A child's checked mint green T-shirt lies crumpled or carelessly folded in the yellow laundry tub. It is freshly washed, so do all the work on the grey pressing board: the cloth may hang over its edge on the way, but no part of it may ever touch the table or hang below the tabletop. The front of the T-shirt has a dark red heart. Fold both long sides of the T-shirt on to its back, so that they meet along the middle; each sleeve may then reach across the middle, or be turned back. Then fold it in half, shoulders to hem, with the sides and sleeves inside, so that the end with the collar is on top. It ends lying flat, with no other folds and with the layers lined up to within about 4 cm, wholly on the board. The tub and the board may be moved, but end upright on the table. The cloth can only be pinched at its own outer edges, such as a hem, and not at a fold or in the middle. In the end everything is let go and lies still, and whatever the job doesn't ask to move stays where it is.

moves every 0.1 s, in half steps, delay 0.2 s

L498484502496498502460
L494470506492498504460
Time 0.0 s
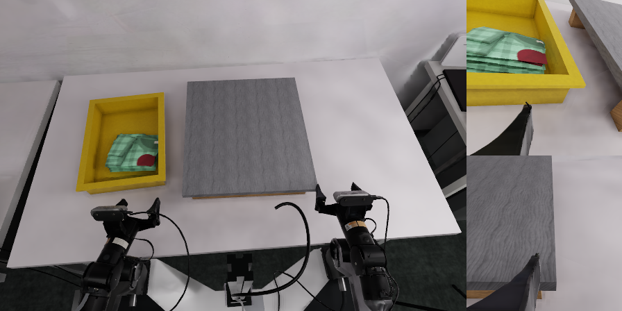C560 R569686332495536593600502504099 L429686322512539591598481495099

L487434515486494507460
L483406523479492509462
L478388537473492511475
L473384547469490512490
L467392562467490510500
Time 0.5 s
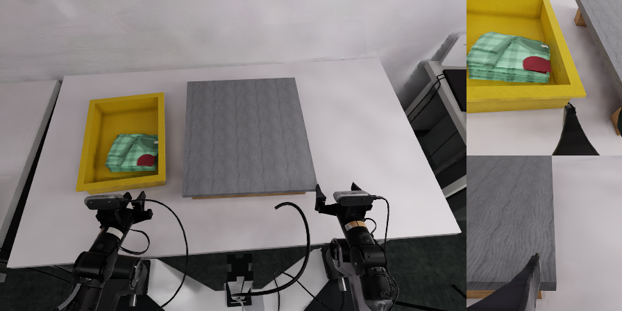C560 R569686332495536593600502504099 L427676325508548587599486499033

L464400572467492512500
L465412584466496508500
L465422592466496506500
L462446580470496506500
L467466560476496505500
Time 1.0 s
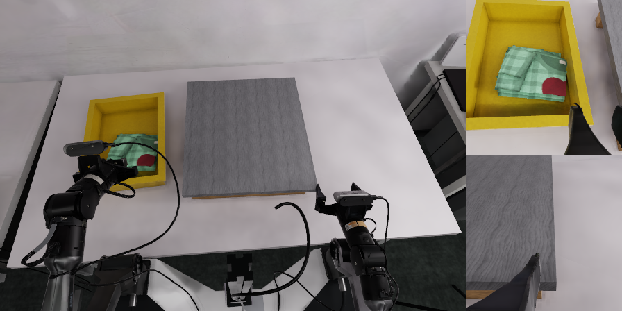C560 R569686332495536593600502504099 L420653339498567574599494508028

L474482543482498503500
L478486533486498501500
L483486527490498501500
L487488519494500502500
L489492517494500502500
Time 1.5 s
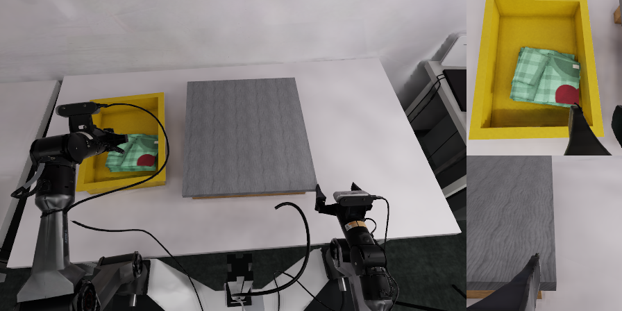C560 R569686332495536593600502504099 L414648351495578562599498511028

L489492515
L489492515496498502500
L489492515496498502500
L489492515494498502500
L491494512
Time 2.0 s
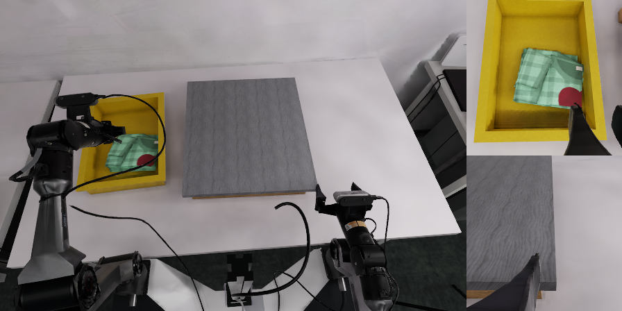C560 R569686332495536593600502504099 L413647355494580559599499511028

L494496508
L494496504
L496496502
L496496502
L496496502
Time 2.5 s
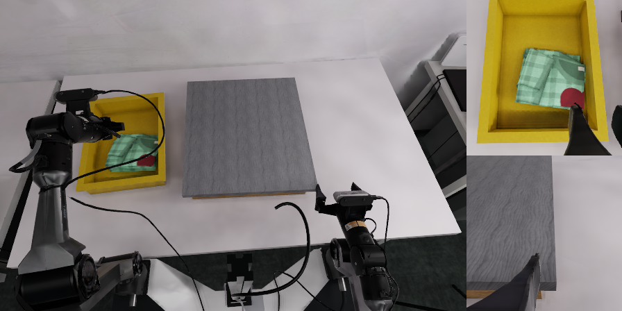C560 R569686332495536593600502504099 L412646356494582557599500511028

L498496502
hold
hold
hold
hold
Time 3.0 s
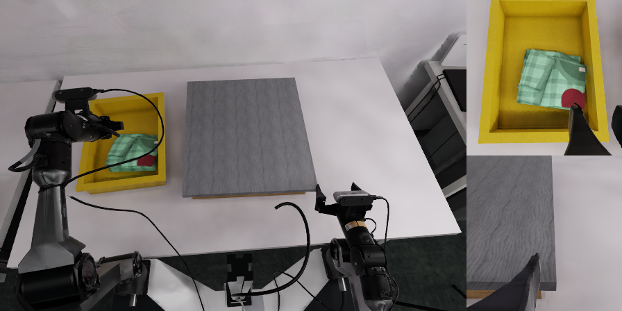C560 R569686332495536593600502504099 L411646357493582557599500512028

L496516506496504500500
L491530514492506502500
L485554521486510503500
L485572527482514503500
L484576529482514503500
L485582525482516501500
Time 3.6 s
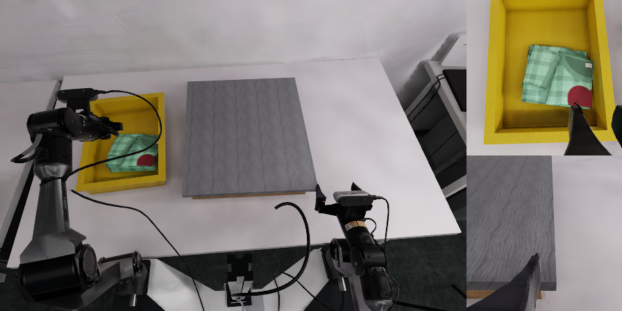C560 R569686332495536593600502504099 L409651359493585553600503509028

L483584523482516501500
L483586521482516499500
L489564515488512499500
L489566511488512497500
L487572509486512497500
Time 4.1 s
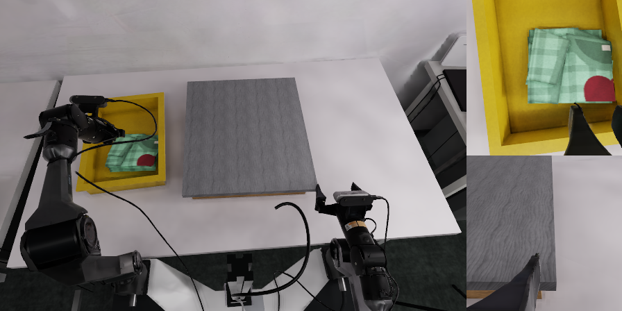C560 R569686332495536593600502504099 L404669364497592539600505496028

L483586509484514497500
L490568505488512497500
L492562502488510495500
L492556500490510495500
L492554498490508495500
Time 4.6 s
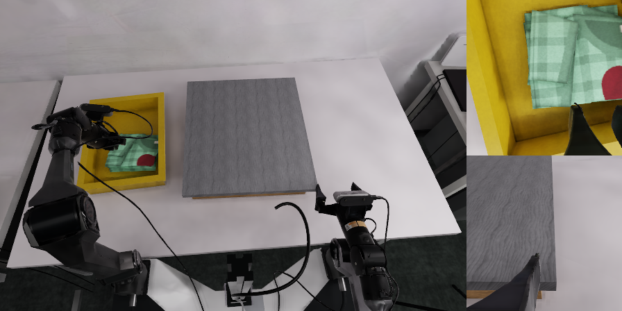C560 R569686332495536593600502504099 L401681365500595531599504488028

L494550498492508496500
L498542498494506496500
L500532498496504496500
L502526496496504496500
L502524496
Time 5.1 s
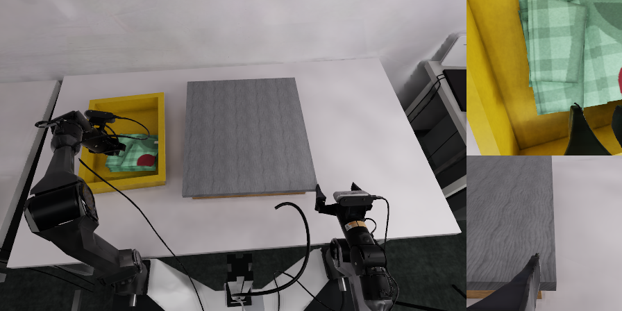C560 R569686332495536593600502504099 L398690365503597524598502482028

L502524494496502498500
L502524496
L502524496496502496500
L500522494
L502516494
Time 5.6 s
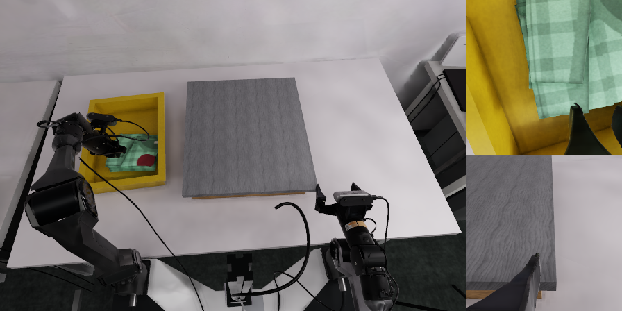C560 R569686332495536593600502504099 L398694365504597522598501480028

L504510496
L506508496
L506508496
L506508496
L506508496
L504506498
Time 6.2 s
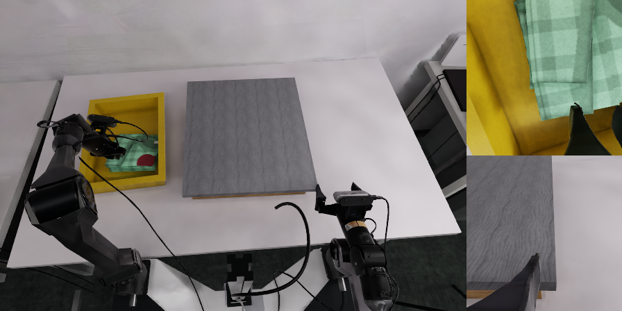C560 R569686332495536593600502504099 L397695364505598521598500479028

L502502498
hold
hold
hold
hold
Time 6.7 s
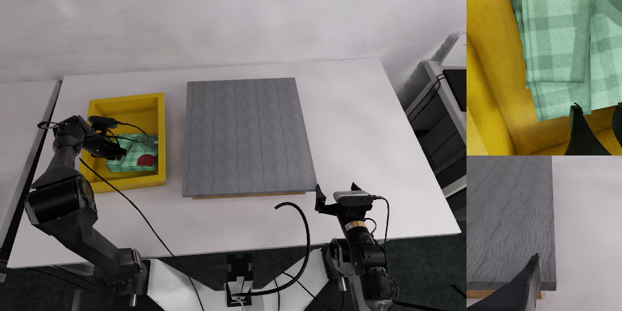C560 R569686332495536593600502504099 L398696364506598521598499479028

L502508502504498500500
L504518502506496500500
L504526504510494501500
L506528506510494501500
L506524508510494501500
L504512508508496500500
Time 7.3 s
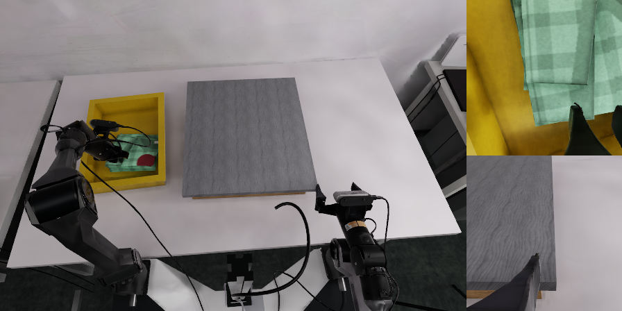C560 R569686332495536593600502504099 L398701364505597524598499482028

L502510508
L502510508
L504514506
L504518506
L504518506
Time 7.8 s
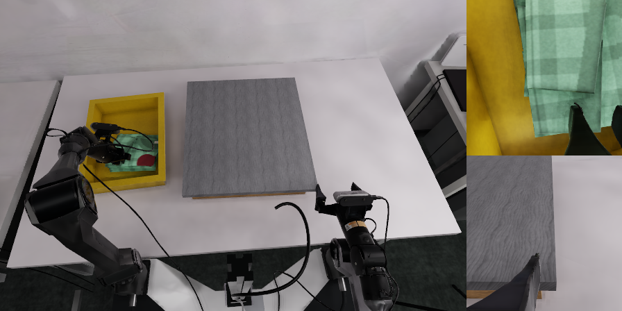C560 R569686332495536593600502504099 L398703365504596528599500485028

L506516506
L506510504
L506506502
L506504502
L506502502
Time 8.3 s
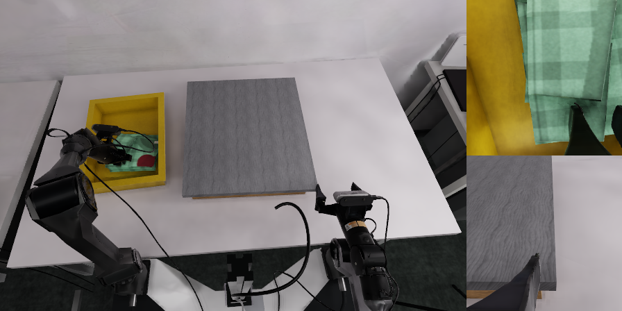C560 R569686332495536593600502504099 L398706366504596528599500485028

L508502502
L506502500
hold
hold
hold
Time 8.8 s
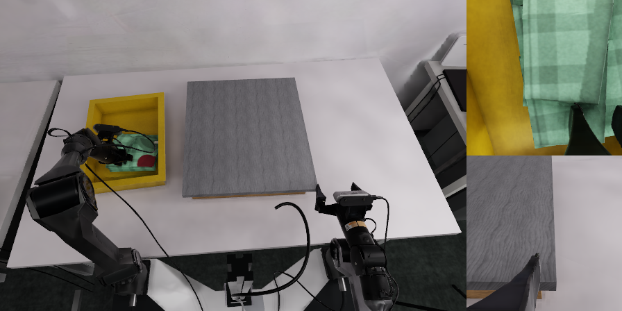C560 R569686332495536593600502504099 L398706366504596528599500485028

L500500500500500500471
L500500500500500500471
L500500500500500500486
L500500500500500500489
L500500500500500500489
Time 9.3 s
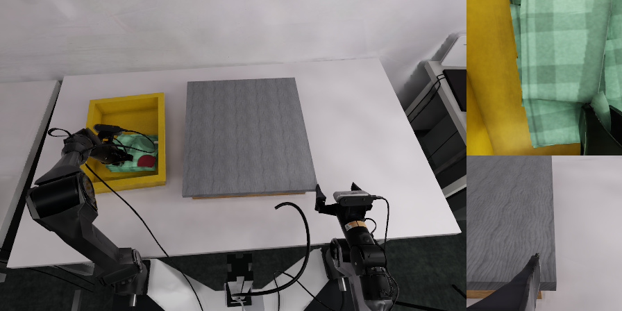C560 R569686332495536593600502504099 L399706366504596528599500484012

L500500500500500500489
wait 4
R500500500500500500460 L500484506504500502490
R500500500500500500460 L497470512508498504490
R500500500500500500460 L497442518516498507490
R500500500500500500467 L495416526521496511490
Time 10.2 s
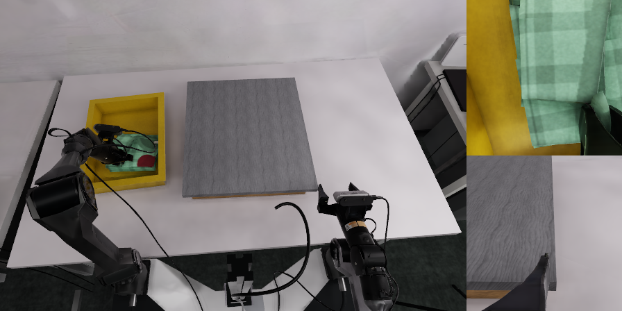C560 R569686332495536593600502504076 L399706366504596528599500484011

R500500500500500500480 L493410528523496511490
R500500500500500500493 L491404528523494513490
L493402526523494513490
L493396526523492513490
L495422518518494509490
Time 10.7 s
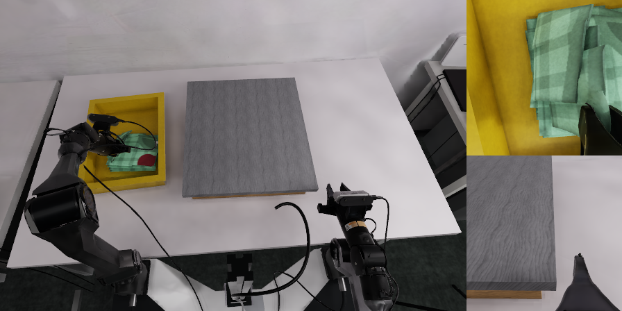C560 R569686332495536593600502504034 L398693370498592539599508487011

L493422518516492509490
L493416522518488509490
L493402526521486511490
L491420520518488509490
L491420520518486509490
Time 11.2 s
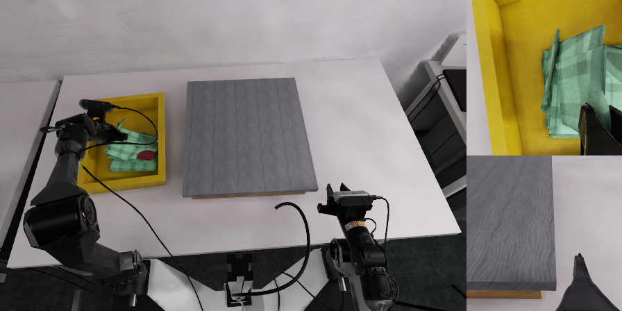C560 R569686332495536593600502504034 L398679375490586549599515494011

L491414524520482509490
L491400528523480511490
L491420520518484509490
L491416516520484507490
L491410514524482507490
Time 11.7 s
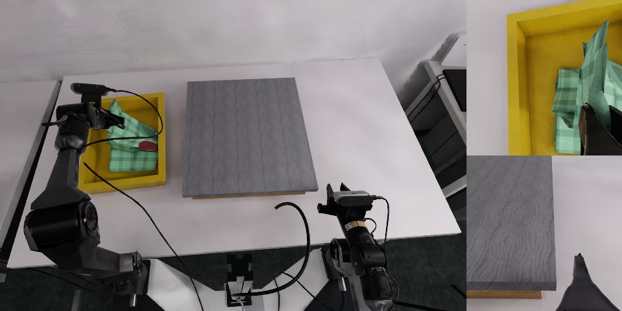C560 R569686332495536593600502504034 L397665380480580557598521506011

L491396518528478507490
L491386516532478506490
L491384512534478506490
L492388508532478504490
L494386508534478502490
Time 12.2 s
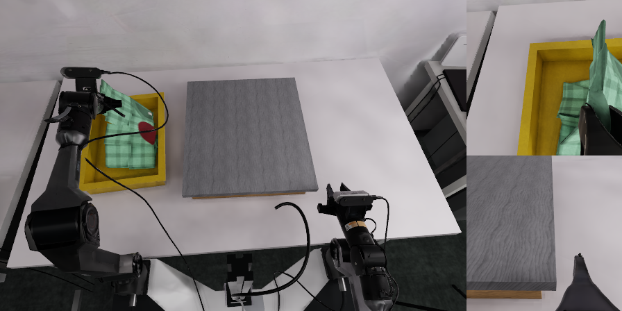C560 R569686332495536593600502504034 L397651385470570564595522520011

L498384506536478502490
L498396504534480502490
L504394504536480500490
L510390507540480498490
L508404504534482498490
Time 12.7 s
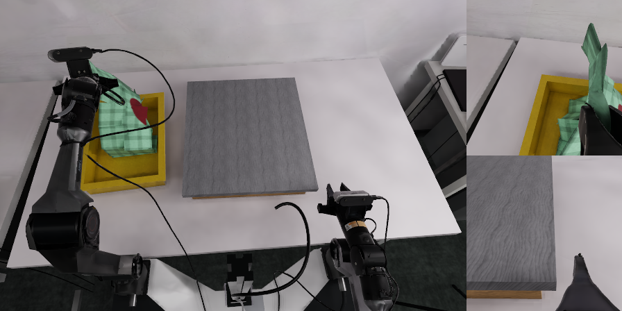C560 R569686332495536593600502504034 L398634388460557572591517537011

L512406507536482496490
L516406507538482494490
L512422505532484496490
L512414501536486494490
L514406499540484492490
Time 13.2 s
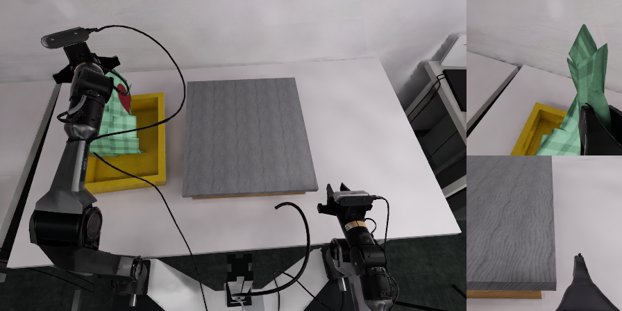C560 R569686332495536593600502504034 L403619391454542578587505549011

L510422497534488494490
L512416493536488492490
L517408491543486490490
L511424491534488492490
L511420487536490492490
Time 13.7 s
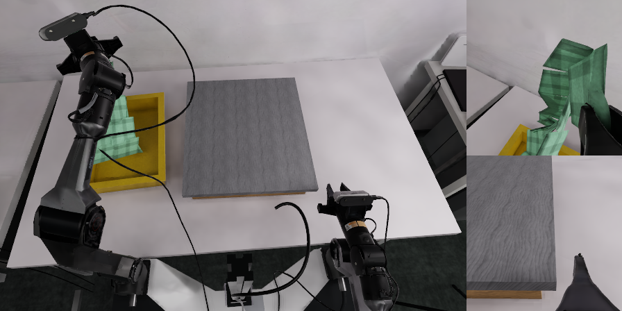C560 R569686332495536593600502504034 L407606392450528582583489554011

L515412483541490490490
L521402479547490484490
L521396475551490483490
R500498500 L520398471551490483490
L520402467551492483490
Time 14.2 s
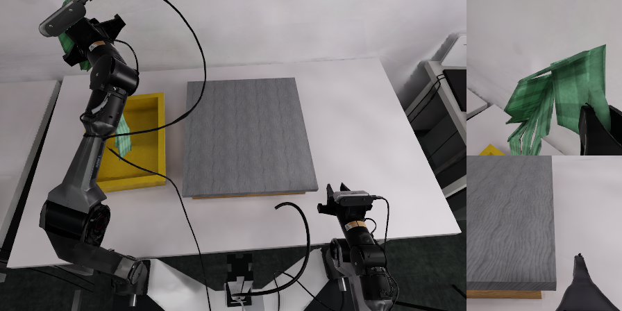C560 R569686332495536593600502504034 L414593392448512584579468553011

R496474500502498500500 L520412469545494484490
R494452502 L520420471541496486490
R492428502504494500500 L517436477530498492490
R488416503506492500500 L515450481524498493490
R488412503506492500500 L513460485518500495490
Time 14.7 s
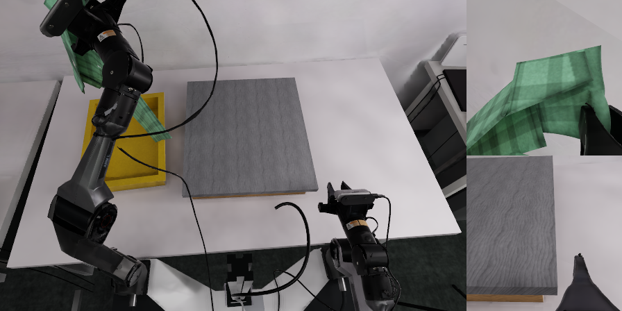C560 R569680332494534594600502506034 L422577388447493584572444540011

R490412503504494500500 L513462485516500495490
R490412501504494500500 L511464485516500497490
R490412501504494498500 L511464485514500497490
R492440502502494498500 L505468486512498499490
R492440502502494498500 L505468486512498497490
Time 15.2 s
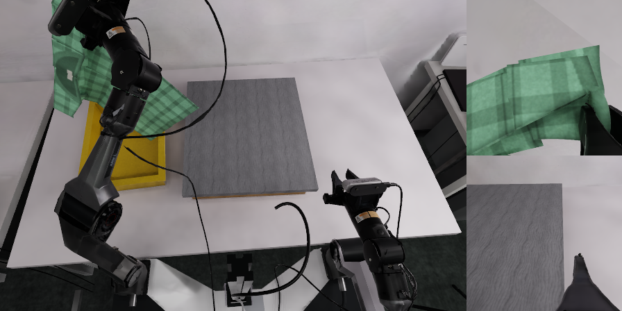C560 R566663333489530595599503510034 L427574388449488585571439534011

R490432501502494500500 L507468484514498497490
R490418501504494500500 L511468485514500497490
R492438502504496500500 L503470484512498497490
R492438500504494500500 L503468484512498497490
R488432499502492500500 L507468482514500497490
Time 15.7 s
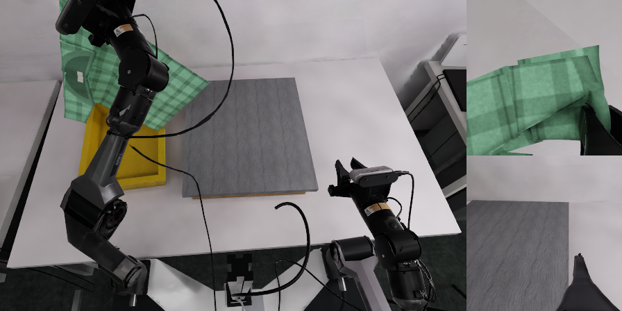C560 R564647333485527595599503515034 L432571388452485586570435528011

R488418501504492500500 L511466483514500495490
R492438502 L505470482512498497490
R492440502504496498500 L505470482512498497490
R488432501502492500500 L505470482514500495490
R486418499504490500500 L509468480516500495490
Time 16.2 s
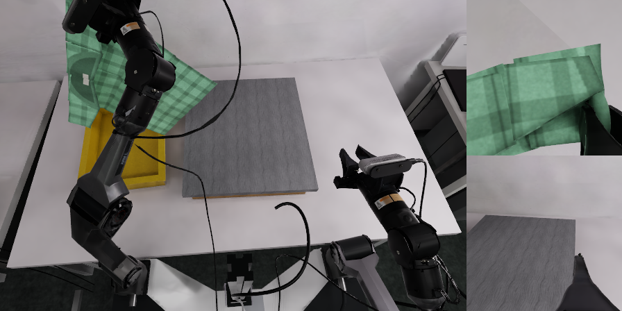C560 R562633333480524595598502520034 L436569388453483587569432523011

R490438499504494502500 L505470482512500497490
R492440500504496500500 L507470482512500497490
R490434501502494498500 L507470480514500495490
R486418501504492498500 L511468481514500493490
R488440499504494500500 L503472482512498495490
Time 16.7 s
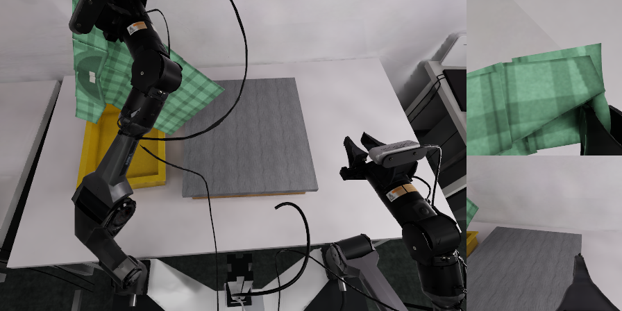C560 R560620332476521595597503524034 L440566387456480587568428518011

R488440499504492500500 L503472480512500495490
R484434499504490500500 L507472478514500495490
R482418497504490500500 L511468477516500493490
R490440499504494500500 L505472480512500495490
R488442499504492500500 L505472478512500493490
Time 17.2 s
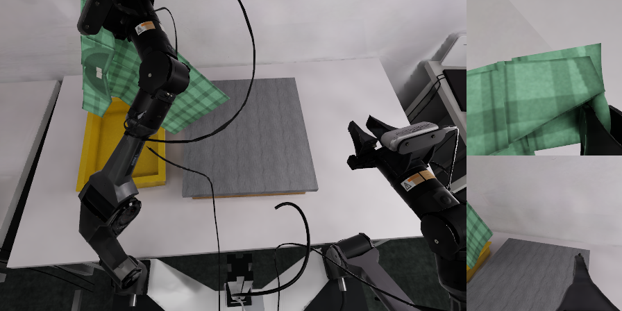C560 R557605332469517594595502531034 L445564386458476588565425511011

R484434499504490500500 L507470476514500493490
R484420497504490500500 L511470475517502491490
R490442497504494500500 L503474478512500493490
R490450499504494500500 L501474478512500493490
R488454499504494500500 L501474478512500493490
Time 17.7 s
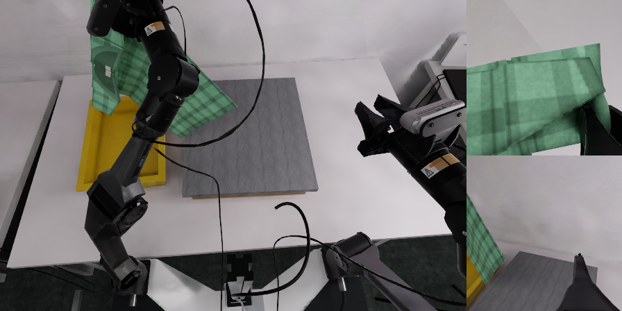C560 R554590330463513592593502537034 L450561384460473588562421504011

R488452499502494500500 L501476478512500493490
R488458499502494500500 L499476478512498495490
R488468499502494498500 L497478480510498495490
R490478501502494498500 L493480482508496496490
R490482501 L491480483508496496490
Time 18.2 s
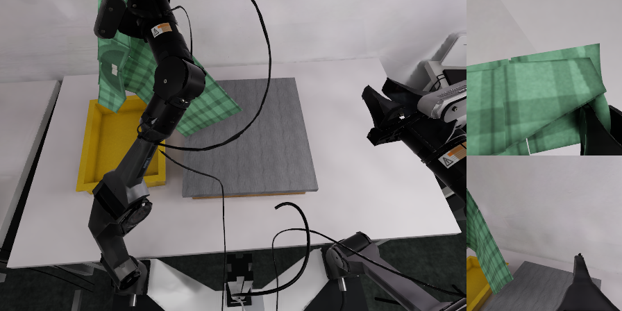C560 R553580330460509591592502540034 L454560382462471588559419498011

R492482502 L489482483508496496490
R494482502500496500500 L489482483508496496490
R492482500 L491480483508496496490
R494484502502496500500 L491482483508496496490
R496488504 L489482483506496498490
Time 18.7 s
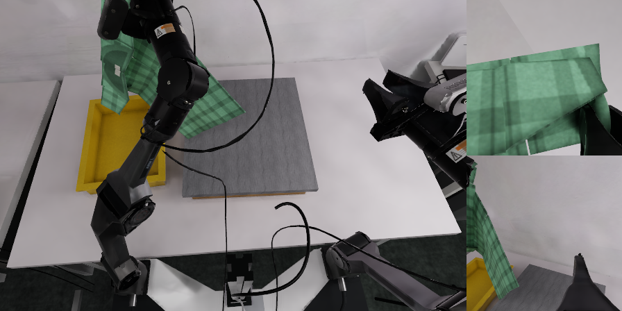C560 R551576329456508590590501544034 L455559381462469587557418496011

R498492504 L487484485506496498490
R498496504 L485484485506496498490
R498498504 L485484485506496498490
R498500504 L485486487504494500490
R500500504 L487488489
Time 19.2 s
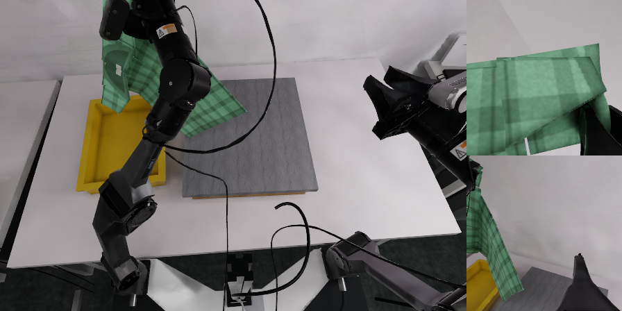C560 R550574329455507589589501545034 L456558381463469587556417494011

R500500504 L489490489
L492494494
L498496498
hold
hold
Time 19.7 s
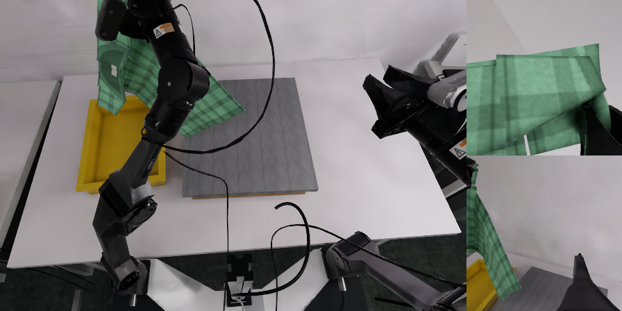C560 R550574329456508589590501545034 L454557379461467586556417494011

L504504502
L504506504
L504504504
L504504504
L504504504
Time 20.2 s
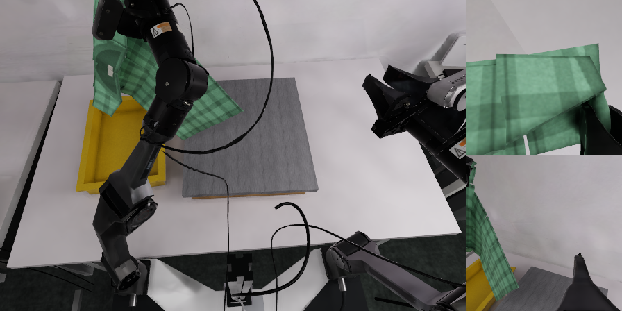C560 R550574329456508589590501545034 L454556379460467586556418494011

L502504502
hold
hold
hold
L498498498
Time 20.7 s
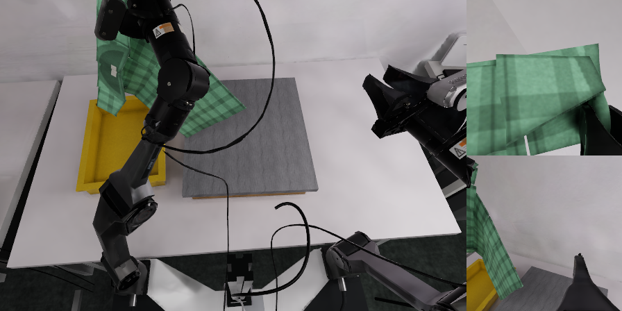C560 R550574329456508589590501545034 L454557379461467586556418494011

hold
L496498498
hold
hold
L498496498
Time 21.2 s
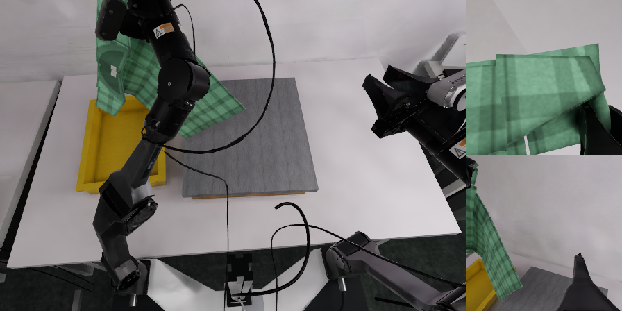C560 R550574329456508589590501545034 L454557379461467586556418494011

hold
hold
hold
hold
hold
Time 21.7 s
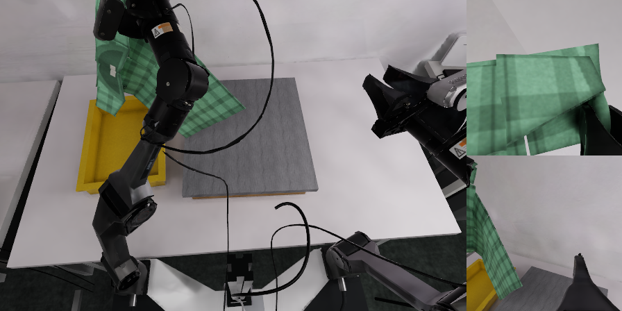C560 R550574329456508589590501545034 L454556379460467586556417494011

L502504504
L504504504
L502504502
L502504502
L502504504
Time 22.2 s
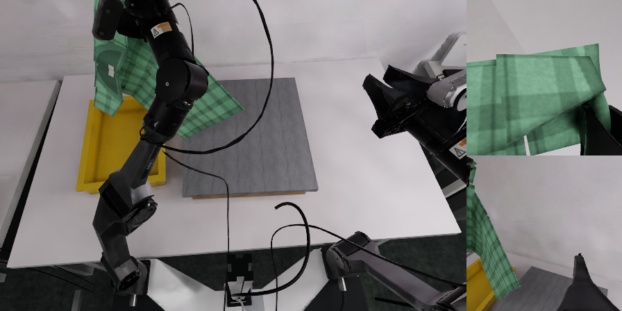C560 R550574329456508589590501545034 L454556379460467586556417494011

L500500500
hold
hold
hold
hold
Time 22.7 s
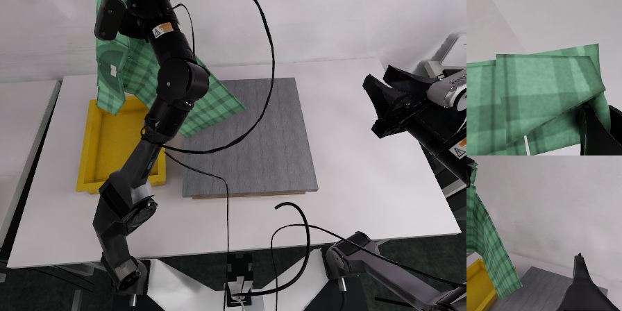C560 R550574329456508589590501545034 L454556379461467586556418494011

hold
hold
hold
hold
hold
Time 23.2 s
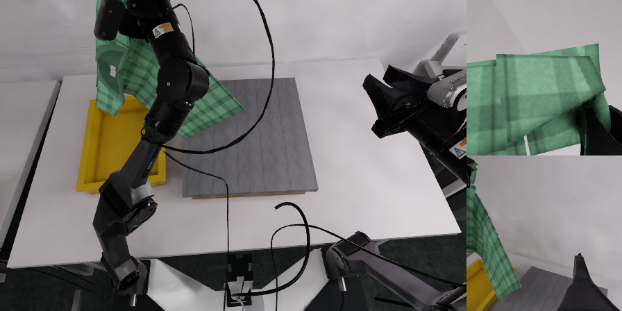C560 R550574329456508589590501544034 L454556379461467586556418494011

hold
hold
hold
hold
hold
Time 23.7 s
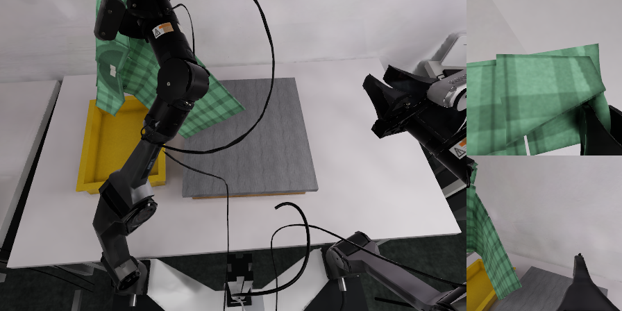C560 R550574329456508589590501544034 L454557379461467586556418494011

hold
hold
hold
hold
hold
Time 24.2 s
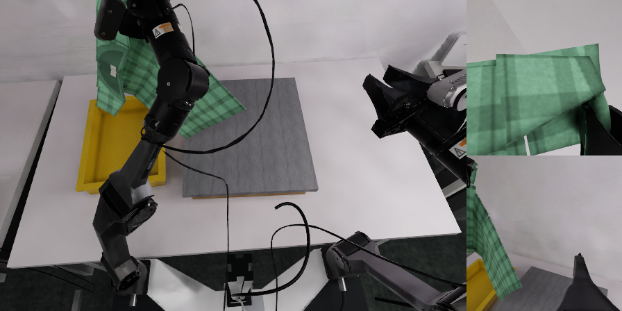C560 R550574329456508589590501544034 L454557379461467586556418494011

hold
hold
hold
hold
hold
hold
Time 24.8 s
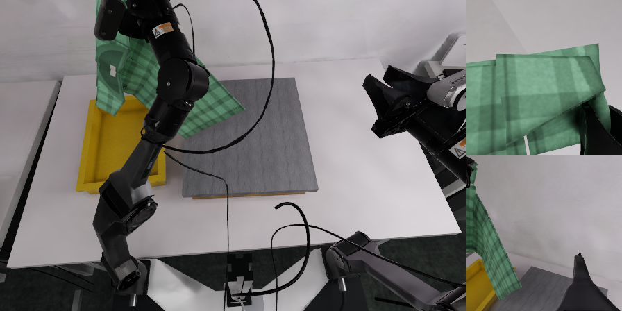C560 R550574329456508589590501544034 L454557379461467586556418494011

hold
hold
hold
hold
hold
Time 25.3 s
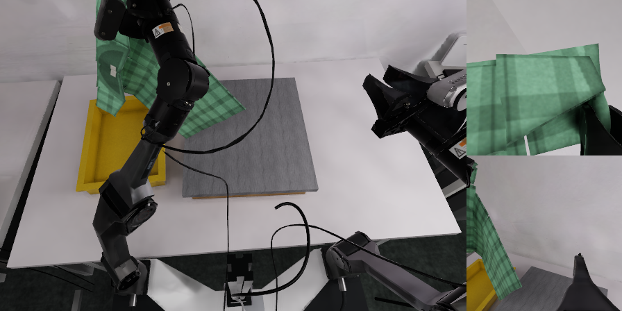C560 R550574329456508589590501544034 L454556379461467586556418494011

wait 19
R498504508498500498500 L498500502
R497508514496502498500
R493518526494504496500 L496500504500498502490
R490526534492504494500 L494500506
R483538547489506489500 L492500508500496504490
R475546557487504487500 L489498509500496506490
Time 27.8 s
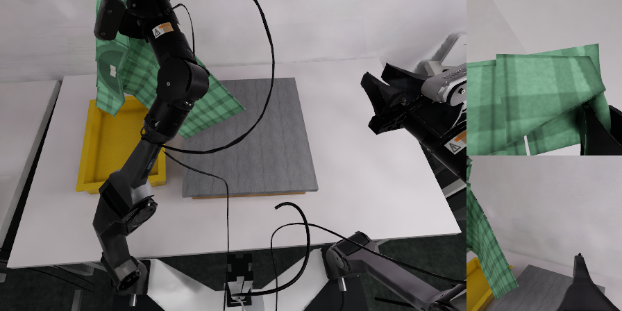C560 R550575332458510590590500543034 L454557379461467586556418494011

R468552564487500485500 L489498511500494508490
R472536543493502490500 L493500510502496506490
R472534543495508490500 L495500510502496506490
R484524537498514492500 L497500510500498506490
R483536549497518488500 L493498510500496508490
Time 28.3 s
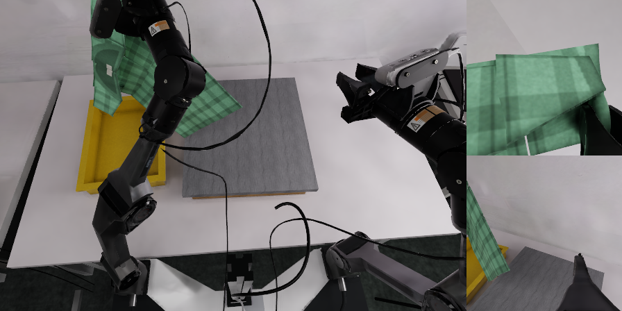C560 R544584342458523588590495544034 L452557380459467585558419496011

R475550557495514482500 L491498512500494508490
R463556556493508480500 L491500514500494508490
R455556554495506480500 L491500514499494510490
R451552551499504478500 L491500516501494510490
R449548547501504478500 L491502516499492510490
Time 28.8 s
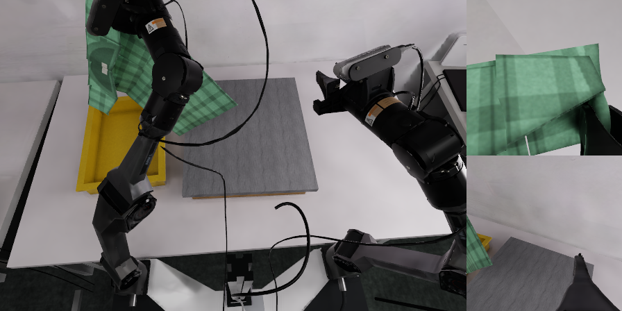C560 R538594352470531590592486536034 L449556382457466583560420499011

R442548541503502478500 L489500515499492510490
R436548535505500478500 L489500515499492512490
R436548533507500476500 L489500513499492512490
R433542524511498477500 L489500513499492510490
R429540518513496477500 L489500515499492512490
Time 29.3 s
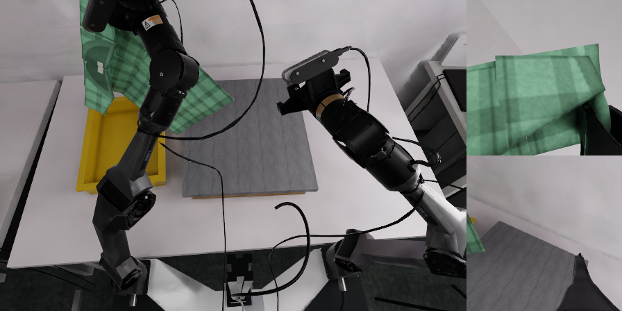C560 R527605361477536590589471534034 L446556384455464582563423502011

R429538514513494479500 L489500515499492512490
R425538508513492479500 L489500515499492512490
R424536502515490479500 L491502516497492512490
R424534500517490479500 L493504518497492512490
R424534496517490481500 L493504518497494512490
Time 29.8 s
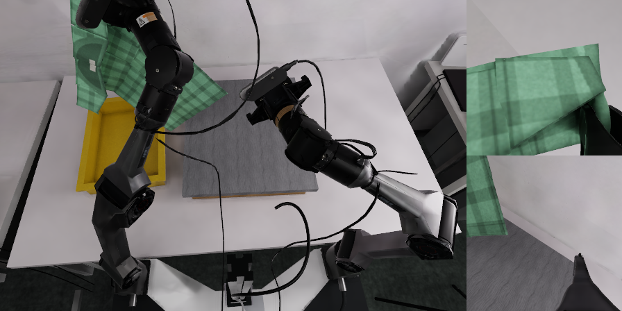C560 R513614364480533592582454534034 L442556385452463579566425505011

R422532492517488481500 L491502516499494510490
R436526491515490485500 L493502512500494508490
R445520489515490487500 L495502510500494508490
R453518487513490489500 L497502512498494508490
R457514488511490491500 L497502512498494508490
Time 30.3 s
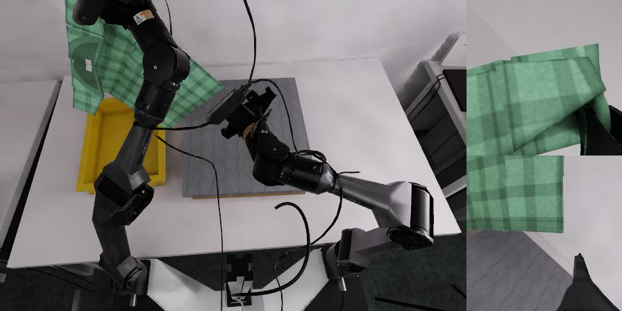C560 R497621363477526594571439534034 L440556387451461578569428508011

R470510490508492494500 L497502510500496508490
R476508493506494496500 L498502508
R478508493506494496500 L500502508
R478508491506496496500 L498498504
R480508491504496496500 L496496502500498504490
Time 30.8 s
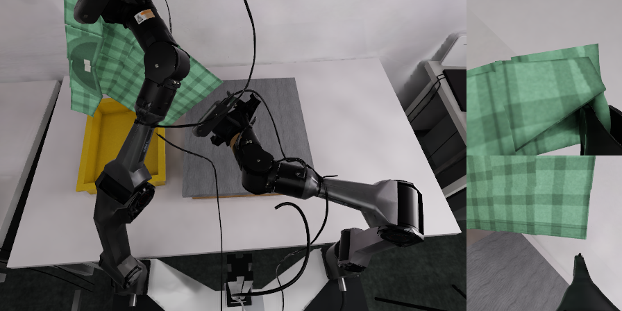C560 R490623361474522594566433534034 L439557389450461577571430511011

R484508493504496496500 L496496502
R488506493504496496500 L496496502
R488506493504496496500 L496496502
R486506493504496498500 L496496502
R490506495
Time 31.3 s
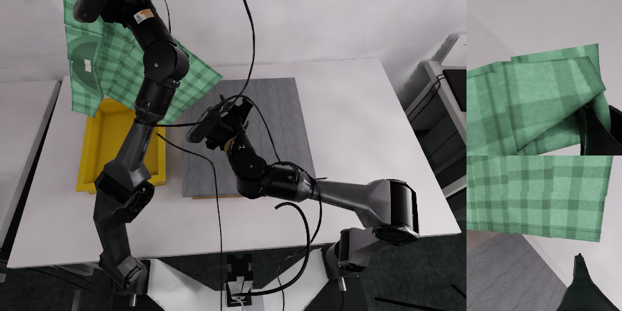C560 R486625360472520594563430534034 L439557389450461577572431511011

R494504496
R498502498 L502502504
L502502504
L502502504
L502502502
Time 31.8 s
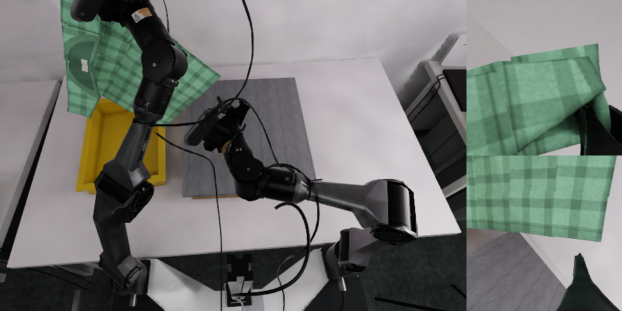C560 R485625360471519594563430534034 L438556389450460577572431511011

hold
hold
hold
hold
hold
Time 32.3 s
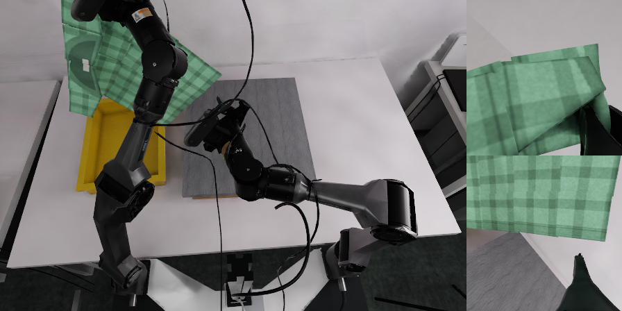C560 R485626360470519594562429534034 L438556389450460577572432511011

hold
hold
hold
hold
hold
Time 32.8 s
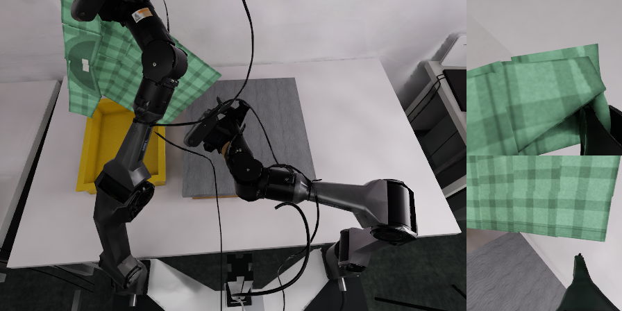C560 R485626360470519594562429534034 L438556389450460577572432511011

hold
hold
hold
hold
hold
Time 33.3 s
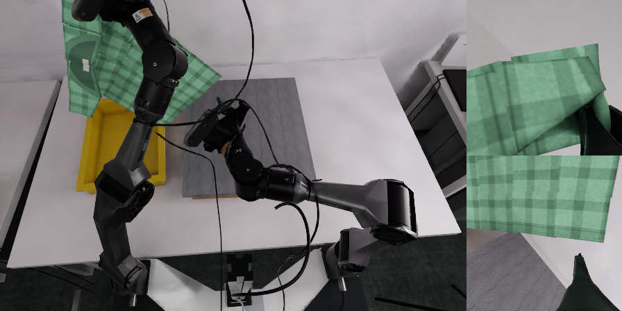C560 R485626360470519594562429534034 L438556389450460577572432511011

hold
hold
hold
hold
hold
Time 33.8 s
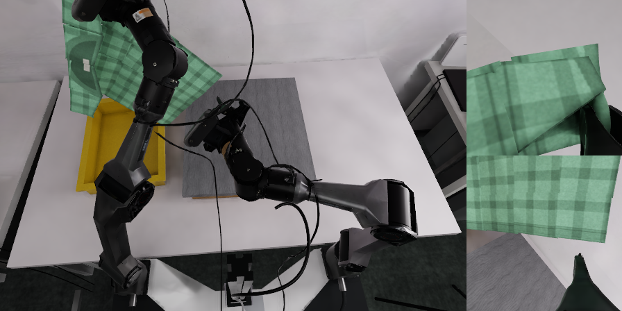C560 R485626360470519594562429534034 L438556389450460577572432511011

hold
hold
hold
hold
hold
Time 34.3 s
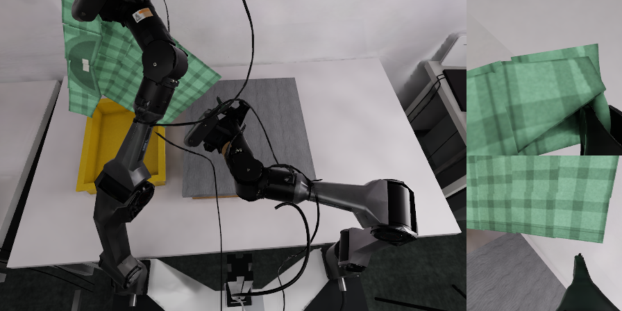C560 R485626360470519594562429534034 L438556389450460577572432511011

hold
hold
hold
hold
hold
hold
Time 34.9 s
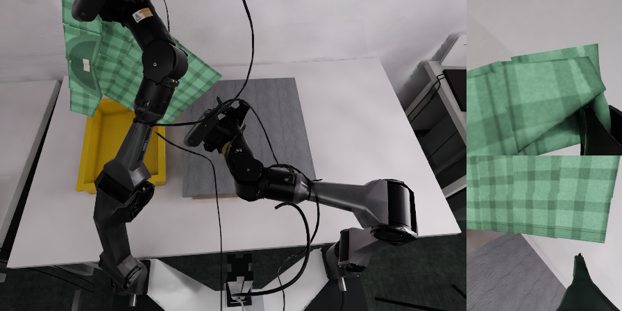C560 R485626360470518594562429534034 L438556389450460577572432511011

hold
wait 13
R499498512
R499496524500502502500
R495492550502502504500
R494490572502504506500
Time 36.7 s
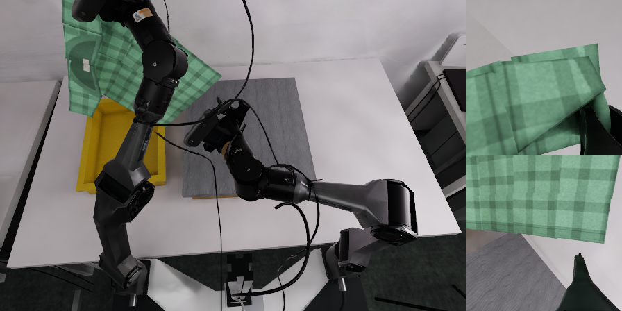C560 R485626360470518594562430534034 L438556389450460577572432511011

R491492584502504508500
R492492582502504508500
R493494560500502506500
R491496552
R489498548500502504500
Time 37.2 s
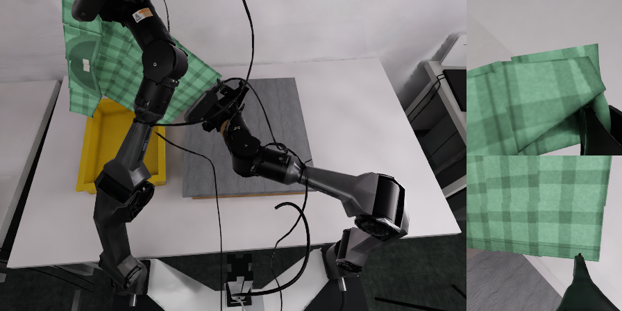C560 R484624374471516594567432532034 L438556389450460577572432511011

R490502546
R492508532
R493508528
R493508526
R493508526
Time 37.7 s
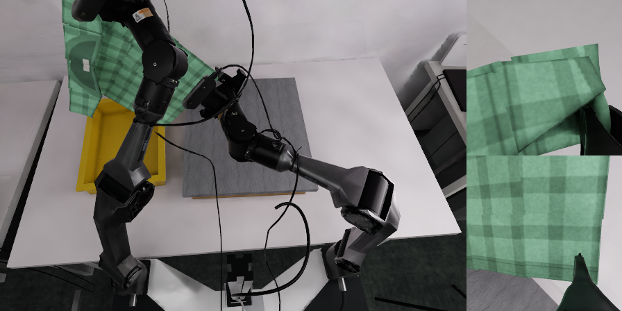C560 R483623381472515595568434531034 L438556389450460577572432511011

R493510526
R493510522
R493510522
R495508522
R495508520
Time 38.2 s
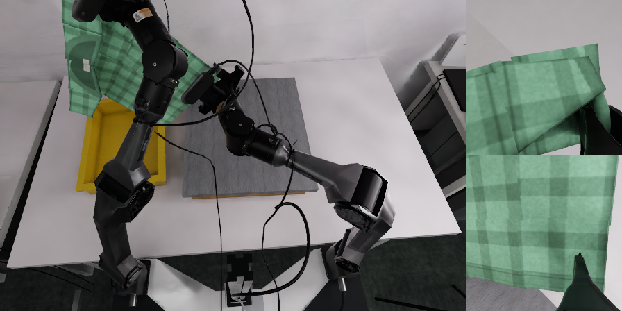C560 R482623385472515595568434531034 L438556389450460577572432511011

R495508514
R497508510
R498506508
R500506508
R500506508
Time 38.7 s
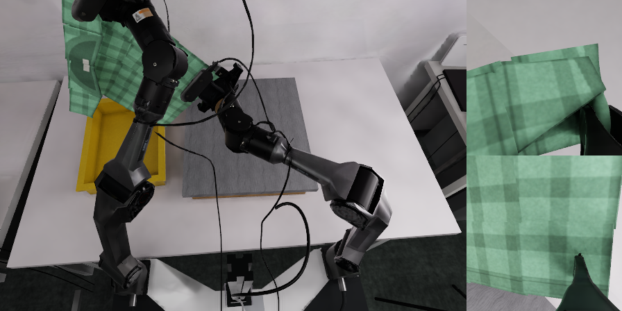C560 R481624387472515595568434531034 L438556389450460577572432511011

R500506506
R498504504
hold
hold
hold
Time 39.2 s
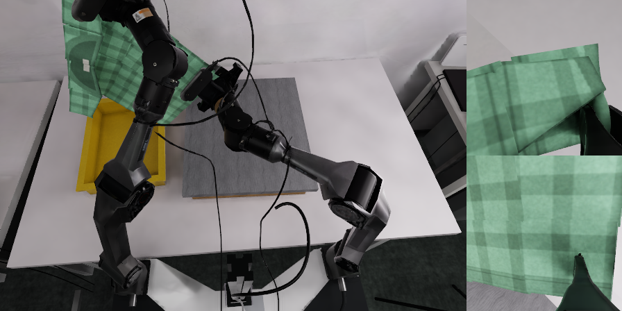C560 R481624388472516595568434531034 L438556389450460577572432511011

R500498500500500500466
R500500500500500500466
R500500500500500500480
R500500500500500500488
R500500500500500500488
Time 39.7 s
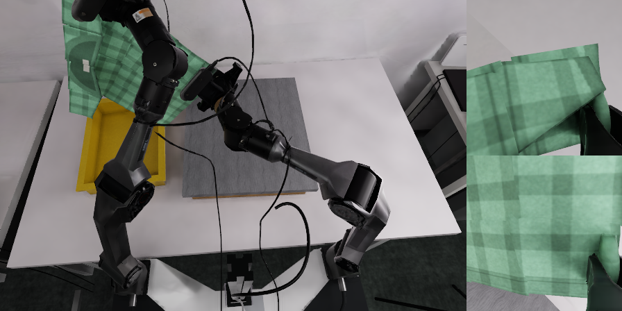C560 R481624388472516595568434531012 L438556389450460577572432511011

R500500500500500500488
hold
hold
hold
hold
hold
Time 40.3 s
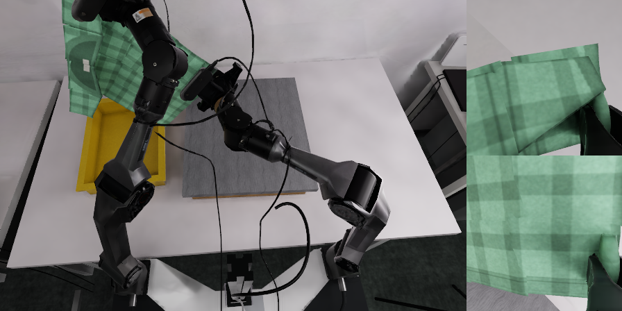C560 R481624388472516595568434531012 L438556389450460577572432511011

hold
R506496500502500498490 L502502500
R510492501502500496490 L504504500498504498490
R518484501505498490490 L506506498498506496490
R526474499507498486490 L508506496496510492490
R536464498509498484490 L512508493495514488490
R544458498509500480490 L518512493493518486490
R552452497511500477490 L525516491491520485490
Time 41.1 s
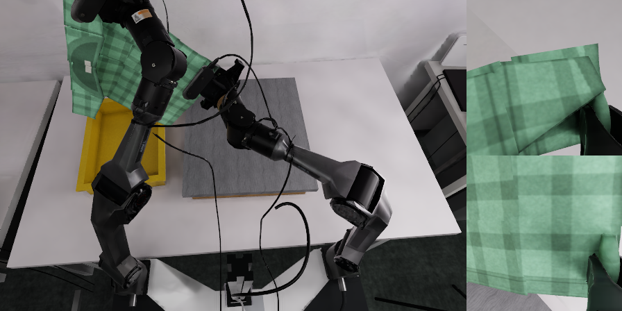C560 R483622389472515595564430530012 L439557389451462579571430510011

R556450497513500475490 L526520491489522483490
R562442497514500471490 L532524492489526479490
R566440498514502469490 L535524490489528477490
R550456497511500477490 L528518494491520481490
R550452497511500479490 L530518494491522481490
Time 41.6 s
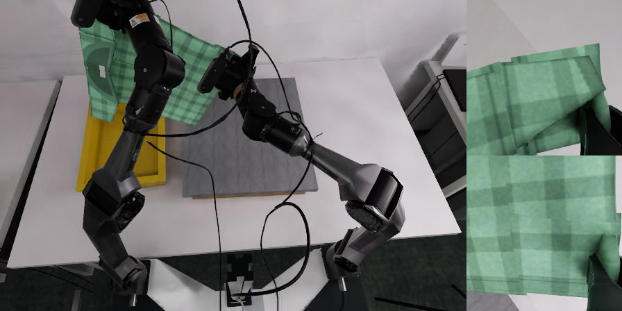C560 R494613389475512596551417524012 L443560387459472587564423505011

R556444497511502477490 L532520492489524481490
R556446497511502477490 L531516490491524481490
R562440493513502475490 L537516488491526479490
R567438492513502473490 L543520486489528477490
R555446491511502477490 L541518488491524481490
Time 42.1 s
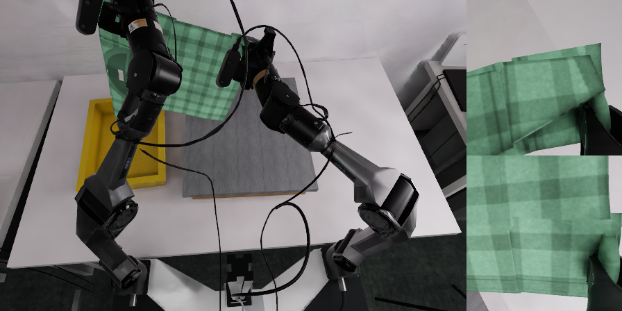C560 R505604390478510597534408517012 L448563385470483594553416501011

R555446481511502479490 L543518480489526479490
R560444473509500476490 L546518470487530477490
R545456476507500484490 L535514476491524483490
R548458469505498484490 L534514468491526483490
R550462459503498484490 L538516458489530483490
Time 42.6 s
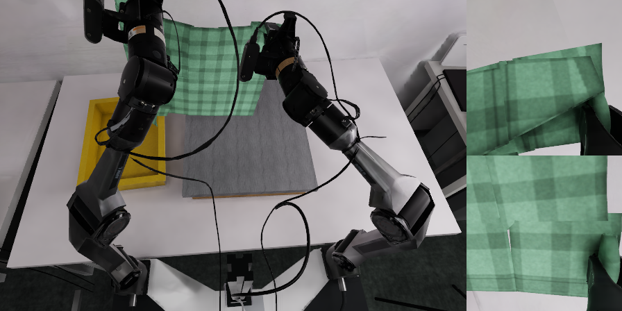C560 R516594389480507598517402510012 L456566381485492599541409499011

R553466443501496482490 L543514440487536481490
R554468431499494484490 L544512430489538479490
R546478424495490488490 L538512426489538483490
R538490424491488487490 L532512424491536485490
R526502425488486491490 L528510425493532490490
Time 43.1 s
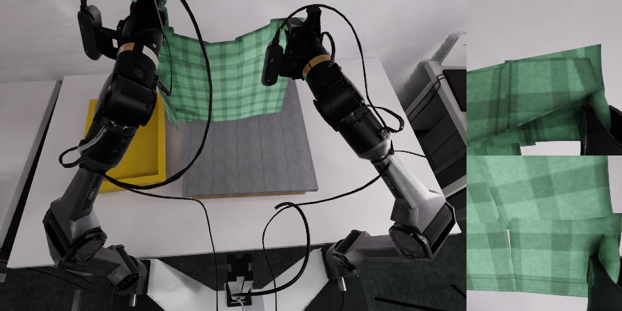C560 R525586379478507597505401509012 L462569370505502600530404500011

R518508427488486493490 L524508429492530492490
R509508446490490495490 L519504451494520494490
R505510452492490498490 L512508459494516496490
R502512456492490500490 L510512462496514500490
R502510456492490500490 L510512462496514500490
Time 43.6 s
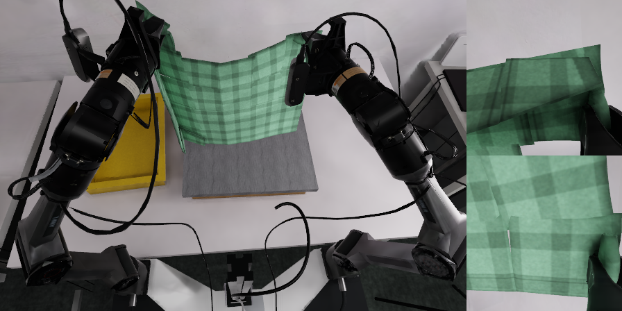C560 R531585366471514595499401514012 L465570355523505597522403500011

R502508468494494500490 L509508474496510500490
R501508474494494500490 L507506480496508500490
R501508476496494500490 L505506482496506500490
R503506476496494500490 L505508480498508500490
R501506474496494500490 L505508480498508500490
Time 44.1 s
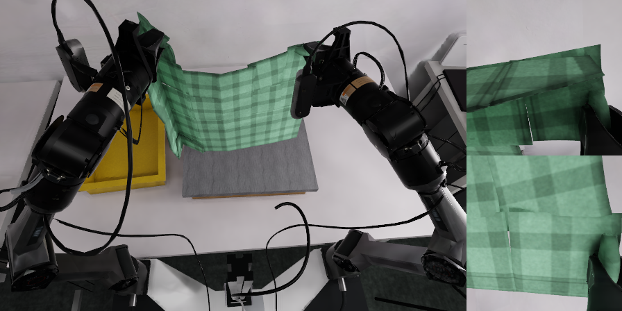C560 R531586360466518593498402518012 L465571349530507595522402500011

R501506480496496500490 L507506486
R501508480496496500490 L507504486
R503508480496496500490 L505506486498504500490
R505506482 L503506488
R503506486 L500502494
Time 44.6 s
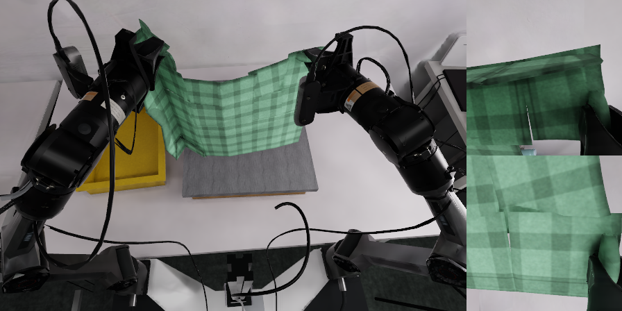C560 R531586356464519591497402520012 L465572346534508594521402500011

R503506490 L502502498
R502504494 L504502500
R504504496 L504502500
R504502496 L504502500
R504502496 L504500500
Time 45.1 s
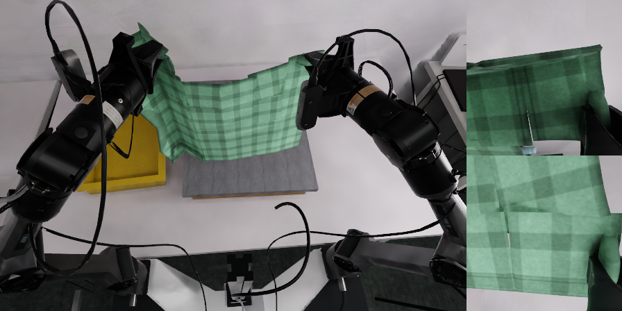C560 R531587354462520590496402521012 L465573345534508594521402501011

R504502498 L504500498
hold
hold
hold
hold
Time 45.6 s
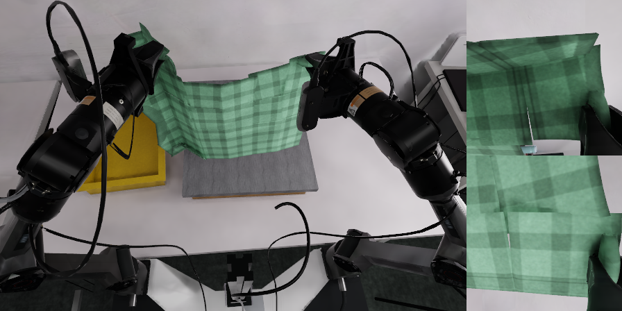C560 R531587354462521590497402521012 L465573344535508593521402501011

hold
hold
hold
hold
hold
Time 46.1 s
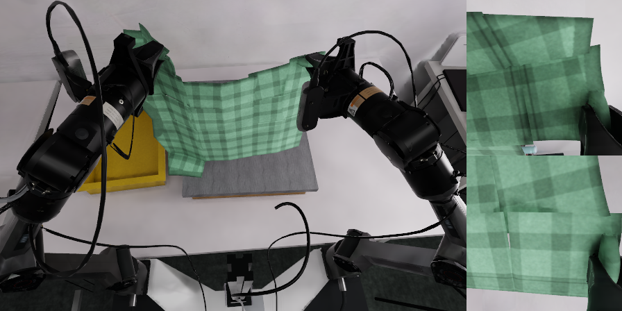C560 R531587354462521590497402521012 L465573344535508593521402501011

hold
hold
hold
hold
hold
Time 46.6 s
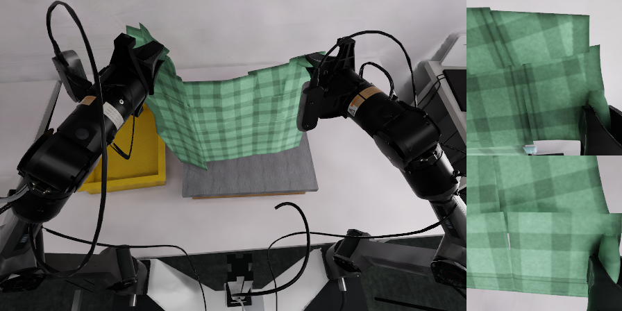C560 R531587354462521590497402521012 L465573344535508593521402501011

hold
hold
hold
hold
hold
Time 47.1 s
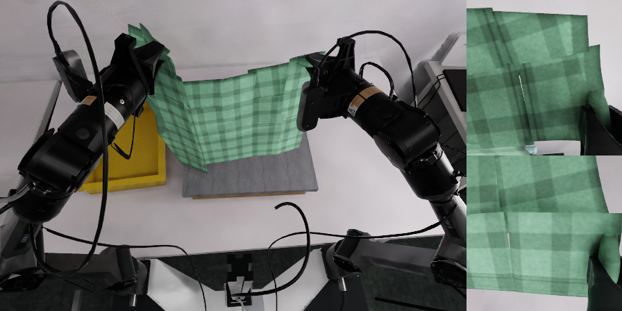C560 R531587354462521590497402521012 L466573344535508593522402501011

hold
hold
hold
hold
hold
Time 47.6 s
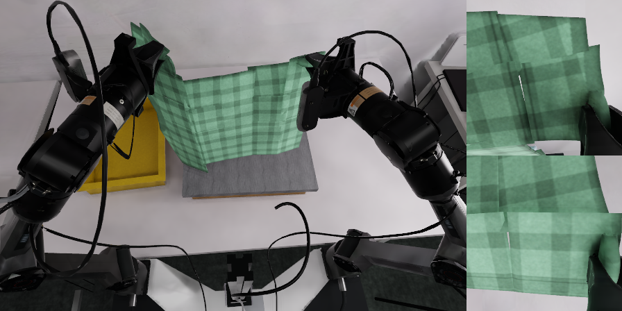C560 R531587354462521590497402521012 L465573344535508593521402501011

hold
hold
hold
hold
hold
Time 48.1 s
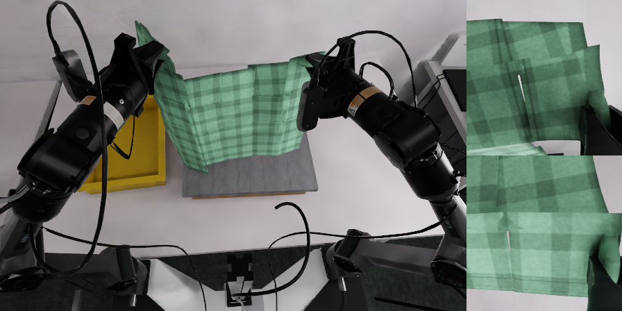C560 R531587354462521590497402521012 L465573344535508593521402501011

hold
hold
hold
hold
hold
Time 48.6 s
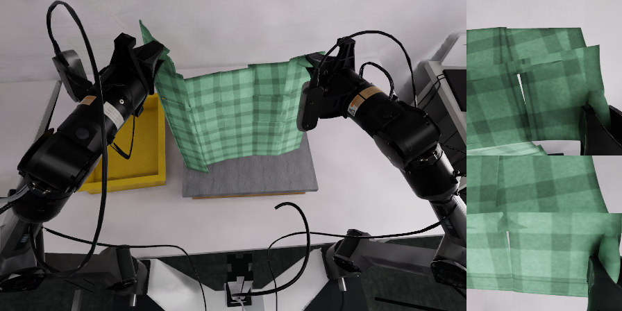C560 R531587354462521590497402521012 L465573344535508593521402501011

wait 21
R500502502498500500490 L500504504
R502506504 L502506506498500502490
R504510506494500498490 L503512510
R501516510490500497490 L507516514496500504490
R501520512488500497490 L511520519494498504490
R501524516488502499490 L515528523494498506490
R501532522486504497490 L515532527492498506490
R501536526482504497490 L514534531492496506490
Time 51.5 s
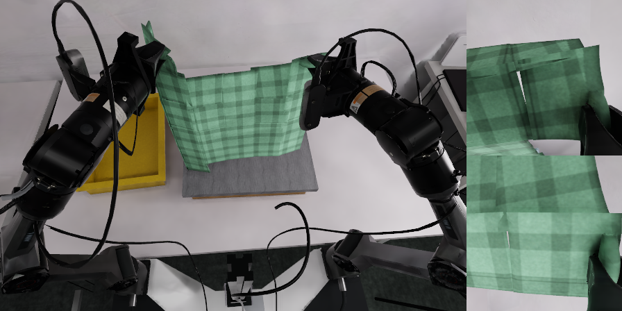C560 R533589355463524590496403524012 L466575347533511594522403504011

R500544530480504495490 L518540535490496507490
R502548530480504495490 L520546539487496509490
R504550532478506495490 L520552543485496509490
R506554536478506495490 L519554547486496507490
R506558540478506495490 L519552549486494507490
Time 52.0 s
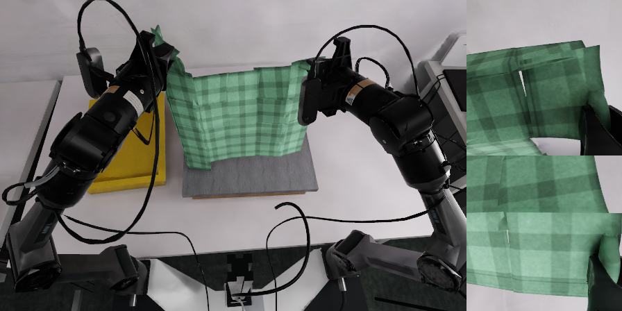C560 R534595360467534588495406534012 L467581353528519594525404512011

R506556540478506497490 L521554549486494507490
R504556540478506497490 L521552551486496505490
R504558542480506497490 L517548551486496503490
R506556542480506495490 L515542551488496501490
R506556544482504495490 L515540549490496501490
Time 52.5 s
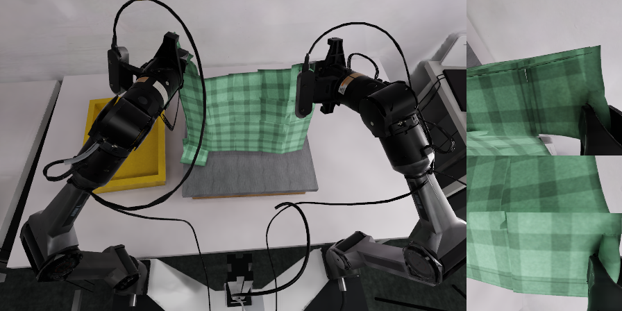C560 R537605368474545585495411545012 L471593364522530593529407523011

R506554544482504497490 L515538551490496501490
R504552544482504497490 L513538551490496501490
R504552546484504497490 L513538551490496501490
R503550548484504497490 L513538551492496500490
R505548548486504499490 L513538551492496500490
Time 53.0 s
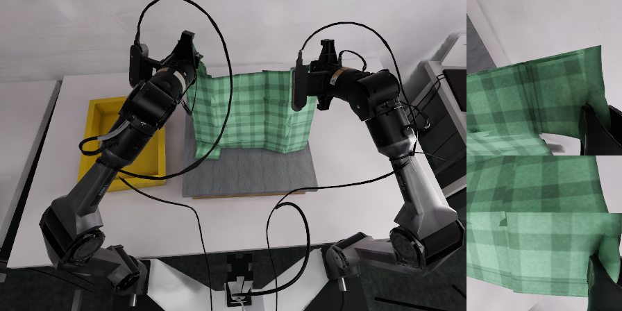C560 R539615376479555581494417555012 L474602374517539591530410533011

R505544548486502499490 L511538551492496500490
R508542546488502499490 L509538551492496498490
R508540546490502499490 L507540550492496498490
R508540546490504501490 L507540550492496498490
R508540546490504501490 L507538552492496498490
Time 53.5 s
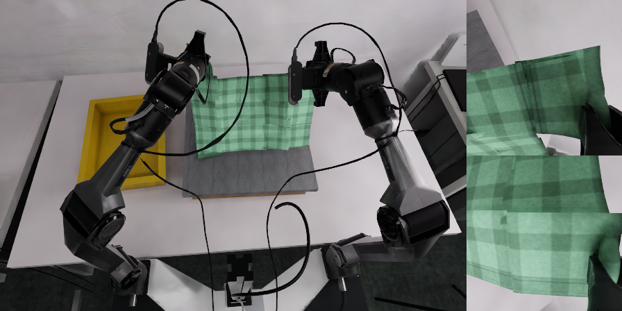C560 R542625385483564575493423564012 L477612385512545588530413540011

R507538548490502501490 L507538552494496498490
R505538548490502501490 L505538550494496496490
R505536548492500502490 L505538550494498496490
R506538546492502502490 L503538550494498494490
R504538546492500502490 L503538552496498494490
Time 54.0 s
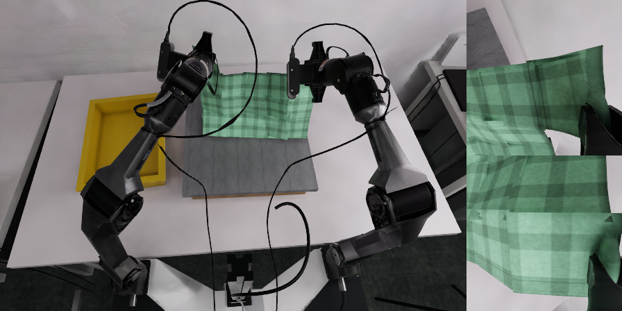C560 R544635394486570570494429570012 L479622396509550586529416546011

R503536548492500504490 L503538552498498494490
R503536548492500504490 L503536552
R501536548492500504490 L503536552498500494490
R500538546492500504490 L503534552498498492490
R500540546492500504490 L503536552500500492490
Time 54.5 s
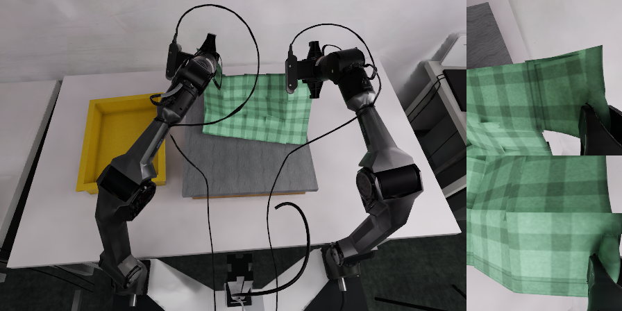C560 R545644404487574566495433574012 L480633407508553584526417550011

R502542544492500504490 L501536552500500492490
R502542544492498504490 L501536552501500490490
R502540544494498504490 L499536552503500490490
R502540544494498504490 L499536550503500490490
R502540542494500504490 L499534550505500490490
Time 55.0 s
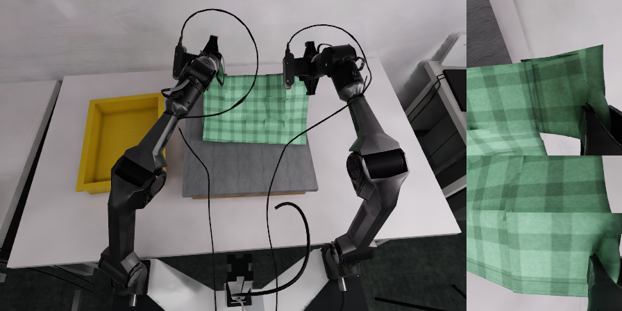C560 R546651412486577562495437577012 L481642417509554583523417551011

R502540542494500504490 L499534552505500488490
R502540542494500504490 L501534552505500488490
R502542542494498504490 L499534550505502488490
R502544540494498504490 L499534550507502488490
R502544538494498504490 L497534550507502488490
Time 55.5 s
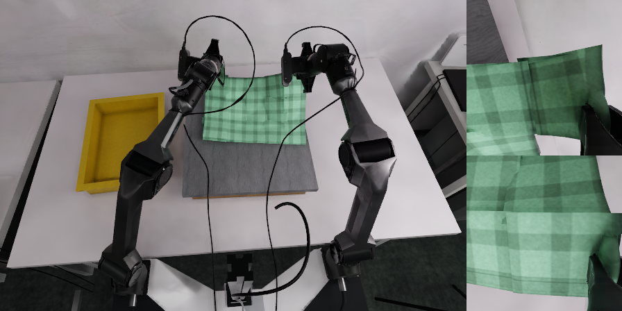C560 R547660422485579560495439579012 L482653427512553584519416550011

R502544536496500504490 L499534550509502488490
R502544536496500504490 L499534548509502488490
R502544536 L500534546511502489490
R502542538498500506490 L498534546511502489490
R502542538 L498536546511502489490
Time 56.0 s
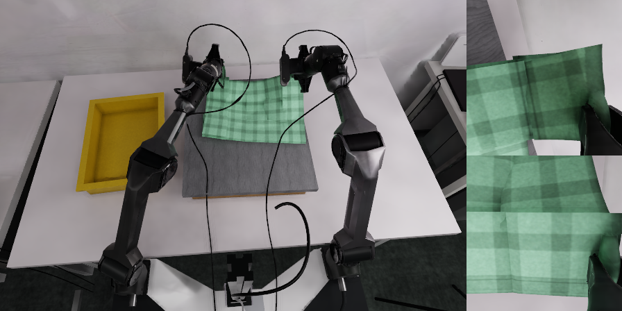C560 R547670430485581557496442581012 L483665438516549586515413547011

R502542538 L496538544511502489490
R502540536 L496534540511502489490
R502538534500500506490 L496530538511502489490
R502534530 L496524534509502488490
R503530526 L495518528509502490490
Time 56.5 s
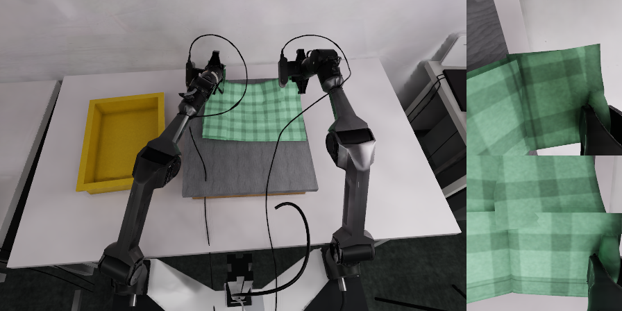C560 R548679436484581556496443582012 L484676445520544588513410542011

R501520518 L493508520506500492490
R501516514 L493502516506500494490
R499514512 L493498514506500494490
R501518512 L493498514506500494490
R502518508 L491494512506500496490
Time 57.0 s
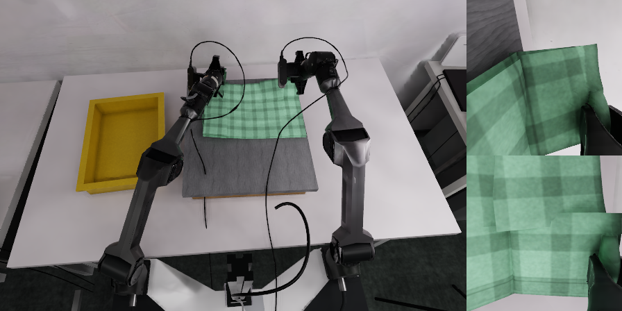C560 R548683440483581556497443582012 L484682449522541588510409540011

R502522508498502504490 L491496512506500496490
R502528506 L491496512506500496490
R502530506 L491496512506500496490
R502532506496502504490 L489496511504500496490
R502536504494500504490 L489496509
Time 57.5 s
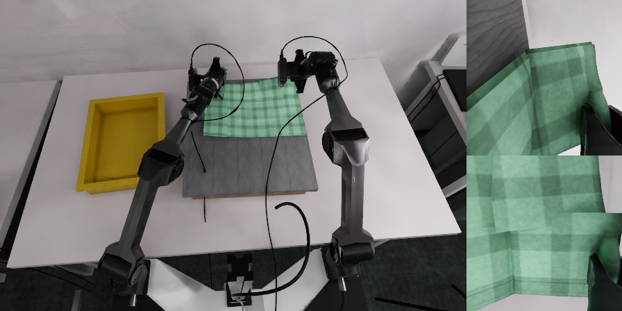C560 R548683442483579558498440580012 L485685451523539589509408538011

R502536502492500504490 L490496507
R502536498492500504490 L490496505
R500536496490500501490 L490498505
R500536494490500501490 L490498505
R500536494490500501490 L488498503
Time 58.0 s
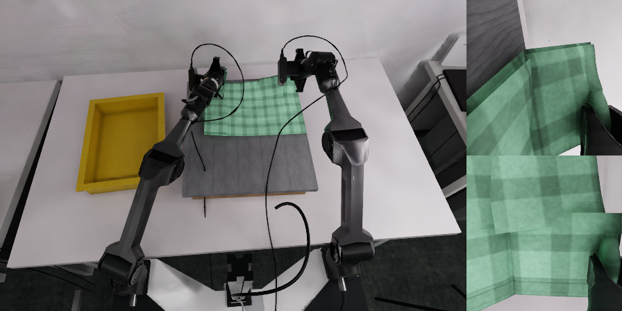C560 R548683443482578560499439579012 L485685451524537590509407536011

R500536492490500501490 L490498503
R500532492490500501490 L492500502
R500514496 L496498500
R500488500
R500476504506500502490
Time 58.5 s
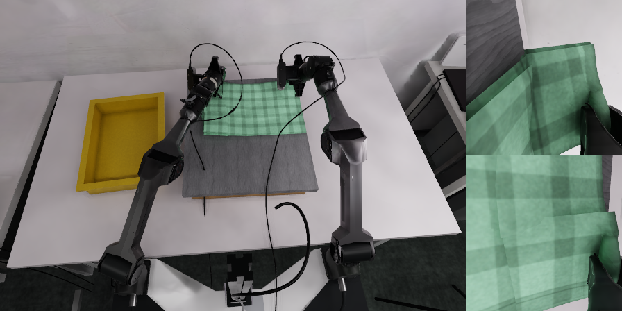C560 R548690442482582555498444583011 L484684452524537590508407536011

R500478504506500502490
R500480504
R500484504
R500490504
R500492504
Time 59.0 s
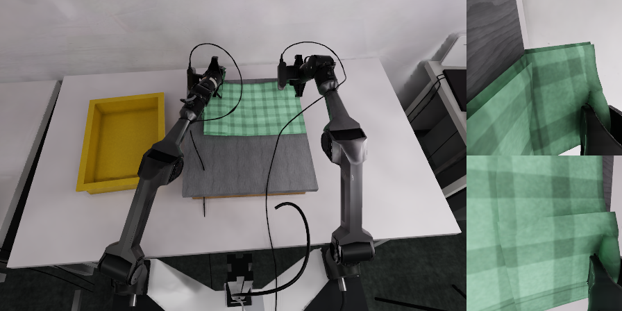C560 R548689442481582555499444583011 L483685452524537590508407536011

R500494502
R500496502
hold
hold
hold
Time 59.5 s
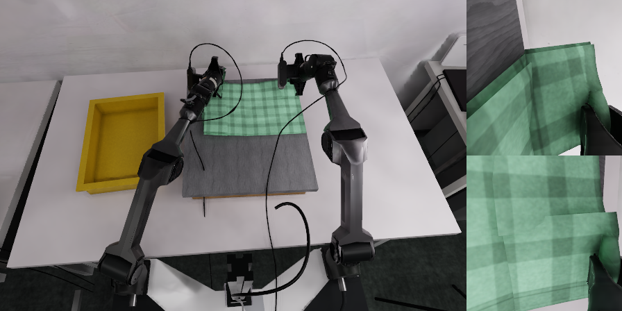C560 R548688443481581556499443582011 L483685452524537590508407536011

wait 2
R500498496 L500496498
R500494494 L500490494
R499486488 L501480488498498502490
R497480484500500498490 L501470484498498502490
R497474478 L501458476496498504490
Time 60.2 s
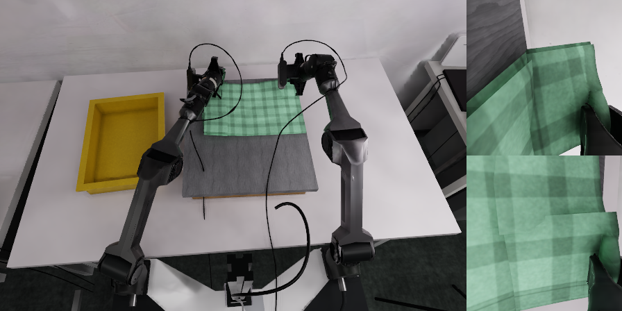C560 R548687442481581556499443582011 L483685451524538589508408538011

R495470474 L500454470494498506490
R494464470500500496490 L502448462494498508490
R494458466502500494490 L506444456492498508490
R492452460502500494490 L507438450492498508490
R492446458504500494490 L505432444492498508490
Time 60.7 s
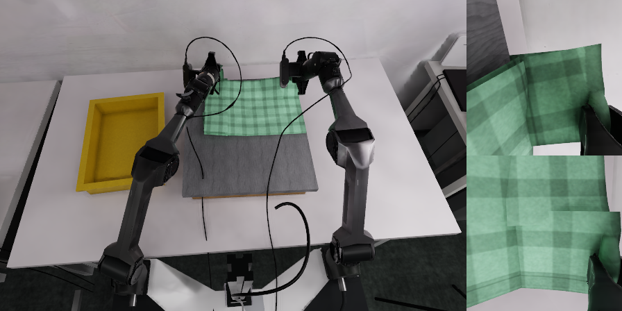C560 R548681437481580556499442582011 L481676447520542588509409541011

R490438453506500492490 L501424438491498510490
R491432451506500492490 L500418434491498510490
R491426447508498492490 L498414428493498510490
R491424443508500492490 L494412424493498512490
R491424441510500493490 L492412421495498510490
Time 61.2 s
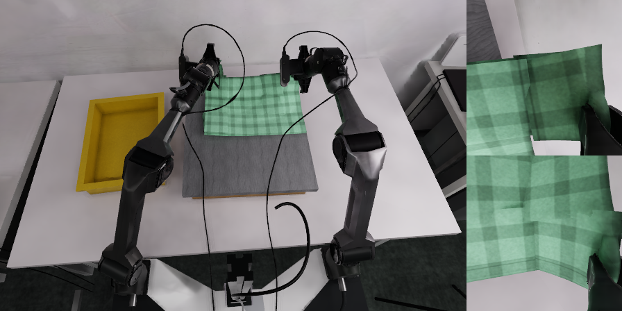C560 R547667428484578560496439579011 L480660435516549586511413547011

R489422441511500491490 L490414421495498510490
R487422441513498491490 L488416423497498510490
R489420443515498491490 L486416427500498508490
R489420443515498491490 L486418429502498506490
R487418445517500491490 L484418429504498506490
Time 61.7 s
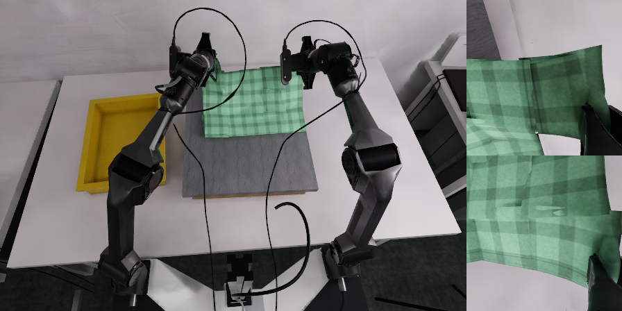C560 R544648417486572568492431572011 L478641420513551585514414550011

R487418447519500491490 L484420431506498506490
R487418445519500491490 L482420431508500504490
R489418445521500491490 L480424433508500502490
R491418445521500491490 L479426435508500500490
R489418447521500491490 L479428437510500501490
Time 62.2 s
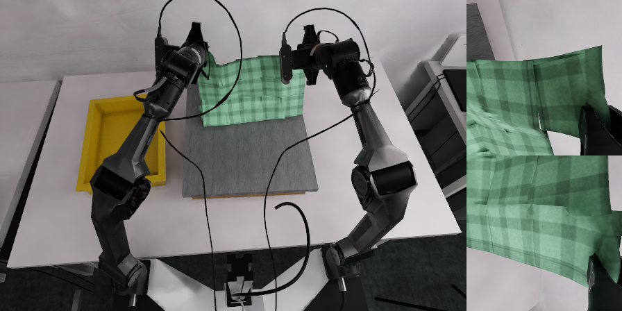C560 R541629407488562578487421560011 L474623406511548587514413547011

R489420447521498491490 L479430439510500501490
R487418447523498491490 L479430441512502499490
R487414447525498491490 L479432443512502499490
R487412447526498493490 L479434445514502499490
R487412447526498493490 L481436445514502499490
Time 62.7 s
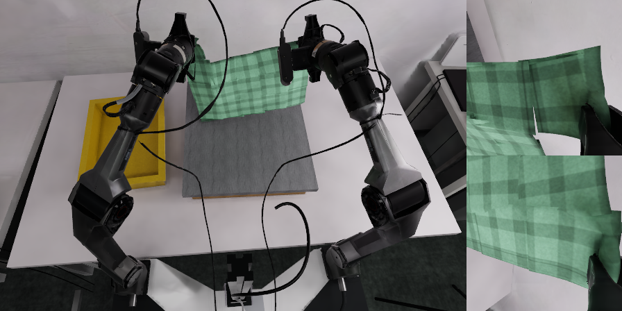C560 R537611396488549586481414546011 L469607394512541590512409540011

R489414445526498495490 L481438445514502497490
R491416443526498495490 L481438443514502497490
R491420441526498497490 L479440443514504497490
R491424441524498497490 L479442443512504497490
R491430439524496497490 L481448443512504497490
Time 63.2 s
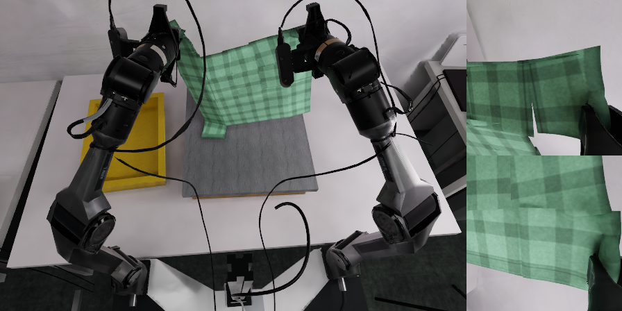C560 R532592383484531594475407526011 L464592381516531594508405530011

R493436440522494499490 L485452441512504497490
R493442438522494499490 L485456441512506499490
R493450438520492499490 L485460441512506499490
R493458440518492499490 L485466443510506499490
R495464442518492499490 L487470445510506501490
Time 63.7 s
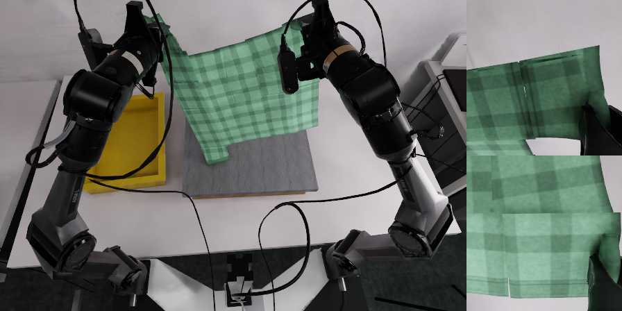C560 R529579371478516596474404510011 L460582369520523595505403522011

R497470444516492499490 L489474449508506500490
R499476448514494501490 L489478451508506500490
R502486468510498501490 L494488470
R501490474508498500490 L495490474
R501494474506498498490 L497494476504502502490
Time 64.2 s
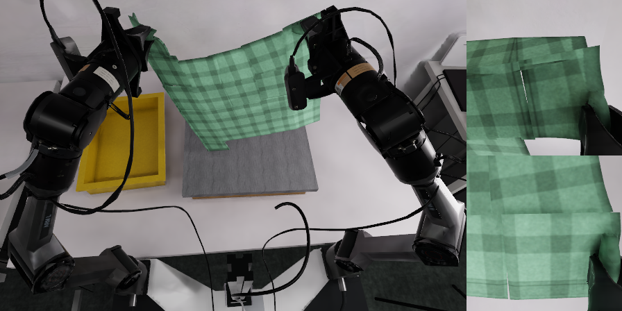C560 R527571357469504595474404496011 L457575358525516596504401515011

R499496478504498498490 L497496480
R503496480504498500490 L495494480504502500490
R501498482504498500490 L497496482
R501500482 L499498484502502502490
R503502490502502500490 L501498490
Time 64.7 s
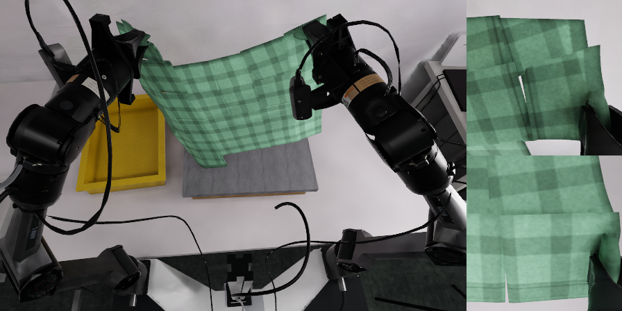C560 R526569351464500593474404490011 L456574352527514595504401513011

R504502492502502500490 L500500492
R503500490504500500490 L501500490502502502490
R503500488 L499498490
R503500490504500500490 L499498490
R504500492 L499498490
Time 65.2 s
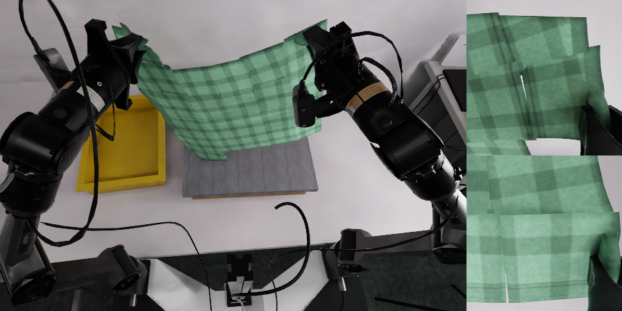C560 R526569348462498593475404488011 L456574350528513595505401512011

R502500496 L500500494
hold
R504502502
R504502504
R504502504
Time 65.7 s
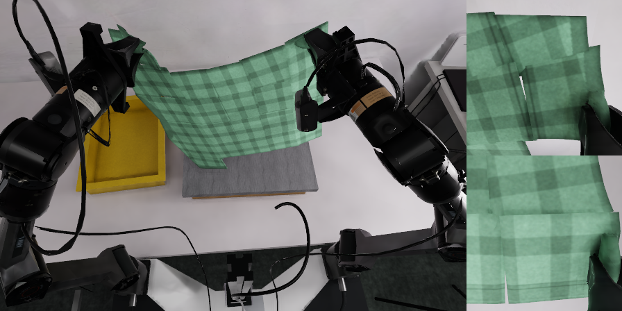C560 R526569346461497592476404486011 L455573348529513595505401512011

R502502504
hold
hold
hold
hold
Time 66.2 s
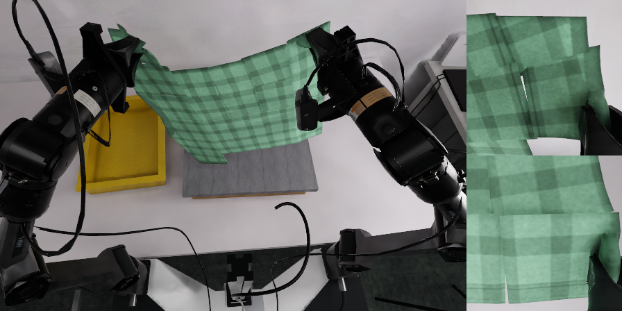C560 R527569347462496593476404486011 L455573348528512595505401511011

hold
hold
hold
hold
hold
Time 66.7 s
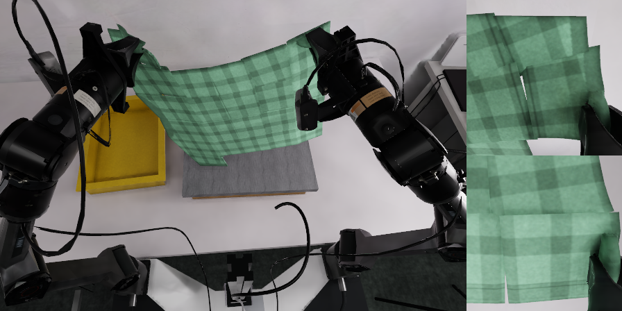C560 R527569347462496593475404486011 L455573348528512595505401511011

hold
hold
hold
hold
hold
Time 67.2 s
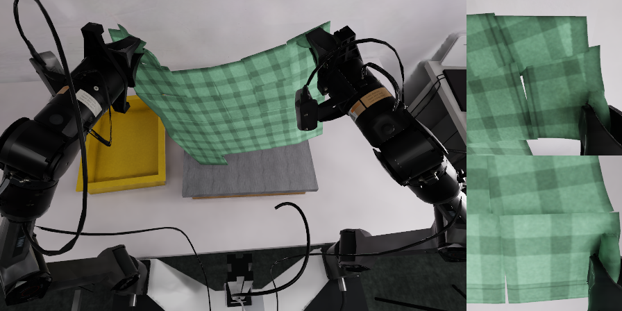C560 R527569347462496593475404486011 L456573348528513595506401511011

hold
hold
hold
hold
hold
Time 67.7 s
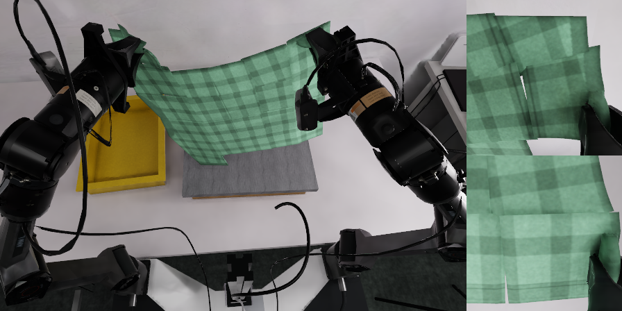C560 R527569347462496593475404486011 L456573348528513595506401511011

hold
hold
hold
hold
hold
hold
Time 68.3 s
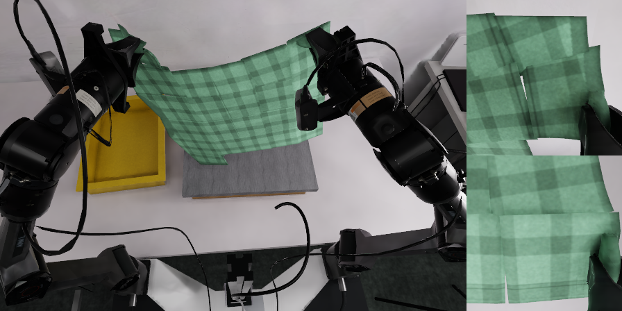C560 R527569347462496593475404486011 L456573348528513595506401511011

hold
hold
hold
hold
hold
hold
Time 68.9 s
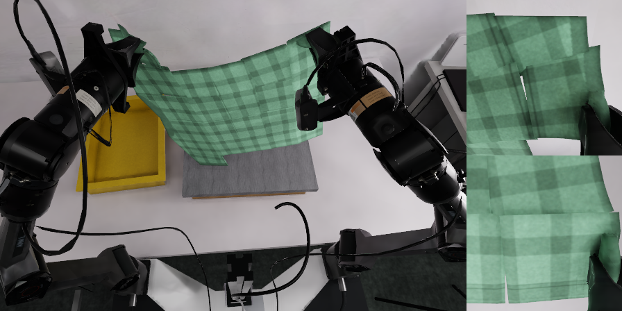C560 R527569347462496593475404486011 L456573348528513595506401511011

R500504500 L500502502500502500490
R502508500 L502506502
R502514500 L504512504496502502490
R506512500500500500490 L506514506
R514514499498502504490 L506520508494502502490
R520514499 L509526513492502504490
R522522503496504506490 L511528515492502504490
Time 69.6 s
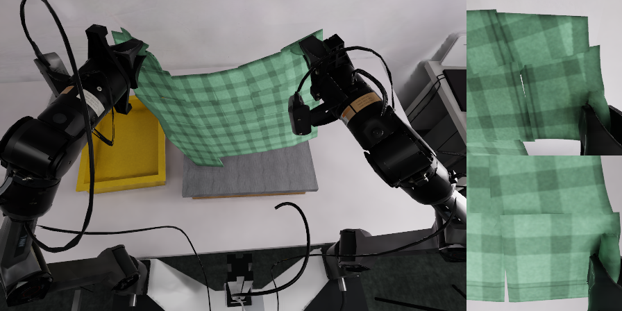C560 R525574347463500593473405489011 L456576349528516595506401514011

R524526505496506506490 L515532519492502506490
R524532507494508506490 L517538523490502505490
R528536509492508506490 L519540525490502505490
R531544514488510507490 L523544527490502505490
R533548516486512507490 L524546529490500507490
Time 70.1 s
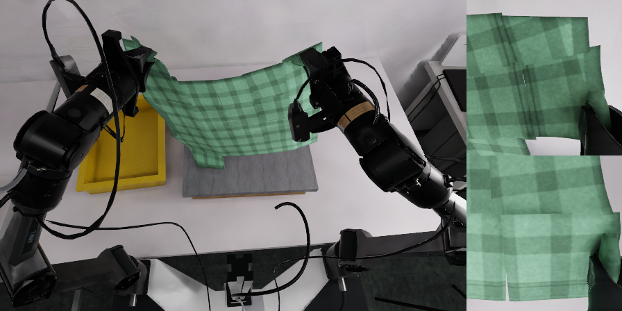C560 R527581349466504594473404494011 L458583352528524593510403522011

R529552518481510509490 L524546533490500507490
R529552520479512509490 L524544535490500507490
R529552522477512511490 L524540537490500507490
R527550523475512511490 L526536537492500508490
R525548525475512511490 L524534537494500508490
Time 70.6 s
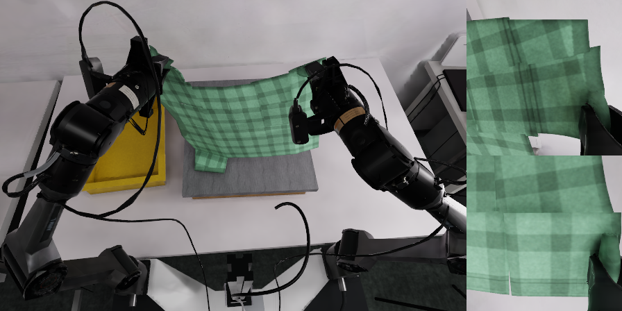C560 R533592353475514596475404508011 L463592358526533591515406530011

R520548529475512511490 L522528537494498506490
R516548533475510509490 L522526539496498506490
R514550537475510509490 L522524539496498506490
R510548541476508507490 L520518539498498504490
R508544540478508507490 L518514541498498504490
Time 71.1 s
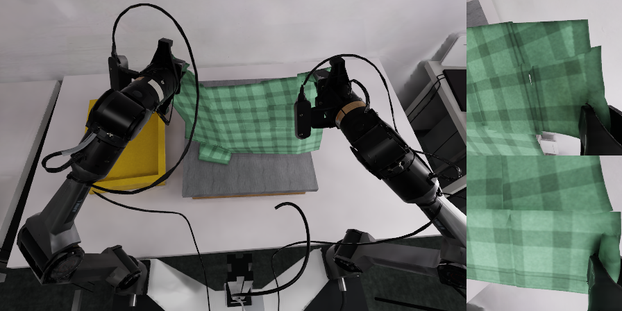C560 R540603359485530594483405527011 L468602366522541588521409537011

R508538544480506507490 L516512543500498504490
R508532544482506507490 L516510543500498504490
R510528547486504507490 L516512541500498502490
R508528546486504507490 L514512541500496502490
R507526548488502507490 L514512543
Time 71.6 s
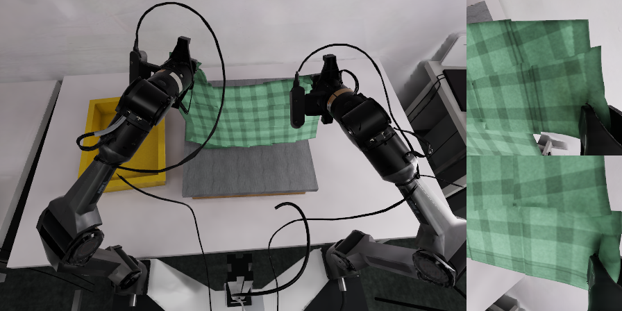C560 R543615369492547588488412546011 L473608375518546587525412541011

R505526550488502507490 L512510545500496500490
R503524552490500507490 L510510547
R503524552490498505490 L510510547500496500490
R503522552492498506490 L510514545
R505522552492498506490 L510514545500496498490
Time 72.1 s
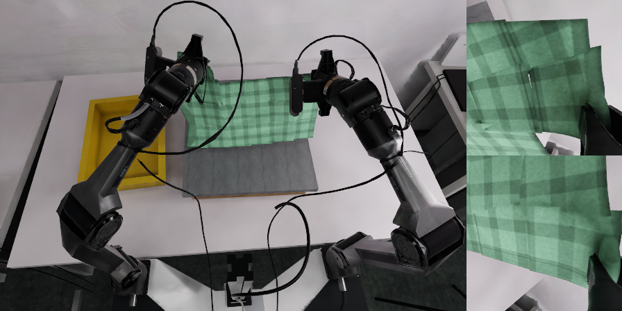C560 R545624380494558582492418557011 L477614384515549586526414544011

R505522552494498508490 L508516544500496498490
R505522552494496508490 L510516547500496496490
R503520552494496508490 L509518549500496496490
R503520552494496508490 L509518549500498494490
R501520552494496506490 L509520549500498494490
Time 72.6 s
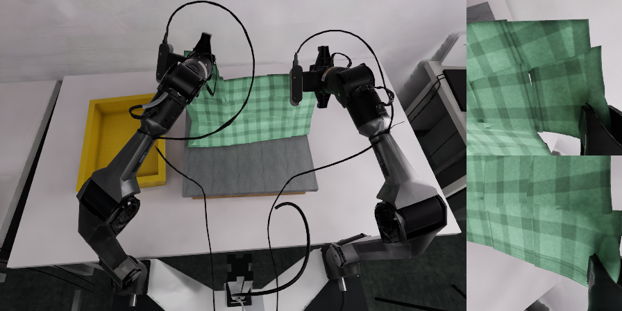C560 R548633390493565575493424565011 L479621393511551585527416547011

R501522552494496506490 L509520549500498492490
R501522550494496506490 L507520550500498492490
R504524546494498506490 L507522550502500492490
R502524544494498506490 L507522550502500492490
R502526544494498506490 L507522550502500492490
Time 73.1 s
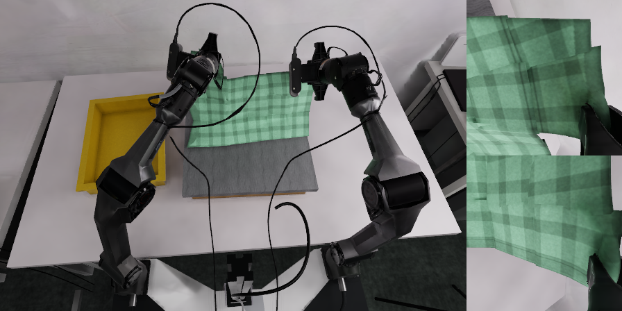C560 R549641401491571570494429570011 L482630404510554584525417550011

R502526542494496506490 L505522550504500492490
R502526540492496506490 L503524550504500492490
R502526540494498506490 L503524552505502490490
R502528538494498506490 L503522552507502488490
R502528538494498506490 L503522550507502488490
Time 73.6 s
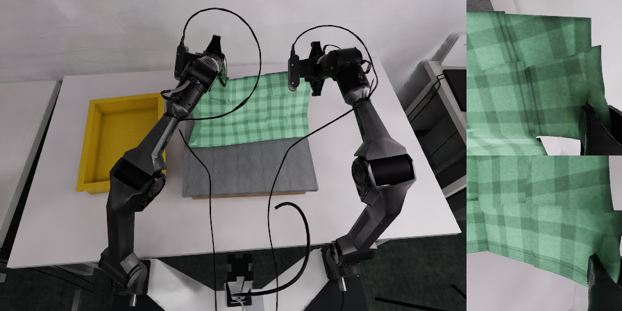C560 R550649411489575565494434575011 L484640414511554583523417551011

R502526538494498506490 L503522550507502490490
R502526538496498506490 L503522550507502490490
R500526538496498506490 L503524550509502490490
R500526538498498504490 L501524550509502488490
R500528536498498504490 L501524550509502488490
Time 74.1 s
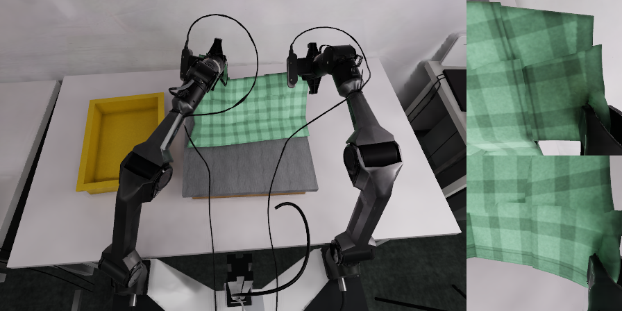C560 R551658419487579560495439579011 L485650424514553584520416550011

R502528536498498504490 L499522550509500486490
R502526536498498506490 L499522548511502489490
R500526536498498506490 L499522548511502489490
R500526534 L499522548513502487490
R500526534 L498524546513502487490
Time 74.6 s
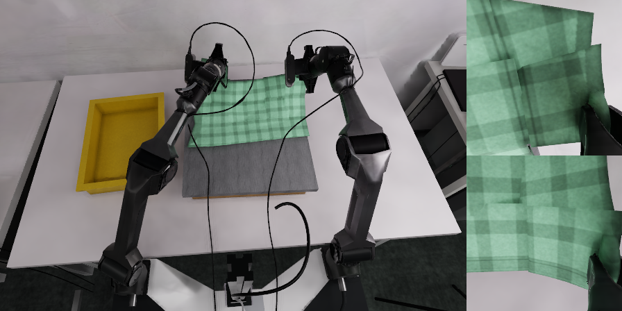C560 R551669428486581557495442581011 L486662434518550585516413547011

R500526534500500504490 L498524544513502489490
R500526534500500506490 L496526542511502489490
R500528532500500506490 L496528542511500489490
R500526528500500506490 L494522540513500489490
R499524526 L496520536513502491490
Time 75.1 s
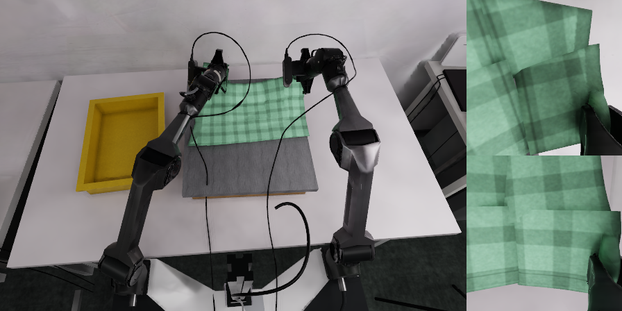C560 R551678435485582555496444582011 L487673443521545587513411543011

R499520524 L494514532513502491490
R499514520 L495506528510500493490
R499502514 L493492520510500493490
R499498514504500506490 L493488518508500494490
R499494514504500506490 L493486516508500494490
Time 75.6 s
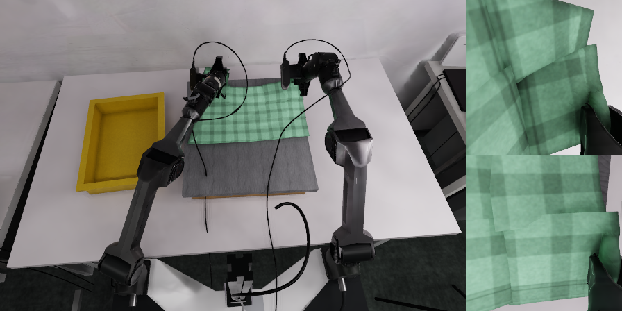C560 R551686439485583554497445584011 L487682448523542588511409540011

R499494514504500506490 L493490516508500494490
R500490508 L491488512506500494490
R500492506 L491486512506500494490
R500492506 L491484512508500496490
R500492508 L493484512508500496490
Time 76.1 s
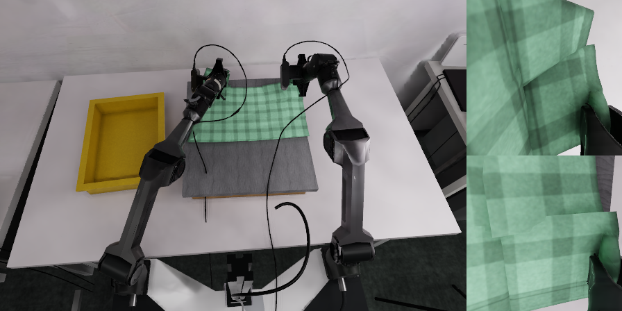C560 R551688441484583554498445584011 L487685449524540588510408539011

R500492508 L493484512506500496490
R500492508 L491486512506500496490
R500488504 L490486507506498496490
R500486502 L490486505
R500484502 L490488505
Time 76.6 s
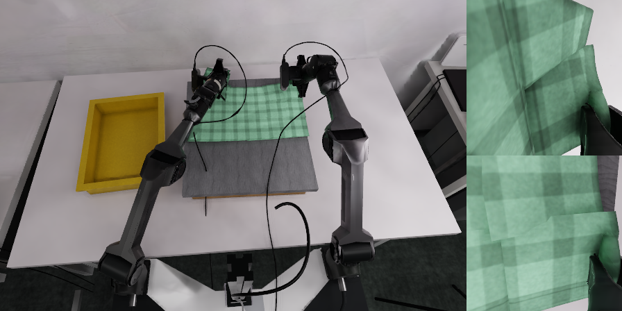C560 R551690441484583554498445584011 L487686451525538589510407536011

R500484502 L490490503
R500484502 L490490503
R500484502 L490490503
R500484502 L490490503
R500486502 L492492504
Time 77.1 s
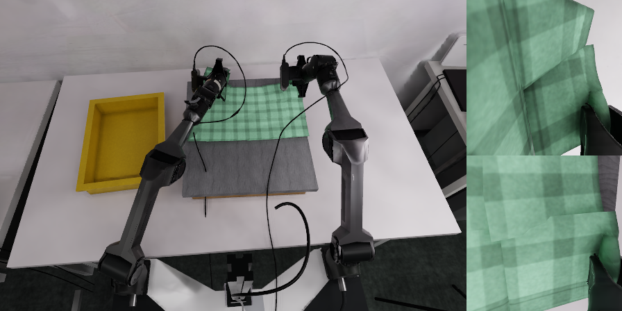C560 R551690441483583554498445584011 L487685451525536590508407535011

R498486502 L494492502
R498488502 L498492502
R500492502 L500494500
R500494502 L502494500
R500496502 L502494500
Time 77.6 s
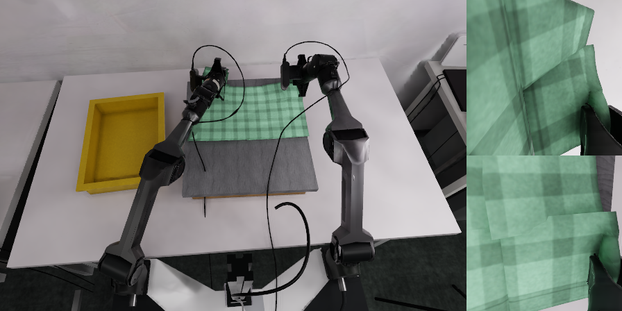C560 R551689442482582554498445583011 L486685451525536590508407535011

L502494500
L502494500
hold
hold
hold
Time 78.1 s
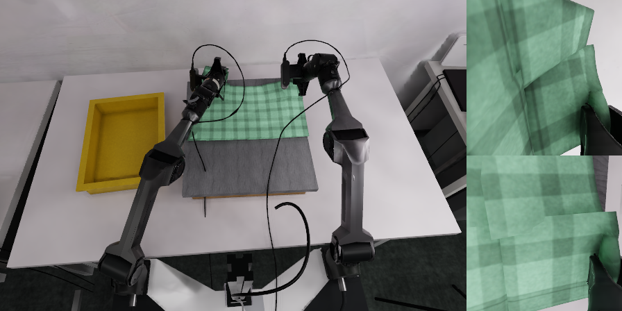C560 R551688442482582555499444583011 L486684451525536590508407535011

L500504498
L500504498
L502504498
hold
hold
hold
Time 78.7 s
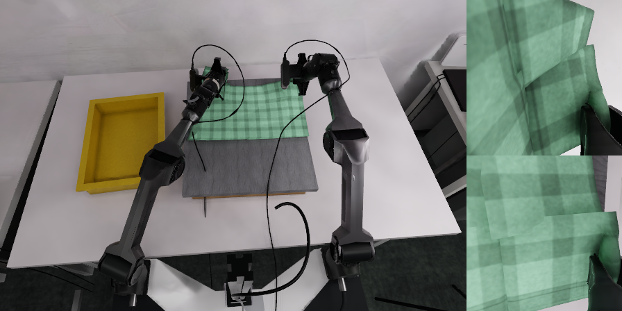C560 R551688442482581555499444583011 L486685451525536590508407536011

R500498496 L500492498500502502490
R498494494 L500486494
R499486488 L501478488496500502490
R497480482 L499474484494498502490
R497470476 L497470476492498504490
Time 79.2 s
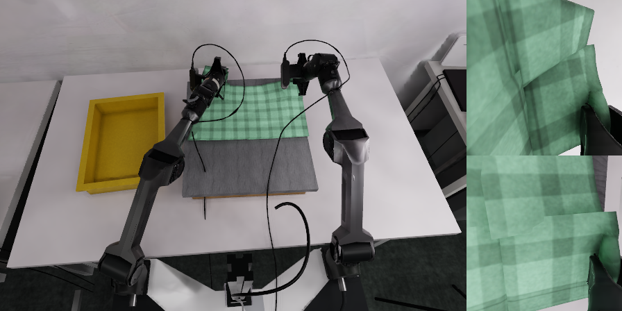C560 R551688442482582555499444583011 L486683451525536590509407535011

R496466472500500498490 L498468470490498505490
R494460468 L500462462490498505490
R492456466502500496490 L502454458490498505490
R492448462504500496490 L503446450490496507490
R490442459506498494490 L501440446490496507490
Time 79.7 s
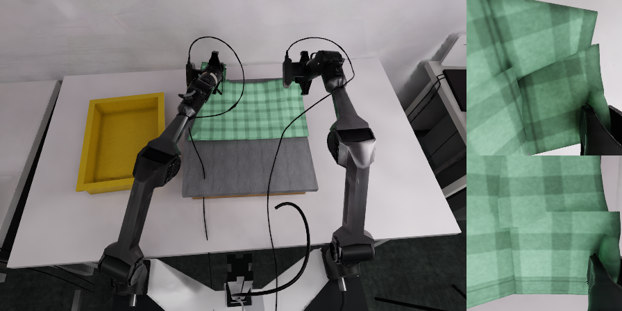C560 R551681437482582555499444583011 L484675446522540589510408539011

R490432457508498494490 L499434440489496509490
R490426453510500495490 L497428436489496509490
R489420449512500495490 L494426430489496509490
R489418447512500495490 L492424425489496509490
R489416447514498493490 L490422423491496510490
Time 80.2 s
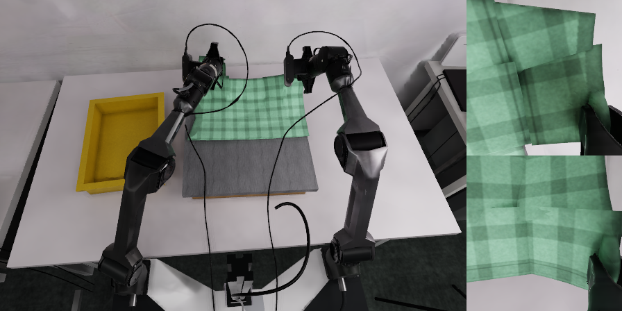C560 R550666427484580558496441581011 L483657434518546587513411545011

R489416447514498493490 L488424423491498512490
R489416447516498493490 L486424425495498510490
R487416447516500493490 L486424425497498510490
R487414447518500493490 L486424429500498508490
R485412449520498493490 L486424431502498508490
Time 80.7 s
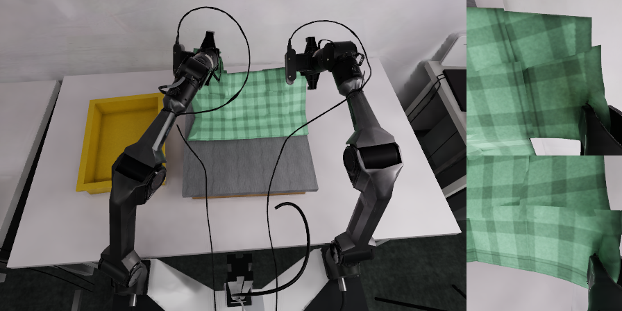C560 R547650417485575565493434574011 L481639421514549586515413547011

R487414449520498493490 L484426433504498506490
R487414449522498493490 L482426433506500504490
R487412447522498493490 L480426433506500504490
R487412449524498493490 L479430435506500502490
R489412449524498493490 L479432437508500502490
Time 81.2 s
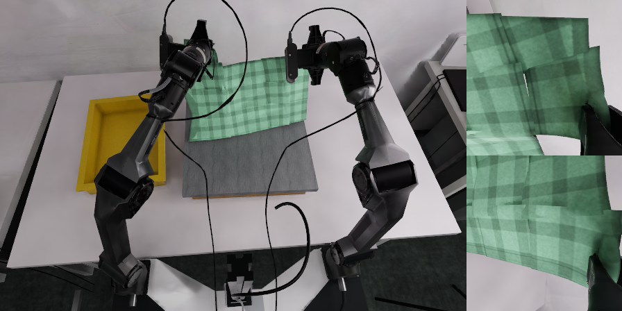C560 R544630407486564575489423563011 L477621407512545588516411543011

R489412451526498493490 L479434439508500502490
R487412451526498493490 L481434443510500501490
R486410453528498496490 L483436445510502501490
R486408453528498496490 L485436445512502499490
R487406451530498498490 L485436445512502499490
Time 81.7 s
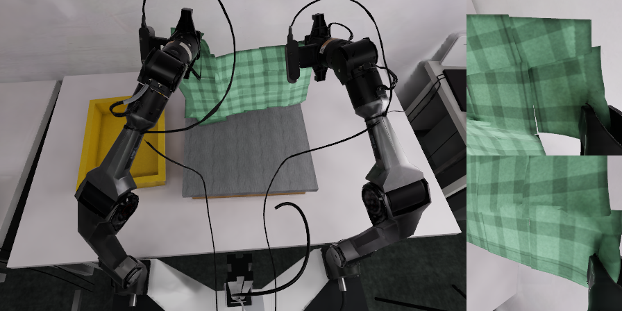C560 R541613397487551585483415549011 L472604395513537592514408536011

R489406449530498498490 L485438445514504499490
R491408449530498498490 L485440447512504497490
R491410449528498500490 L485440447514504497490
R493412448528498500490 L487440447514504497490
R495420446526498499490 L489444447514504499490
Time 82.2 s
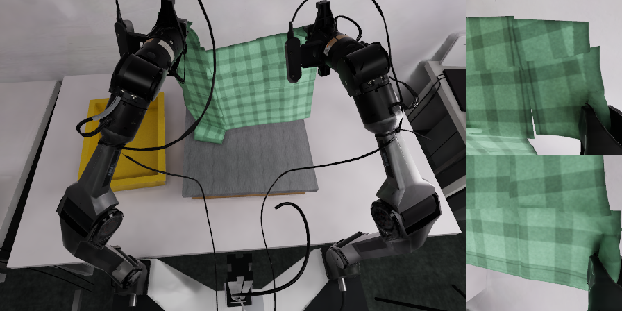C560 R537595387485535592480407532011 L469589383516527595511404525011

R497426444526498499490 L491448447512504499490
R497434444524498501490 L491452447512506497490
R497438442524496501490 L491454445510506497490
R499444442522496501490 L491458443510508497490
R499452442522496501490 L493464446510508499490
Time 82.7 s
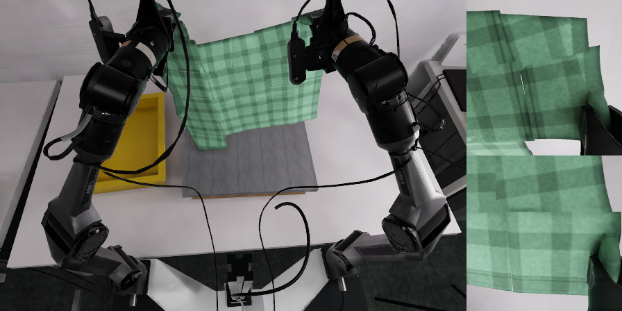C560 R535580376482519596479403515011 L466576372520516597508401515011

R501462444522498501490 L495474448508508498490
R501470444522498501490 L497480450506508500490
R501474446522498503490 L499488452504510500490
R501476448524498503490 L500494454502510500490
R501482452522498503490 L502500458500510502490
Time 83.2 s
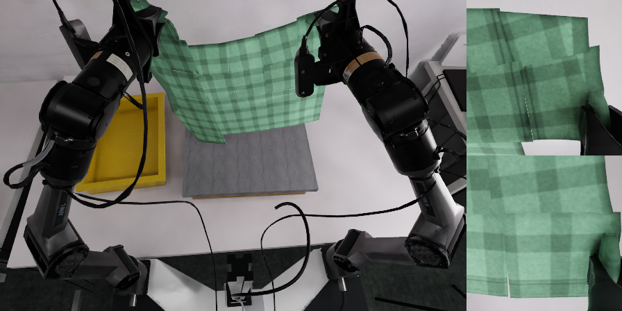C560 R534571362478505597480402500011 L464567358527507596505400506011

R502488456520498501490 L504504464498508502490
R504492472514500501490 L503508478498506504490
R505496476512500501490 L505512482498504504490
R503500476512500501490 L505512482498506504490
R503500480510500501490 L507512486498504504490
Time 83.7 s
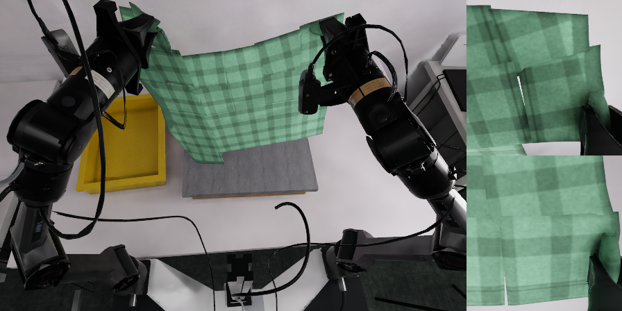C560 R533569354475494597482402489011 L463566351533505594505400504011

R503500482510502501490 L505510488498504504490
R503500484510502501490 L507512488496504504490
R503502484510502501490 L507512490496504504490
R503502486512502501490 L507514490496504504490
R503502486512502501490 L506516492498502504490
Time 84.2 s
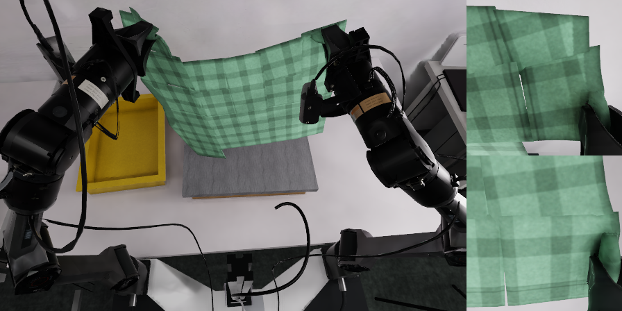C560 R534569349474488596483403483011 L463566347536506593505400504011

R503502488510502501490 L508516494498502504490
R503500490510502501490 L506514496
R502500494508502500490 L506510498
R502498496 L506508500
L508508502
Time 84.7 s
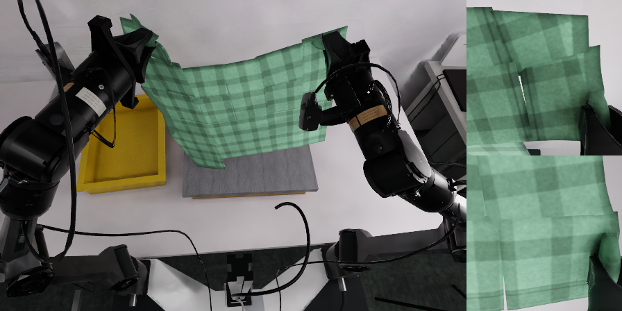C560 R534570347474483595483404478011 L463568345537506593506400504011

L508508502
L508508502
L508508504
L506508504
L506506502
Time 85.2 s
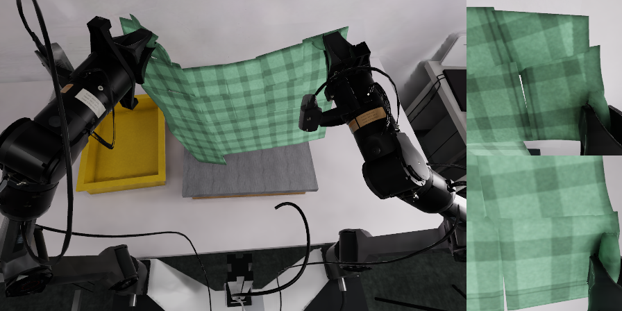C560 R534570347474481595483404476011 L463568345538506592506400504011

L506506502
L506504502
L506504504
L504502502
hold
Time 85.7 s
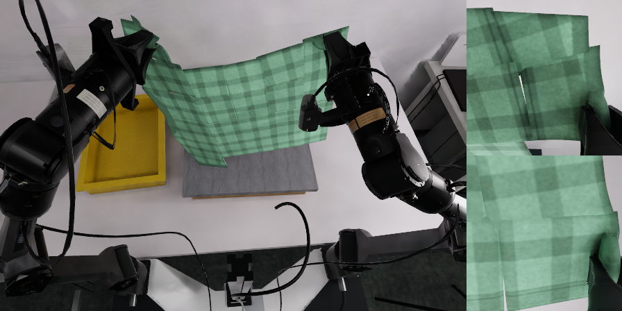C560 R534570347475481595483404476011 L463568345537507592506400505011

hold
hold
hold
hold
hold
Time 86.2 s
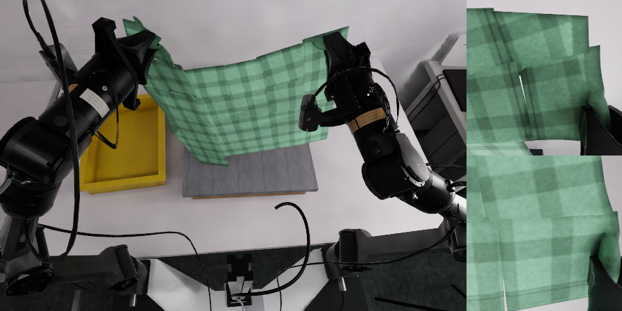C560 R534570347475481595483404476011 L463568345537507592507400505011

hold
hold
hold
hold
hold
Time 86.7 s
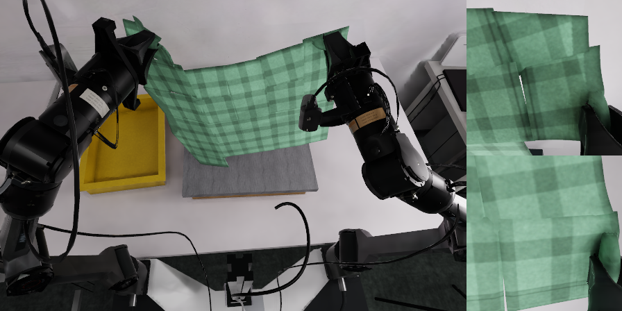C560 R534570347475481595483404476011 L463568345537507592507400505011

hold
hold
hold
hold
hold
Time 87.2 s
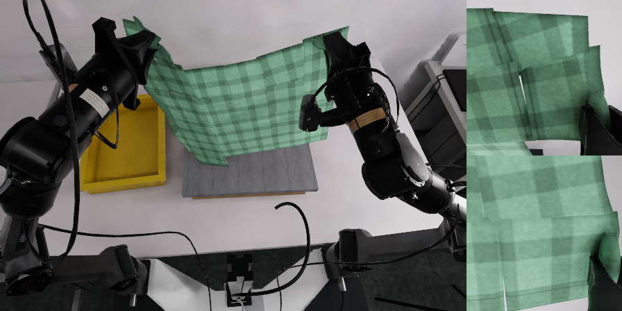C560 R534570347475481595483404476011 L463568345537507592507400505011

hold
hold
hold
hold
hold
hold
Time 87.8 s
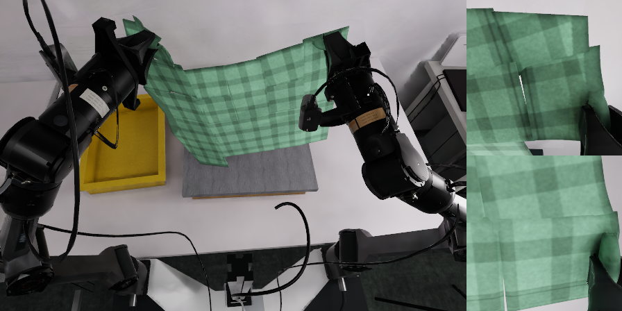C560 R534570347475481595483404476011 L463568345537507592507400505011

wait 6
R500504500 L500504502498500502490
R500508500 L502508502
R500516498 L504516504496498506490
R502520498 L506524506494496508490
R502526498 L507536514491494510490
R502532500 L509542519491492512490
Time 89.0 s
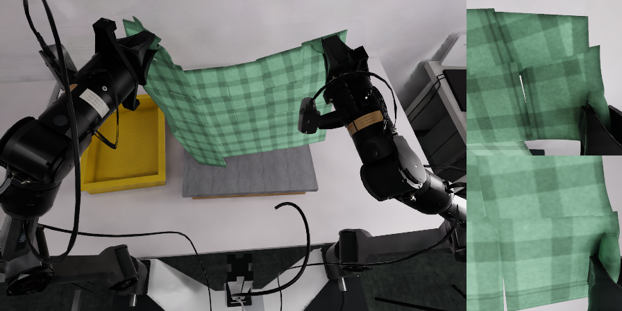C560 R534572346474481595482405476011 L463569345537509593508401506011

R502536500 L513548525489492513490
R504538500 L510552529489490513490
R506538502498500502490 L510552529489492513490
R506536502496502502490 L509550526489492511490
R504524500 L507536520492494508490
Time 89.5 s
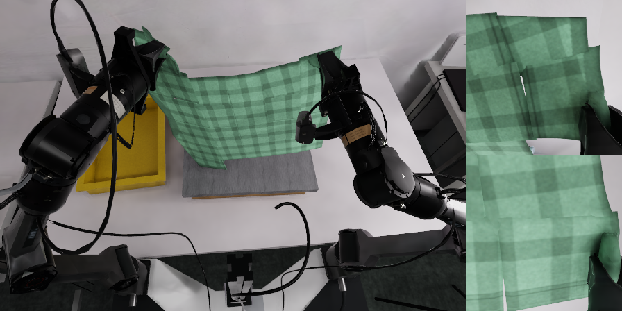C560 R534580346474481595482404476011 L465576348532516593516402512011

R506522502 L507534516492496506490
R506522502498500502490 L507534514492496506490
R506522502 L507534512492498506490
R504514500498500502490 L507528510494498504490
R502512500 L506526508494498504490
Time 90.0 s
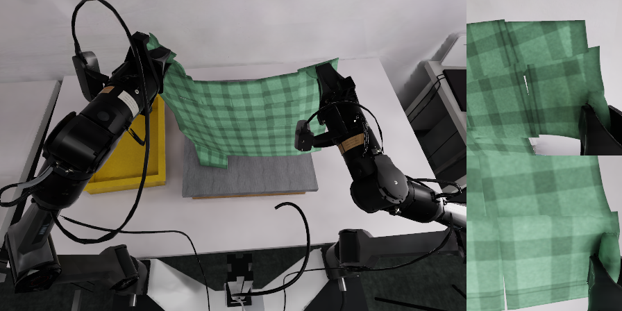C560 R535586346475484595482404479011 L466582352528522594521403516011

R500512500 L506524506494500504490
R504516502498502500490 L506526506494500504490
R502510500 L506524506494500504490
R504508500 L506522506
R504508500498500502490 L506520504
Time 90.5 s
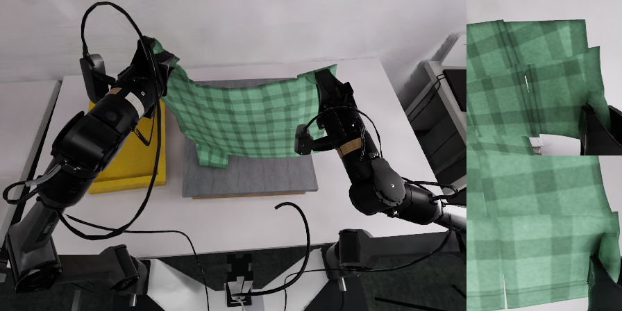C560 R535589347474485595483404480011 L466585353527525593523404519011

R504506500 L506516504
R504502502 L504512502
R504502502 L504506502
L504506502
L502506502
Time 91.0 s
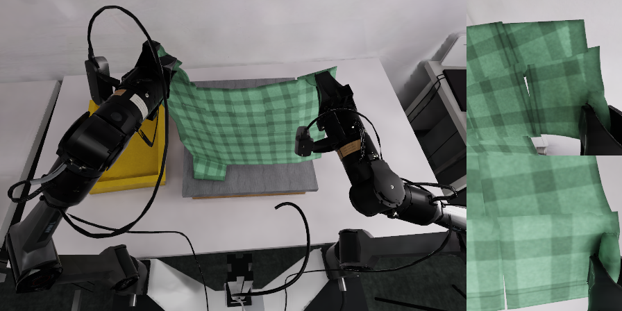C560 R536590346475485596483403480011 L467588353526527593524405520011

L502506502
hold
hold
hold
hold
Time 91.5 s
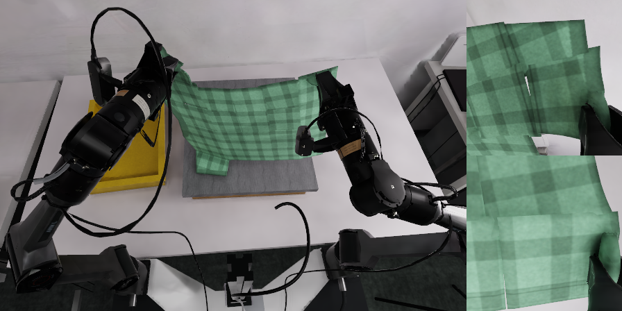C560 R536590347475485596483403481011 L467589354526527593524405521011

hold
hold
hold
hold
hold
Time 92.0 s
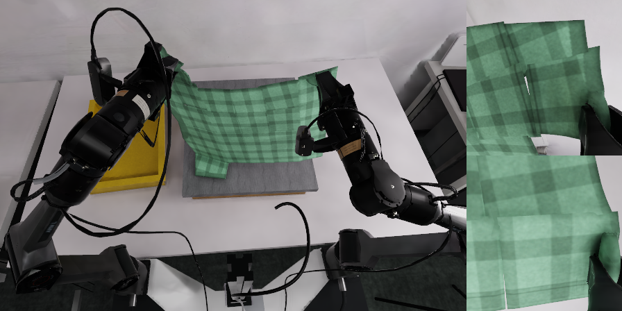C560 R536590347475485596483403481011 L467589354527527593524405521011

hold
hold
hold
hold
hold
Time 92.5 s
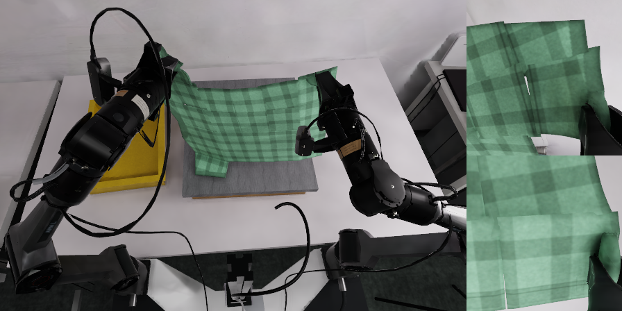C560 R536590347475485596483403481011 L467588353527527593524405521011

hold
hold
hold
hold
hold
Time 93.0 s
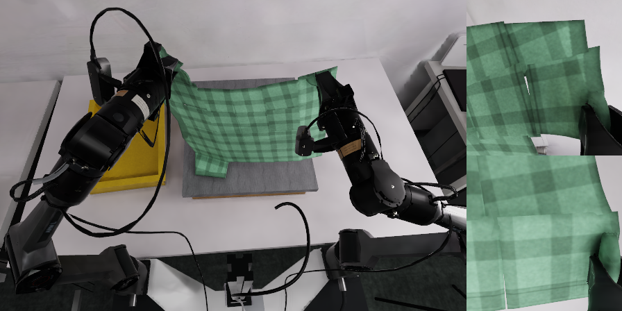C560 R536590347475485596483403481011 L467588353527527593524405521011

hold
hold
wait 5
R500502502 L500502502500498502490
R500504502496502500490 L502504504
R500508506492502500490 L501508510498496504490
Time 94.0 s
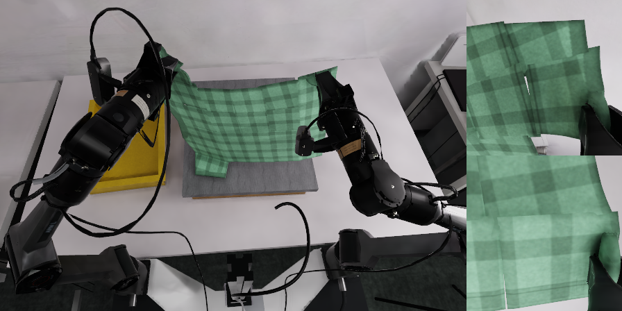C560 R536590347475485596483403481011 L467588353527527593524405521011

R502510508490502499490 L501512514496494504490
R505510512486504499490 L503516522496494506490
R505512516484506497490 L503520526496492508490
R501516522480506497490 L502520532496492508490
R497520526478506497490 L506520534496492508490
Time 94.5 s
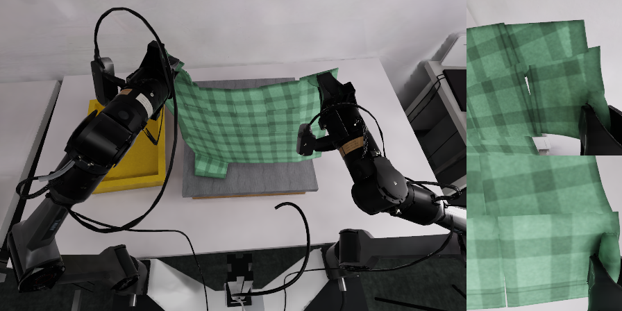C560 R538592348476491597484402487011 L467590355524529593525406522011

R494520530476506499490 L508518536496490506490
R494520530476506499490 L510514537496492506490
R496520534476506499490 L508510538498492506490
R498518536474508499490 L508508538498492506490
R500518538476508501490 L510510539500492506490
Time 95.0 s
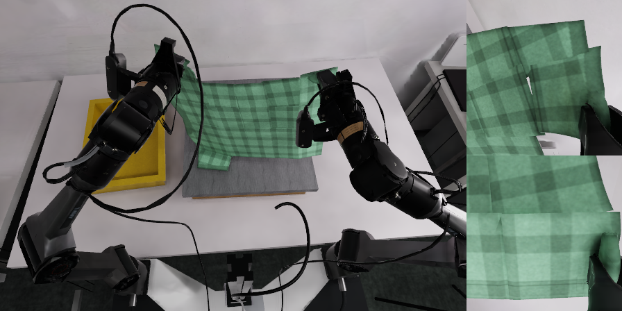C560 R539596354482507598484401505011 L469595362518533593528408527011

R500520538476506501490 L512510539500492506490
R500522538478504501490 L514510539500494506490
R500522540480504503490 L514506539502494506490
R502524540482504503490 L514506539502494506490
R502524542482502503490 L516506537502494506490
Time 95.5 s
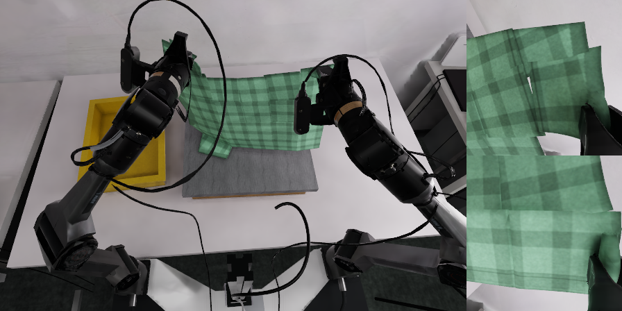C560 R541601361489525596487404523011 L471598370512535593530409530011

R502526542484502503490 L516506539502494506490
R502526544484500503490 L516508539502494506490
R502528544486500503490 L514512539502494506490
R504530546486500503490 L514516539502494508490
R503532548486498503490 L514516541500494506490
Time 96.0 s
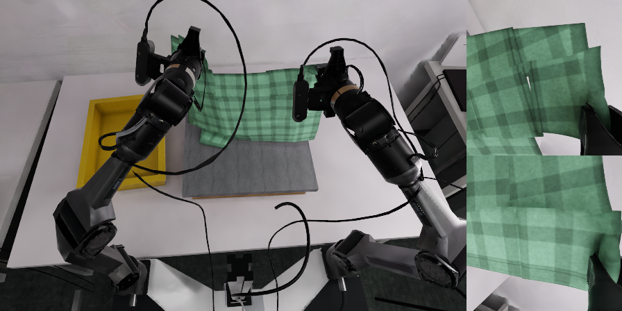C560 R544608370493538592491408537011 L475601377509536593531411532011

R501532550486498503490 L514516541500496506490
R499532550488498503490 L512518543500496506490
R499534552488498503490 L514522543500496504490
R501534552488498503490 L516526545500496504490
R499536554488498503490 L516528545498496502490
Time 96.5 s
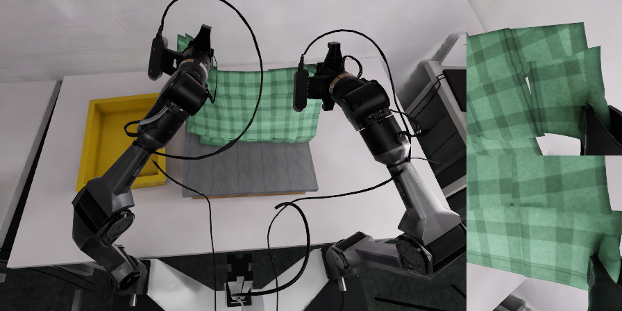C560 R546616379494548587494412548011 L478607385504538593534412534011

R499538554488496503490 L514528547498494502490
R499538554488496503490 L512528547498494500490
R499538556488496503490 L510532547498494500490
R499538554488496503490 L510534547496494500490
R499538554490496503490 L509534549
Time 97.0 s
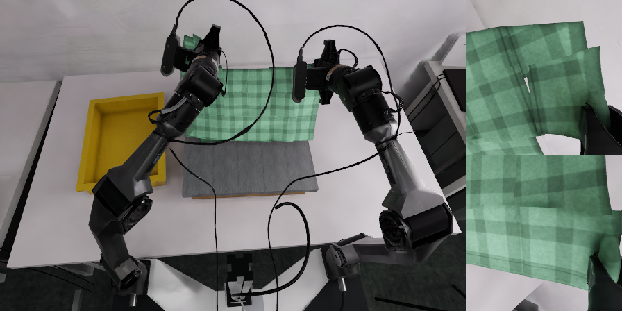C560 R548625389493557582496418557011 L481614395500540592535414537011

R501538554490496503490 L510536547496498496490
R499538554490496503490 L508540546
R497538556490496501490 L508540546496500496490
R495540554490496501490 L509540549496500494490
R495542552490496501490 L507540548496500492490
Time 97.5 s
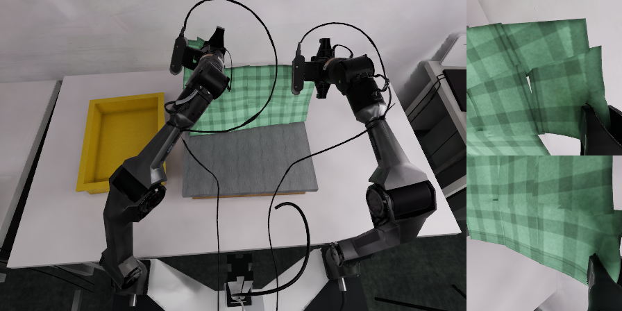C560 R549635400491565576497424565011 L482623405498543590533415541011

R495544550490496501490 L507542548496500492490
R497546548488496501490 L505542548496502492490
R498548546488496501490 L504542546496502492490
R498550546488494501490 L504544546498502492490
R498550544488494501490 L504542546499502490490
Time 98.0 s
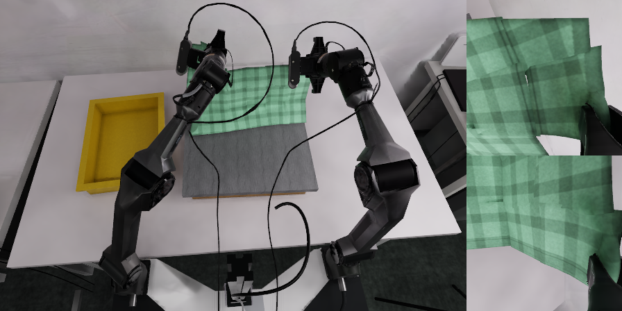C560 R550645412490570570497429570011 L483635415500547588528415545011

R498550544490494501490 L504542546499502490490
R498550542490496501490 L502544544499502488490
R496550542490496501490 L502544544499502488490
R496548542492496504490 L504544544499502486490
R496548542492496504490 L504548544499504486490
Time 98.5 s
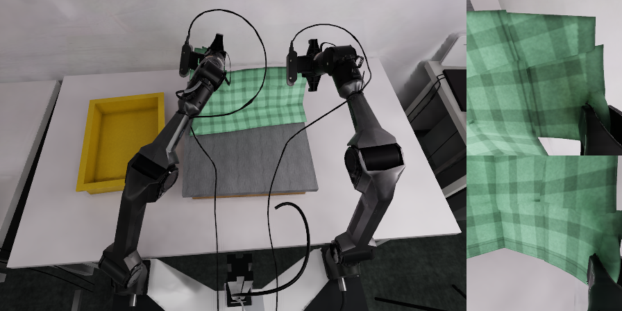C560 R550655420488575566497434575011 L483644424503549587524415547011

R494550540492496504490 L504546544501504484490
R494550540492496502490 L502544544501504484490
R494552538492496502490 L502548544501504482490
R494552538494496502490 L500550544501504482490
R494552536494496504490 L498548542501504480490
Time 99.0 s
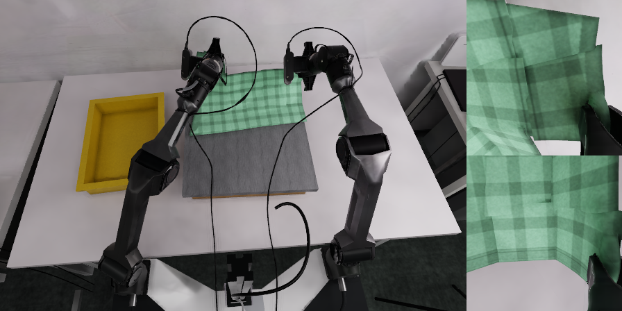C560 R550665429486577562497437578011 L483655433510549587516413547011

R494554536494496504490 L498550542501502480490
R494554534494496504490 L496554540499502480490
R494550530496496504490 L496554536499502482490
R495536520 L499532524501502486490
R493532516 L501522520503502488490
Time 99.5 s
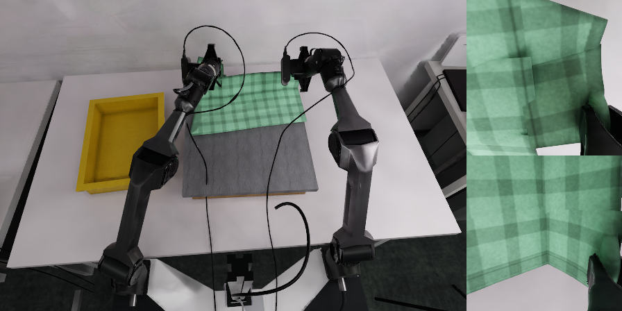C560 R550676437484579559498440580011 L481667441517548586505412548011

R493528516498498502490 L501520518503500490490
R493526518 L501522516501500490490
R493518514 L501520510500500492490
R493516510 L501510510500500492490
R494514508 L499506510502500492490
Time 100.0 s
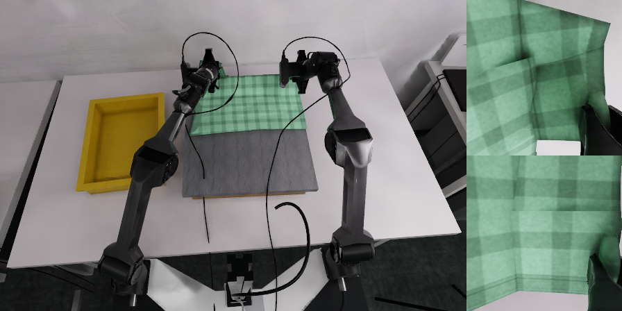C560 R549683440483580558498441581011 L480675445521547586497413548011

R494514508498498504490 L499510510500500492490
R493514510 L501510510500500492490
R494514508 L500512508500500494490
R494514504 L500508508
R494512502 L502500506
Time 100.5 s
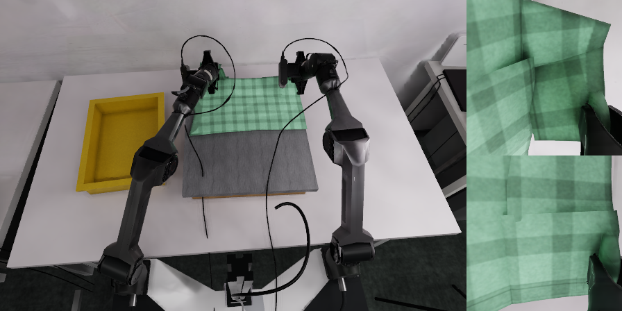C560 R549686442483580558499441581011 L480677447522546586493413548011

R494506500 L502500504
R494504498
R494502498 L502494502
R494502498 L502490502
R496502498 L502490502
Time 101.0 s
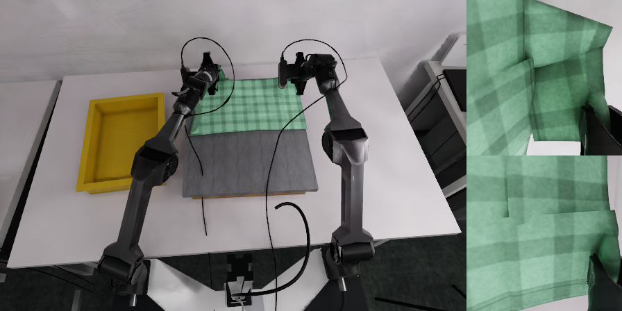C560 R549687443483580557499442581011 L480679447522546586492413549011

R496502498 L502494502
hold
hold
hold
hold
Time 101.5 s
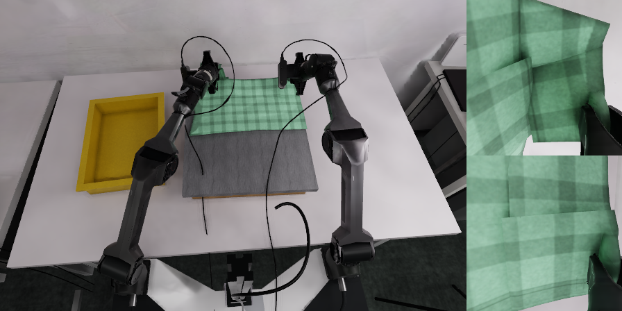C560 R548687442482580557499442581011 L480677448523545586492412547011

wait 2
R500494498 L502494494
R500488494 L503488490498500502490
R501476486502502500490 L505478482498502508490
R501464480504502498490 L507468476497500510490
R502448472508502498490 L508454466499500516490
R502438470510502497490 L512446457499500520490
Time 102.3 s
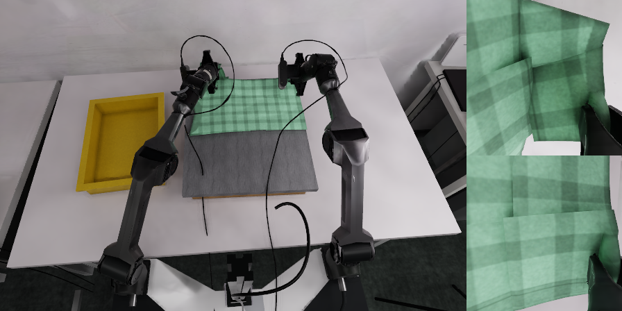C560 R549686440482581555498443582011 L479675447522546586493413548011

R500428464512502497490 L517438447499500524490
R502420460514502495490 L517432443499500524490
R501410452516502495490 L516422435501498526490
R501402448518502493490 L512416431502498528490
R501398444520502493490 L508410428504496528490
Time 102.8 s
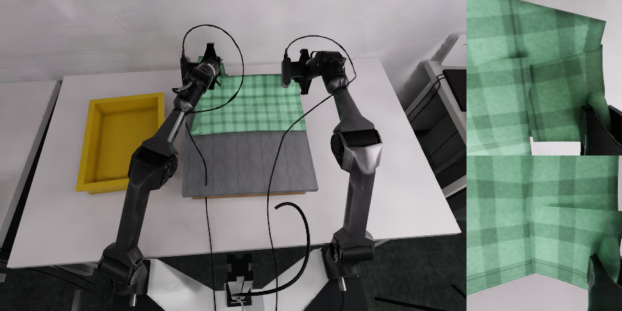C560 R549675433483579559498440580011 L481663439516548586505412548011

R499396444522504493490 L506406428505494526490
R499398444524504495490 L502408428507494524490
R501400442526504495490 L500404428509492523490
R501400444528504496490 L498398428513492521490
R501398446528504496490 L496398430515492519490
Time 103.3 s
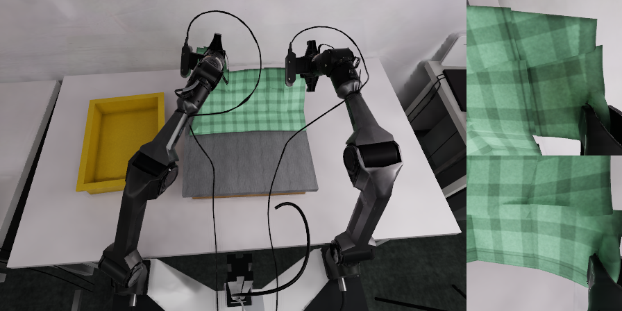C560 R550655421487572568497431572011 L484644426506547588520413545011

R501398448530506498490 L494398432517494515490
R501400448530506498490 L491398435517494513490
R501404448530506500490 L489400435517494511490
R501404448532506500490 L489406437517494511490
R503408448532508500490 L489406437520496509490
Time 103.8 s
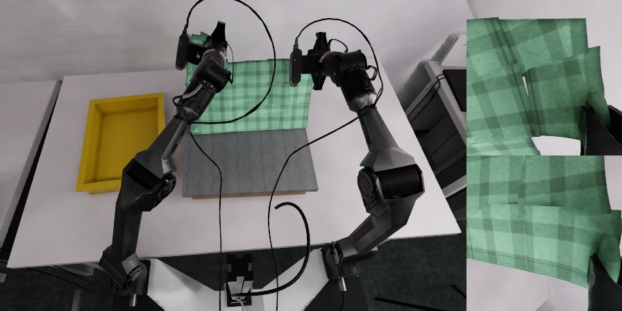C560 R550635409490560580497420560011 L484623413499537593528411536011

R503410446532508500490 L489404439520498507490
R503416444530510500490 L491408439520498507490
R503418444530510500490 L493418440520500507490
R505428442528510502490 L495424438518502507490
R507434440528510502490 L497430438516502507490
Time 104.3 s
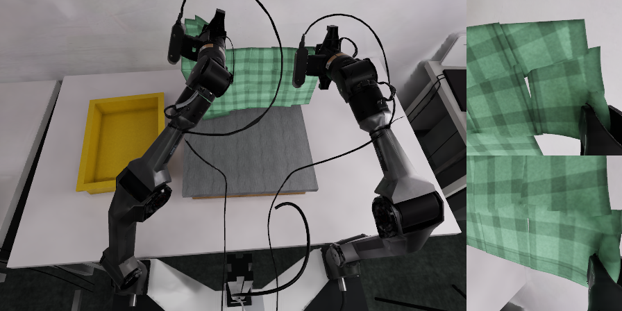C560 R550619398496544590499410544011 L483605401497525597532409525011

R509446436526510501490 L503442438514504507490
R512452435526512501490 L505454438510506507490
R514464431524512503490 L507464436508508508490
R516474429522512503490 L510470434506510508490
R518484429520510501490 L514480435504510508490
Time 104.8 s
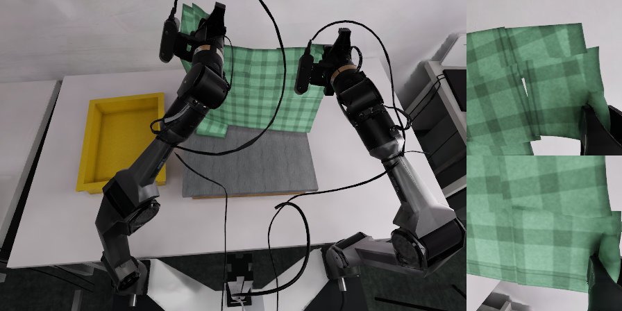C560 R551608385502529596503404529011 L484592389501516599535408515011

R520490431520510501490 L514484435502512508490
R520496433522508499490 L514492435500512508490
R520500433524506499490 L511498437500512508490
R516498455518504499490 L506500456500508508490
R514496461518502501490 L506502460500508506490
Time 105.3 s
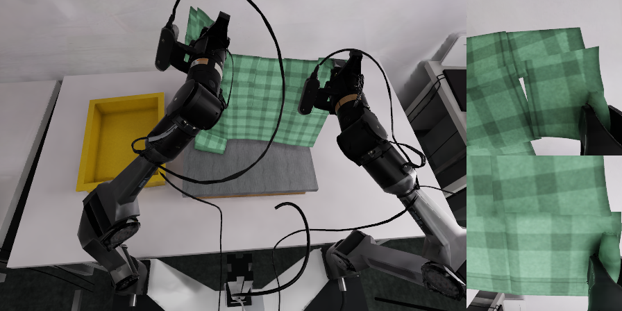C560 R553606371507517598505401516011 L488588375510515598539409510011

R512498463518502499490 L506502462500508506490
R510498466516502499490 L506504466500506506490
R512496471516502499490 L504502470500506506490
R509496472516500499490 L501504474500504506490
R509498474514500499490 L501504476500504506490
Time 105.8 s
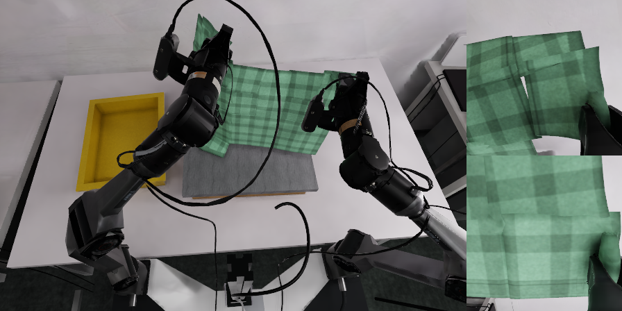C560 R555607362508507599505400506011 L490587367517516597542409508011

R507496480512500499490 L501504482
R507496482512500499490 L499504484502502504490
R507496482512500499490 L499504482502504504490
R507496482512500499490 L501502482
R507494484512500501490 L501500484502504504490
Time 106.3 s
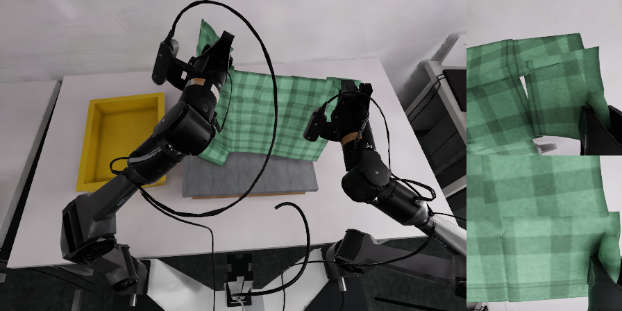C560 R556608358507500600504400500011 L490588363520518596544410507011

R507494486512500501490 L501500484
R505494490510500501490 L501500488
R502494494508500498490 L500500492
R502494496 L498502496
R502494496 L498502498
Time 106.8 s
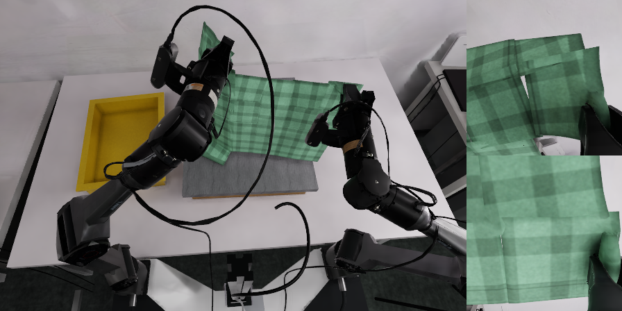C560 R557608356507496600504400496011 L491588361522518596544410506011

R502494496 L498502498
R502494496 L496502496
R502494498 L496500498
R502496498
hold
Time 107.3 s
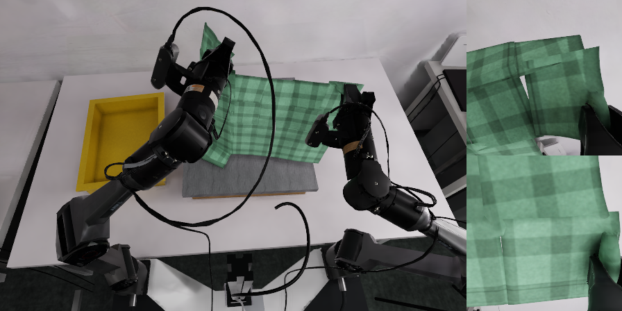C560 R557607356506494600504400494011 L491588361522517596545411506011

hold
hold
hold
hold
hold
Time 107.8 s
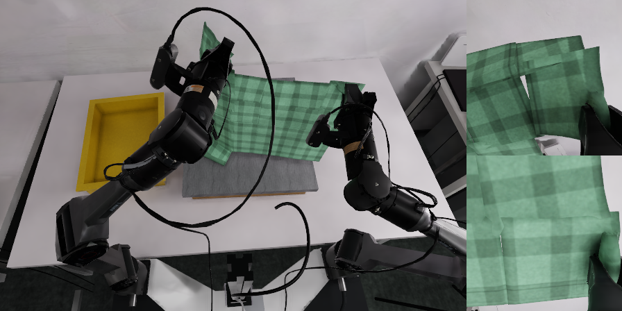C560 R557607355507493600504400493011 L490588361521517596545411506011

hold
hold
hold
hold
hold
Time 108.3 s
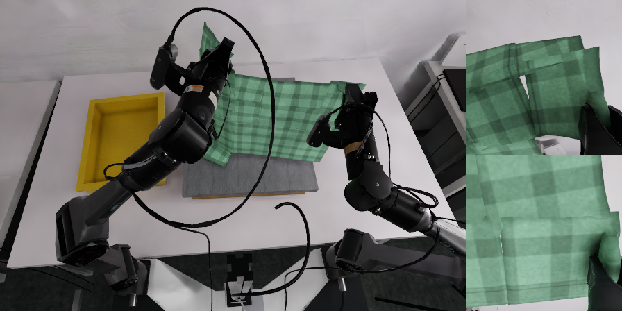C560 R557607355507493600504400493011 L490588361521517596545411506011

hold
hold
hold
hold
hold
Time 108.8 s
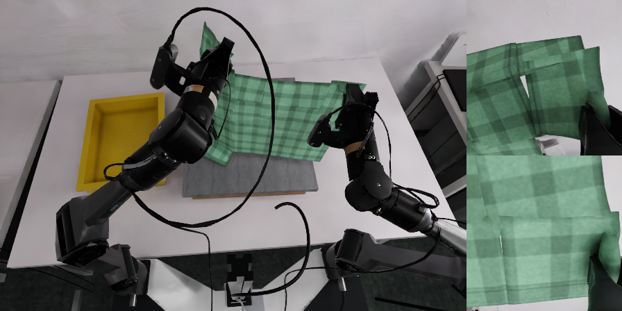C560 R557607355507493600504400492011 L490588361521517596545411506011

hold
hold
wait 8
R500502506498500502490 L502502506
R499504512496502502490 L503502510500498500490
R499510524494502506490 L505504524502494502490
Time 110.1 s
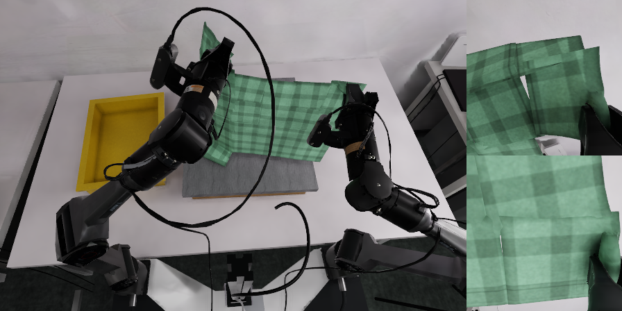C560 R558607355507493600504400492011 L490588361521517596545411506011

R494514536490502507490 L508504536504490502490
R492520546487500509490 L509508551504486504490
R491522554487500511490 L509508559506484504490
R491526556487498511490 L505512562504484502490
R489526557487496511490 L503514562502486500490
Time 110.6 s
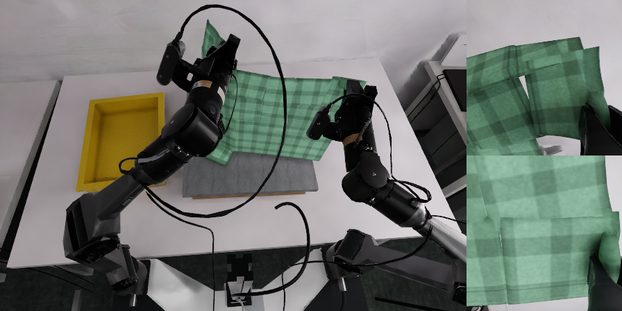C560 R560610361512499599507400498011 L492590367515516597547412507011

R487526555489494509490 L501518560500488498490
R487526555490492507490 L501520558498490498490
R485526551490492505490 L501522552498492498490
R486522543492494506490 L502522546496494496490
R486518537492494504490 L502520538496496496490
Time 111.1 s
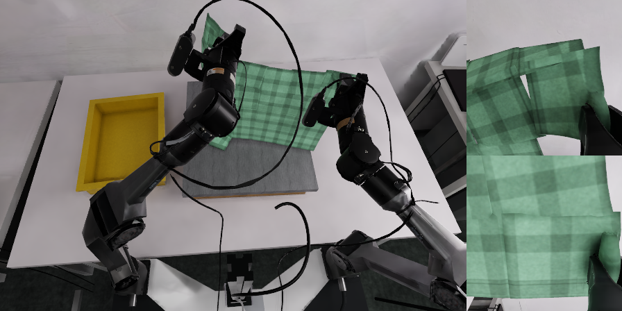C560 R559615371511506599510401505011 L492594378506517598548413512011

R489508523496496504490 L503510526
R491504520496496504490 L503510522
R491506520 L501508520498498498490
R491506522 L501510520
R491508520496498502490 L503514520
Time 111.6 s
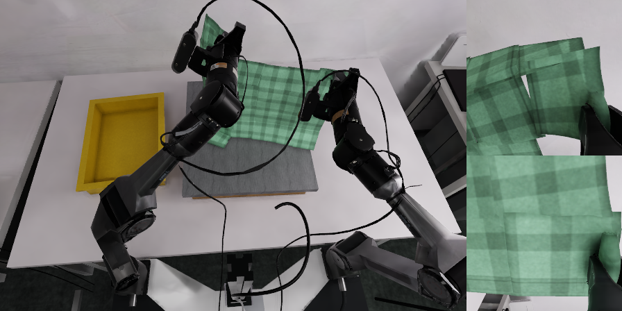C560 R558619377510511599511401510011 L492597383503519598547413515011

R491504518 L501512518498498496490
R491502518 L501512518
R491504518496498502490 L501514520496498496490
R493504514 L501510516
R493500510 L501506512
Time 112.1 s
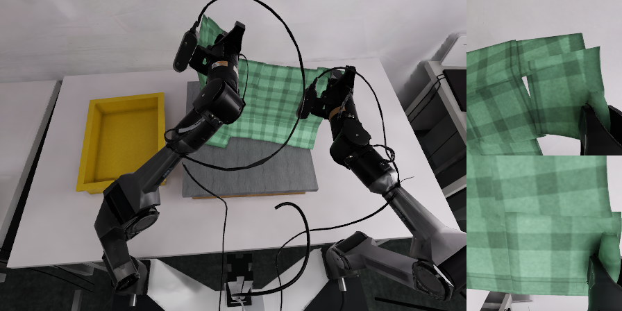C560 R557621380510513599510401512011 L491599386501520598547413517011

R494498506 L500504508
R494498506 L500502506
R494498506 L500502506
R494498506
R496498506
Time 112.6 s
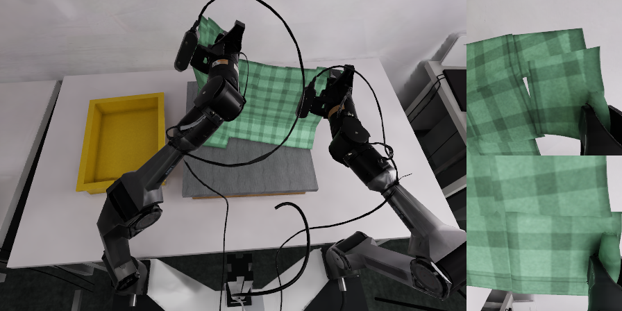C560 R557621381510515598510401514011 L491600387501521598546413518011

R498498504
hold
hold
hold
hold
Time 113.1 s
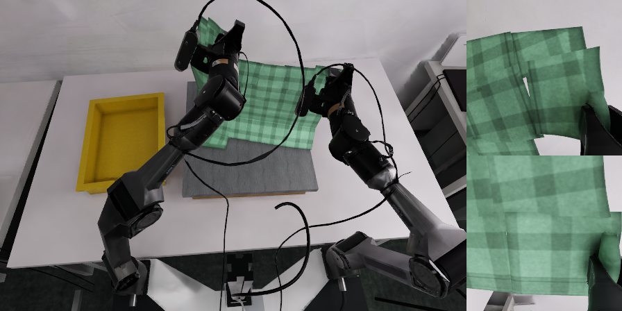C560 R557621381509515598511402514011 L491601388501522598545413519011

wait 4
R498504500 L500502496
R496504500 L498504492498502500490
R494510502496498500490 L497510482494504502490
R492514502494496500490 L493514474492506502490
R488516501494496498490 L490516463490508501490
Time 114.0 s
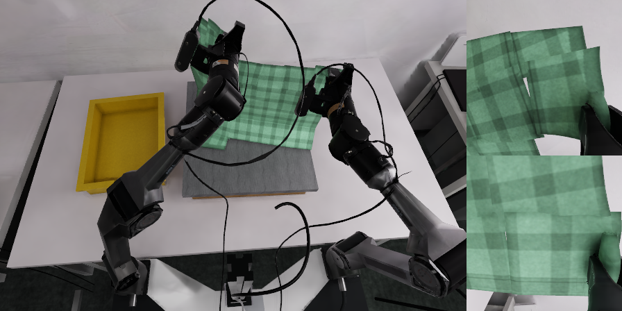C560 R557621381509515598511402514011 L491601387501522597546413519011

R486518501494496498490 L490518455490510501490
R486516501494496498490 L494516454490510499490
R486514501494496498490 L498512456492510500490
R486512499494496498490 L500510462494508500490
R488506499 L501508474496506500490
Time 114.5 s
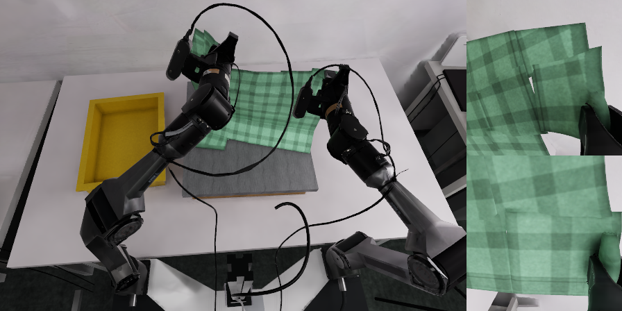C560 R555624382507519598510402518011 L488605381505529596549416523011

R490504499 L501508478496504500490
R492504500498496500490 L501508478496504498490
R492504500 L499508476496506500490
R490504499 L499508476496504500490
R492504500 L499506478496504500490
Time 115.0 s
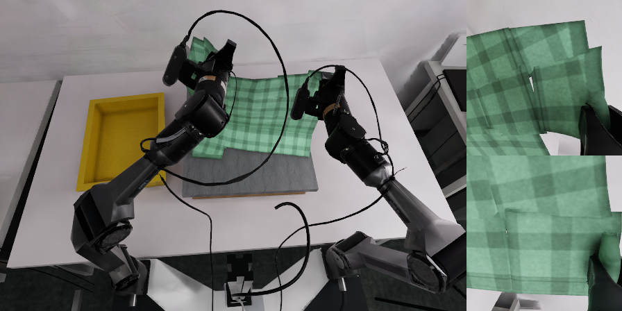C560 R553625382505521598508402520011 L488606376507532595550417524011

R492504500498498498490 L501506478
R492502498 L499506484
R494502498 L499506488
R496500498 L499506490
L498506492
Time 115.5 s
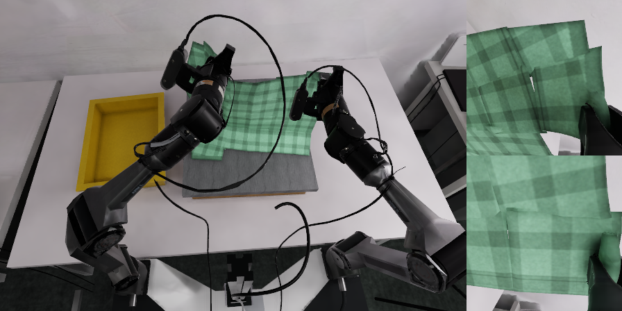C560 R552626382504522598507403521011 L488606374509533594550417524011

L498506492
L498504494
L500502496
hold
hold
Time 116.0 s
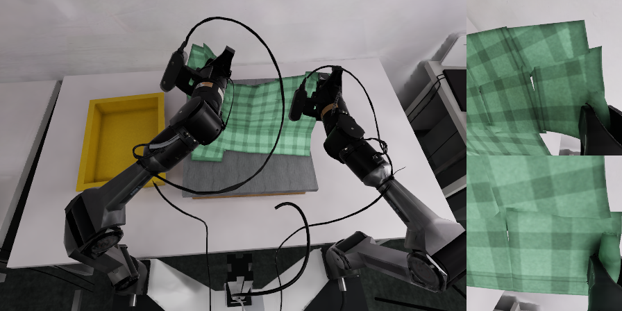C560 R552626382504522597507403522011 L487607373510533594550417524011

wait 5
R502502502 L500500506
R502502502498500502490 L499500512
R502504504496500502490 L501500526502496500490
R502506506494500504490 L502500538502494500490
R506506508490500503490 L503502554504490500490
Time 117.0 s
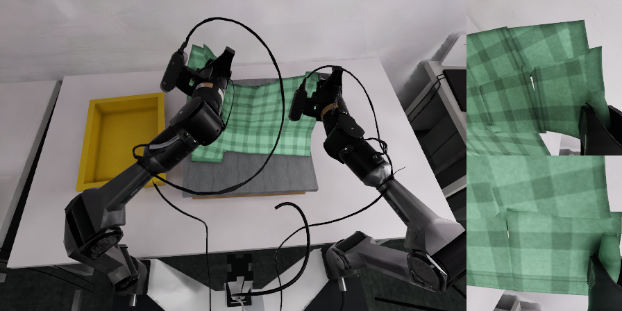C560 R552626382504523597508403523011 L487607373509533594550417525011

R505508510488500503490 L501502564506488500490
R505508512488500505490 L500504570506488500490
R503510514488500505490 L498504572508488500490
R503512518488498505490 L498502572508488500490
R503514522486498505490 L498502572510488499490
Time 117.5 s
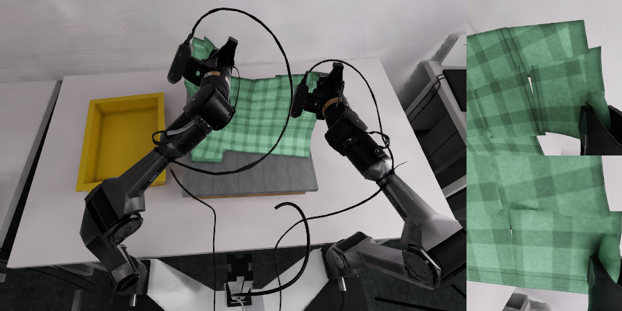C560 R552627384504530595510405530011 L488609383502533595548417528011

R501516526486498505490 L498504572510490499490
R498518530486496507490 L496508572508490498490
R498522534486496507490 L496514570508492496490
R498526536486496505490 L496518566506494496490
R496528540486496505490 L499526562504496496490
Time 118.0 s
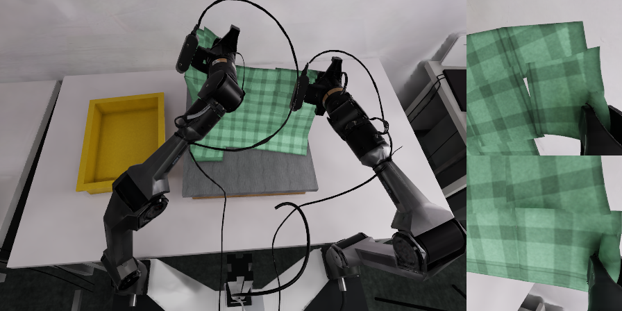C560 R553631389502541591514409540011 L488612397495529596545415528011

R498532542486496505490 L499530560502498496490
R498534542486496503490 L501536556498502494490
R498538542484496503490 L501540556496502492490
R498538544484496503490 L499542554496504492490
R500538544484496501490 L499544552496506494490
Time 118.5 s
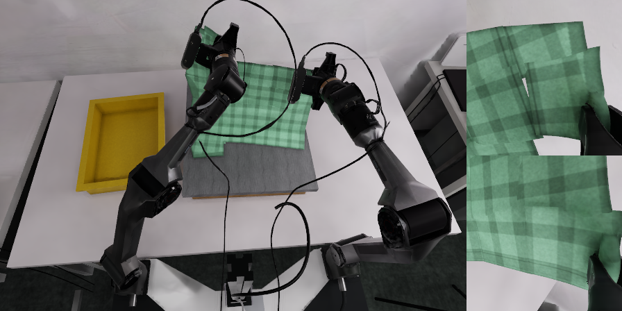C560 R552638397498551586515415551011 L488619409492529595542414530011

R500540542486496501490 L499546552496506492490
R500540542486496501490 L499548552495508490490
R500540542486498501490 L497554552495506490490
R500540544486498501490 L497552550495506490490
R500540544486496501490 L497550550497506488490
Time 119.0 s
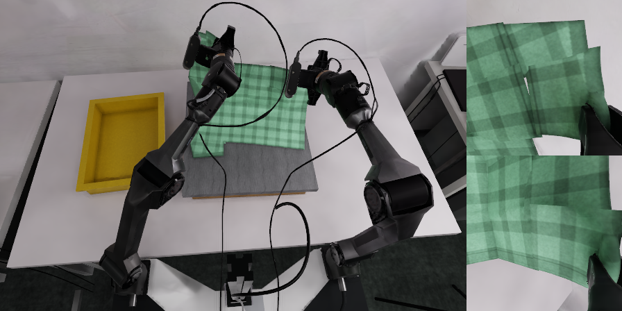C560 R551647406495561579514422561011 L487630418496534594538414533011

R500540544486496501490 L497552548495508488490
R500538544488496499490 L497550548497508486490
R500538544488496499490 L497554548495508486490
R502540544488496499490 L497558548495506486490
R502542542488494499490 L495558548495506486490
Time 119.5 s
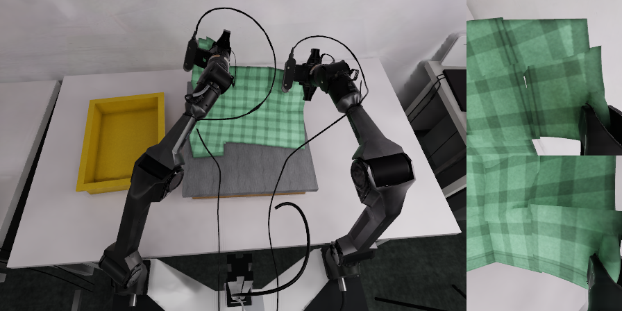C560 R549656415493570571511429570011 L486640427502538593532412535011

R502542542488494499490 L494552546497506484490
R502542542490494499490 L492544546499506482490
R502542544490494501490 L492542544501506480490
R502542546490494501490 L492546544499506480490
R501542548492494502490 L492552542497504478490
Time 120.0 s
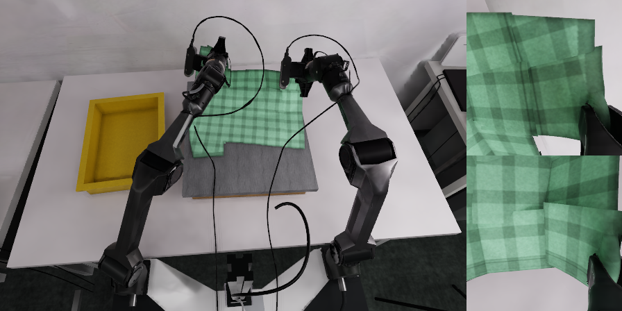C560 R549666424491576564507436576011 L485653435508542590524411539011

R502542546492492500490 L492556542497504476490
R502542544494492500490 L492552540497502474490
R502544542494492502490 L490548540500502472490
R504528528496496502490 L493532528499502480490
R505526522496498502490 L493528524501500482490
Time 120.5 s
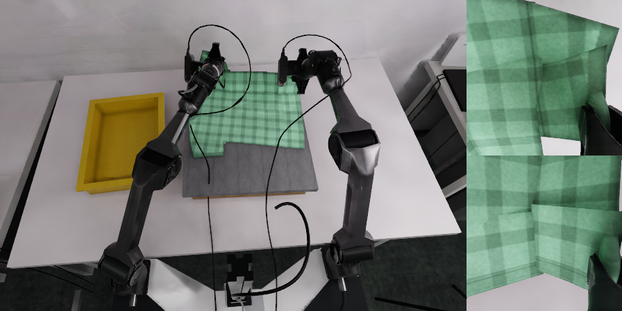C560 R548676434487580559503441581011 L483665442516544589511410542011

R503524518498498502490 L493526522499500484490
R503524518498498504490 L491526522501500484490
R503520512 L493520518499500488490
R506518508 L493514516501500490490
R504516508 L491512514501500490490
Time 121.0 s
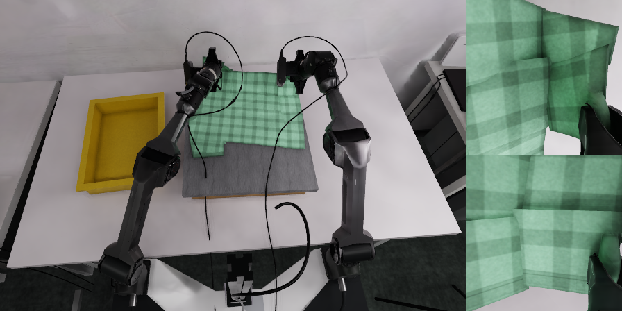C560 R548682439485581557501443582011 L483673446520544587502410545011

R504514508500498502490 L491510514501500490490
R503514510 L491510514503500490490
R504510508 L491510512502500494490
R504508508 L491510512502498494490
R504508508 L491514512500498492490
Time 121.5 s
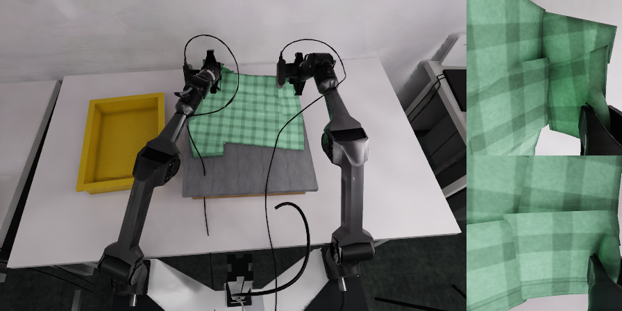C560 R548686440484582555501444583011 L482676447522544587497411546011

R504504506 L493512510500498494490
R506500506 L491508510
R504496506 L494502508
R506496506 L494496508
R506496504 L492494508
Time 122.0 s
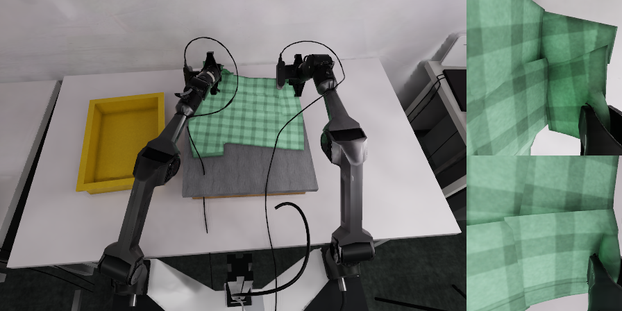C560 R548688441484582555501445583011 L482678448523544587496412546011

R504496504 L492494508
R504496504 L494494506
R502498502 L496494504
L500496502
hold
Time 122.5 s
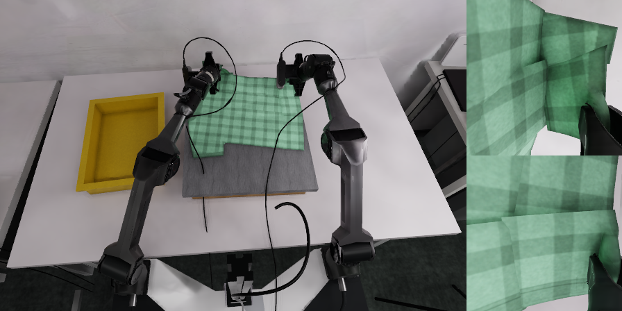C560 R548688441483582555501444583011 L481678448523544587495411546011

hold
hold
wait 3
R500500496498498502490 L498502496496500498490
R500502494 L498506492492500498490
R501506486494494500490 L497512482482500499490
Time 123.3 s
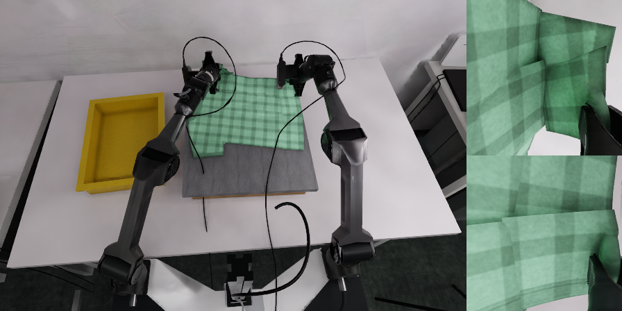C560 R548688441483581555502444583011 L481678449523543587494411546011

R499510480490492497490 L494518472476498501490
R497510474488490497490 L494518462472498502490
R496512468486492497490 L494514462474498503490
R496510470488492497490 L496514462474500503490
R497508478492494498490 L496514472480500501490
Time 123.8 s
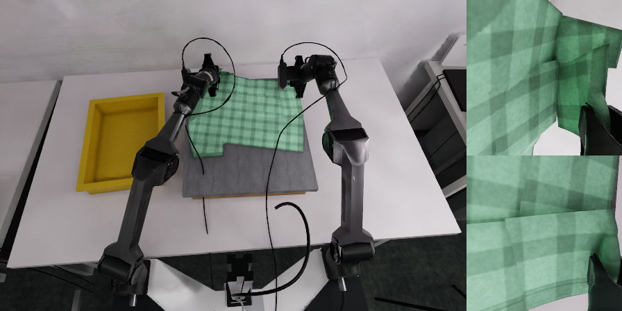C560 R548689439481584551498448585011 L480680444522554581491418556011

R497506480492496498490 L497512476484500503490
R497506480492496500490 L499506478488500503490
R495506480492496500490 L497502476488500503490
R495506478492496498490 L497500476488500503490
R497504482494496498490 L499502480490500503490
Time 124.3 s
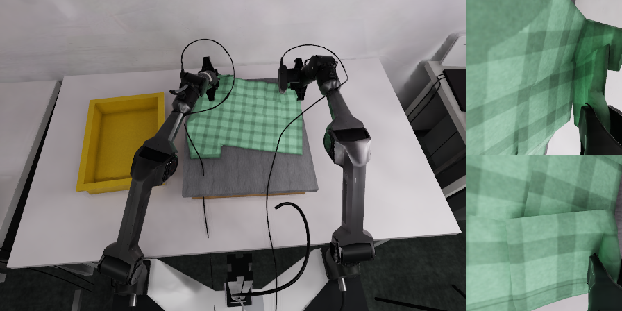C560 R548690436481585548496450587011 L479683440522561576491424564011

R497504484494496498490 L499508478490500503490
R495504484494496498490 L501506478488502503490
R495504486494496498490 L503504480490502501490
R497504488 L505502484494502502490
R495504490 L505502490
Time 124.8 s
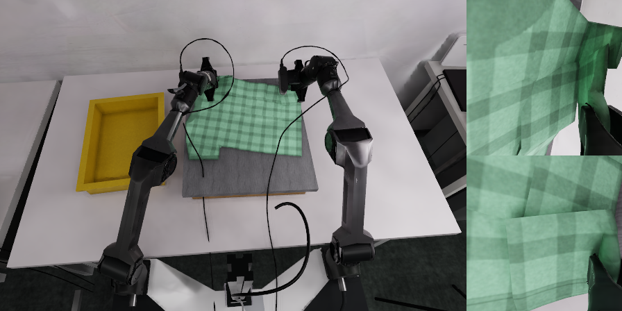C560 R548690434481586547495452587011 L479683438521565573491427568011

R495504490 L502500492
R495504490 L504500492
R496502492 L504500492
R496502494 L504500494
R498502496 L504502496
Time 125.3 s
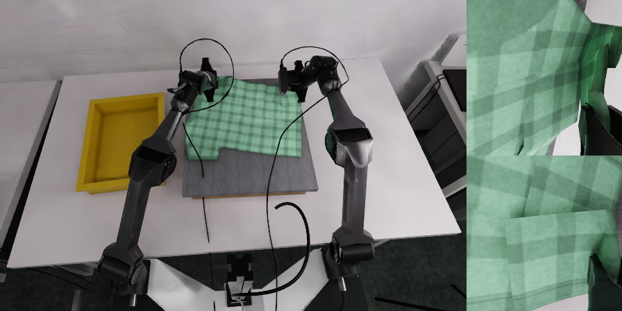C560 R548690433481587545494453588011 L478683437521566572491428569011

L504502496
hold
hold
hold
hold
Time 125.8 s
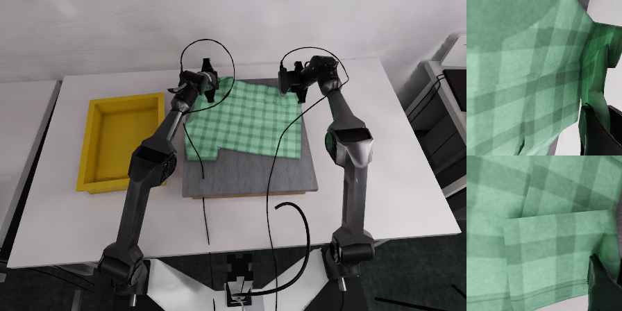C560 R548691432481588544493454589011 L479683436521567571492429569011

hold
R500494498502504500490 L500494500502500504490
R502490496504506500490 L500490498504502508490
R506482492506514500490 L502478496509504519490
R510474493508520498490 L504466494514506529490
R513466489512526499490 L504454492520508537490
R515462487514528499490 L507448490522510541490
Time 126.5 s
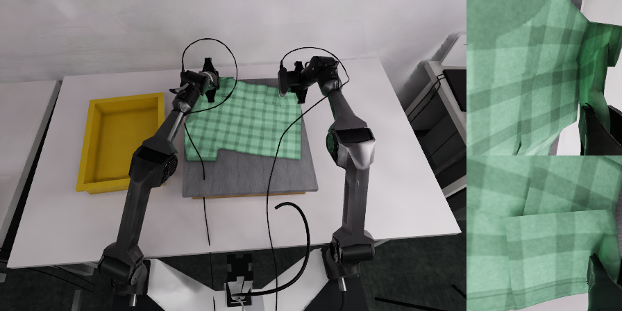C560 R548688430483587546497453588011 L480680436518565573499425567011

R513460481518528499490 L503446484520508541490
R511460475520528499490 L503444482518506539490
R506462464524524497490 L498446468510502535490
R500462456526520495490 L492450456502498532490
R495472448526516491490 L483466441491494526490
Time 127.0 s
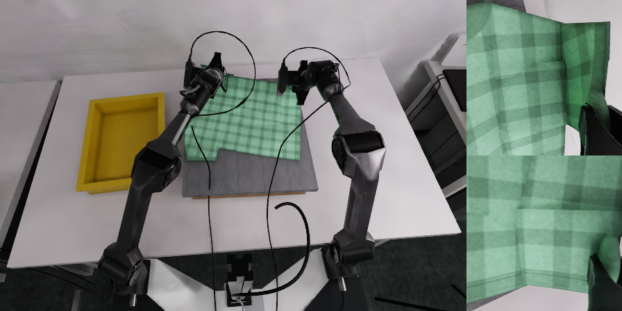C560 R550681425493583555510445583011 L482670433508559580522420556011

R491480443525512489490 L480480431483492519490
R491494445521512487490 L476504427475492511490
R491506449519512487490 L478522425472494506490
R492514458519512487490 L480540429472498500490
R494520462519512489490 L484554431472502496490
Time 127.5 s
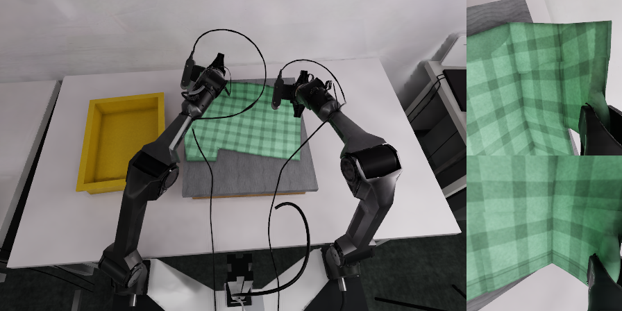C560 R548677412506574567512433573011 L481663420499565576532429562011

R494524472519510491490 L487562441480506491490
R495522480516506493490 L490558455489508489490
R495516488514504495490 L494546472495508490490
R494512492512502499490 L493536482499506490490
R494510494510500499490 L491528487503506490490
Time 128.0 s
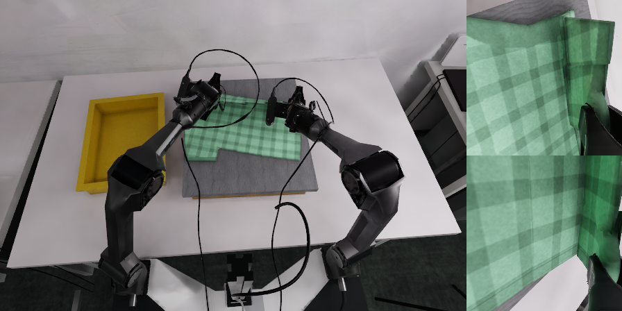C560 R547682404518566573510425565011 L478673405503576565534438571011

R496510494508500500490 L490524491502504492490
R498508496506498500490 L492520496502504494490
R498508496506498500490 L494516496502502496490
R496506498 L494512498
R496506498 L492512500502502496490
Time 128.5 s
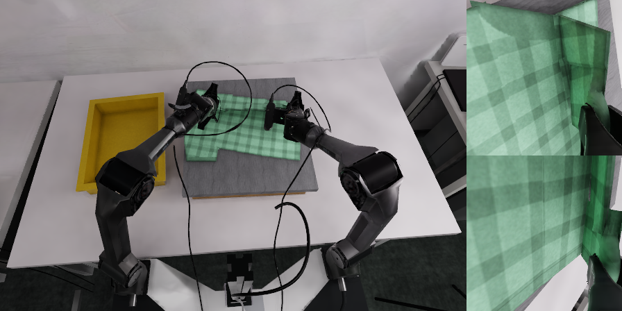C560 R547683403520561577510421560011 L478679402510576564534437569011

R494506498504498500490 L492512500
R496508496 L492514498502502494490
R496508496 L492512500
R496506498 L492508502
R496504500 L494504504
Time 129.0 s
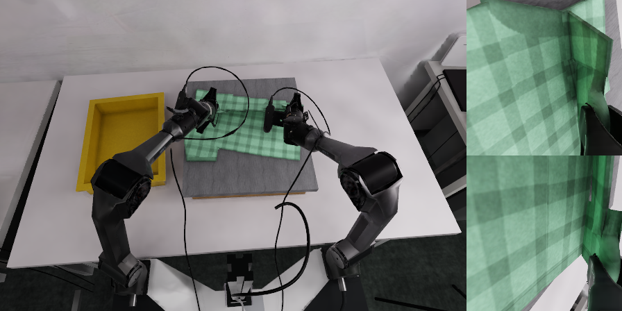C560 R546684402519559578509419558011 L477681400513575565535435568011

R498504500 L494502504
R498504500 L494502504
R498504500 L494502504
L496502504
L498502502
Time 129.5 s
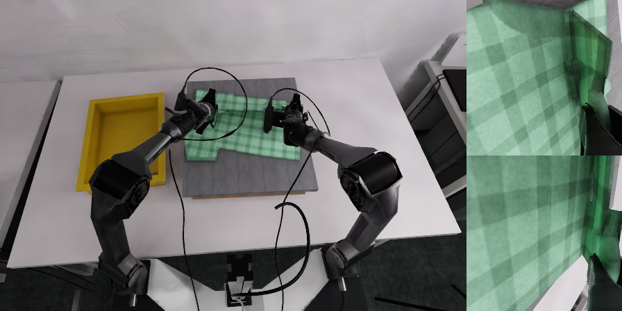C560 R546684402519559579509419558011 L477682400514574565534434567011

hold
hold
hold
R500502500500500500517 L500502500500500500517
R500502500500500500517 L500502500500500500517
R500500500500500500512 L500502500500500500512
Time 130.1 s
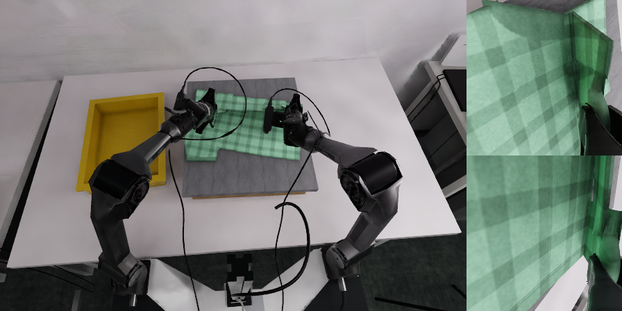C560 R546684402518559579509419558013 L477681400514574566534434567013

hold
hold
hold
hold
hold
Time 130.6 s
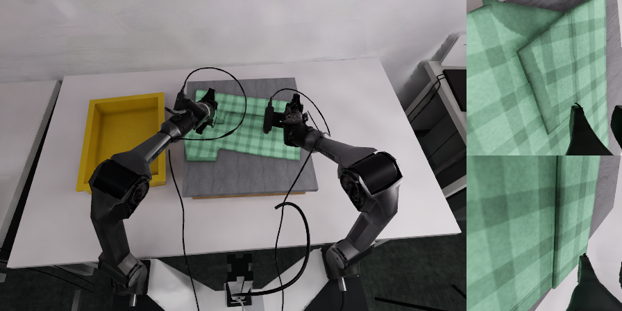C560 R546684402518559579509419558027 L477682400514574566534434567027

hold
R498492494 L498492496
R497484490502498502500 L498482492502500500500
R495466476506496504500 L495462480506500498500
R492452466510496507500 L494444470508502496500
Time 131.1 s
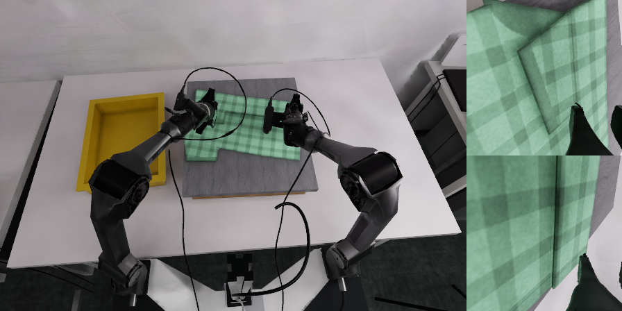C560 R546684402518559579508419558027 L477681400514574566533434567027

R490448467509498513500 L492438468508506500500
R491450474509502515500 L496440468510512505500
R494462492505512520500 L502462472505520516500
R496474504501520524500 L505482474501526526500
R497480516498528528500 L509496476498532532500
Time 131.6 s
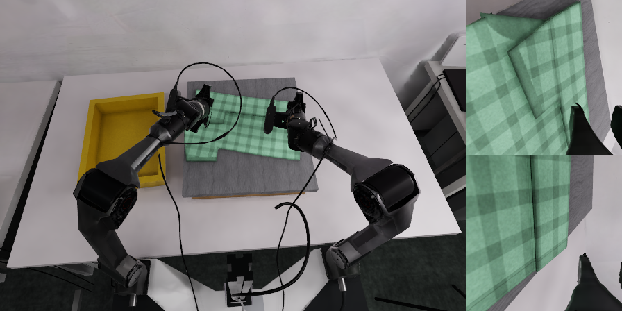C560 R544675397513555583512416553027 L474671396516570570535430562027

R497484522496530528500 L511496479498536534500
R495494522493530528500 L515490483500538534500
R491500520490528530500 L517488483500538532500
R487502519488526529500 L517488483500538532500
R485502517488524529500 L517492483500540532500
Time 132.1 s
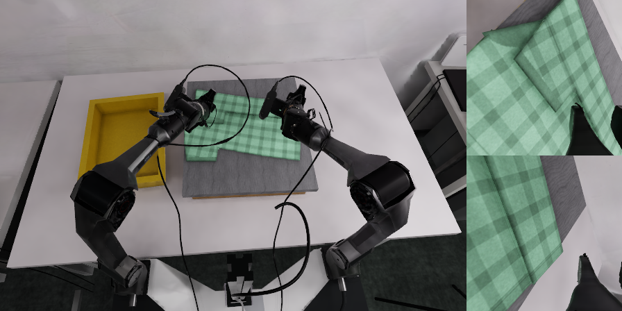C560 R542670400516558580537421550027 L475671392516575564561441553027

R481504515486522529500 L517492483500540532500
R479506513486522529500 L517494481498542530500
R477508513484520529500 L519496481498542530500
R477508513484520529500 L519498481498542530500
R479512513484518529500 L519502483496542528500
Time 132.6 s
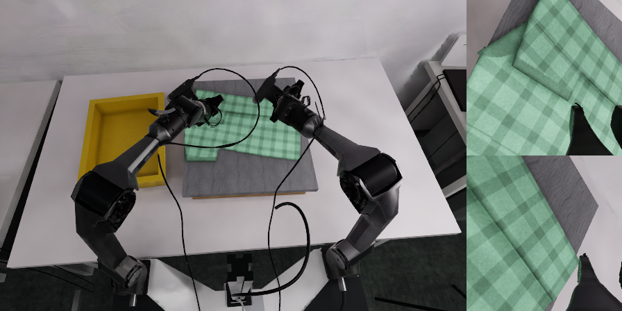C560 R537670404515567573559435548027 L477670389517579559584457534027

R481514513482518529500 L519508483496542528500
R485520515480518529500 L517514483495544528500
R489522517480520529500 L517516483495544528500
R489524517480518529500 L517518483495544528500
R487524517480516529500 L515518485495544526500
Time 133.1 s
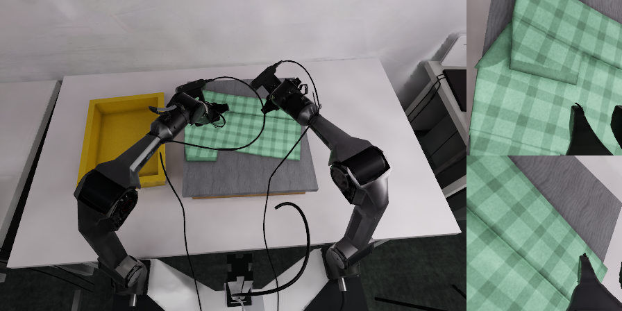C560 R532672407508576564577454545027 L479672386518583552596474508027

R485522515480514529500 L517518483493544524500
R483518515480514529500 L517518483493546524500
R481516515482512529500 L517516483493544522500
R481514515485510527500 L515514485495540518500
R483512511487506521500 L513510487495532514500
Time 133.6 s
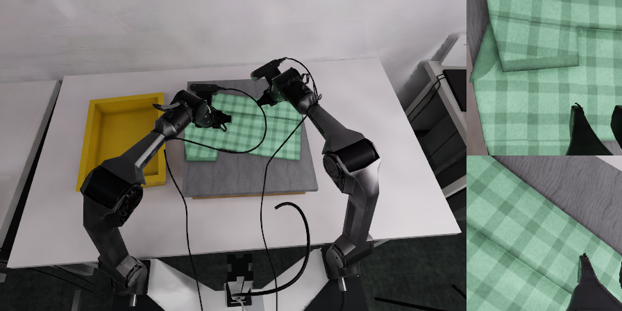C560 R529676410499584554589476539027 L480677383518589543597490480027

R485510509489504519500 L513506489495528512500
R485506509489504517500 L513506489495528510500
R485506509489504517500 L513506489495528510500
R488504507491504516500 L511506491498524508500
R490504507491502514500 L508504492498522508500
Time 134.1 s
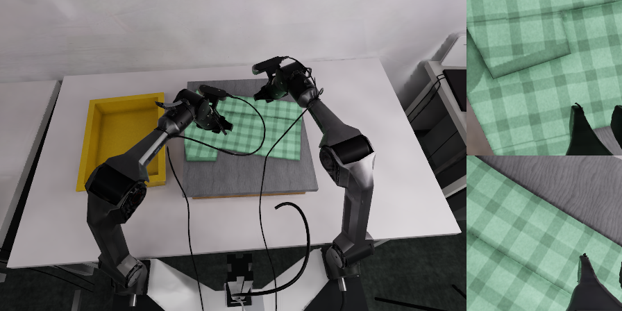C560 R526677413489587548593492536027 L482679381518592536591498459027

R494504506495502510500 L508502494498514504500
R498504502496500506500 L506500496498508502500
R500502500 L506498496
R500502502 L506496498
L504496498
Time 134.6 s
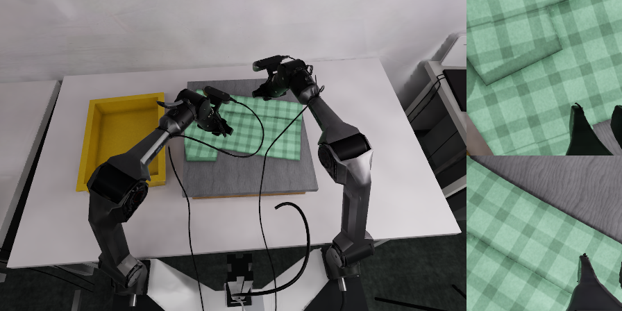C560 R524678414484588545594499534027 L482680379519593533587500450027

L504498498
hold
hold
hold
hold
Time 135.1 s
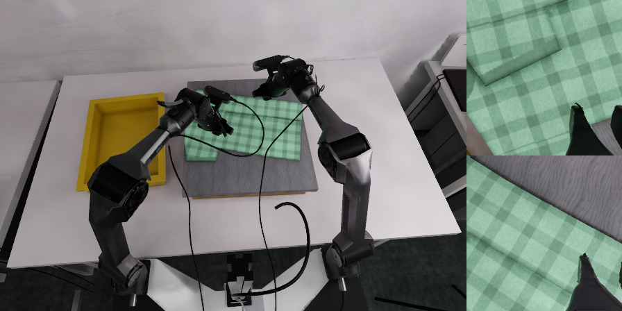C560 R524678414484588544594500534027 L483680379519593532586500450027

hold
R500512500498502500473 L502510500498500502473
R500522500496502498473 L502520500496500504473
R500544500492502498486 L500542500492500506486
R502556500490500495500 L500552502490500507500
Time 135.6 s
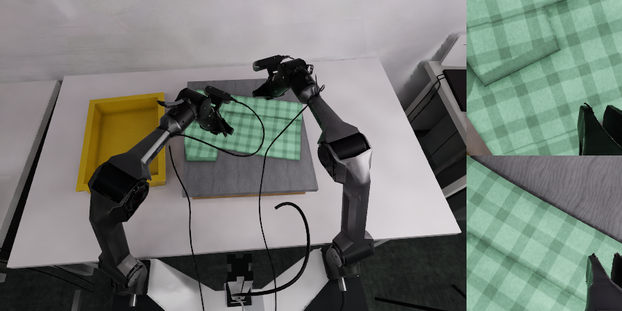C560 R524679414484589543594500535007 L483681379519593532586500449007

R502550498492500496500 L498546502490500505500
R502546500492502498500 L498542502492500506500
R502538502494502498500 L498534502494500504500
R500534502 L498528504494498504500
R500528502498502498500 L498524504
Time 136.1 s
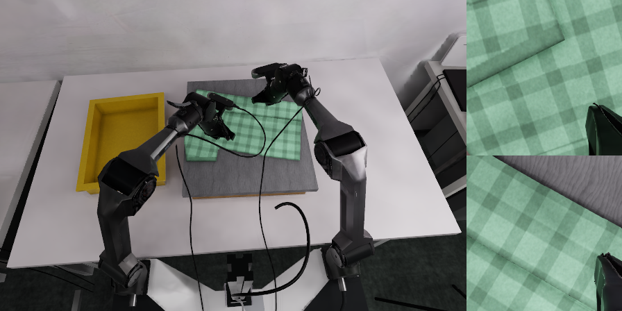C560 R525688413486592537594500534000 L483690379515596525586500449000

R500518504 L496516502
R500516504498500500500 L496514502498498502500
R500518502 L496516502
R500518502498500498500 L496520502496500502500
R500512504 L496516502
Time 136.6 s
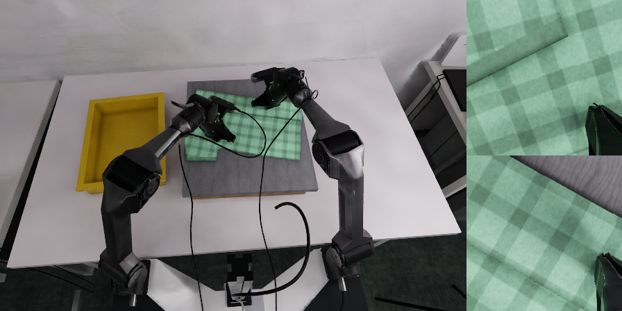C560 R525692413487593535594501534000 L483694379513597522586500449000

R500512502 L496514502
R498514502 L496514502498498502500
R498514500 L496514504
R498514500 L496512504
R498514500 L494512502
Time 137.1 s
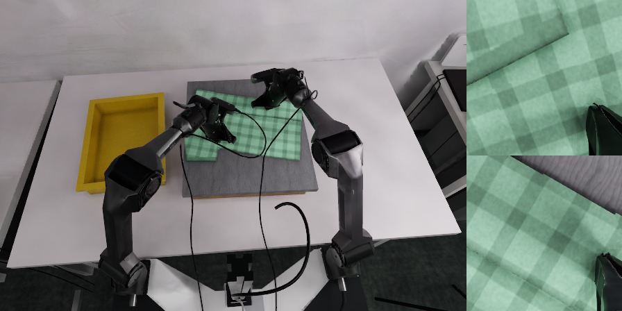C560 R525693413487593534594501534000 L484695379513597521586500449000

R498514500 L494512500
R500514500 L492512500
R500514498 L492512500
R500512496 L494512500
R500512496 L494512500
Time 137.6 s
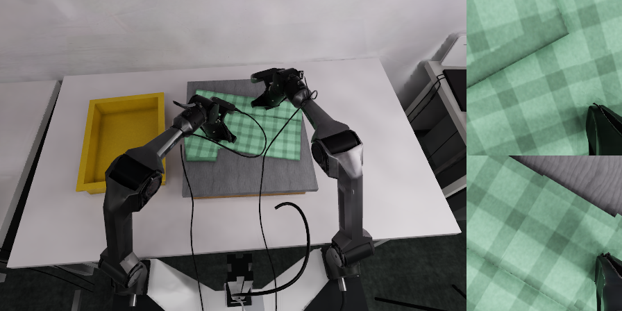C560 R525693414487593535594501534000 L484695380513597521586500449000

R502512494 L494510498
R502510494 L496510498
R502510494 L496510498
R504510494 L496510498
R502508496 L496508498
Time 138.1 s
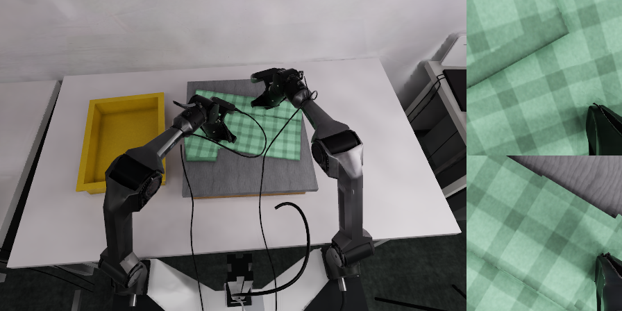C560 R525694414486592536594501534000 L484695380513597522586500449000

R502508496 L498508496
R502508496 L498508496
R502506496 L498508496
R502506496 L498508496
R500506498 L498506496
R500506498 L498506496
R500504498 L498506496
R502504498 L498506496
R502504498 L498506496
R500504498 L496506496
R500504498 L496506496
R500504498 L498506496
R500504498 L498506496
L498506496
L496506496
L496506496
L498506496
R507504490496502500500 L496506500
R513504483494502498500 L496506506500498502500
R526508461488504497500 L493506518
R539508442484504495500 L490506530502494500500
R548508426480506493500 L490506544504494498500
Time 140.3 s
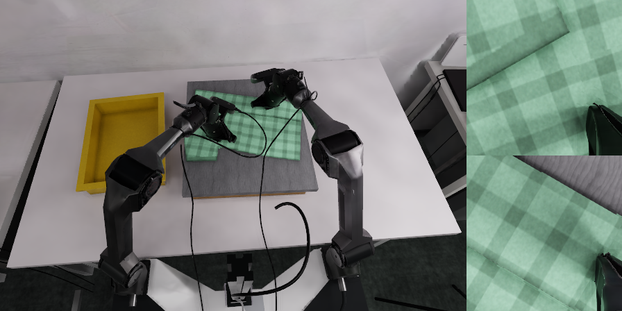C560 R525694413487593535594500534000 L484695380514597522586500449000

R552510419478506493500 L491506552506494498500
R543510410480502493500 L495506562508494496500
R535512404480500495500 L500504568510494495500
R515512401484496495500 L502504574510494495500
R497512398486490495500 L504504576512494495500
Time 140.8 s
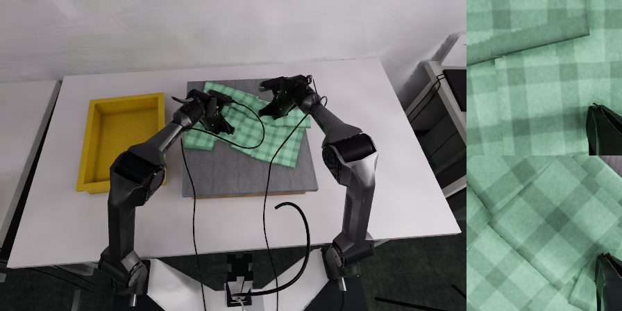C560 R532694401490595529595500532000 L483695389514595527588500453000

R475510401488484497500 L506504574512496495500
R455510403490480497500 L506504572514496495500
R437510410490478499500 L508504567512496495500
R422510416492474502500 L511504563512498495500
R416508427494474502500 L515506553510500495500
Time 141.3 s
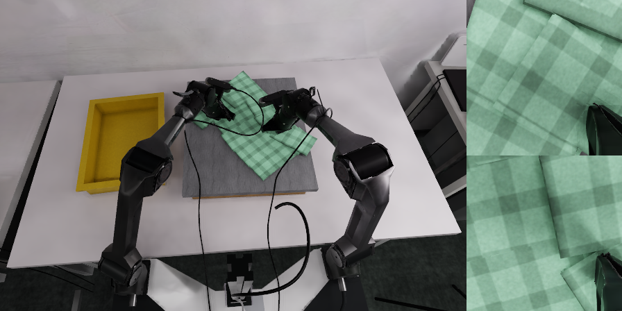C560 R530694384492597525592497540000 L484695407518591538591500458000

R417508437494476504500 L518506541508500496500
R429508448494480504500 L516506529506502498500
R436508457494484504500 L517506519504502498500
R442506463494486504500 L517506513504502498500
R446508465494488504500 L515508511
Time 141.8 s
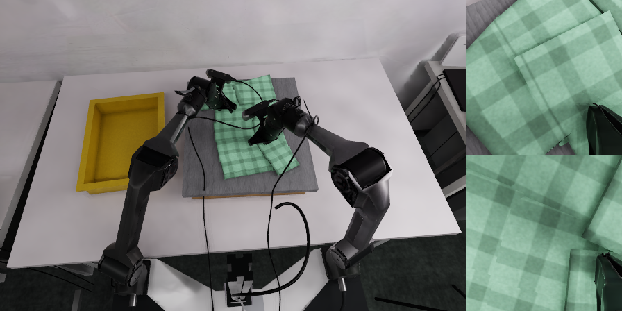C560 R519694376490597522585497553000 L486695417520587546591500459000

R450510469494490506500 L516508507502504500500
R451508473496490506500 L516508503
R457508476496492506500 L514508501
R455508476496492506500 L514508499500504500500
R453508477496492506500 L514508497
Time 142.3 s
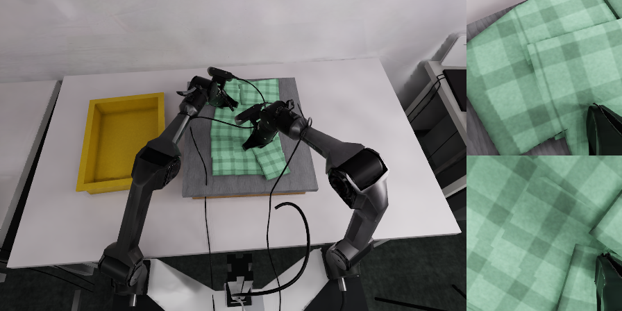C560 R515694373490597521582497557000 L487695420521585549591500459000

R453508477496492506500 L514508497
R455508480496492506500 L514508495
R461508482496494506500 L514508493
R465508484496496506500 L513506491
R467508484498496506500 L511508487
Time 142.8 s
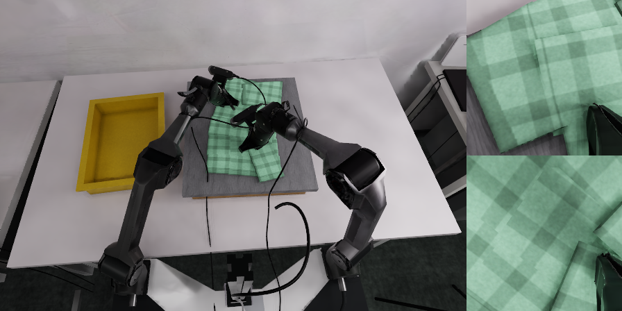C560 R512694372489597520581496559000 L488695422522584550591500459000

R469508484498496508500 L511506487
R469508484498496508500 L509508486
R471508484498496508500 L509508486
R471508484496498506500 L507506488
R471508484496498506500 L504506492
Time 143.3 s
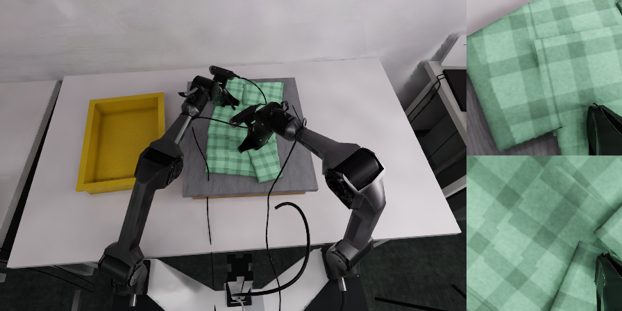C560 R512694372490597520580496560000 L488695421522584550591500459000

R471508484496498508500 L502506494
R471508486498496508500 L500506496
R471508486498496508500 L500504498
R471508486498498508500 L500504498
R471508484496498508500 L500504498
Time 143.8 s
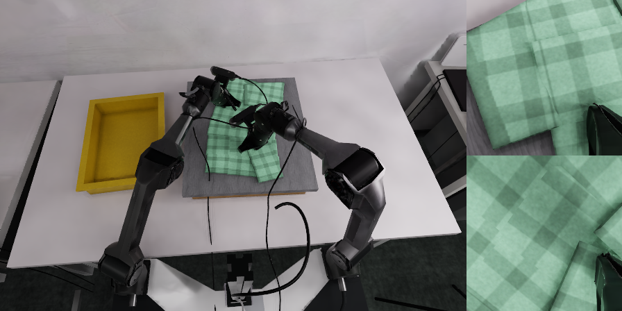C560 R512694372490597520580496560000 L489695420522584549591501458000

R471508484496498506500 L500504498
R471508484496496506500 L500504500
R471508486498496508500
R471508486498496508500
R471508486498498508500
R471508484496498508500 L500504500
R471508484496498508500
R471508484498498506500
R471506486498498508500
R471504486498498508500
R471502486498496508500
R471504486498496508500 L500504498
R471504486498496508500
R471504486498498508500
R471504486498498508500 L500504500
R471504486498498508500
R471504486498496508500
R471504486498496508500
R471504486498498508500
R471504486498498508500
R471504486498498508500
R471504486498496508500
R471504486498496508500
R471504486498498508500
R473500487498498508500
R477496489498498508500
R480492491498496508500
R484486493498498508500
R486484493498498508500
R488480495498498508500
R488482495498498508500
R486482497500500508500
R486482499502500508500
R486482499502500508500
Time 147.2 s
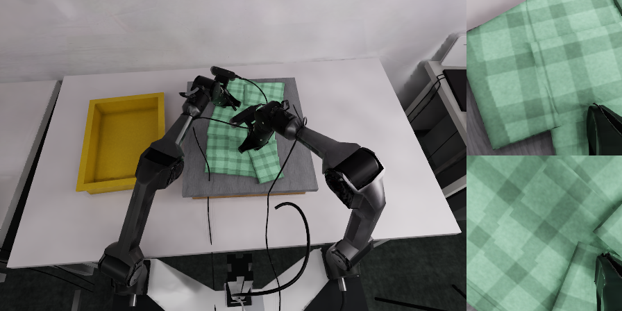C560 R512694371489598518580498560000 L489695420522584549591501458000

R486482499502500508500
R486482499502500508500
R486482501502500506500
R488484501504498506500
R490486503506498504500
R492486508506498504500
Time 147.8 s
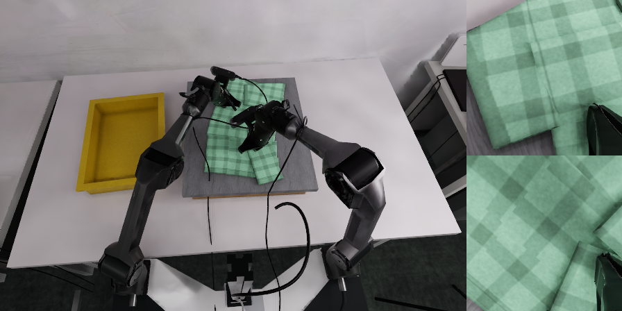C560 R512694370489598516580500560000 L489695420522584549591501458000

R494486506
R494488506
R496488506
R496490506
R498490508
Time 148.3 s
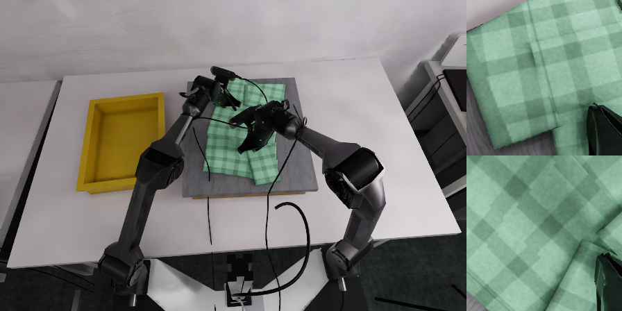C560 R511694370488598515580500560000 L489695420522584549591501458000

R500490508
R502492508
R502494506
R502498506
R500500504
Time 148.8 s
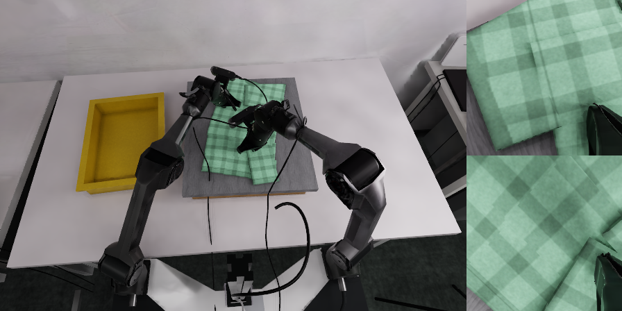C560 R510693370487598516579501561000 L489695420522584549591501458000

hold
hold
hold
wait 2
R502492500
R502484500
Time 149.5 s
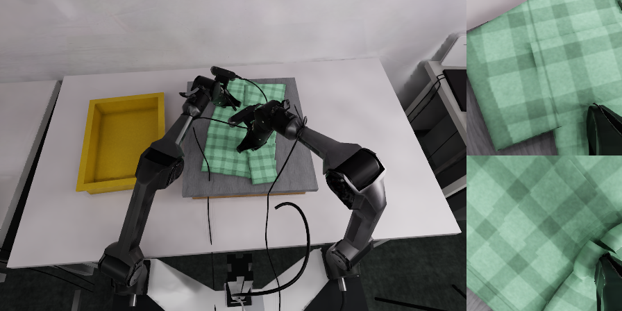C560 R510692370486598517579501561000 L489695420522584549591501458000

R506464500
R510448499
R526434501500504500500
R542428504504508500500
R570428508510518505500
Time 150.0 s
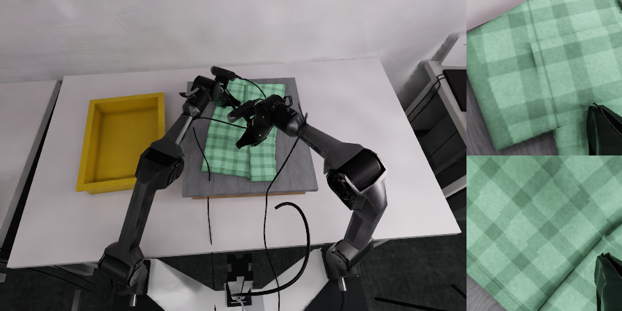C560 R510686371486597518579501561000 L489695420522584549591501458000

R592430511514524507500
R598442507516526509500
R592456505516526507500
R584464505516524507500
R582466500516524507500
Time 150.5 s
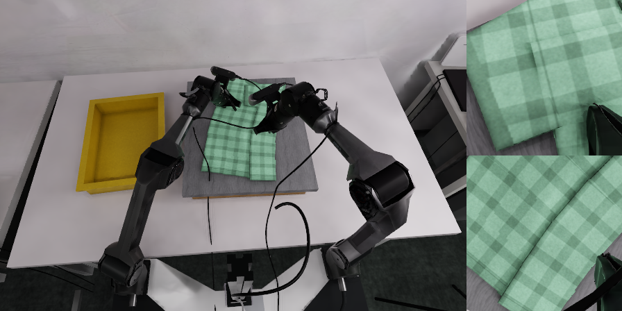C560 R524671374483594530587500550000 L489695420522584549591501458000

R584466497518524507500
R582466494518524507500
R581468490518526507500
R581470486518526505500
R577474484518524505500
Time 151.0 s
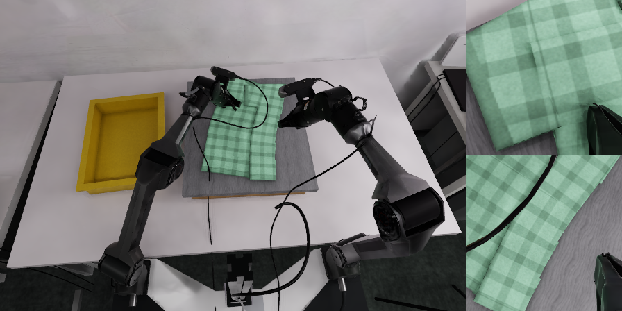C560 R540662374484588544594500535000 L489695420522584549591501458000

R579474480518524505500
R579476478520526503500
R571478476518524503500
R561482477516522503500
R553486479514518503500
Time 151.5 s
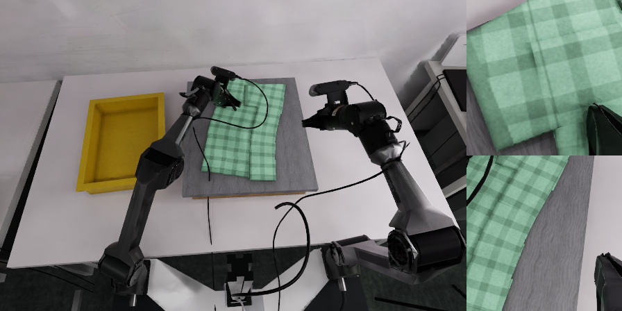C560 R556655370489580559598500519000 L489695420522584549591501458000

R543492482510514501500
R535496486508512500500
R527498487506510500500
R523500491506508500500
R521502491504508500500
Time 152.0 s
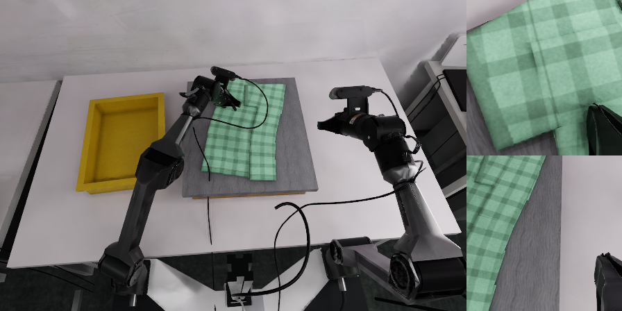C560 R565651366495574567600500508000 L489695420522584549591501458000

R519502491504508500500
R519500491504508500500
R521500491504508500500
R518502493502506500500
R512504497
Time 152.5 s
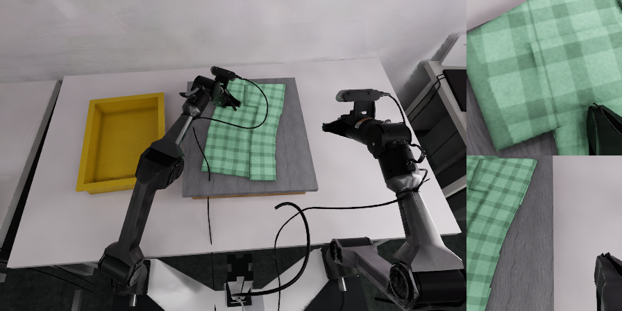C560 R568650364497571570600501504000 L489695420522584549591501458000

R506506498
R504508498
R504506498
R502506498
R502506498
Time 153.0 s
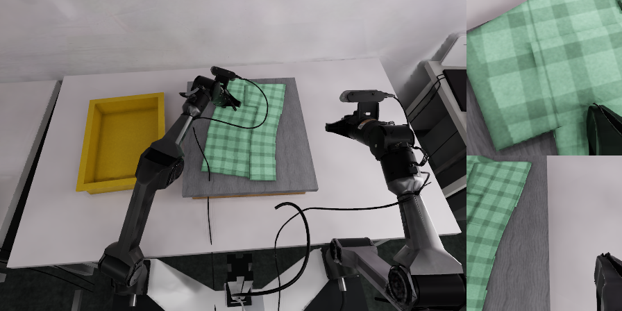C560 R570649364499571571600500502000 L489695420522584549591501458000

hold
hold
hold
hold
hold
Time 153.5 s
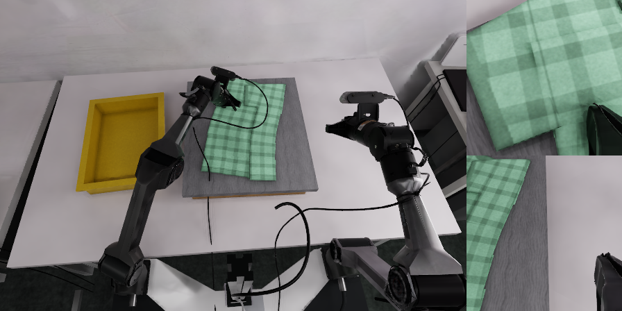C560 R570650363499571570600500501000 L489695420522584549591501458000

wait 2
L502504498500502498500
L506504496
L512502493500506500500
L517504489500508500500
L517504489500508500500
L517502489500508500500
L515504489498508500500
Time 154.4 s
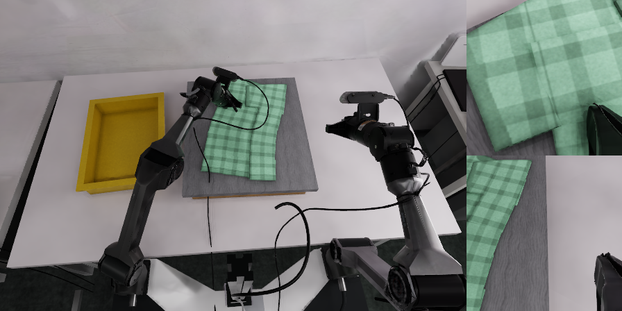C560 R570650363499571570600500501000 L491695419524584549589501455000

L515504489498508500500
L511504491
L511502491498504500500
L509504490498504500500
L506504492
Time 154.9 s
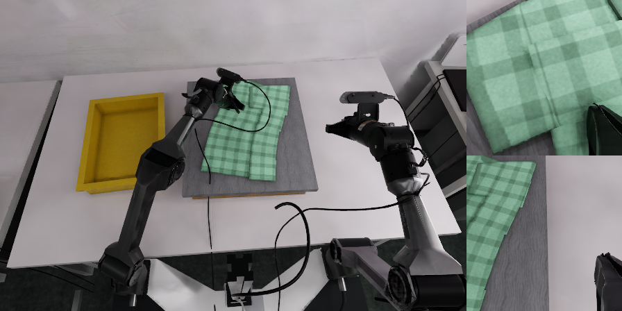C560 R570650363499571570600500501000 L494695418527584547587500450000

L502504494
L502504496
L500502498
L500504498
L500504498
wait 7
L500494496500500500525
L500486496502500498525
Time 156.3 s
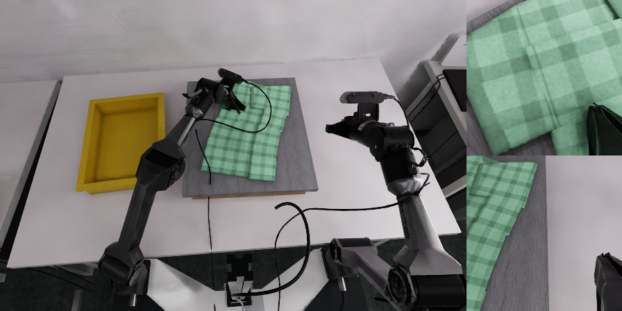C560 R570650363499571570600500501000 L495695417527584547586500449000

L498466494504500498517
L496446494508500496500
L487432489514494493500
L479416487519488491500
L469414486527480489500
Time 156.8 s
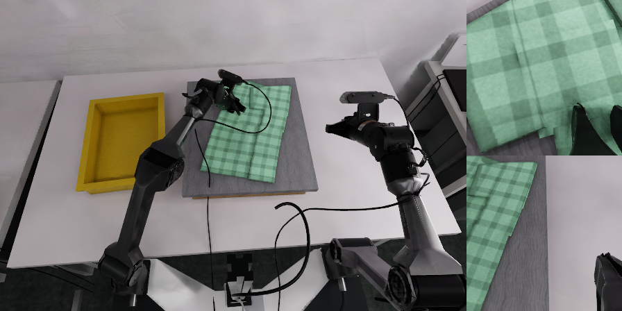C560 R570650363499571570600500501000 L494695415527585545586500449024

L466410490531474488500
L470408498533476486500
L476408505533478486500
L481406509533482486500
L485404511531486486500
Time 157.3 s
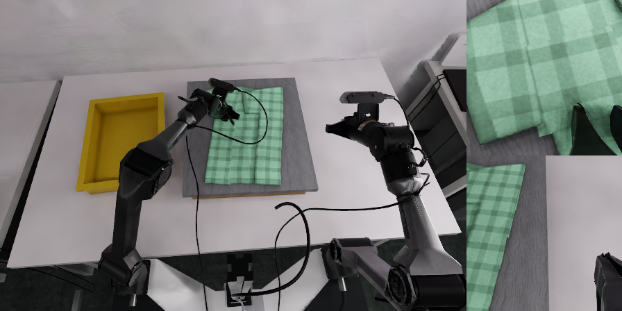C560 R570650363499571570600500501000 L487695406520585549592501460024

L491404514531488486500
L493404516531490486500
L499404518529494486500
L501404518529494486500
L499404518529494486500
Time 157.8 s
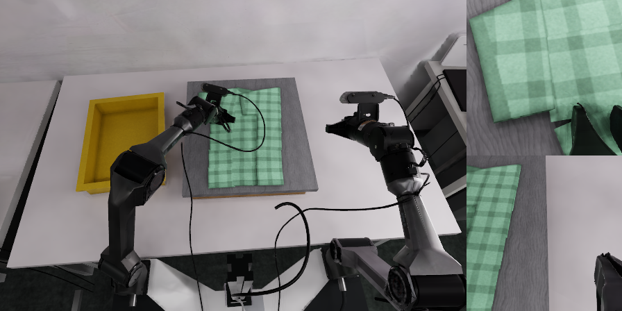C560 R570650363499571570600500501000 L482695403515583554595503470024

L499406516529492486500
L503406520529496488500
L509408523527498487500
L513410525527500487500
L513410523525502485500
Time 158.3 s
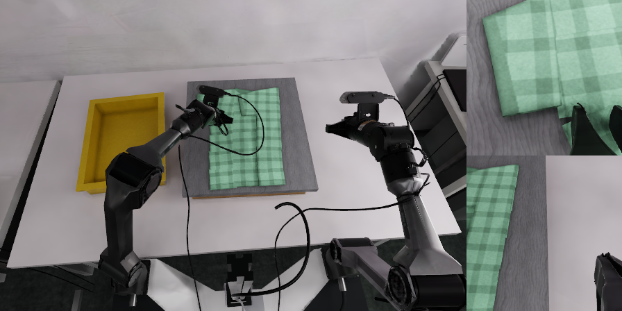C560 R570650363499571570600500501000 L480694402512581557597504475024

L515410523525502485500
L515408525525502485500
L511422521521502489500
L507444516514502493500
L503468510508500496500
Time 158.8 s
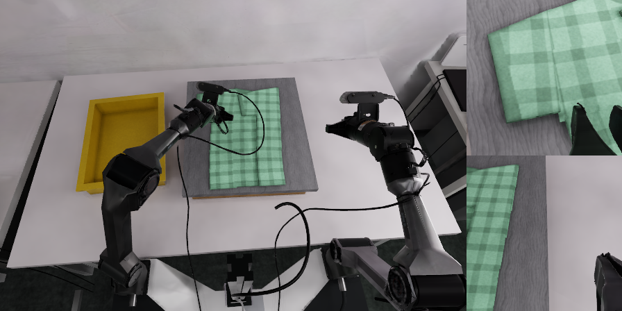C560 R570650363499571570600500501000 L481688403515577562597502474024

L500488506
L498498504
hold
hold
hold
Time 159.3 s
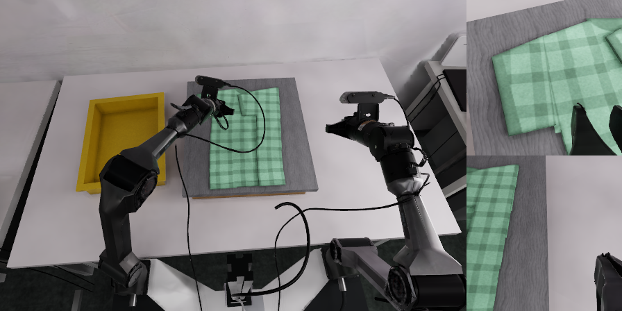C560 R570650363499571570600500501000 L482683405517574565597501474024

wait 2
L494510494500494500500
L491518487500488500500
L481534473500478500500
L482544463498474500500
L488536467498478500500
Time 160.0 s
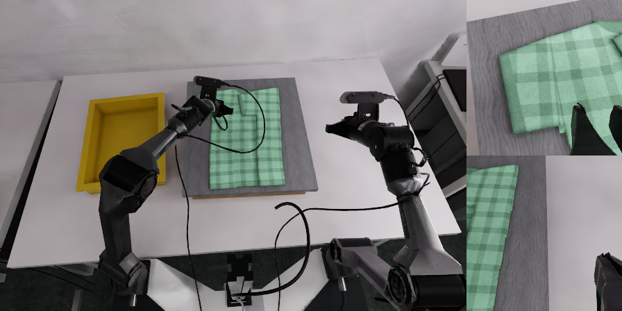C560 R570650363499571570600500501000 L480683405513573567598501479024

L489532473500482500500
L489530477500486500500
L489532479498486500500
L495524484498492500500
L499522490
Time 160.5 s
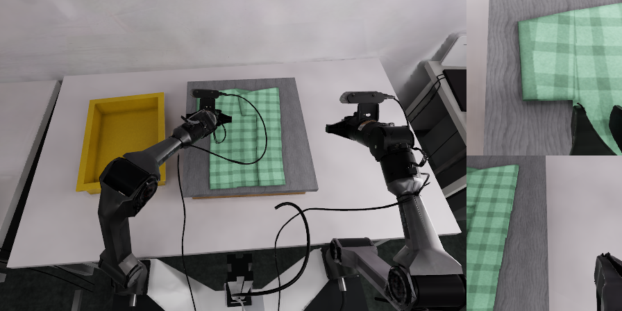C560 R570650363499571570600500501000 L477689400503573569600501494024

L500526492
L502528494
L500532494
L500536494
L498536496
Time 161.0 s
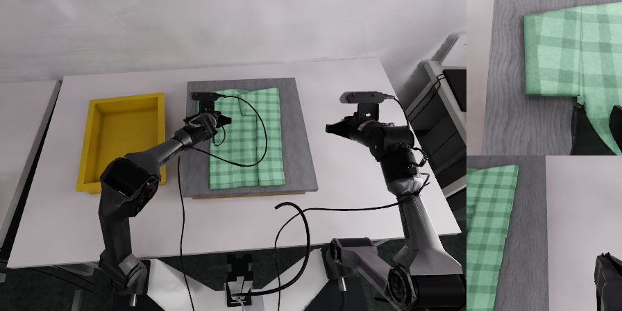C560 R570650363499571570600500501000 L476691400502572570600500497024

L498530494
L496524494
L496522492
L496520492
L496520492
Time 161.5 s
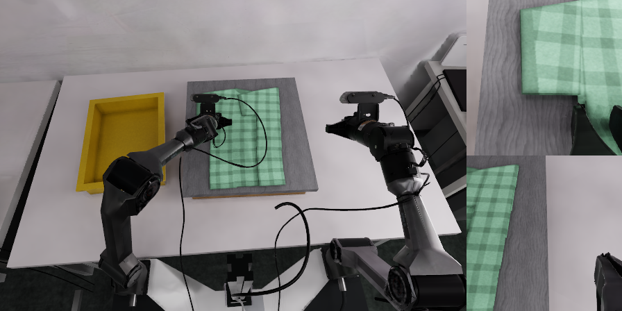C560 R570650363499571570600500501000 L477693401502572570600500497024

L496520492
L496518494
L498510496
L498508496
L498508496
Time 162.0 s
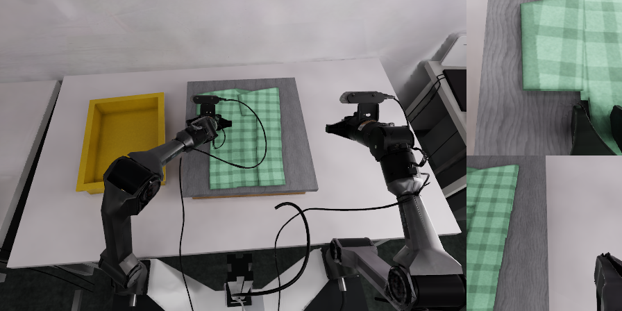C560 R570650363499571570600500501000 L476695400502572569600501496024

L498506496
L498506498
L498506498
L498506498
L498506498
L498504498
L498504498
L498504498
L498504498
L498504498
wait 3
L500502500500498502475
L500502500500498502475
L498504500500498502488
L500502500500498500488
L500502500500500500488
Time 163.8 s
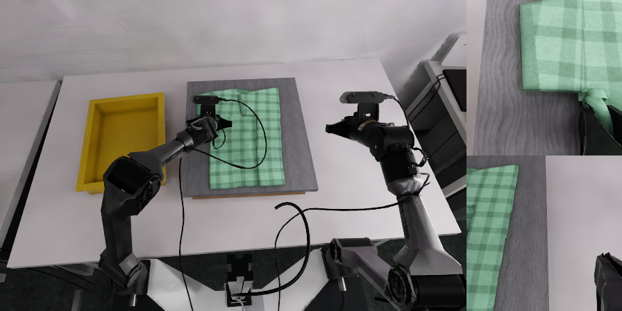C560 R570650363499571570600500501000 L477695400502572569600501496012

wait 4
L502496504500502506490
L501490510501506510490
L505478520505512520490
L508466532507516526490
L510460543508520532490
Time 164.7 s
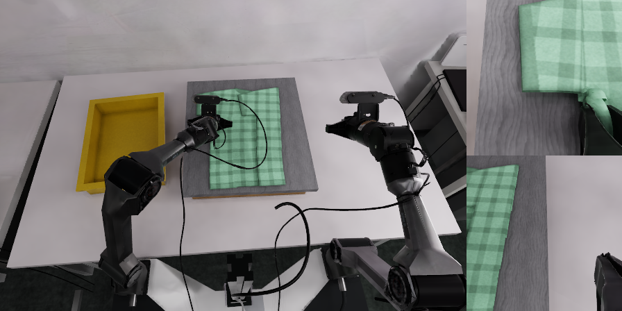C560 R570650363499571570600500501000 L477695400501572569600504494012

L513454549510524535490
L515452549512524535490
L518450545512522531490
L516452537513518523490
L514450535513516519490
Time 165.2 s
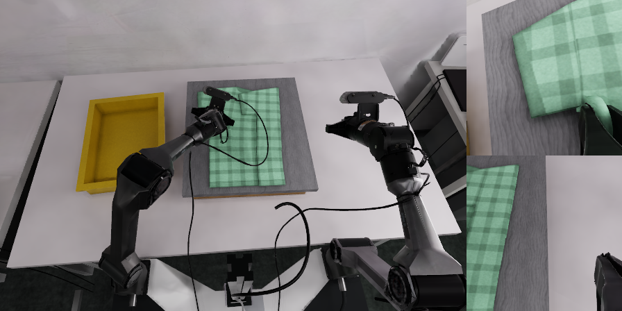C560 R570650363499571570600500501000 L477694407492571570593530480012

L514450531513514515490
L514448531513512513490
L514446529513512511490
L513448525514510507490
L513446525514508507490
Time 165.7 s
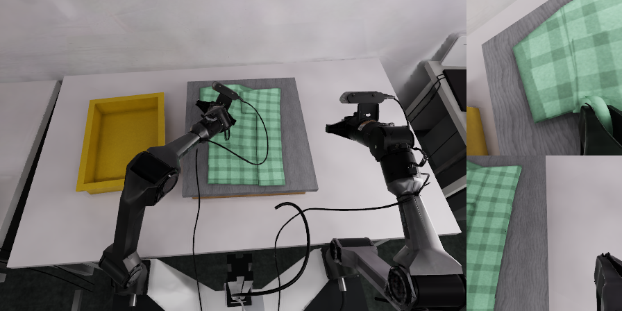C560 R570650363499571570600500501000 L479694411488569572585544472012

L515444527514508507490
L513444523512508503490
L511446519512506499490
L509448515512504497490
L509448515512502495490
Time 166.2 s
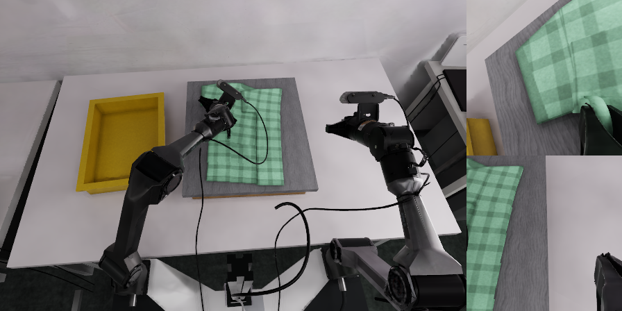C560 R570650363499571570600500501000 L480693413486567573580551468012

L509448515512502495490
L509448515512502493490
L507456512510502495490
L506466508508502496490
L504476504504502496490
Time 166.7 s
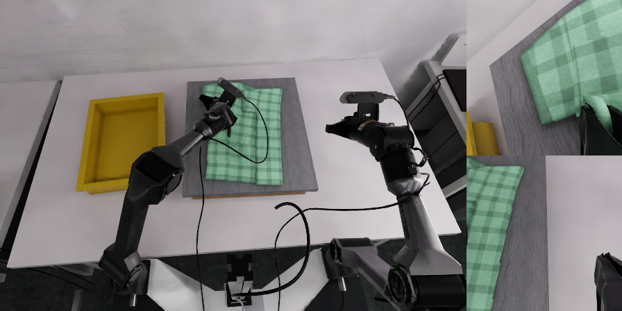C560 R570650363499571571600500501000 L480691414487565574580551469012

L504486502
L502494502
hold
hold
hold
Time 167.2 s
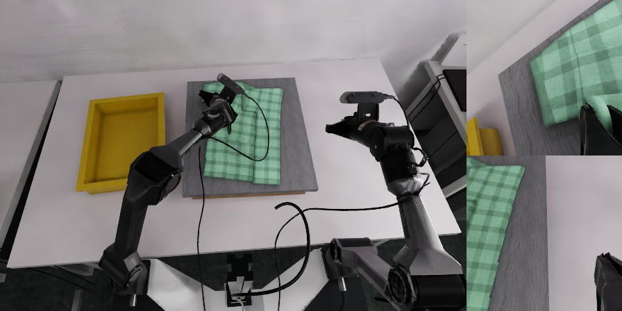C560 R570650363499571571600500501000 L481687416488563577580551470012

hold
hold
hold
hold
L504488496502498500490
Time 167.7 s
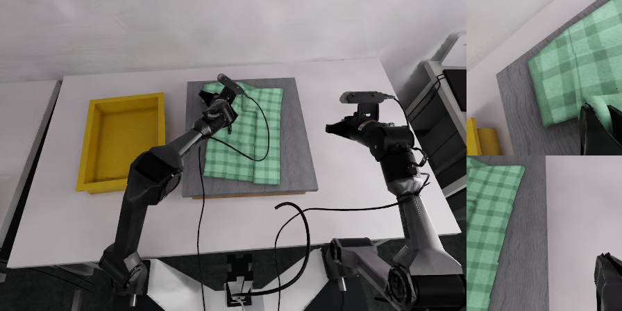C560 R570650363499571571600500501000 L481687415489564576580551469012

L511474491502494500490
L519444483504490498490
L532420472506490496490
L542404466508492492490
L548396465511496491490
L552394465513500491490
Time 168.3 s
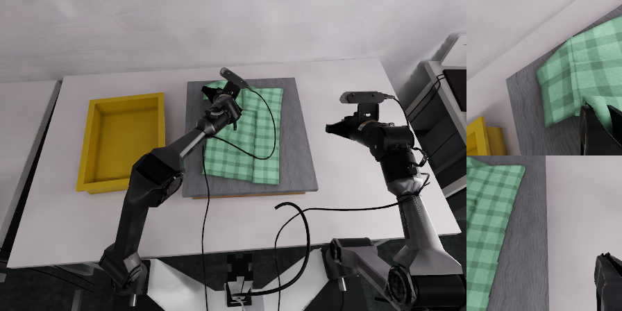C560 R570650363499571571600500501000 L485677414487561578583550475012

L554396465516502493490
L562412467520506499490
L566426467524510505490
L570464474525512519490
L573498478522510529490
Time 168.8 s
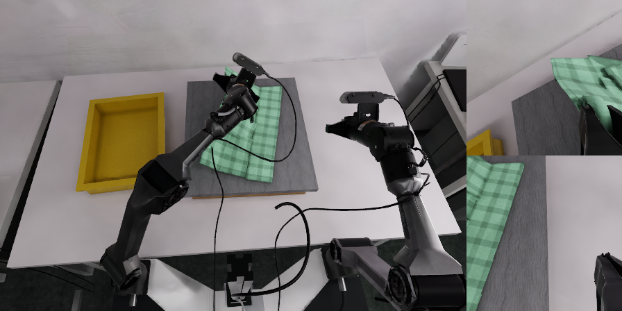C560 R570650363499571571600500501000 L498655408493552585586547478012

L567538484518508535490
L559566487514506539490
L539566490508504532490
L528576492504502532490
L522586493502502532490
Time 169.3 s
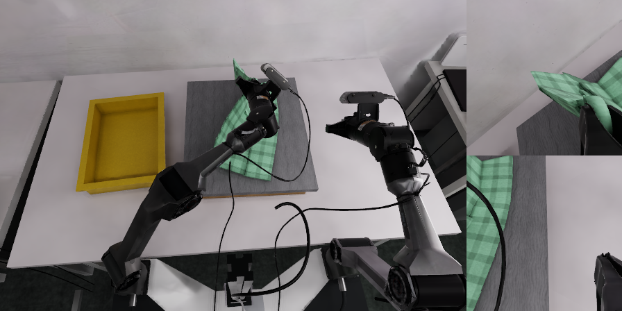C560 R570650363499571571600500501000 L513657404493537593572566479012

L522588493500502530490
L520588493498502528490
L517578491497502524490
L513564491497502520490
L510554493497502516490
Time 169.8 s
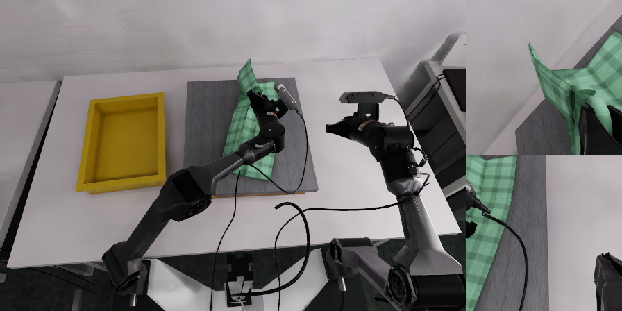C560 R570650363499571571600500501000 L516669404490535593560577477012

L508546492497502514490
L506538492497500512490
L506536492497500512490
L506534492497500512490
L506530492499500510490
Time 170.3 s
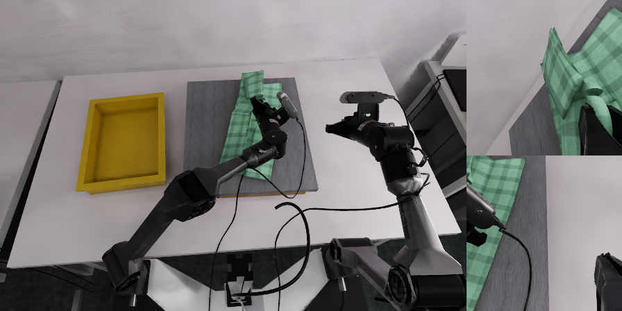C560 R570650363499571571600500501000 L518677403490537593554580475012

L506526492499500510490
L506524494500500508490
L504520494500500508490
L502514494500500506490
L502508494
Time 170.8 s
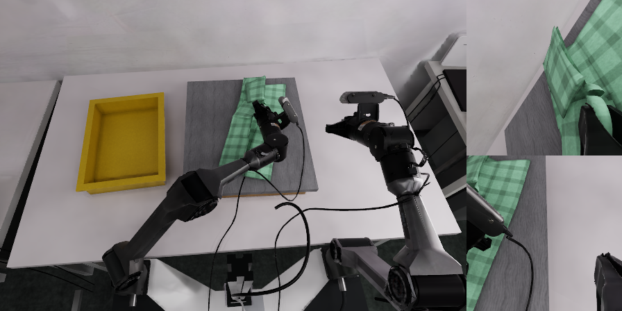C560 R570650363499571571600500501000 L519682403489538592551582472012

L502508494
L502508494
L502508494
L500508494
L500506496
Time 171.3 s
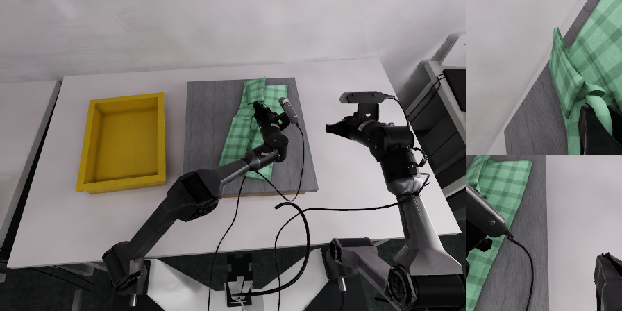C560 R570650363499571571600500501000 L519682403489538592550582472012

L498506498
L498506500
L498504500
hold
hold
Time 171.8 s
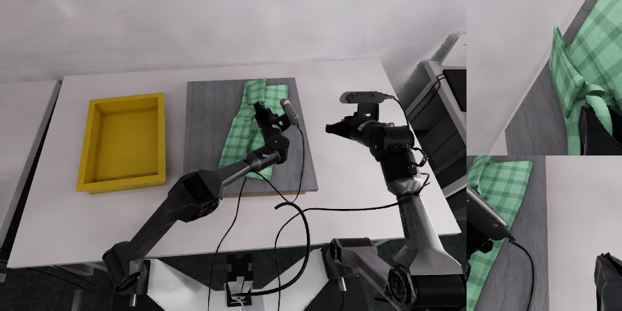C560 R570650363499571571600500501000 L519682402488537592549583473012

hold
L498502500500500500517
L500500500500500500517
L500500500500500500512
hold
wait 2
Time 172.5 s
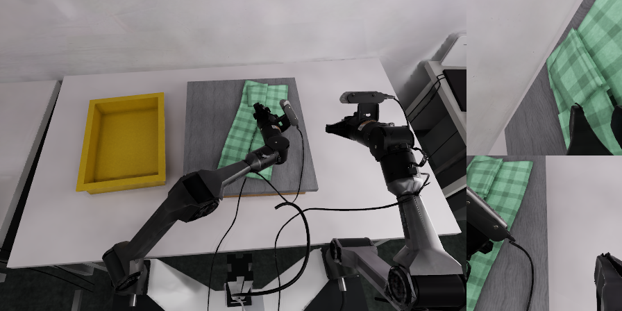C560 R570650363499571571600500501000 L519683402488537592549583473027

hold
hold
L502490494
L503484486502502500500
R500500502 L504470470502504500500
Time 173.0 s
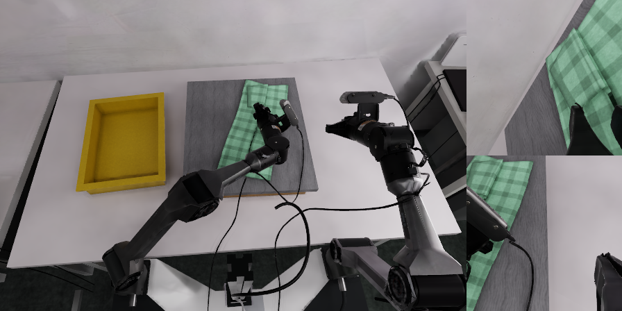C560 R570650363499571571600500501000 L519683402488537592549583473027

L502456458500506500500
R498498506 L484444457496504498500
R497498510 L462440462492502496500
R495496518498498500500 L437448475488496491500
R493494524 L423460486483492489500
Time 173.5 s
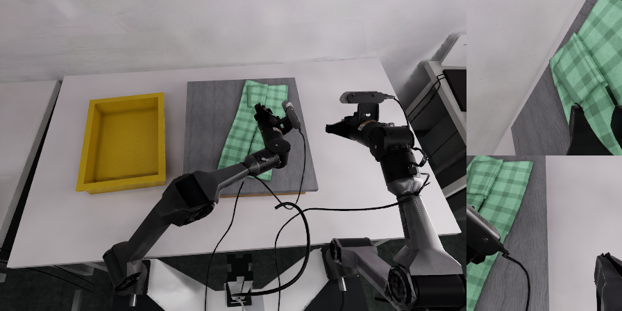C560 R570650363499571570600500501000 L519676395491538592547583471027

R491494524 L422470492483492489500
R491496524498498502500 L416476493481492489500
R491498524496496502500 L416478491481492487500
R491498526 L417478488481492487500
R491500518 L444486491487496489500
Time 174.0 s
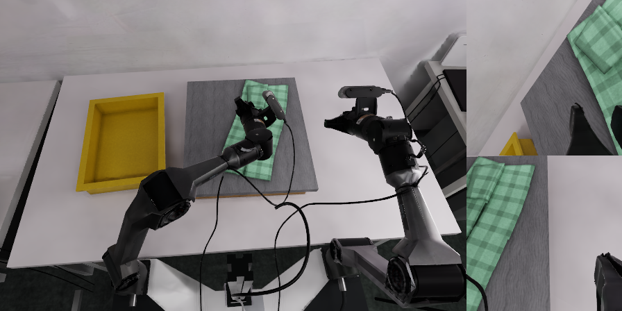C560 R569649367498571570600500502000 L504666391488547587555577466027

R491500516 L447488487487496489500
R489500519 L439488481485496487500
R487500523496496500500 L427486474483494485500
R491502518 L447488483489496487500
R491502518 L447490479489496485500
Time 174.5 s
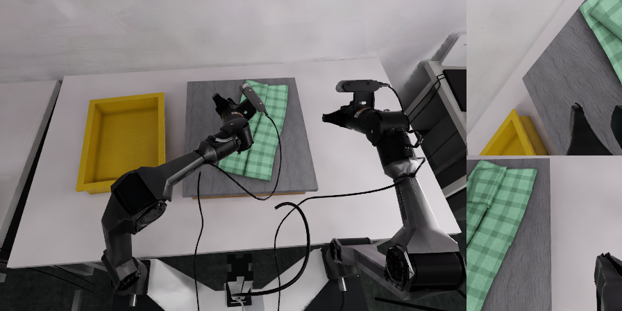C560 R568649371497572570600501504000 L490662388488557581562568462027

R489502519496498502500 L441492471487496485500
R489500523 L432490462485496481500
R489502515 L453492473489496485500
R489504517494498500500 L453494471491496485500
R487504521494496500500 L446496463489496483500
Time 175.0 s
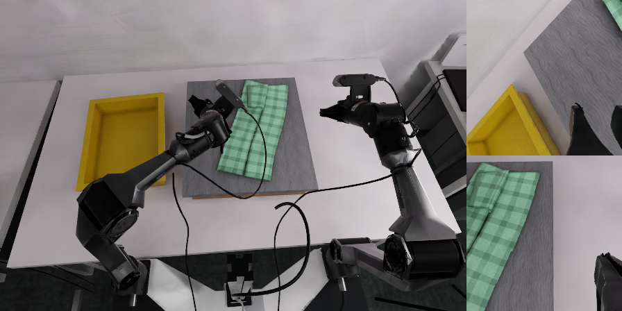C560 R567649375496572569600501505000 L477659382489565576570559460027

R487504525494496502500 L436496453487496481500
R480508533492496502500 L428492458489492477500
R476510541492494500500 L426494462491488477500
R472512545492494500500 L428496468491488477500
R467520554490492499500 L425498474493486478500
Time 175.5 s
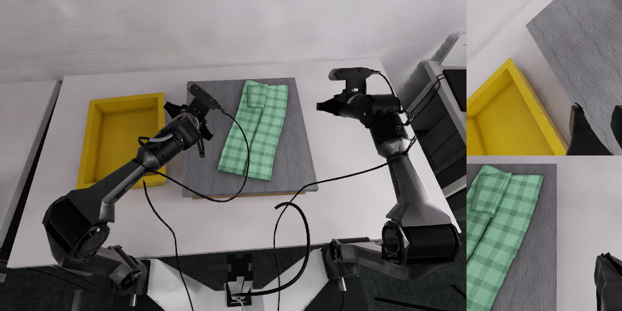C560 R565649380495574567600501506000 L463656373493571570579547460027

R463524562488492499500 L423496480495482478500
R458528566488492499500 L425496484497480478500
R455534564488492499500 L427496482497480478500
R453536564488490499500 L429496482499480478500
R453540564486490497500 L431496480501480478500
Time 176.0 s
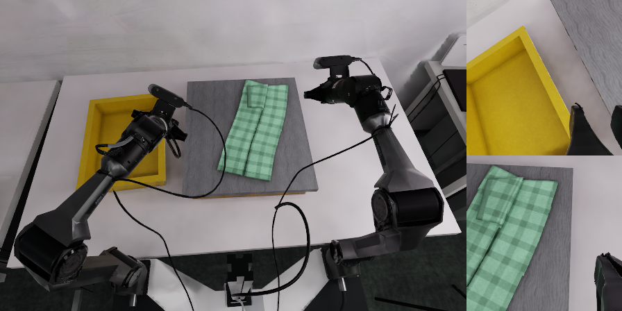C560 R558653393492577563599501512000 L446655368493575566590534471027

R468528540490494497500 L457496488503488484500
R466532536490494497500 L461496486503488484500
R460538540490494497500 L457494484505486482500
R453546552488492497500 L445494479505482478500
R466538534490494497500 L465494486505488484500
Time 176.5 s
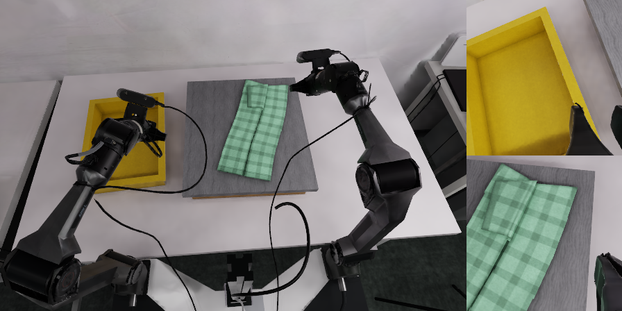C560 R550660404489581557599501517000 L433654364493576565596523484027

R466542530490494497500 L467494486507488486500
R460546534492492498500 L465492482507486484500
R452552539490492495500 L455492478509482482500
R463542526492494498500 L471492484507488486500
R467540520492494498500 L477492489509490488500
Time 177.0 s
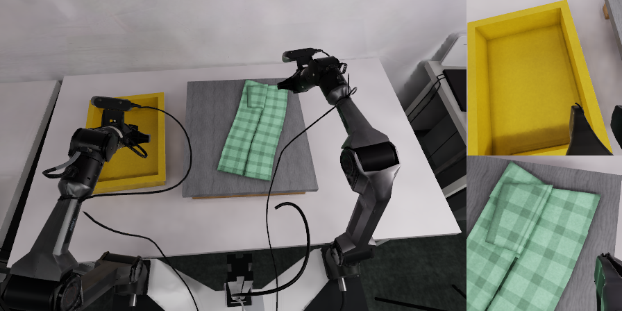C560 R542670414487584552597501522000 L422653358492575566599512498027

R471534518492496496500 L477494489509490488500
R473534521494496496500 L477494489509490488500
R475534515494496498500 L480494491509492490500
R477528511494496498500 L486492493506494492500
R483520509 L490494497506494494500
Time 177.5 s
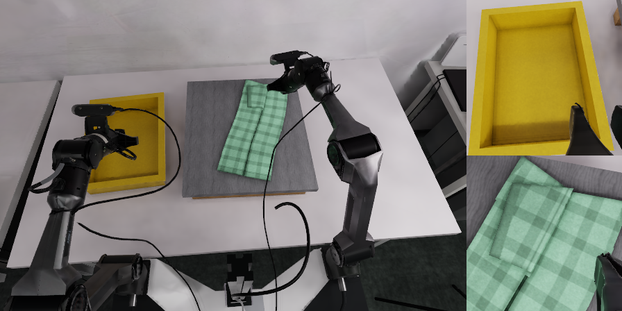C560 R536677418486586549597501525000 L417652355492574567600506506027

R486516505 L492494500506496494500
R486514503496498498500 L492496498506496494500
R486516503 L492496498506496494500
R486516503 L492494500506496494500
R486516503494498498500 L492494500506496496500
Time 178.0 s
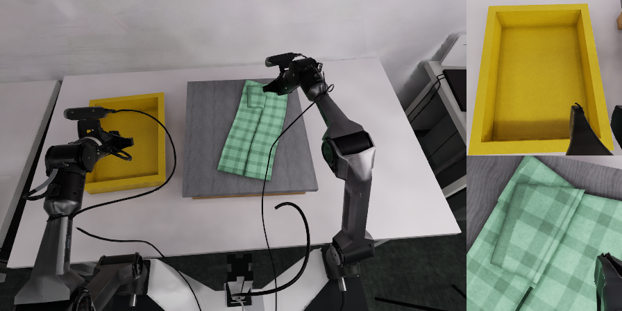C560 R534680420486587547596501527000 L415652353491573568599503510027

R490512503 L494494502506498496500
R494508500 L498496504
R496506496 L500496506
R496504496 L502496506
R496504496 L500496506
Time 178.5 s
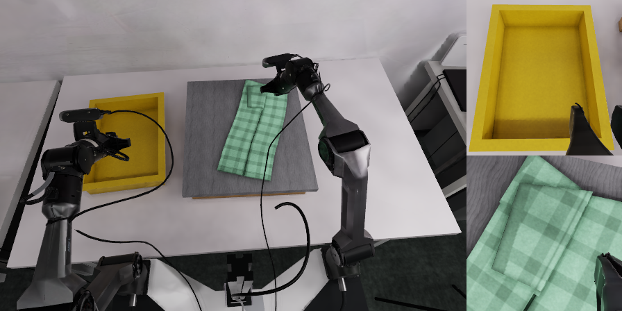C560 R532683422486588546596501528000 L414652352491572568599501512027

R496504496 L500496506
R496502496 L500496504
hold
hold
hold
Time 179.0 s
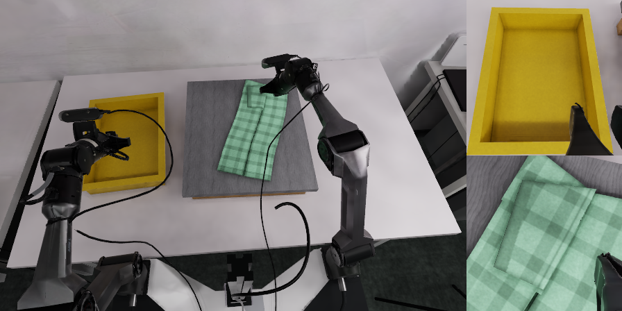C560 R532683421486588545596501528000 L414651353492571570599500512027

hold
R502508502
R502516502498500498500
R502532502494500498500
R504544502492500498500
R502534502494500498500
R502530502494500498500
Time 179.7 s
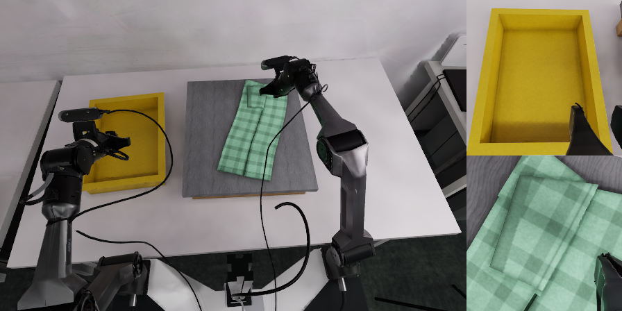C560 R532686421487589543596500528000 L414651353492571570599500512027

R502524502494500500500
R502524502
R502522500496500500500
R502518500496500500500
R500518500496500500500
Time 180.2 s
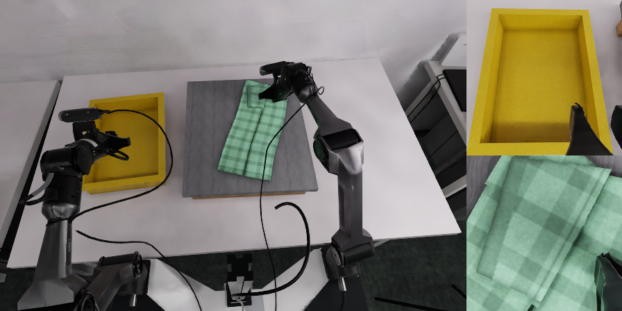C560 R532692421489591539596500528000 L414651353492571570599500512027

R500516500
R502518498496500500500
R502522498
R500520498
R502520498
R502520498
R500520498
R502520498
R502520498
R502518498
R502518498
R500516500
R502516500
R502514500
R502514498
R502514498
R502514498
R502514498
R502514498
R502514498
R502514498
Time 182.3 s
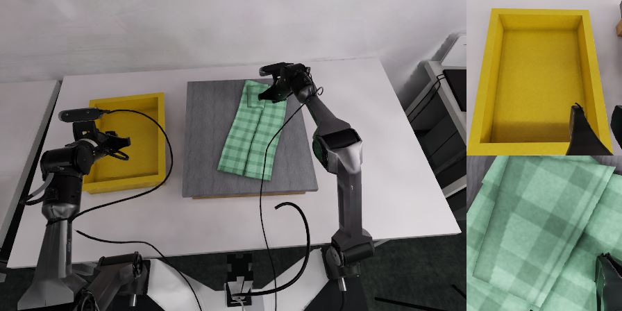C560 R532693422489592539596500528000 L414651353492571570599500512027

R502512498
R502514496
R506514494494502498500
R510512493494504498500
R521512487496508498500
R531512482494512500500
R541512476494516498500
R548510473492516498500
R550510471490514495500
R550510469488512493500
R550510471488512493500
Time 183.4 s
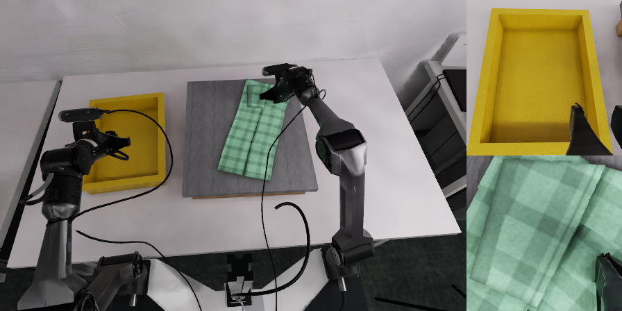C560 R533693421488590542598503522000 L414651353492571570599500512027

R548510471490512491500
R546510472490512491500
R546508472490510491500
R546508472488510493500
R541508474488508493500
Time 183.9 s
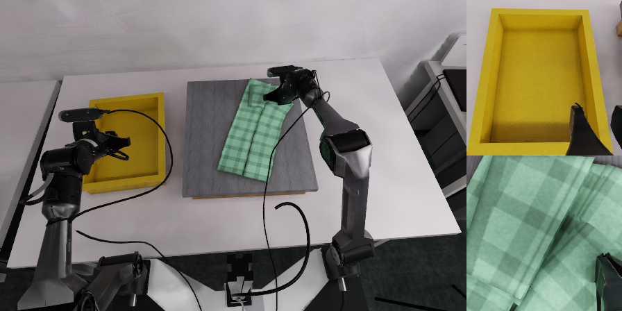C560 R537693419491590543599503516000 L414651353492571570599500512027

R537508478488506493500
R533508480490504493500
R531508480490504493500
R531508480490504493500
R531508480488504493500
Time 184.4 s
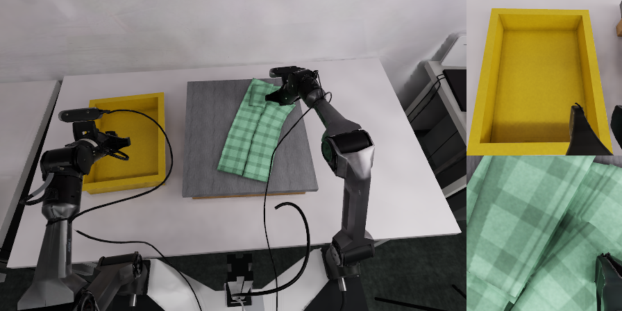C560 R538693419491590543599503515000 L414651353492571570599500512027

R527508481490504493500
R519508485492502494500
R511506491494502496500
R504506494
R500506496
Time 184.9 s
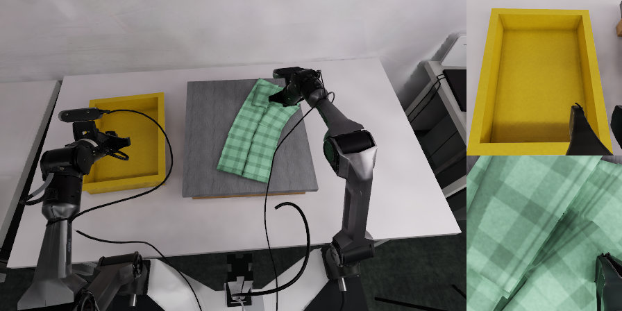C560 R542693417494591540599501513000 L414651353492571570599500512027

R500506496
R500506496
R498506496
R498506498
R498506498
R498504498
R498504498
R498506498
R498504498
R496492498
R496478498
R492454506
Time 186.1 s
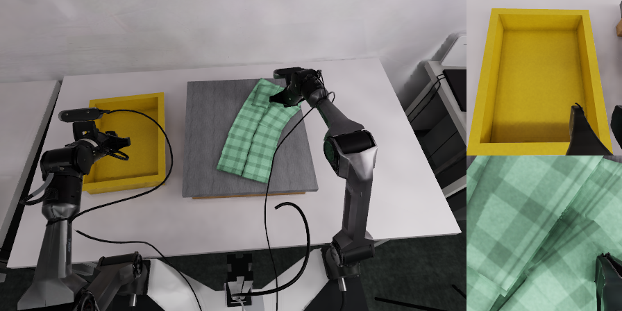C560 R543693416495592539599500512000 L414651353492571570599500512027

R481430517
R466424536514486503500
R455420554528476505500
R444424567540464508500
R440430571544456508500
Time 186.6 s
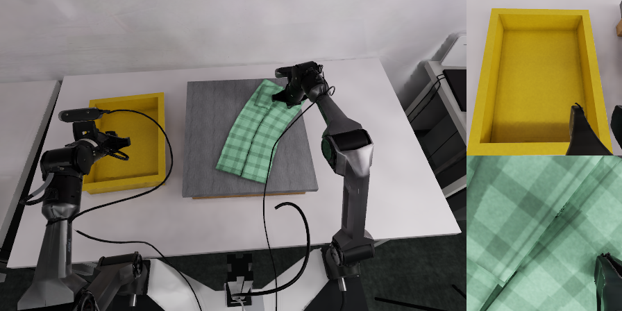C560 R545692415499595530599497513000 L414651353492571570599500512027

R436430577546454510500
R434428579548452511500
R434424579549454513500
R434422577551454513500
R434420577551454513500
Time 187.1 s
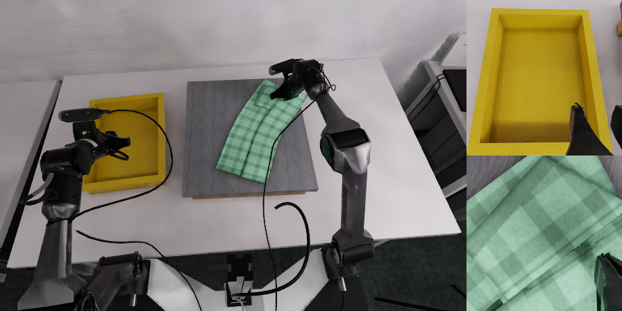C560 R541691423490591539592494539000 L414651353492571570599500512027

R436418575549456511500
R445418561544468510500
R449418555542474510500
R451418551539478512500
R453418552539478512500
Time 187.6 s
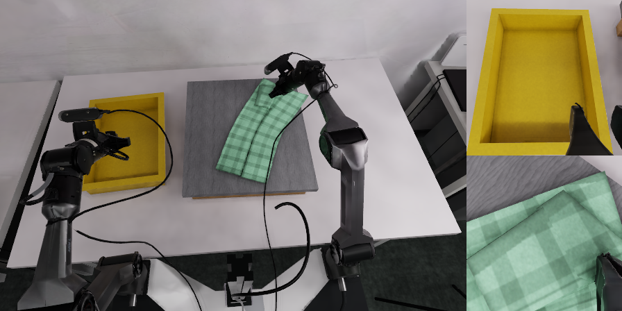C560 R536690431475585546578489562000 L414651353492571570599500512027

R453418550537480512500
R458418542533486512500
R458418540534488510500
R458420538534486510500
R458420538534484510500
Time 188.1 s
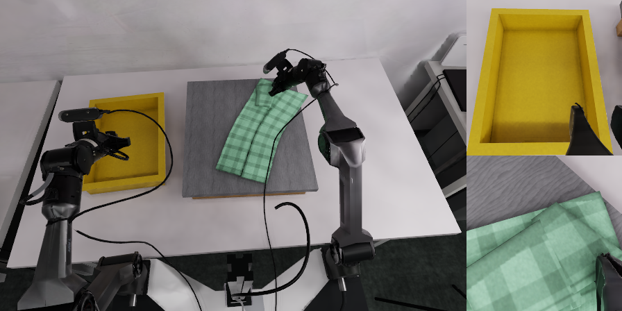C560 R533690436468581549570485570000 L414651353492571570599500512027

R460422534531486512500
R464422528527492511500
R465424524523496511500
R467424522523498511500
R467424520523498511500
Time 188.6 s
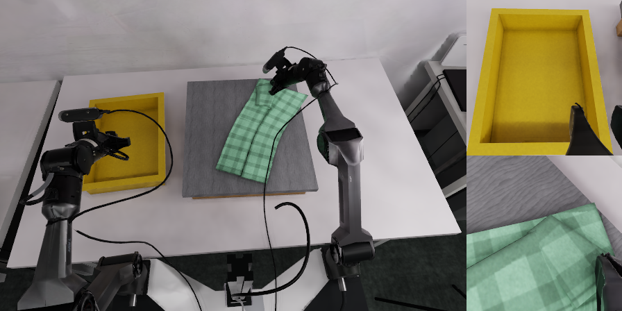C560 R532689438464578550564482574000 L414651353492571570599500512027

R467424520523500511500
R467426520523500511500
R471432518522500509500
R477444513516500507500
R486464505510498503500
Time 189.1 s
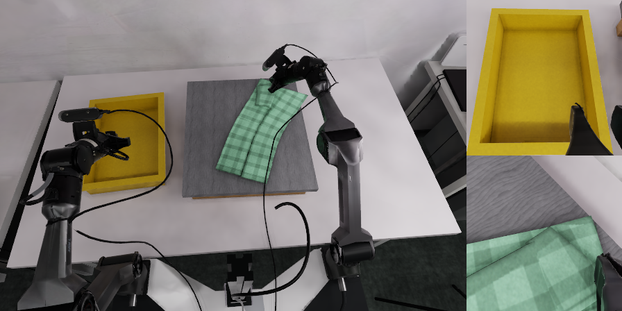C560 R530685441461574554565480573000 L414651353492571570599500512027

R496486502
hold
hold
R502504500
R502504500
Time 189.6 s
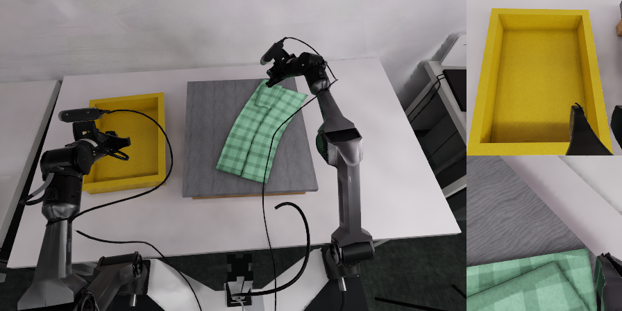C560 R528680441460571558565478573000 L414651353492571570599500512027

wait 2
R500504498
R500504498
R500504498
R500504498
R502512502496506502525
R506518504496510504525
R511534511491522510516
R517548517487530511500
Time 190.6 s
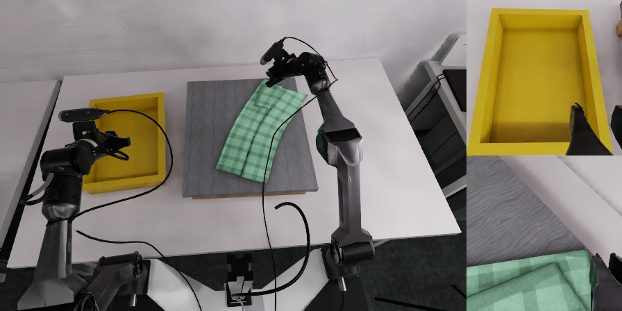C560 R528680442460571558566479572022 L414651353492571570599500512027

R515536515491524510500
R513538515492518508500
R509538515494512506500
R509536513494512504500
R505530512498506502500
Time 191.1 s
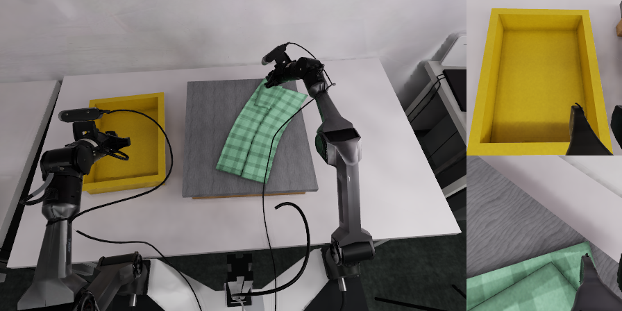C560 R529686443463572558576487564023 L414651353492571570599500512027

R503520512500500502500
R503516512502496500500
R501516510502494500500
R504514506
R504516504498494500500
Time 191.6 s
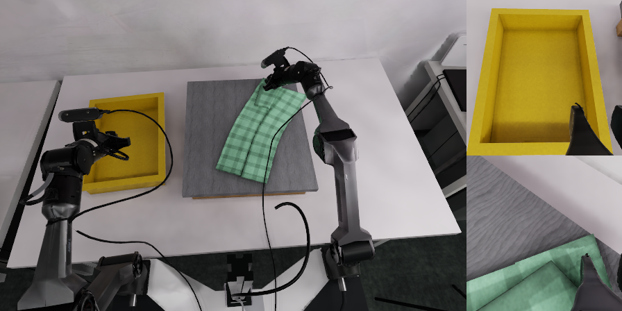C560 R529692445463573558577489563023 L414651353492571570599500512027

R504520502498492500500
R504520500496494500500
R506518498
R506518498
R506518496
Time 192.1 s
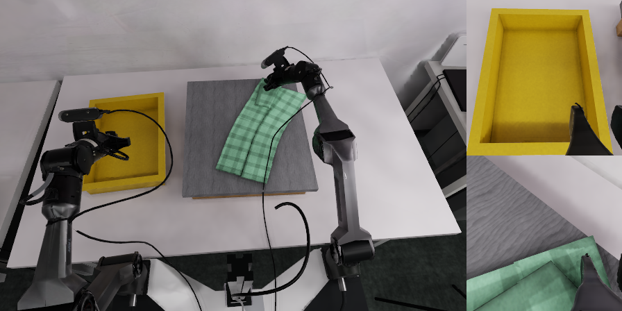C560 R529692446460572557574488566023 L414651353492571570599500512027

R506518496
R506518496
R506518496
R504516496
R504516496
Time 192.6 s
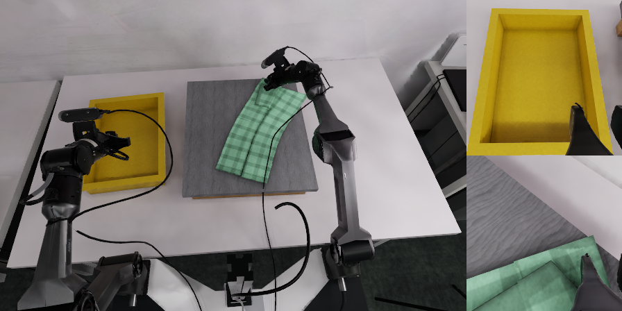C560 R529692446460572557574489566023 L414651353492571570599500512027

R502514496
R500512496
R500512496
R500512498
R500510498
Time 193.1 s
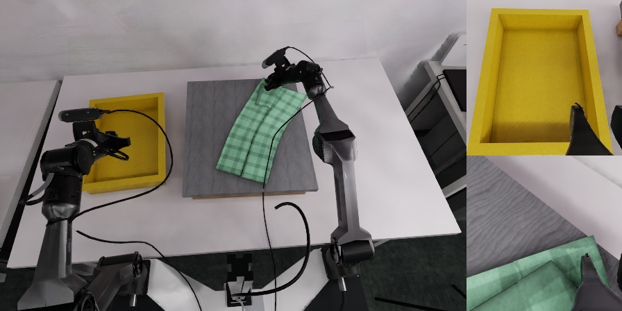C560 R529692446460572557574489566023 L414651353492571570599500512027

R500510498
R500508500
R500508500
R500506500
R500506500
R500506498
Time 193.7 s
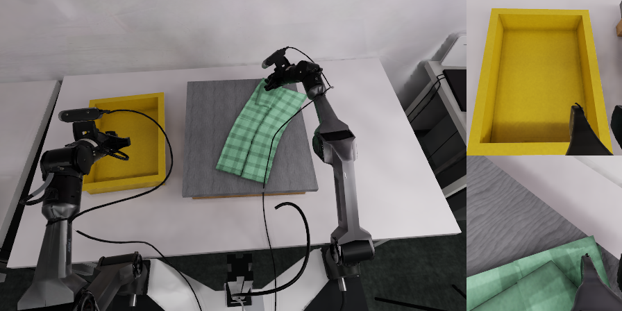C560 R529693446460572557574489566023 L414651353492571570599500512027

R500506498
R500506498
R502506498
R500506498
R500504498
R500504498
R500504498
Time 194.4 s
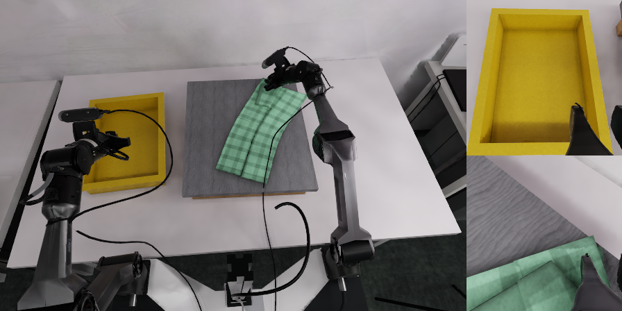C560 R529693446460572557574489566023 L414651353492571570599500512027

hold
hold
hold
R500502500500500500476
R500502500500500500476
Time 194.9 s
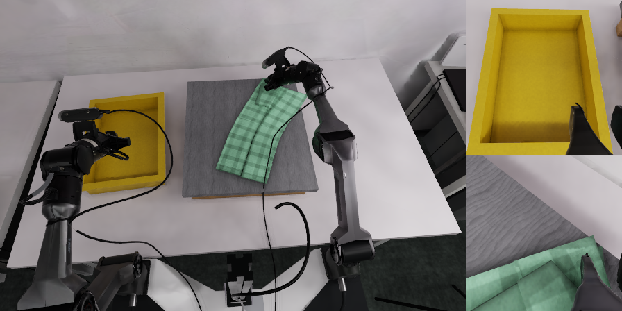C560 R529693446460572557574489566023 L414651353492571570599500512027

R500504500500500500488
R500502500500500500488
R500502500500500500488
hold
hold
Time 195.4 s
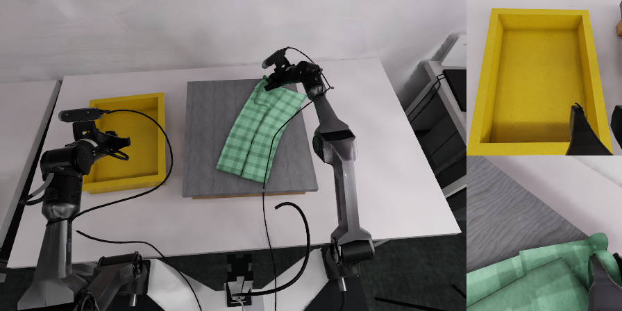C560 R529693447460572557575490566012 L414651353492571570599500512027

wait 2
R494488496504498496490
R490474493508496492490
R479442485517492485490
R469412478525488479490
R460378470535484476490
R453348471545484476490
R464354490543490488490
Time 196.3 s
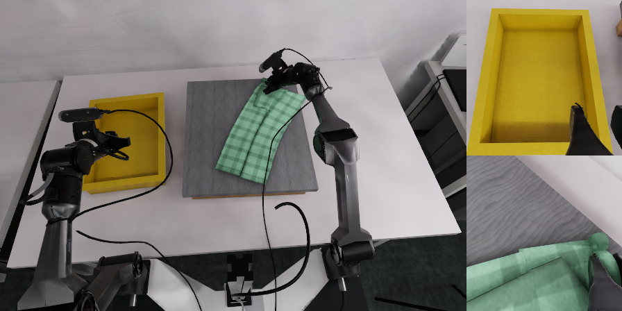C560 R528692442464575556570482569012 L414651353492571570599500512027

R464332490549490491490
R476356499540494498490
R475342487544492494490
R462332470546490494490
R467348478542494498490
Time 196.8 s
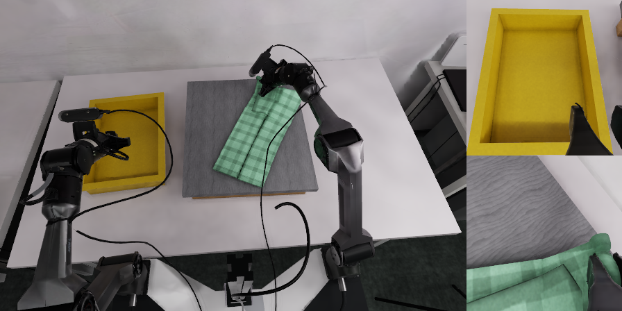C560 R522681435468572561557464573012 L414651353492571570599500512027

R460340470542492498490
R453342451540492502490
R466360464534496506490
R456356454534494508490
R457360448534494508490
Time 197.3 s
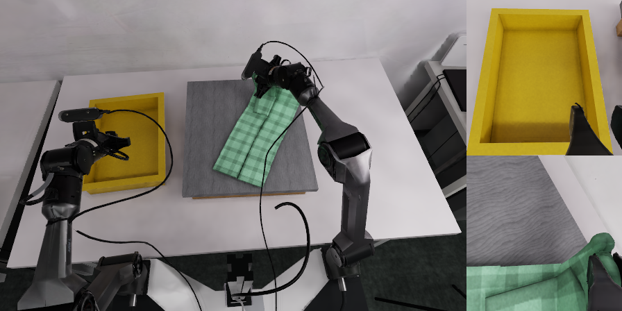C560 R515669426469568566547450573012 L414651353492571570599500512027

R461360440534494508490
R459360442533494512490
R461364440531494512490
R463368434531494512490
R467372438531494512490
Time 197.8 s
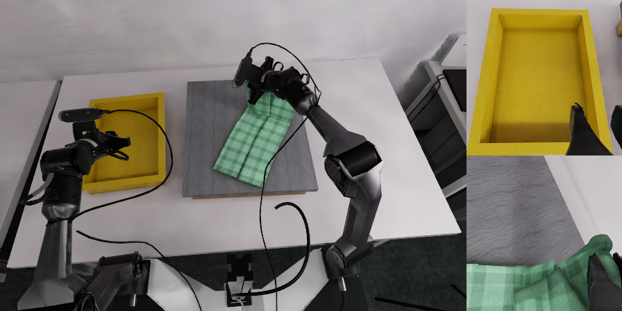C560 R508660413468565569540443572012 L414651353492571570599500512027

R465384434529494512490
R464396430529494512490
R464404432527496511490
R464414432527496511490
R464424430527496511490
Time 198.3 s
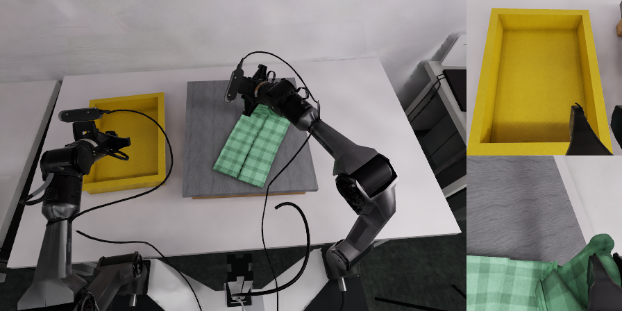C560 R503655398469563571533437571012 L414651353492571570599500512027

R464430432527496513490
R463440434527494513490
R463452436525494515490
R463454442523494517490
R463464444521494517490
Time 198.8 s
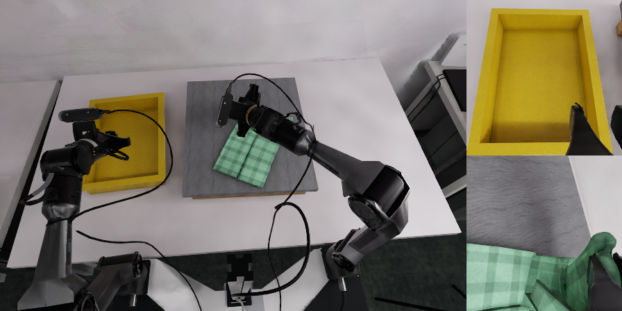C560 R498657384472560575526430566012 L414651353492571570599500512027

R461472442519492519490
R463478444517492519490
R463486446515490519490
R463492446513488521490
R465492448511488521490
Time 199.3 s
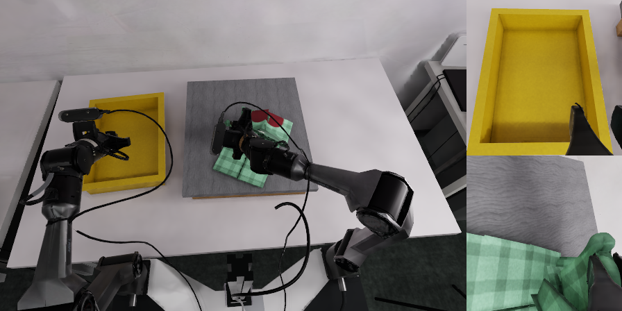C560 R494667371471555579521423561012 L414651353492571570599500512027

R463496448511490519490
R459498448509490517490
R461500452509492515490
R468486470507496514490
R473492475505498510490
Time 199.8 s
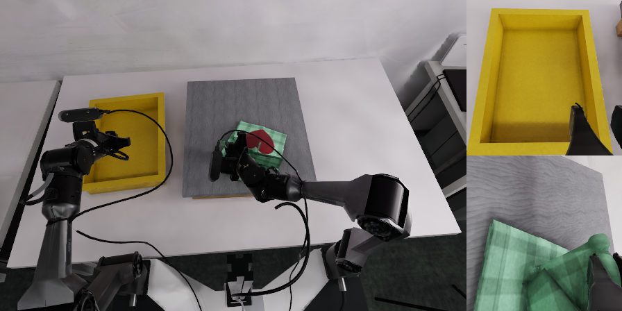C560 R491676361467551579516421559012 L414651353492571570599500512027

R473494475504500506490
R475498475504500506490
R477500477502500506490
R479496483502502508490
R481490487501502510490
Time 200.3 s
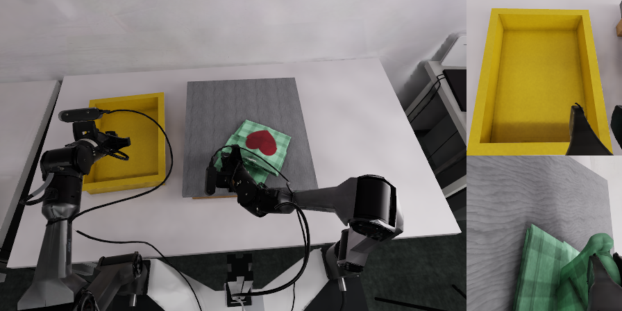C560 R488681355468549581511417555012 L414651353492571570599500512027

R481490487499502510490
R481490485497502510490
R481490485497502510490
R481488487497502510490
R482484491497502512490
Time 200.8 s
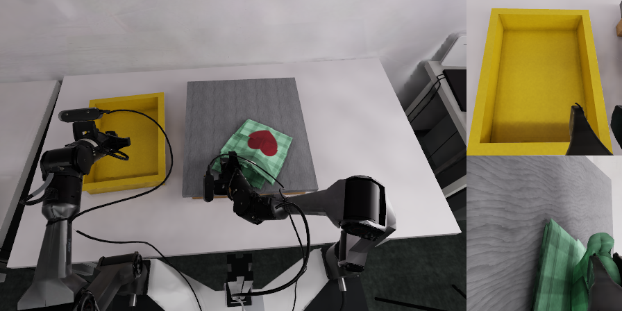C560 R487684353471548583506415552012 L414651353492571570599500512027

R484476495497502516490
R484470497497502518490
R484466497499502518490
R482466499499502518490
R482464499499502518490
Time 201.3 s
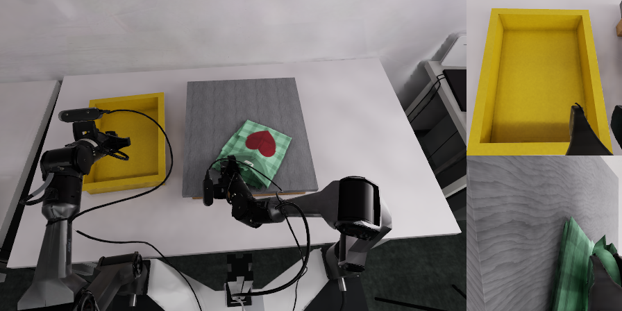C560 R487687352472549583504415552012 L414651353492571570599500512027

R482466499499500516490
R486472499499500512490
R490482497500500508490
R494492498
R496496498
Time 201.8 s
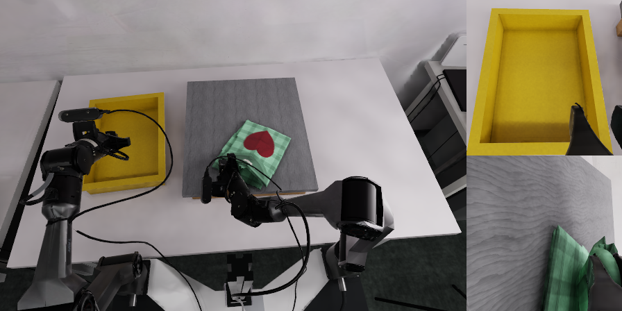C560 R486684352470547583510415552012 L414651353492571570599500512027

hold
hold
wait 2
R494502502
R488500505
R477502513500500502490
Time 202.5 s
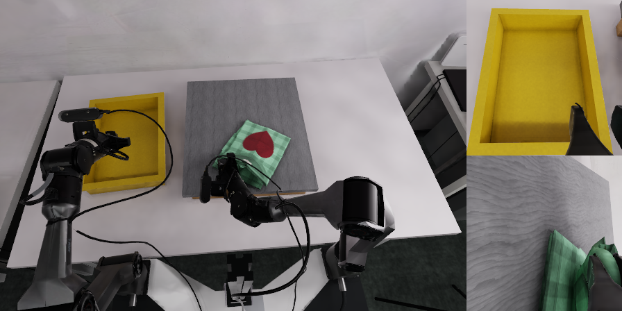C560 R485683352470547583511415552011 L414651353492571570599500512027

R473506519
R477510517500502498490
R483510519
R485510517502502498490
R487512517
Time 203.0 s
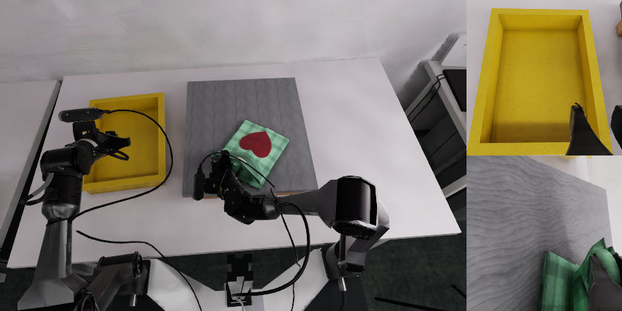C560 R480681353468546583514416552011 L414651353492571570599500512027

R487512517
R489508515
R489508515
R489508515502502498490
R491510512
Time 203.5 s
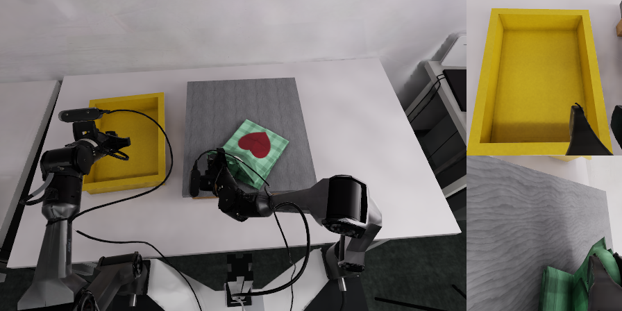C560 R477682356469546583515416552011 L414651353492571570599500512027

R495510510
R500508508
R502508508
R502506506
R504506506
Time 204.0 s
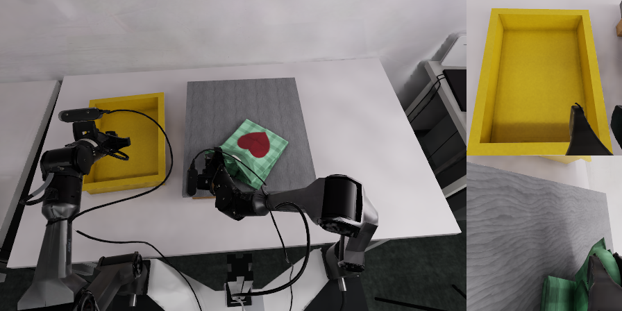C560 R476682356469545584516416552011 L414651353492571570599500512027

R504506506
R502502504
hold
hold
hold
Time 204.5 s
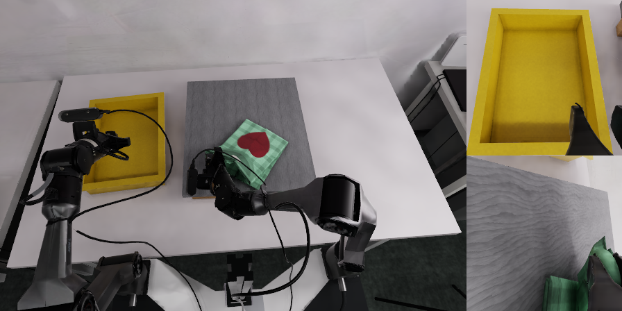C560 R476683357470546584515416552011 L414651353492571570599500512027

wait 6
R504500498498500498490
R510500495
R514500493
R519502491498500500490
R523502489
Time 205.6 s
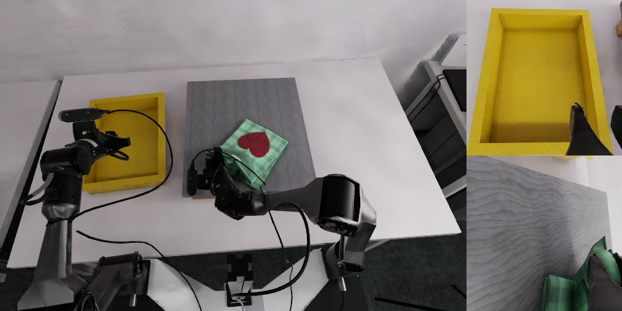C560 R476683357470545584513415551011 L414651353492571570599500512027

R521500489498500500490
R519498489
R517498489498498500490
R513498491
R508498492
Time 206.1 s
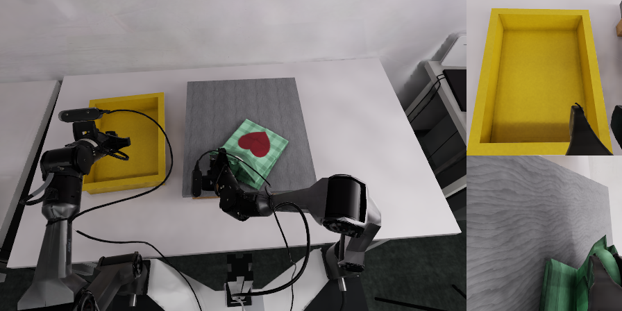C560 R480684356471546584512415551011 L414651353492571570599500512027

R504500492
R502500494
R502500494
R502500494
R502500494
R500502494
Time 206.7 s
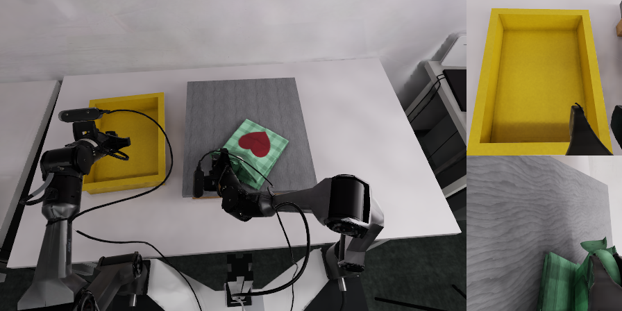C560 R481683356471546584512415551011 L414651353492571570599500512027

R498502496
hold
hold
hold
hold
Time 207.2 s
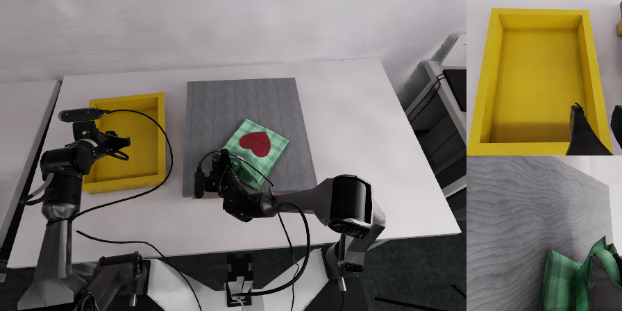C560 R481683355470547583511415552011 L414651353492571570599500512027

R500500500500502500517
R500500500500502500517
R500500500500502500512
hold
hold
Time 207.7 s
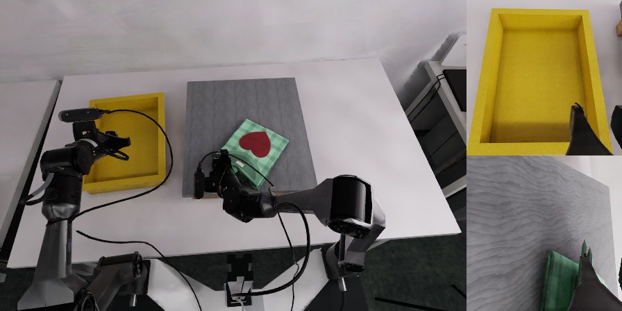C560 R481683355470547583511415552026 L414651353492571570599500512027

hold
hold
hold
hold
R502494496500498500500
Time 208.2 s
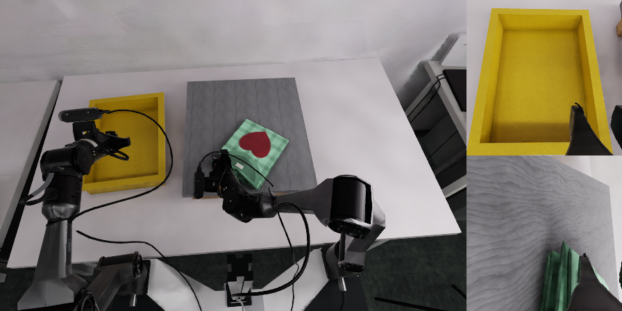C560 R481683355470547583512415552027 L414651353492571570599500512027

R505486488502496502500
R509470474502492506500
R516456463501490510500
R530444466499496512500
R540438470497502514500
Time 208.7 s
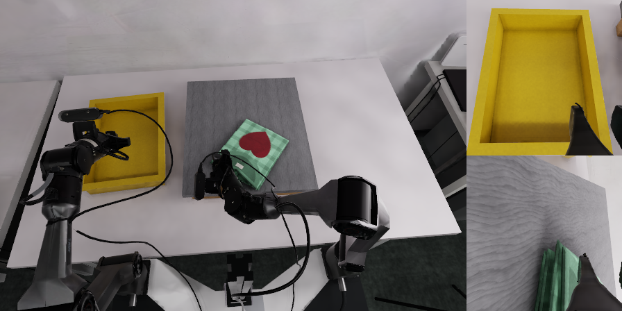C560 R481680353468546583513415552027 L414651353492571570599500512027

R561438485489514515500
R578440498483522517500
R586444501475526517500
R590446499469526518500
R585446489467522520500
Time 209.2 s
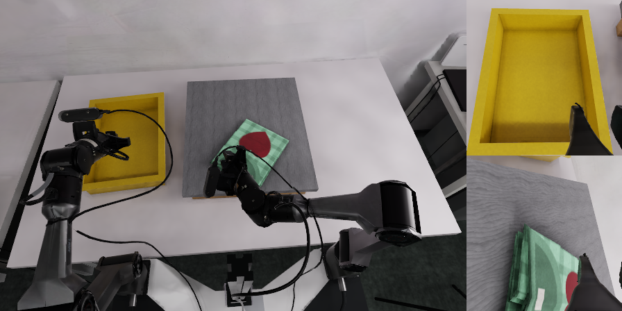C560 R491666348467546582526421555027 L414651353492571570599500512027

R579448478465518522500
R576456474463514522500
R574462474463512522500
R577472480465516522500
R581478488467518520500
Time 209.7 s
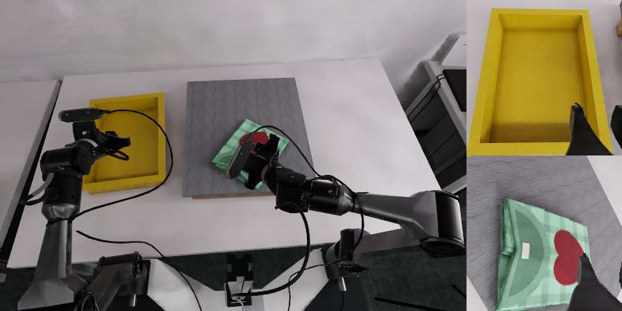C560 R510654345472563573548444567027 L414651353492571570599500512027

R577480490469518522500
R567480490473514523500
R549482491481510519500
R545474484483508523500
R545466480483510527500
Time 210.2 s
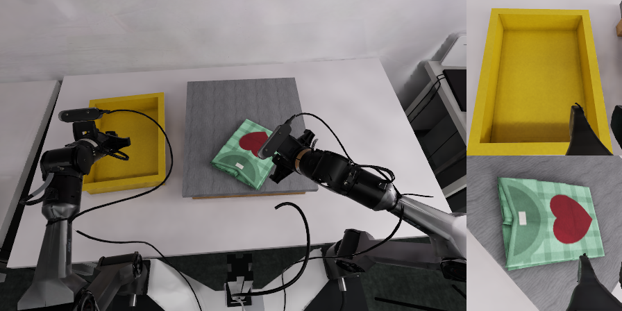C560 R524651342472573562564466569027 L414651353492571570599500512027

R537466480489506525500
R523470481493504522500
R511480491497500514500
R504488498502500508500
R500492502
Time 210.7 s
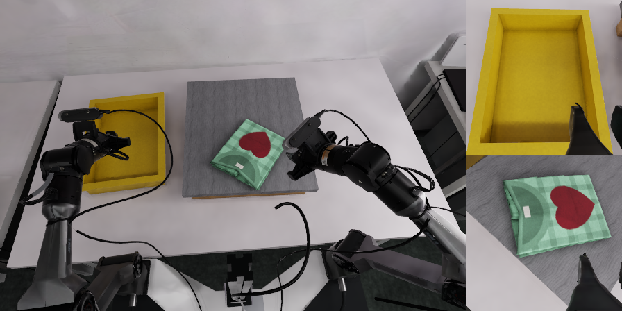C560 R532646339465575556572484567027 L414651353492571570599500512027

R500492504
R500494504
R500494504
R498494504
R498496504
R498498504
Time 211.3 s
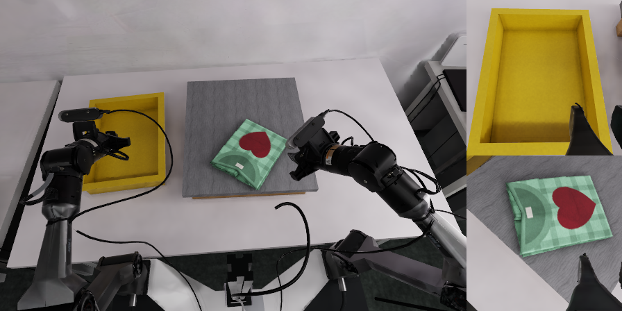C560 R533645338463575555572486567027 L414651353492571570599500512027

hold
hold
hold
hold
hold
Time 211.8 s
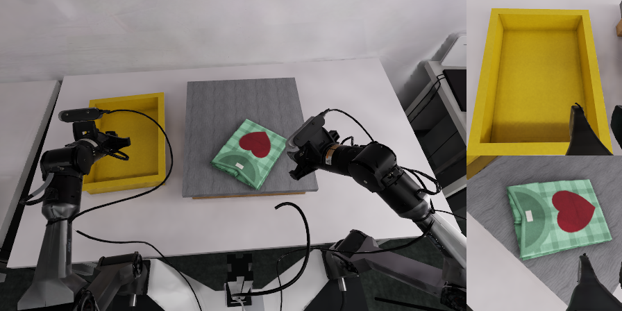C560 R532645338462574556573486567027 L414651353492571570599500512027

hold
R491502514496502498473
R483504527494502498473
R469506548490506497487
R458512566486508497500
R454514568486508497500
R456520568484508499500
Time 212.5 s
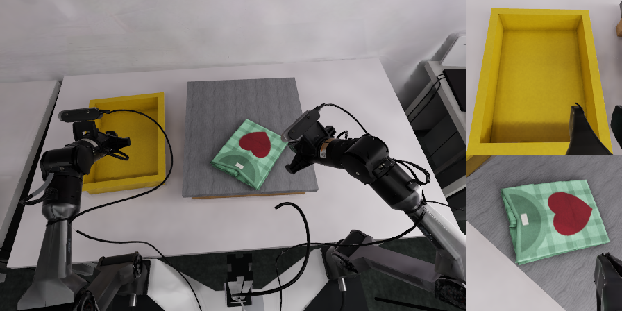C560 R530645343465576555574486566000 L414651353492571570599500512027

R456526570484508499500
R456528572484510499500
R467522552488508501500
R471526551488508501500
R471532557488508501500
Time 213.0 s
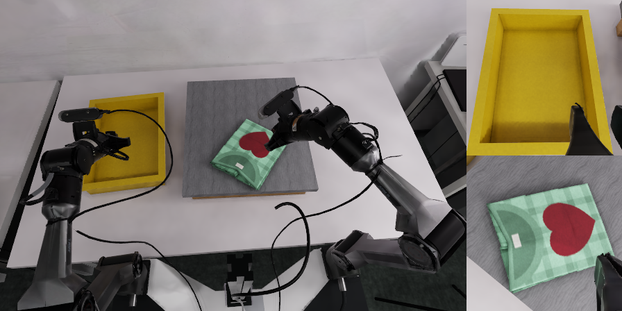C560 R522651358472583549577489563000 L414651353492571570599500512027

R464540566486510501500
R473532549488508501500
R475536549488508501500
R475540553488508501500
R473550563486510501500
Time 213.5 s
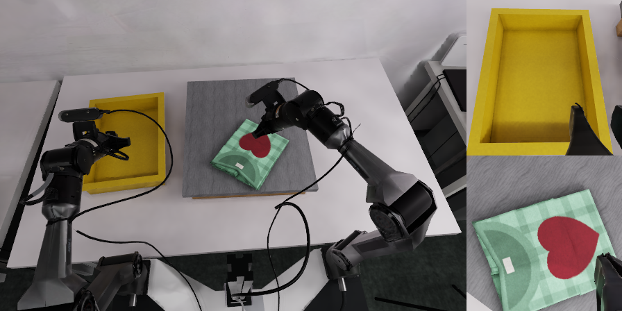C560 R517659370476587543580492560000 L414651353492571570599500512027

R480540545488508501500
R482544543488508501500
R481548547488510501500
R481558557486510501500
R486546541490508501500
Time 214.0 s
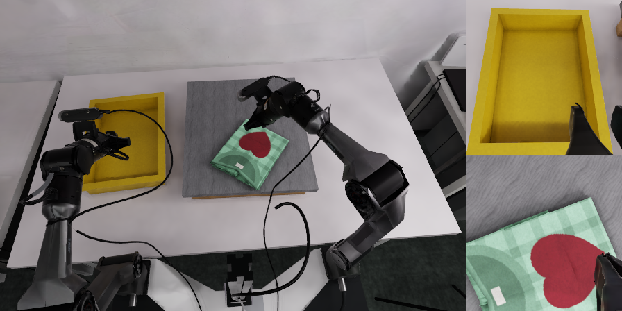C560 R513668379479590538582495557000 L414651353492571570599500512027

R490552534488508501500
R490556530488508499500
R488558529486508499500
R491556520486506499500
R495548512488504499500
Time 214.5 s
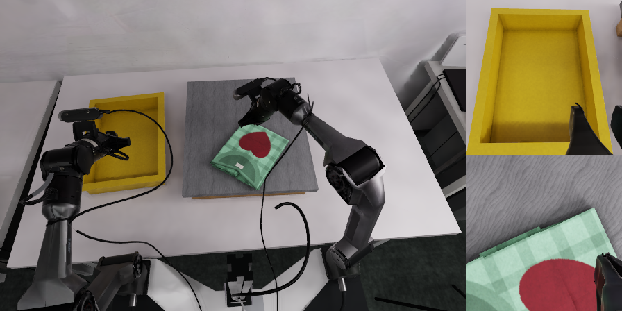C560 R511681388483593532585497553000 L414651353492571570599500512027

R498540506488504499500
R496532504490502499500
R496520502494502500500
R498516500494502500500
R498516500494502500500
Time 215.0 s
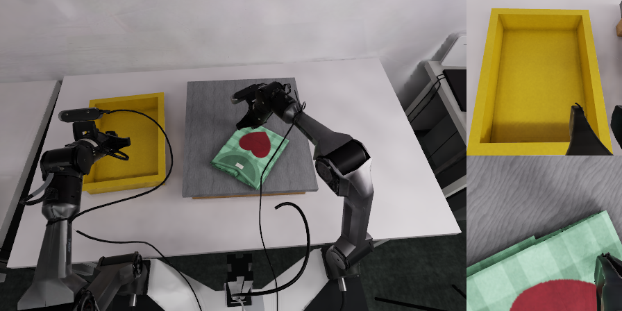C560 R511689389486595527586498552000 L414651353492571570599500512027

R498520500492502500500
R498520498492502500500
R498514498494502500500
R500516496494502500500
R500518496492502500500
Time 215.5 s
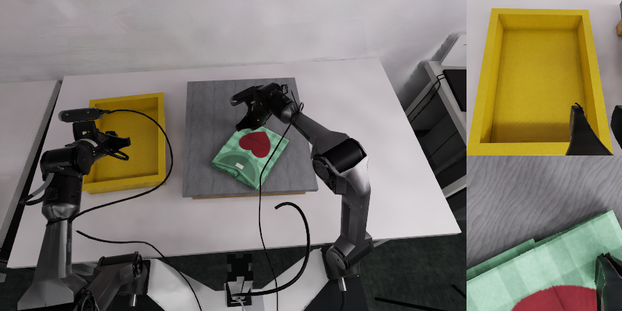C560 R510691390487596525586498552000 L414651353492571570599500512027

R500518496492502500500
R500516496494502500500
R500516496494502500500
R500516496492502500500
R500516496494502500500
R502514494494502498500
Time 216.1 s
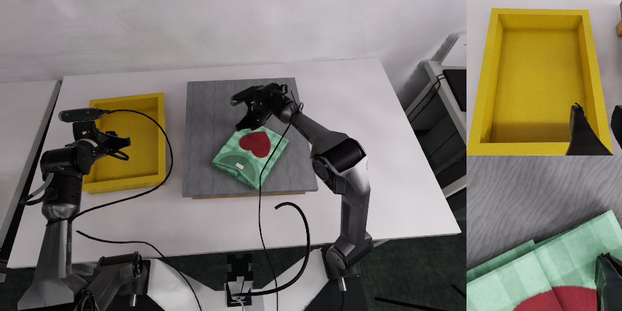C560 R510691390486596525586499552000 L414651353492571570599500512027

R502514494
R502512496
R502512496
R502510496
R502510496
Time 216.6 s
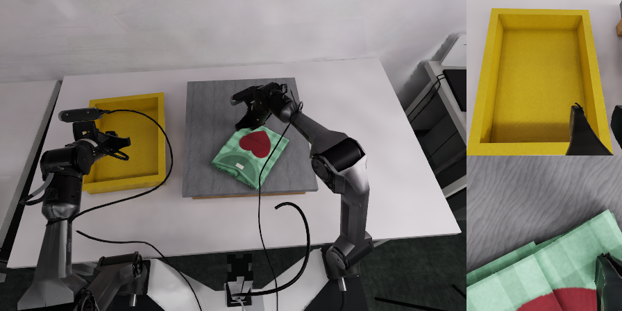C560 R510692390486596524586500551000 L414651353492571570599500512027

R502510496
R502508496
R502508496
R502508496
R502508496
R502508496
R502508496
R502508496
R502508496
R500508496
R502508500
R502506504500500500500
R499506516
R501506522502502502500
R501506522
R503506524504502502500
R503506526506502502500
R502506528506502502500
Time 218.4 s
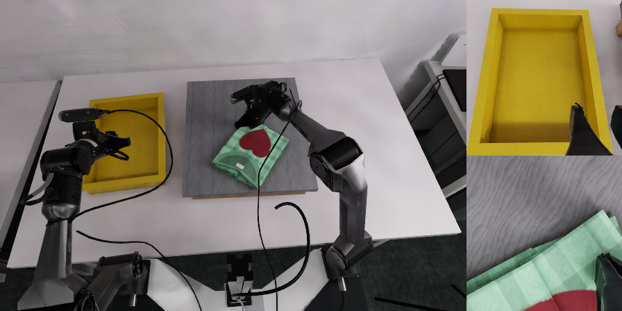C560 R509692391486596524587501550000 L414651353492571570599500512027

R503504526506502502500
R503504526506502502500
R503504524
R503504520
R503504514
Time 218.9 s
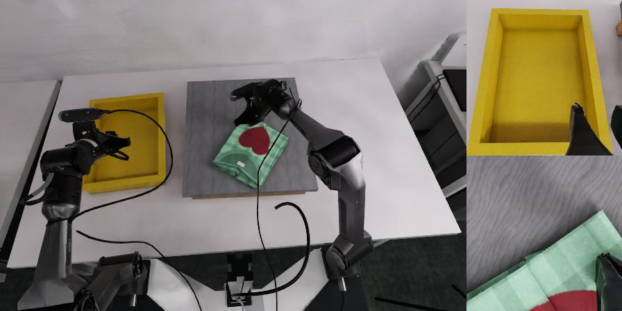C560 R509692395485595526587501549000 L414651353492571570599500512027

R503504510
R504504508
R504504508
R504504508
R506504506
R506504506
R506506506
R506504506
R504504506
R504506506
R506506506
R505504510
R503504516504502500500
R503504522
R505504526
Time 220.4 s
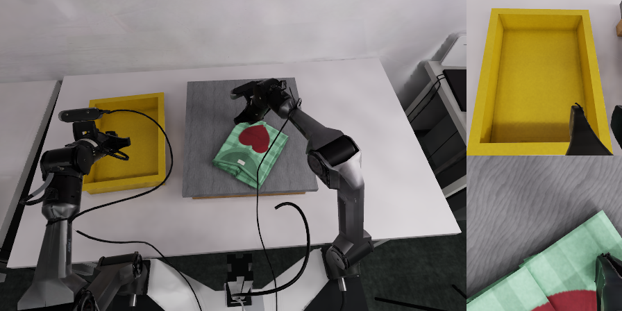C560 R509692396484595527588501548000 L414651353492571570599500512027

R505504526506502500500
R507504522
R505504520
R507504524504502500500
R507504518
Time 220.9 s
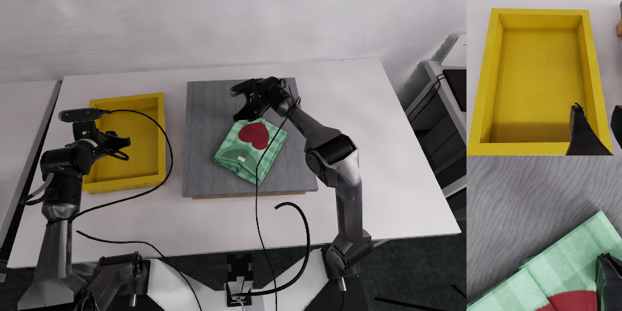C560 R508692400483594529588501548000 L414651353492571570599500512027

R507504512
R508504508
R508504508
R508504508
R508506508
R508504506
R508504506
R508504506
R508504506
R508504506
R508506508
R508504506
R506498506
R506490506
R506476504
R506462500
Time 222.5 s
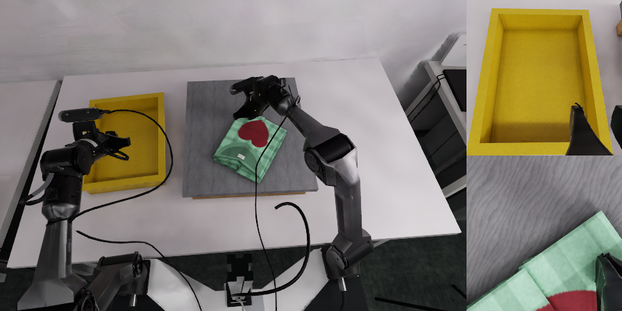C560 R508692401483594530588501547000 L414651353492571570599500512027

R504456500
R502452502
R502454506508500502500
R499454510510500503500
R497456510512500505500
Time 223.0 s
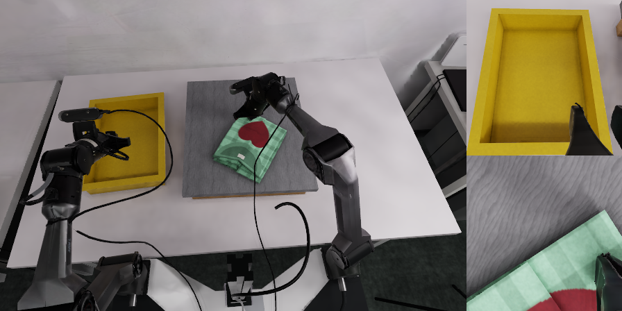C560 R509692400485596526588501547000 L414651353492571570599500512027

R497456510512500505500
R497456512512500505500
R497456512512500505500
R497458510512500505500
R500462508510500503500
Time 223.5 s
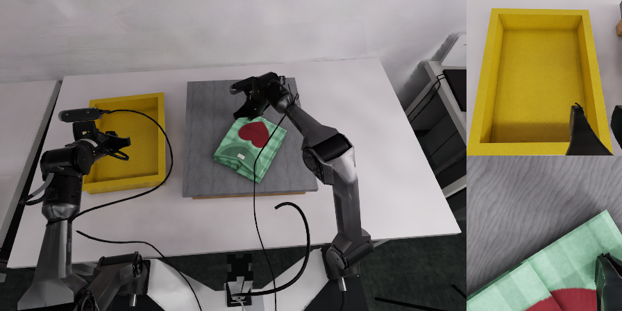C560 R509691400486596525588501547000 L414651353492571570599500512027

R500472508508500502500
R498486506
R498496502
hold
hold
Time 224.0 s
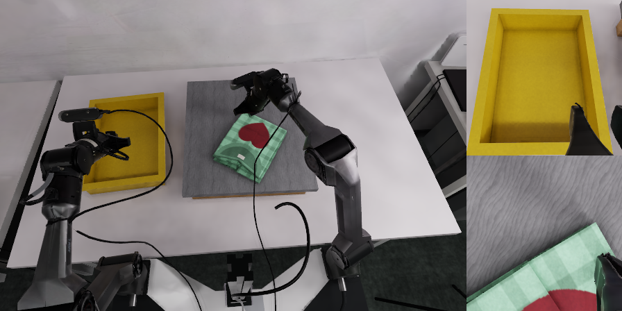C560 R509686401484594529588500547000 L414651353492571570599500512027

R502490494500500500530
R505480486500500500530
R512456467500498500520
R519442449500498500500
R524428429502494500500
R524420419506492500500
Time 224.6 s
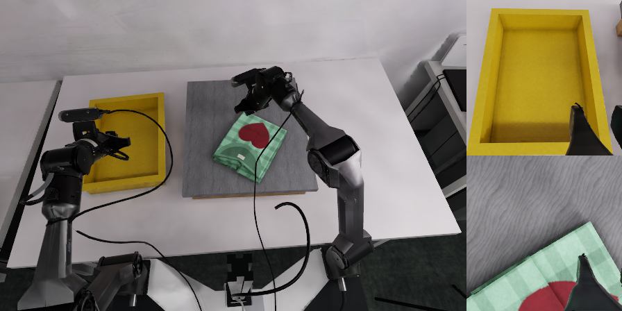C560 R510681400483593532588500547029 L414651353492571570599500512027

R525420407510488501500
R525422401514486501500
R530428397518486501500
R531432400520484501500
R531448410520486503500
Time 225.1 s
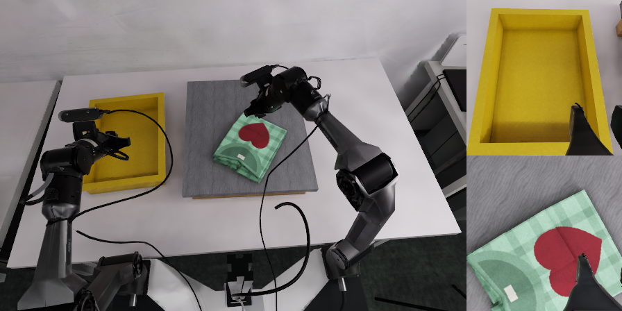C560 R515661382479590539586498551029 L414651353492571570599500512027

R530462418518486503500
R528472425516488501500
R530480426514488501500
R532486426516488501500
R534490428516488503500
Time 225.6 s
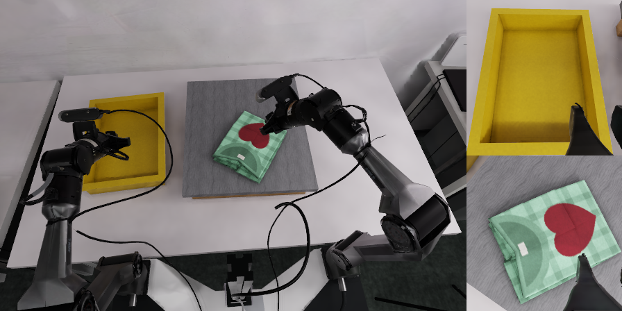C560 R523648362472582550582493557029 L414651353492571570599500512027

R521496451510490501500
R518502459508490500500
R518506461508492500500
R520510459508492500500
R516508463508492500500
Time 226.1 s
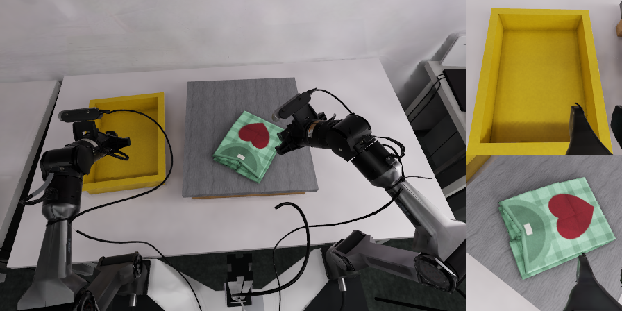C560 R529645351466576556578490561029 L414651353492571570599500512027

R512508471506494498500
R507508480504494498500
R507508484
R507510486502496498500
R507512484
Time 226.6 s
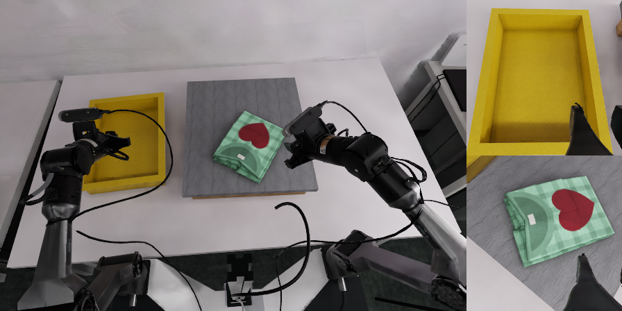C560 R532645345464573558577488563029 L414651353492571570599500512027

R507512484502496498500
R505510484504494498500
R503510490
R500510496
R498510498
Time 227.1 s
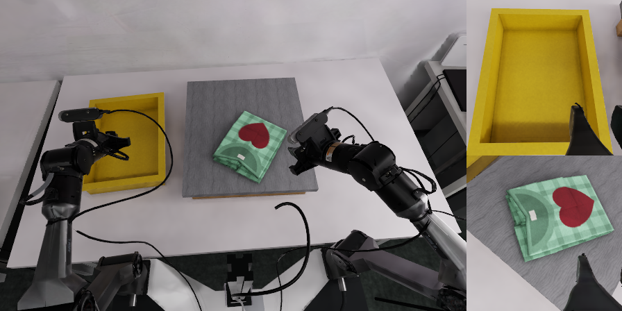C560 R534645341462571560576487564029 L414651353492571570599500512027

R498510500
R498508500
R498510500
R498508500
R498506500
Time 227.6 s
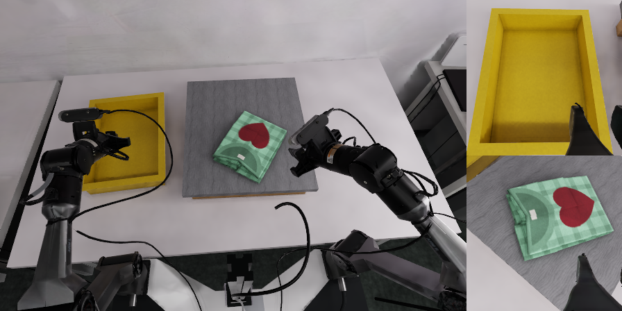C560 R534645341462570560575486564029 L414651353492571570599500512027

hold
hold
hold
hold
hold
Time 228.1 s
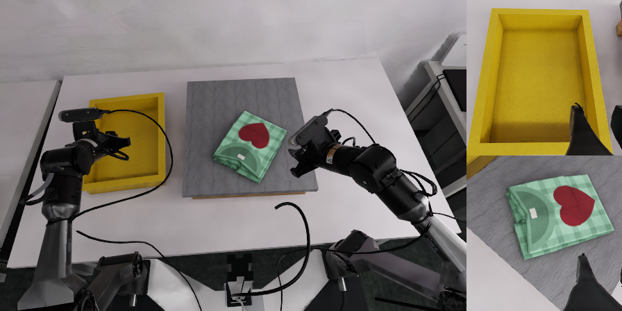C560 R534646341462571560575485565029 L414651353492571570599500512027

hold
hold
hold
hold
hold
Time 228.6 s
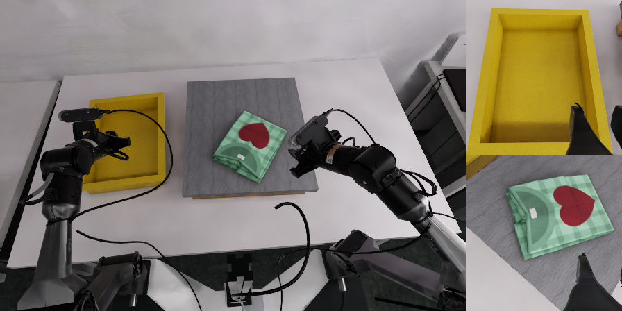C560 R534646341462571560575485565029 L414651353492571570599500512027

hold
hold
hold
hold
hold
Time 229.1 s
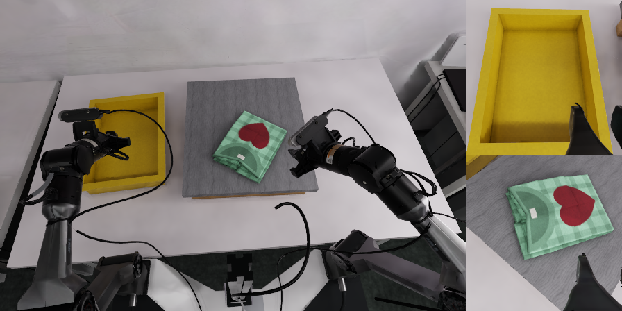C560 R534646341462571560575485565029 L414651353492571570599500512027

done
